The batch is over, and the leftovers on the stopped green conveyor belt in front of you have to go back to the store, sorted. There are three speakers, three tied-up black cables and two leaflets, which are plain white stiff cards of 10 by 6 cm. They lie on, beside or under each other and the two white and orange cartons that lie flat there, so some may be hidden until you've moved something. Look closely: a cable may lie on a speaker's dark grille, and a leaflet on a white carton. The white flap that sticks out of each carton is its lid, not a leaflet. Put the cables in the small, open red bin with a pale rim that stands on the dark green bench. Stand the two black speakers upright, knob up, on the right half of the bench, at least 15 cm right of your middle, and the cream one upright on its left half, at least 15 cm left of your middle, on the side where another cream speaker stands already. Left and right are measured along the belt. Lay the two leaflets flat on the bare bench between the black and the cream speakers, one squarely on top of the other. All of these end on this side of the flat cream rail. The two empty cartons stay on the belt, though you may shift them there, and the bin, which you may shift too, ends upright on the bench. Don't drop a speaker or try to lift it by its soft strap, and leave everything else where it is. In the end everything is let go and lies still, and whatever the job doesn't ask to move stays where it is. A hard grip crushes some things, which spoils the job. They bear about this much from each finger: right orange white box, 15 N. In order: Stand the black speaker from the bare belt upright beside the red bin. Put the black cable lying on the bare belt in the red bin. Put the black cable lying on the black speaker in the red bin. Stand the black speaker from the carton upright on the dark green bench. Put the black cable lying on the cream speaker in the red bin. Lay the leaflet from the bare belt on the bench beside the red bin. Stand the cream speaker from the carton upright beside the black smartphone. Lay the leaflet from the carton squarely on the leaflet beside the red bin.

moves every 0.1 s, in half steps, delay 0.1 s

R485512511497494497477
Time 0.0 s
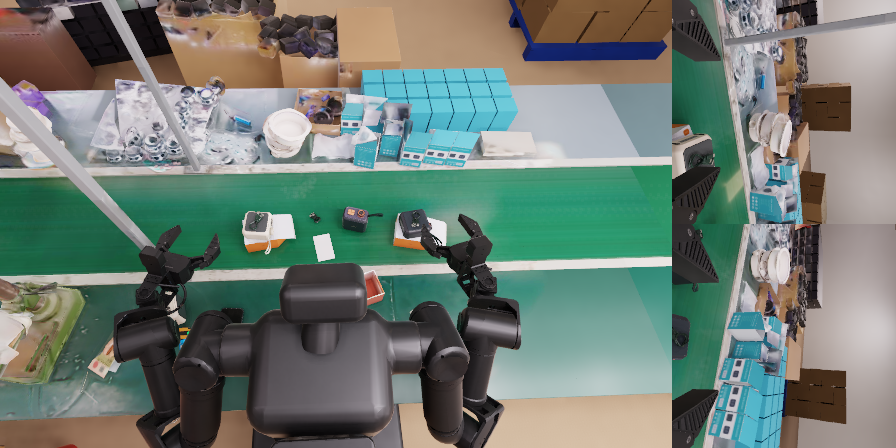C562 R574728385473525593596499529108e572749252 L405733379523525594597500476108e413752248

R472522521495488493477
R458532529491482489481e577476516
R449536533490478487491e589472529
R448540532490478487500
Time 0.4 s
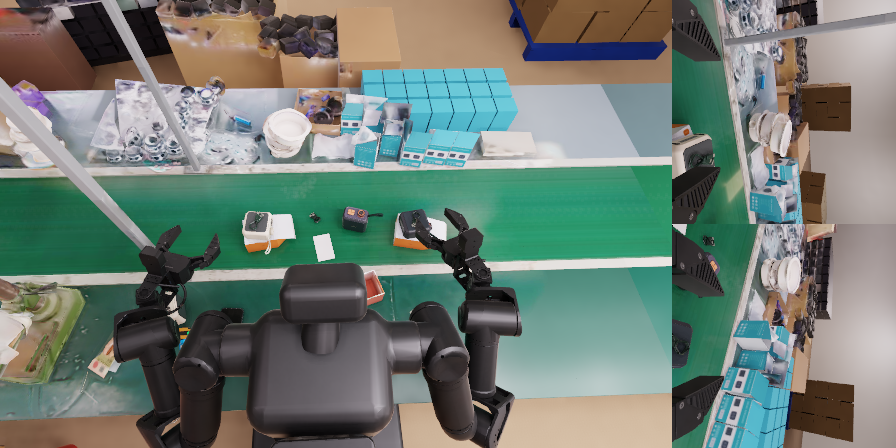C562 R570732389468529590594497535087e579747254 L405733379523525594597500476108e413752248

R449540533488478488500
R447538534487476486500
R458528529491480489500
R456530528488478488500
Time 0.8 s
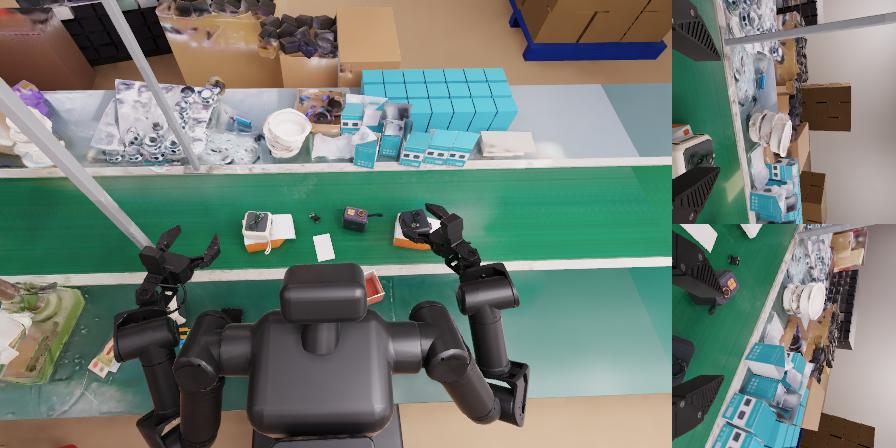C562 R558741396456541580585491552085e595743266 L405733379523525594597500476108e413752248

R450536531485474485500e565464587
R463522525491480489500
R467522523490480487500
R454530525484474483500
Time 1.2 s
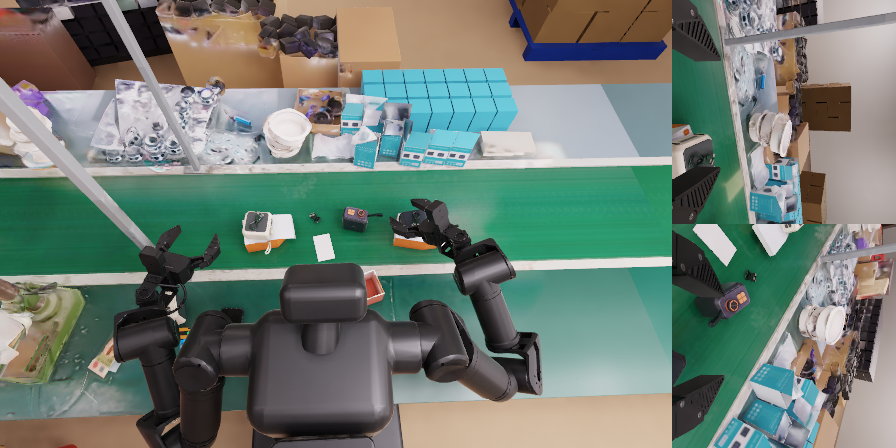C562 R550748401448552568575490565085e605737281 L405733379523525594597500476108e413752248

R451530528482470479500
R453528527482470479500
R457526526482472479500
R457522526483472481500
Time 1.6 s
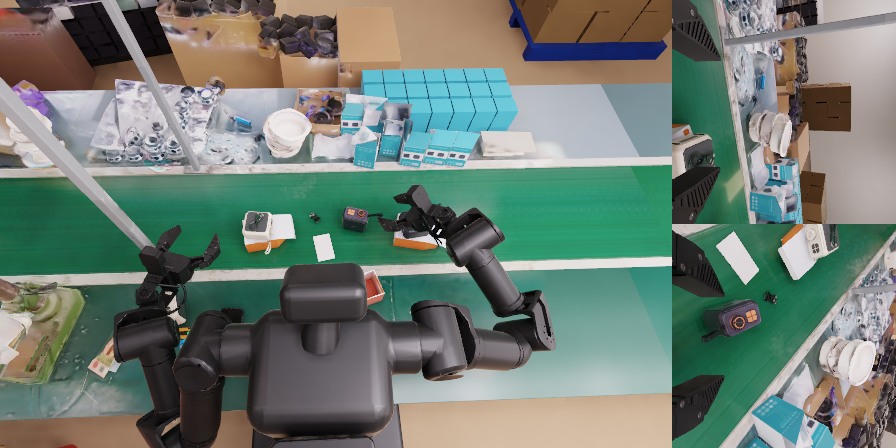C562 R540755405444567549559491580085e612727302 L405733379523525594597500476108e413752248

R458520525485472480500
R460520524484472479500
R476508515490484487500
R478506514493488490500
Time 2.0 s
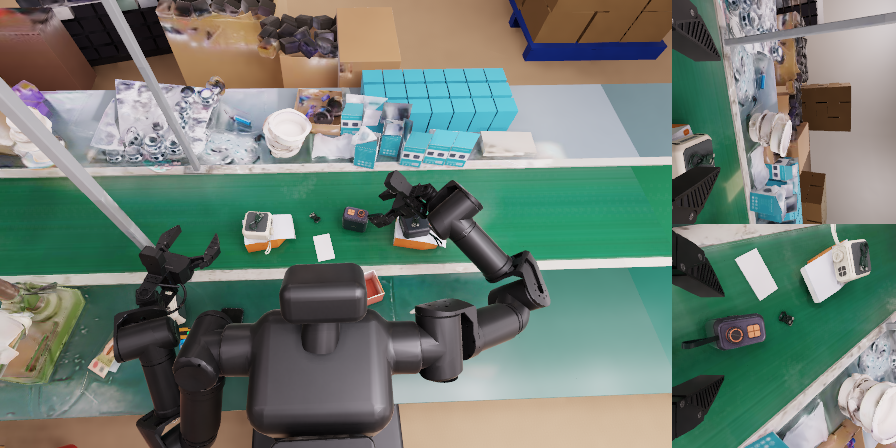C562 R532760409446579529542495591085e610719321 L405733379523525594597500476108e413752248

R479516512491486489500
R474516511492484491500
R481510511492488492500
R486508508496492495500
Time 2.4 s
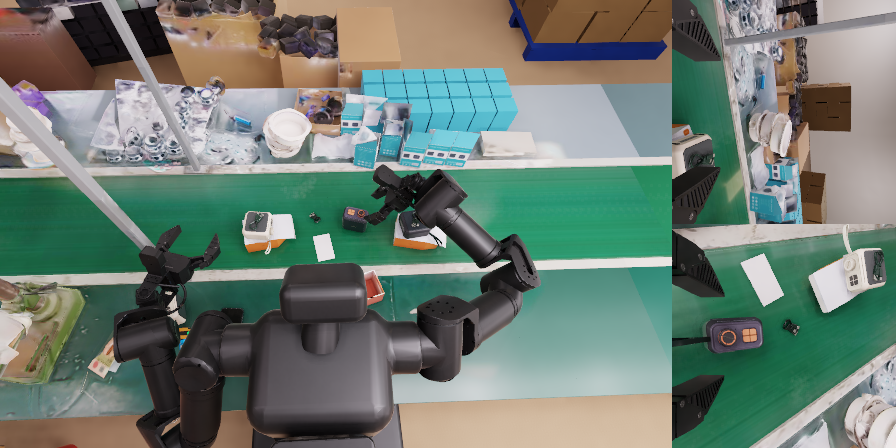C562 R528763410450584519532498595085e605716330 L405733379523525594597500476108e413752248

R490508507498496496500
R491510504498496496500
R490512502
R491512504497496499500
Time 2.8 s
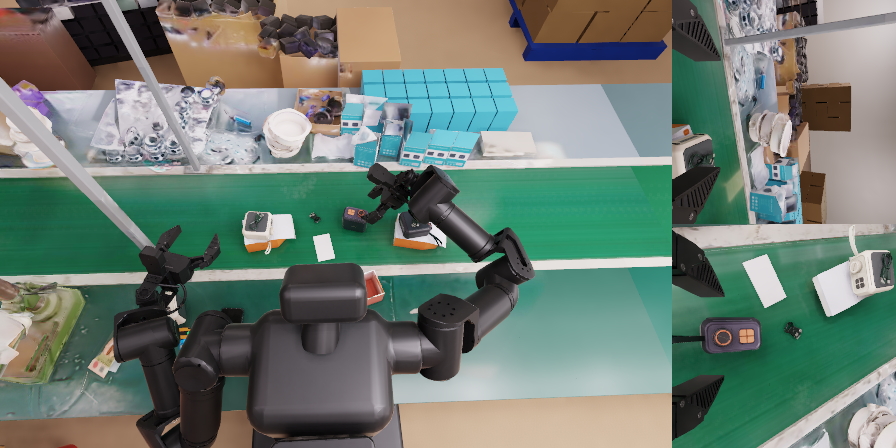C562 R526765411451586516529499596085e603715333 L405733379523525594597500476108e413752248

R493510503497496497500
R495504502
hold
hold
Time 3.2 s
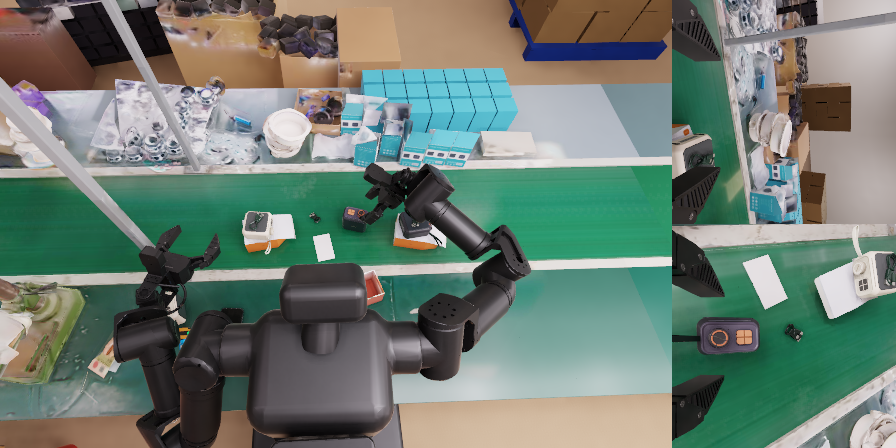C562 R524767412452587513527500596085e601715335 L405733379523525594597500476108e413752248

hold
R494518501500496500500
R488538503500492500500
R482556499498492501500
R482558499
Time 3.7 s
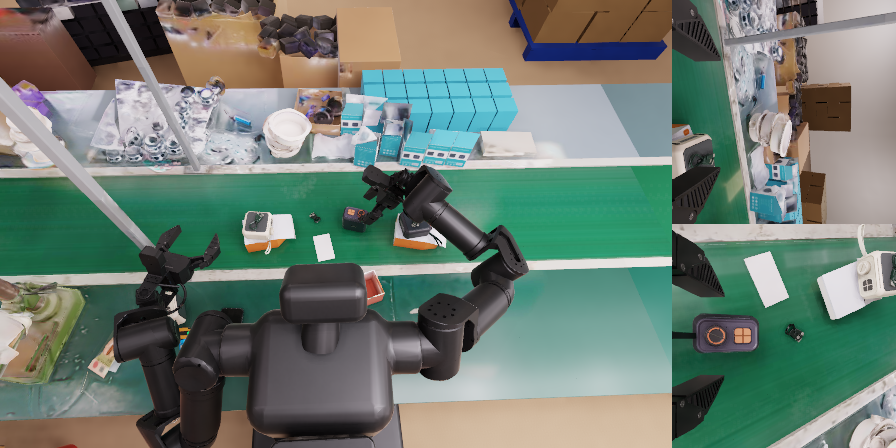C562 R523771413452587512524500597085e600717335 L405733379523525594597500476108e413752248

R484548498
R487538499
R489530500
R491526500
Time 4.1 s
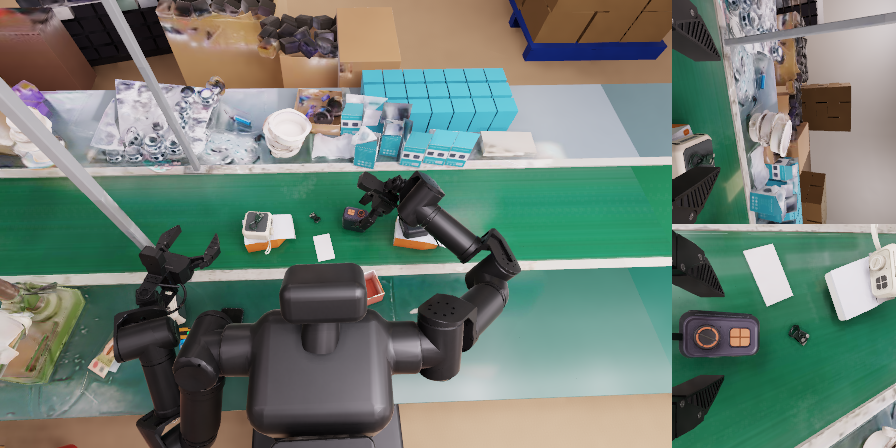C562 R520780413452587511523500597085e598720335 L405733379523525594597500476108e413752248

R493522499
R493520499
R495514498
R495514498
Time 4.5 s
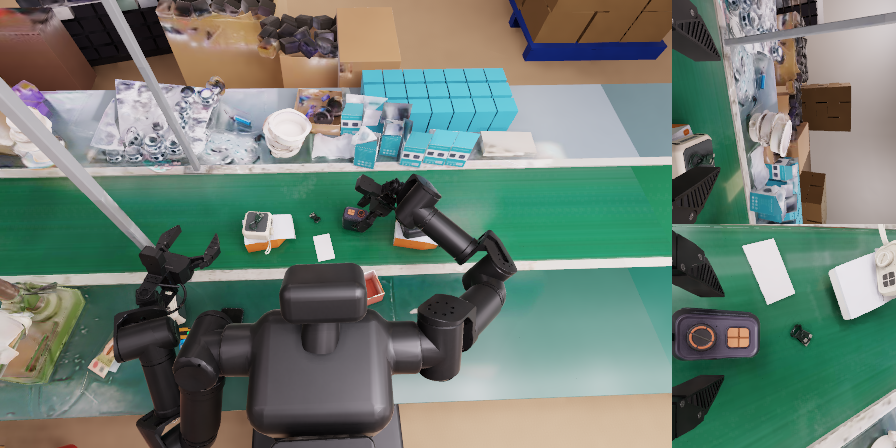C562 R519783413452587511523500597085e596722335 L405733379523525594597500476108e413752248

R496514500
R493516499
R496512500
R497508499500498500460
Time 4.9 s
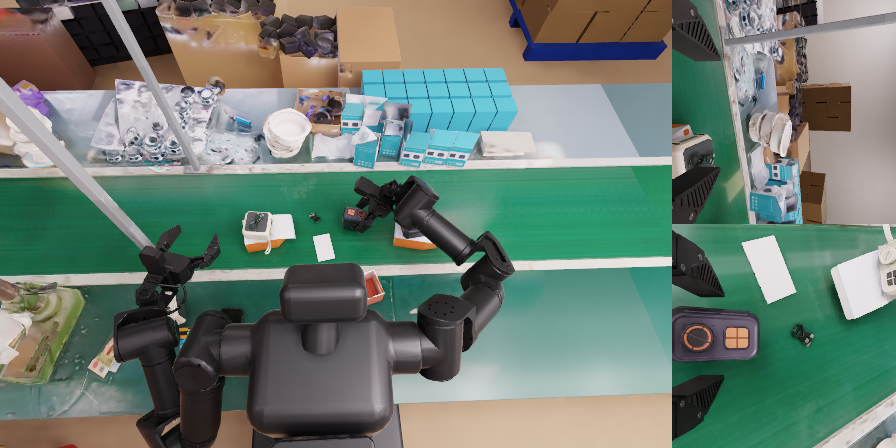C562 R518786413452587511523500597085e596723335 L405733379523525594597500476108e413752248

R500504500502498499460
R499502498500500500460
R497500499501500502460
R499500498501500502460
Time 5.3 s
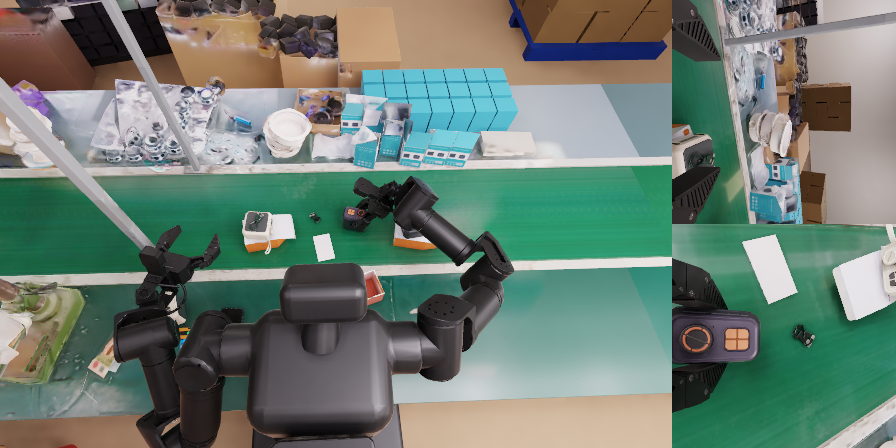C562 R518786413452587511522500597054e596723335 L405733379523525594597500476108e413752248

R499500498500500500460
R499500498500500500460
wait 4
R502478495500498500490
R507458490500496500490
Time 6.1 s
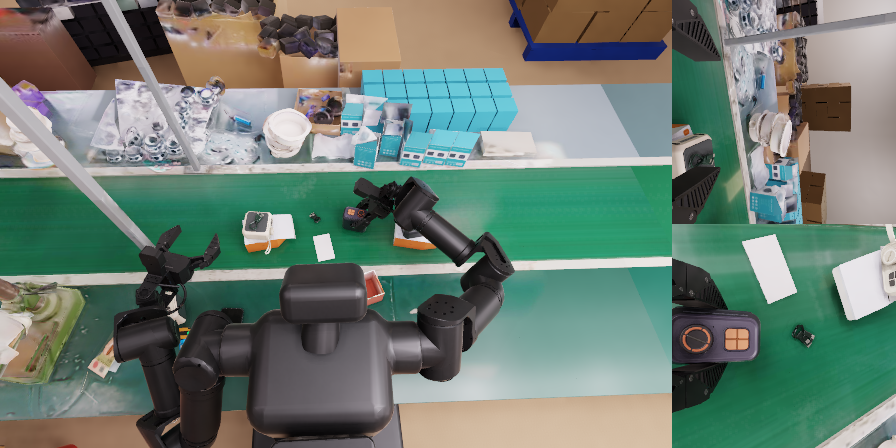C562 R518786412451587511522500597055e596723335 L405733379523525594597500476108e413752248

R523452477502488499490
R536458462501482497490
R536472462498484496490
R534482459499484498490
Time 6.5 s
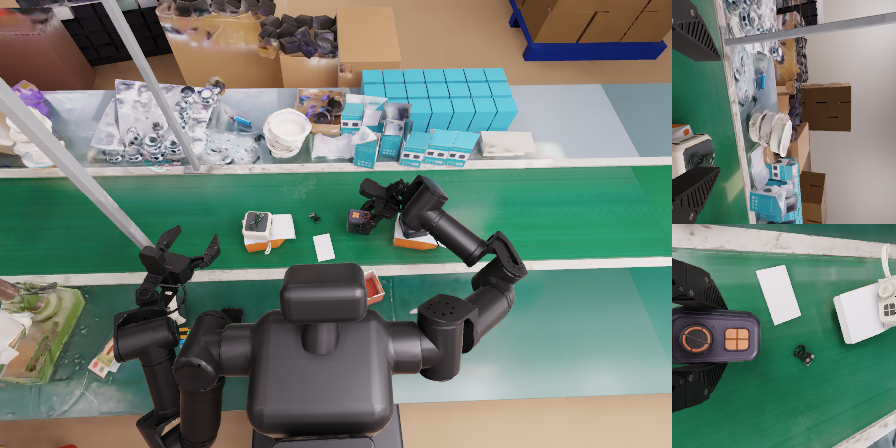C562 R523779406452587505513502599055e602718332 L405733379523525594597500476108e413752248

R538490448501480497490
R547496442500480496490
R532498464499488498490
R532498464499488498490
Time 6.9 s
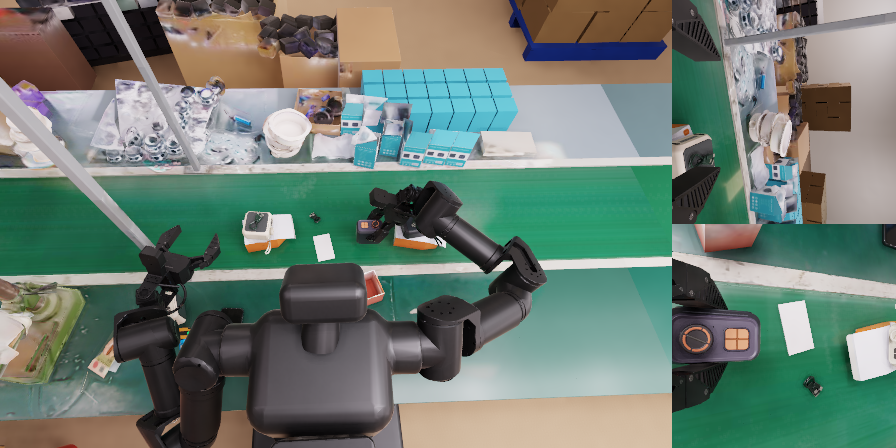C562 R530777395453588498500502600055e610713325 L405733379523525594597500476108e413752248

R537498449499484498490
R544500441499482498490
R531500460499488498490
R531500462499490498490
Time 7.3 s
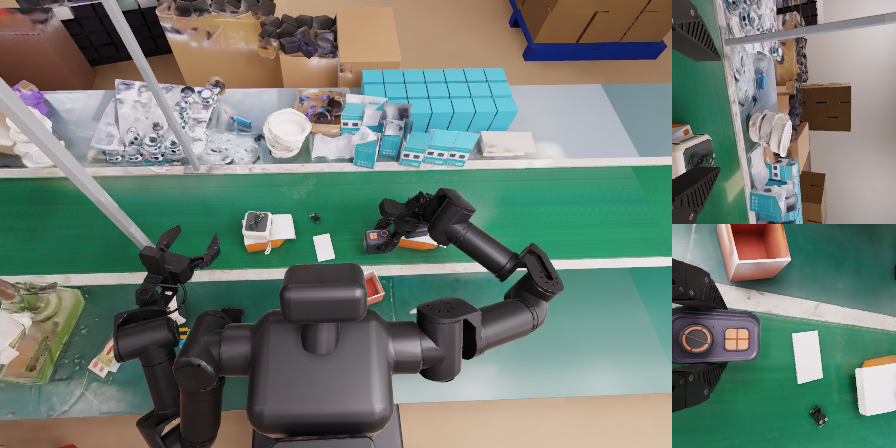C562 R537777385454588492489503599055e616709318 L405733379523525594597500476108e413752248

R537498449502488499490
R545500443501488497490
R532502459499492498490
R524502470500494500490
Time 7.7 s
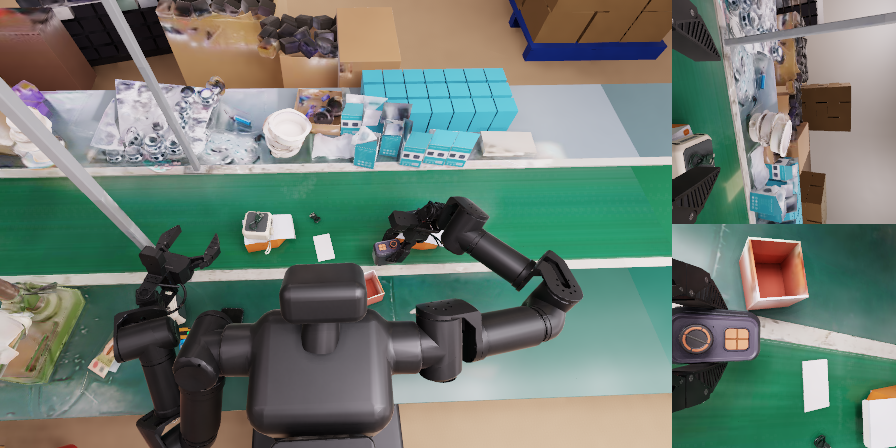C562 R543777375456589488481504598055e621702311 L405733379523525594597500476108e413752248

R522500471501494502490
R523500472
R521502478502498499490
R516500482
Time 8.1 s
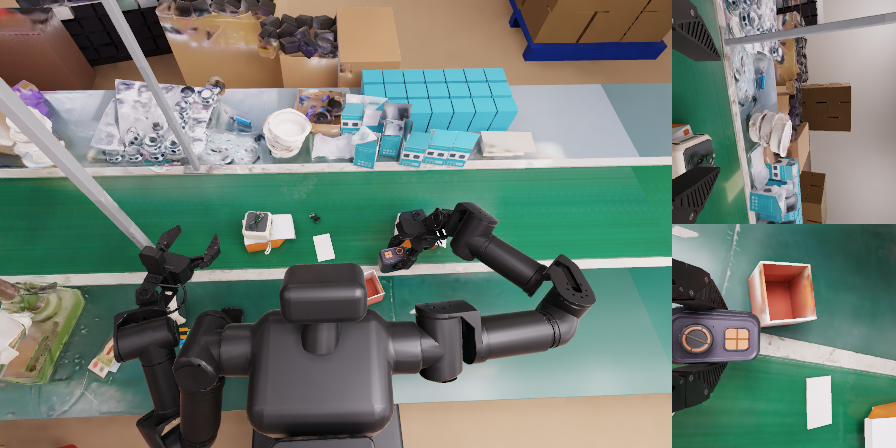C562 R547777370455588487478503598055e623697306 L405733379523525594597500476108e413752248

R513500485500496500490
R510502487
R510502489
R510500489
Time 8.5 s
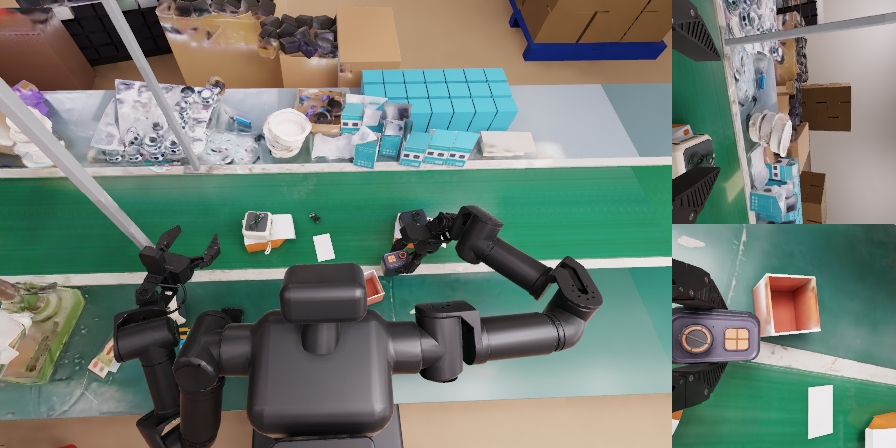C562 R550778366455588486476503597055e624693304 L405733379523525594597500476108e413752248

R508500488500498500490
R506500493
hold
hold
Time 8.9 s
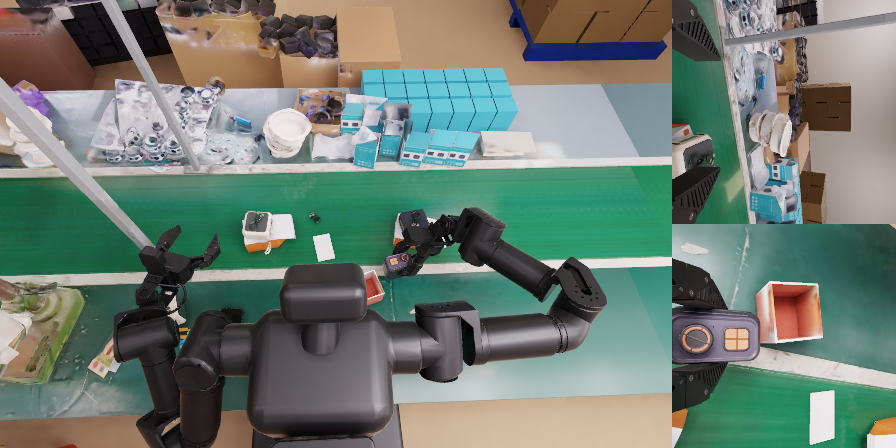C562 R551778364456588486476503597055e625690302 L405733379523525594597500476108e413752248

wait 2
R517502475503498501490
R535506450502496504490
R547510438499496503490
R533508457
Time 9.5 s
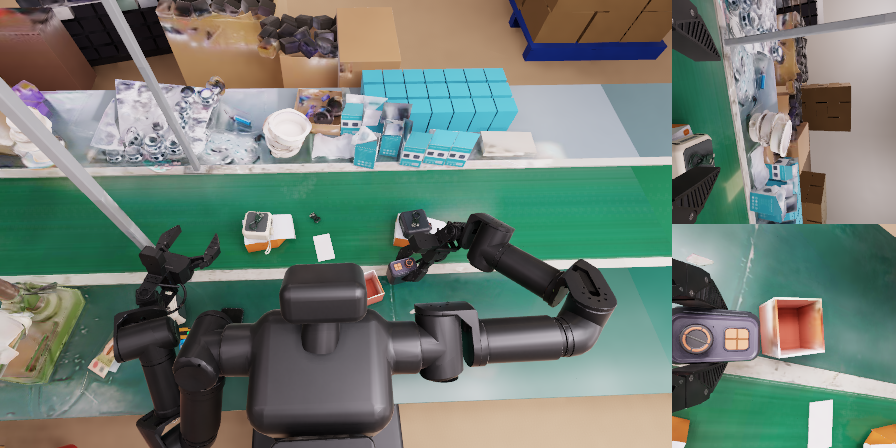C562 R555778359454588486473501596055e625684299 L405733379523525594597500476108e413752248

R526512465
R520514467501500502490
R520516467
R519514474498500501490
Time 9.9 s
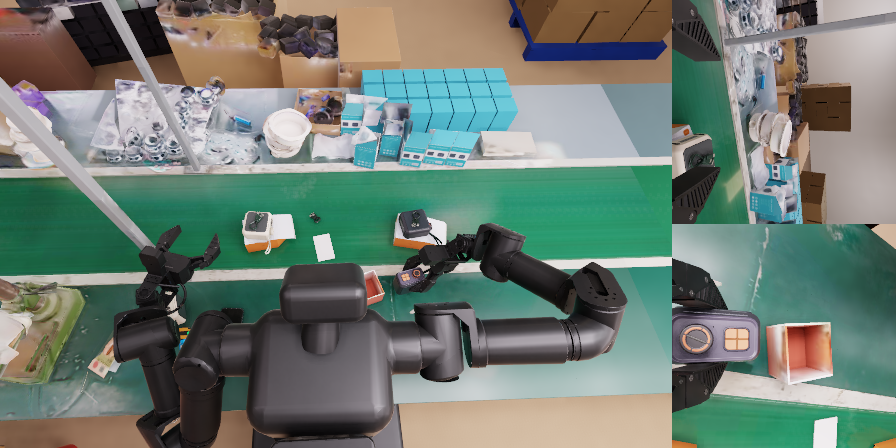C562 R559780351453587486473500596055e625676295 L405733379523525594597500476108e413752248

R513510481
R510512489
R508514492501500502490
R506514493
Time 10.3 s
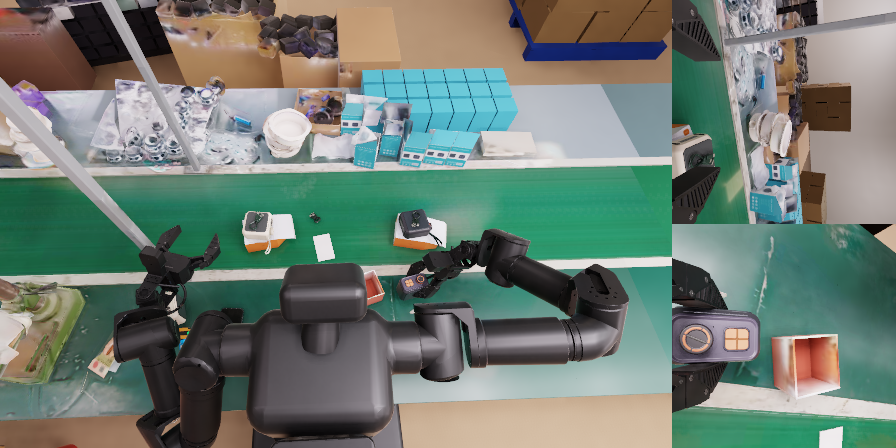C562 R562782348452587486473500596055e625675294 L405733379523525594597500476108e413752248

R506510493
R503510497
R502514499
R499512498
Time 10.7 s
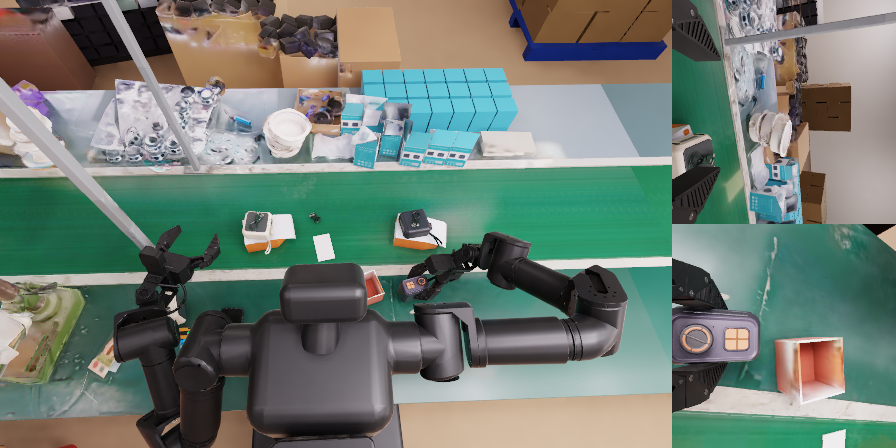C562 R563784347452587486473500596055e625675294 L405733379523525594597500476108e413752248

R497506499
hold
hold
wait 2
R500500500500500500528
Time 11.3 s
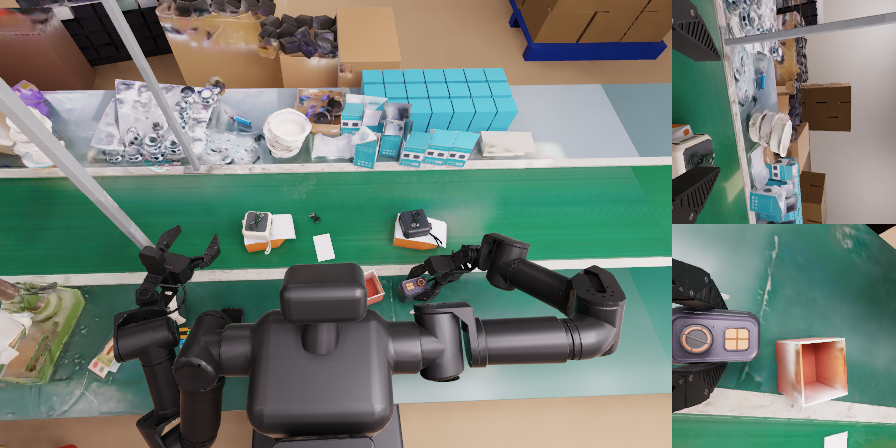C562 R563785347452586486473500596055e625676294 L405733379523525594597500476108e413752248

R500500500500500500528
R500498500500500500525
R500498500500500500511
R508474503
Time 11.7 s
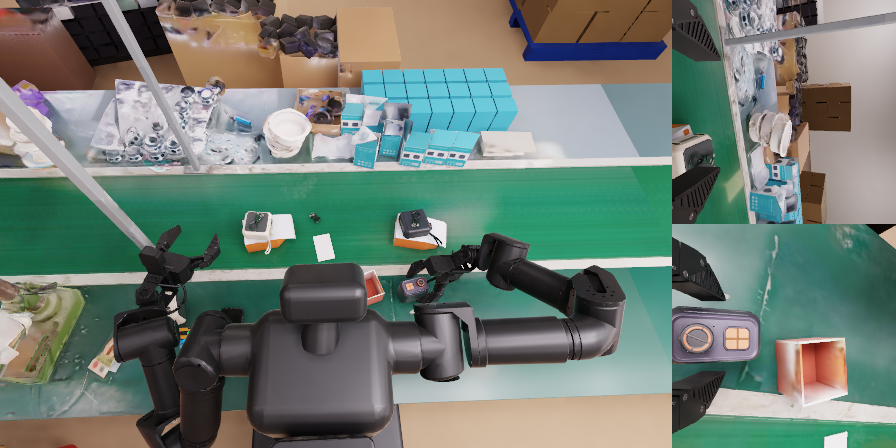C562 R563785347452586486473500596079e625675294 L405733379523525594597500476108e413752248

R518452505
R524430514
R521416517
R493430534502510504469
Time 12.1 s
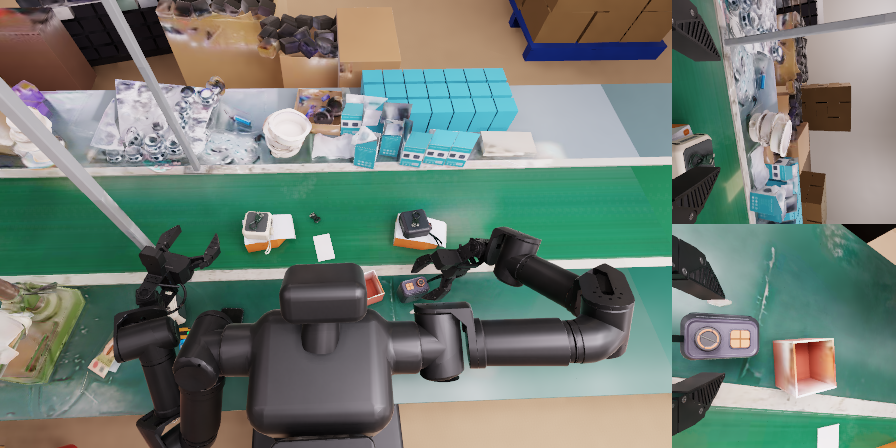C562 R565777347451586485473501596081e625670292 L405733379523525594597500476108e413752248

R466450548501520506469
R448474547500520509476
R442486547500520509491
R439492544498520510500
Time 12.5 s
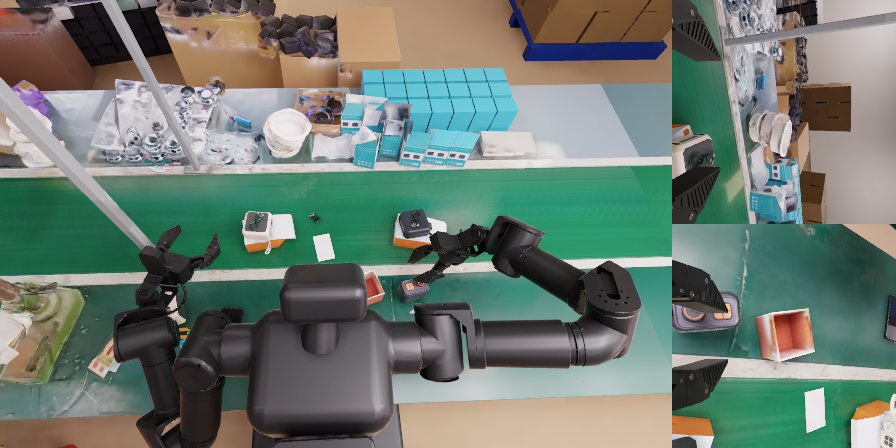C562 R559766357446584492486500599052e624668292 L405733379523525594597500476108e413752248

R460494528499512507500
R459496527501510506500
R452496539499518507500
R438494543500518509500
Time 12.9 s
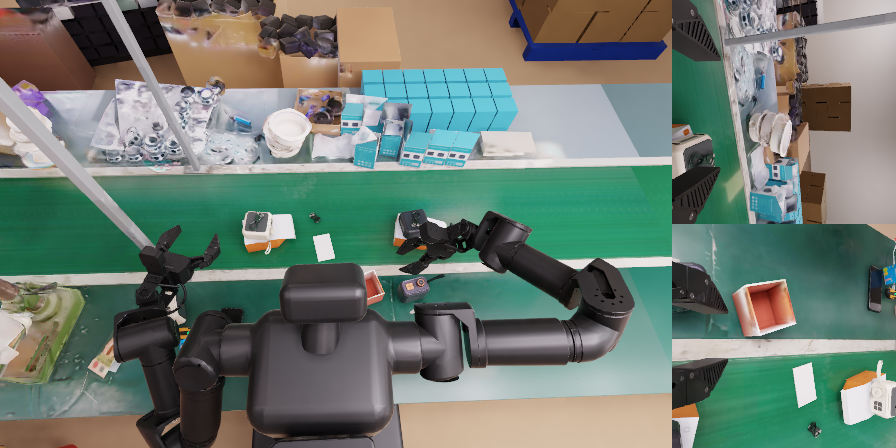C562 R550766364441581498498501600051e625674295 L405733379523525594597500476108e413752248

R458496529501512506500
R458494529501512506500
R450496540500518504500
R436494543501518506500
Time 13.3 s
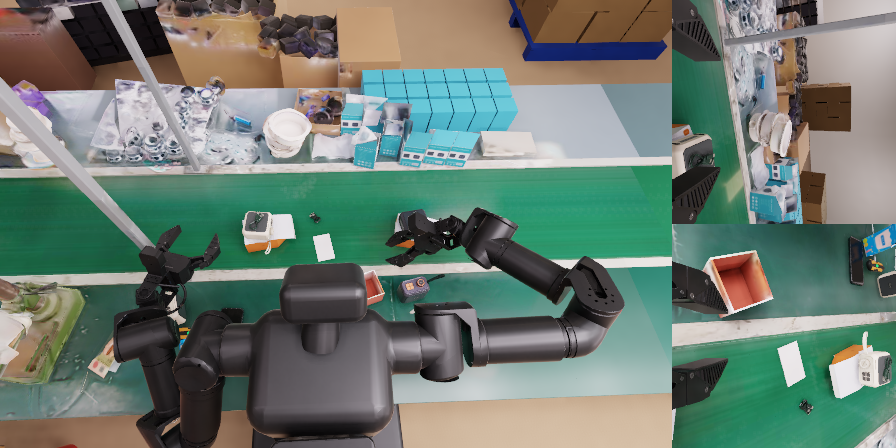C562 R541765372438578505510502599051e625682299 L405733379523525594597500476108e413752248

R456492528501510506500
R459494531500510504500
R453498542502516504500
R438494547502518505500
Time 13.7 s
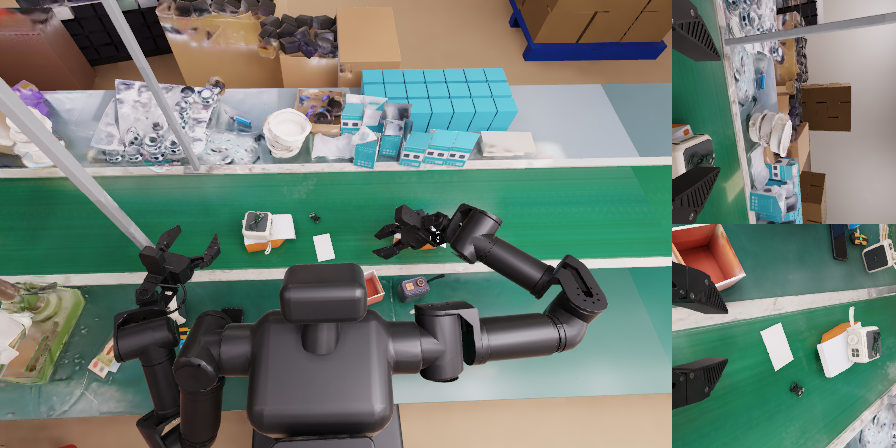C562 R531765379436576512521502598051e624693305 L405733379523525594597500476108e413752248

R458494529502510504500
R456492530502510504500
R451498541500516500500
R437496545499516503500
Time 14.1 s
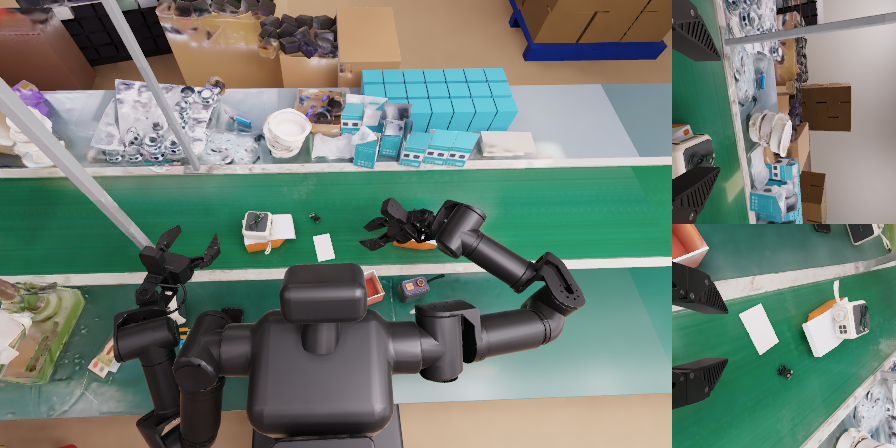C562 R522766387437575519531502595051e620705312 L405733379523525594597500476108e413752248

R457492532502510504500
R460496533501510502500
R453502542499516498500
R437498545500516500500
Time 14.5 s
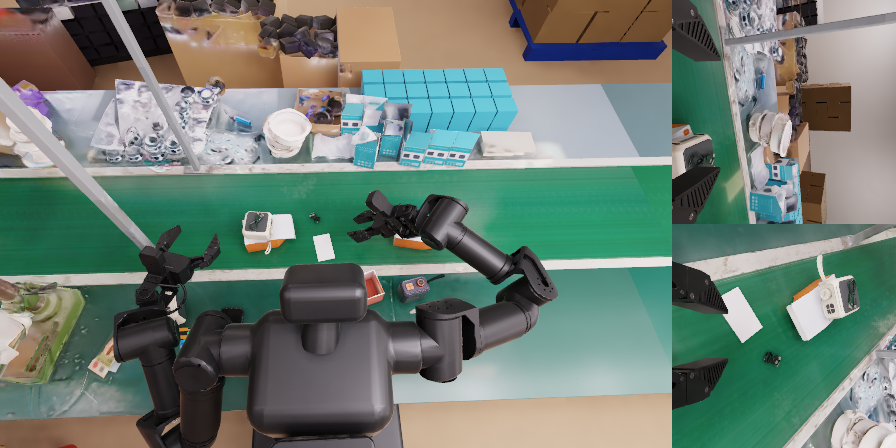C562 R513766395439575526541502591051e612716321 L405733379523525594597500476108e413752248

R458496529500510500500
R461498530500510500500
R454502544500514496500
R437502545499514498500
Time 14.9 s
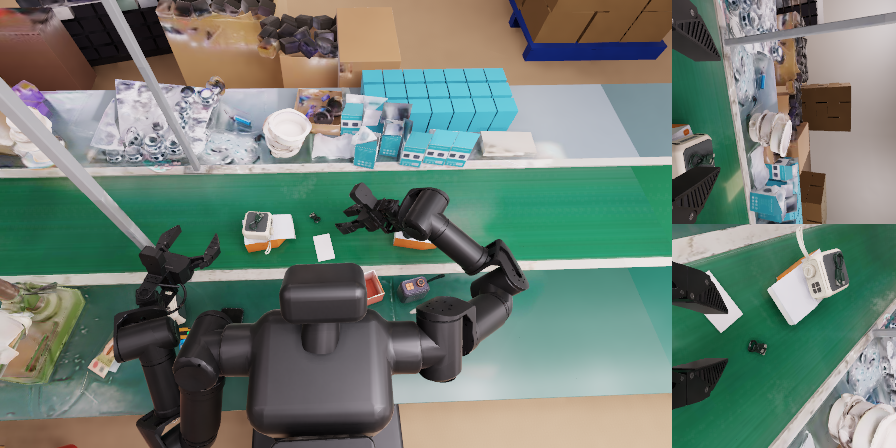C562 R504767403443576532550501586051e600724330 L405733379523525594597500476108e413752248

R456498528498510501500
R459504527497510499500
R456508544498514495500e437500545
R439510544496514495500e426494550
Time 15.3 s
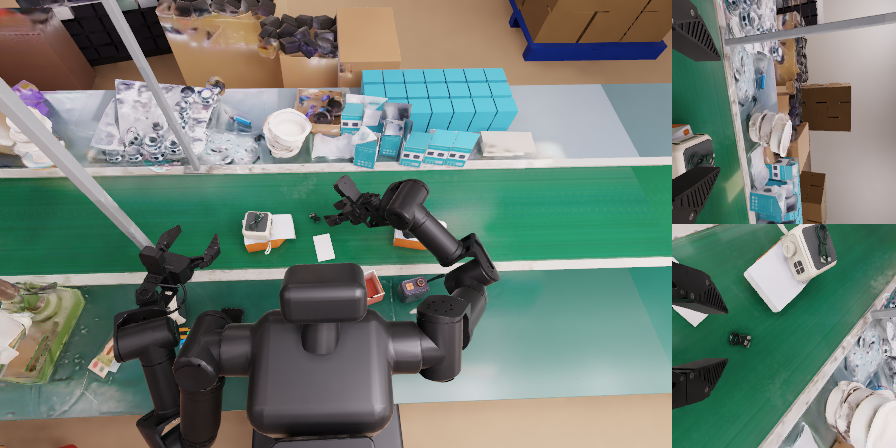C562 R495768410448577537558501581051e586730337 L405733379523525594597500476108e413752248

R464504531498510496500
R468520523498510496500
R473536527498512495500e462496519
R468540521494510496500e465492520
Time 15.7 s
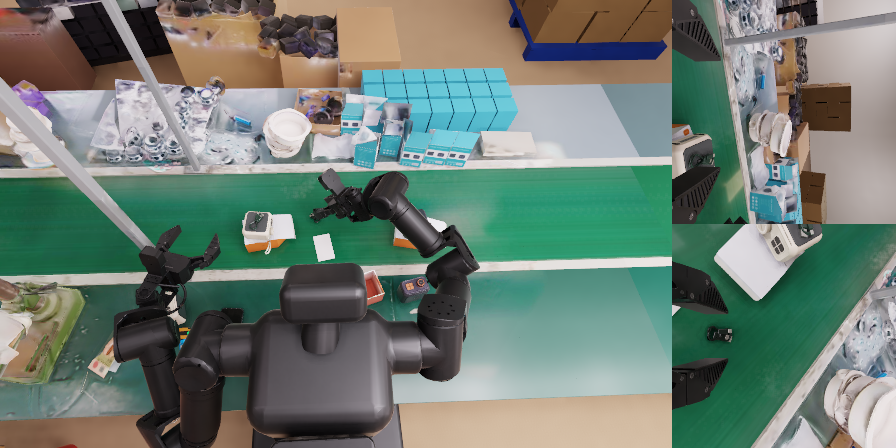C562 R487771417454579540566500575051e575730344 L405733379523525594597500476108e413752248

R478532520496508495500
R482520514498506496500
R488518507
R493518505500502500500e502492505
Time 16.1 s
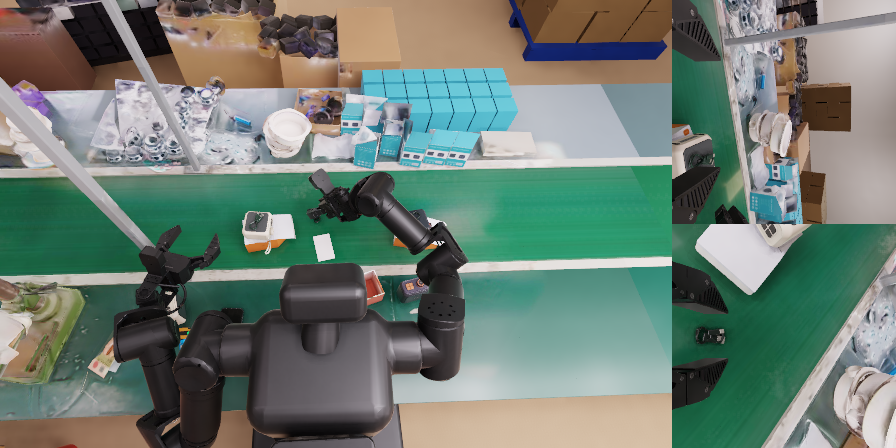C562 R483777421458581541570500571051e569729346 L405733379523525594597500476108e413752248

R497520503e505490507
R504518505498502496500
R502514504
R496512502
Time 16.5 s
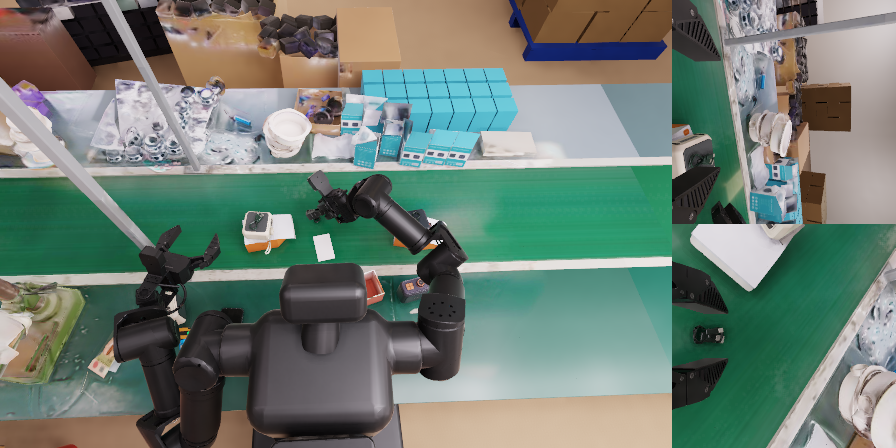C562 R483781422459582541571500570051e570729347 L405733379523525594597500476108e413752248

R496514502500502500500
R496510502
R497508499
hold
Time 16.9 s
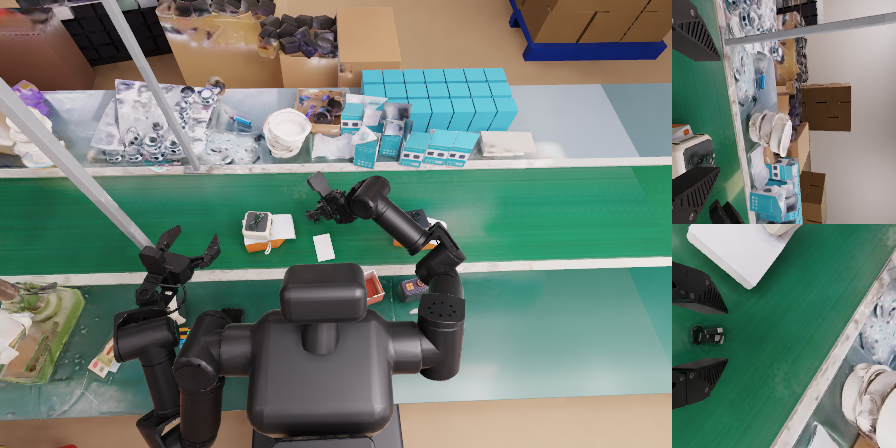C562 R482783422460582541572500570051e569729346 L405733379523525594597500476108e413752248

hold
hold
R497520497
R495534498
R498530496
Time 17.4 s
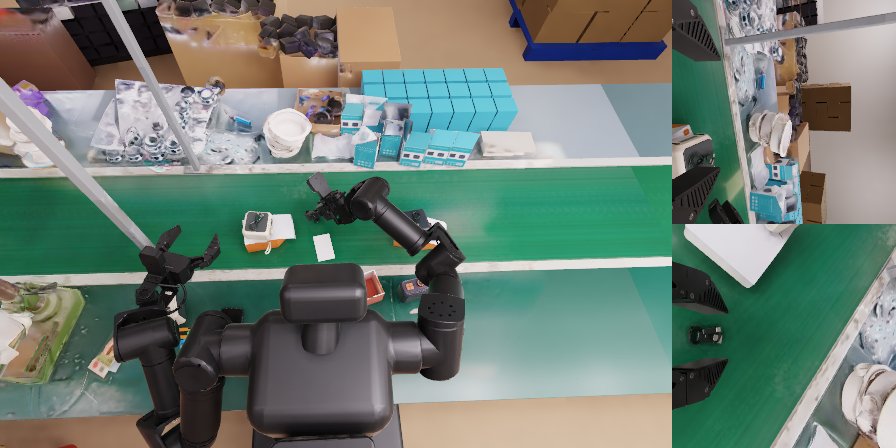C562 R482785422460581542572500570051e568730346 L405733379523525594597500476108e413752248

R499524498499502498500
R500524500
R498526496
R501522497
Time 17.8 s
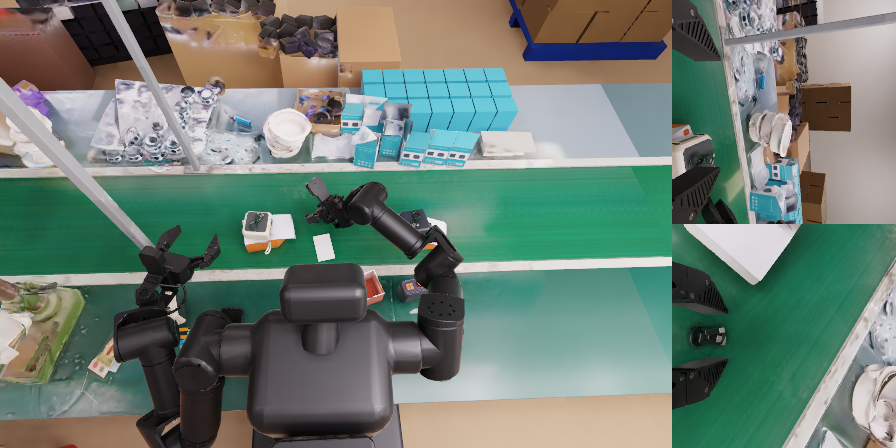C562 R481790422461582542572500569051e568731345 L405733379523525594597500476108e413752248

R502518499
R501512497
R502512499
R503514501
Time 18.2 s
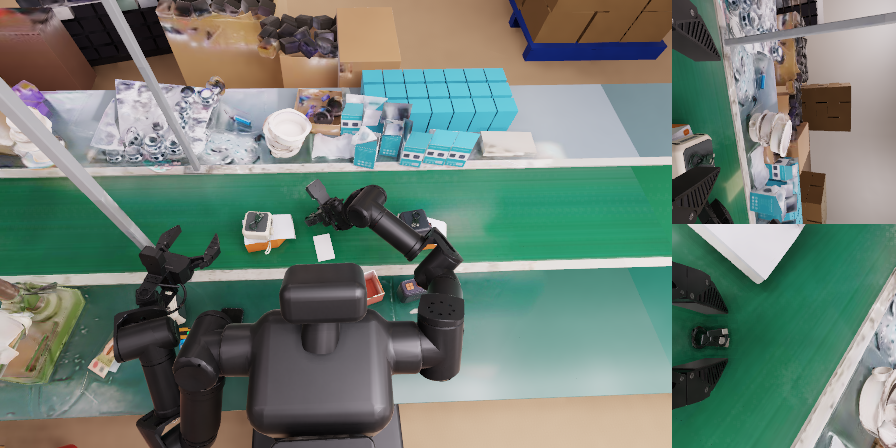C562 R481793422460582542572500569051e568732344 L405733379523525594597500476108e413752248

R502516499
R502510499500500500460
R502504499500500500460
R503502501500500500460
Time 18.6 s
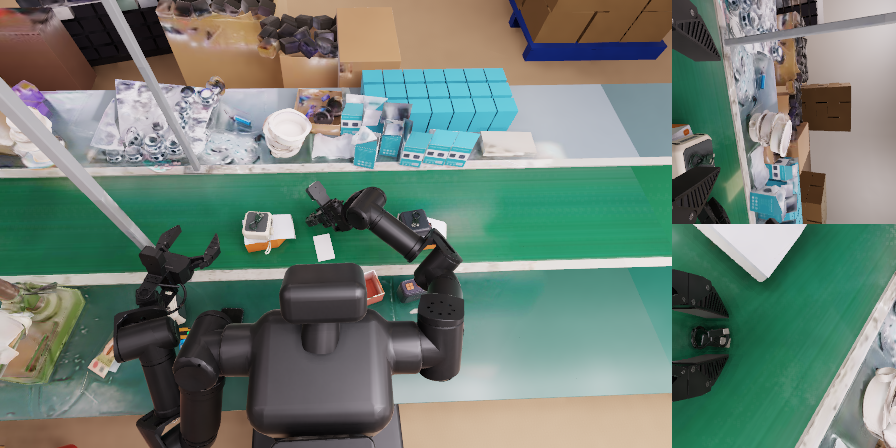C562 R481795422460582542572500569033e568733344 L405733379523525594597500476108e413752248

R502502499500500500477
R502502499499500498476
R503502501499500498476
R502500499
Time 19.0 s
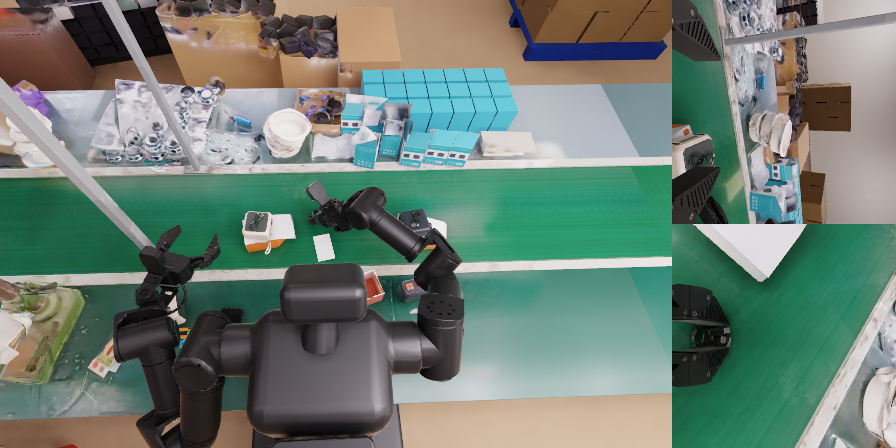C562 R481795422460582542572500569025e568733344 L405733379523525594597500476108e413752248

R502500499
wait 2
R503476497
R503452497
R503416492500498504490
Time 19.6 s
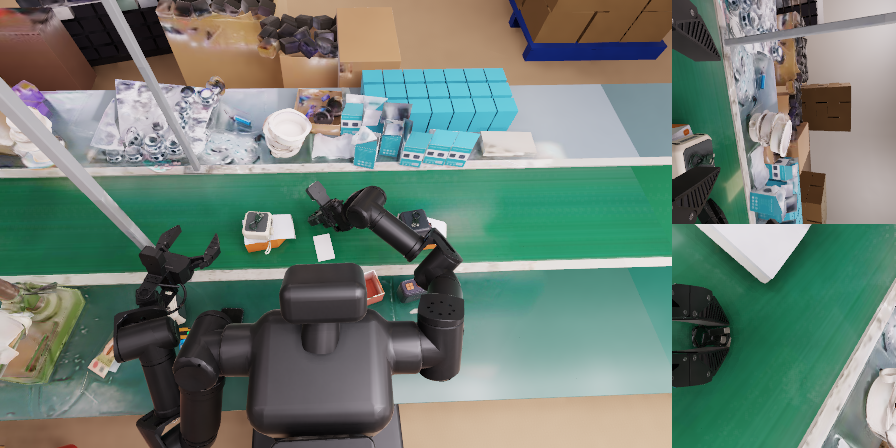C562 R482793421462583540572500569025e568732344 L405733379523525594597500476108e413752248

R505396482501496506490
R515390469501494506490
R521392458498492505490
R527424453497492503490
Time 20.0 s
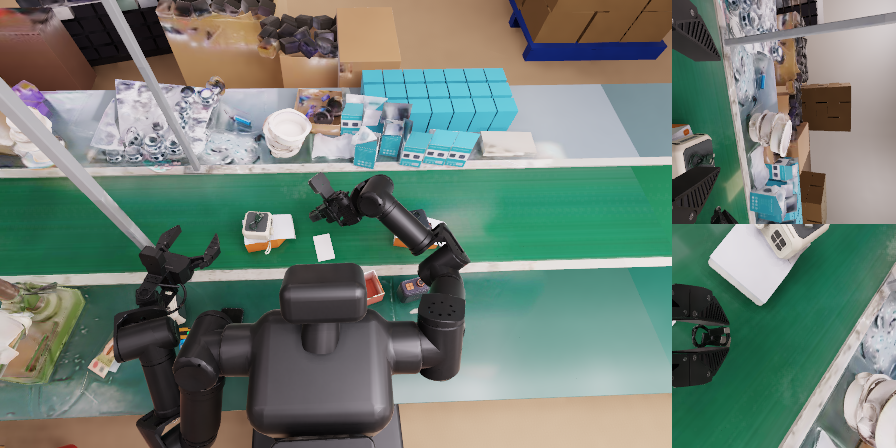C562 R484775414458583537569503572025e572729346 L405733379523525594597500476108e413752248

R528454450496494502490e548476499
R532474444495494498490e557470495
R526484469
R523490468499496498490
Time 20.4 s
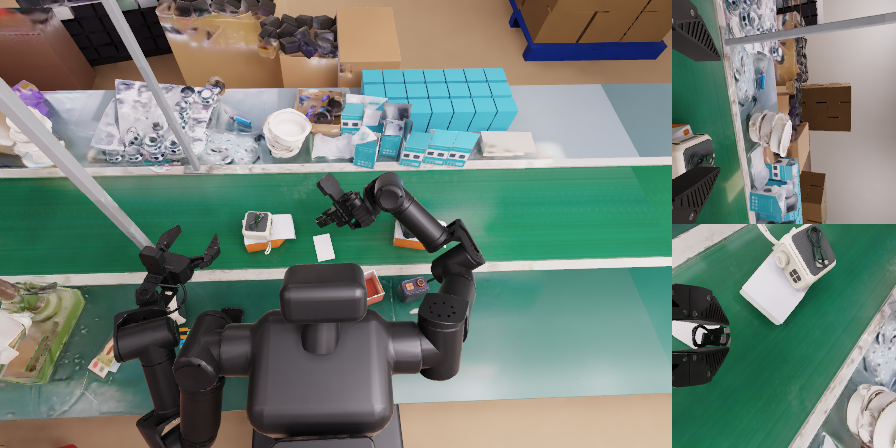C562 R490766403457584532566506575025e580725345 L405733379523525594597500476108e413752248

R529496448496494495490
R536498438495494493490e558464488
R522500462497496497490e548460494
R528498464497494493490
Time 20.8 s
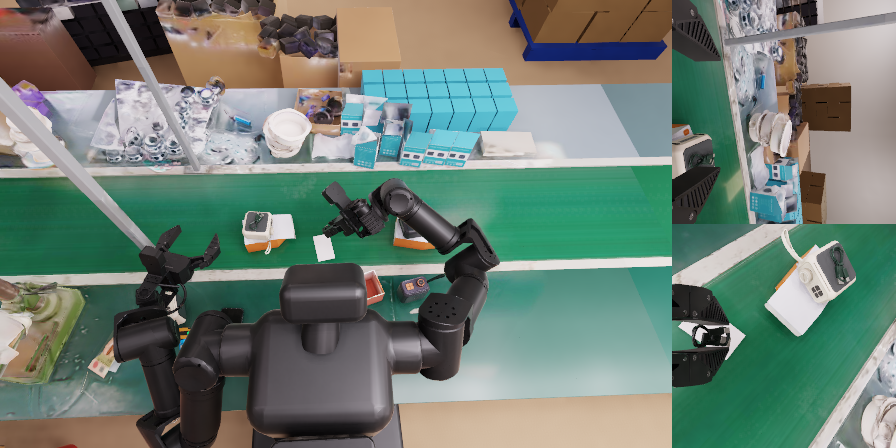C562 R496766393458587527563506577025e587721343 L405733379523525594597500476108e413752248

R533496451495492489490
R538496442495492489490
R525498463497496493490e531468495
R525500463496494491490e526462499
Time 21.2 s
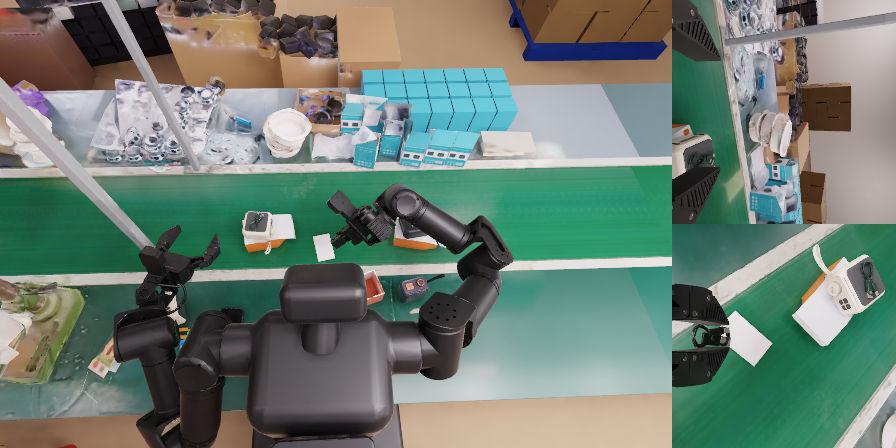C562 R502766383463590522560505580025e593716342 L405733379523525594597500476108e413752248

R535498450494490487490
R540498443493490484490
R526498465495494489490
R526498465497492488490
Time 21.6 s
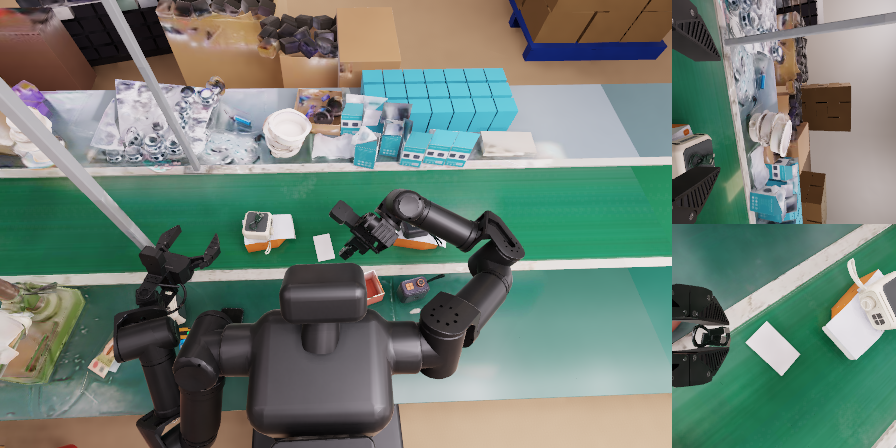C562 R509766373470594515555504583025e598709342 L405733379523525594597500476108e413752248

R535500450495490483490e511458506
R541502440491486480490e510452509
R526498469496492486490
R526502469496492486490
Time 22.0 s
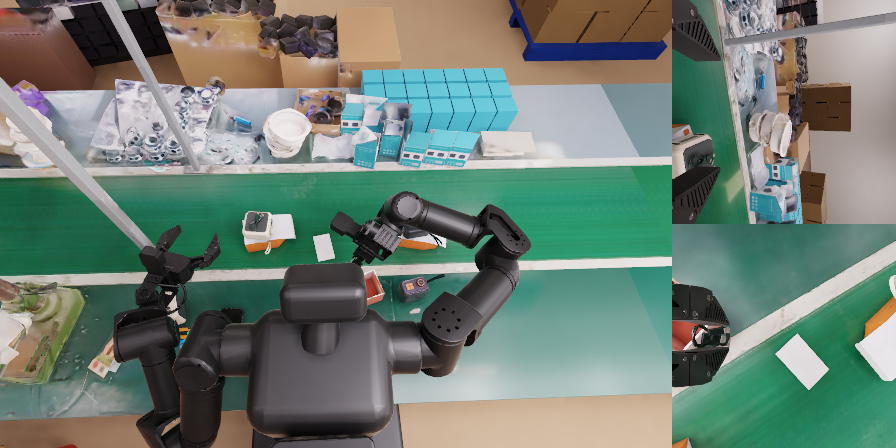C562 R516767363480598508549503587025e599703343 L405733379523525594597500476108e413752248

R530504458495490483490
R529504457495490483490
R519502470495494489490
R514508478497494493490
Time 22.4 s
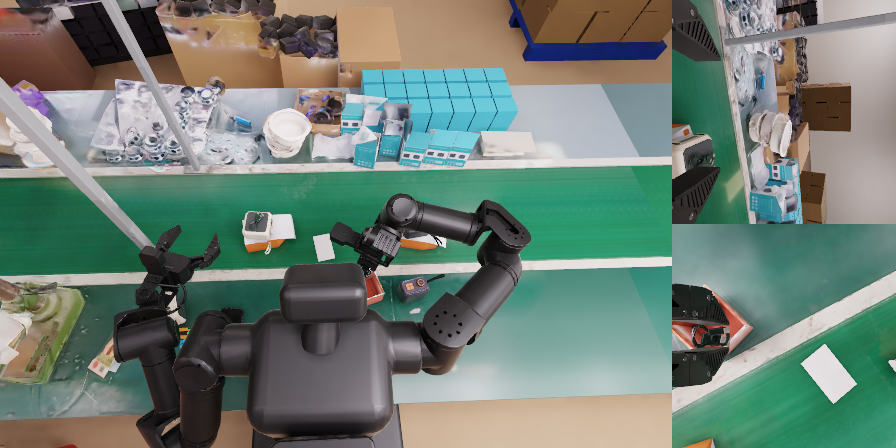C562 R522768355491599504544501590025e599698344 L405733379523525594597500476108e413752248

R512512482499494492490e498478505
R510512483497496493490e497476508
R509508490499496494490
R507508490
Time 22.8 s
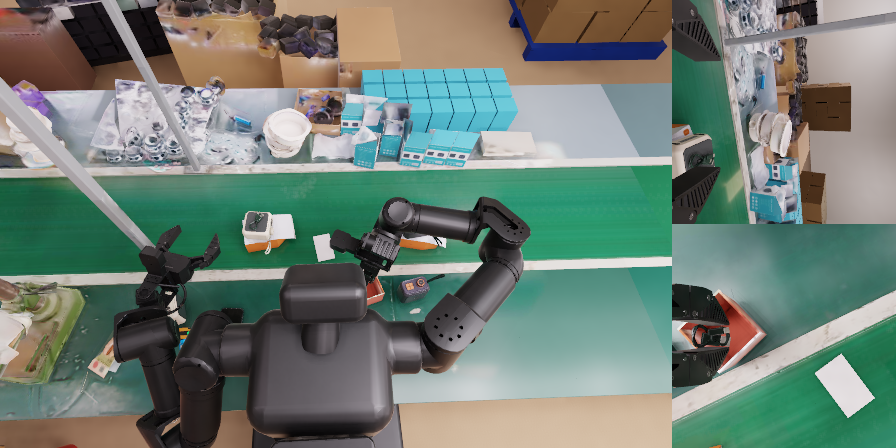C562 R525770352496600501541501591025e598695346 L405733379523525594597500476108e413752248

R504508489498498496490
R504508489498498496490e494486507
R504508489498498496490e494484507
R504502494
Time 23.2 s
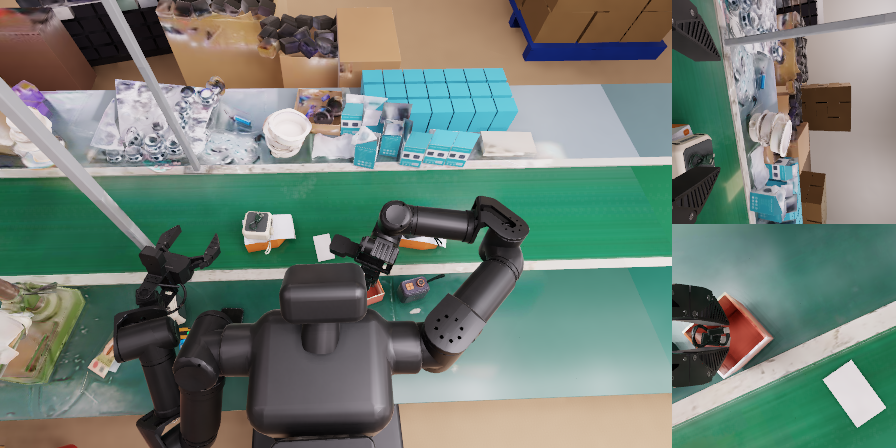C562 R526772349499600500539500592025e598694346 L405733379523525594597500476108e413752248

hold
hold
hold
hold
hold
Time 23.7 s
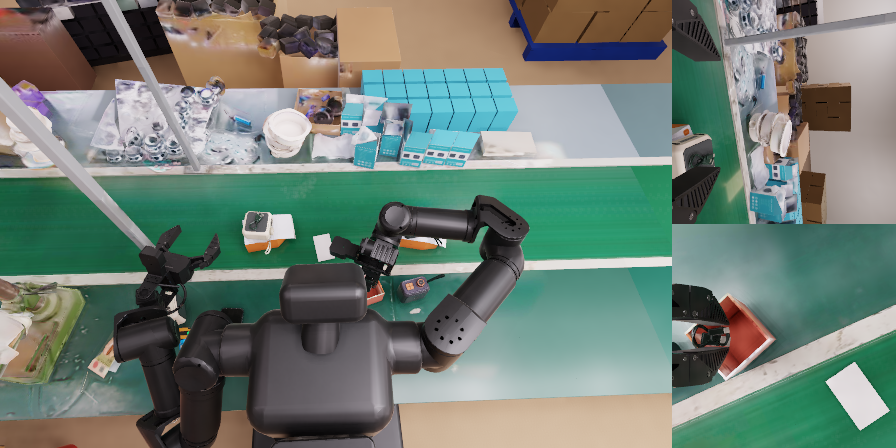C562 R526772349500600500539500592025e598694346 L405733379523525594597500476108e413752248

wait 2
R500522500499500498490
R500540500
R498544495
R498526495
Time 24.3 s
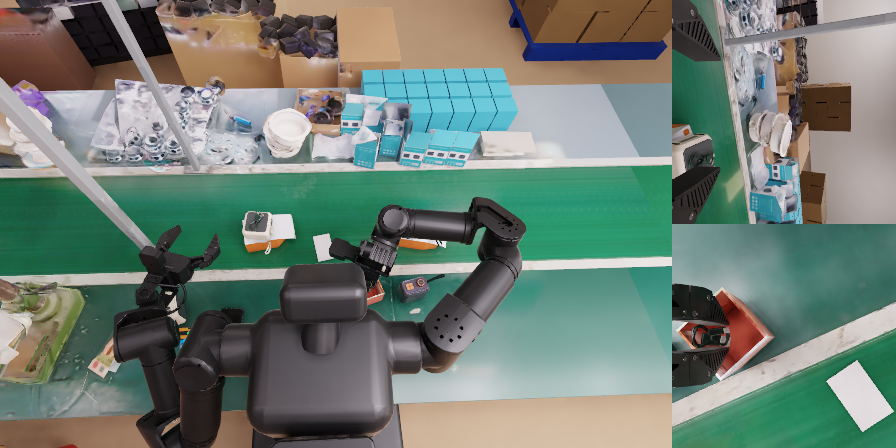C562 R527777350500600501539499592025e597696346 L405733379523525594597500476108e413752248

R498520496
R499522498
R500522496e498502501
R500518496e497496503
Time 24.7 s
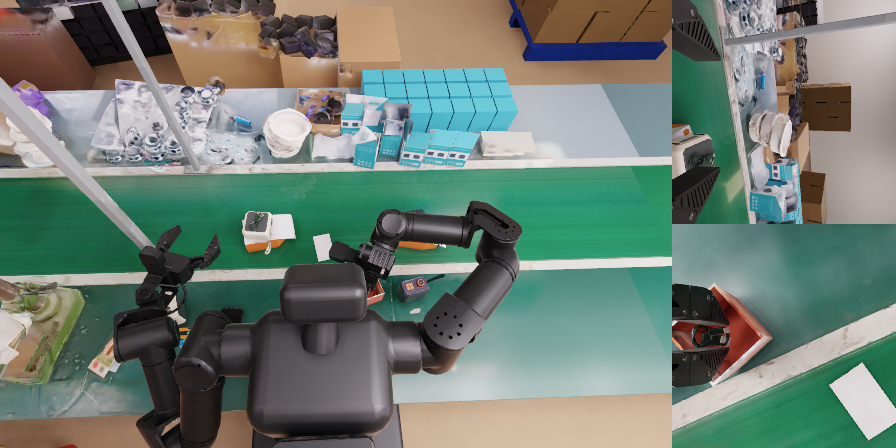C562 R526781349500600500539500592025e597699346 L405733379523525594597500476108e413752248

R500514500
R500514500
R499516498
R498516496
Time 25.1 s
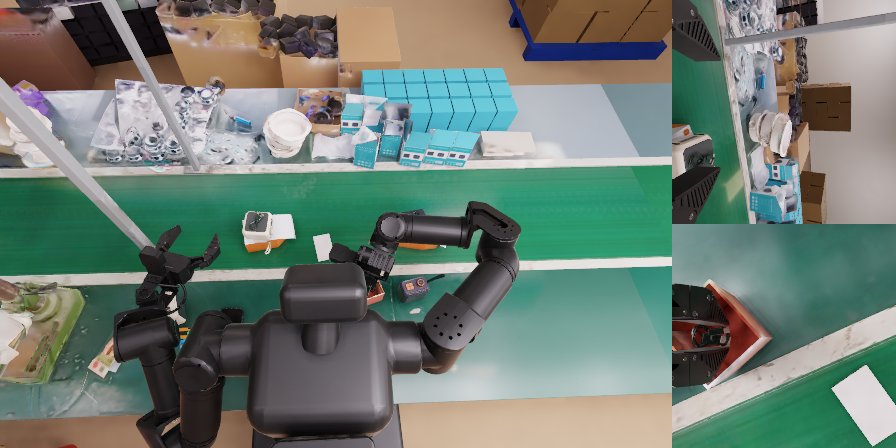C562 R527784349500600500539500592025e597699346 L405733379523525594597500476108e413752248

R498510496500498500514
R499504498500498500506
hold
hold
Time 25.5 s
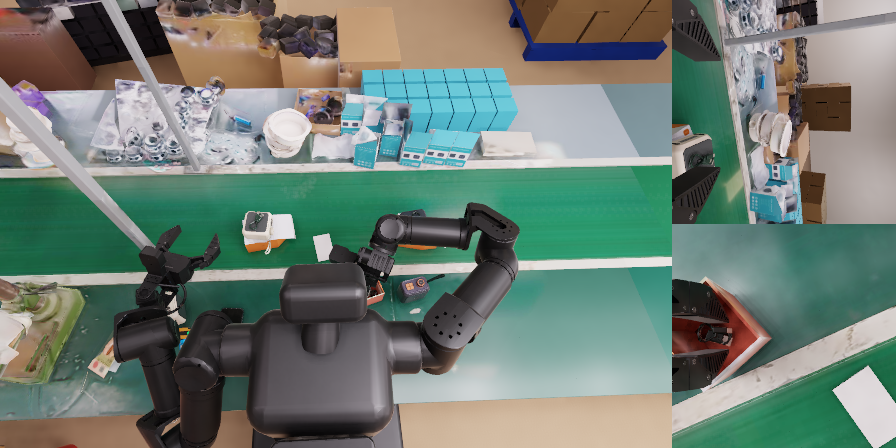C562 R527786349500600500539499592031e596700346 L405733379523525594597500476108e413752248

hold
hold
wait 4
R500476500
R500452500
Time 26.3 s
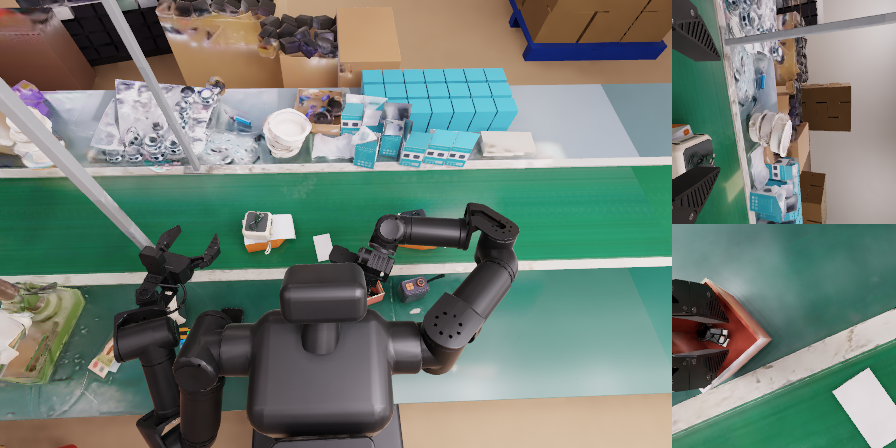C562 R526785349500600500538500592031e596700346 L405733379523525594597500476108e413752248

R505432511502504499500
R510424517502506499500
R521434539503516501520
R534446553503524501520
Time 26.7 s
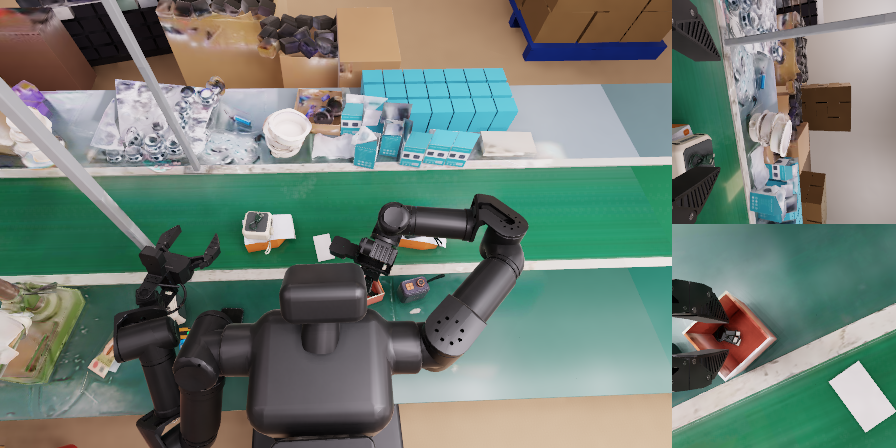C562 R527774349501600498540501592031e597693347 L405733379523525594597500476108e413752248

R543462562502528499515
R543472562502528499506
R538480551502526499500
R539480548502526499500e517474484
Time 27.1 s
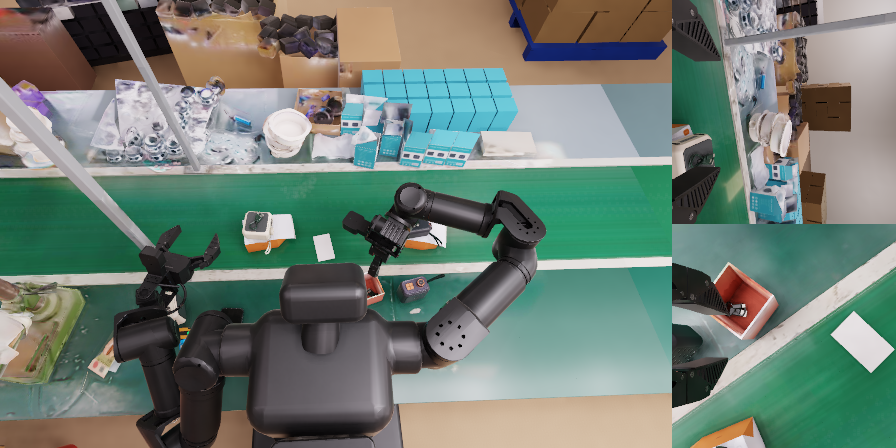C562 R535765361500600499557501582050e603686342 L405733379523525594597500476108e413752248

R541480554502528499500e513474485
R539480555502526499500
R538482551500526500500
R541480554500528500500
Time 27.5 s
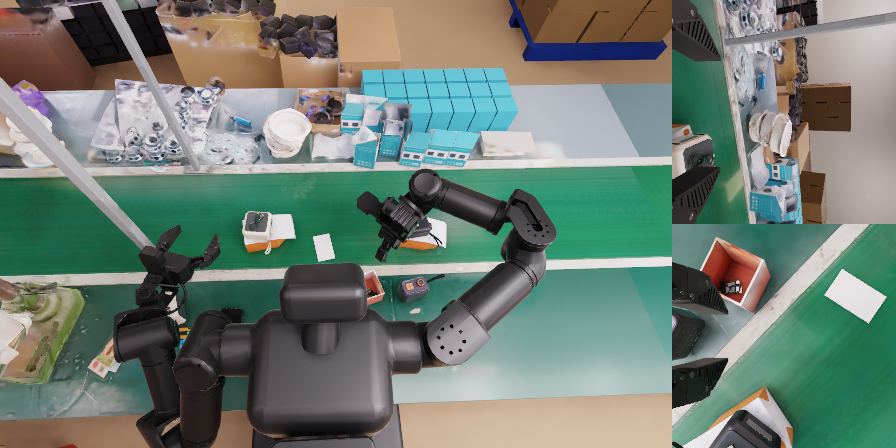C562 R542762371500600499571500571050e605682340 L405733379523525594597500476108e413752248

R540482552502526499500
R540480552502526499500
R543480553500528500500
R541482549500526500500
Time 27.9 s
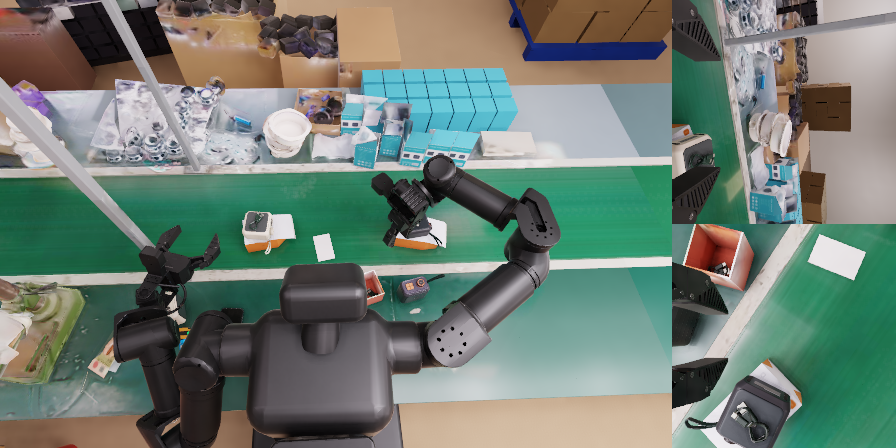C562 R550758381500600499583500556050e606680339 L405733379523525594597500476108e413752248

R541482549502526499500
R541480554502528499500e493474503
R538480551502526499500e492472506
R535482546502522499500
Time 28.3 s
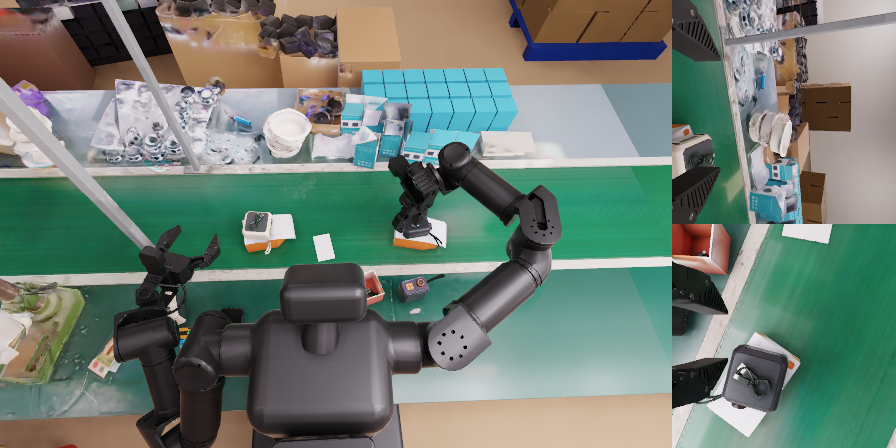C562 R558755391500600499592500540050e605677339 L405733379523525594597500476108e413752248

R528490538500518500500
R524492531500516500500
R519494524500514500500
R516494521502510499500
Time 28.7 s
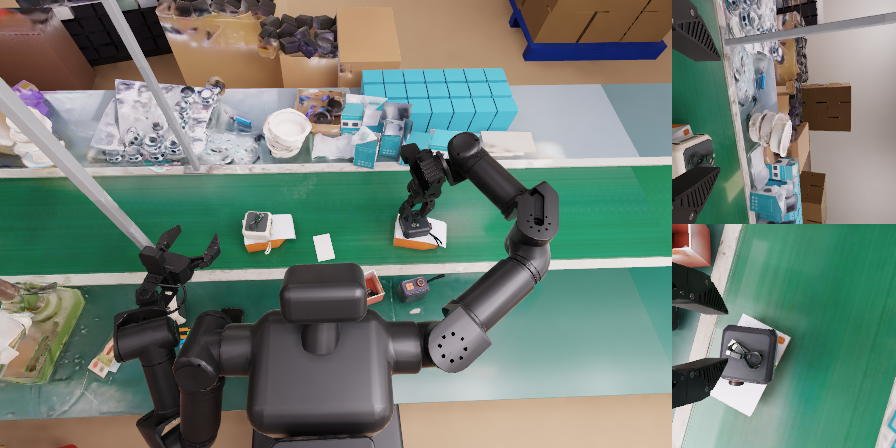C562 R564753398500600499596500528050e604675340 L405733379523525594597500476108e413752248

R512496517502508499500e493482503
R507496510e495480502
R511498510501504497500
R509504511500506500500
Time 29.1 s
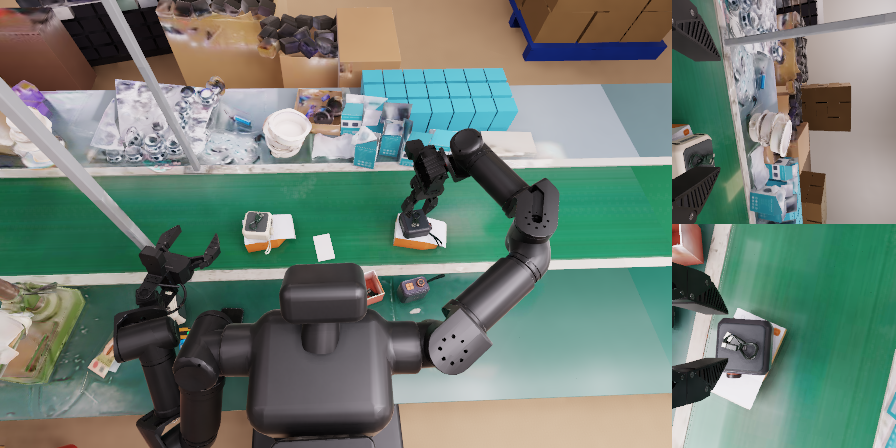C562 R566753400500600500597500524050e603673341 L405733379523525594597500476108e413752248

R507508512500506500500
R509510511500506500500
R506506508
R502502505e498490501
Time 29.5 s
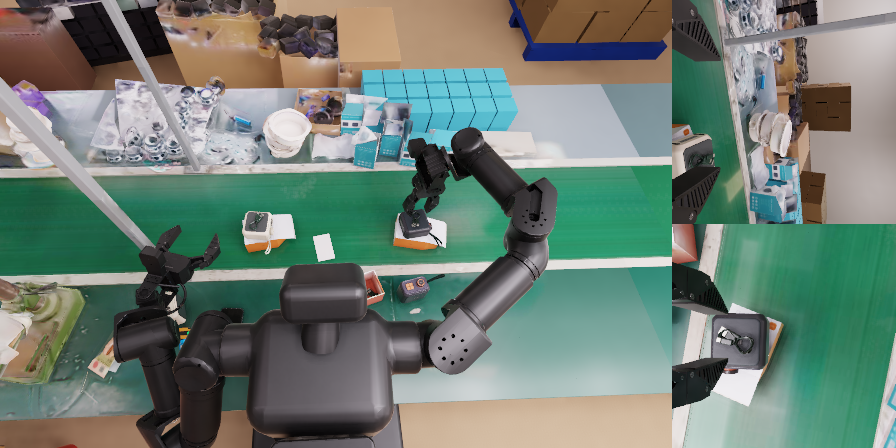C562 R567754402500600500598500521050e602673342 L405733379523525594597500476108e413752248

Re497488499
R503496503
hold
hold
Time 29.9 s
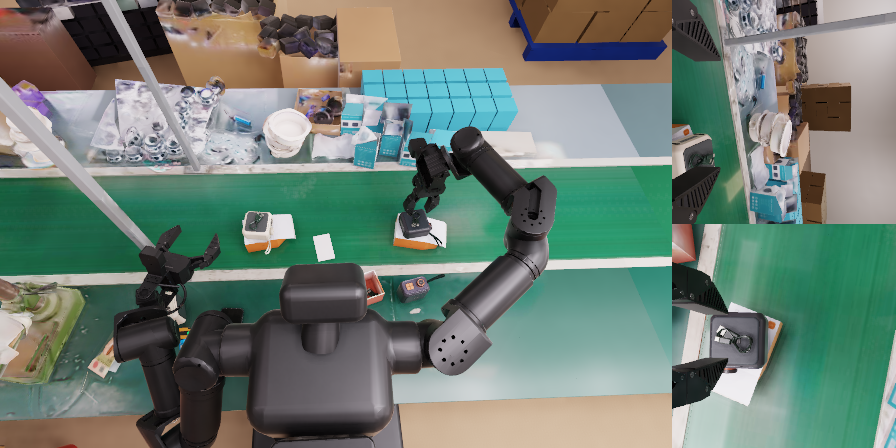C562 R567754403500600499598500520050e602672342 L405733379523525594597500476108e413752248

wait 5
R503516501500508500500
R506530504500516500500
R506540499499512498500
R503540497
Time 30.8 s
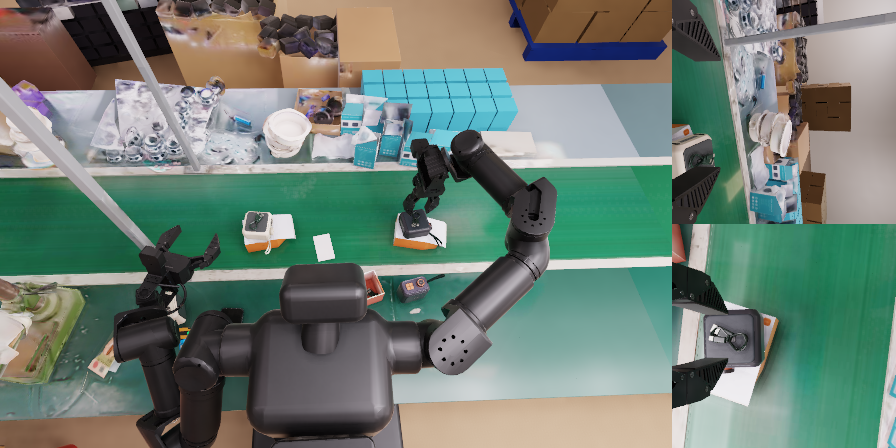C562 R568757404500600501599500513050e602673341 L405733379523525594597500476108e413752248

R500536496
R501528497
R500522500
R500514500
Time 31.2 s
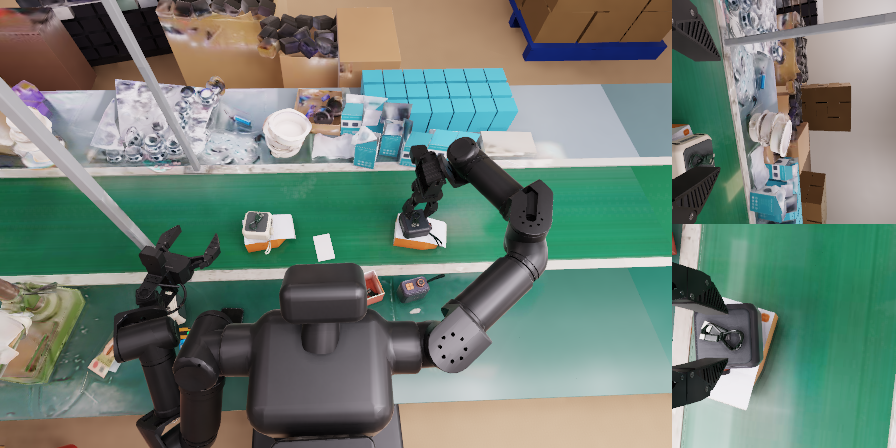C562 R569764404501600500599499513050e603676342 L405733379523525594597500476108e413752248

R499512498
R498514501
R499516498
R499516498
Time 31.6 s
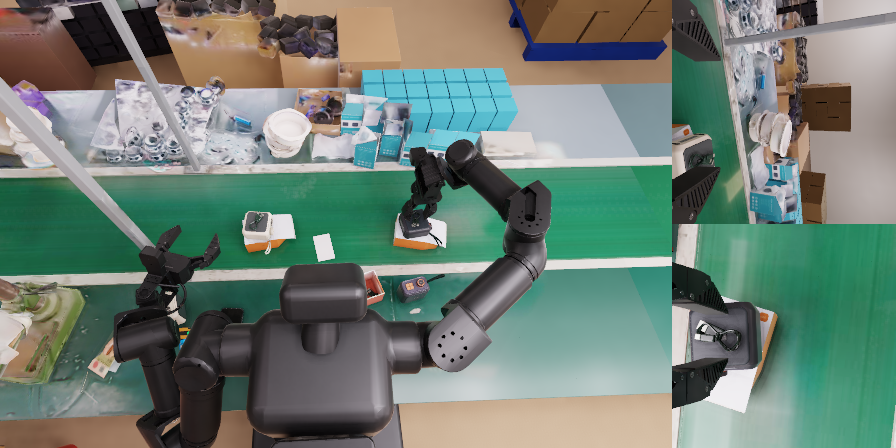C562 R569766404501600500599499512050e602677342 L405733379523525594597500476108e413752248

R499512498
R499508498498500501460
R500502500498502501460
R500502500500500500460
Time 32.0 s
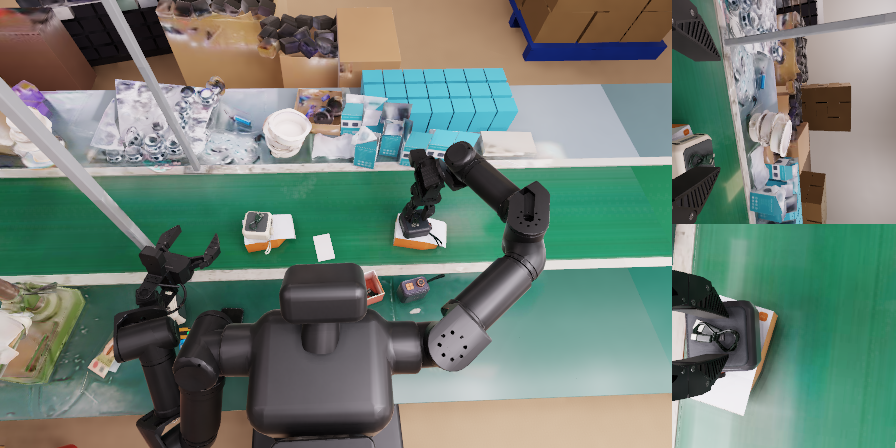C562 R569768404500600500599500512034e602678342 L405733379523525594597500476108e413752248

R499502498500500500474
R499502498500500500474
R499502498500500500474
hold
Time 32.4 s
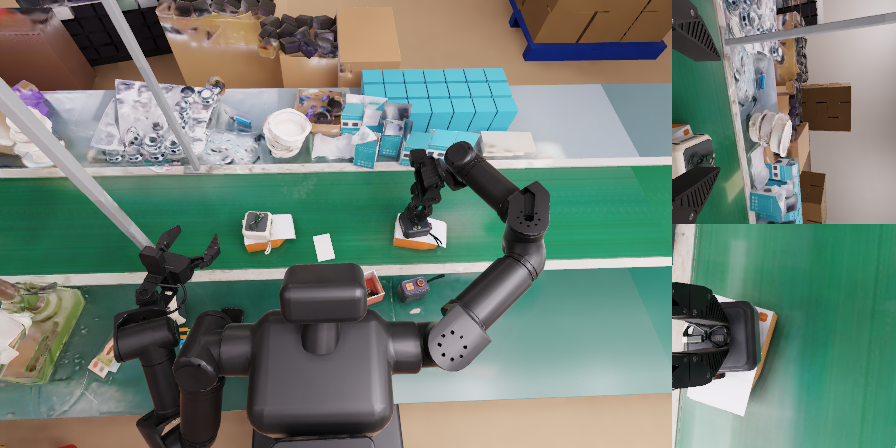C562 R568768404500600500599500512027e602678342 L405733379523525594597500476108e413752248

hold
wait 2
R498480496
R495460493500496500490
R482456479500486500490
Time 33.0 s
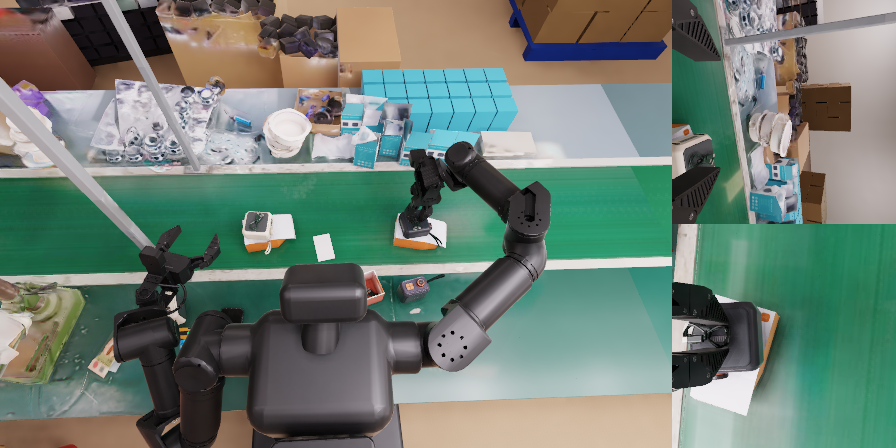C562 R568766403501600500599500512027e603677342 L405733379523525594597500476108e413752248

R469464465500478500490
R461484452501472502490
R457498447503468501490
R463502455500474500490
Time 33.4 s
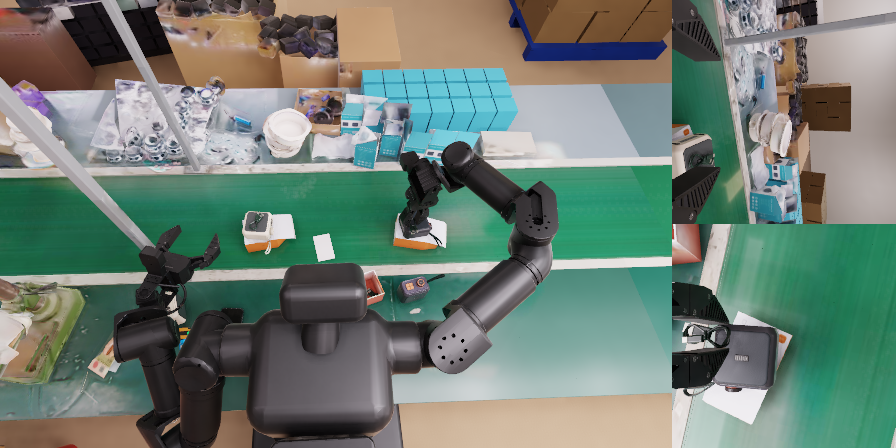C562 R562761395501600500596499528027e605675339 L405733379523525594597500476108e413752248

R463504455500474500490
R460508448500470500490
R461506452499474503490
R462506453500474500490
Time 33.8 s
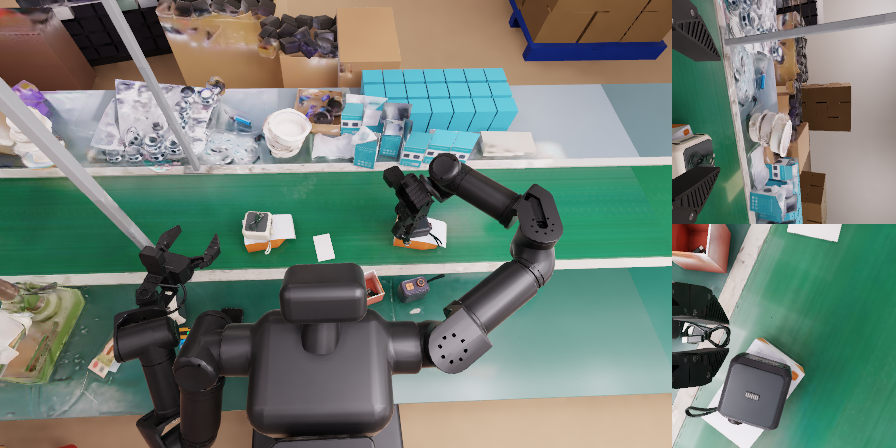C562 R554763385501600500589500546027e606676338 L405733379523525594597500476108e413752248

R460508450500472500490
R464506453500474500490
R465506454500474500490
R458508449500470500490
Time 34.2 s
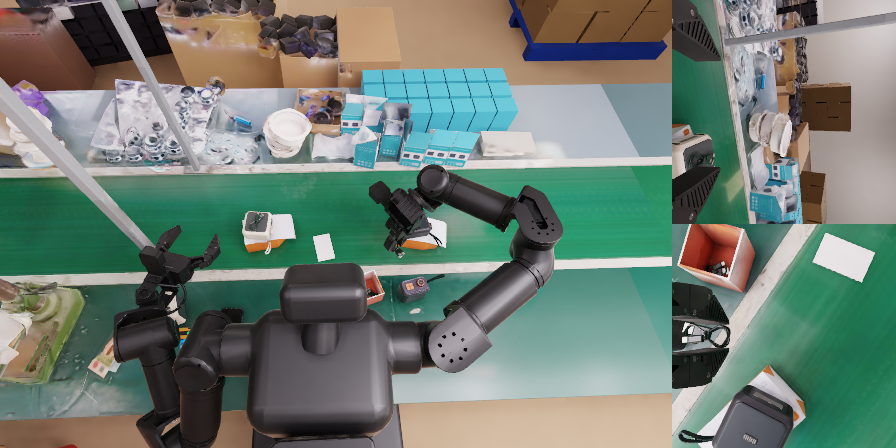C562 R547764376501600500579499561027e606677338 L405733379523525594597500476108e413752248

R462508453500474500490
R462506453500474500490
R458508449500470500490
R462506453498474501490
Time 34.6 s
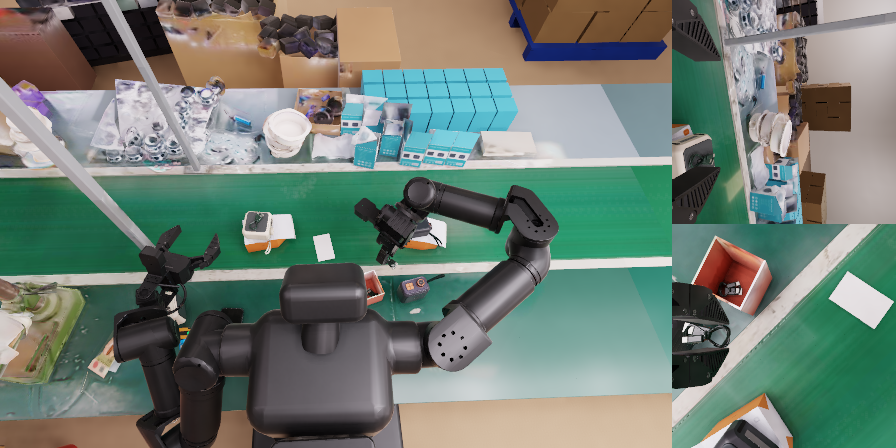C562 R540766366501600500566499575027e604677340 L405733379523525594597500476108e413752248

R465506456499476503490
R467508460501476502490
R467508460500478500490
R475504472500484500490
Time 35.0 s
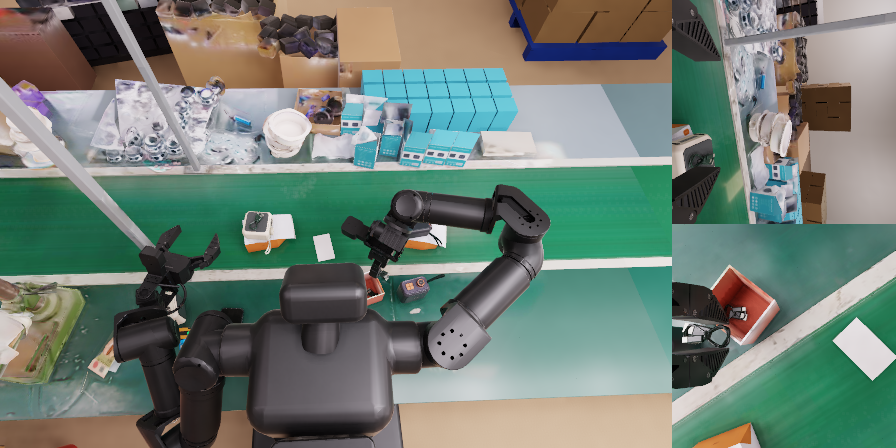C562 R533768357500600500552500585027e601678343 L405733379523525594597500476108e413752248

R482506479500488500490
R484510483502490499490
R486510484500492500490
R490508487500492500490
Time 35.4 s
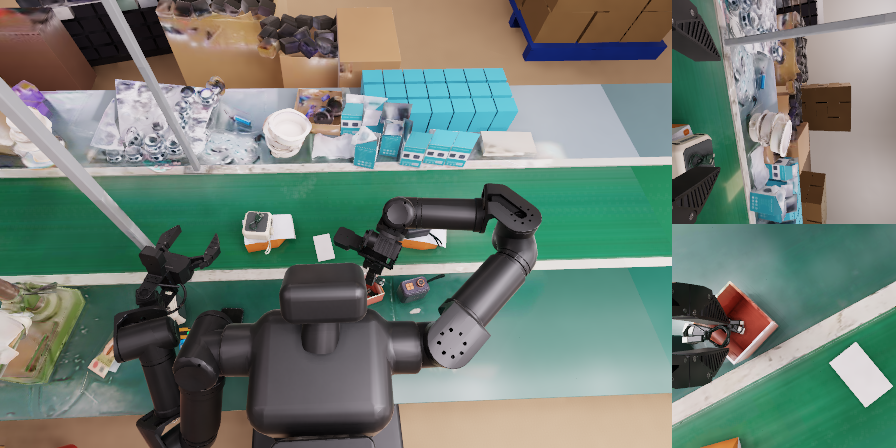C562 R529770352500600500545500589027e598679346 L405733379523525594597500476108e413752248

R492506491500494500490
R491506489500494500490
R490506491500494500490
R490506491500494500490
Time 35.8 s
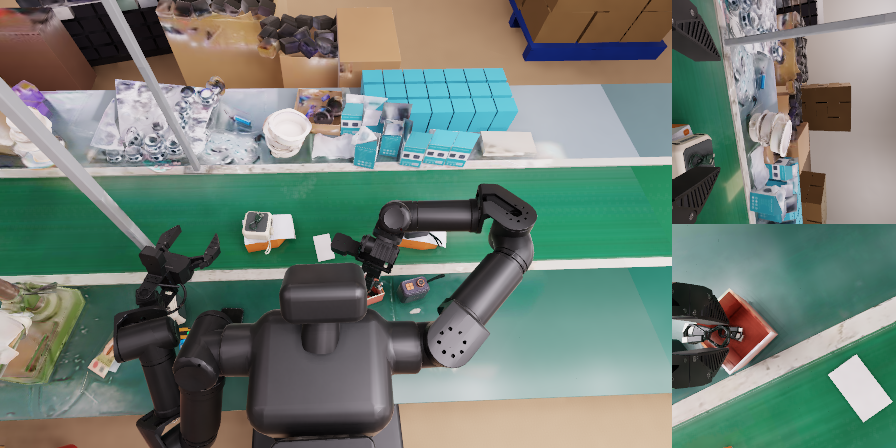C562 R527771350501600500541500591027e597680347 L405733379523525594597500476108e413752248

R494504496
hold
hold
hold
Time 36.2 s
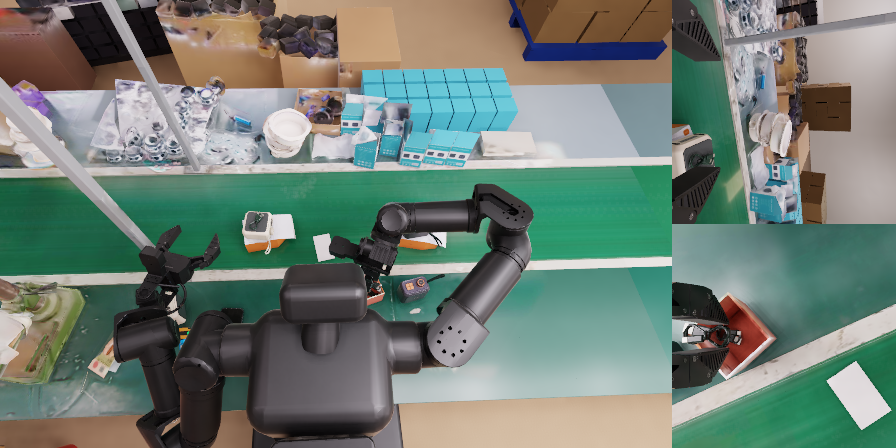C562 R527772349501600500539500592027e596681348 L405733379523525594597500476108e413752248

hold
R498520501
R497538499
R499542494
R500524496
R501520497
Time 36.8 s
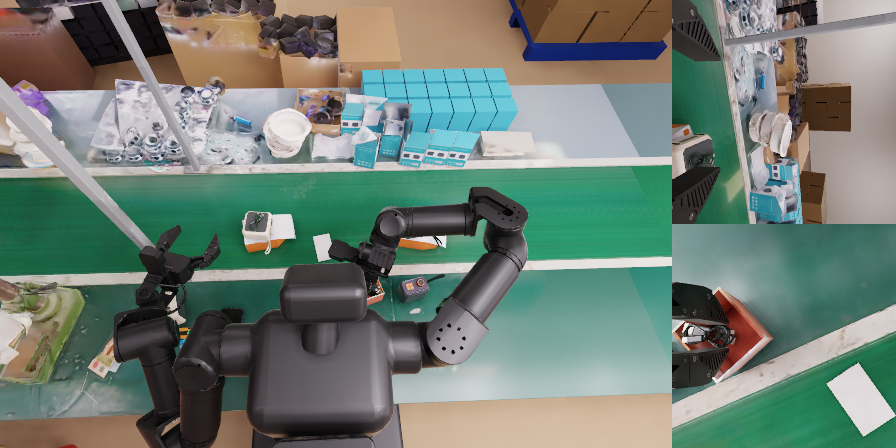C562 R526778349500600500539500592027e596684348 L405733379523525594597500476108e413752248

R500522500
R501522497
R501518497
R502516499
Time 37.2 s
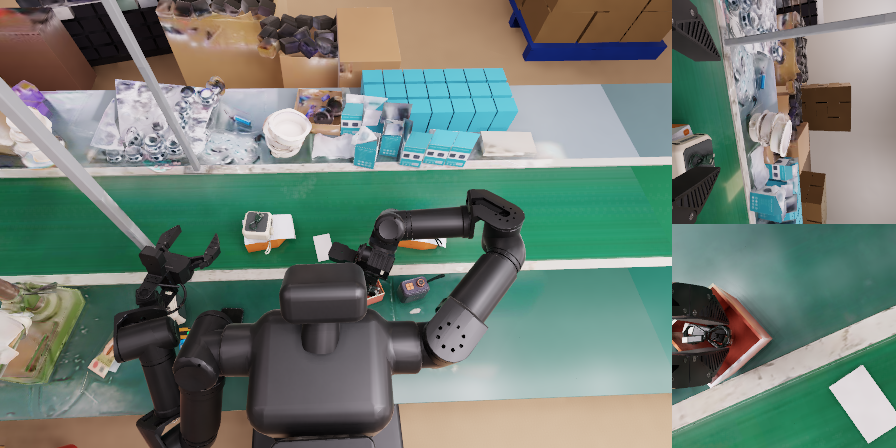C562 R526782349500600500539500592027e595687349 L405733379523525594597500476108e413752248

R502516499
R502516499
R499514498
R499508498500500500514
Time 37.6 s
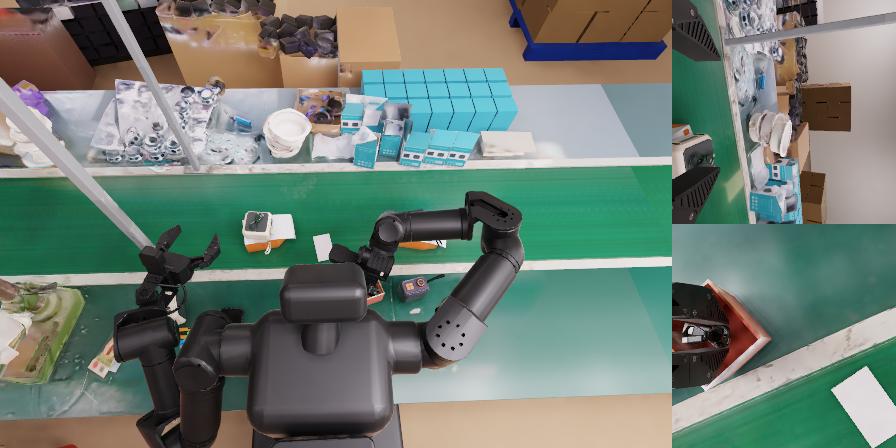C562 R526785349500600500539500592027e595689349 L405733379523525594597500476108e413752248

R502504499500500500506
hold
hold
hold
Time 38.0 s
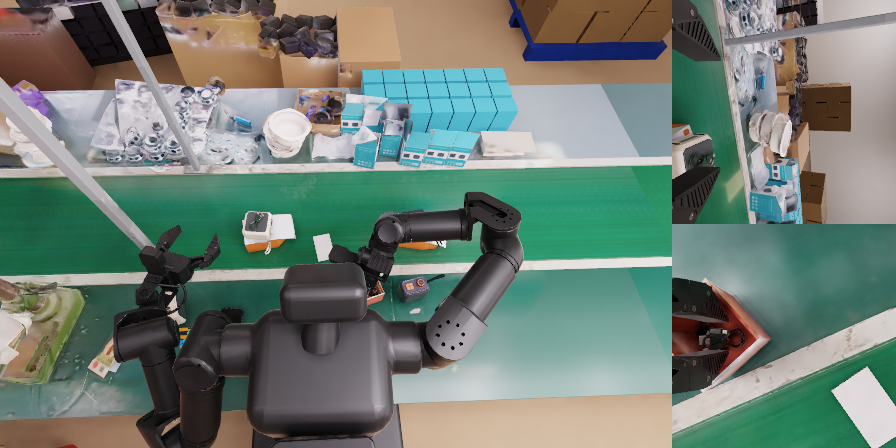C562 R526786349500600500539500592032e595689349 L405733379523525594597500476108e413752248

hold
hold
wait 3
R500476500
R500452500
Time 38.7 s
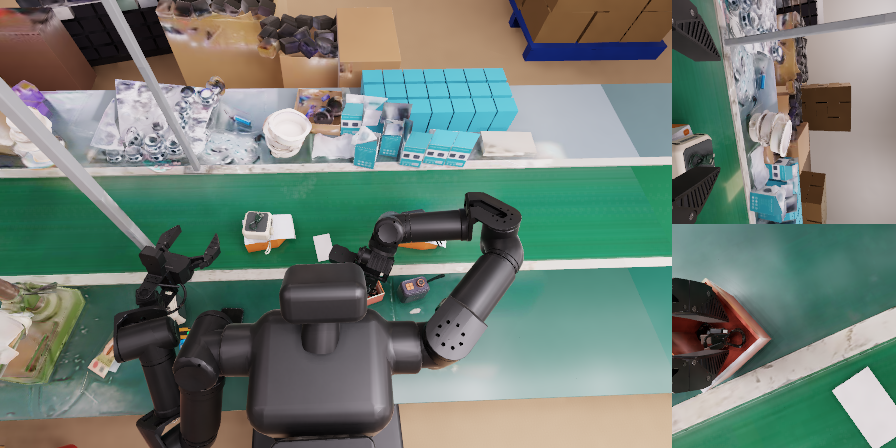C562 R526785349500600500539500592032e596689348 L405733379523525594597500476108e413752248

R501430513504500505500
R507420521506500508500
R521430543509500520540
R532446562511500530540
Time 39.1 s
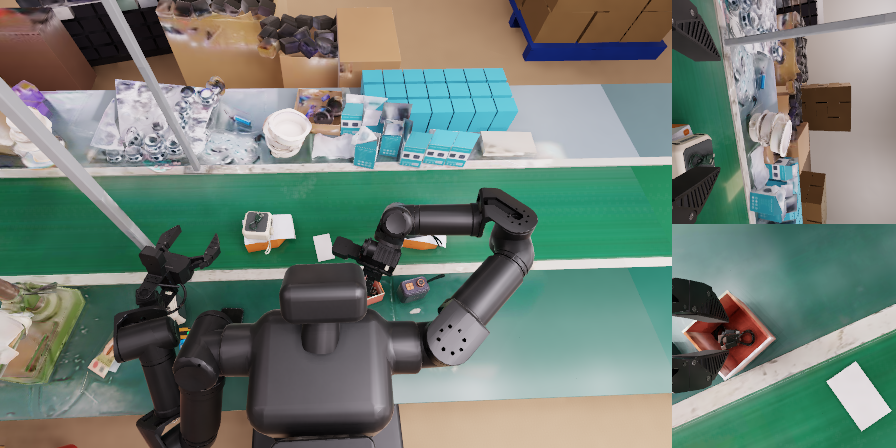C562 R528772350495600500538502592037e601683344 L405733379523525594597500476108e413752248

R541462567510502533540
R540474561507500532540
R534484546506500524538
R535486546503498523526
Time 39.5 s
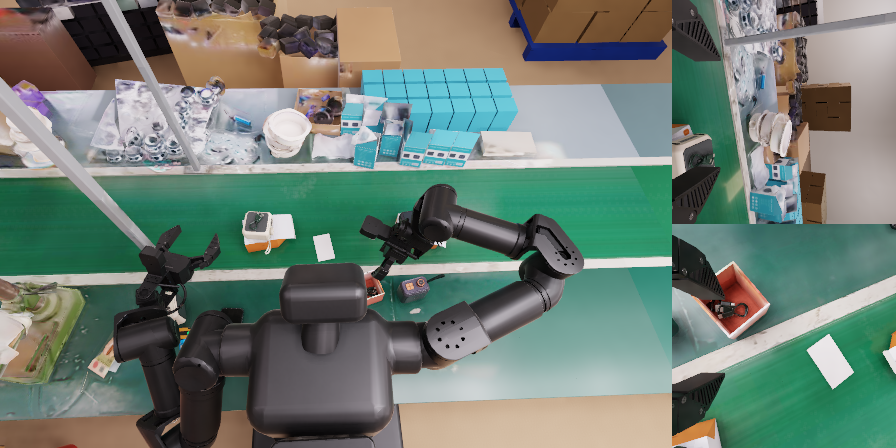C562 R535766363474596506537505593088e616686325 L405733379523525594597500476108e413752248

R538486551502494525514
R541488549504496524505
R544492546503494521500
R548492549500492520500
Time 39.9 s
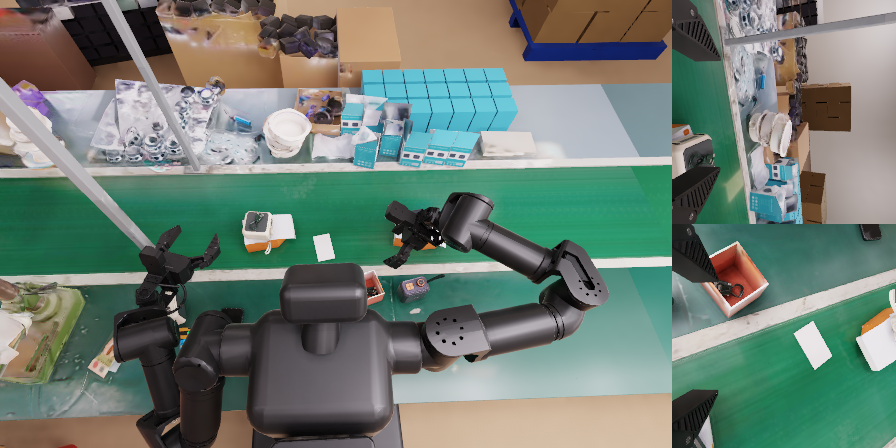C562 R542762373457590506531508595108e623687310 L405733379523525594597500476108e413752248

R552490554500490520500
R535496535501496513500
R537498534502492510500
R541492543501482513500
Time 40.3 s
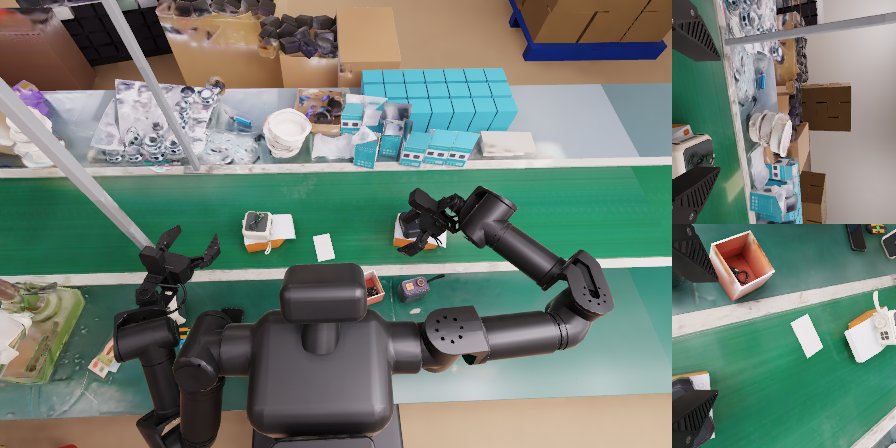C562 R549761381447585504525511596108e624687305 L405733379523525594597500476108e413752248

R555494556503484512500
R537496539503490507500
R538498536503488507500
R545494542506478508500
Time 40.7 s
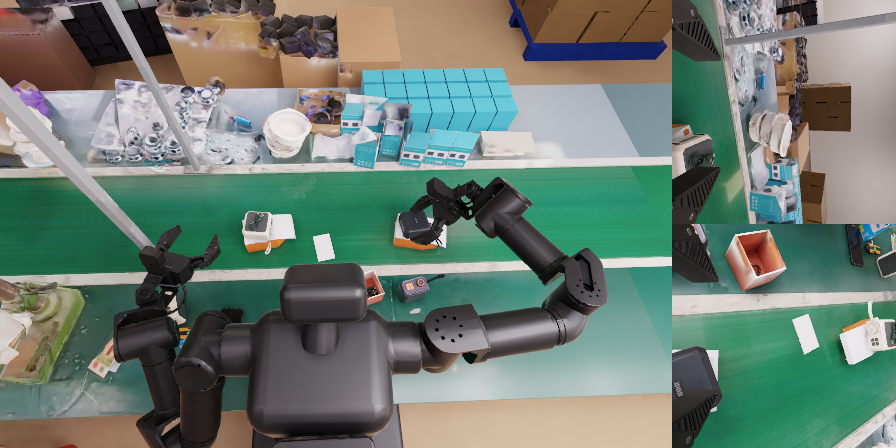C562 R558759389440580498510510599108e623688308 L405733379523525594597500476108e413752248

R555496550507480506500
R532498532503490503500
R525500526505490502500
R527500525506484504500
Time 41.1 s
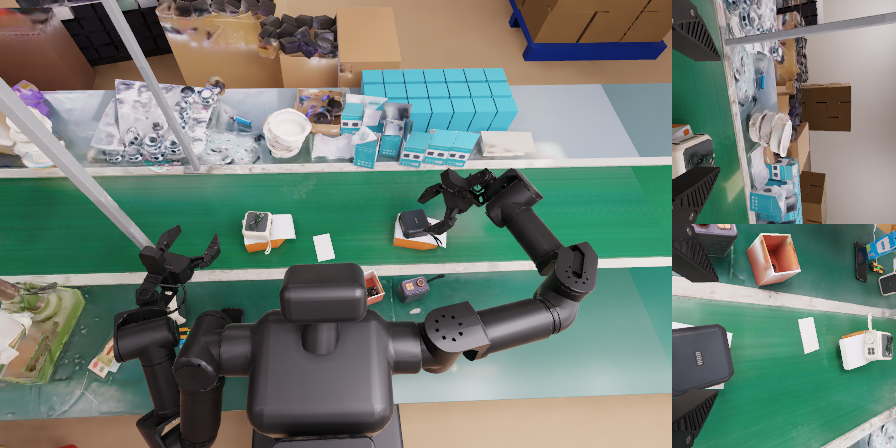C562 R566758396437578493498507600108e621690315 L405733379523525594597500476108e413752248

R528502529505488502500e483524531
R521504523504490500500e485524526
R514502518503492503500
R514502516503494503500
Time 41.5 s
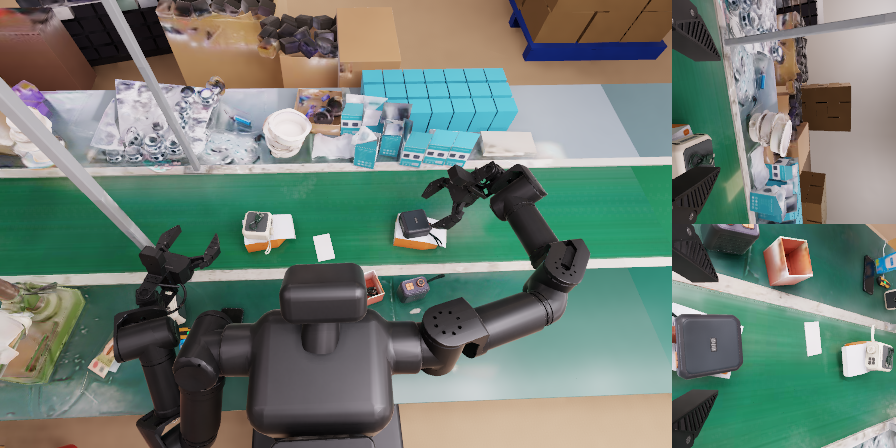C562 R571758401437577490488503599108e618694320 L405733379523525594597500476108e413752248

R508498514
R505502511503496501500
R504506509503494501500
R505510511503494501500
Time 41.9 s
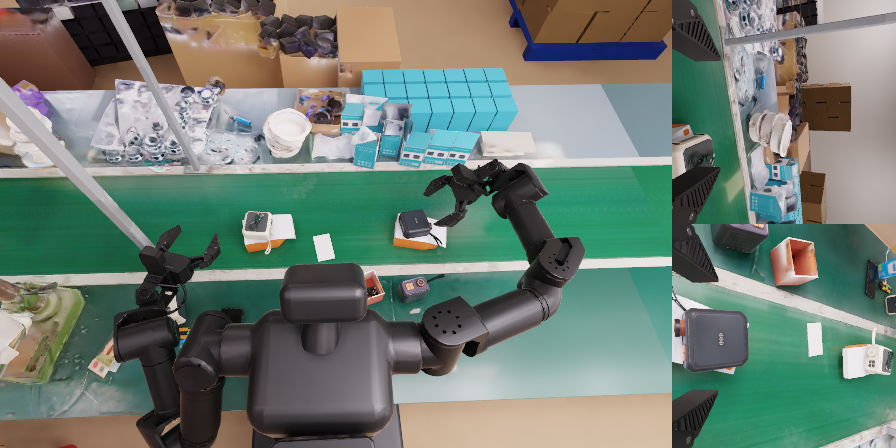C562 R573758403437577489485502599108e617695323 L405733379523525594597500476108e413752248

R505510511503494501500
R501506508
R500500504
hold
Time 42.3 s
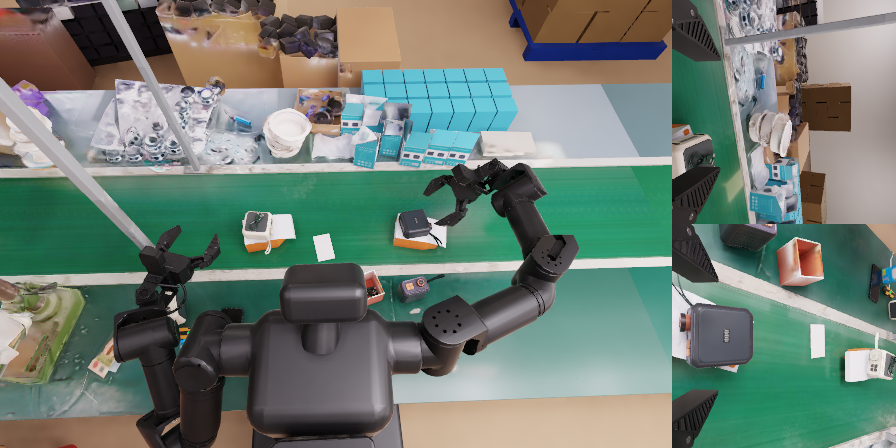C562 R574760404437577488481501598108e615697326 L405733379523525594597500476108e413752248

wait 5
R488524499
R481546495500502500500
R485540491
R485534491
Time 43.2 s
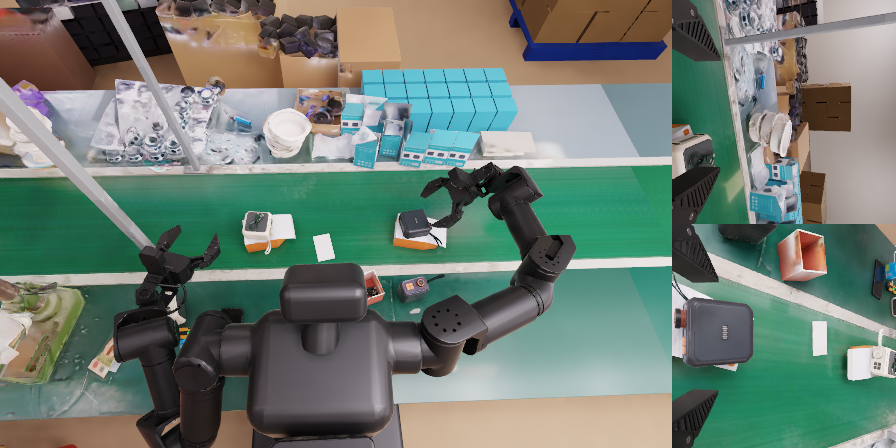C562 R572765404437577489482500598108e614698326 L405733379523525594597500476108e413752248

R483534496
R482536493
R486530493
R489524496
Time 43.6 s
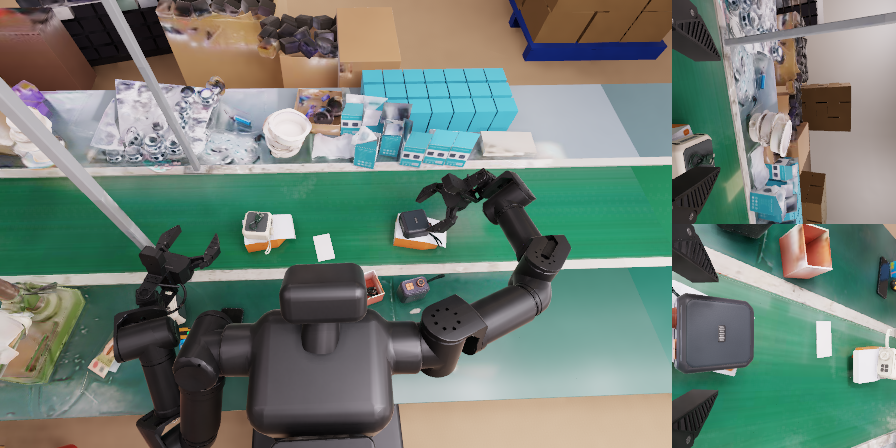C562 R569771403437577489482500598108e614700327 L405733379523525594597500476108e413752248

R494516496
R495514498
R495516498
R494516496
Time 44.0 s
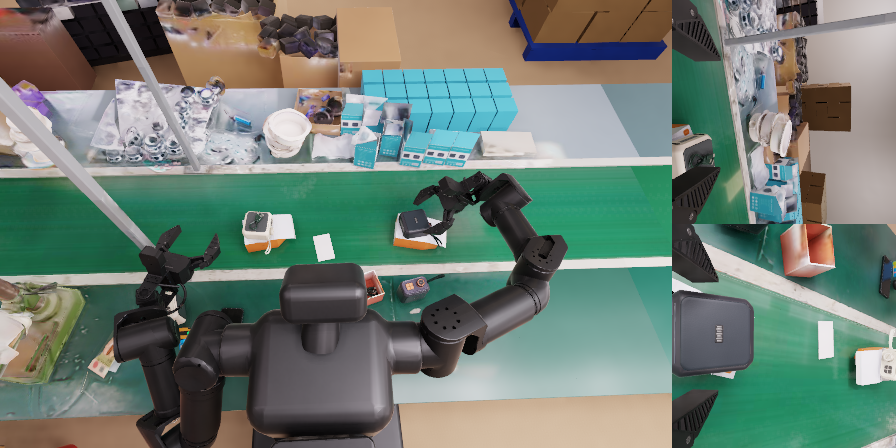C562 R568774403437577489482500598108e613701327 L405733379523525594597500476108e413752248

R494516496
R495516498
R497510497500500500460
R499504498500502500460
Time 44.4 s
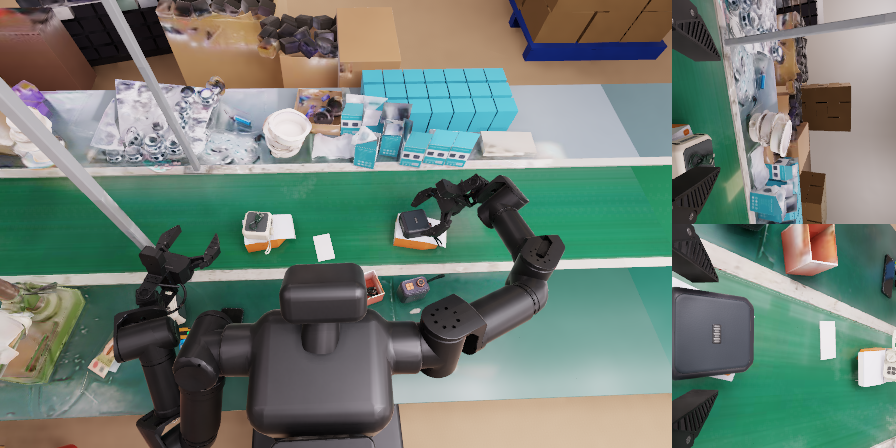C562 R567776403437577489482500598106e613702327 L405733379523525594597500476108e413752248

R499502498500502500460
R502502499500500500460
R502504499500500500460
R502504499500500500460
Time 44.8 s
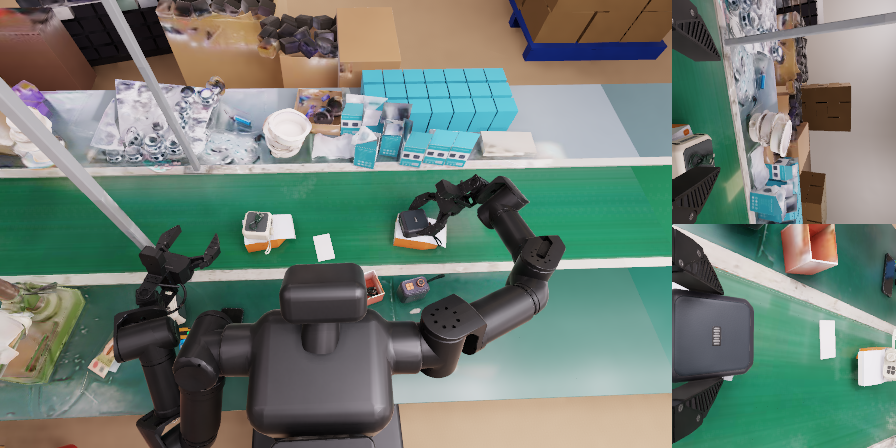C562 R566776403437577489482499598089e613702327 L405733379523525594597500476108e413752248

hold
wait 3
R503482497499500498490
R505460496500500496490
R516448486506498489490
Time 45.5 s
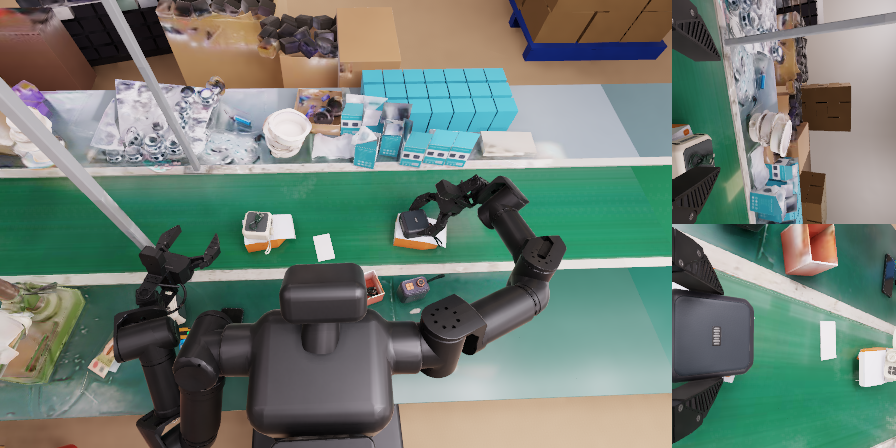C562 R567775402438577488483501598089e614701326 L405733379523525594597500476108e413752248

R524446481511496484490
R538462468513494475490
R546478460515492469490
R547484453515492469490
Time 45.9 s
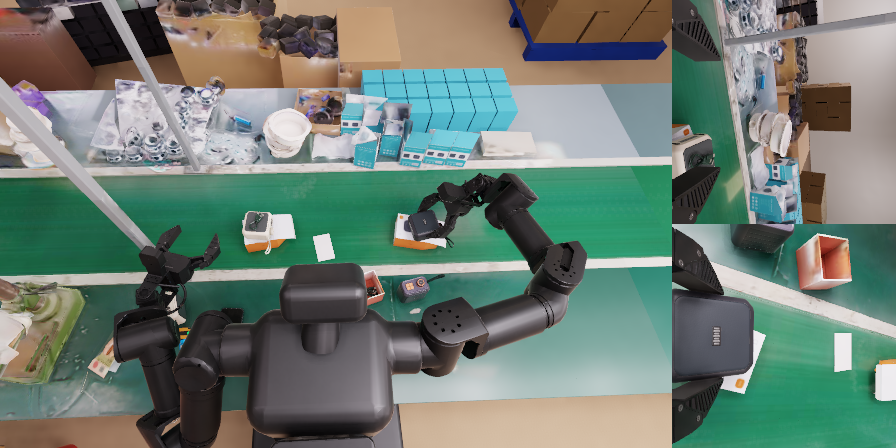C562 R574769396451587492480498598089e620694317 L405733379523525594597500476108e413752248

R548488450514494468490
R525490472509496481490
R523490472510494483490
R540492463512492473490
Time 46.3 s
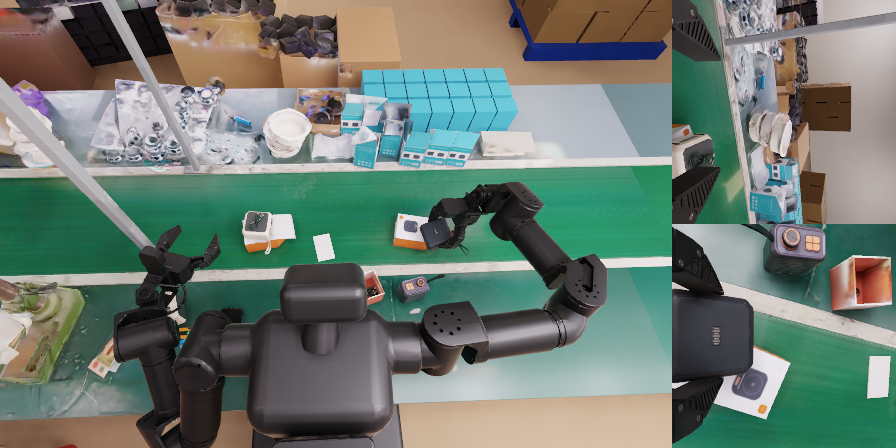C562 R583769387470595497475495597089e624689305 L405733379523525594597500476108e413752248

R529490472509496481490
R525490472509496481490
R542492462513494470490
R529492472509496481490
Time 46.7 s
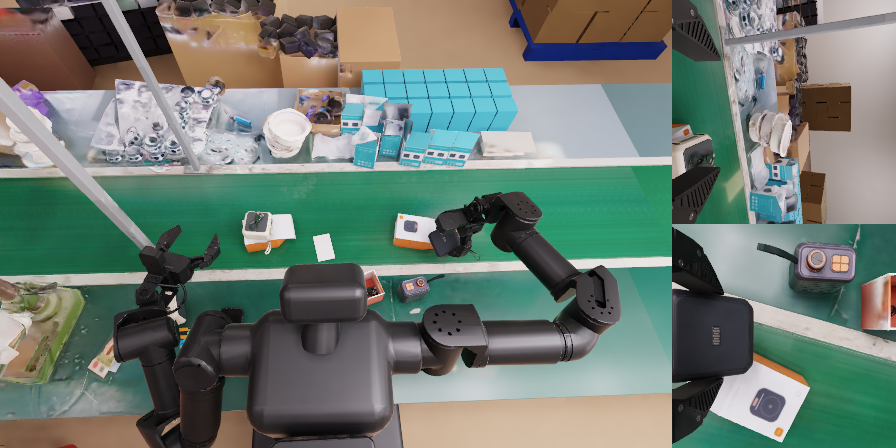C562 R591769381488599503470493595089e626686296 L405733379523525594597500476108e413752248

R526494469507496482490
R541496460511494471490
R528496468507496482490e499472463
R525498467507496482490e497468464
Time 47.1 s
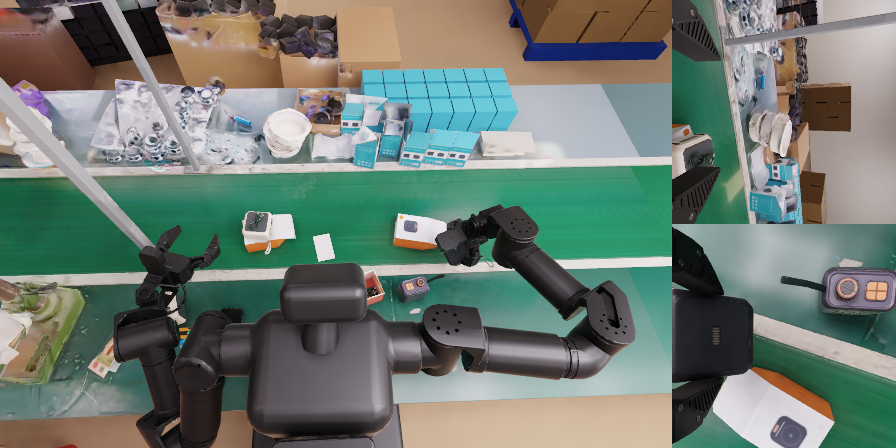C562 R599768374504599510466492594089e626682287 L405733379523525594597500476108e413752248

R543496459511494471490
R528498464505496482490
R528498464506496480490
R543496459511494471490
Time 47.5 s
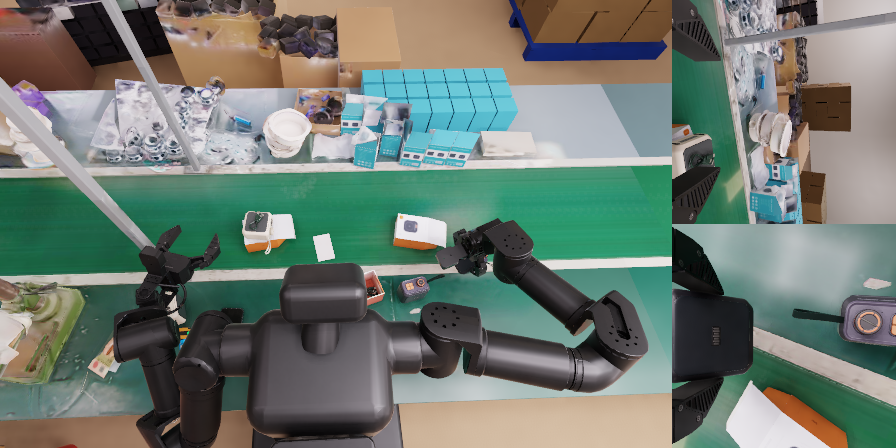C562 R606768367519597516462492592089e625677279 L405733379523525594597500476108e413752248

R526500465505496482490
R526502465506496480490
R541498460513494470490
R542516447510494467490e487458486
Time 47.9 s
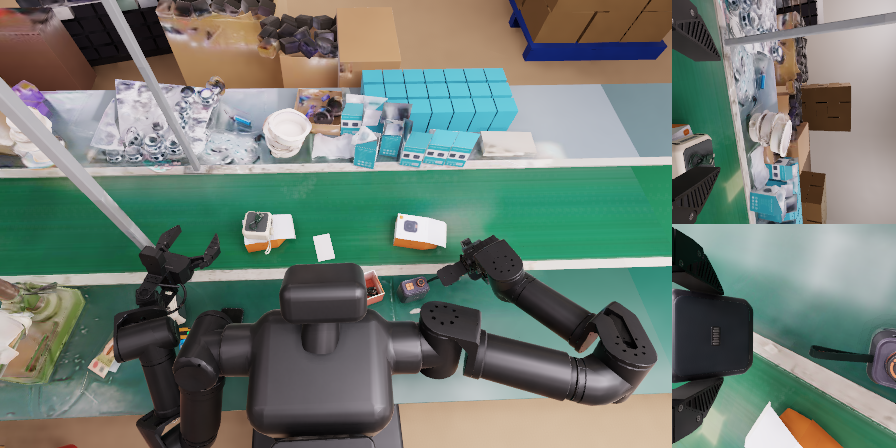C562 R614767361536590525457493590089e624672273 L405733379523525594597500476108e413752248

R539528450510494467490e498472516
R526550456508494468490
R517562460507496471490
R502552471502496484490
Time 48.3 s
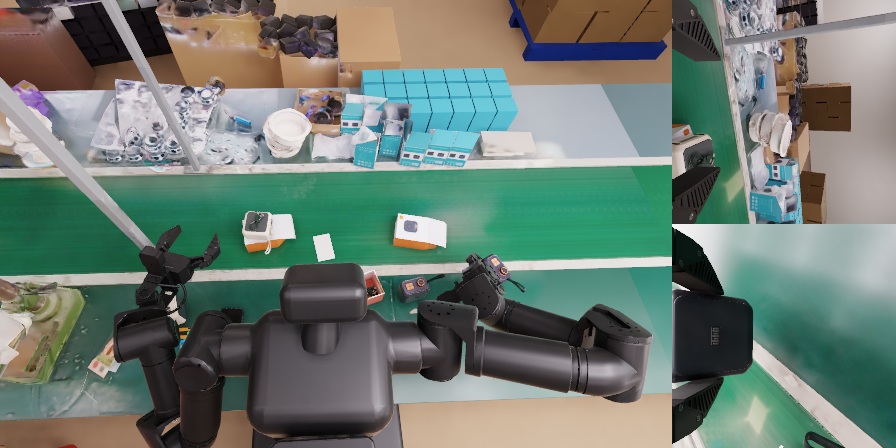C562 R622772355556574536451495587089e624670276 L405733379523525594597500476108e413752248

R504546474498498490490
R510534489503500488490
R506538489502500490490
R505532491501498493490
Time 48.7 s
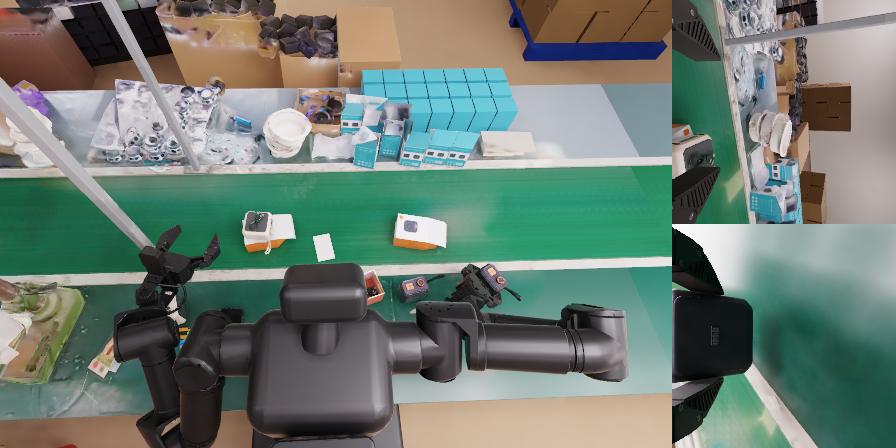C562 R624780351563568538449498586089e626679284 L405733379523525594597500476108e413752248

R505518496502498495490
R503514497
R502512499501500497490
R502512499500500496490
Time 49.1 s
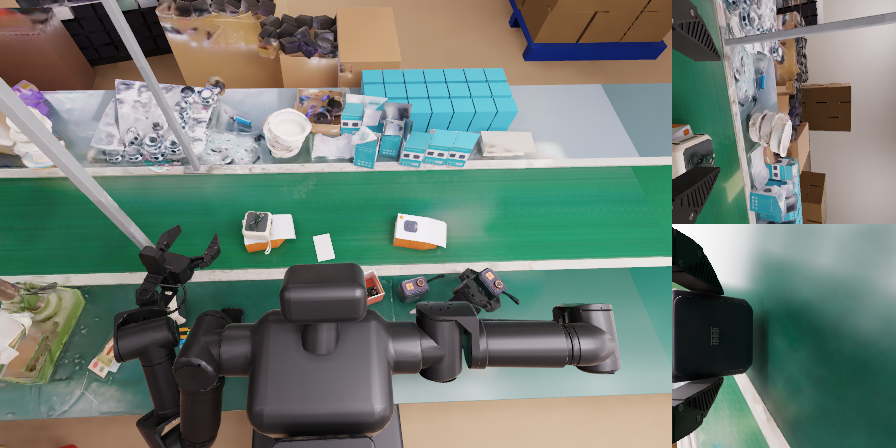C562 R624785350564565540448499585089e626684287 L405733379523525594597500476108e413752248

R502512499
R501512502
R501512502
R501508502
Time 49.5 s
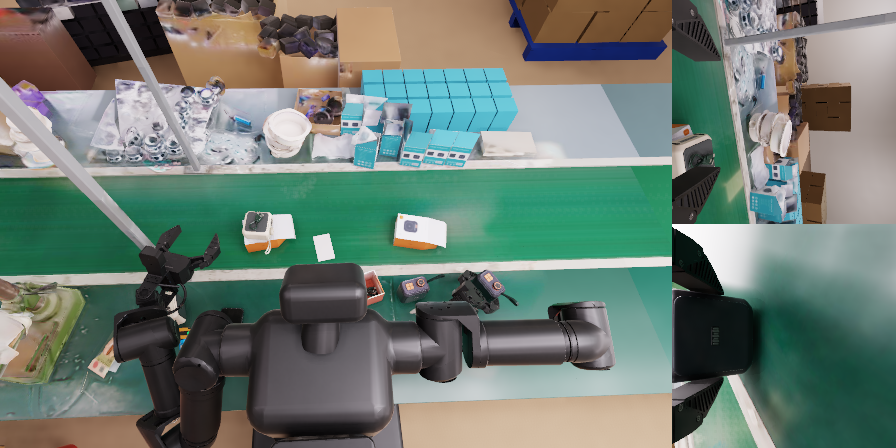C562 R624787349565565540448500585089e626687289 L405733379523525594597500476108e413752248

hold
hold
R500498504
R500498504
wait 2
R501498502502502499520 L506502499492508512460
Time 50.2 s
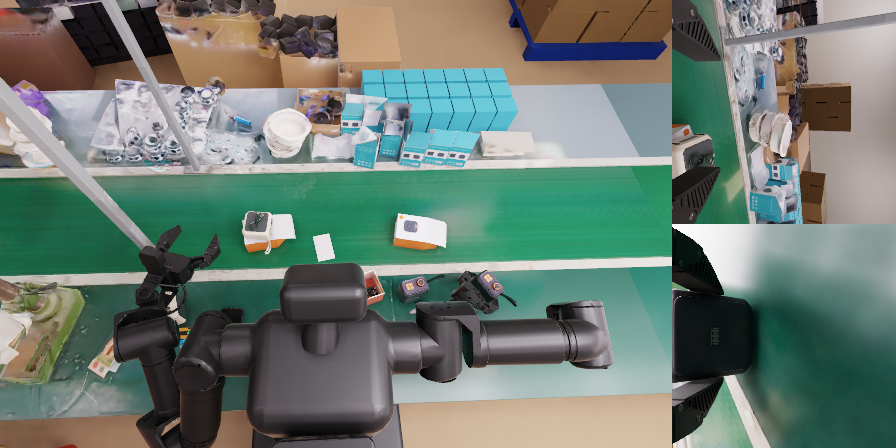C562 R624788349565565539448500585089e626688289 L405733379523525594597500476108e413752248

R501498502502500499520 L513506501484516522460
R498500501500500500517 L516502502482518528460
R499498498500500500510 L516502502482518528462e396452531
R487472490 L516502502483518525478e403448532
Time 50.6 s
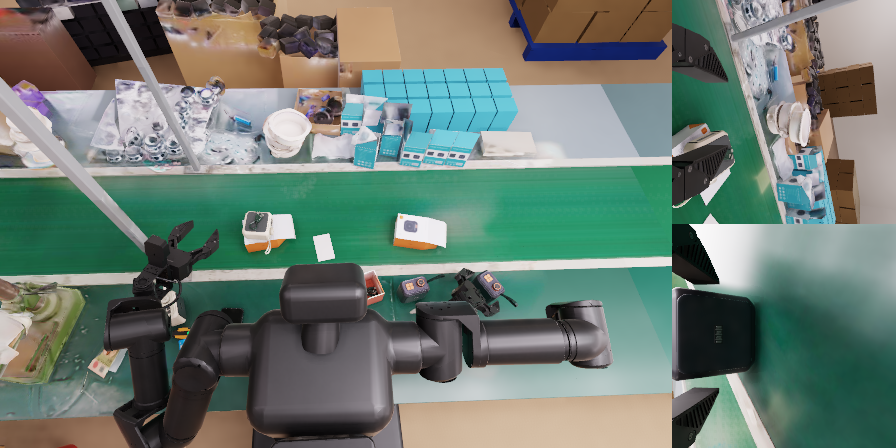C562 R625788350566564540449500586107e626687289 L408734380528539588593510465067e398747252

R476446484 L511506500482516523488
R476448484 L509504500487512519500
R476448484 L509500505490514517500
R473440483 L512504503486516517500
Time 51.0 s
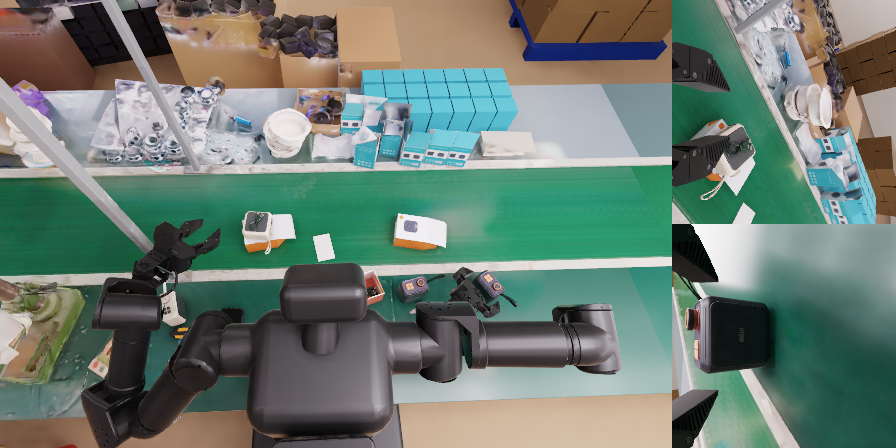C562 R621779347566564540448499586108e626682286 L410735380530553579586520454050e382737259

R476444484 L512506503485514515500
R476444484 L513504505487514515500
R473438483 L513506505485514515500e445430544
R476444484 L513506505487514515500e452428539
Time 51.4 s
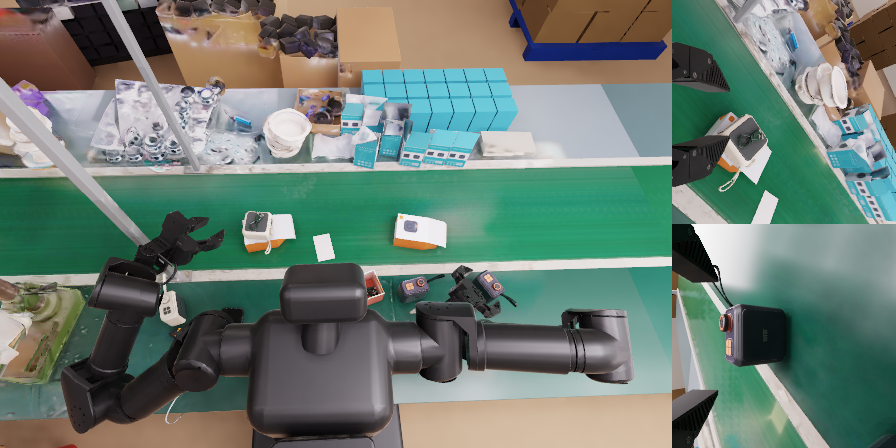C562 R616767344566564540448499586108e625675282 L414736380532564570578524442050e371727269

R487470490e496476500 L511510510482514519500
R496492495e500490509 L524516514476518519500
L531518526473518518500
L537524534470516516500
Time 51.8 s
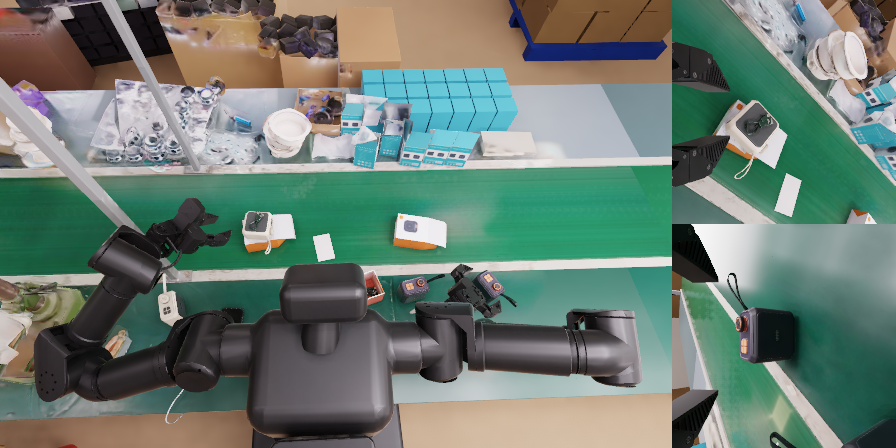C562 R613761343566564540448499586108e625670280 L419739382531578555567523430050e362708283

L535524544474504509500e498312590
L529530551477490503500
L533536549478488499500
L516526530485492500500
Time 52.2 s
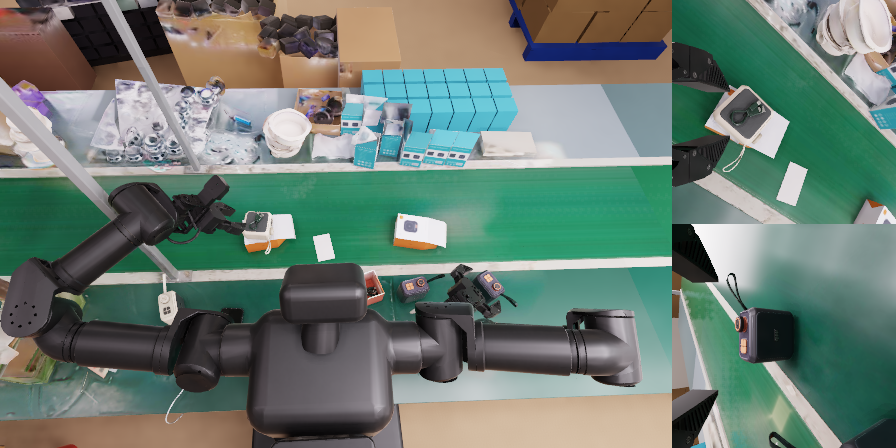C562 R613761343566564540448499586108e625670281 L428743391529587539565513425050e362676301

L512524527490490498500
L522522530491486495500
L519524529492486497500
L515520524492490497500
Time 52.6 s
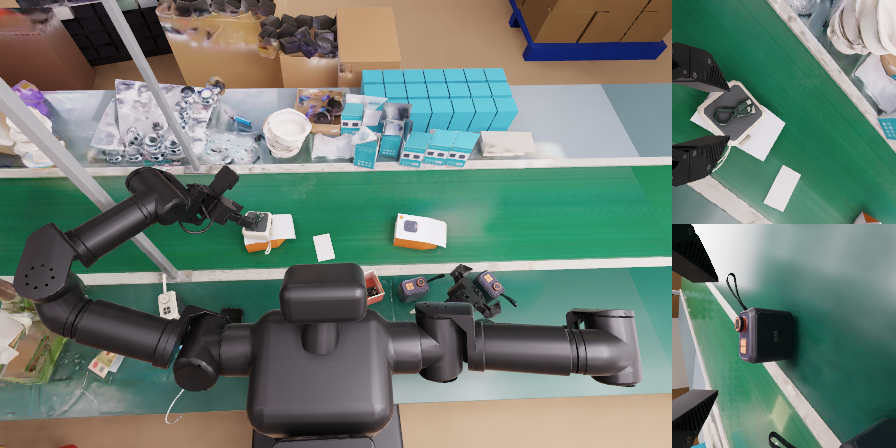C562 R613761343566564540448499586108e625670281 L432748396528590535571505430050e367666312

L513516520495492498500
L510510517497494499500
L507512510497496499500
L504512509
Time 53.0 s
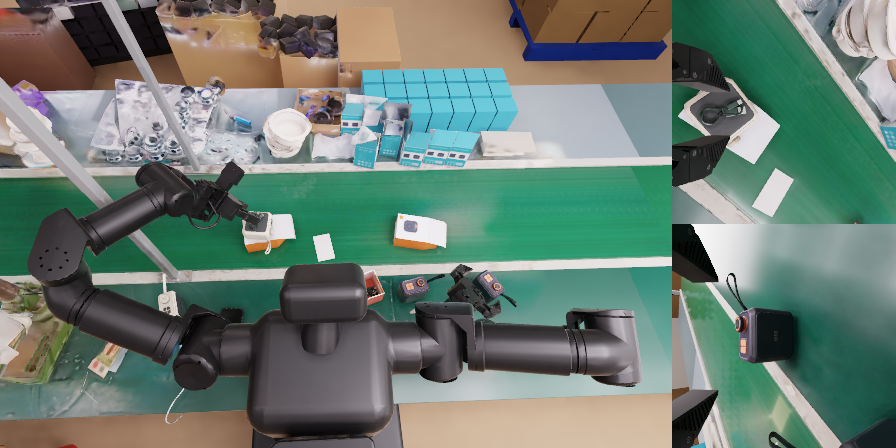C562 R613761343566564540448499586108e625670281 L435751400527590533575501434050e371664317

L503512507497496499500
L502510505
L503510507
L503510507500498500500
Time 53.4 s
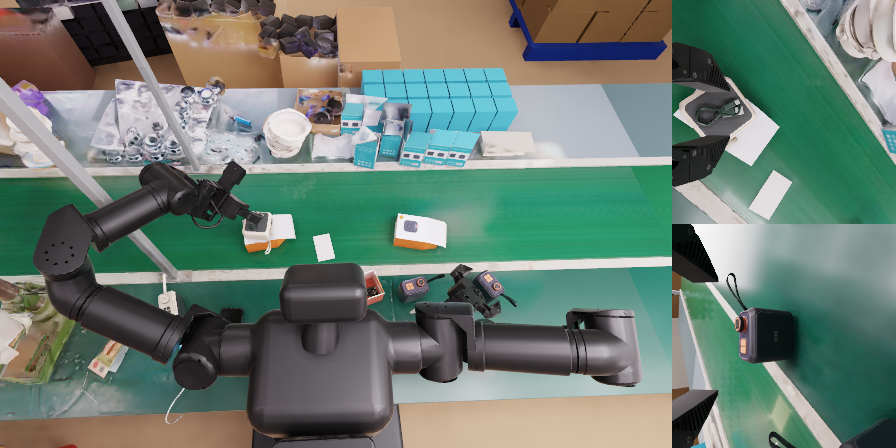C562 R613761343566564540448499586108e625670281 L436753401527591532576500435050e372664319

L502506504
hold
hold
hold
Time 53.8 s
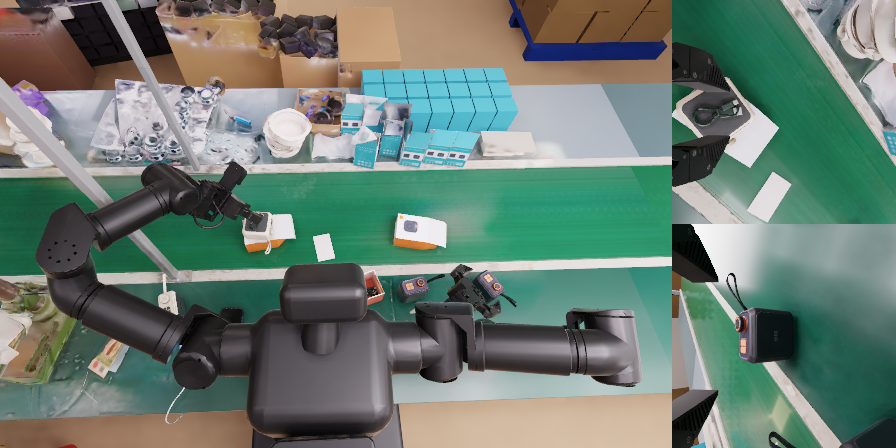C562 R613761343566564540448499586108e625670281 L436754402527591532577500436050e372664320

L502502504499488498500
L502502504499478498500
L502508504500476500500
L503514501500474500500
L503528497500484500500
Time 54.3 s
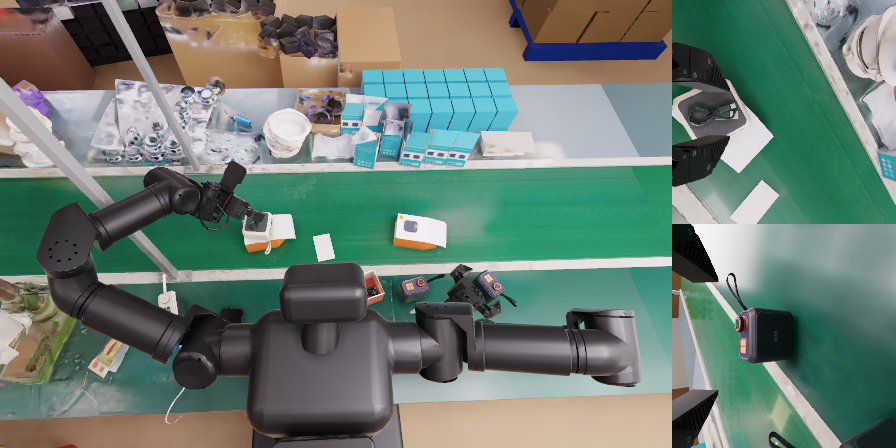C562 R613761343566564540448499586108e625670281 L436754403523590536584500446050e372664320

L502534495
L499534494
L498526496498498501500
L499520498
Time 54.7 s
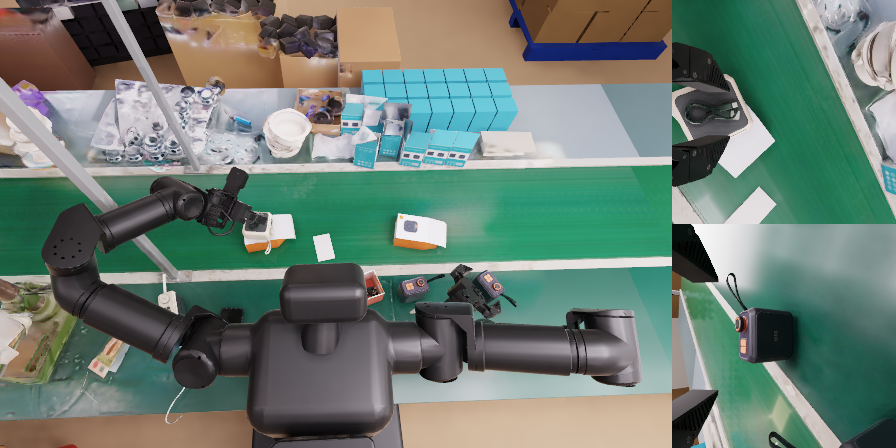C562 R613761343566564540448499586108e625670281 L436760403520590538588500453050e372667321

L501516497
L499516498
L499516498
L499516498
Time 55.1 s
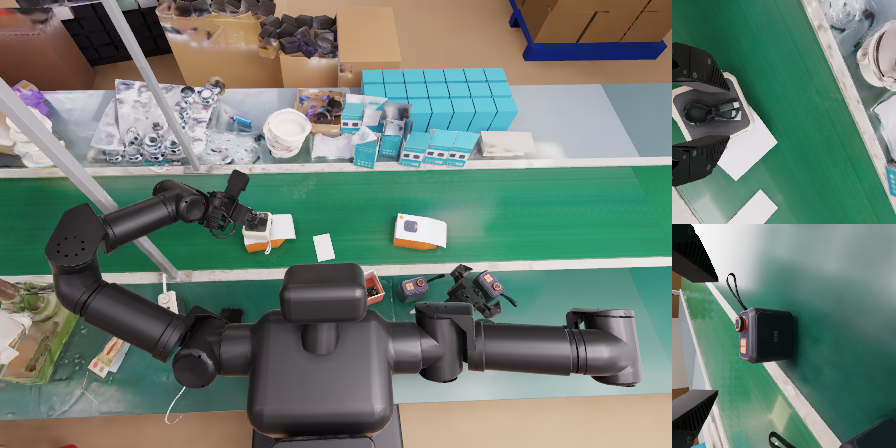C562 R613761343566564540448499586108e625670281 L436763403520590538588500453050e372668322

L499514498
L501508497500500500460
L501502497500500500460
L499502498500500500460
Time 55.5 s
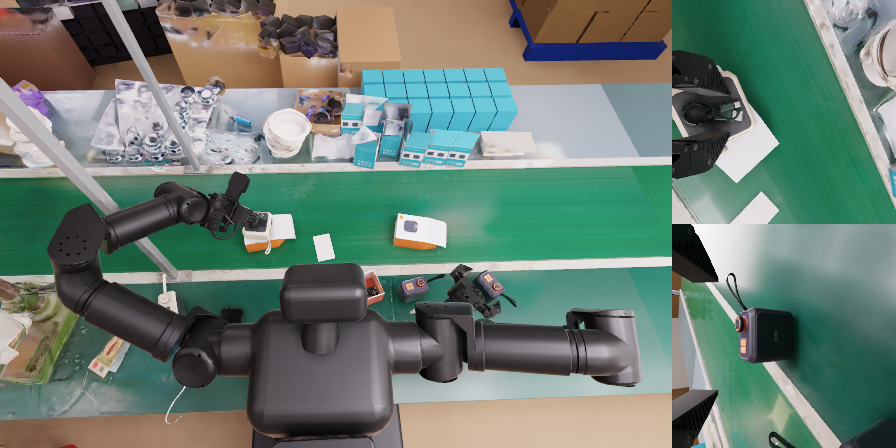C562 R613761343566564540448499586108e625670281 L436765403520590538589500453033e372669323

L499502498500500500476
L499502498500500500476
L500500500500500500476
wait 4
L504480498500502500490
L505458498500504500490
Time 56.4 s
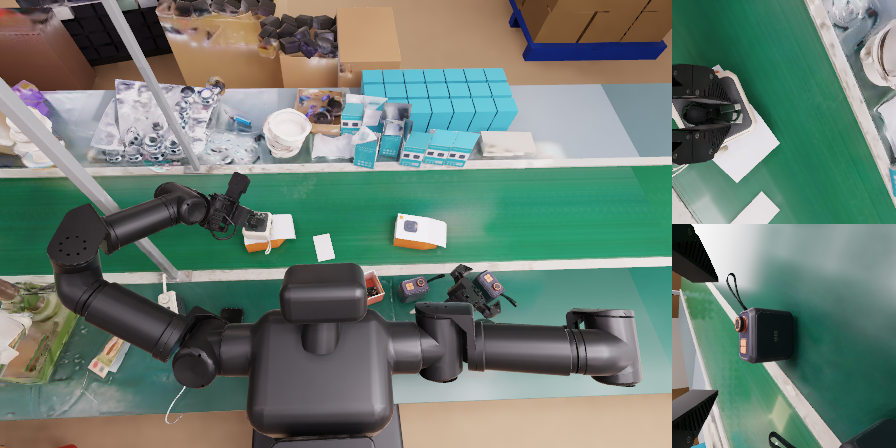C562 R613761343566564540448499586108e625670281 L436765403520590538588500453025e372669323

L519454494504516498490
L531462486506526499490
L540484478504532500490
L548498475504538500490
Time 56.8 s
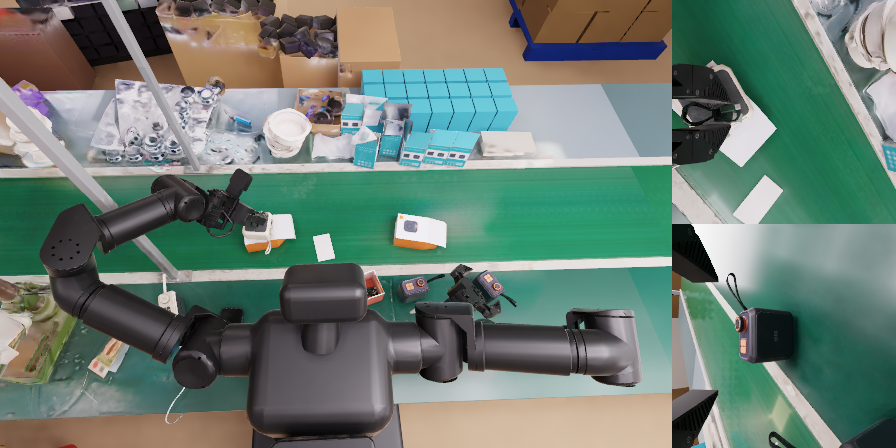C562 R613761343566564540448499586108e625670281 L440758400525590536581501442025e372666321

L549506472504540500490
L550508469504538500490
L550508469504538500490
L552508468502540499490
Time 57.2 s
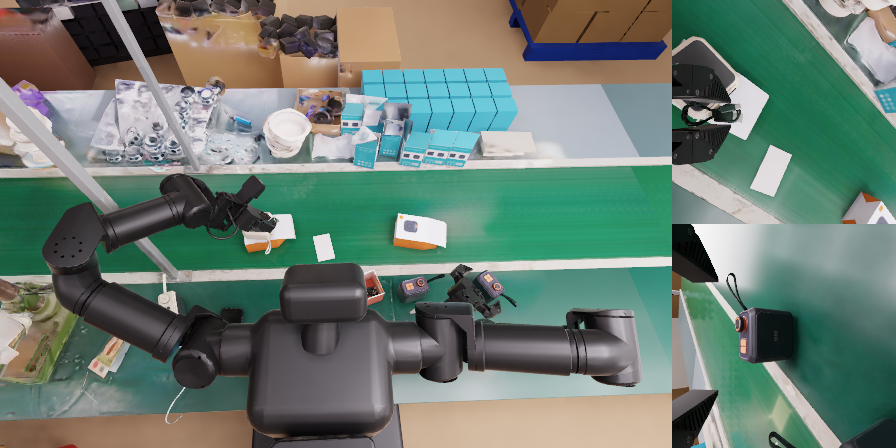C562 R613761343566564540448499586108e625670281 L450759395534589532562504422025e373666323

L550508469502538499490
L551508471503538501490
L552510468501540502490
L552508468500540500490
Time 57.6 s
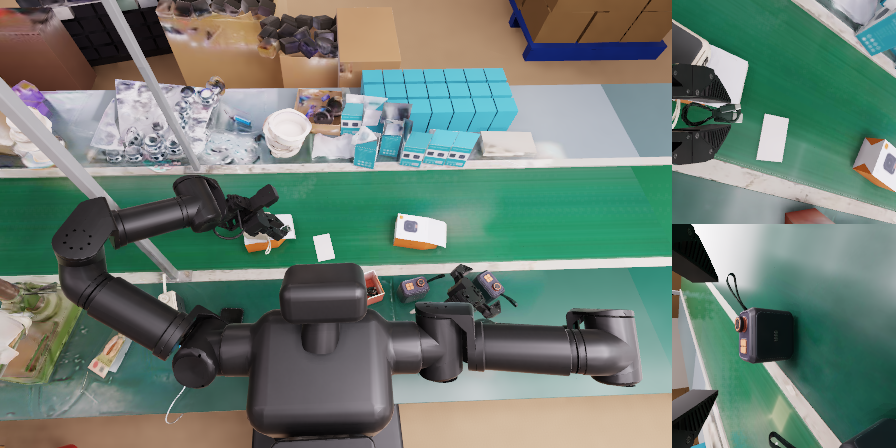C562 R613761343566564540448499586108e625670281 L460761389542588522537506407025e376665327

L552508468498538501490
L551508471499538503490
L551506471502538504490
L552506470500538504490
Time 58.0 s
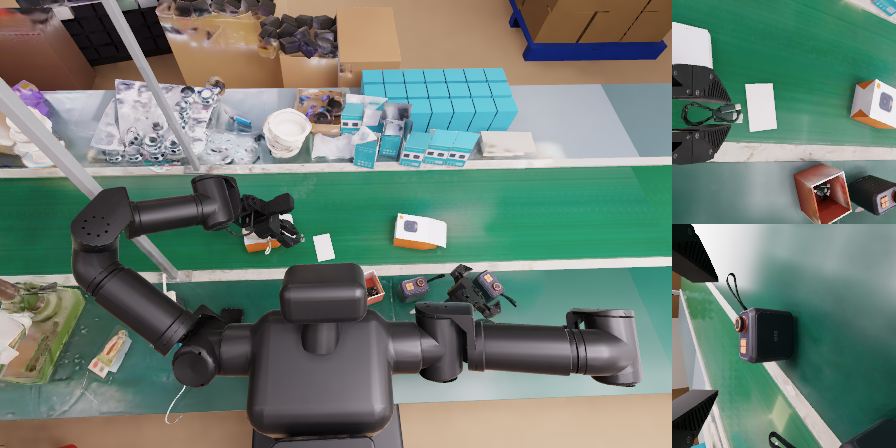C562 R613761343566564540448499586108e625670281 L470762383545589510510506401025e382663333

L554506470500538504490
L553506472501538506490e545500537
L554506468501538506490
L558504468501538506490
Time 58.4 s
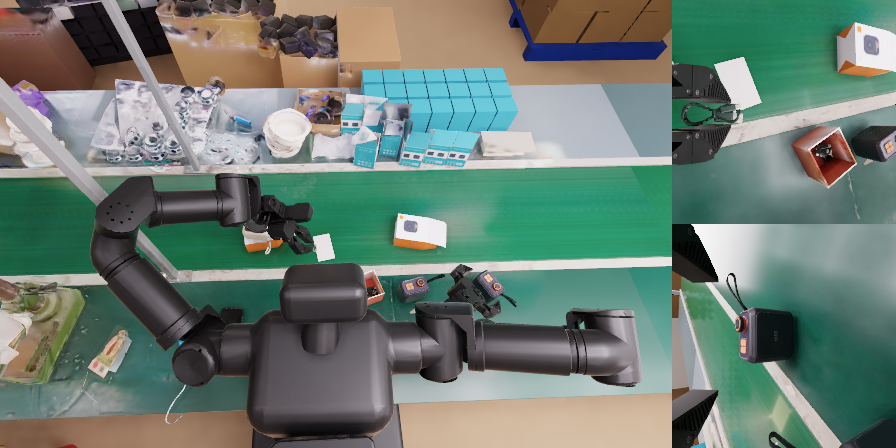C562 R613761343566564540448499586108e625670281 L481764376542591497481506402025e391662341

L556504469501538508490
L556504469501538508490
L560504467504538509490
L560504467504538509490
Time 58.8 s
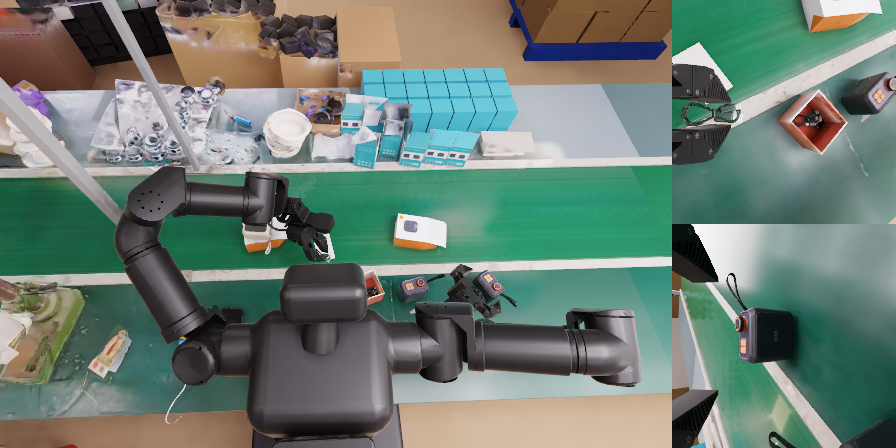C562 R613761343566564540448499586108e625670281 L492765369534593487455505411025e405661348

L561502464504538509490
L560504467507536510490
L562502466507536510490
L563502464507536510490e573516518
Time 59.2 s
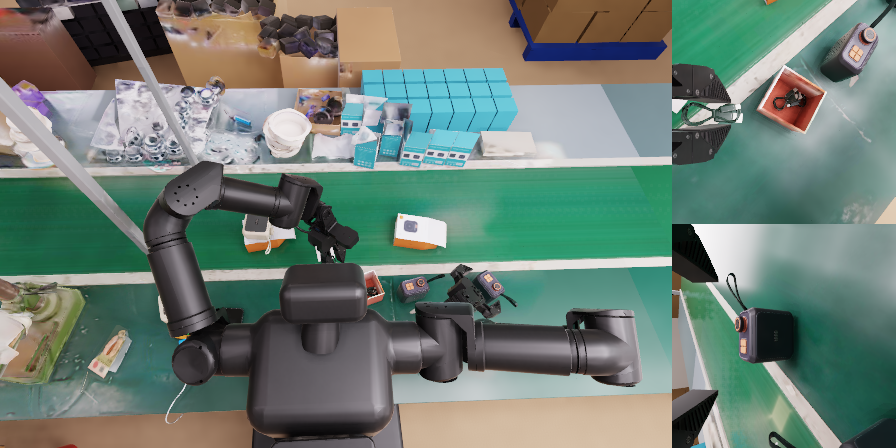C562 R613761343566564540448499586108e625670281 L504766362523596483432503427025e421659352

L563502465508536509490e568524516
L564502463508536508490
L540500478506522504490
L532500484506516504490
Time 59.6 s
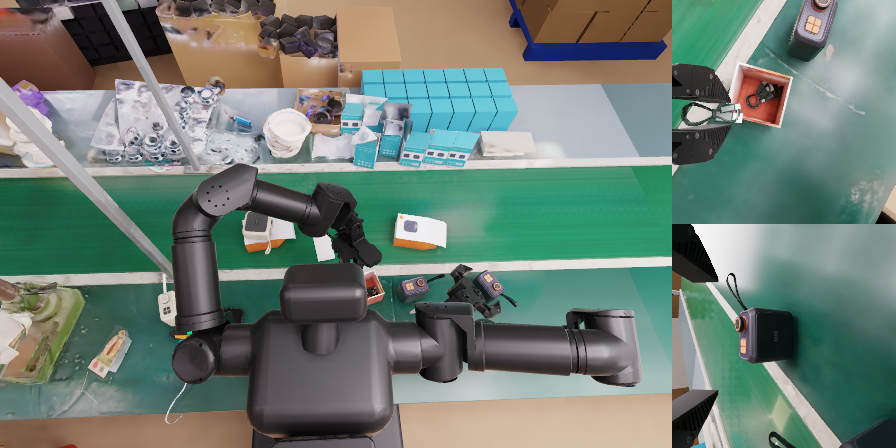C562 R613761343566564540448499586108e625670281 L515767355512598484416502446025e435662355

L532500484507518506490e530530509
L537498479506520504490e524548516
L532500479501514502490
L525504482501510502490
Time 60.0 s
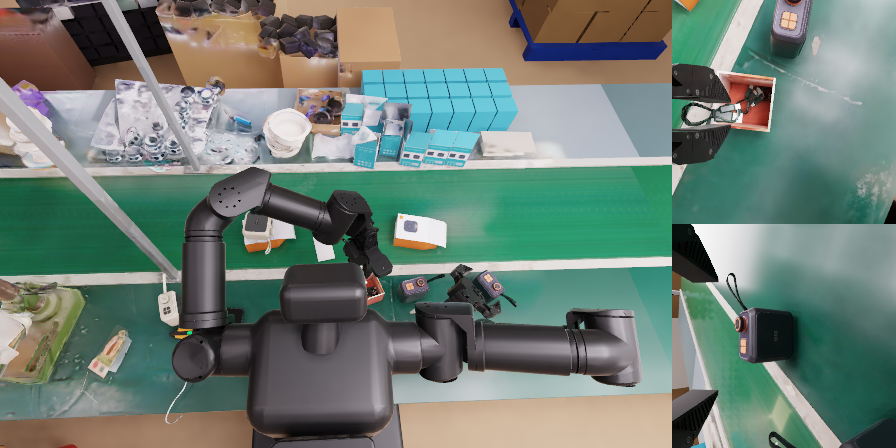C562 R613761343566564540448499586108e625670281 L521767352506599488410501457025e441667356

L521508488503508501490
L517508488500506500490
L514506487498506501490
L512506493500506500490
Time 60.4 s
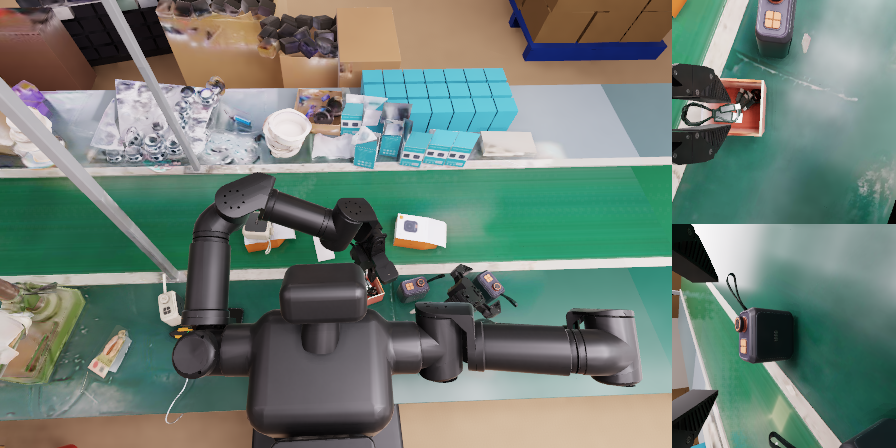C562 R613761343566564540448499586108e625670281 L524768350505599489407500462025e442676358

L515506489500504500490
L511504491501504502490
L511504486
L508502492
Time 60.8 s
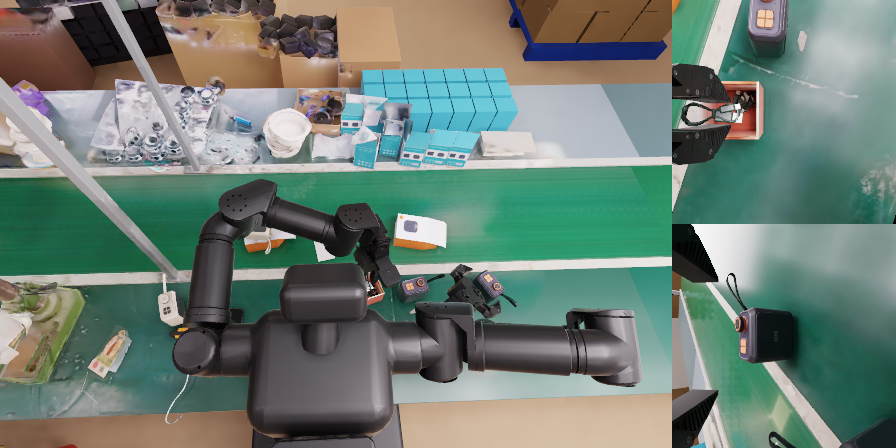C562 R613761343566564540448499586108e625670281 L526770349503599490406499466025e443686360

L504500498
hold
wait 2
L503520501
L505538502
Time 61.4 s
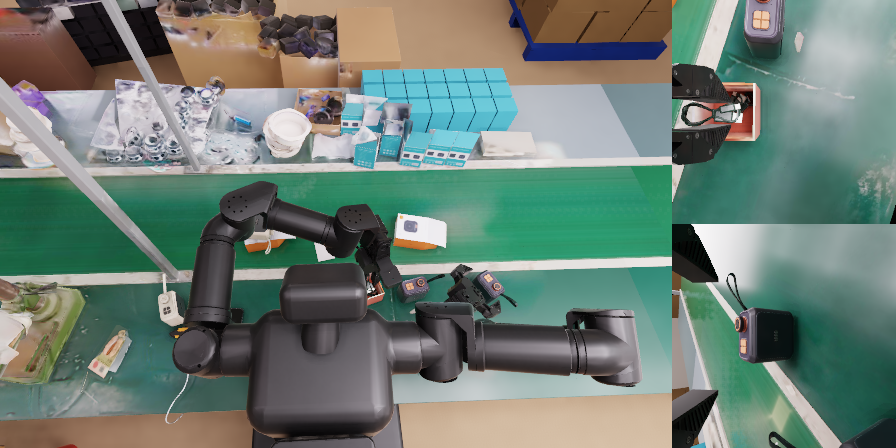C562 R613761343566564540448499586108e625670281 L527770349503599490406500466025e443689360

L504544498
L503524497
L501518497
L499520498
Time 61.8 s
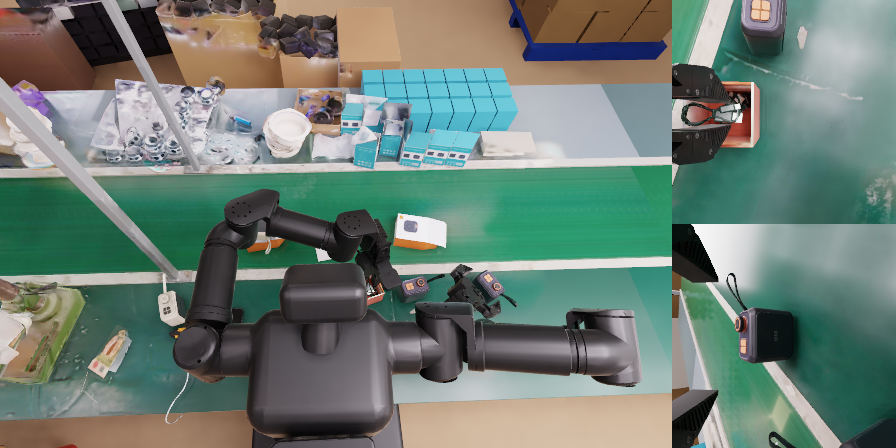C562 R613761343566564540448499586108e625670281 L527777349503599490406499466025e443697359

L499522498
L499520498
L499516498
L501514497
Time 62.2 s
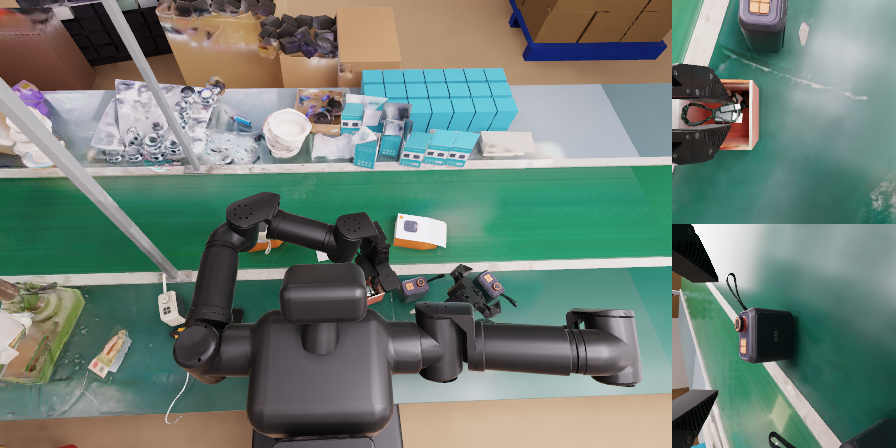C562 R613761343566564540448499586108e625670281 L527780349503599490406499466025e443700359

L502514499
L501514497
L499510498
L499504498502500499514
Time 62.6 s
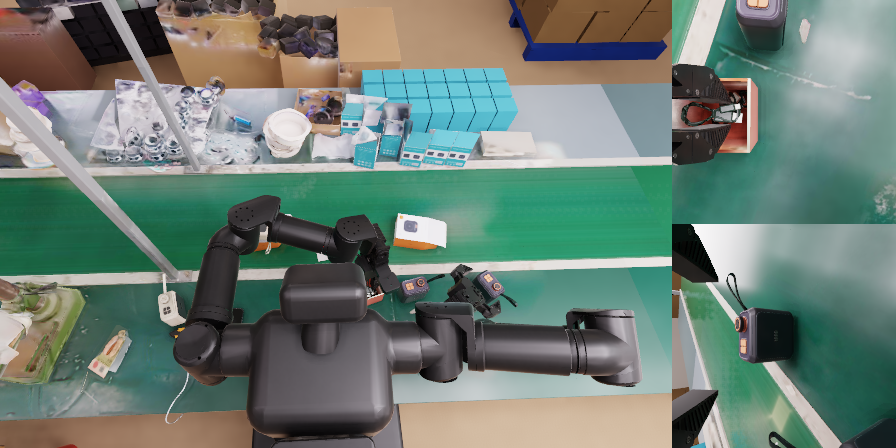C562 R613761343566564540448499586108e625670281 L527783349503599490406499466025e443702358

L500502500502500499506e495512498
Le495512498
hold
hold
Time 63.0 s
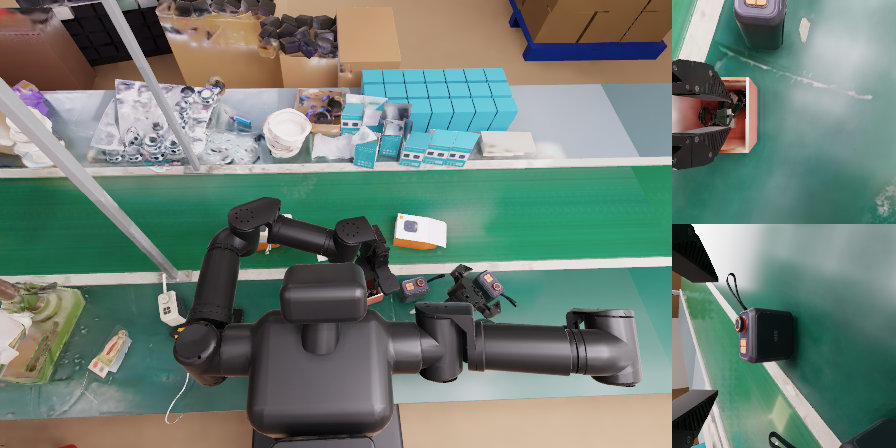C562 R613761343566564540448499586108e625670281 L527783349503599491406500466030e443704358

hold
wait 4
L499478498
L500454500
L497438508
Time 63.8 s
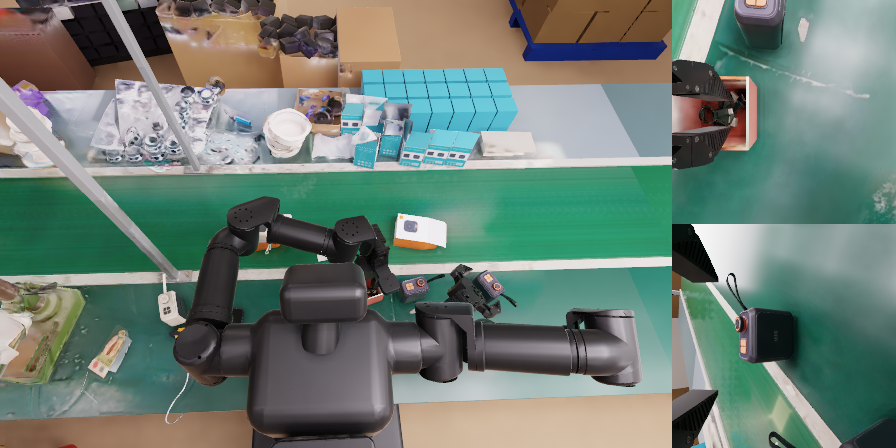C562 R613761343566564540448499586108e625670281 L527781349503599490406499466030e442703358

L493434514
L478454534503500497540
L464476553503502497540
L463490549503500497537
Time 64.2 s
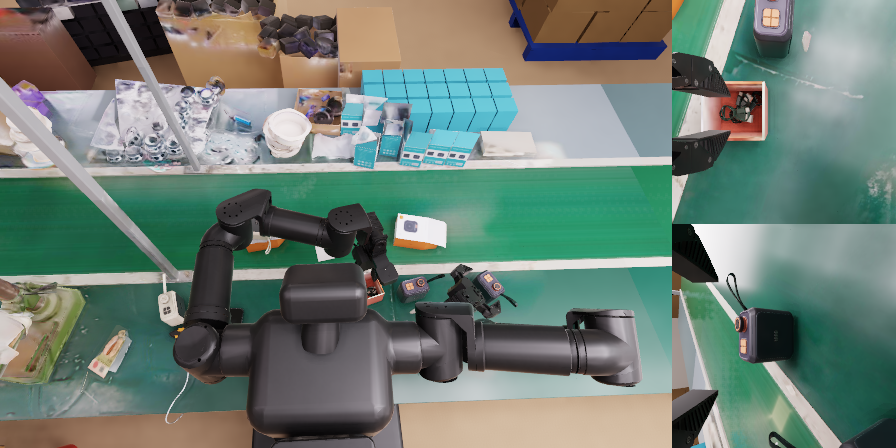C562 R613761343566564540448499586108e625670281 L524771353504599491406501467048e438698359

L465500550504500498519
L462510552504502498508
L458516558
L456518559504502500500
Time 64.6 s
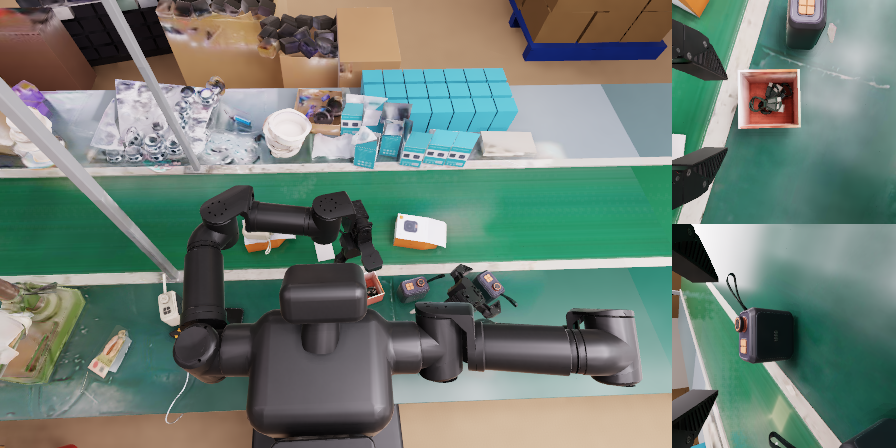C562 R613761343566564540448499586108e625670281 L516771363506600492405503468076e430697359

L456520559
L455520557503504501500
L453520558503504503500
L453520558505504502500
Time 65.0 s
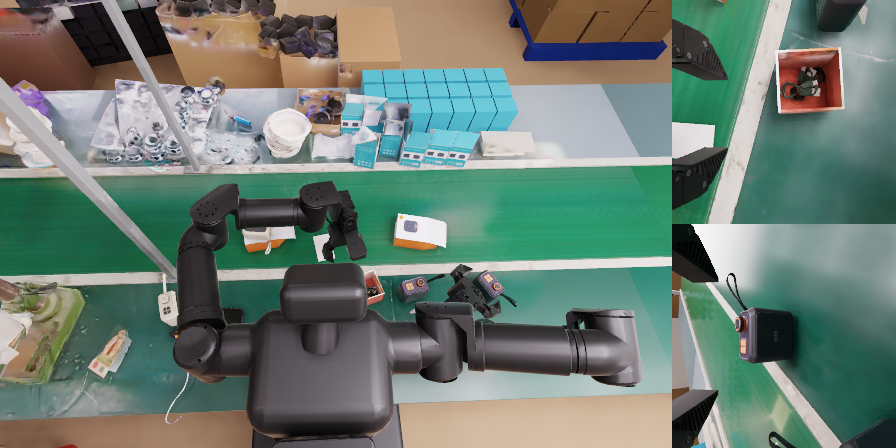C562 R613761343566564540448499586108e625670281 L507775374505600495404503472076e424698359

L453518558505504502500
L457520552504504505500
L467520543504502505500
L471518534502502504500
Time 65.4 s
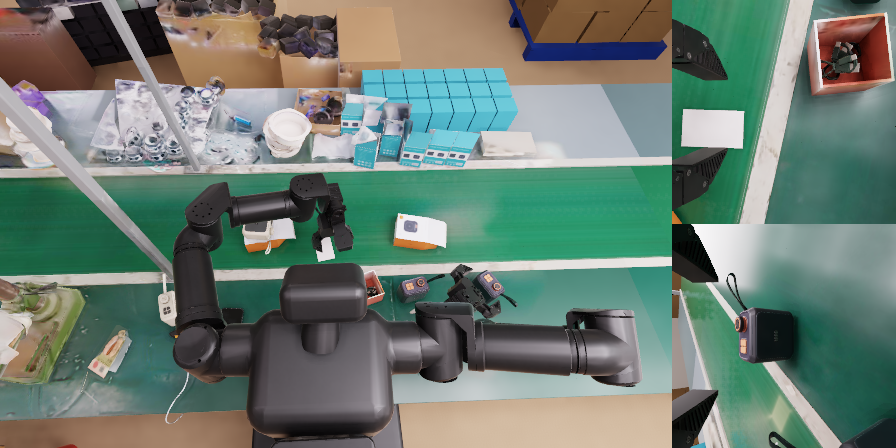C562 R613761343566564540448499586108e625670281 L498779384503600498403502476076e421698358

L477514528501502502500
L482512523503502501500
L487510515
L490510511
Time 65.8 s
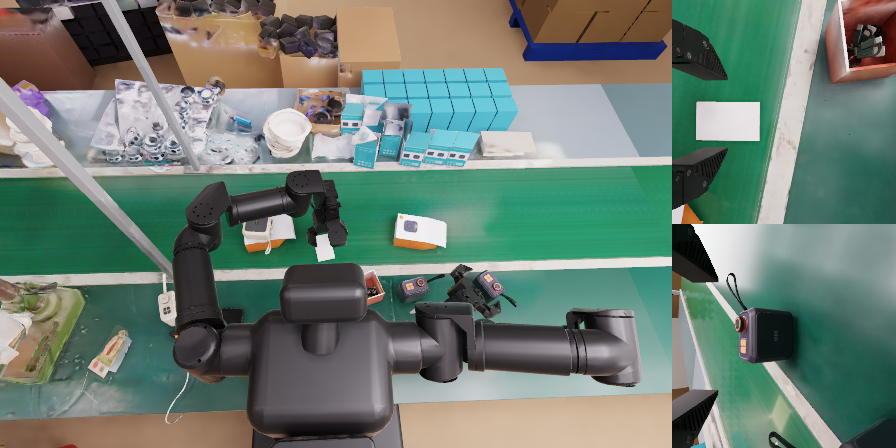C562 R613761343566564540448499586108e625670281 L494781389502600499403501478076e421698358

L493512510501500502500
L493512510
L494512507
L494512507
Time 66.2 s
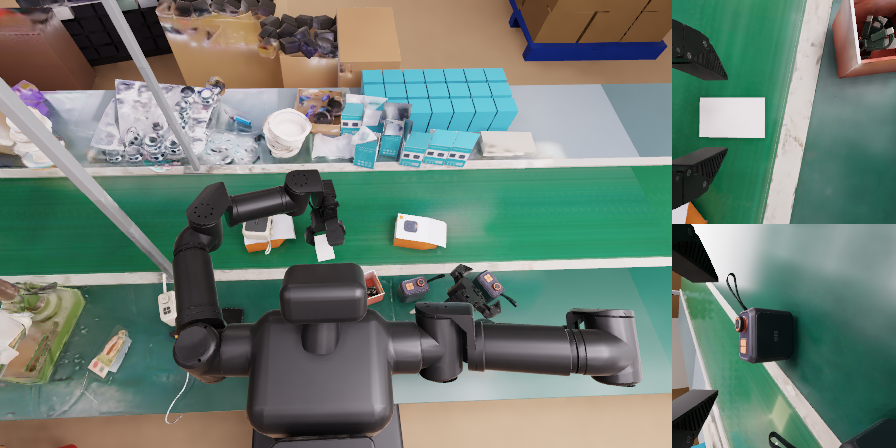C562 R613761343566564540448499586108e625670281 L493783391501600500402501478076e421699358

L494512507501502502500
L496508506
L501504502
hold
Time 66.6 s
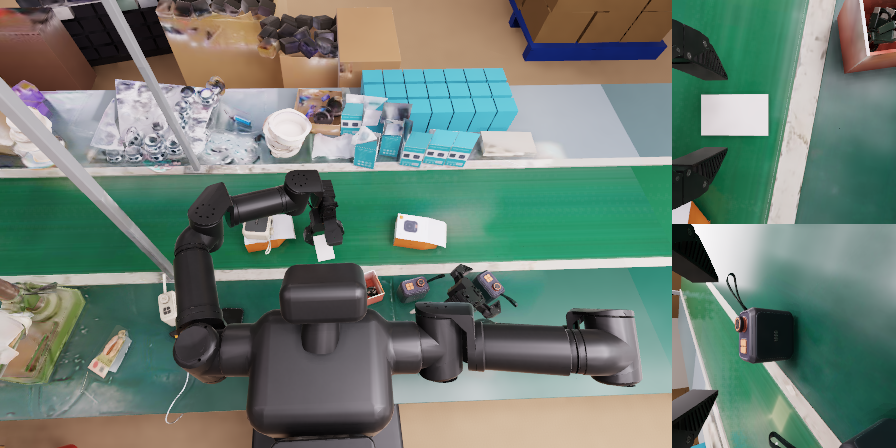C562 R613761343566564540448499586108e625670281 L491785392500600500402500479076e421699358

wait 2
L500522500
L499540498
L496532495
L498524496
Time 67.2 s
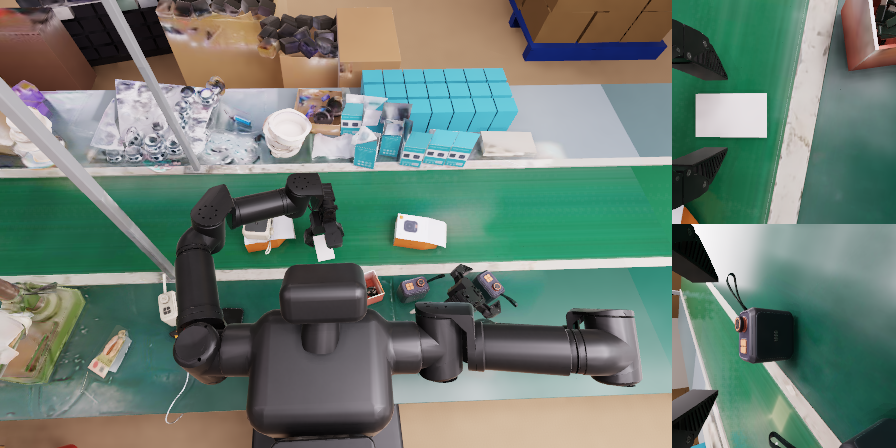C562 R613761343566564540448499586108e625670281 L491789392500600500402500479076e422701358

L501524502
L499528498
L499522498
L500518500
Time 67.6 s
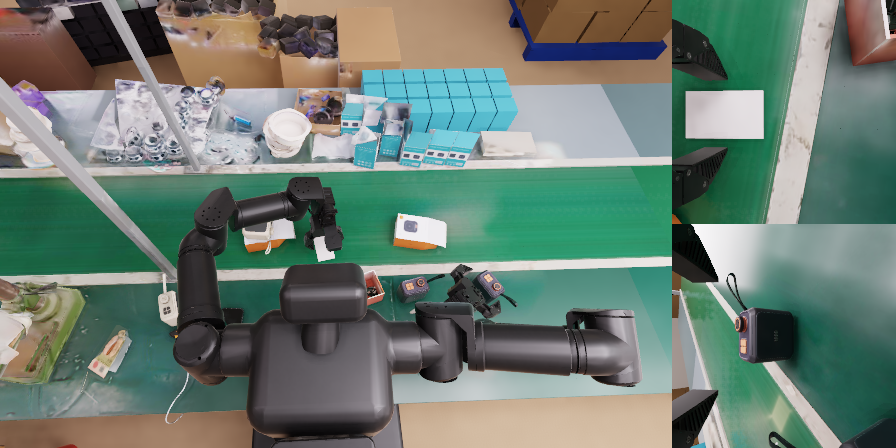C562 R613761343566564540448499586108e625670281 L491794392500600500402500479076e423703358

L500512500
L500512500
L500512500
L500512500
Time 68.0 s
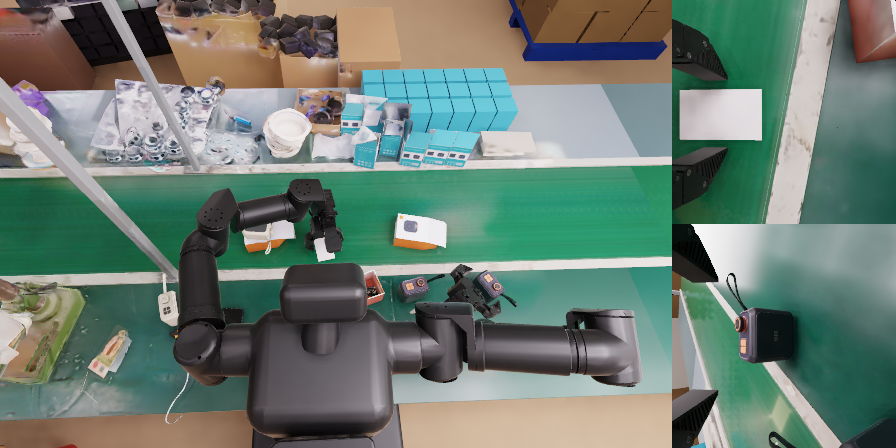C562 R613761343566564540448499586108e625670281 L491797392500600500402500479076e424705358

L500512500e500518496
L500508500500500500477e500516496
L503502497497498499477
L498498501500498500482
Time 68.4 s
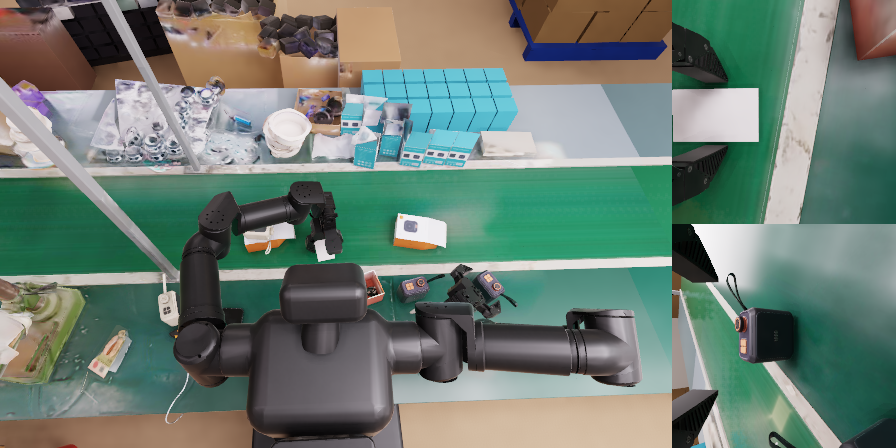C562 R613761343566564540448499586108e625670281 L492799392500600500402500479066e424707357

L496502502500500500493
L497504499500500500495
L497504499500500500495
L497504499500498500495
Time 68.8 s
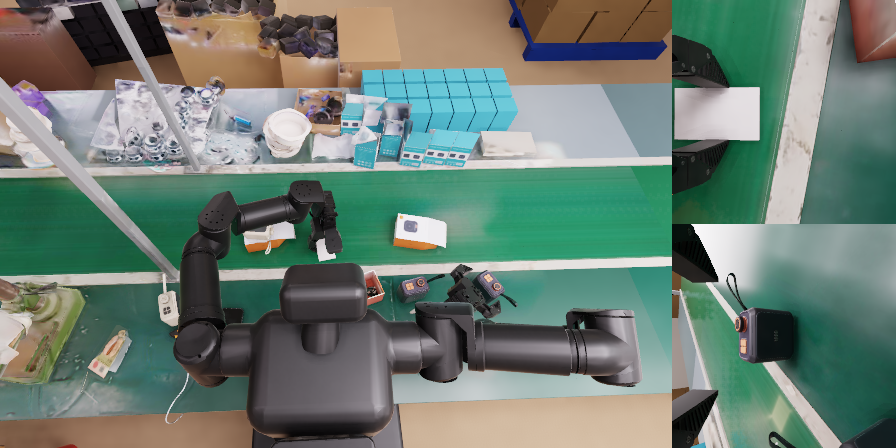C562 R613761343566564540448499586108e625670281 L492798392500600500402500479059e424707357

L497504499500498500505
L497504499
L497504499
L497504499
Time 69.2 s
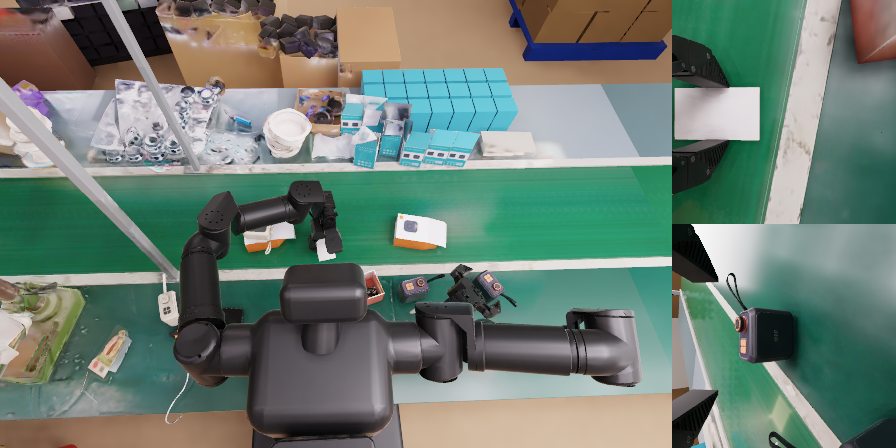C562 R613761343566564540448499586108e625670281 L492798392500600500402500478059e423707357

L497504499
L497504499
L497504499
L497504499
L497504499
L497504499
L497504499
L497504499
L497504499
L498484495
L496464491500502500500
L501454471500506500500
L505454452500506500500
L506470434500508500500
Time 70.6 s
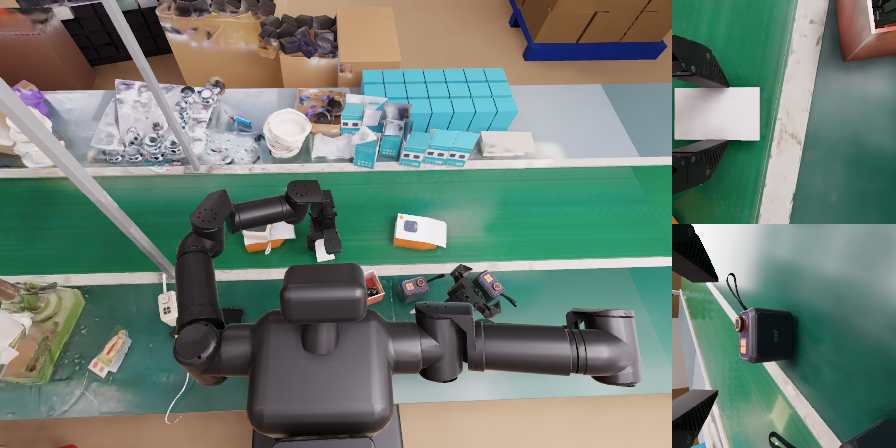C562 R613761343566564540448499586108e625670281 L491792388500600500402500480059e420705357

L506482430502510499500
L505490426500512500500
L502492425500512500500
L503494427500510500500
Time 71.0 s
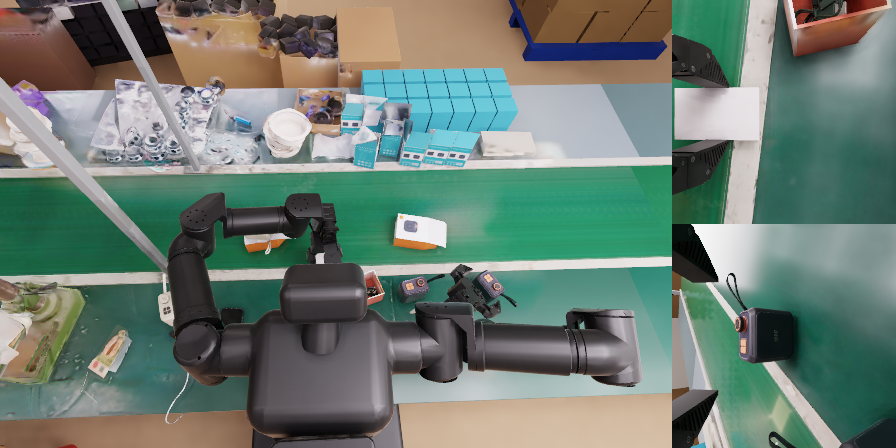C562 R613761343566564540448499586108e625670281 L492789374500600500401500486059e415704356

L502494425500510500500
L502496451499506498500
L500500450497506499500
L500502441500508500500e498494501
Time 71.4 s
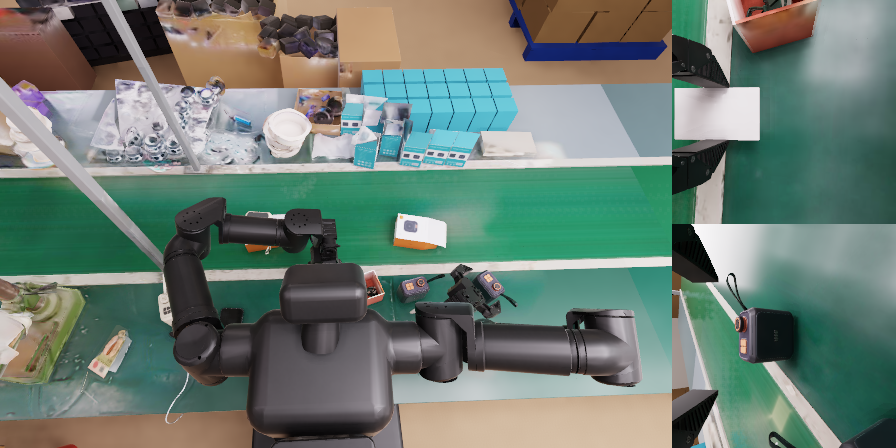C562 R613761343566564540448499586108e625670281 L492788362500600500400500491059e412704355

L503502433500510500500e501494502
L501500458500506500500
L502510469500504500500
L502518475
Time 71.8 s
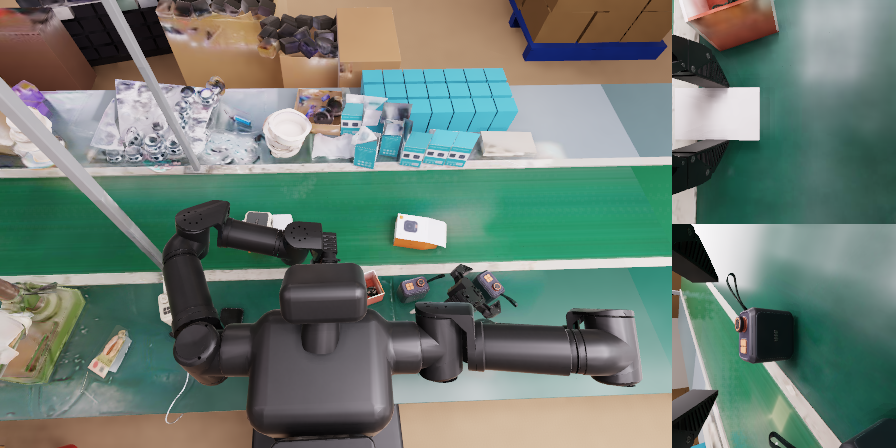C562 R613761343566564540448499586108e625670281 L492789352500600500400500495059e412704355

L501520473498504501500
L502516479
L501516487
L501514493
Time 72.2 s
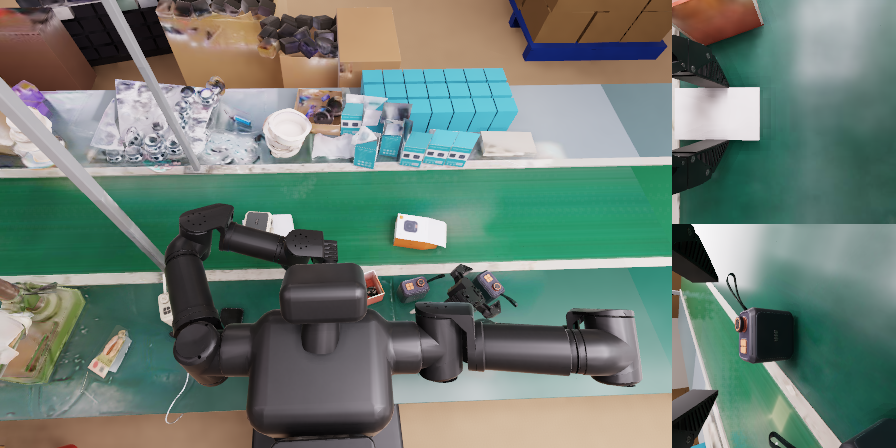C562 R613761343566564540448499586108e625670281 L492793348500600500400500497059e413706355

L501512497
L502508499
L502510499
L502512499
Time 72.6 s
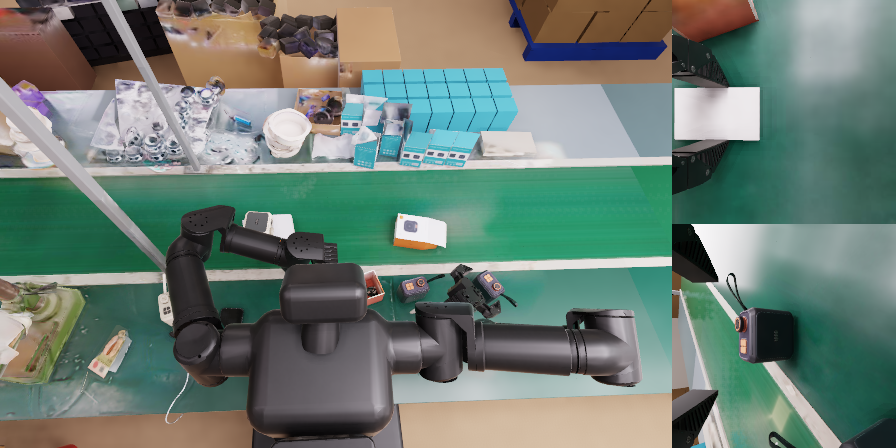C562 R613761343566564540448499586108e625670281 L493796347500600500400500497059e413707355

L500512500
L500506500
hold
hold
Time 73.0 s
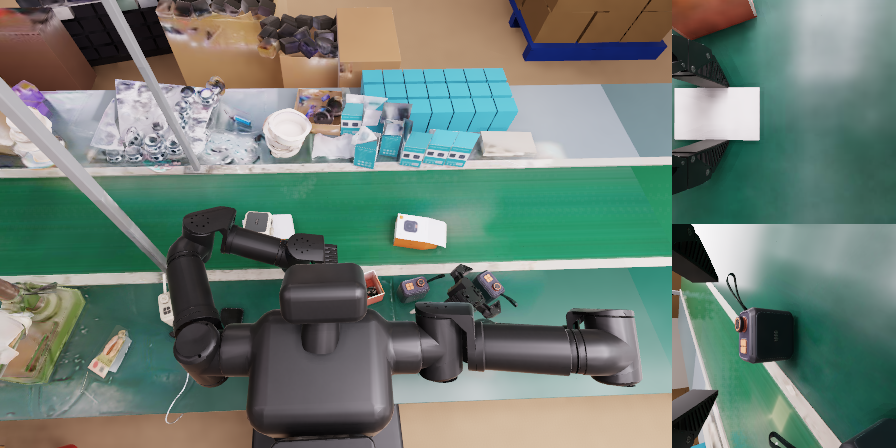C562 R613761343566564540448499586108e625670281 L492797347500600500400500497059e413708355

hold
L502498499502502499518
L500498500502502499518
L499498498500500500514
L500496500500500500505
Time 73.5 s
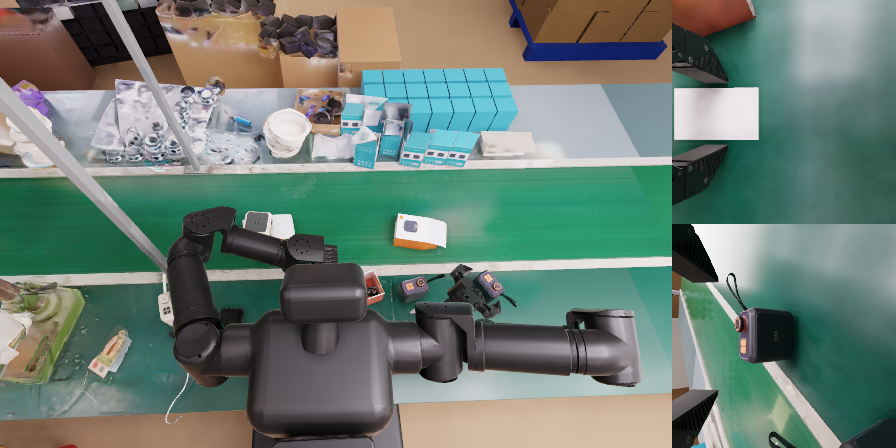C562 R613761343566564540448499586108e625670281 L493797347500600500400500498073e413708355

L499476503
L497454503
L488444516505490502500
L476444526509482505500
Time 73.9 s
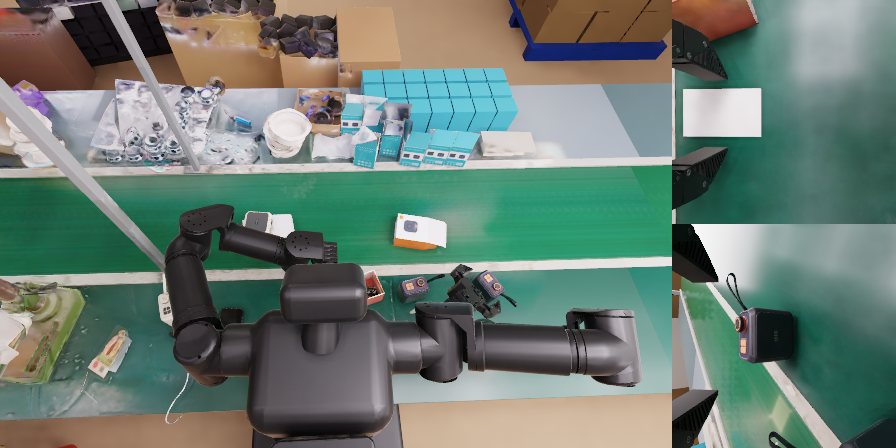C562 R613761343566564540448499586108e625670281 L492793347500600500400500498076e412706355

L464456538510474507532
L457466545512468508532
L471484528509480505525
L471484528509482505511e489472500
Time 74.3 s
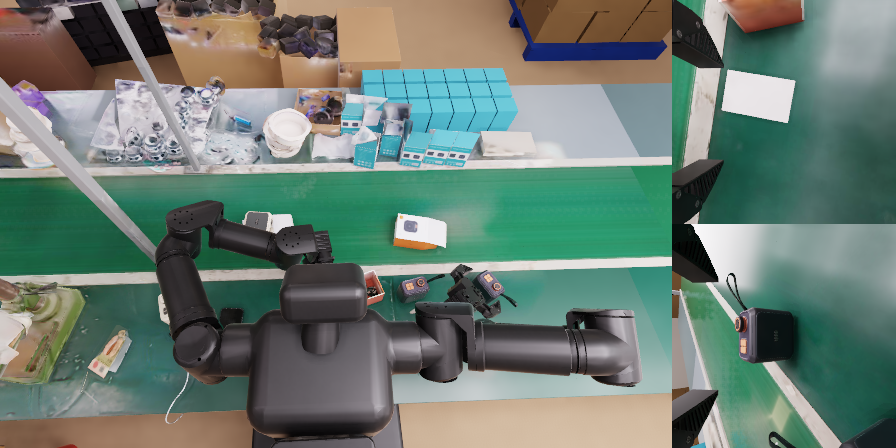C562 R613761343566564540448499586108e625670281 L485784355494600506403495478102e407701354

L456480539512472508500e487464501
L468484532510480507500
L468484527510482507500
L456480539513472510500
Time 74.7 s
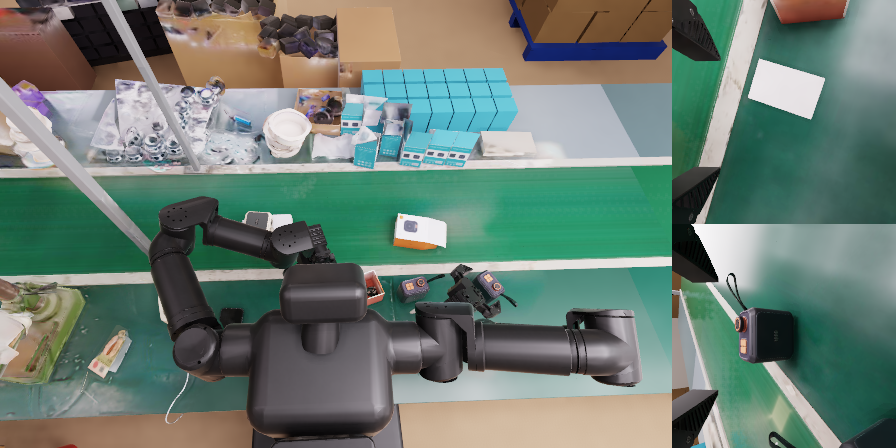C562 R613761343566564540448499586108e625670281 L478781361488599512407493463108e405696354

L470486526510480507500
L470486526510480507500e503466503
L455480537511472510500e506454504
L447472549516470512500
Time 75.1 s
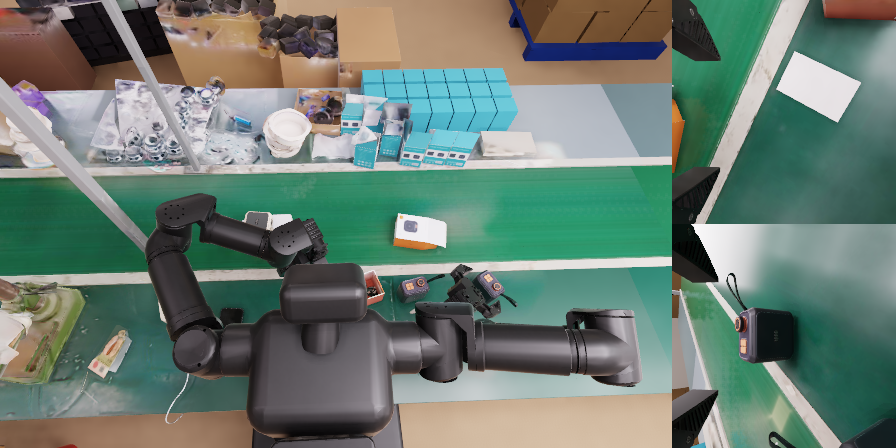C562 R613761343566564540448499586108e625670281 L471777368480597516416491447108e405692354

L447474548515468515500
L448476547515468515500
L447474549515466515500e525450507
L447474548515466515500e531444506
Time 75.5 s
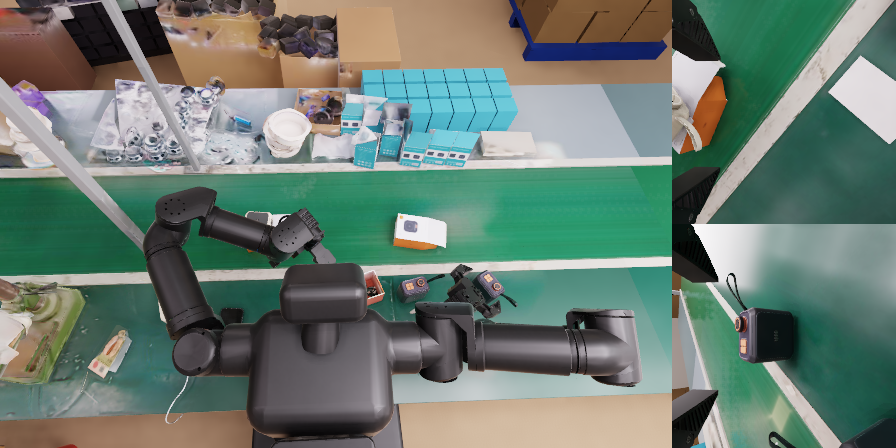C562 R613761343566564540448499586108e625670281 L460772377466592519432490428108e407685355

L447470554518468516500
L447474548514468518500
L446474546513468519500
L447474548514468516500e538462503
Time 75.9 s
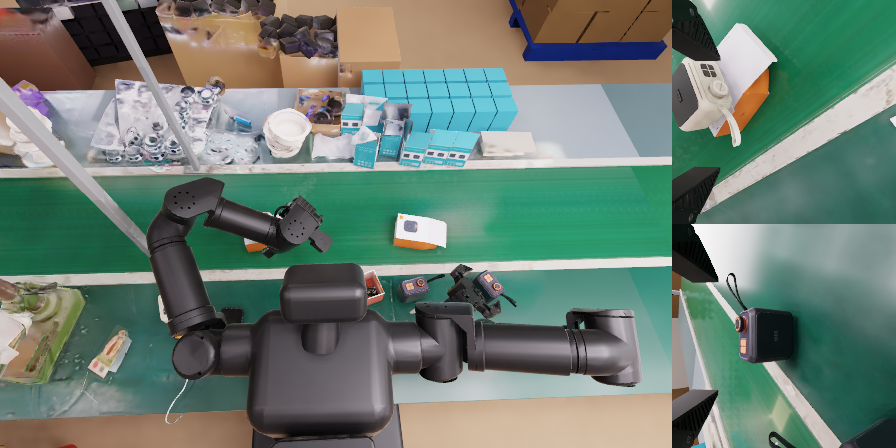C562 R613761343566564540448499586108e625670281 L450767386451585519451491413108e413676356

L447474548514466516500e543462503
L451470548514468518500
L456476539511472515500
L465484529507478512500
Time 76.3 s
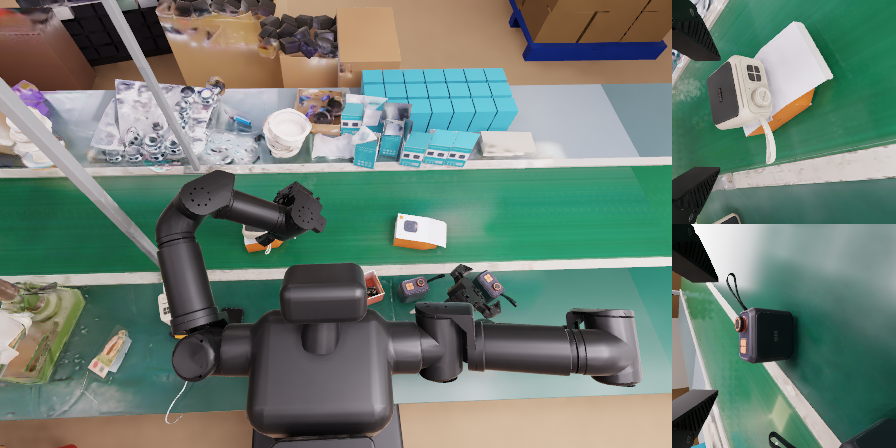C562 R613761343566564540448499586108e625670281 L440762395438577513473495404108e420671357

L471488524506482508500
L477492521505484507500e527488501
L479494518505486507500e529488501
L484490518505490507500
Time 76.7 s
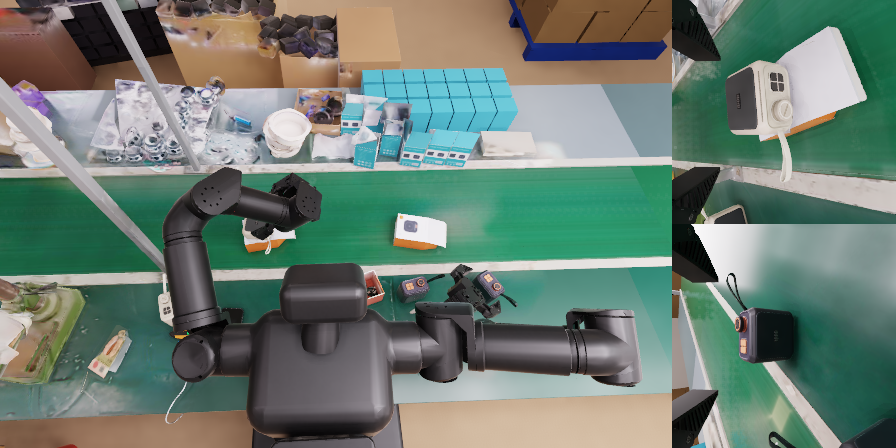C562 R613761343566564540448499586108e625670281 L434761399432573507486497401108e425670357

L486496513504492505500
L492498506502494504500
L495504504
L493508505501496502500
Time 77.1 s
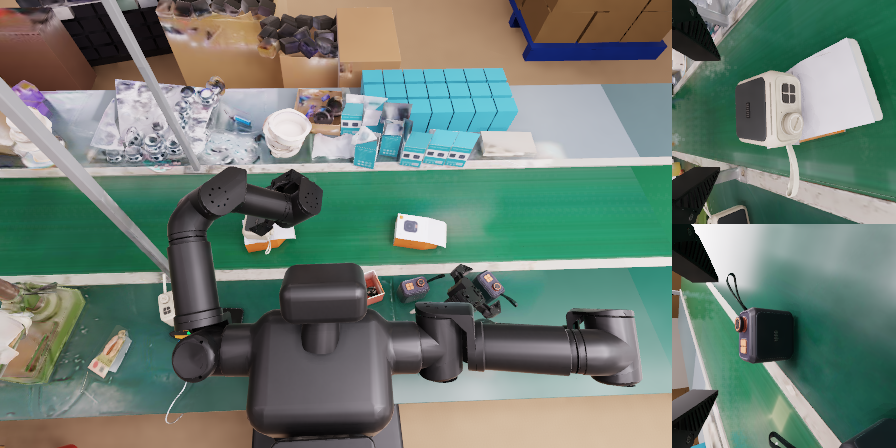C562 R613761343566564540448499586108e625670281 L432759401430571506491499400108e428670357

L493510505502494504500
L493510505502494504500e519504503
L495508502
L497500503
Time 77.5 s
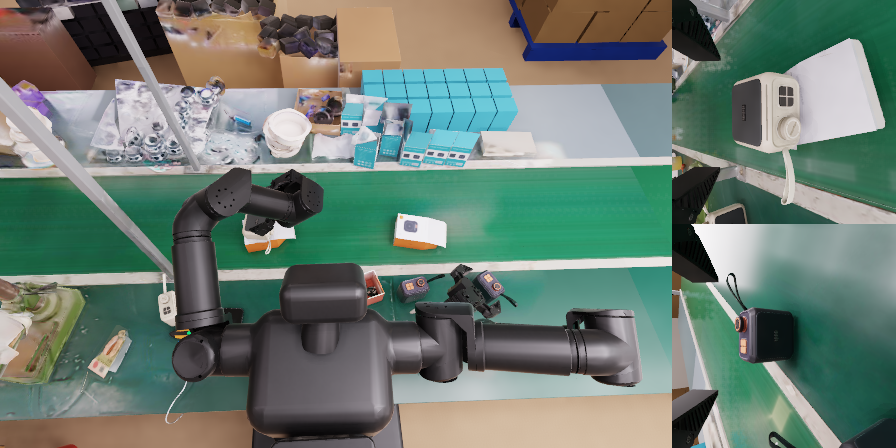C562 R613761343566564540448499586108e625670281 L431761402428570504494499400108e430671358

hold
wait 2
L503518501
L504536500
L504532498
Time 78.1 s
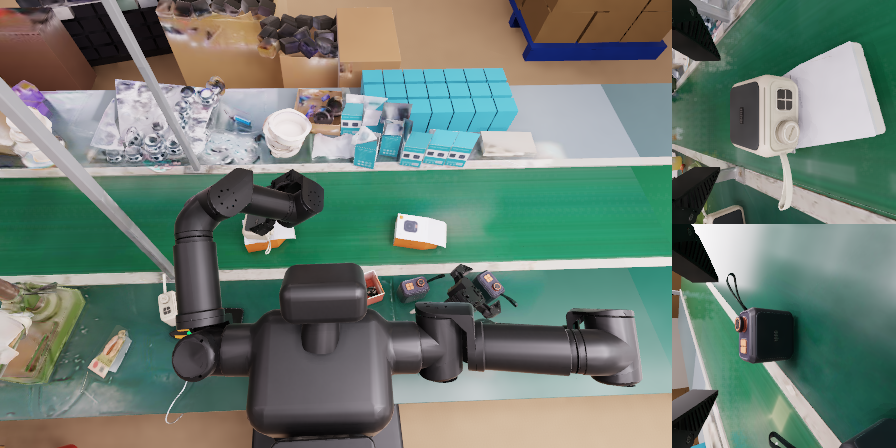C562 R613761343566564540448499586108e625670281 L431763403428569504494500400108e431672358

L504528498
L504526500
L505528498
L504522500
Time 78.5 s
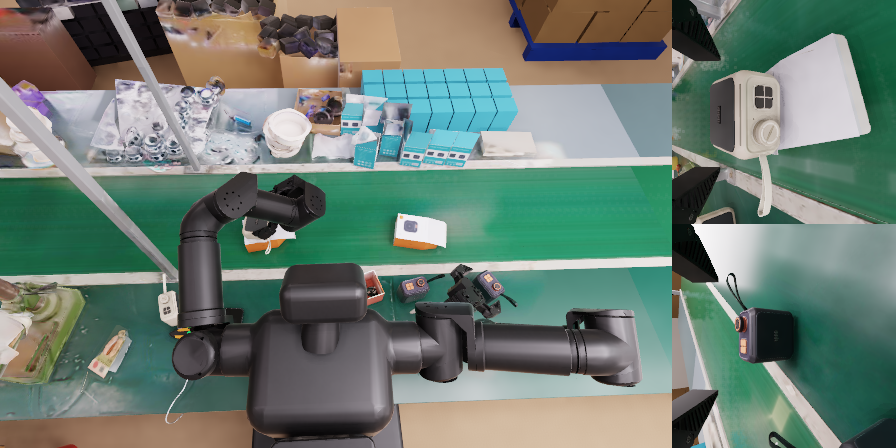C562 R613761343566564540448499586108e625670281 L432769402428569504494499400108e432677359

L503518501
L502514499
L502512499
L503512501
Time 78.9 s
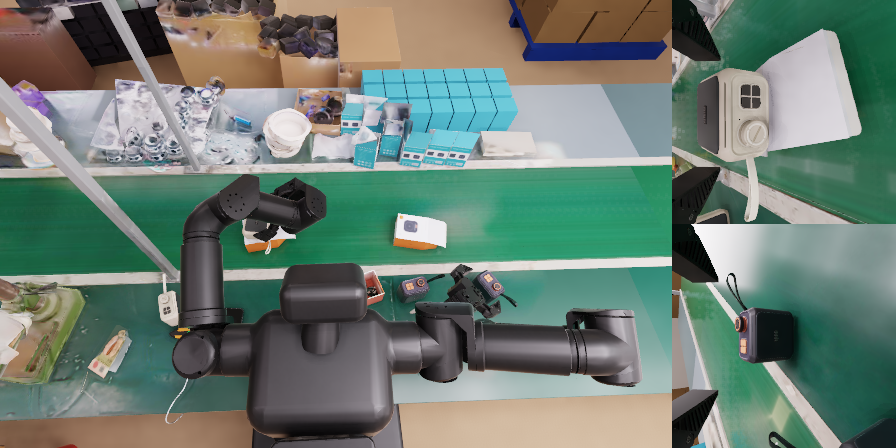C562 R613761343566564540448499586108e625670281 L432772402428569504494499400108e433680359

L503514501
L504514500
L504508498502500499460
L502504499502500499460
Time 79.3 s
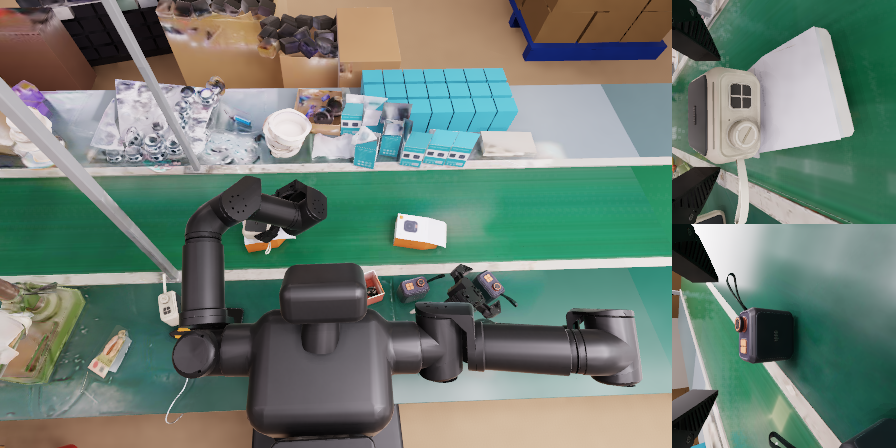C562 R613761343566564540448499586108e625670281 L433774402428569504494500400106e433682360

L502502499500500500460
L500502500500500500460
L499502498499500498460
L499502498497500499460
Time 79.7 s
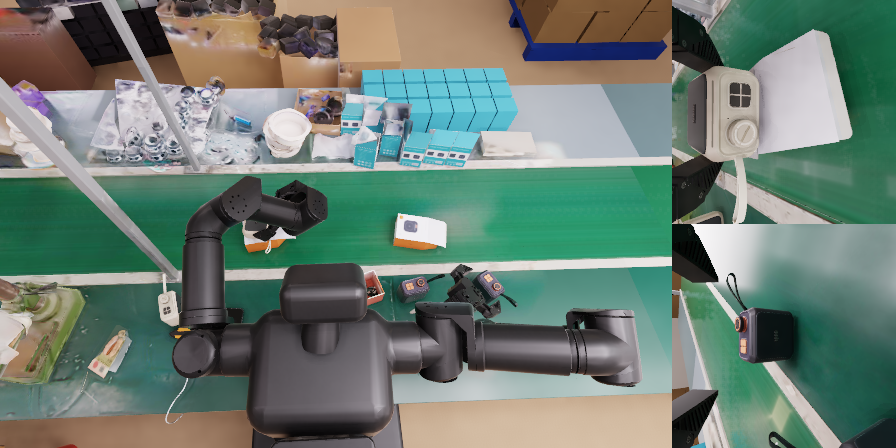C562 R613761343566564540448499586108e625670281 L433774403428569505494501400089e433682360

hold
hold
hold
hold
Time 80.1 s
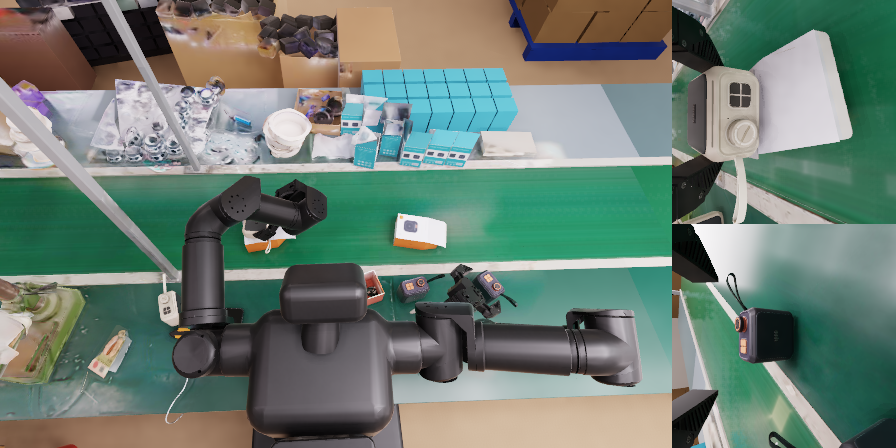C562 R613761343566564540448499586108e625670281 L433775403428570504494500400089e433681360

L500480496
L499458494497502497490
L498448490488508488490
L495450485480512480490
L495466478477514477490
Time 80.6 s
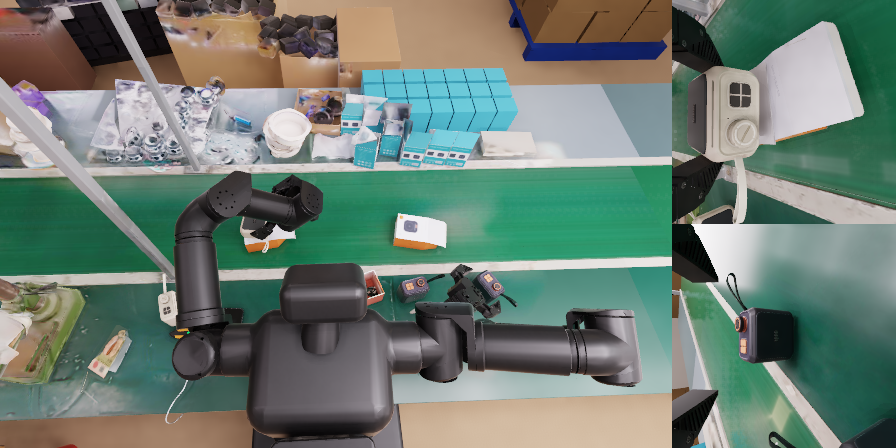C562 R613761343566564540448499586108e625670281 L432769400432574501490492401089e427675358

L497480477477516477490
L496486476475516478490
L496486476474516476490
L494488476474516476490
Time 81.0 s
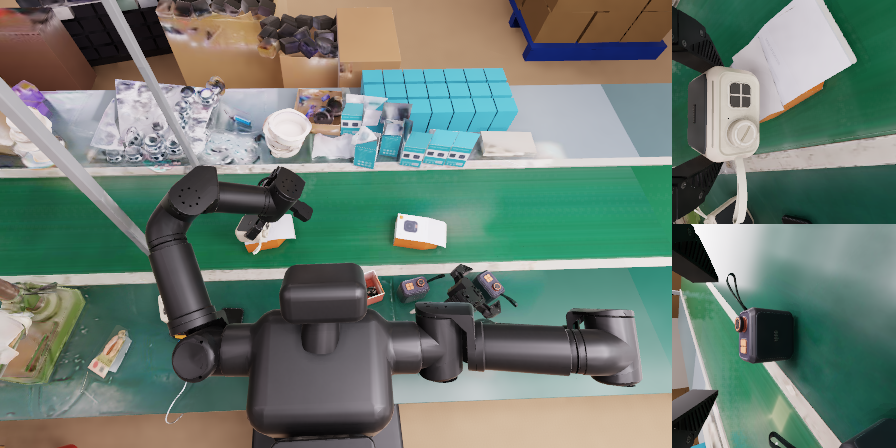C562 R613761343566564540448499586108e625670281 L431766394445583493476476406089e413670354

L494488476475516478490e455480478
L493488475476518480490e464482479
L489486481478518479490
L490490476476516480490
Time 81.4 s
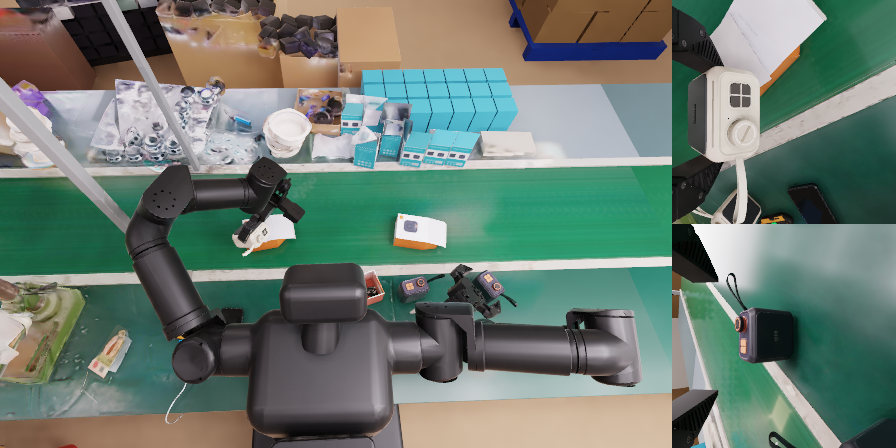C562 R613761343566564540448499586108e625670281 L430765387457588482459463417089e404668350

L491490475476516480490
L492492473476518480490
L491492474476518480490e483498490
L492494471476518480490e490496491
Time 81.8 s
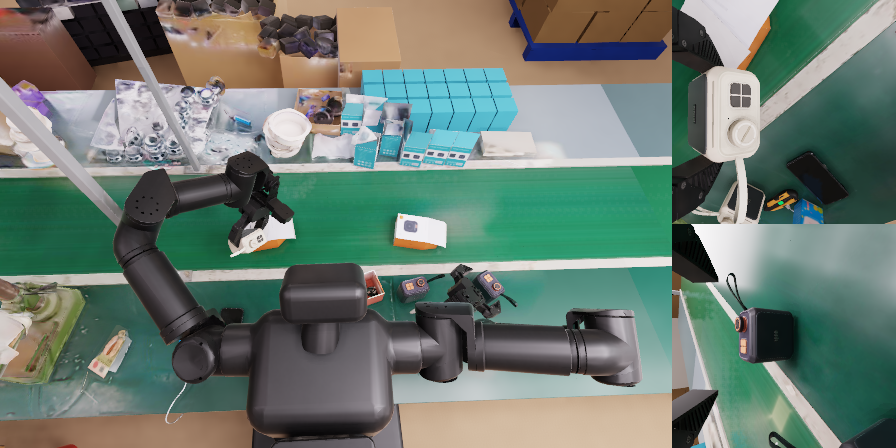C562 R613761343566564540448499586108e625670281 L429764381467589470442456432089e396670347

L486492473479518481490
L486494469478518479490
L487496466478520479490
L489496465477520477490e495506498
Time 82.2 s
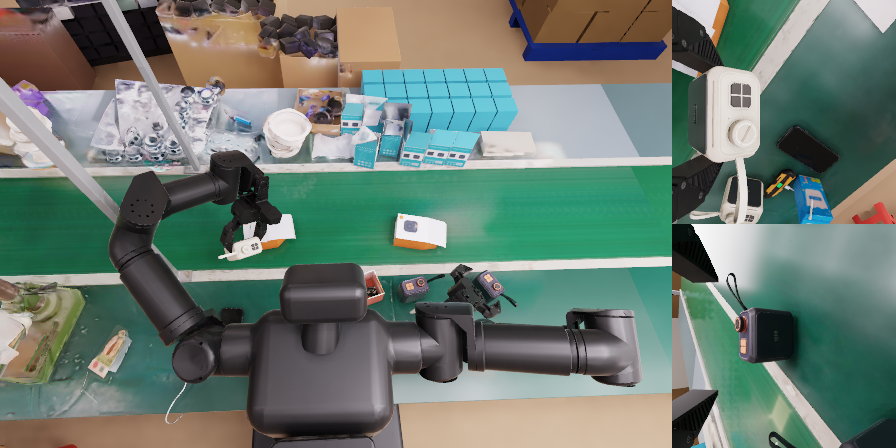C562 R613761343566564540448499586108e625670281 L427763373475587458426455450089e393672346

L488498464477520477490e500502500
L481500462480520480490
L484502459481520478490
L487508455482520475490
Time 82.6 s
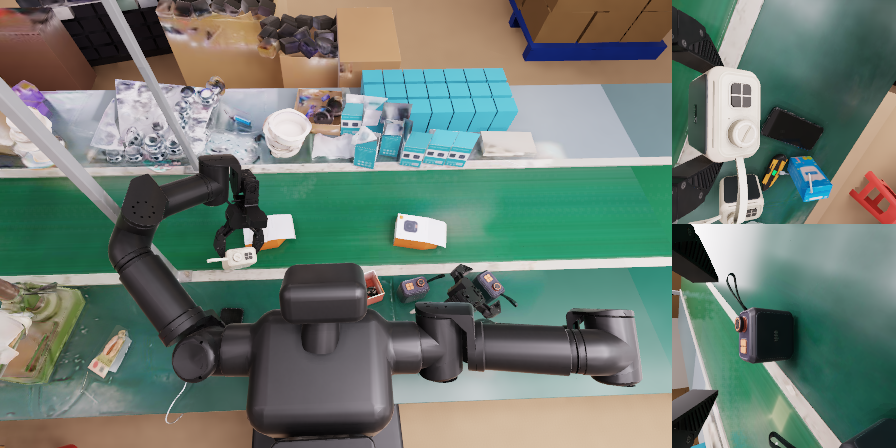C562 R613761343566564540448499586108e625670281 L425763364482583447413462470089e392675346

L489510455482520473490e495512498
L489528461483518472490e506522508
L484546470484516474490
L489560470483514472490
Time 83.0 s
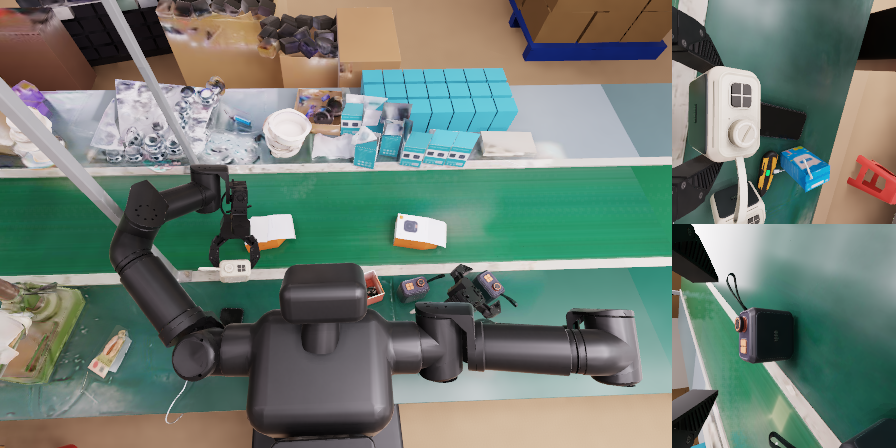C562 R613761343566564540448499586108e625670281 L423767355490579439403478488089e390681346

L493562475486510473490
L497546484492506482490e522540516
L499536492494504487490e527524517
L495530498497504493490
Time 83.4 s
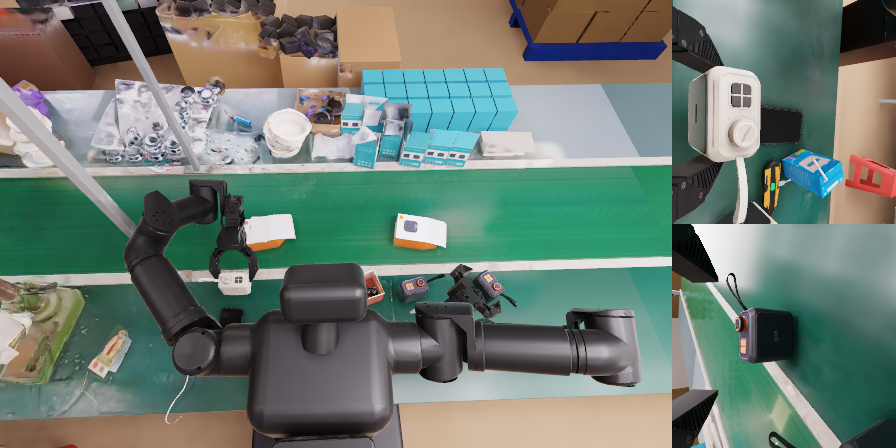C562 R613761343566564540448499586108e625670281 L422777350499574432400495496089e393692348

L494532496498502495490
L498522496
L500518500498500496490
L501514502
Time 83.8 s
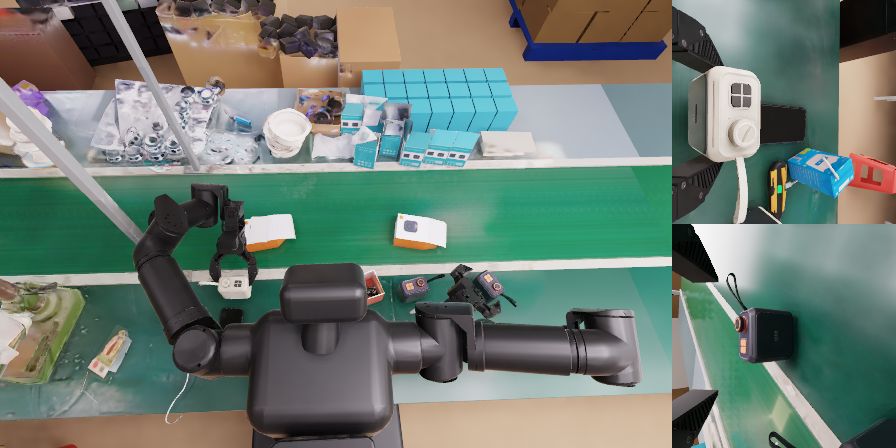C562 R613761343566564540448499586108e625670281 L421783349501572431400499498089e395697349

L499514503
L500510504
L502510504
L502512504
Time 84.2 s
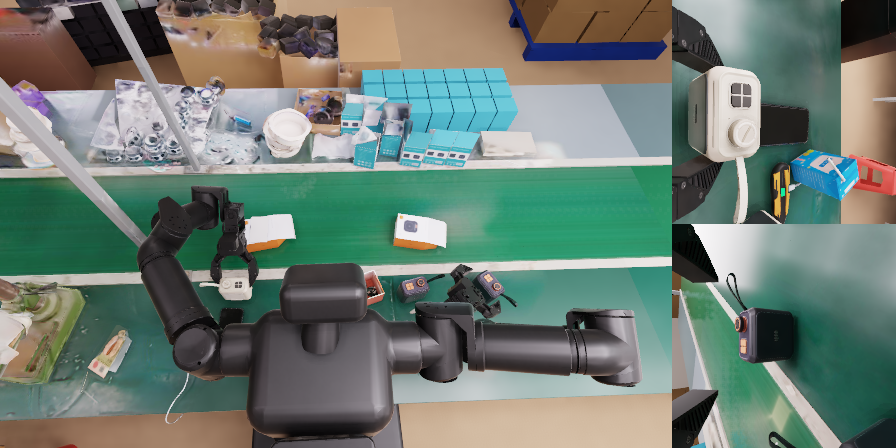C562 R613761343566564540448499586108e625670281 L421786349501572430400499498089e396700349

L502510504
L500506504
L500500504
L500498504
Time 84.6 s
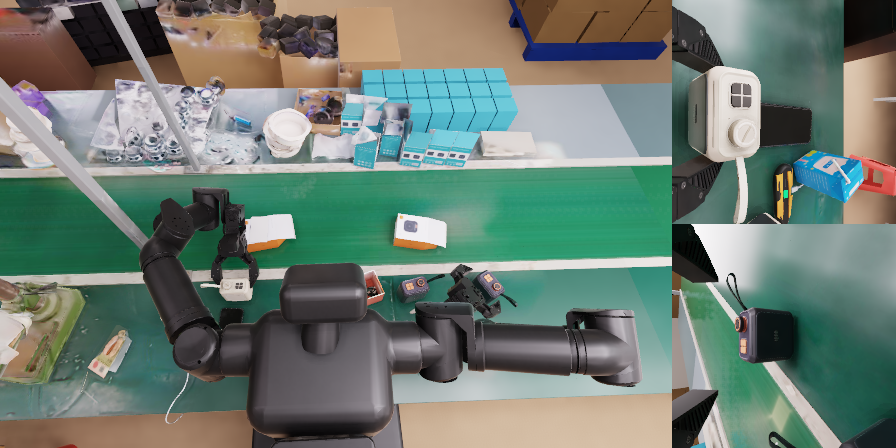C562 R613761343566564540448499586108e625670281 L421787349501572430400499498089e397702349

hold
L502498504
hold
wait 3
L500500500499500498520
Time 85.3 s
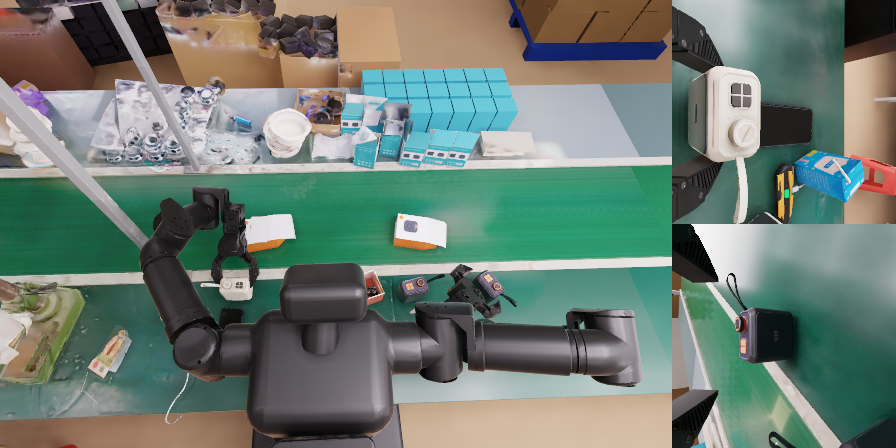C562 R613761343566564540448499586108e625670281 L421787349501572431400499498089e397702349

L500500500499500498520
L497500499500500500517
L497498499500502500510
L501484517
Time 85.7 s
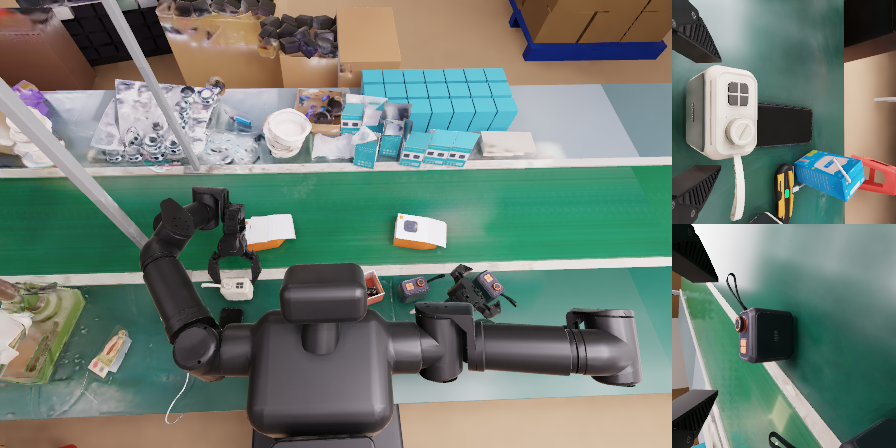C562 R613761343566564540448499586108e625670281 L421787349501572431400500498107e397701349

L501470532503500501500
L504464555511496506500
L510460568517494508500
L518466571521492508500
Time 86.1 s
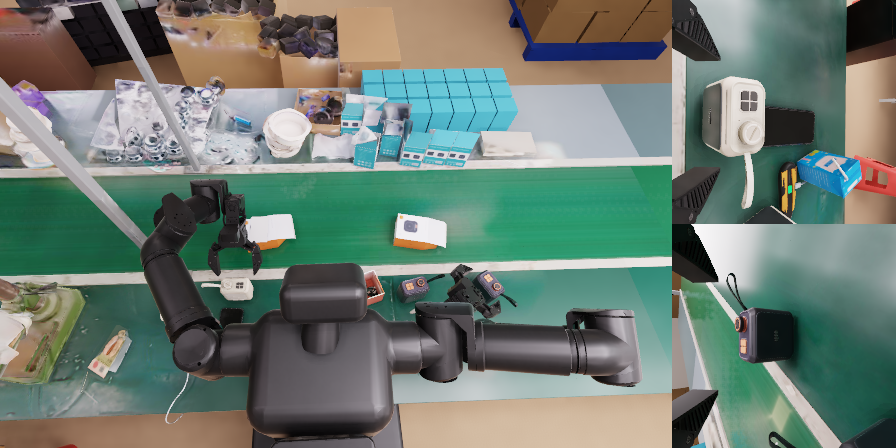C562 R613761343566564540448499586108e625670281 L422781357501575434400498497108e399698351

L522474569526490508500
L520480555522492506500e510454507
L522478554523496503468e509454505
L518480560527496506468
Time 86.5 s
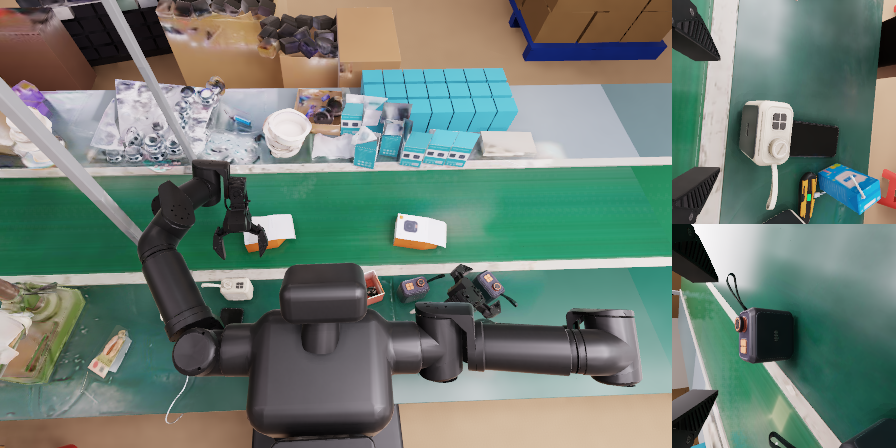C562 R613761343566564540448499586108e625670281 L427777370500585447401494490107e401689352

L521480552523496503472
L522478554524500500486
L520478561530504498500
L518480551524504496500
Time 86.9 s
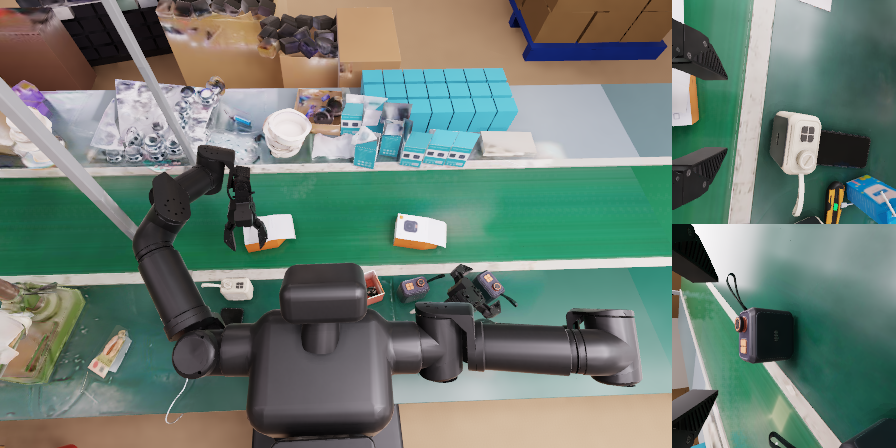C562 R613761343566564540448499586108e625670281 L430773381499593464401494487076e401682352

L516480547523506497500
L514482551525508498500
L515480544523506497500
L511486535518508496500
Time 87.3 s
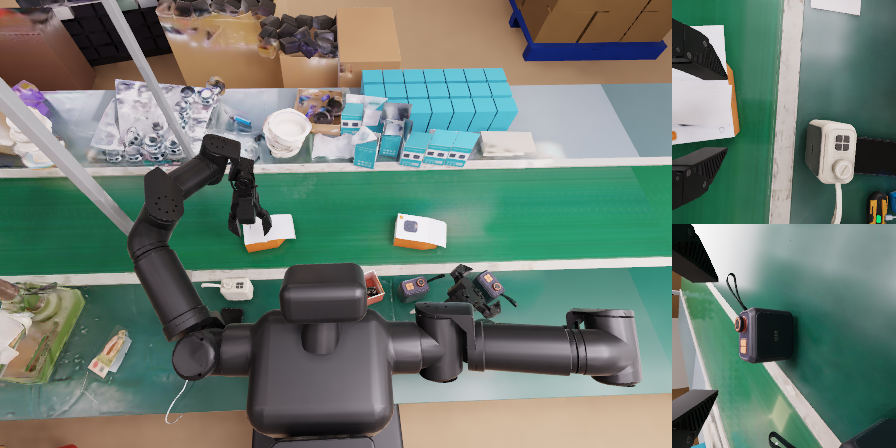C562 R613761343566564540448499586108e625670281 L433770392499598481400497491076e401677351

L508492529514508498500
L509494525513506499500
L505494522512506497500
L505496517510506498500
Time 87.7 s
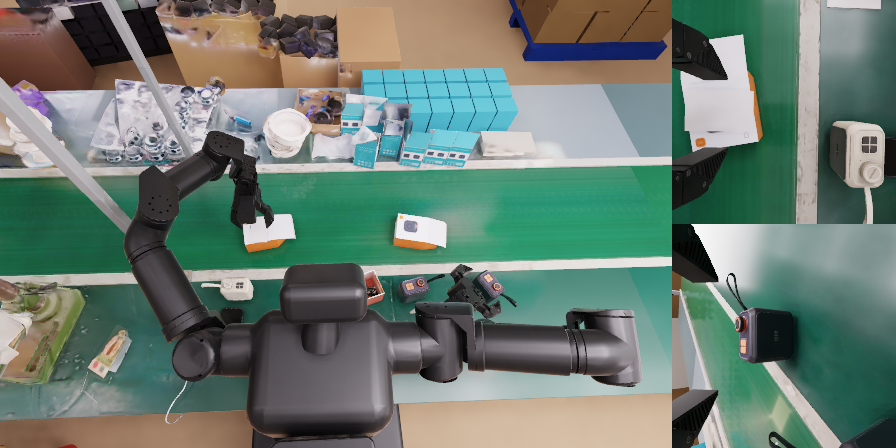C562 R613761343566564540448499586108e625670281 L435768398499600492400499496076e400675350

L504496509506502499500
L505502507504502498500
L501506508504502498500
L501508508504502498500
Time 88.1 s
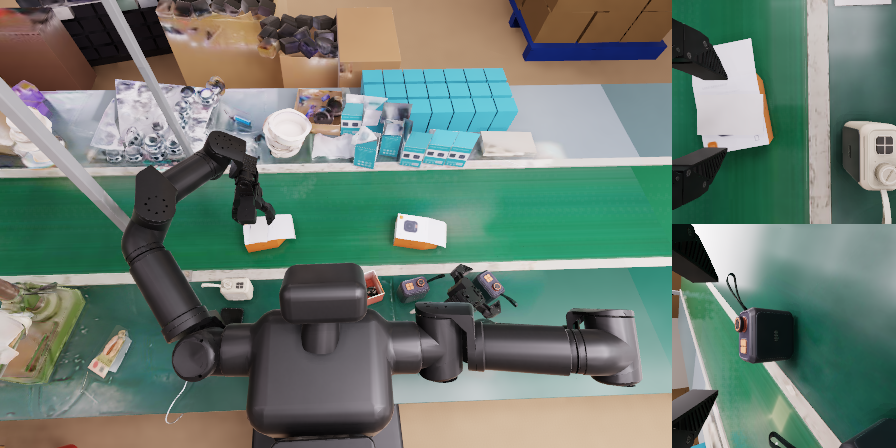C562 R613761343566564540448499586108e625670281 L436768401500600498400500499076e399674350

L500508509504502500500
L500508504
L502504499
hold
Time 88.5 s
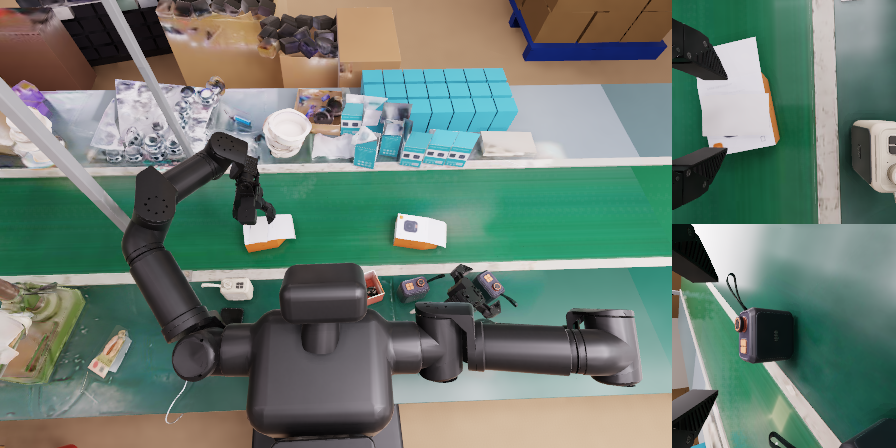C562 R613761343566564540448499586108e625670281 L436769403499600500400499500076e399675350

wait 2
L498522496
L497538497499496498500
L498532495
L496526495
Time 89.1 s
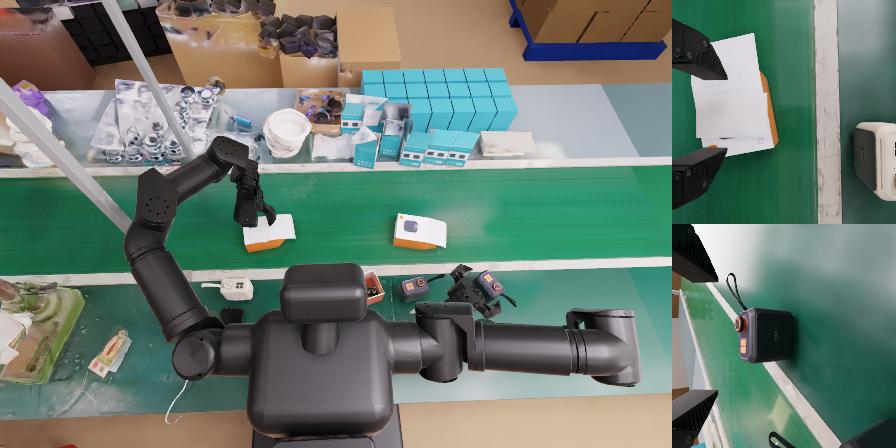C562 R613761343566564540448499586108e625670281 L436774403500600500400500499076e399677350

L499526498
L498528496
L497522499
L500516500
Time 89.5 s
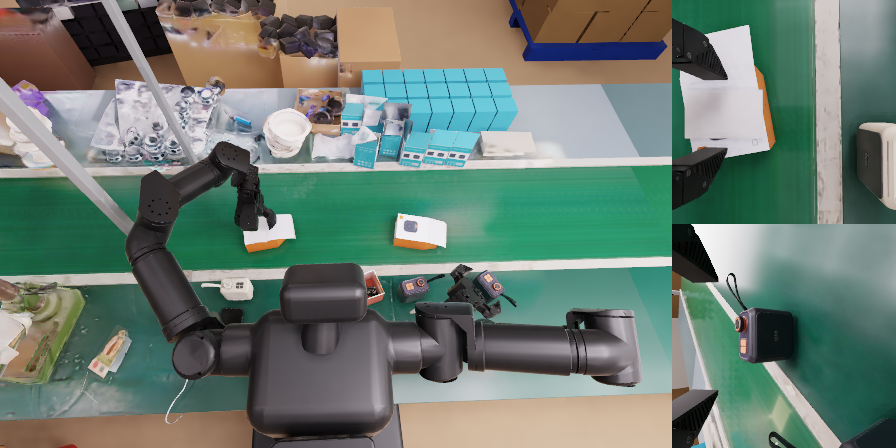C562 R613761343566564540448499586108e625670281 L435779402500600500400500499076e399679351

L500512500500498500500
L500510500
L500512500
L499514498
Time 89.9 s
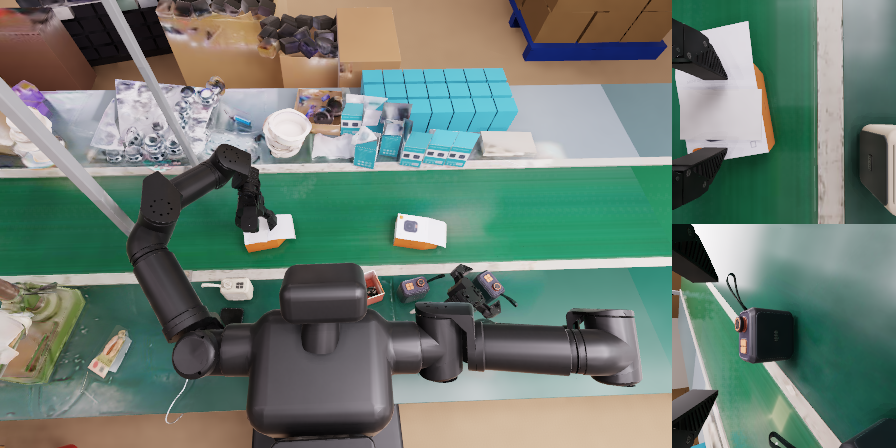C562 R613761343566564540448499586108e625670281 L435781402500600500400500498076e399681351

L500514500
L500508500500500500495
L498502501500500500495
L498500501500500500495
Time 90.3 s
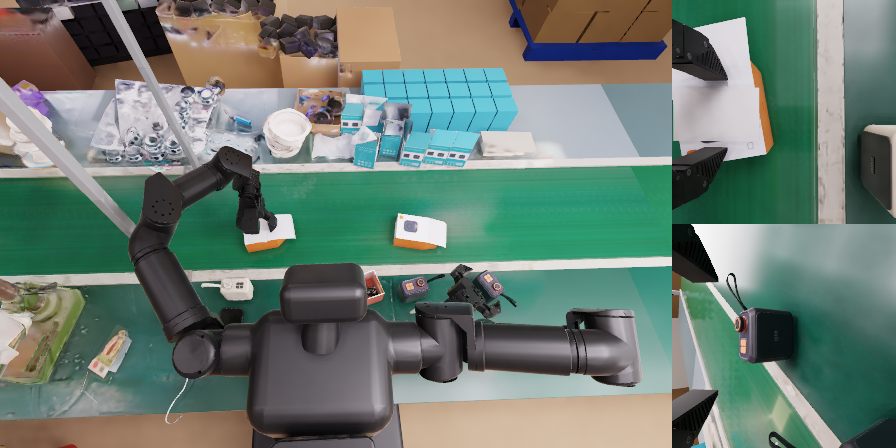C562 R613761343566564540448499586108e625670281 L435783402500600500400500498075e399682351

L498500501500500500495
L500500500500500500495
L500500500500500500495
L499500498500500500495
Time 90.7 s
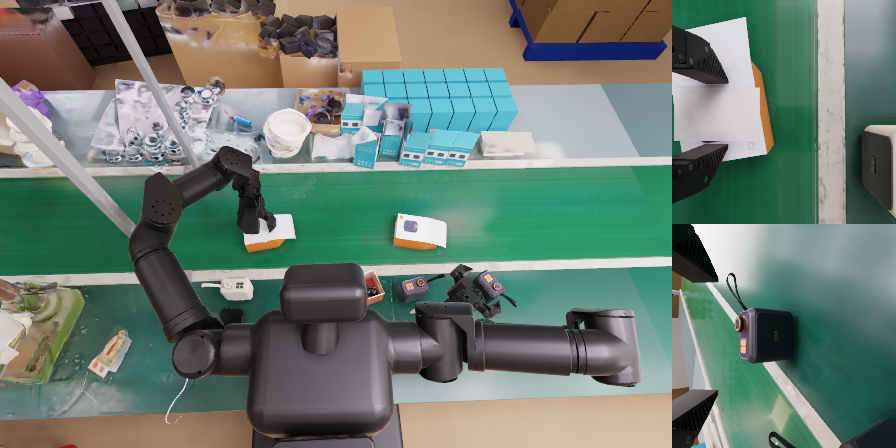C562 R613761343566564540448499586108e625670281 L435783402500600500400500498068e399682351

L499500498500500500495
L500500500500500500495
L500500500500500500495
L500500500500500500495
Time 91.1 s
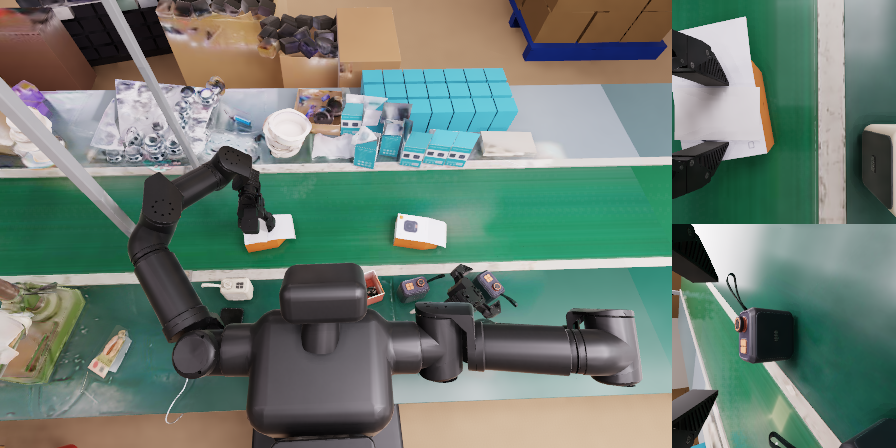C562 R613761343566564540448499586108e625670281 L435783402500600500400500498063e399682351

L500502500500500500495
L502502499500500500495
L501502497498500501495
L499502498498500501495
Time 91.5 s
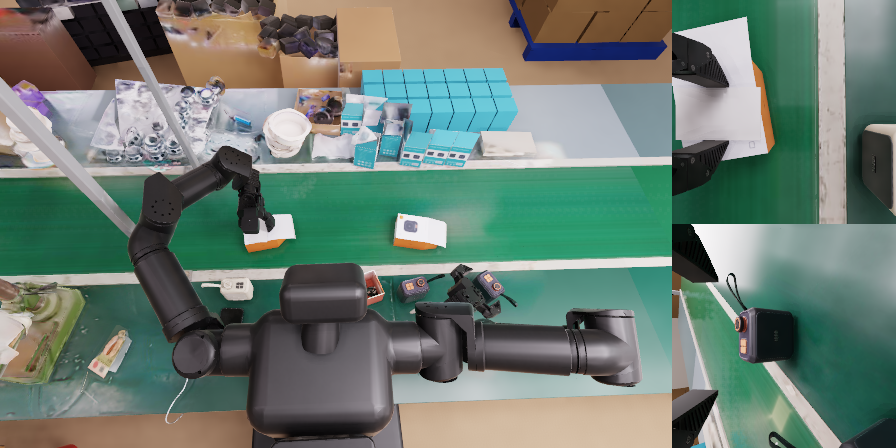C562 R613761343566564540448499586108e625670281 L435783402500600500400500498061e399682351

L499502498500500500495
L499502498500500500495
L499502498500500500495
L499502498500500500508
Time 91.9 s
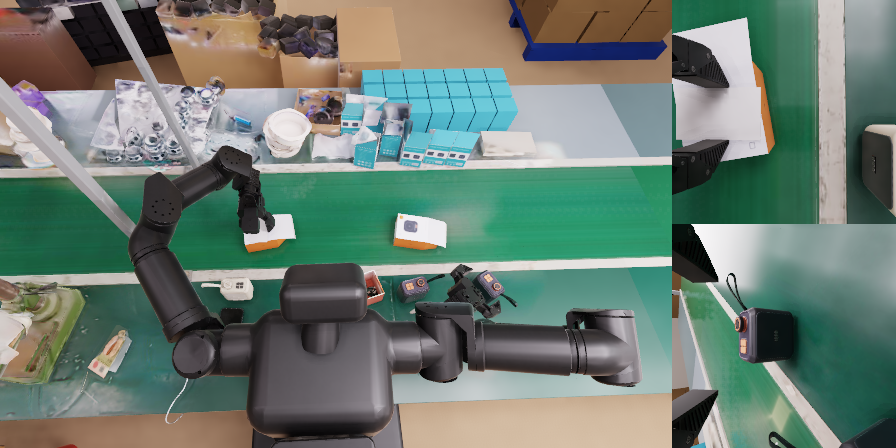C562 R613761343566564540448499586108e625670281 L435782402500600500400500498059e399682351

hold
hold
hold
L503484497
L506464493
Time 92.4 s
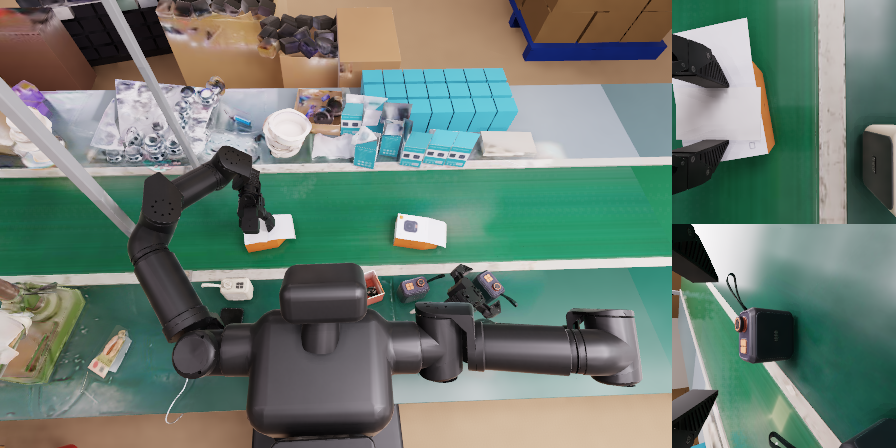C562 R613761343566564540448499586108e625670281 L436782402500600500400500498059e399681351

L522456481
L537462470
L549480459
L552494455
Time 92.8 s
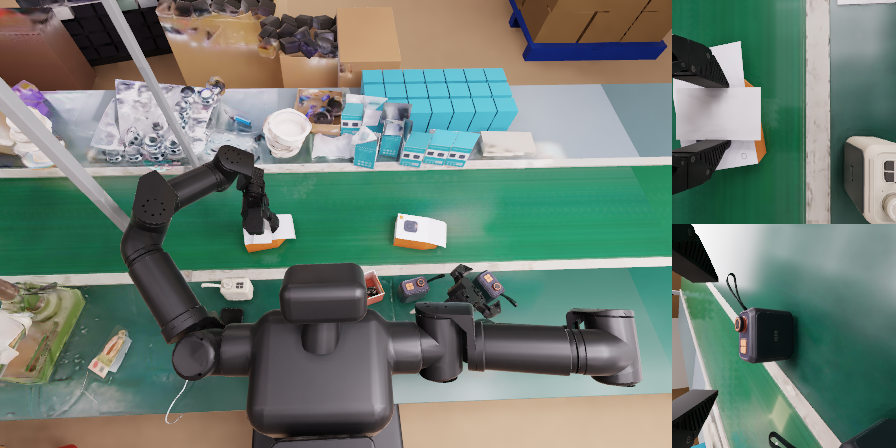C562 R613761343566564540448499586108e625670281 L441776397500600500400500497059e397677349

L551500456
L551500456
L554500454
L554502454
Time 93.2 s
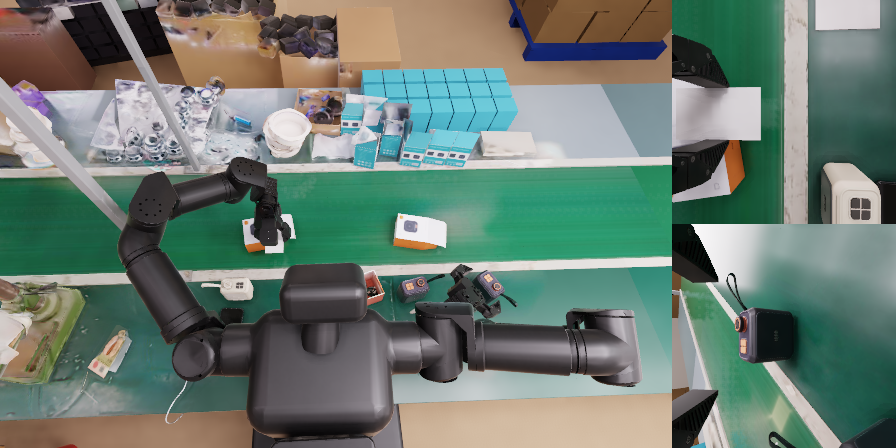C562 R613761343566564540448499586108e625670281 L452777388500600500400500497059e397676349

L554502454
L556502453
L554502454
L553502452
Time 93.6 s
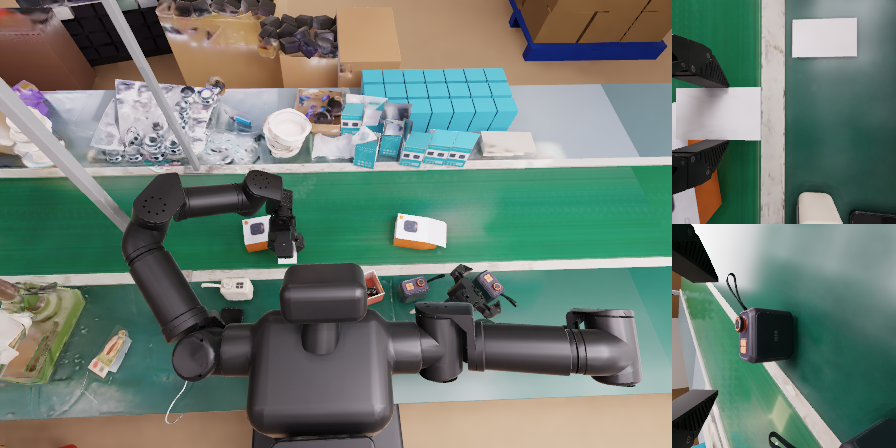C562 R613761343566564540448499586108e625670281 L463777380500600501400500497059e399675350

L553502451
L553502452
L553504452
L555504452
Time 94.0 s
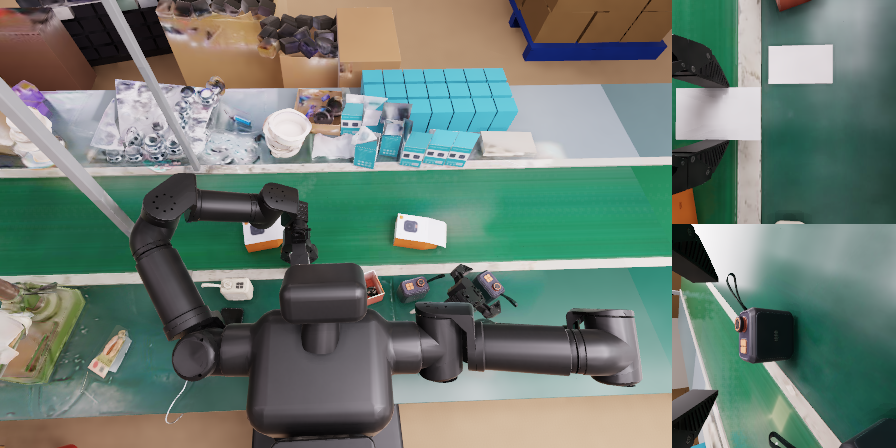C562 R613761343566564540448499586108e625670281 L474778370501600501400501497059e404675352

L552504453
L547506458
L540510463
L534510468
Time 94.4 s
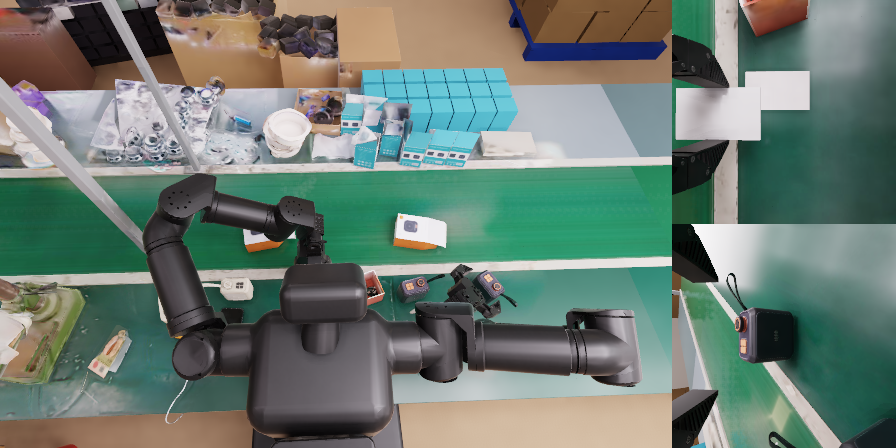C562 R613761343566564540448499586108e625670281 L484780362500600501400500497059e411676355

L526508475
L519504483
L514506487
L513508490
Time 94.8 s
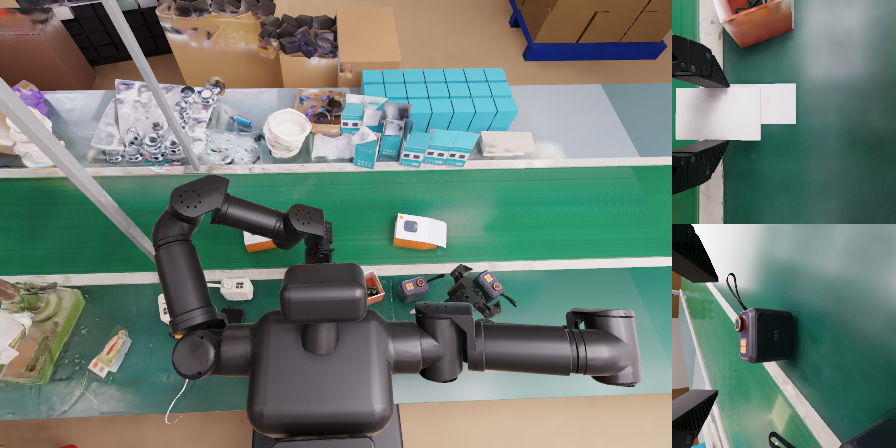C562 R613761343566564540448499586108e625670281 L489781358500600500400500498059e415677357

L511510491
L508508492e503520503
L507508495e502522504
L508506492
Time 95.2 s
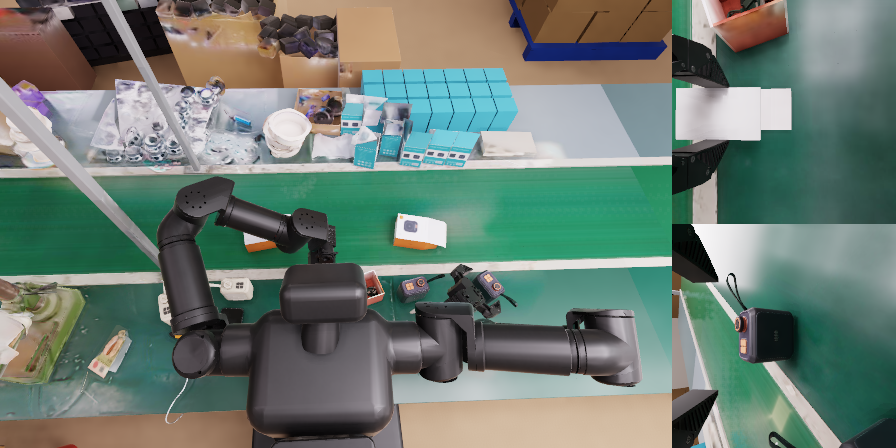C562 R613761343566564540448499586108e625670281 L491784356500600501400500498059e418679358

L508506494
L507504495
hold
Le498510501
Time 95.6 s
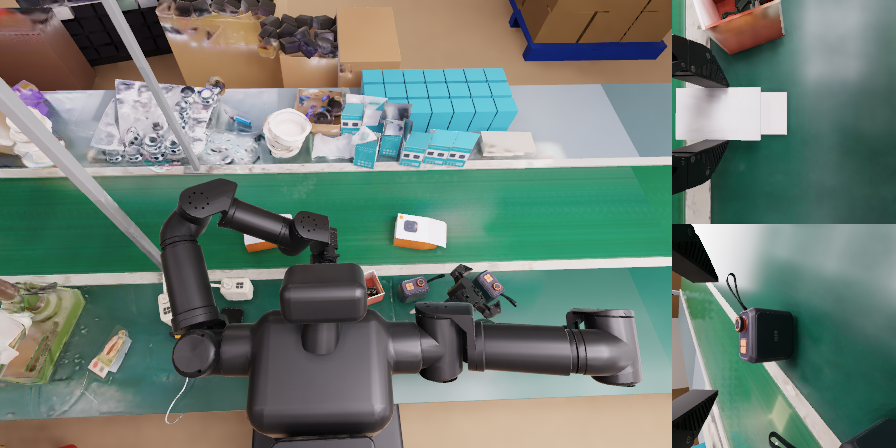C562 R613761343566564540448499586108e625670281 L492785355500600500400500498059e418681358

Le498510501
hold
hold
hold
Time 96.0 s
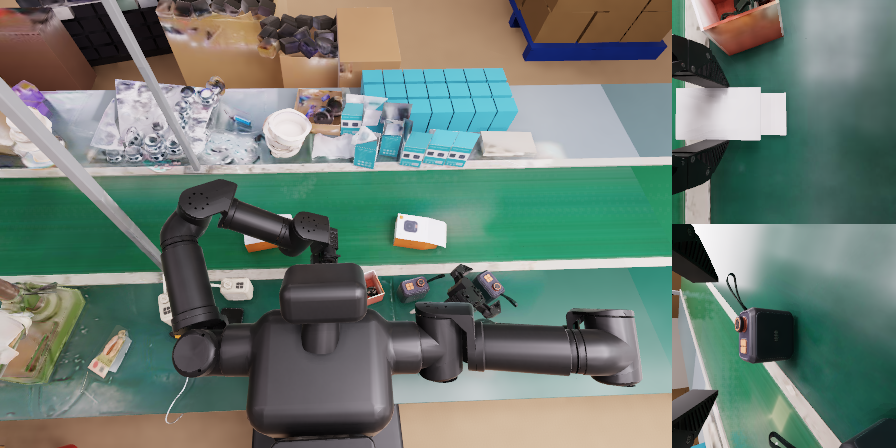C562 R613761343566564540448499586108e625670281 L492785354500600500400500498059e418682358

L499512487
L500526476
L500536470
L499532474
L500528480
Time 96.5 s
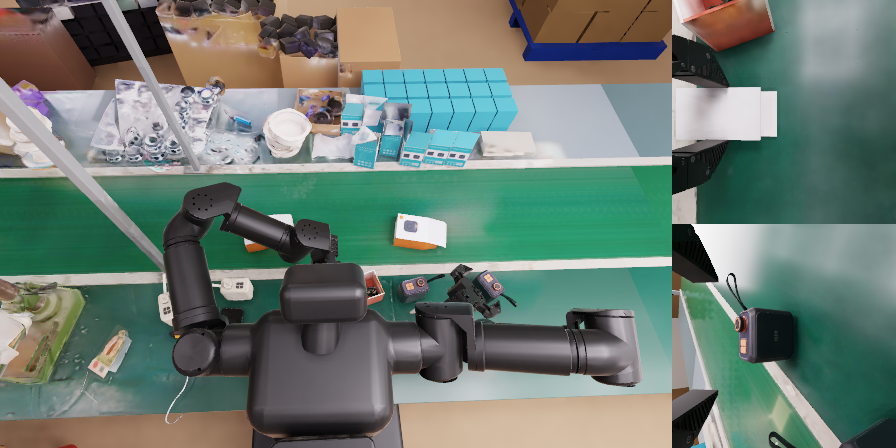C562 R613761343566564540448499586108e625670281 L492789351500600501400500497059e419685358

L500522485498500501500e498534501
L499516487e493532499
L502512490
L503512497
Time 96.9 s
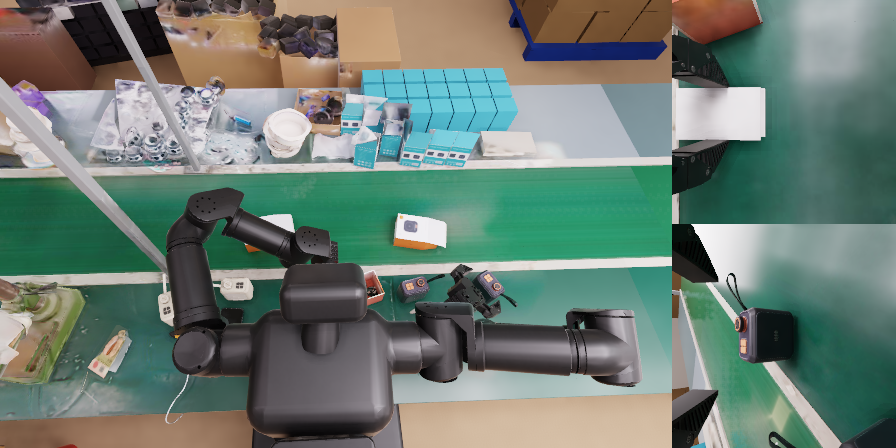C562 R613761343566564540448499586108e625670281 L492793348500600500400500498059e419690359

L501512497
L500514500
L500514500e495524498
L500512500e495526498
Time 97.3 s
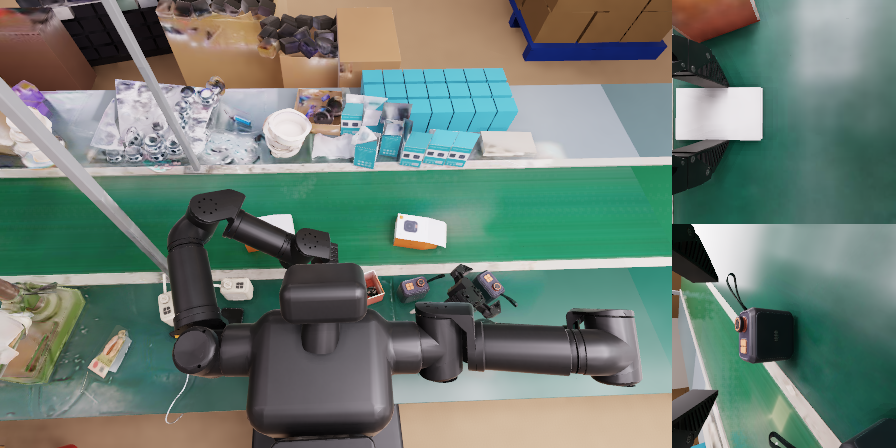C562 R613761343566564540448499586108e625670281 L492796348500600500400500498059e419691359

L501508497
hold
hold
hold
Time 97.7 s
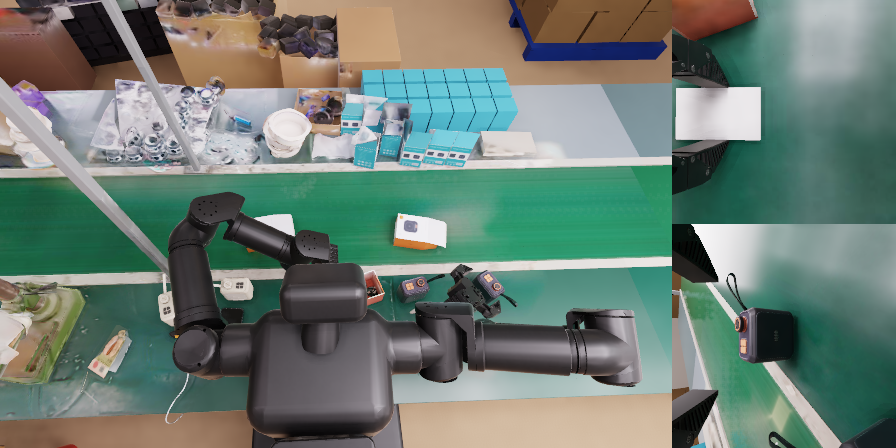C562 R613761343566564540448499586108e625670281 L492797348500600500400500498059e419694358

L501500502500500500517
L500500500500500500517
L500498500500500500513
L500498500500500500506
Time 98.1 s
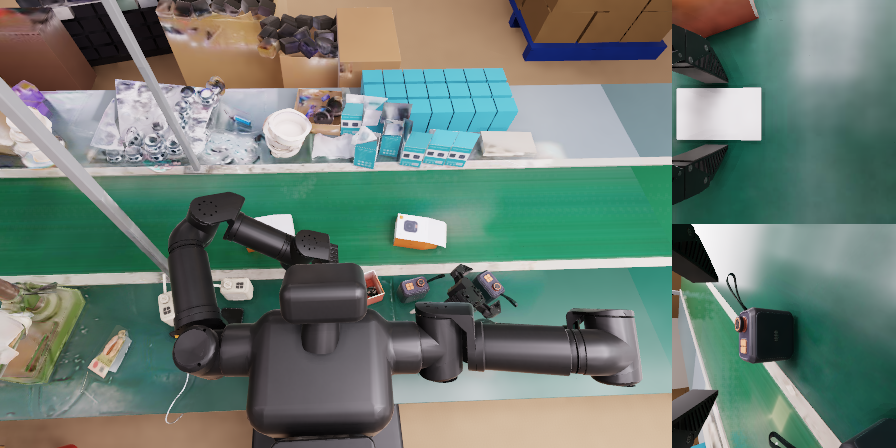C562 R613761343566564540448499586108e625670281 L493797348500600500400500498072e419694358

L500478500
L500458500e483492496
L503432501e479480496
L504420498
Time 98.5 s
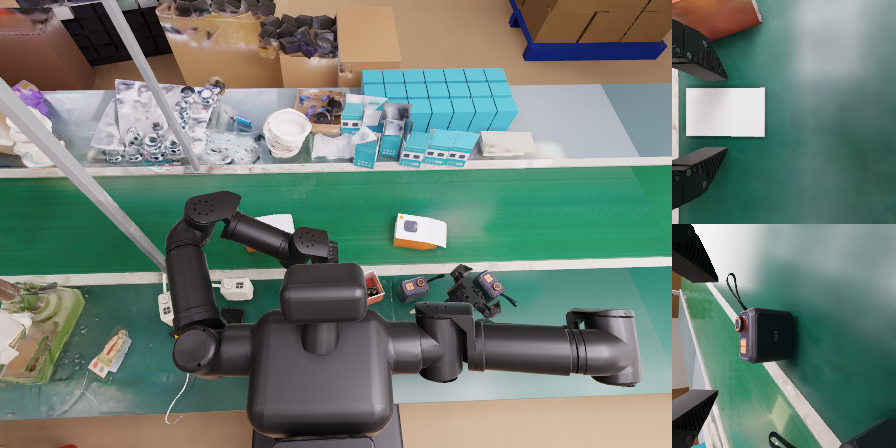C562 R613761343566564540448499586108e625670281 L492791348499600499400499497076e417692358

L504424500
L503434503
L503462501
L503486501
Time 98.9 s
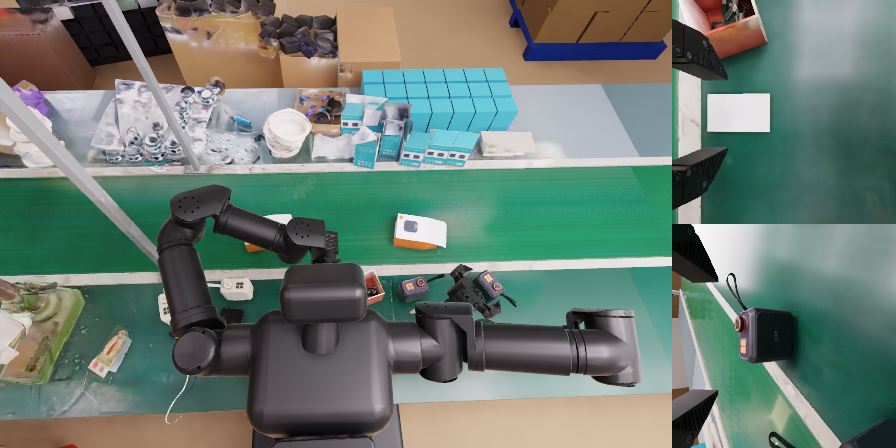C562 R613761343566564540448499586108e625670281 L492778348500600500400500497076e414687357

hold
hold
hold
hold
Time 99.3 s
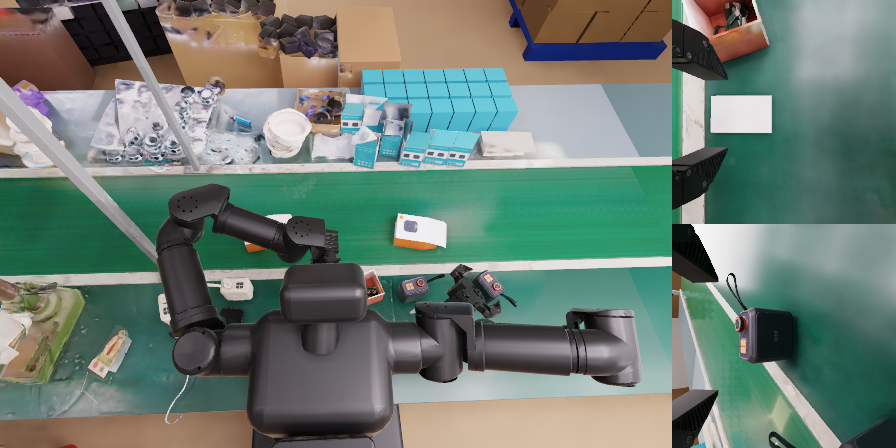C562 R613761343566564540448499586108e625670281 L493777348500600500400500497076e414686357

hold
hold
hold
hold
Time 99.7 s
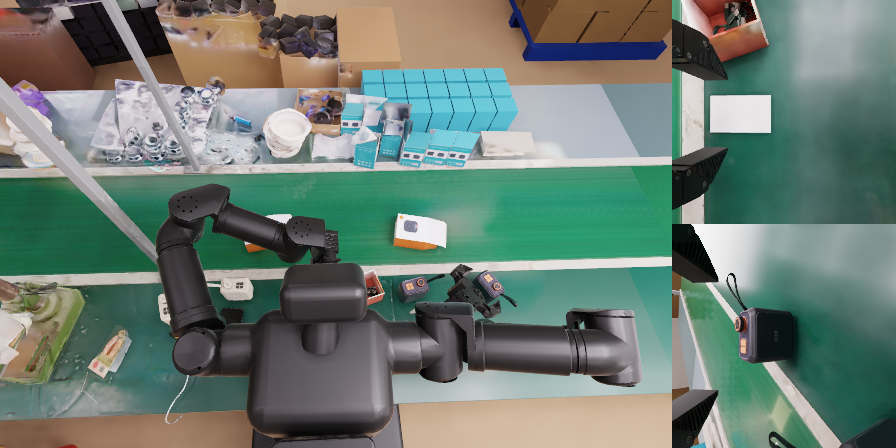C562 R613761343566564540448499586108e625670281 L493777348500600500400500498076e414686357

hold
hold
hold
hold
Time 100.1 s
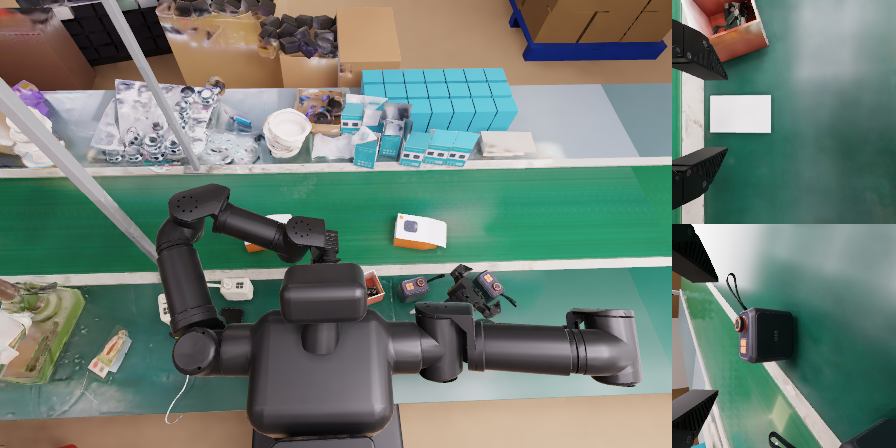C562 R613761343566564540448499586108e625670281 L493777348500600500400500498076e414686357

done
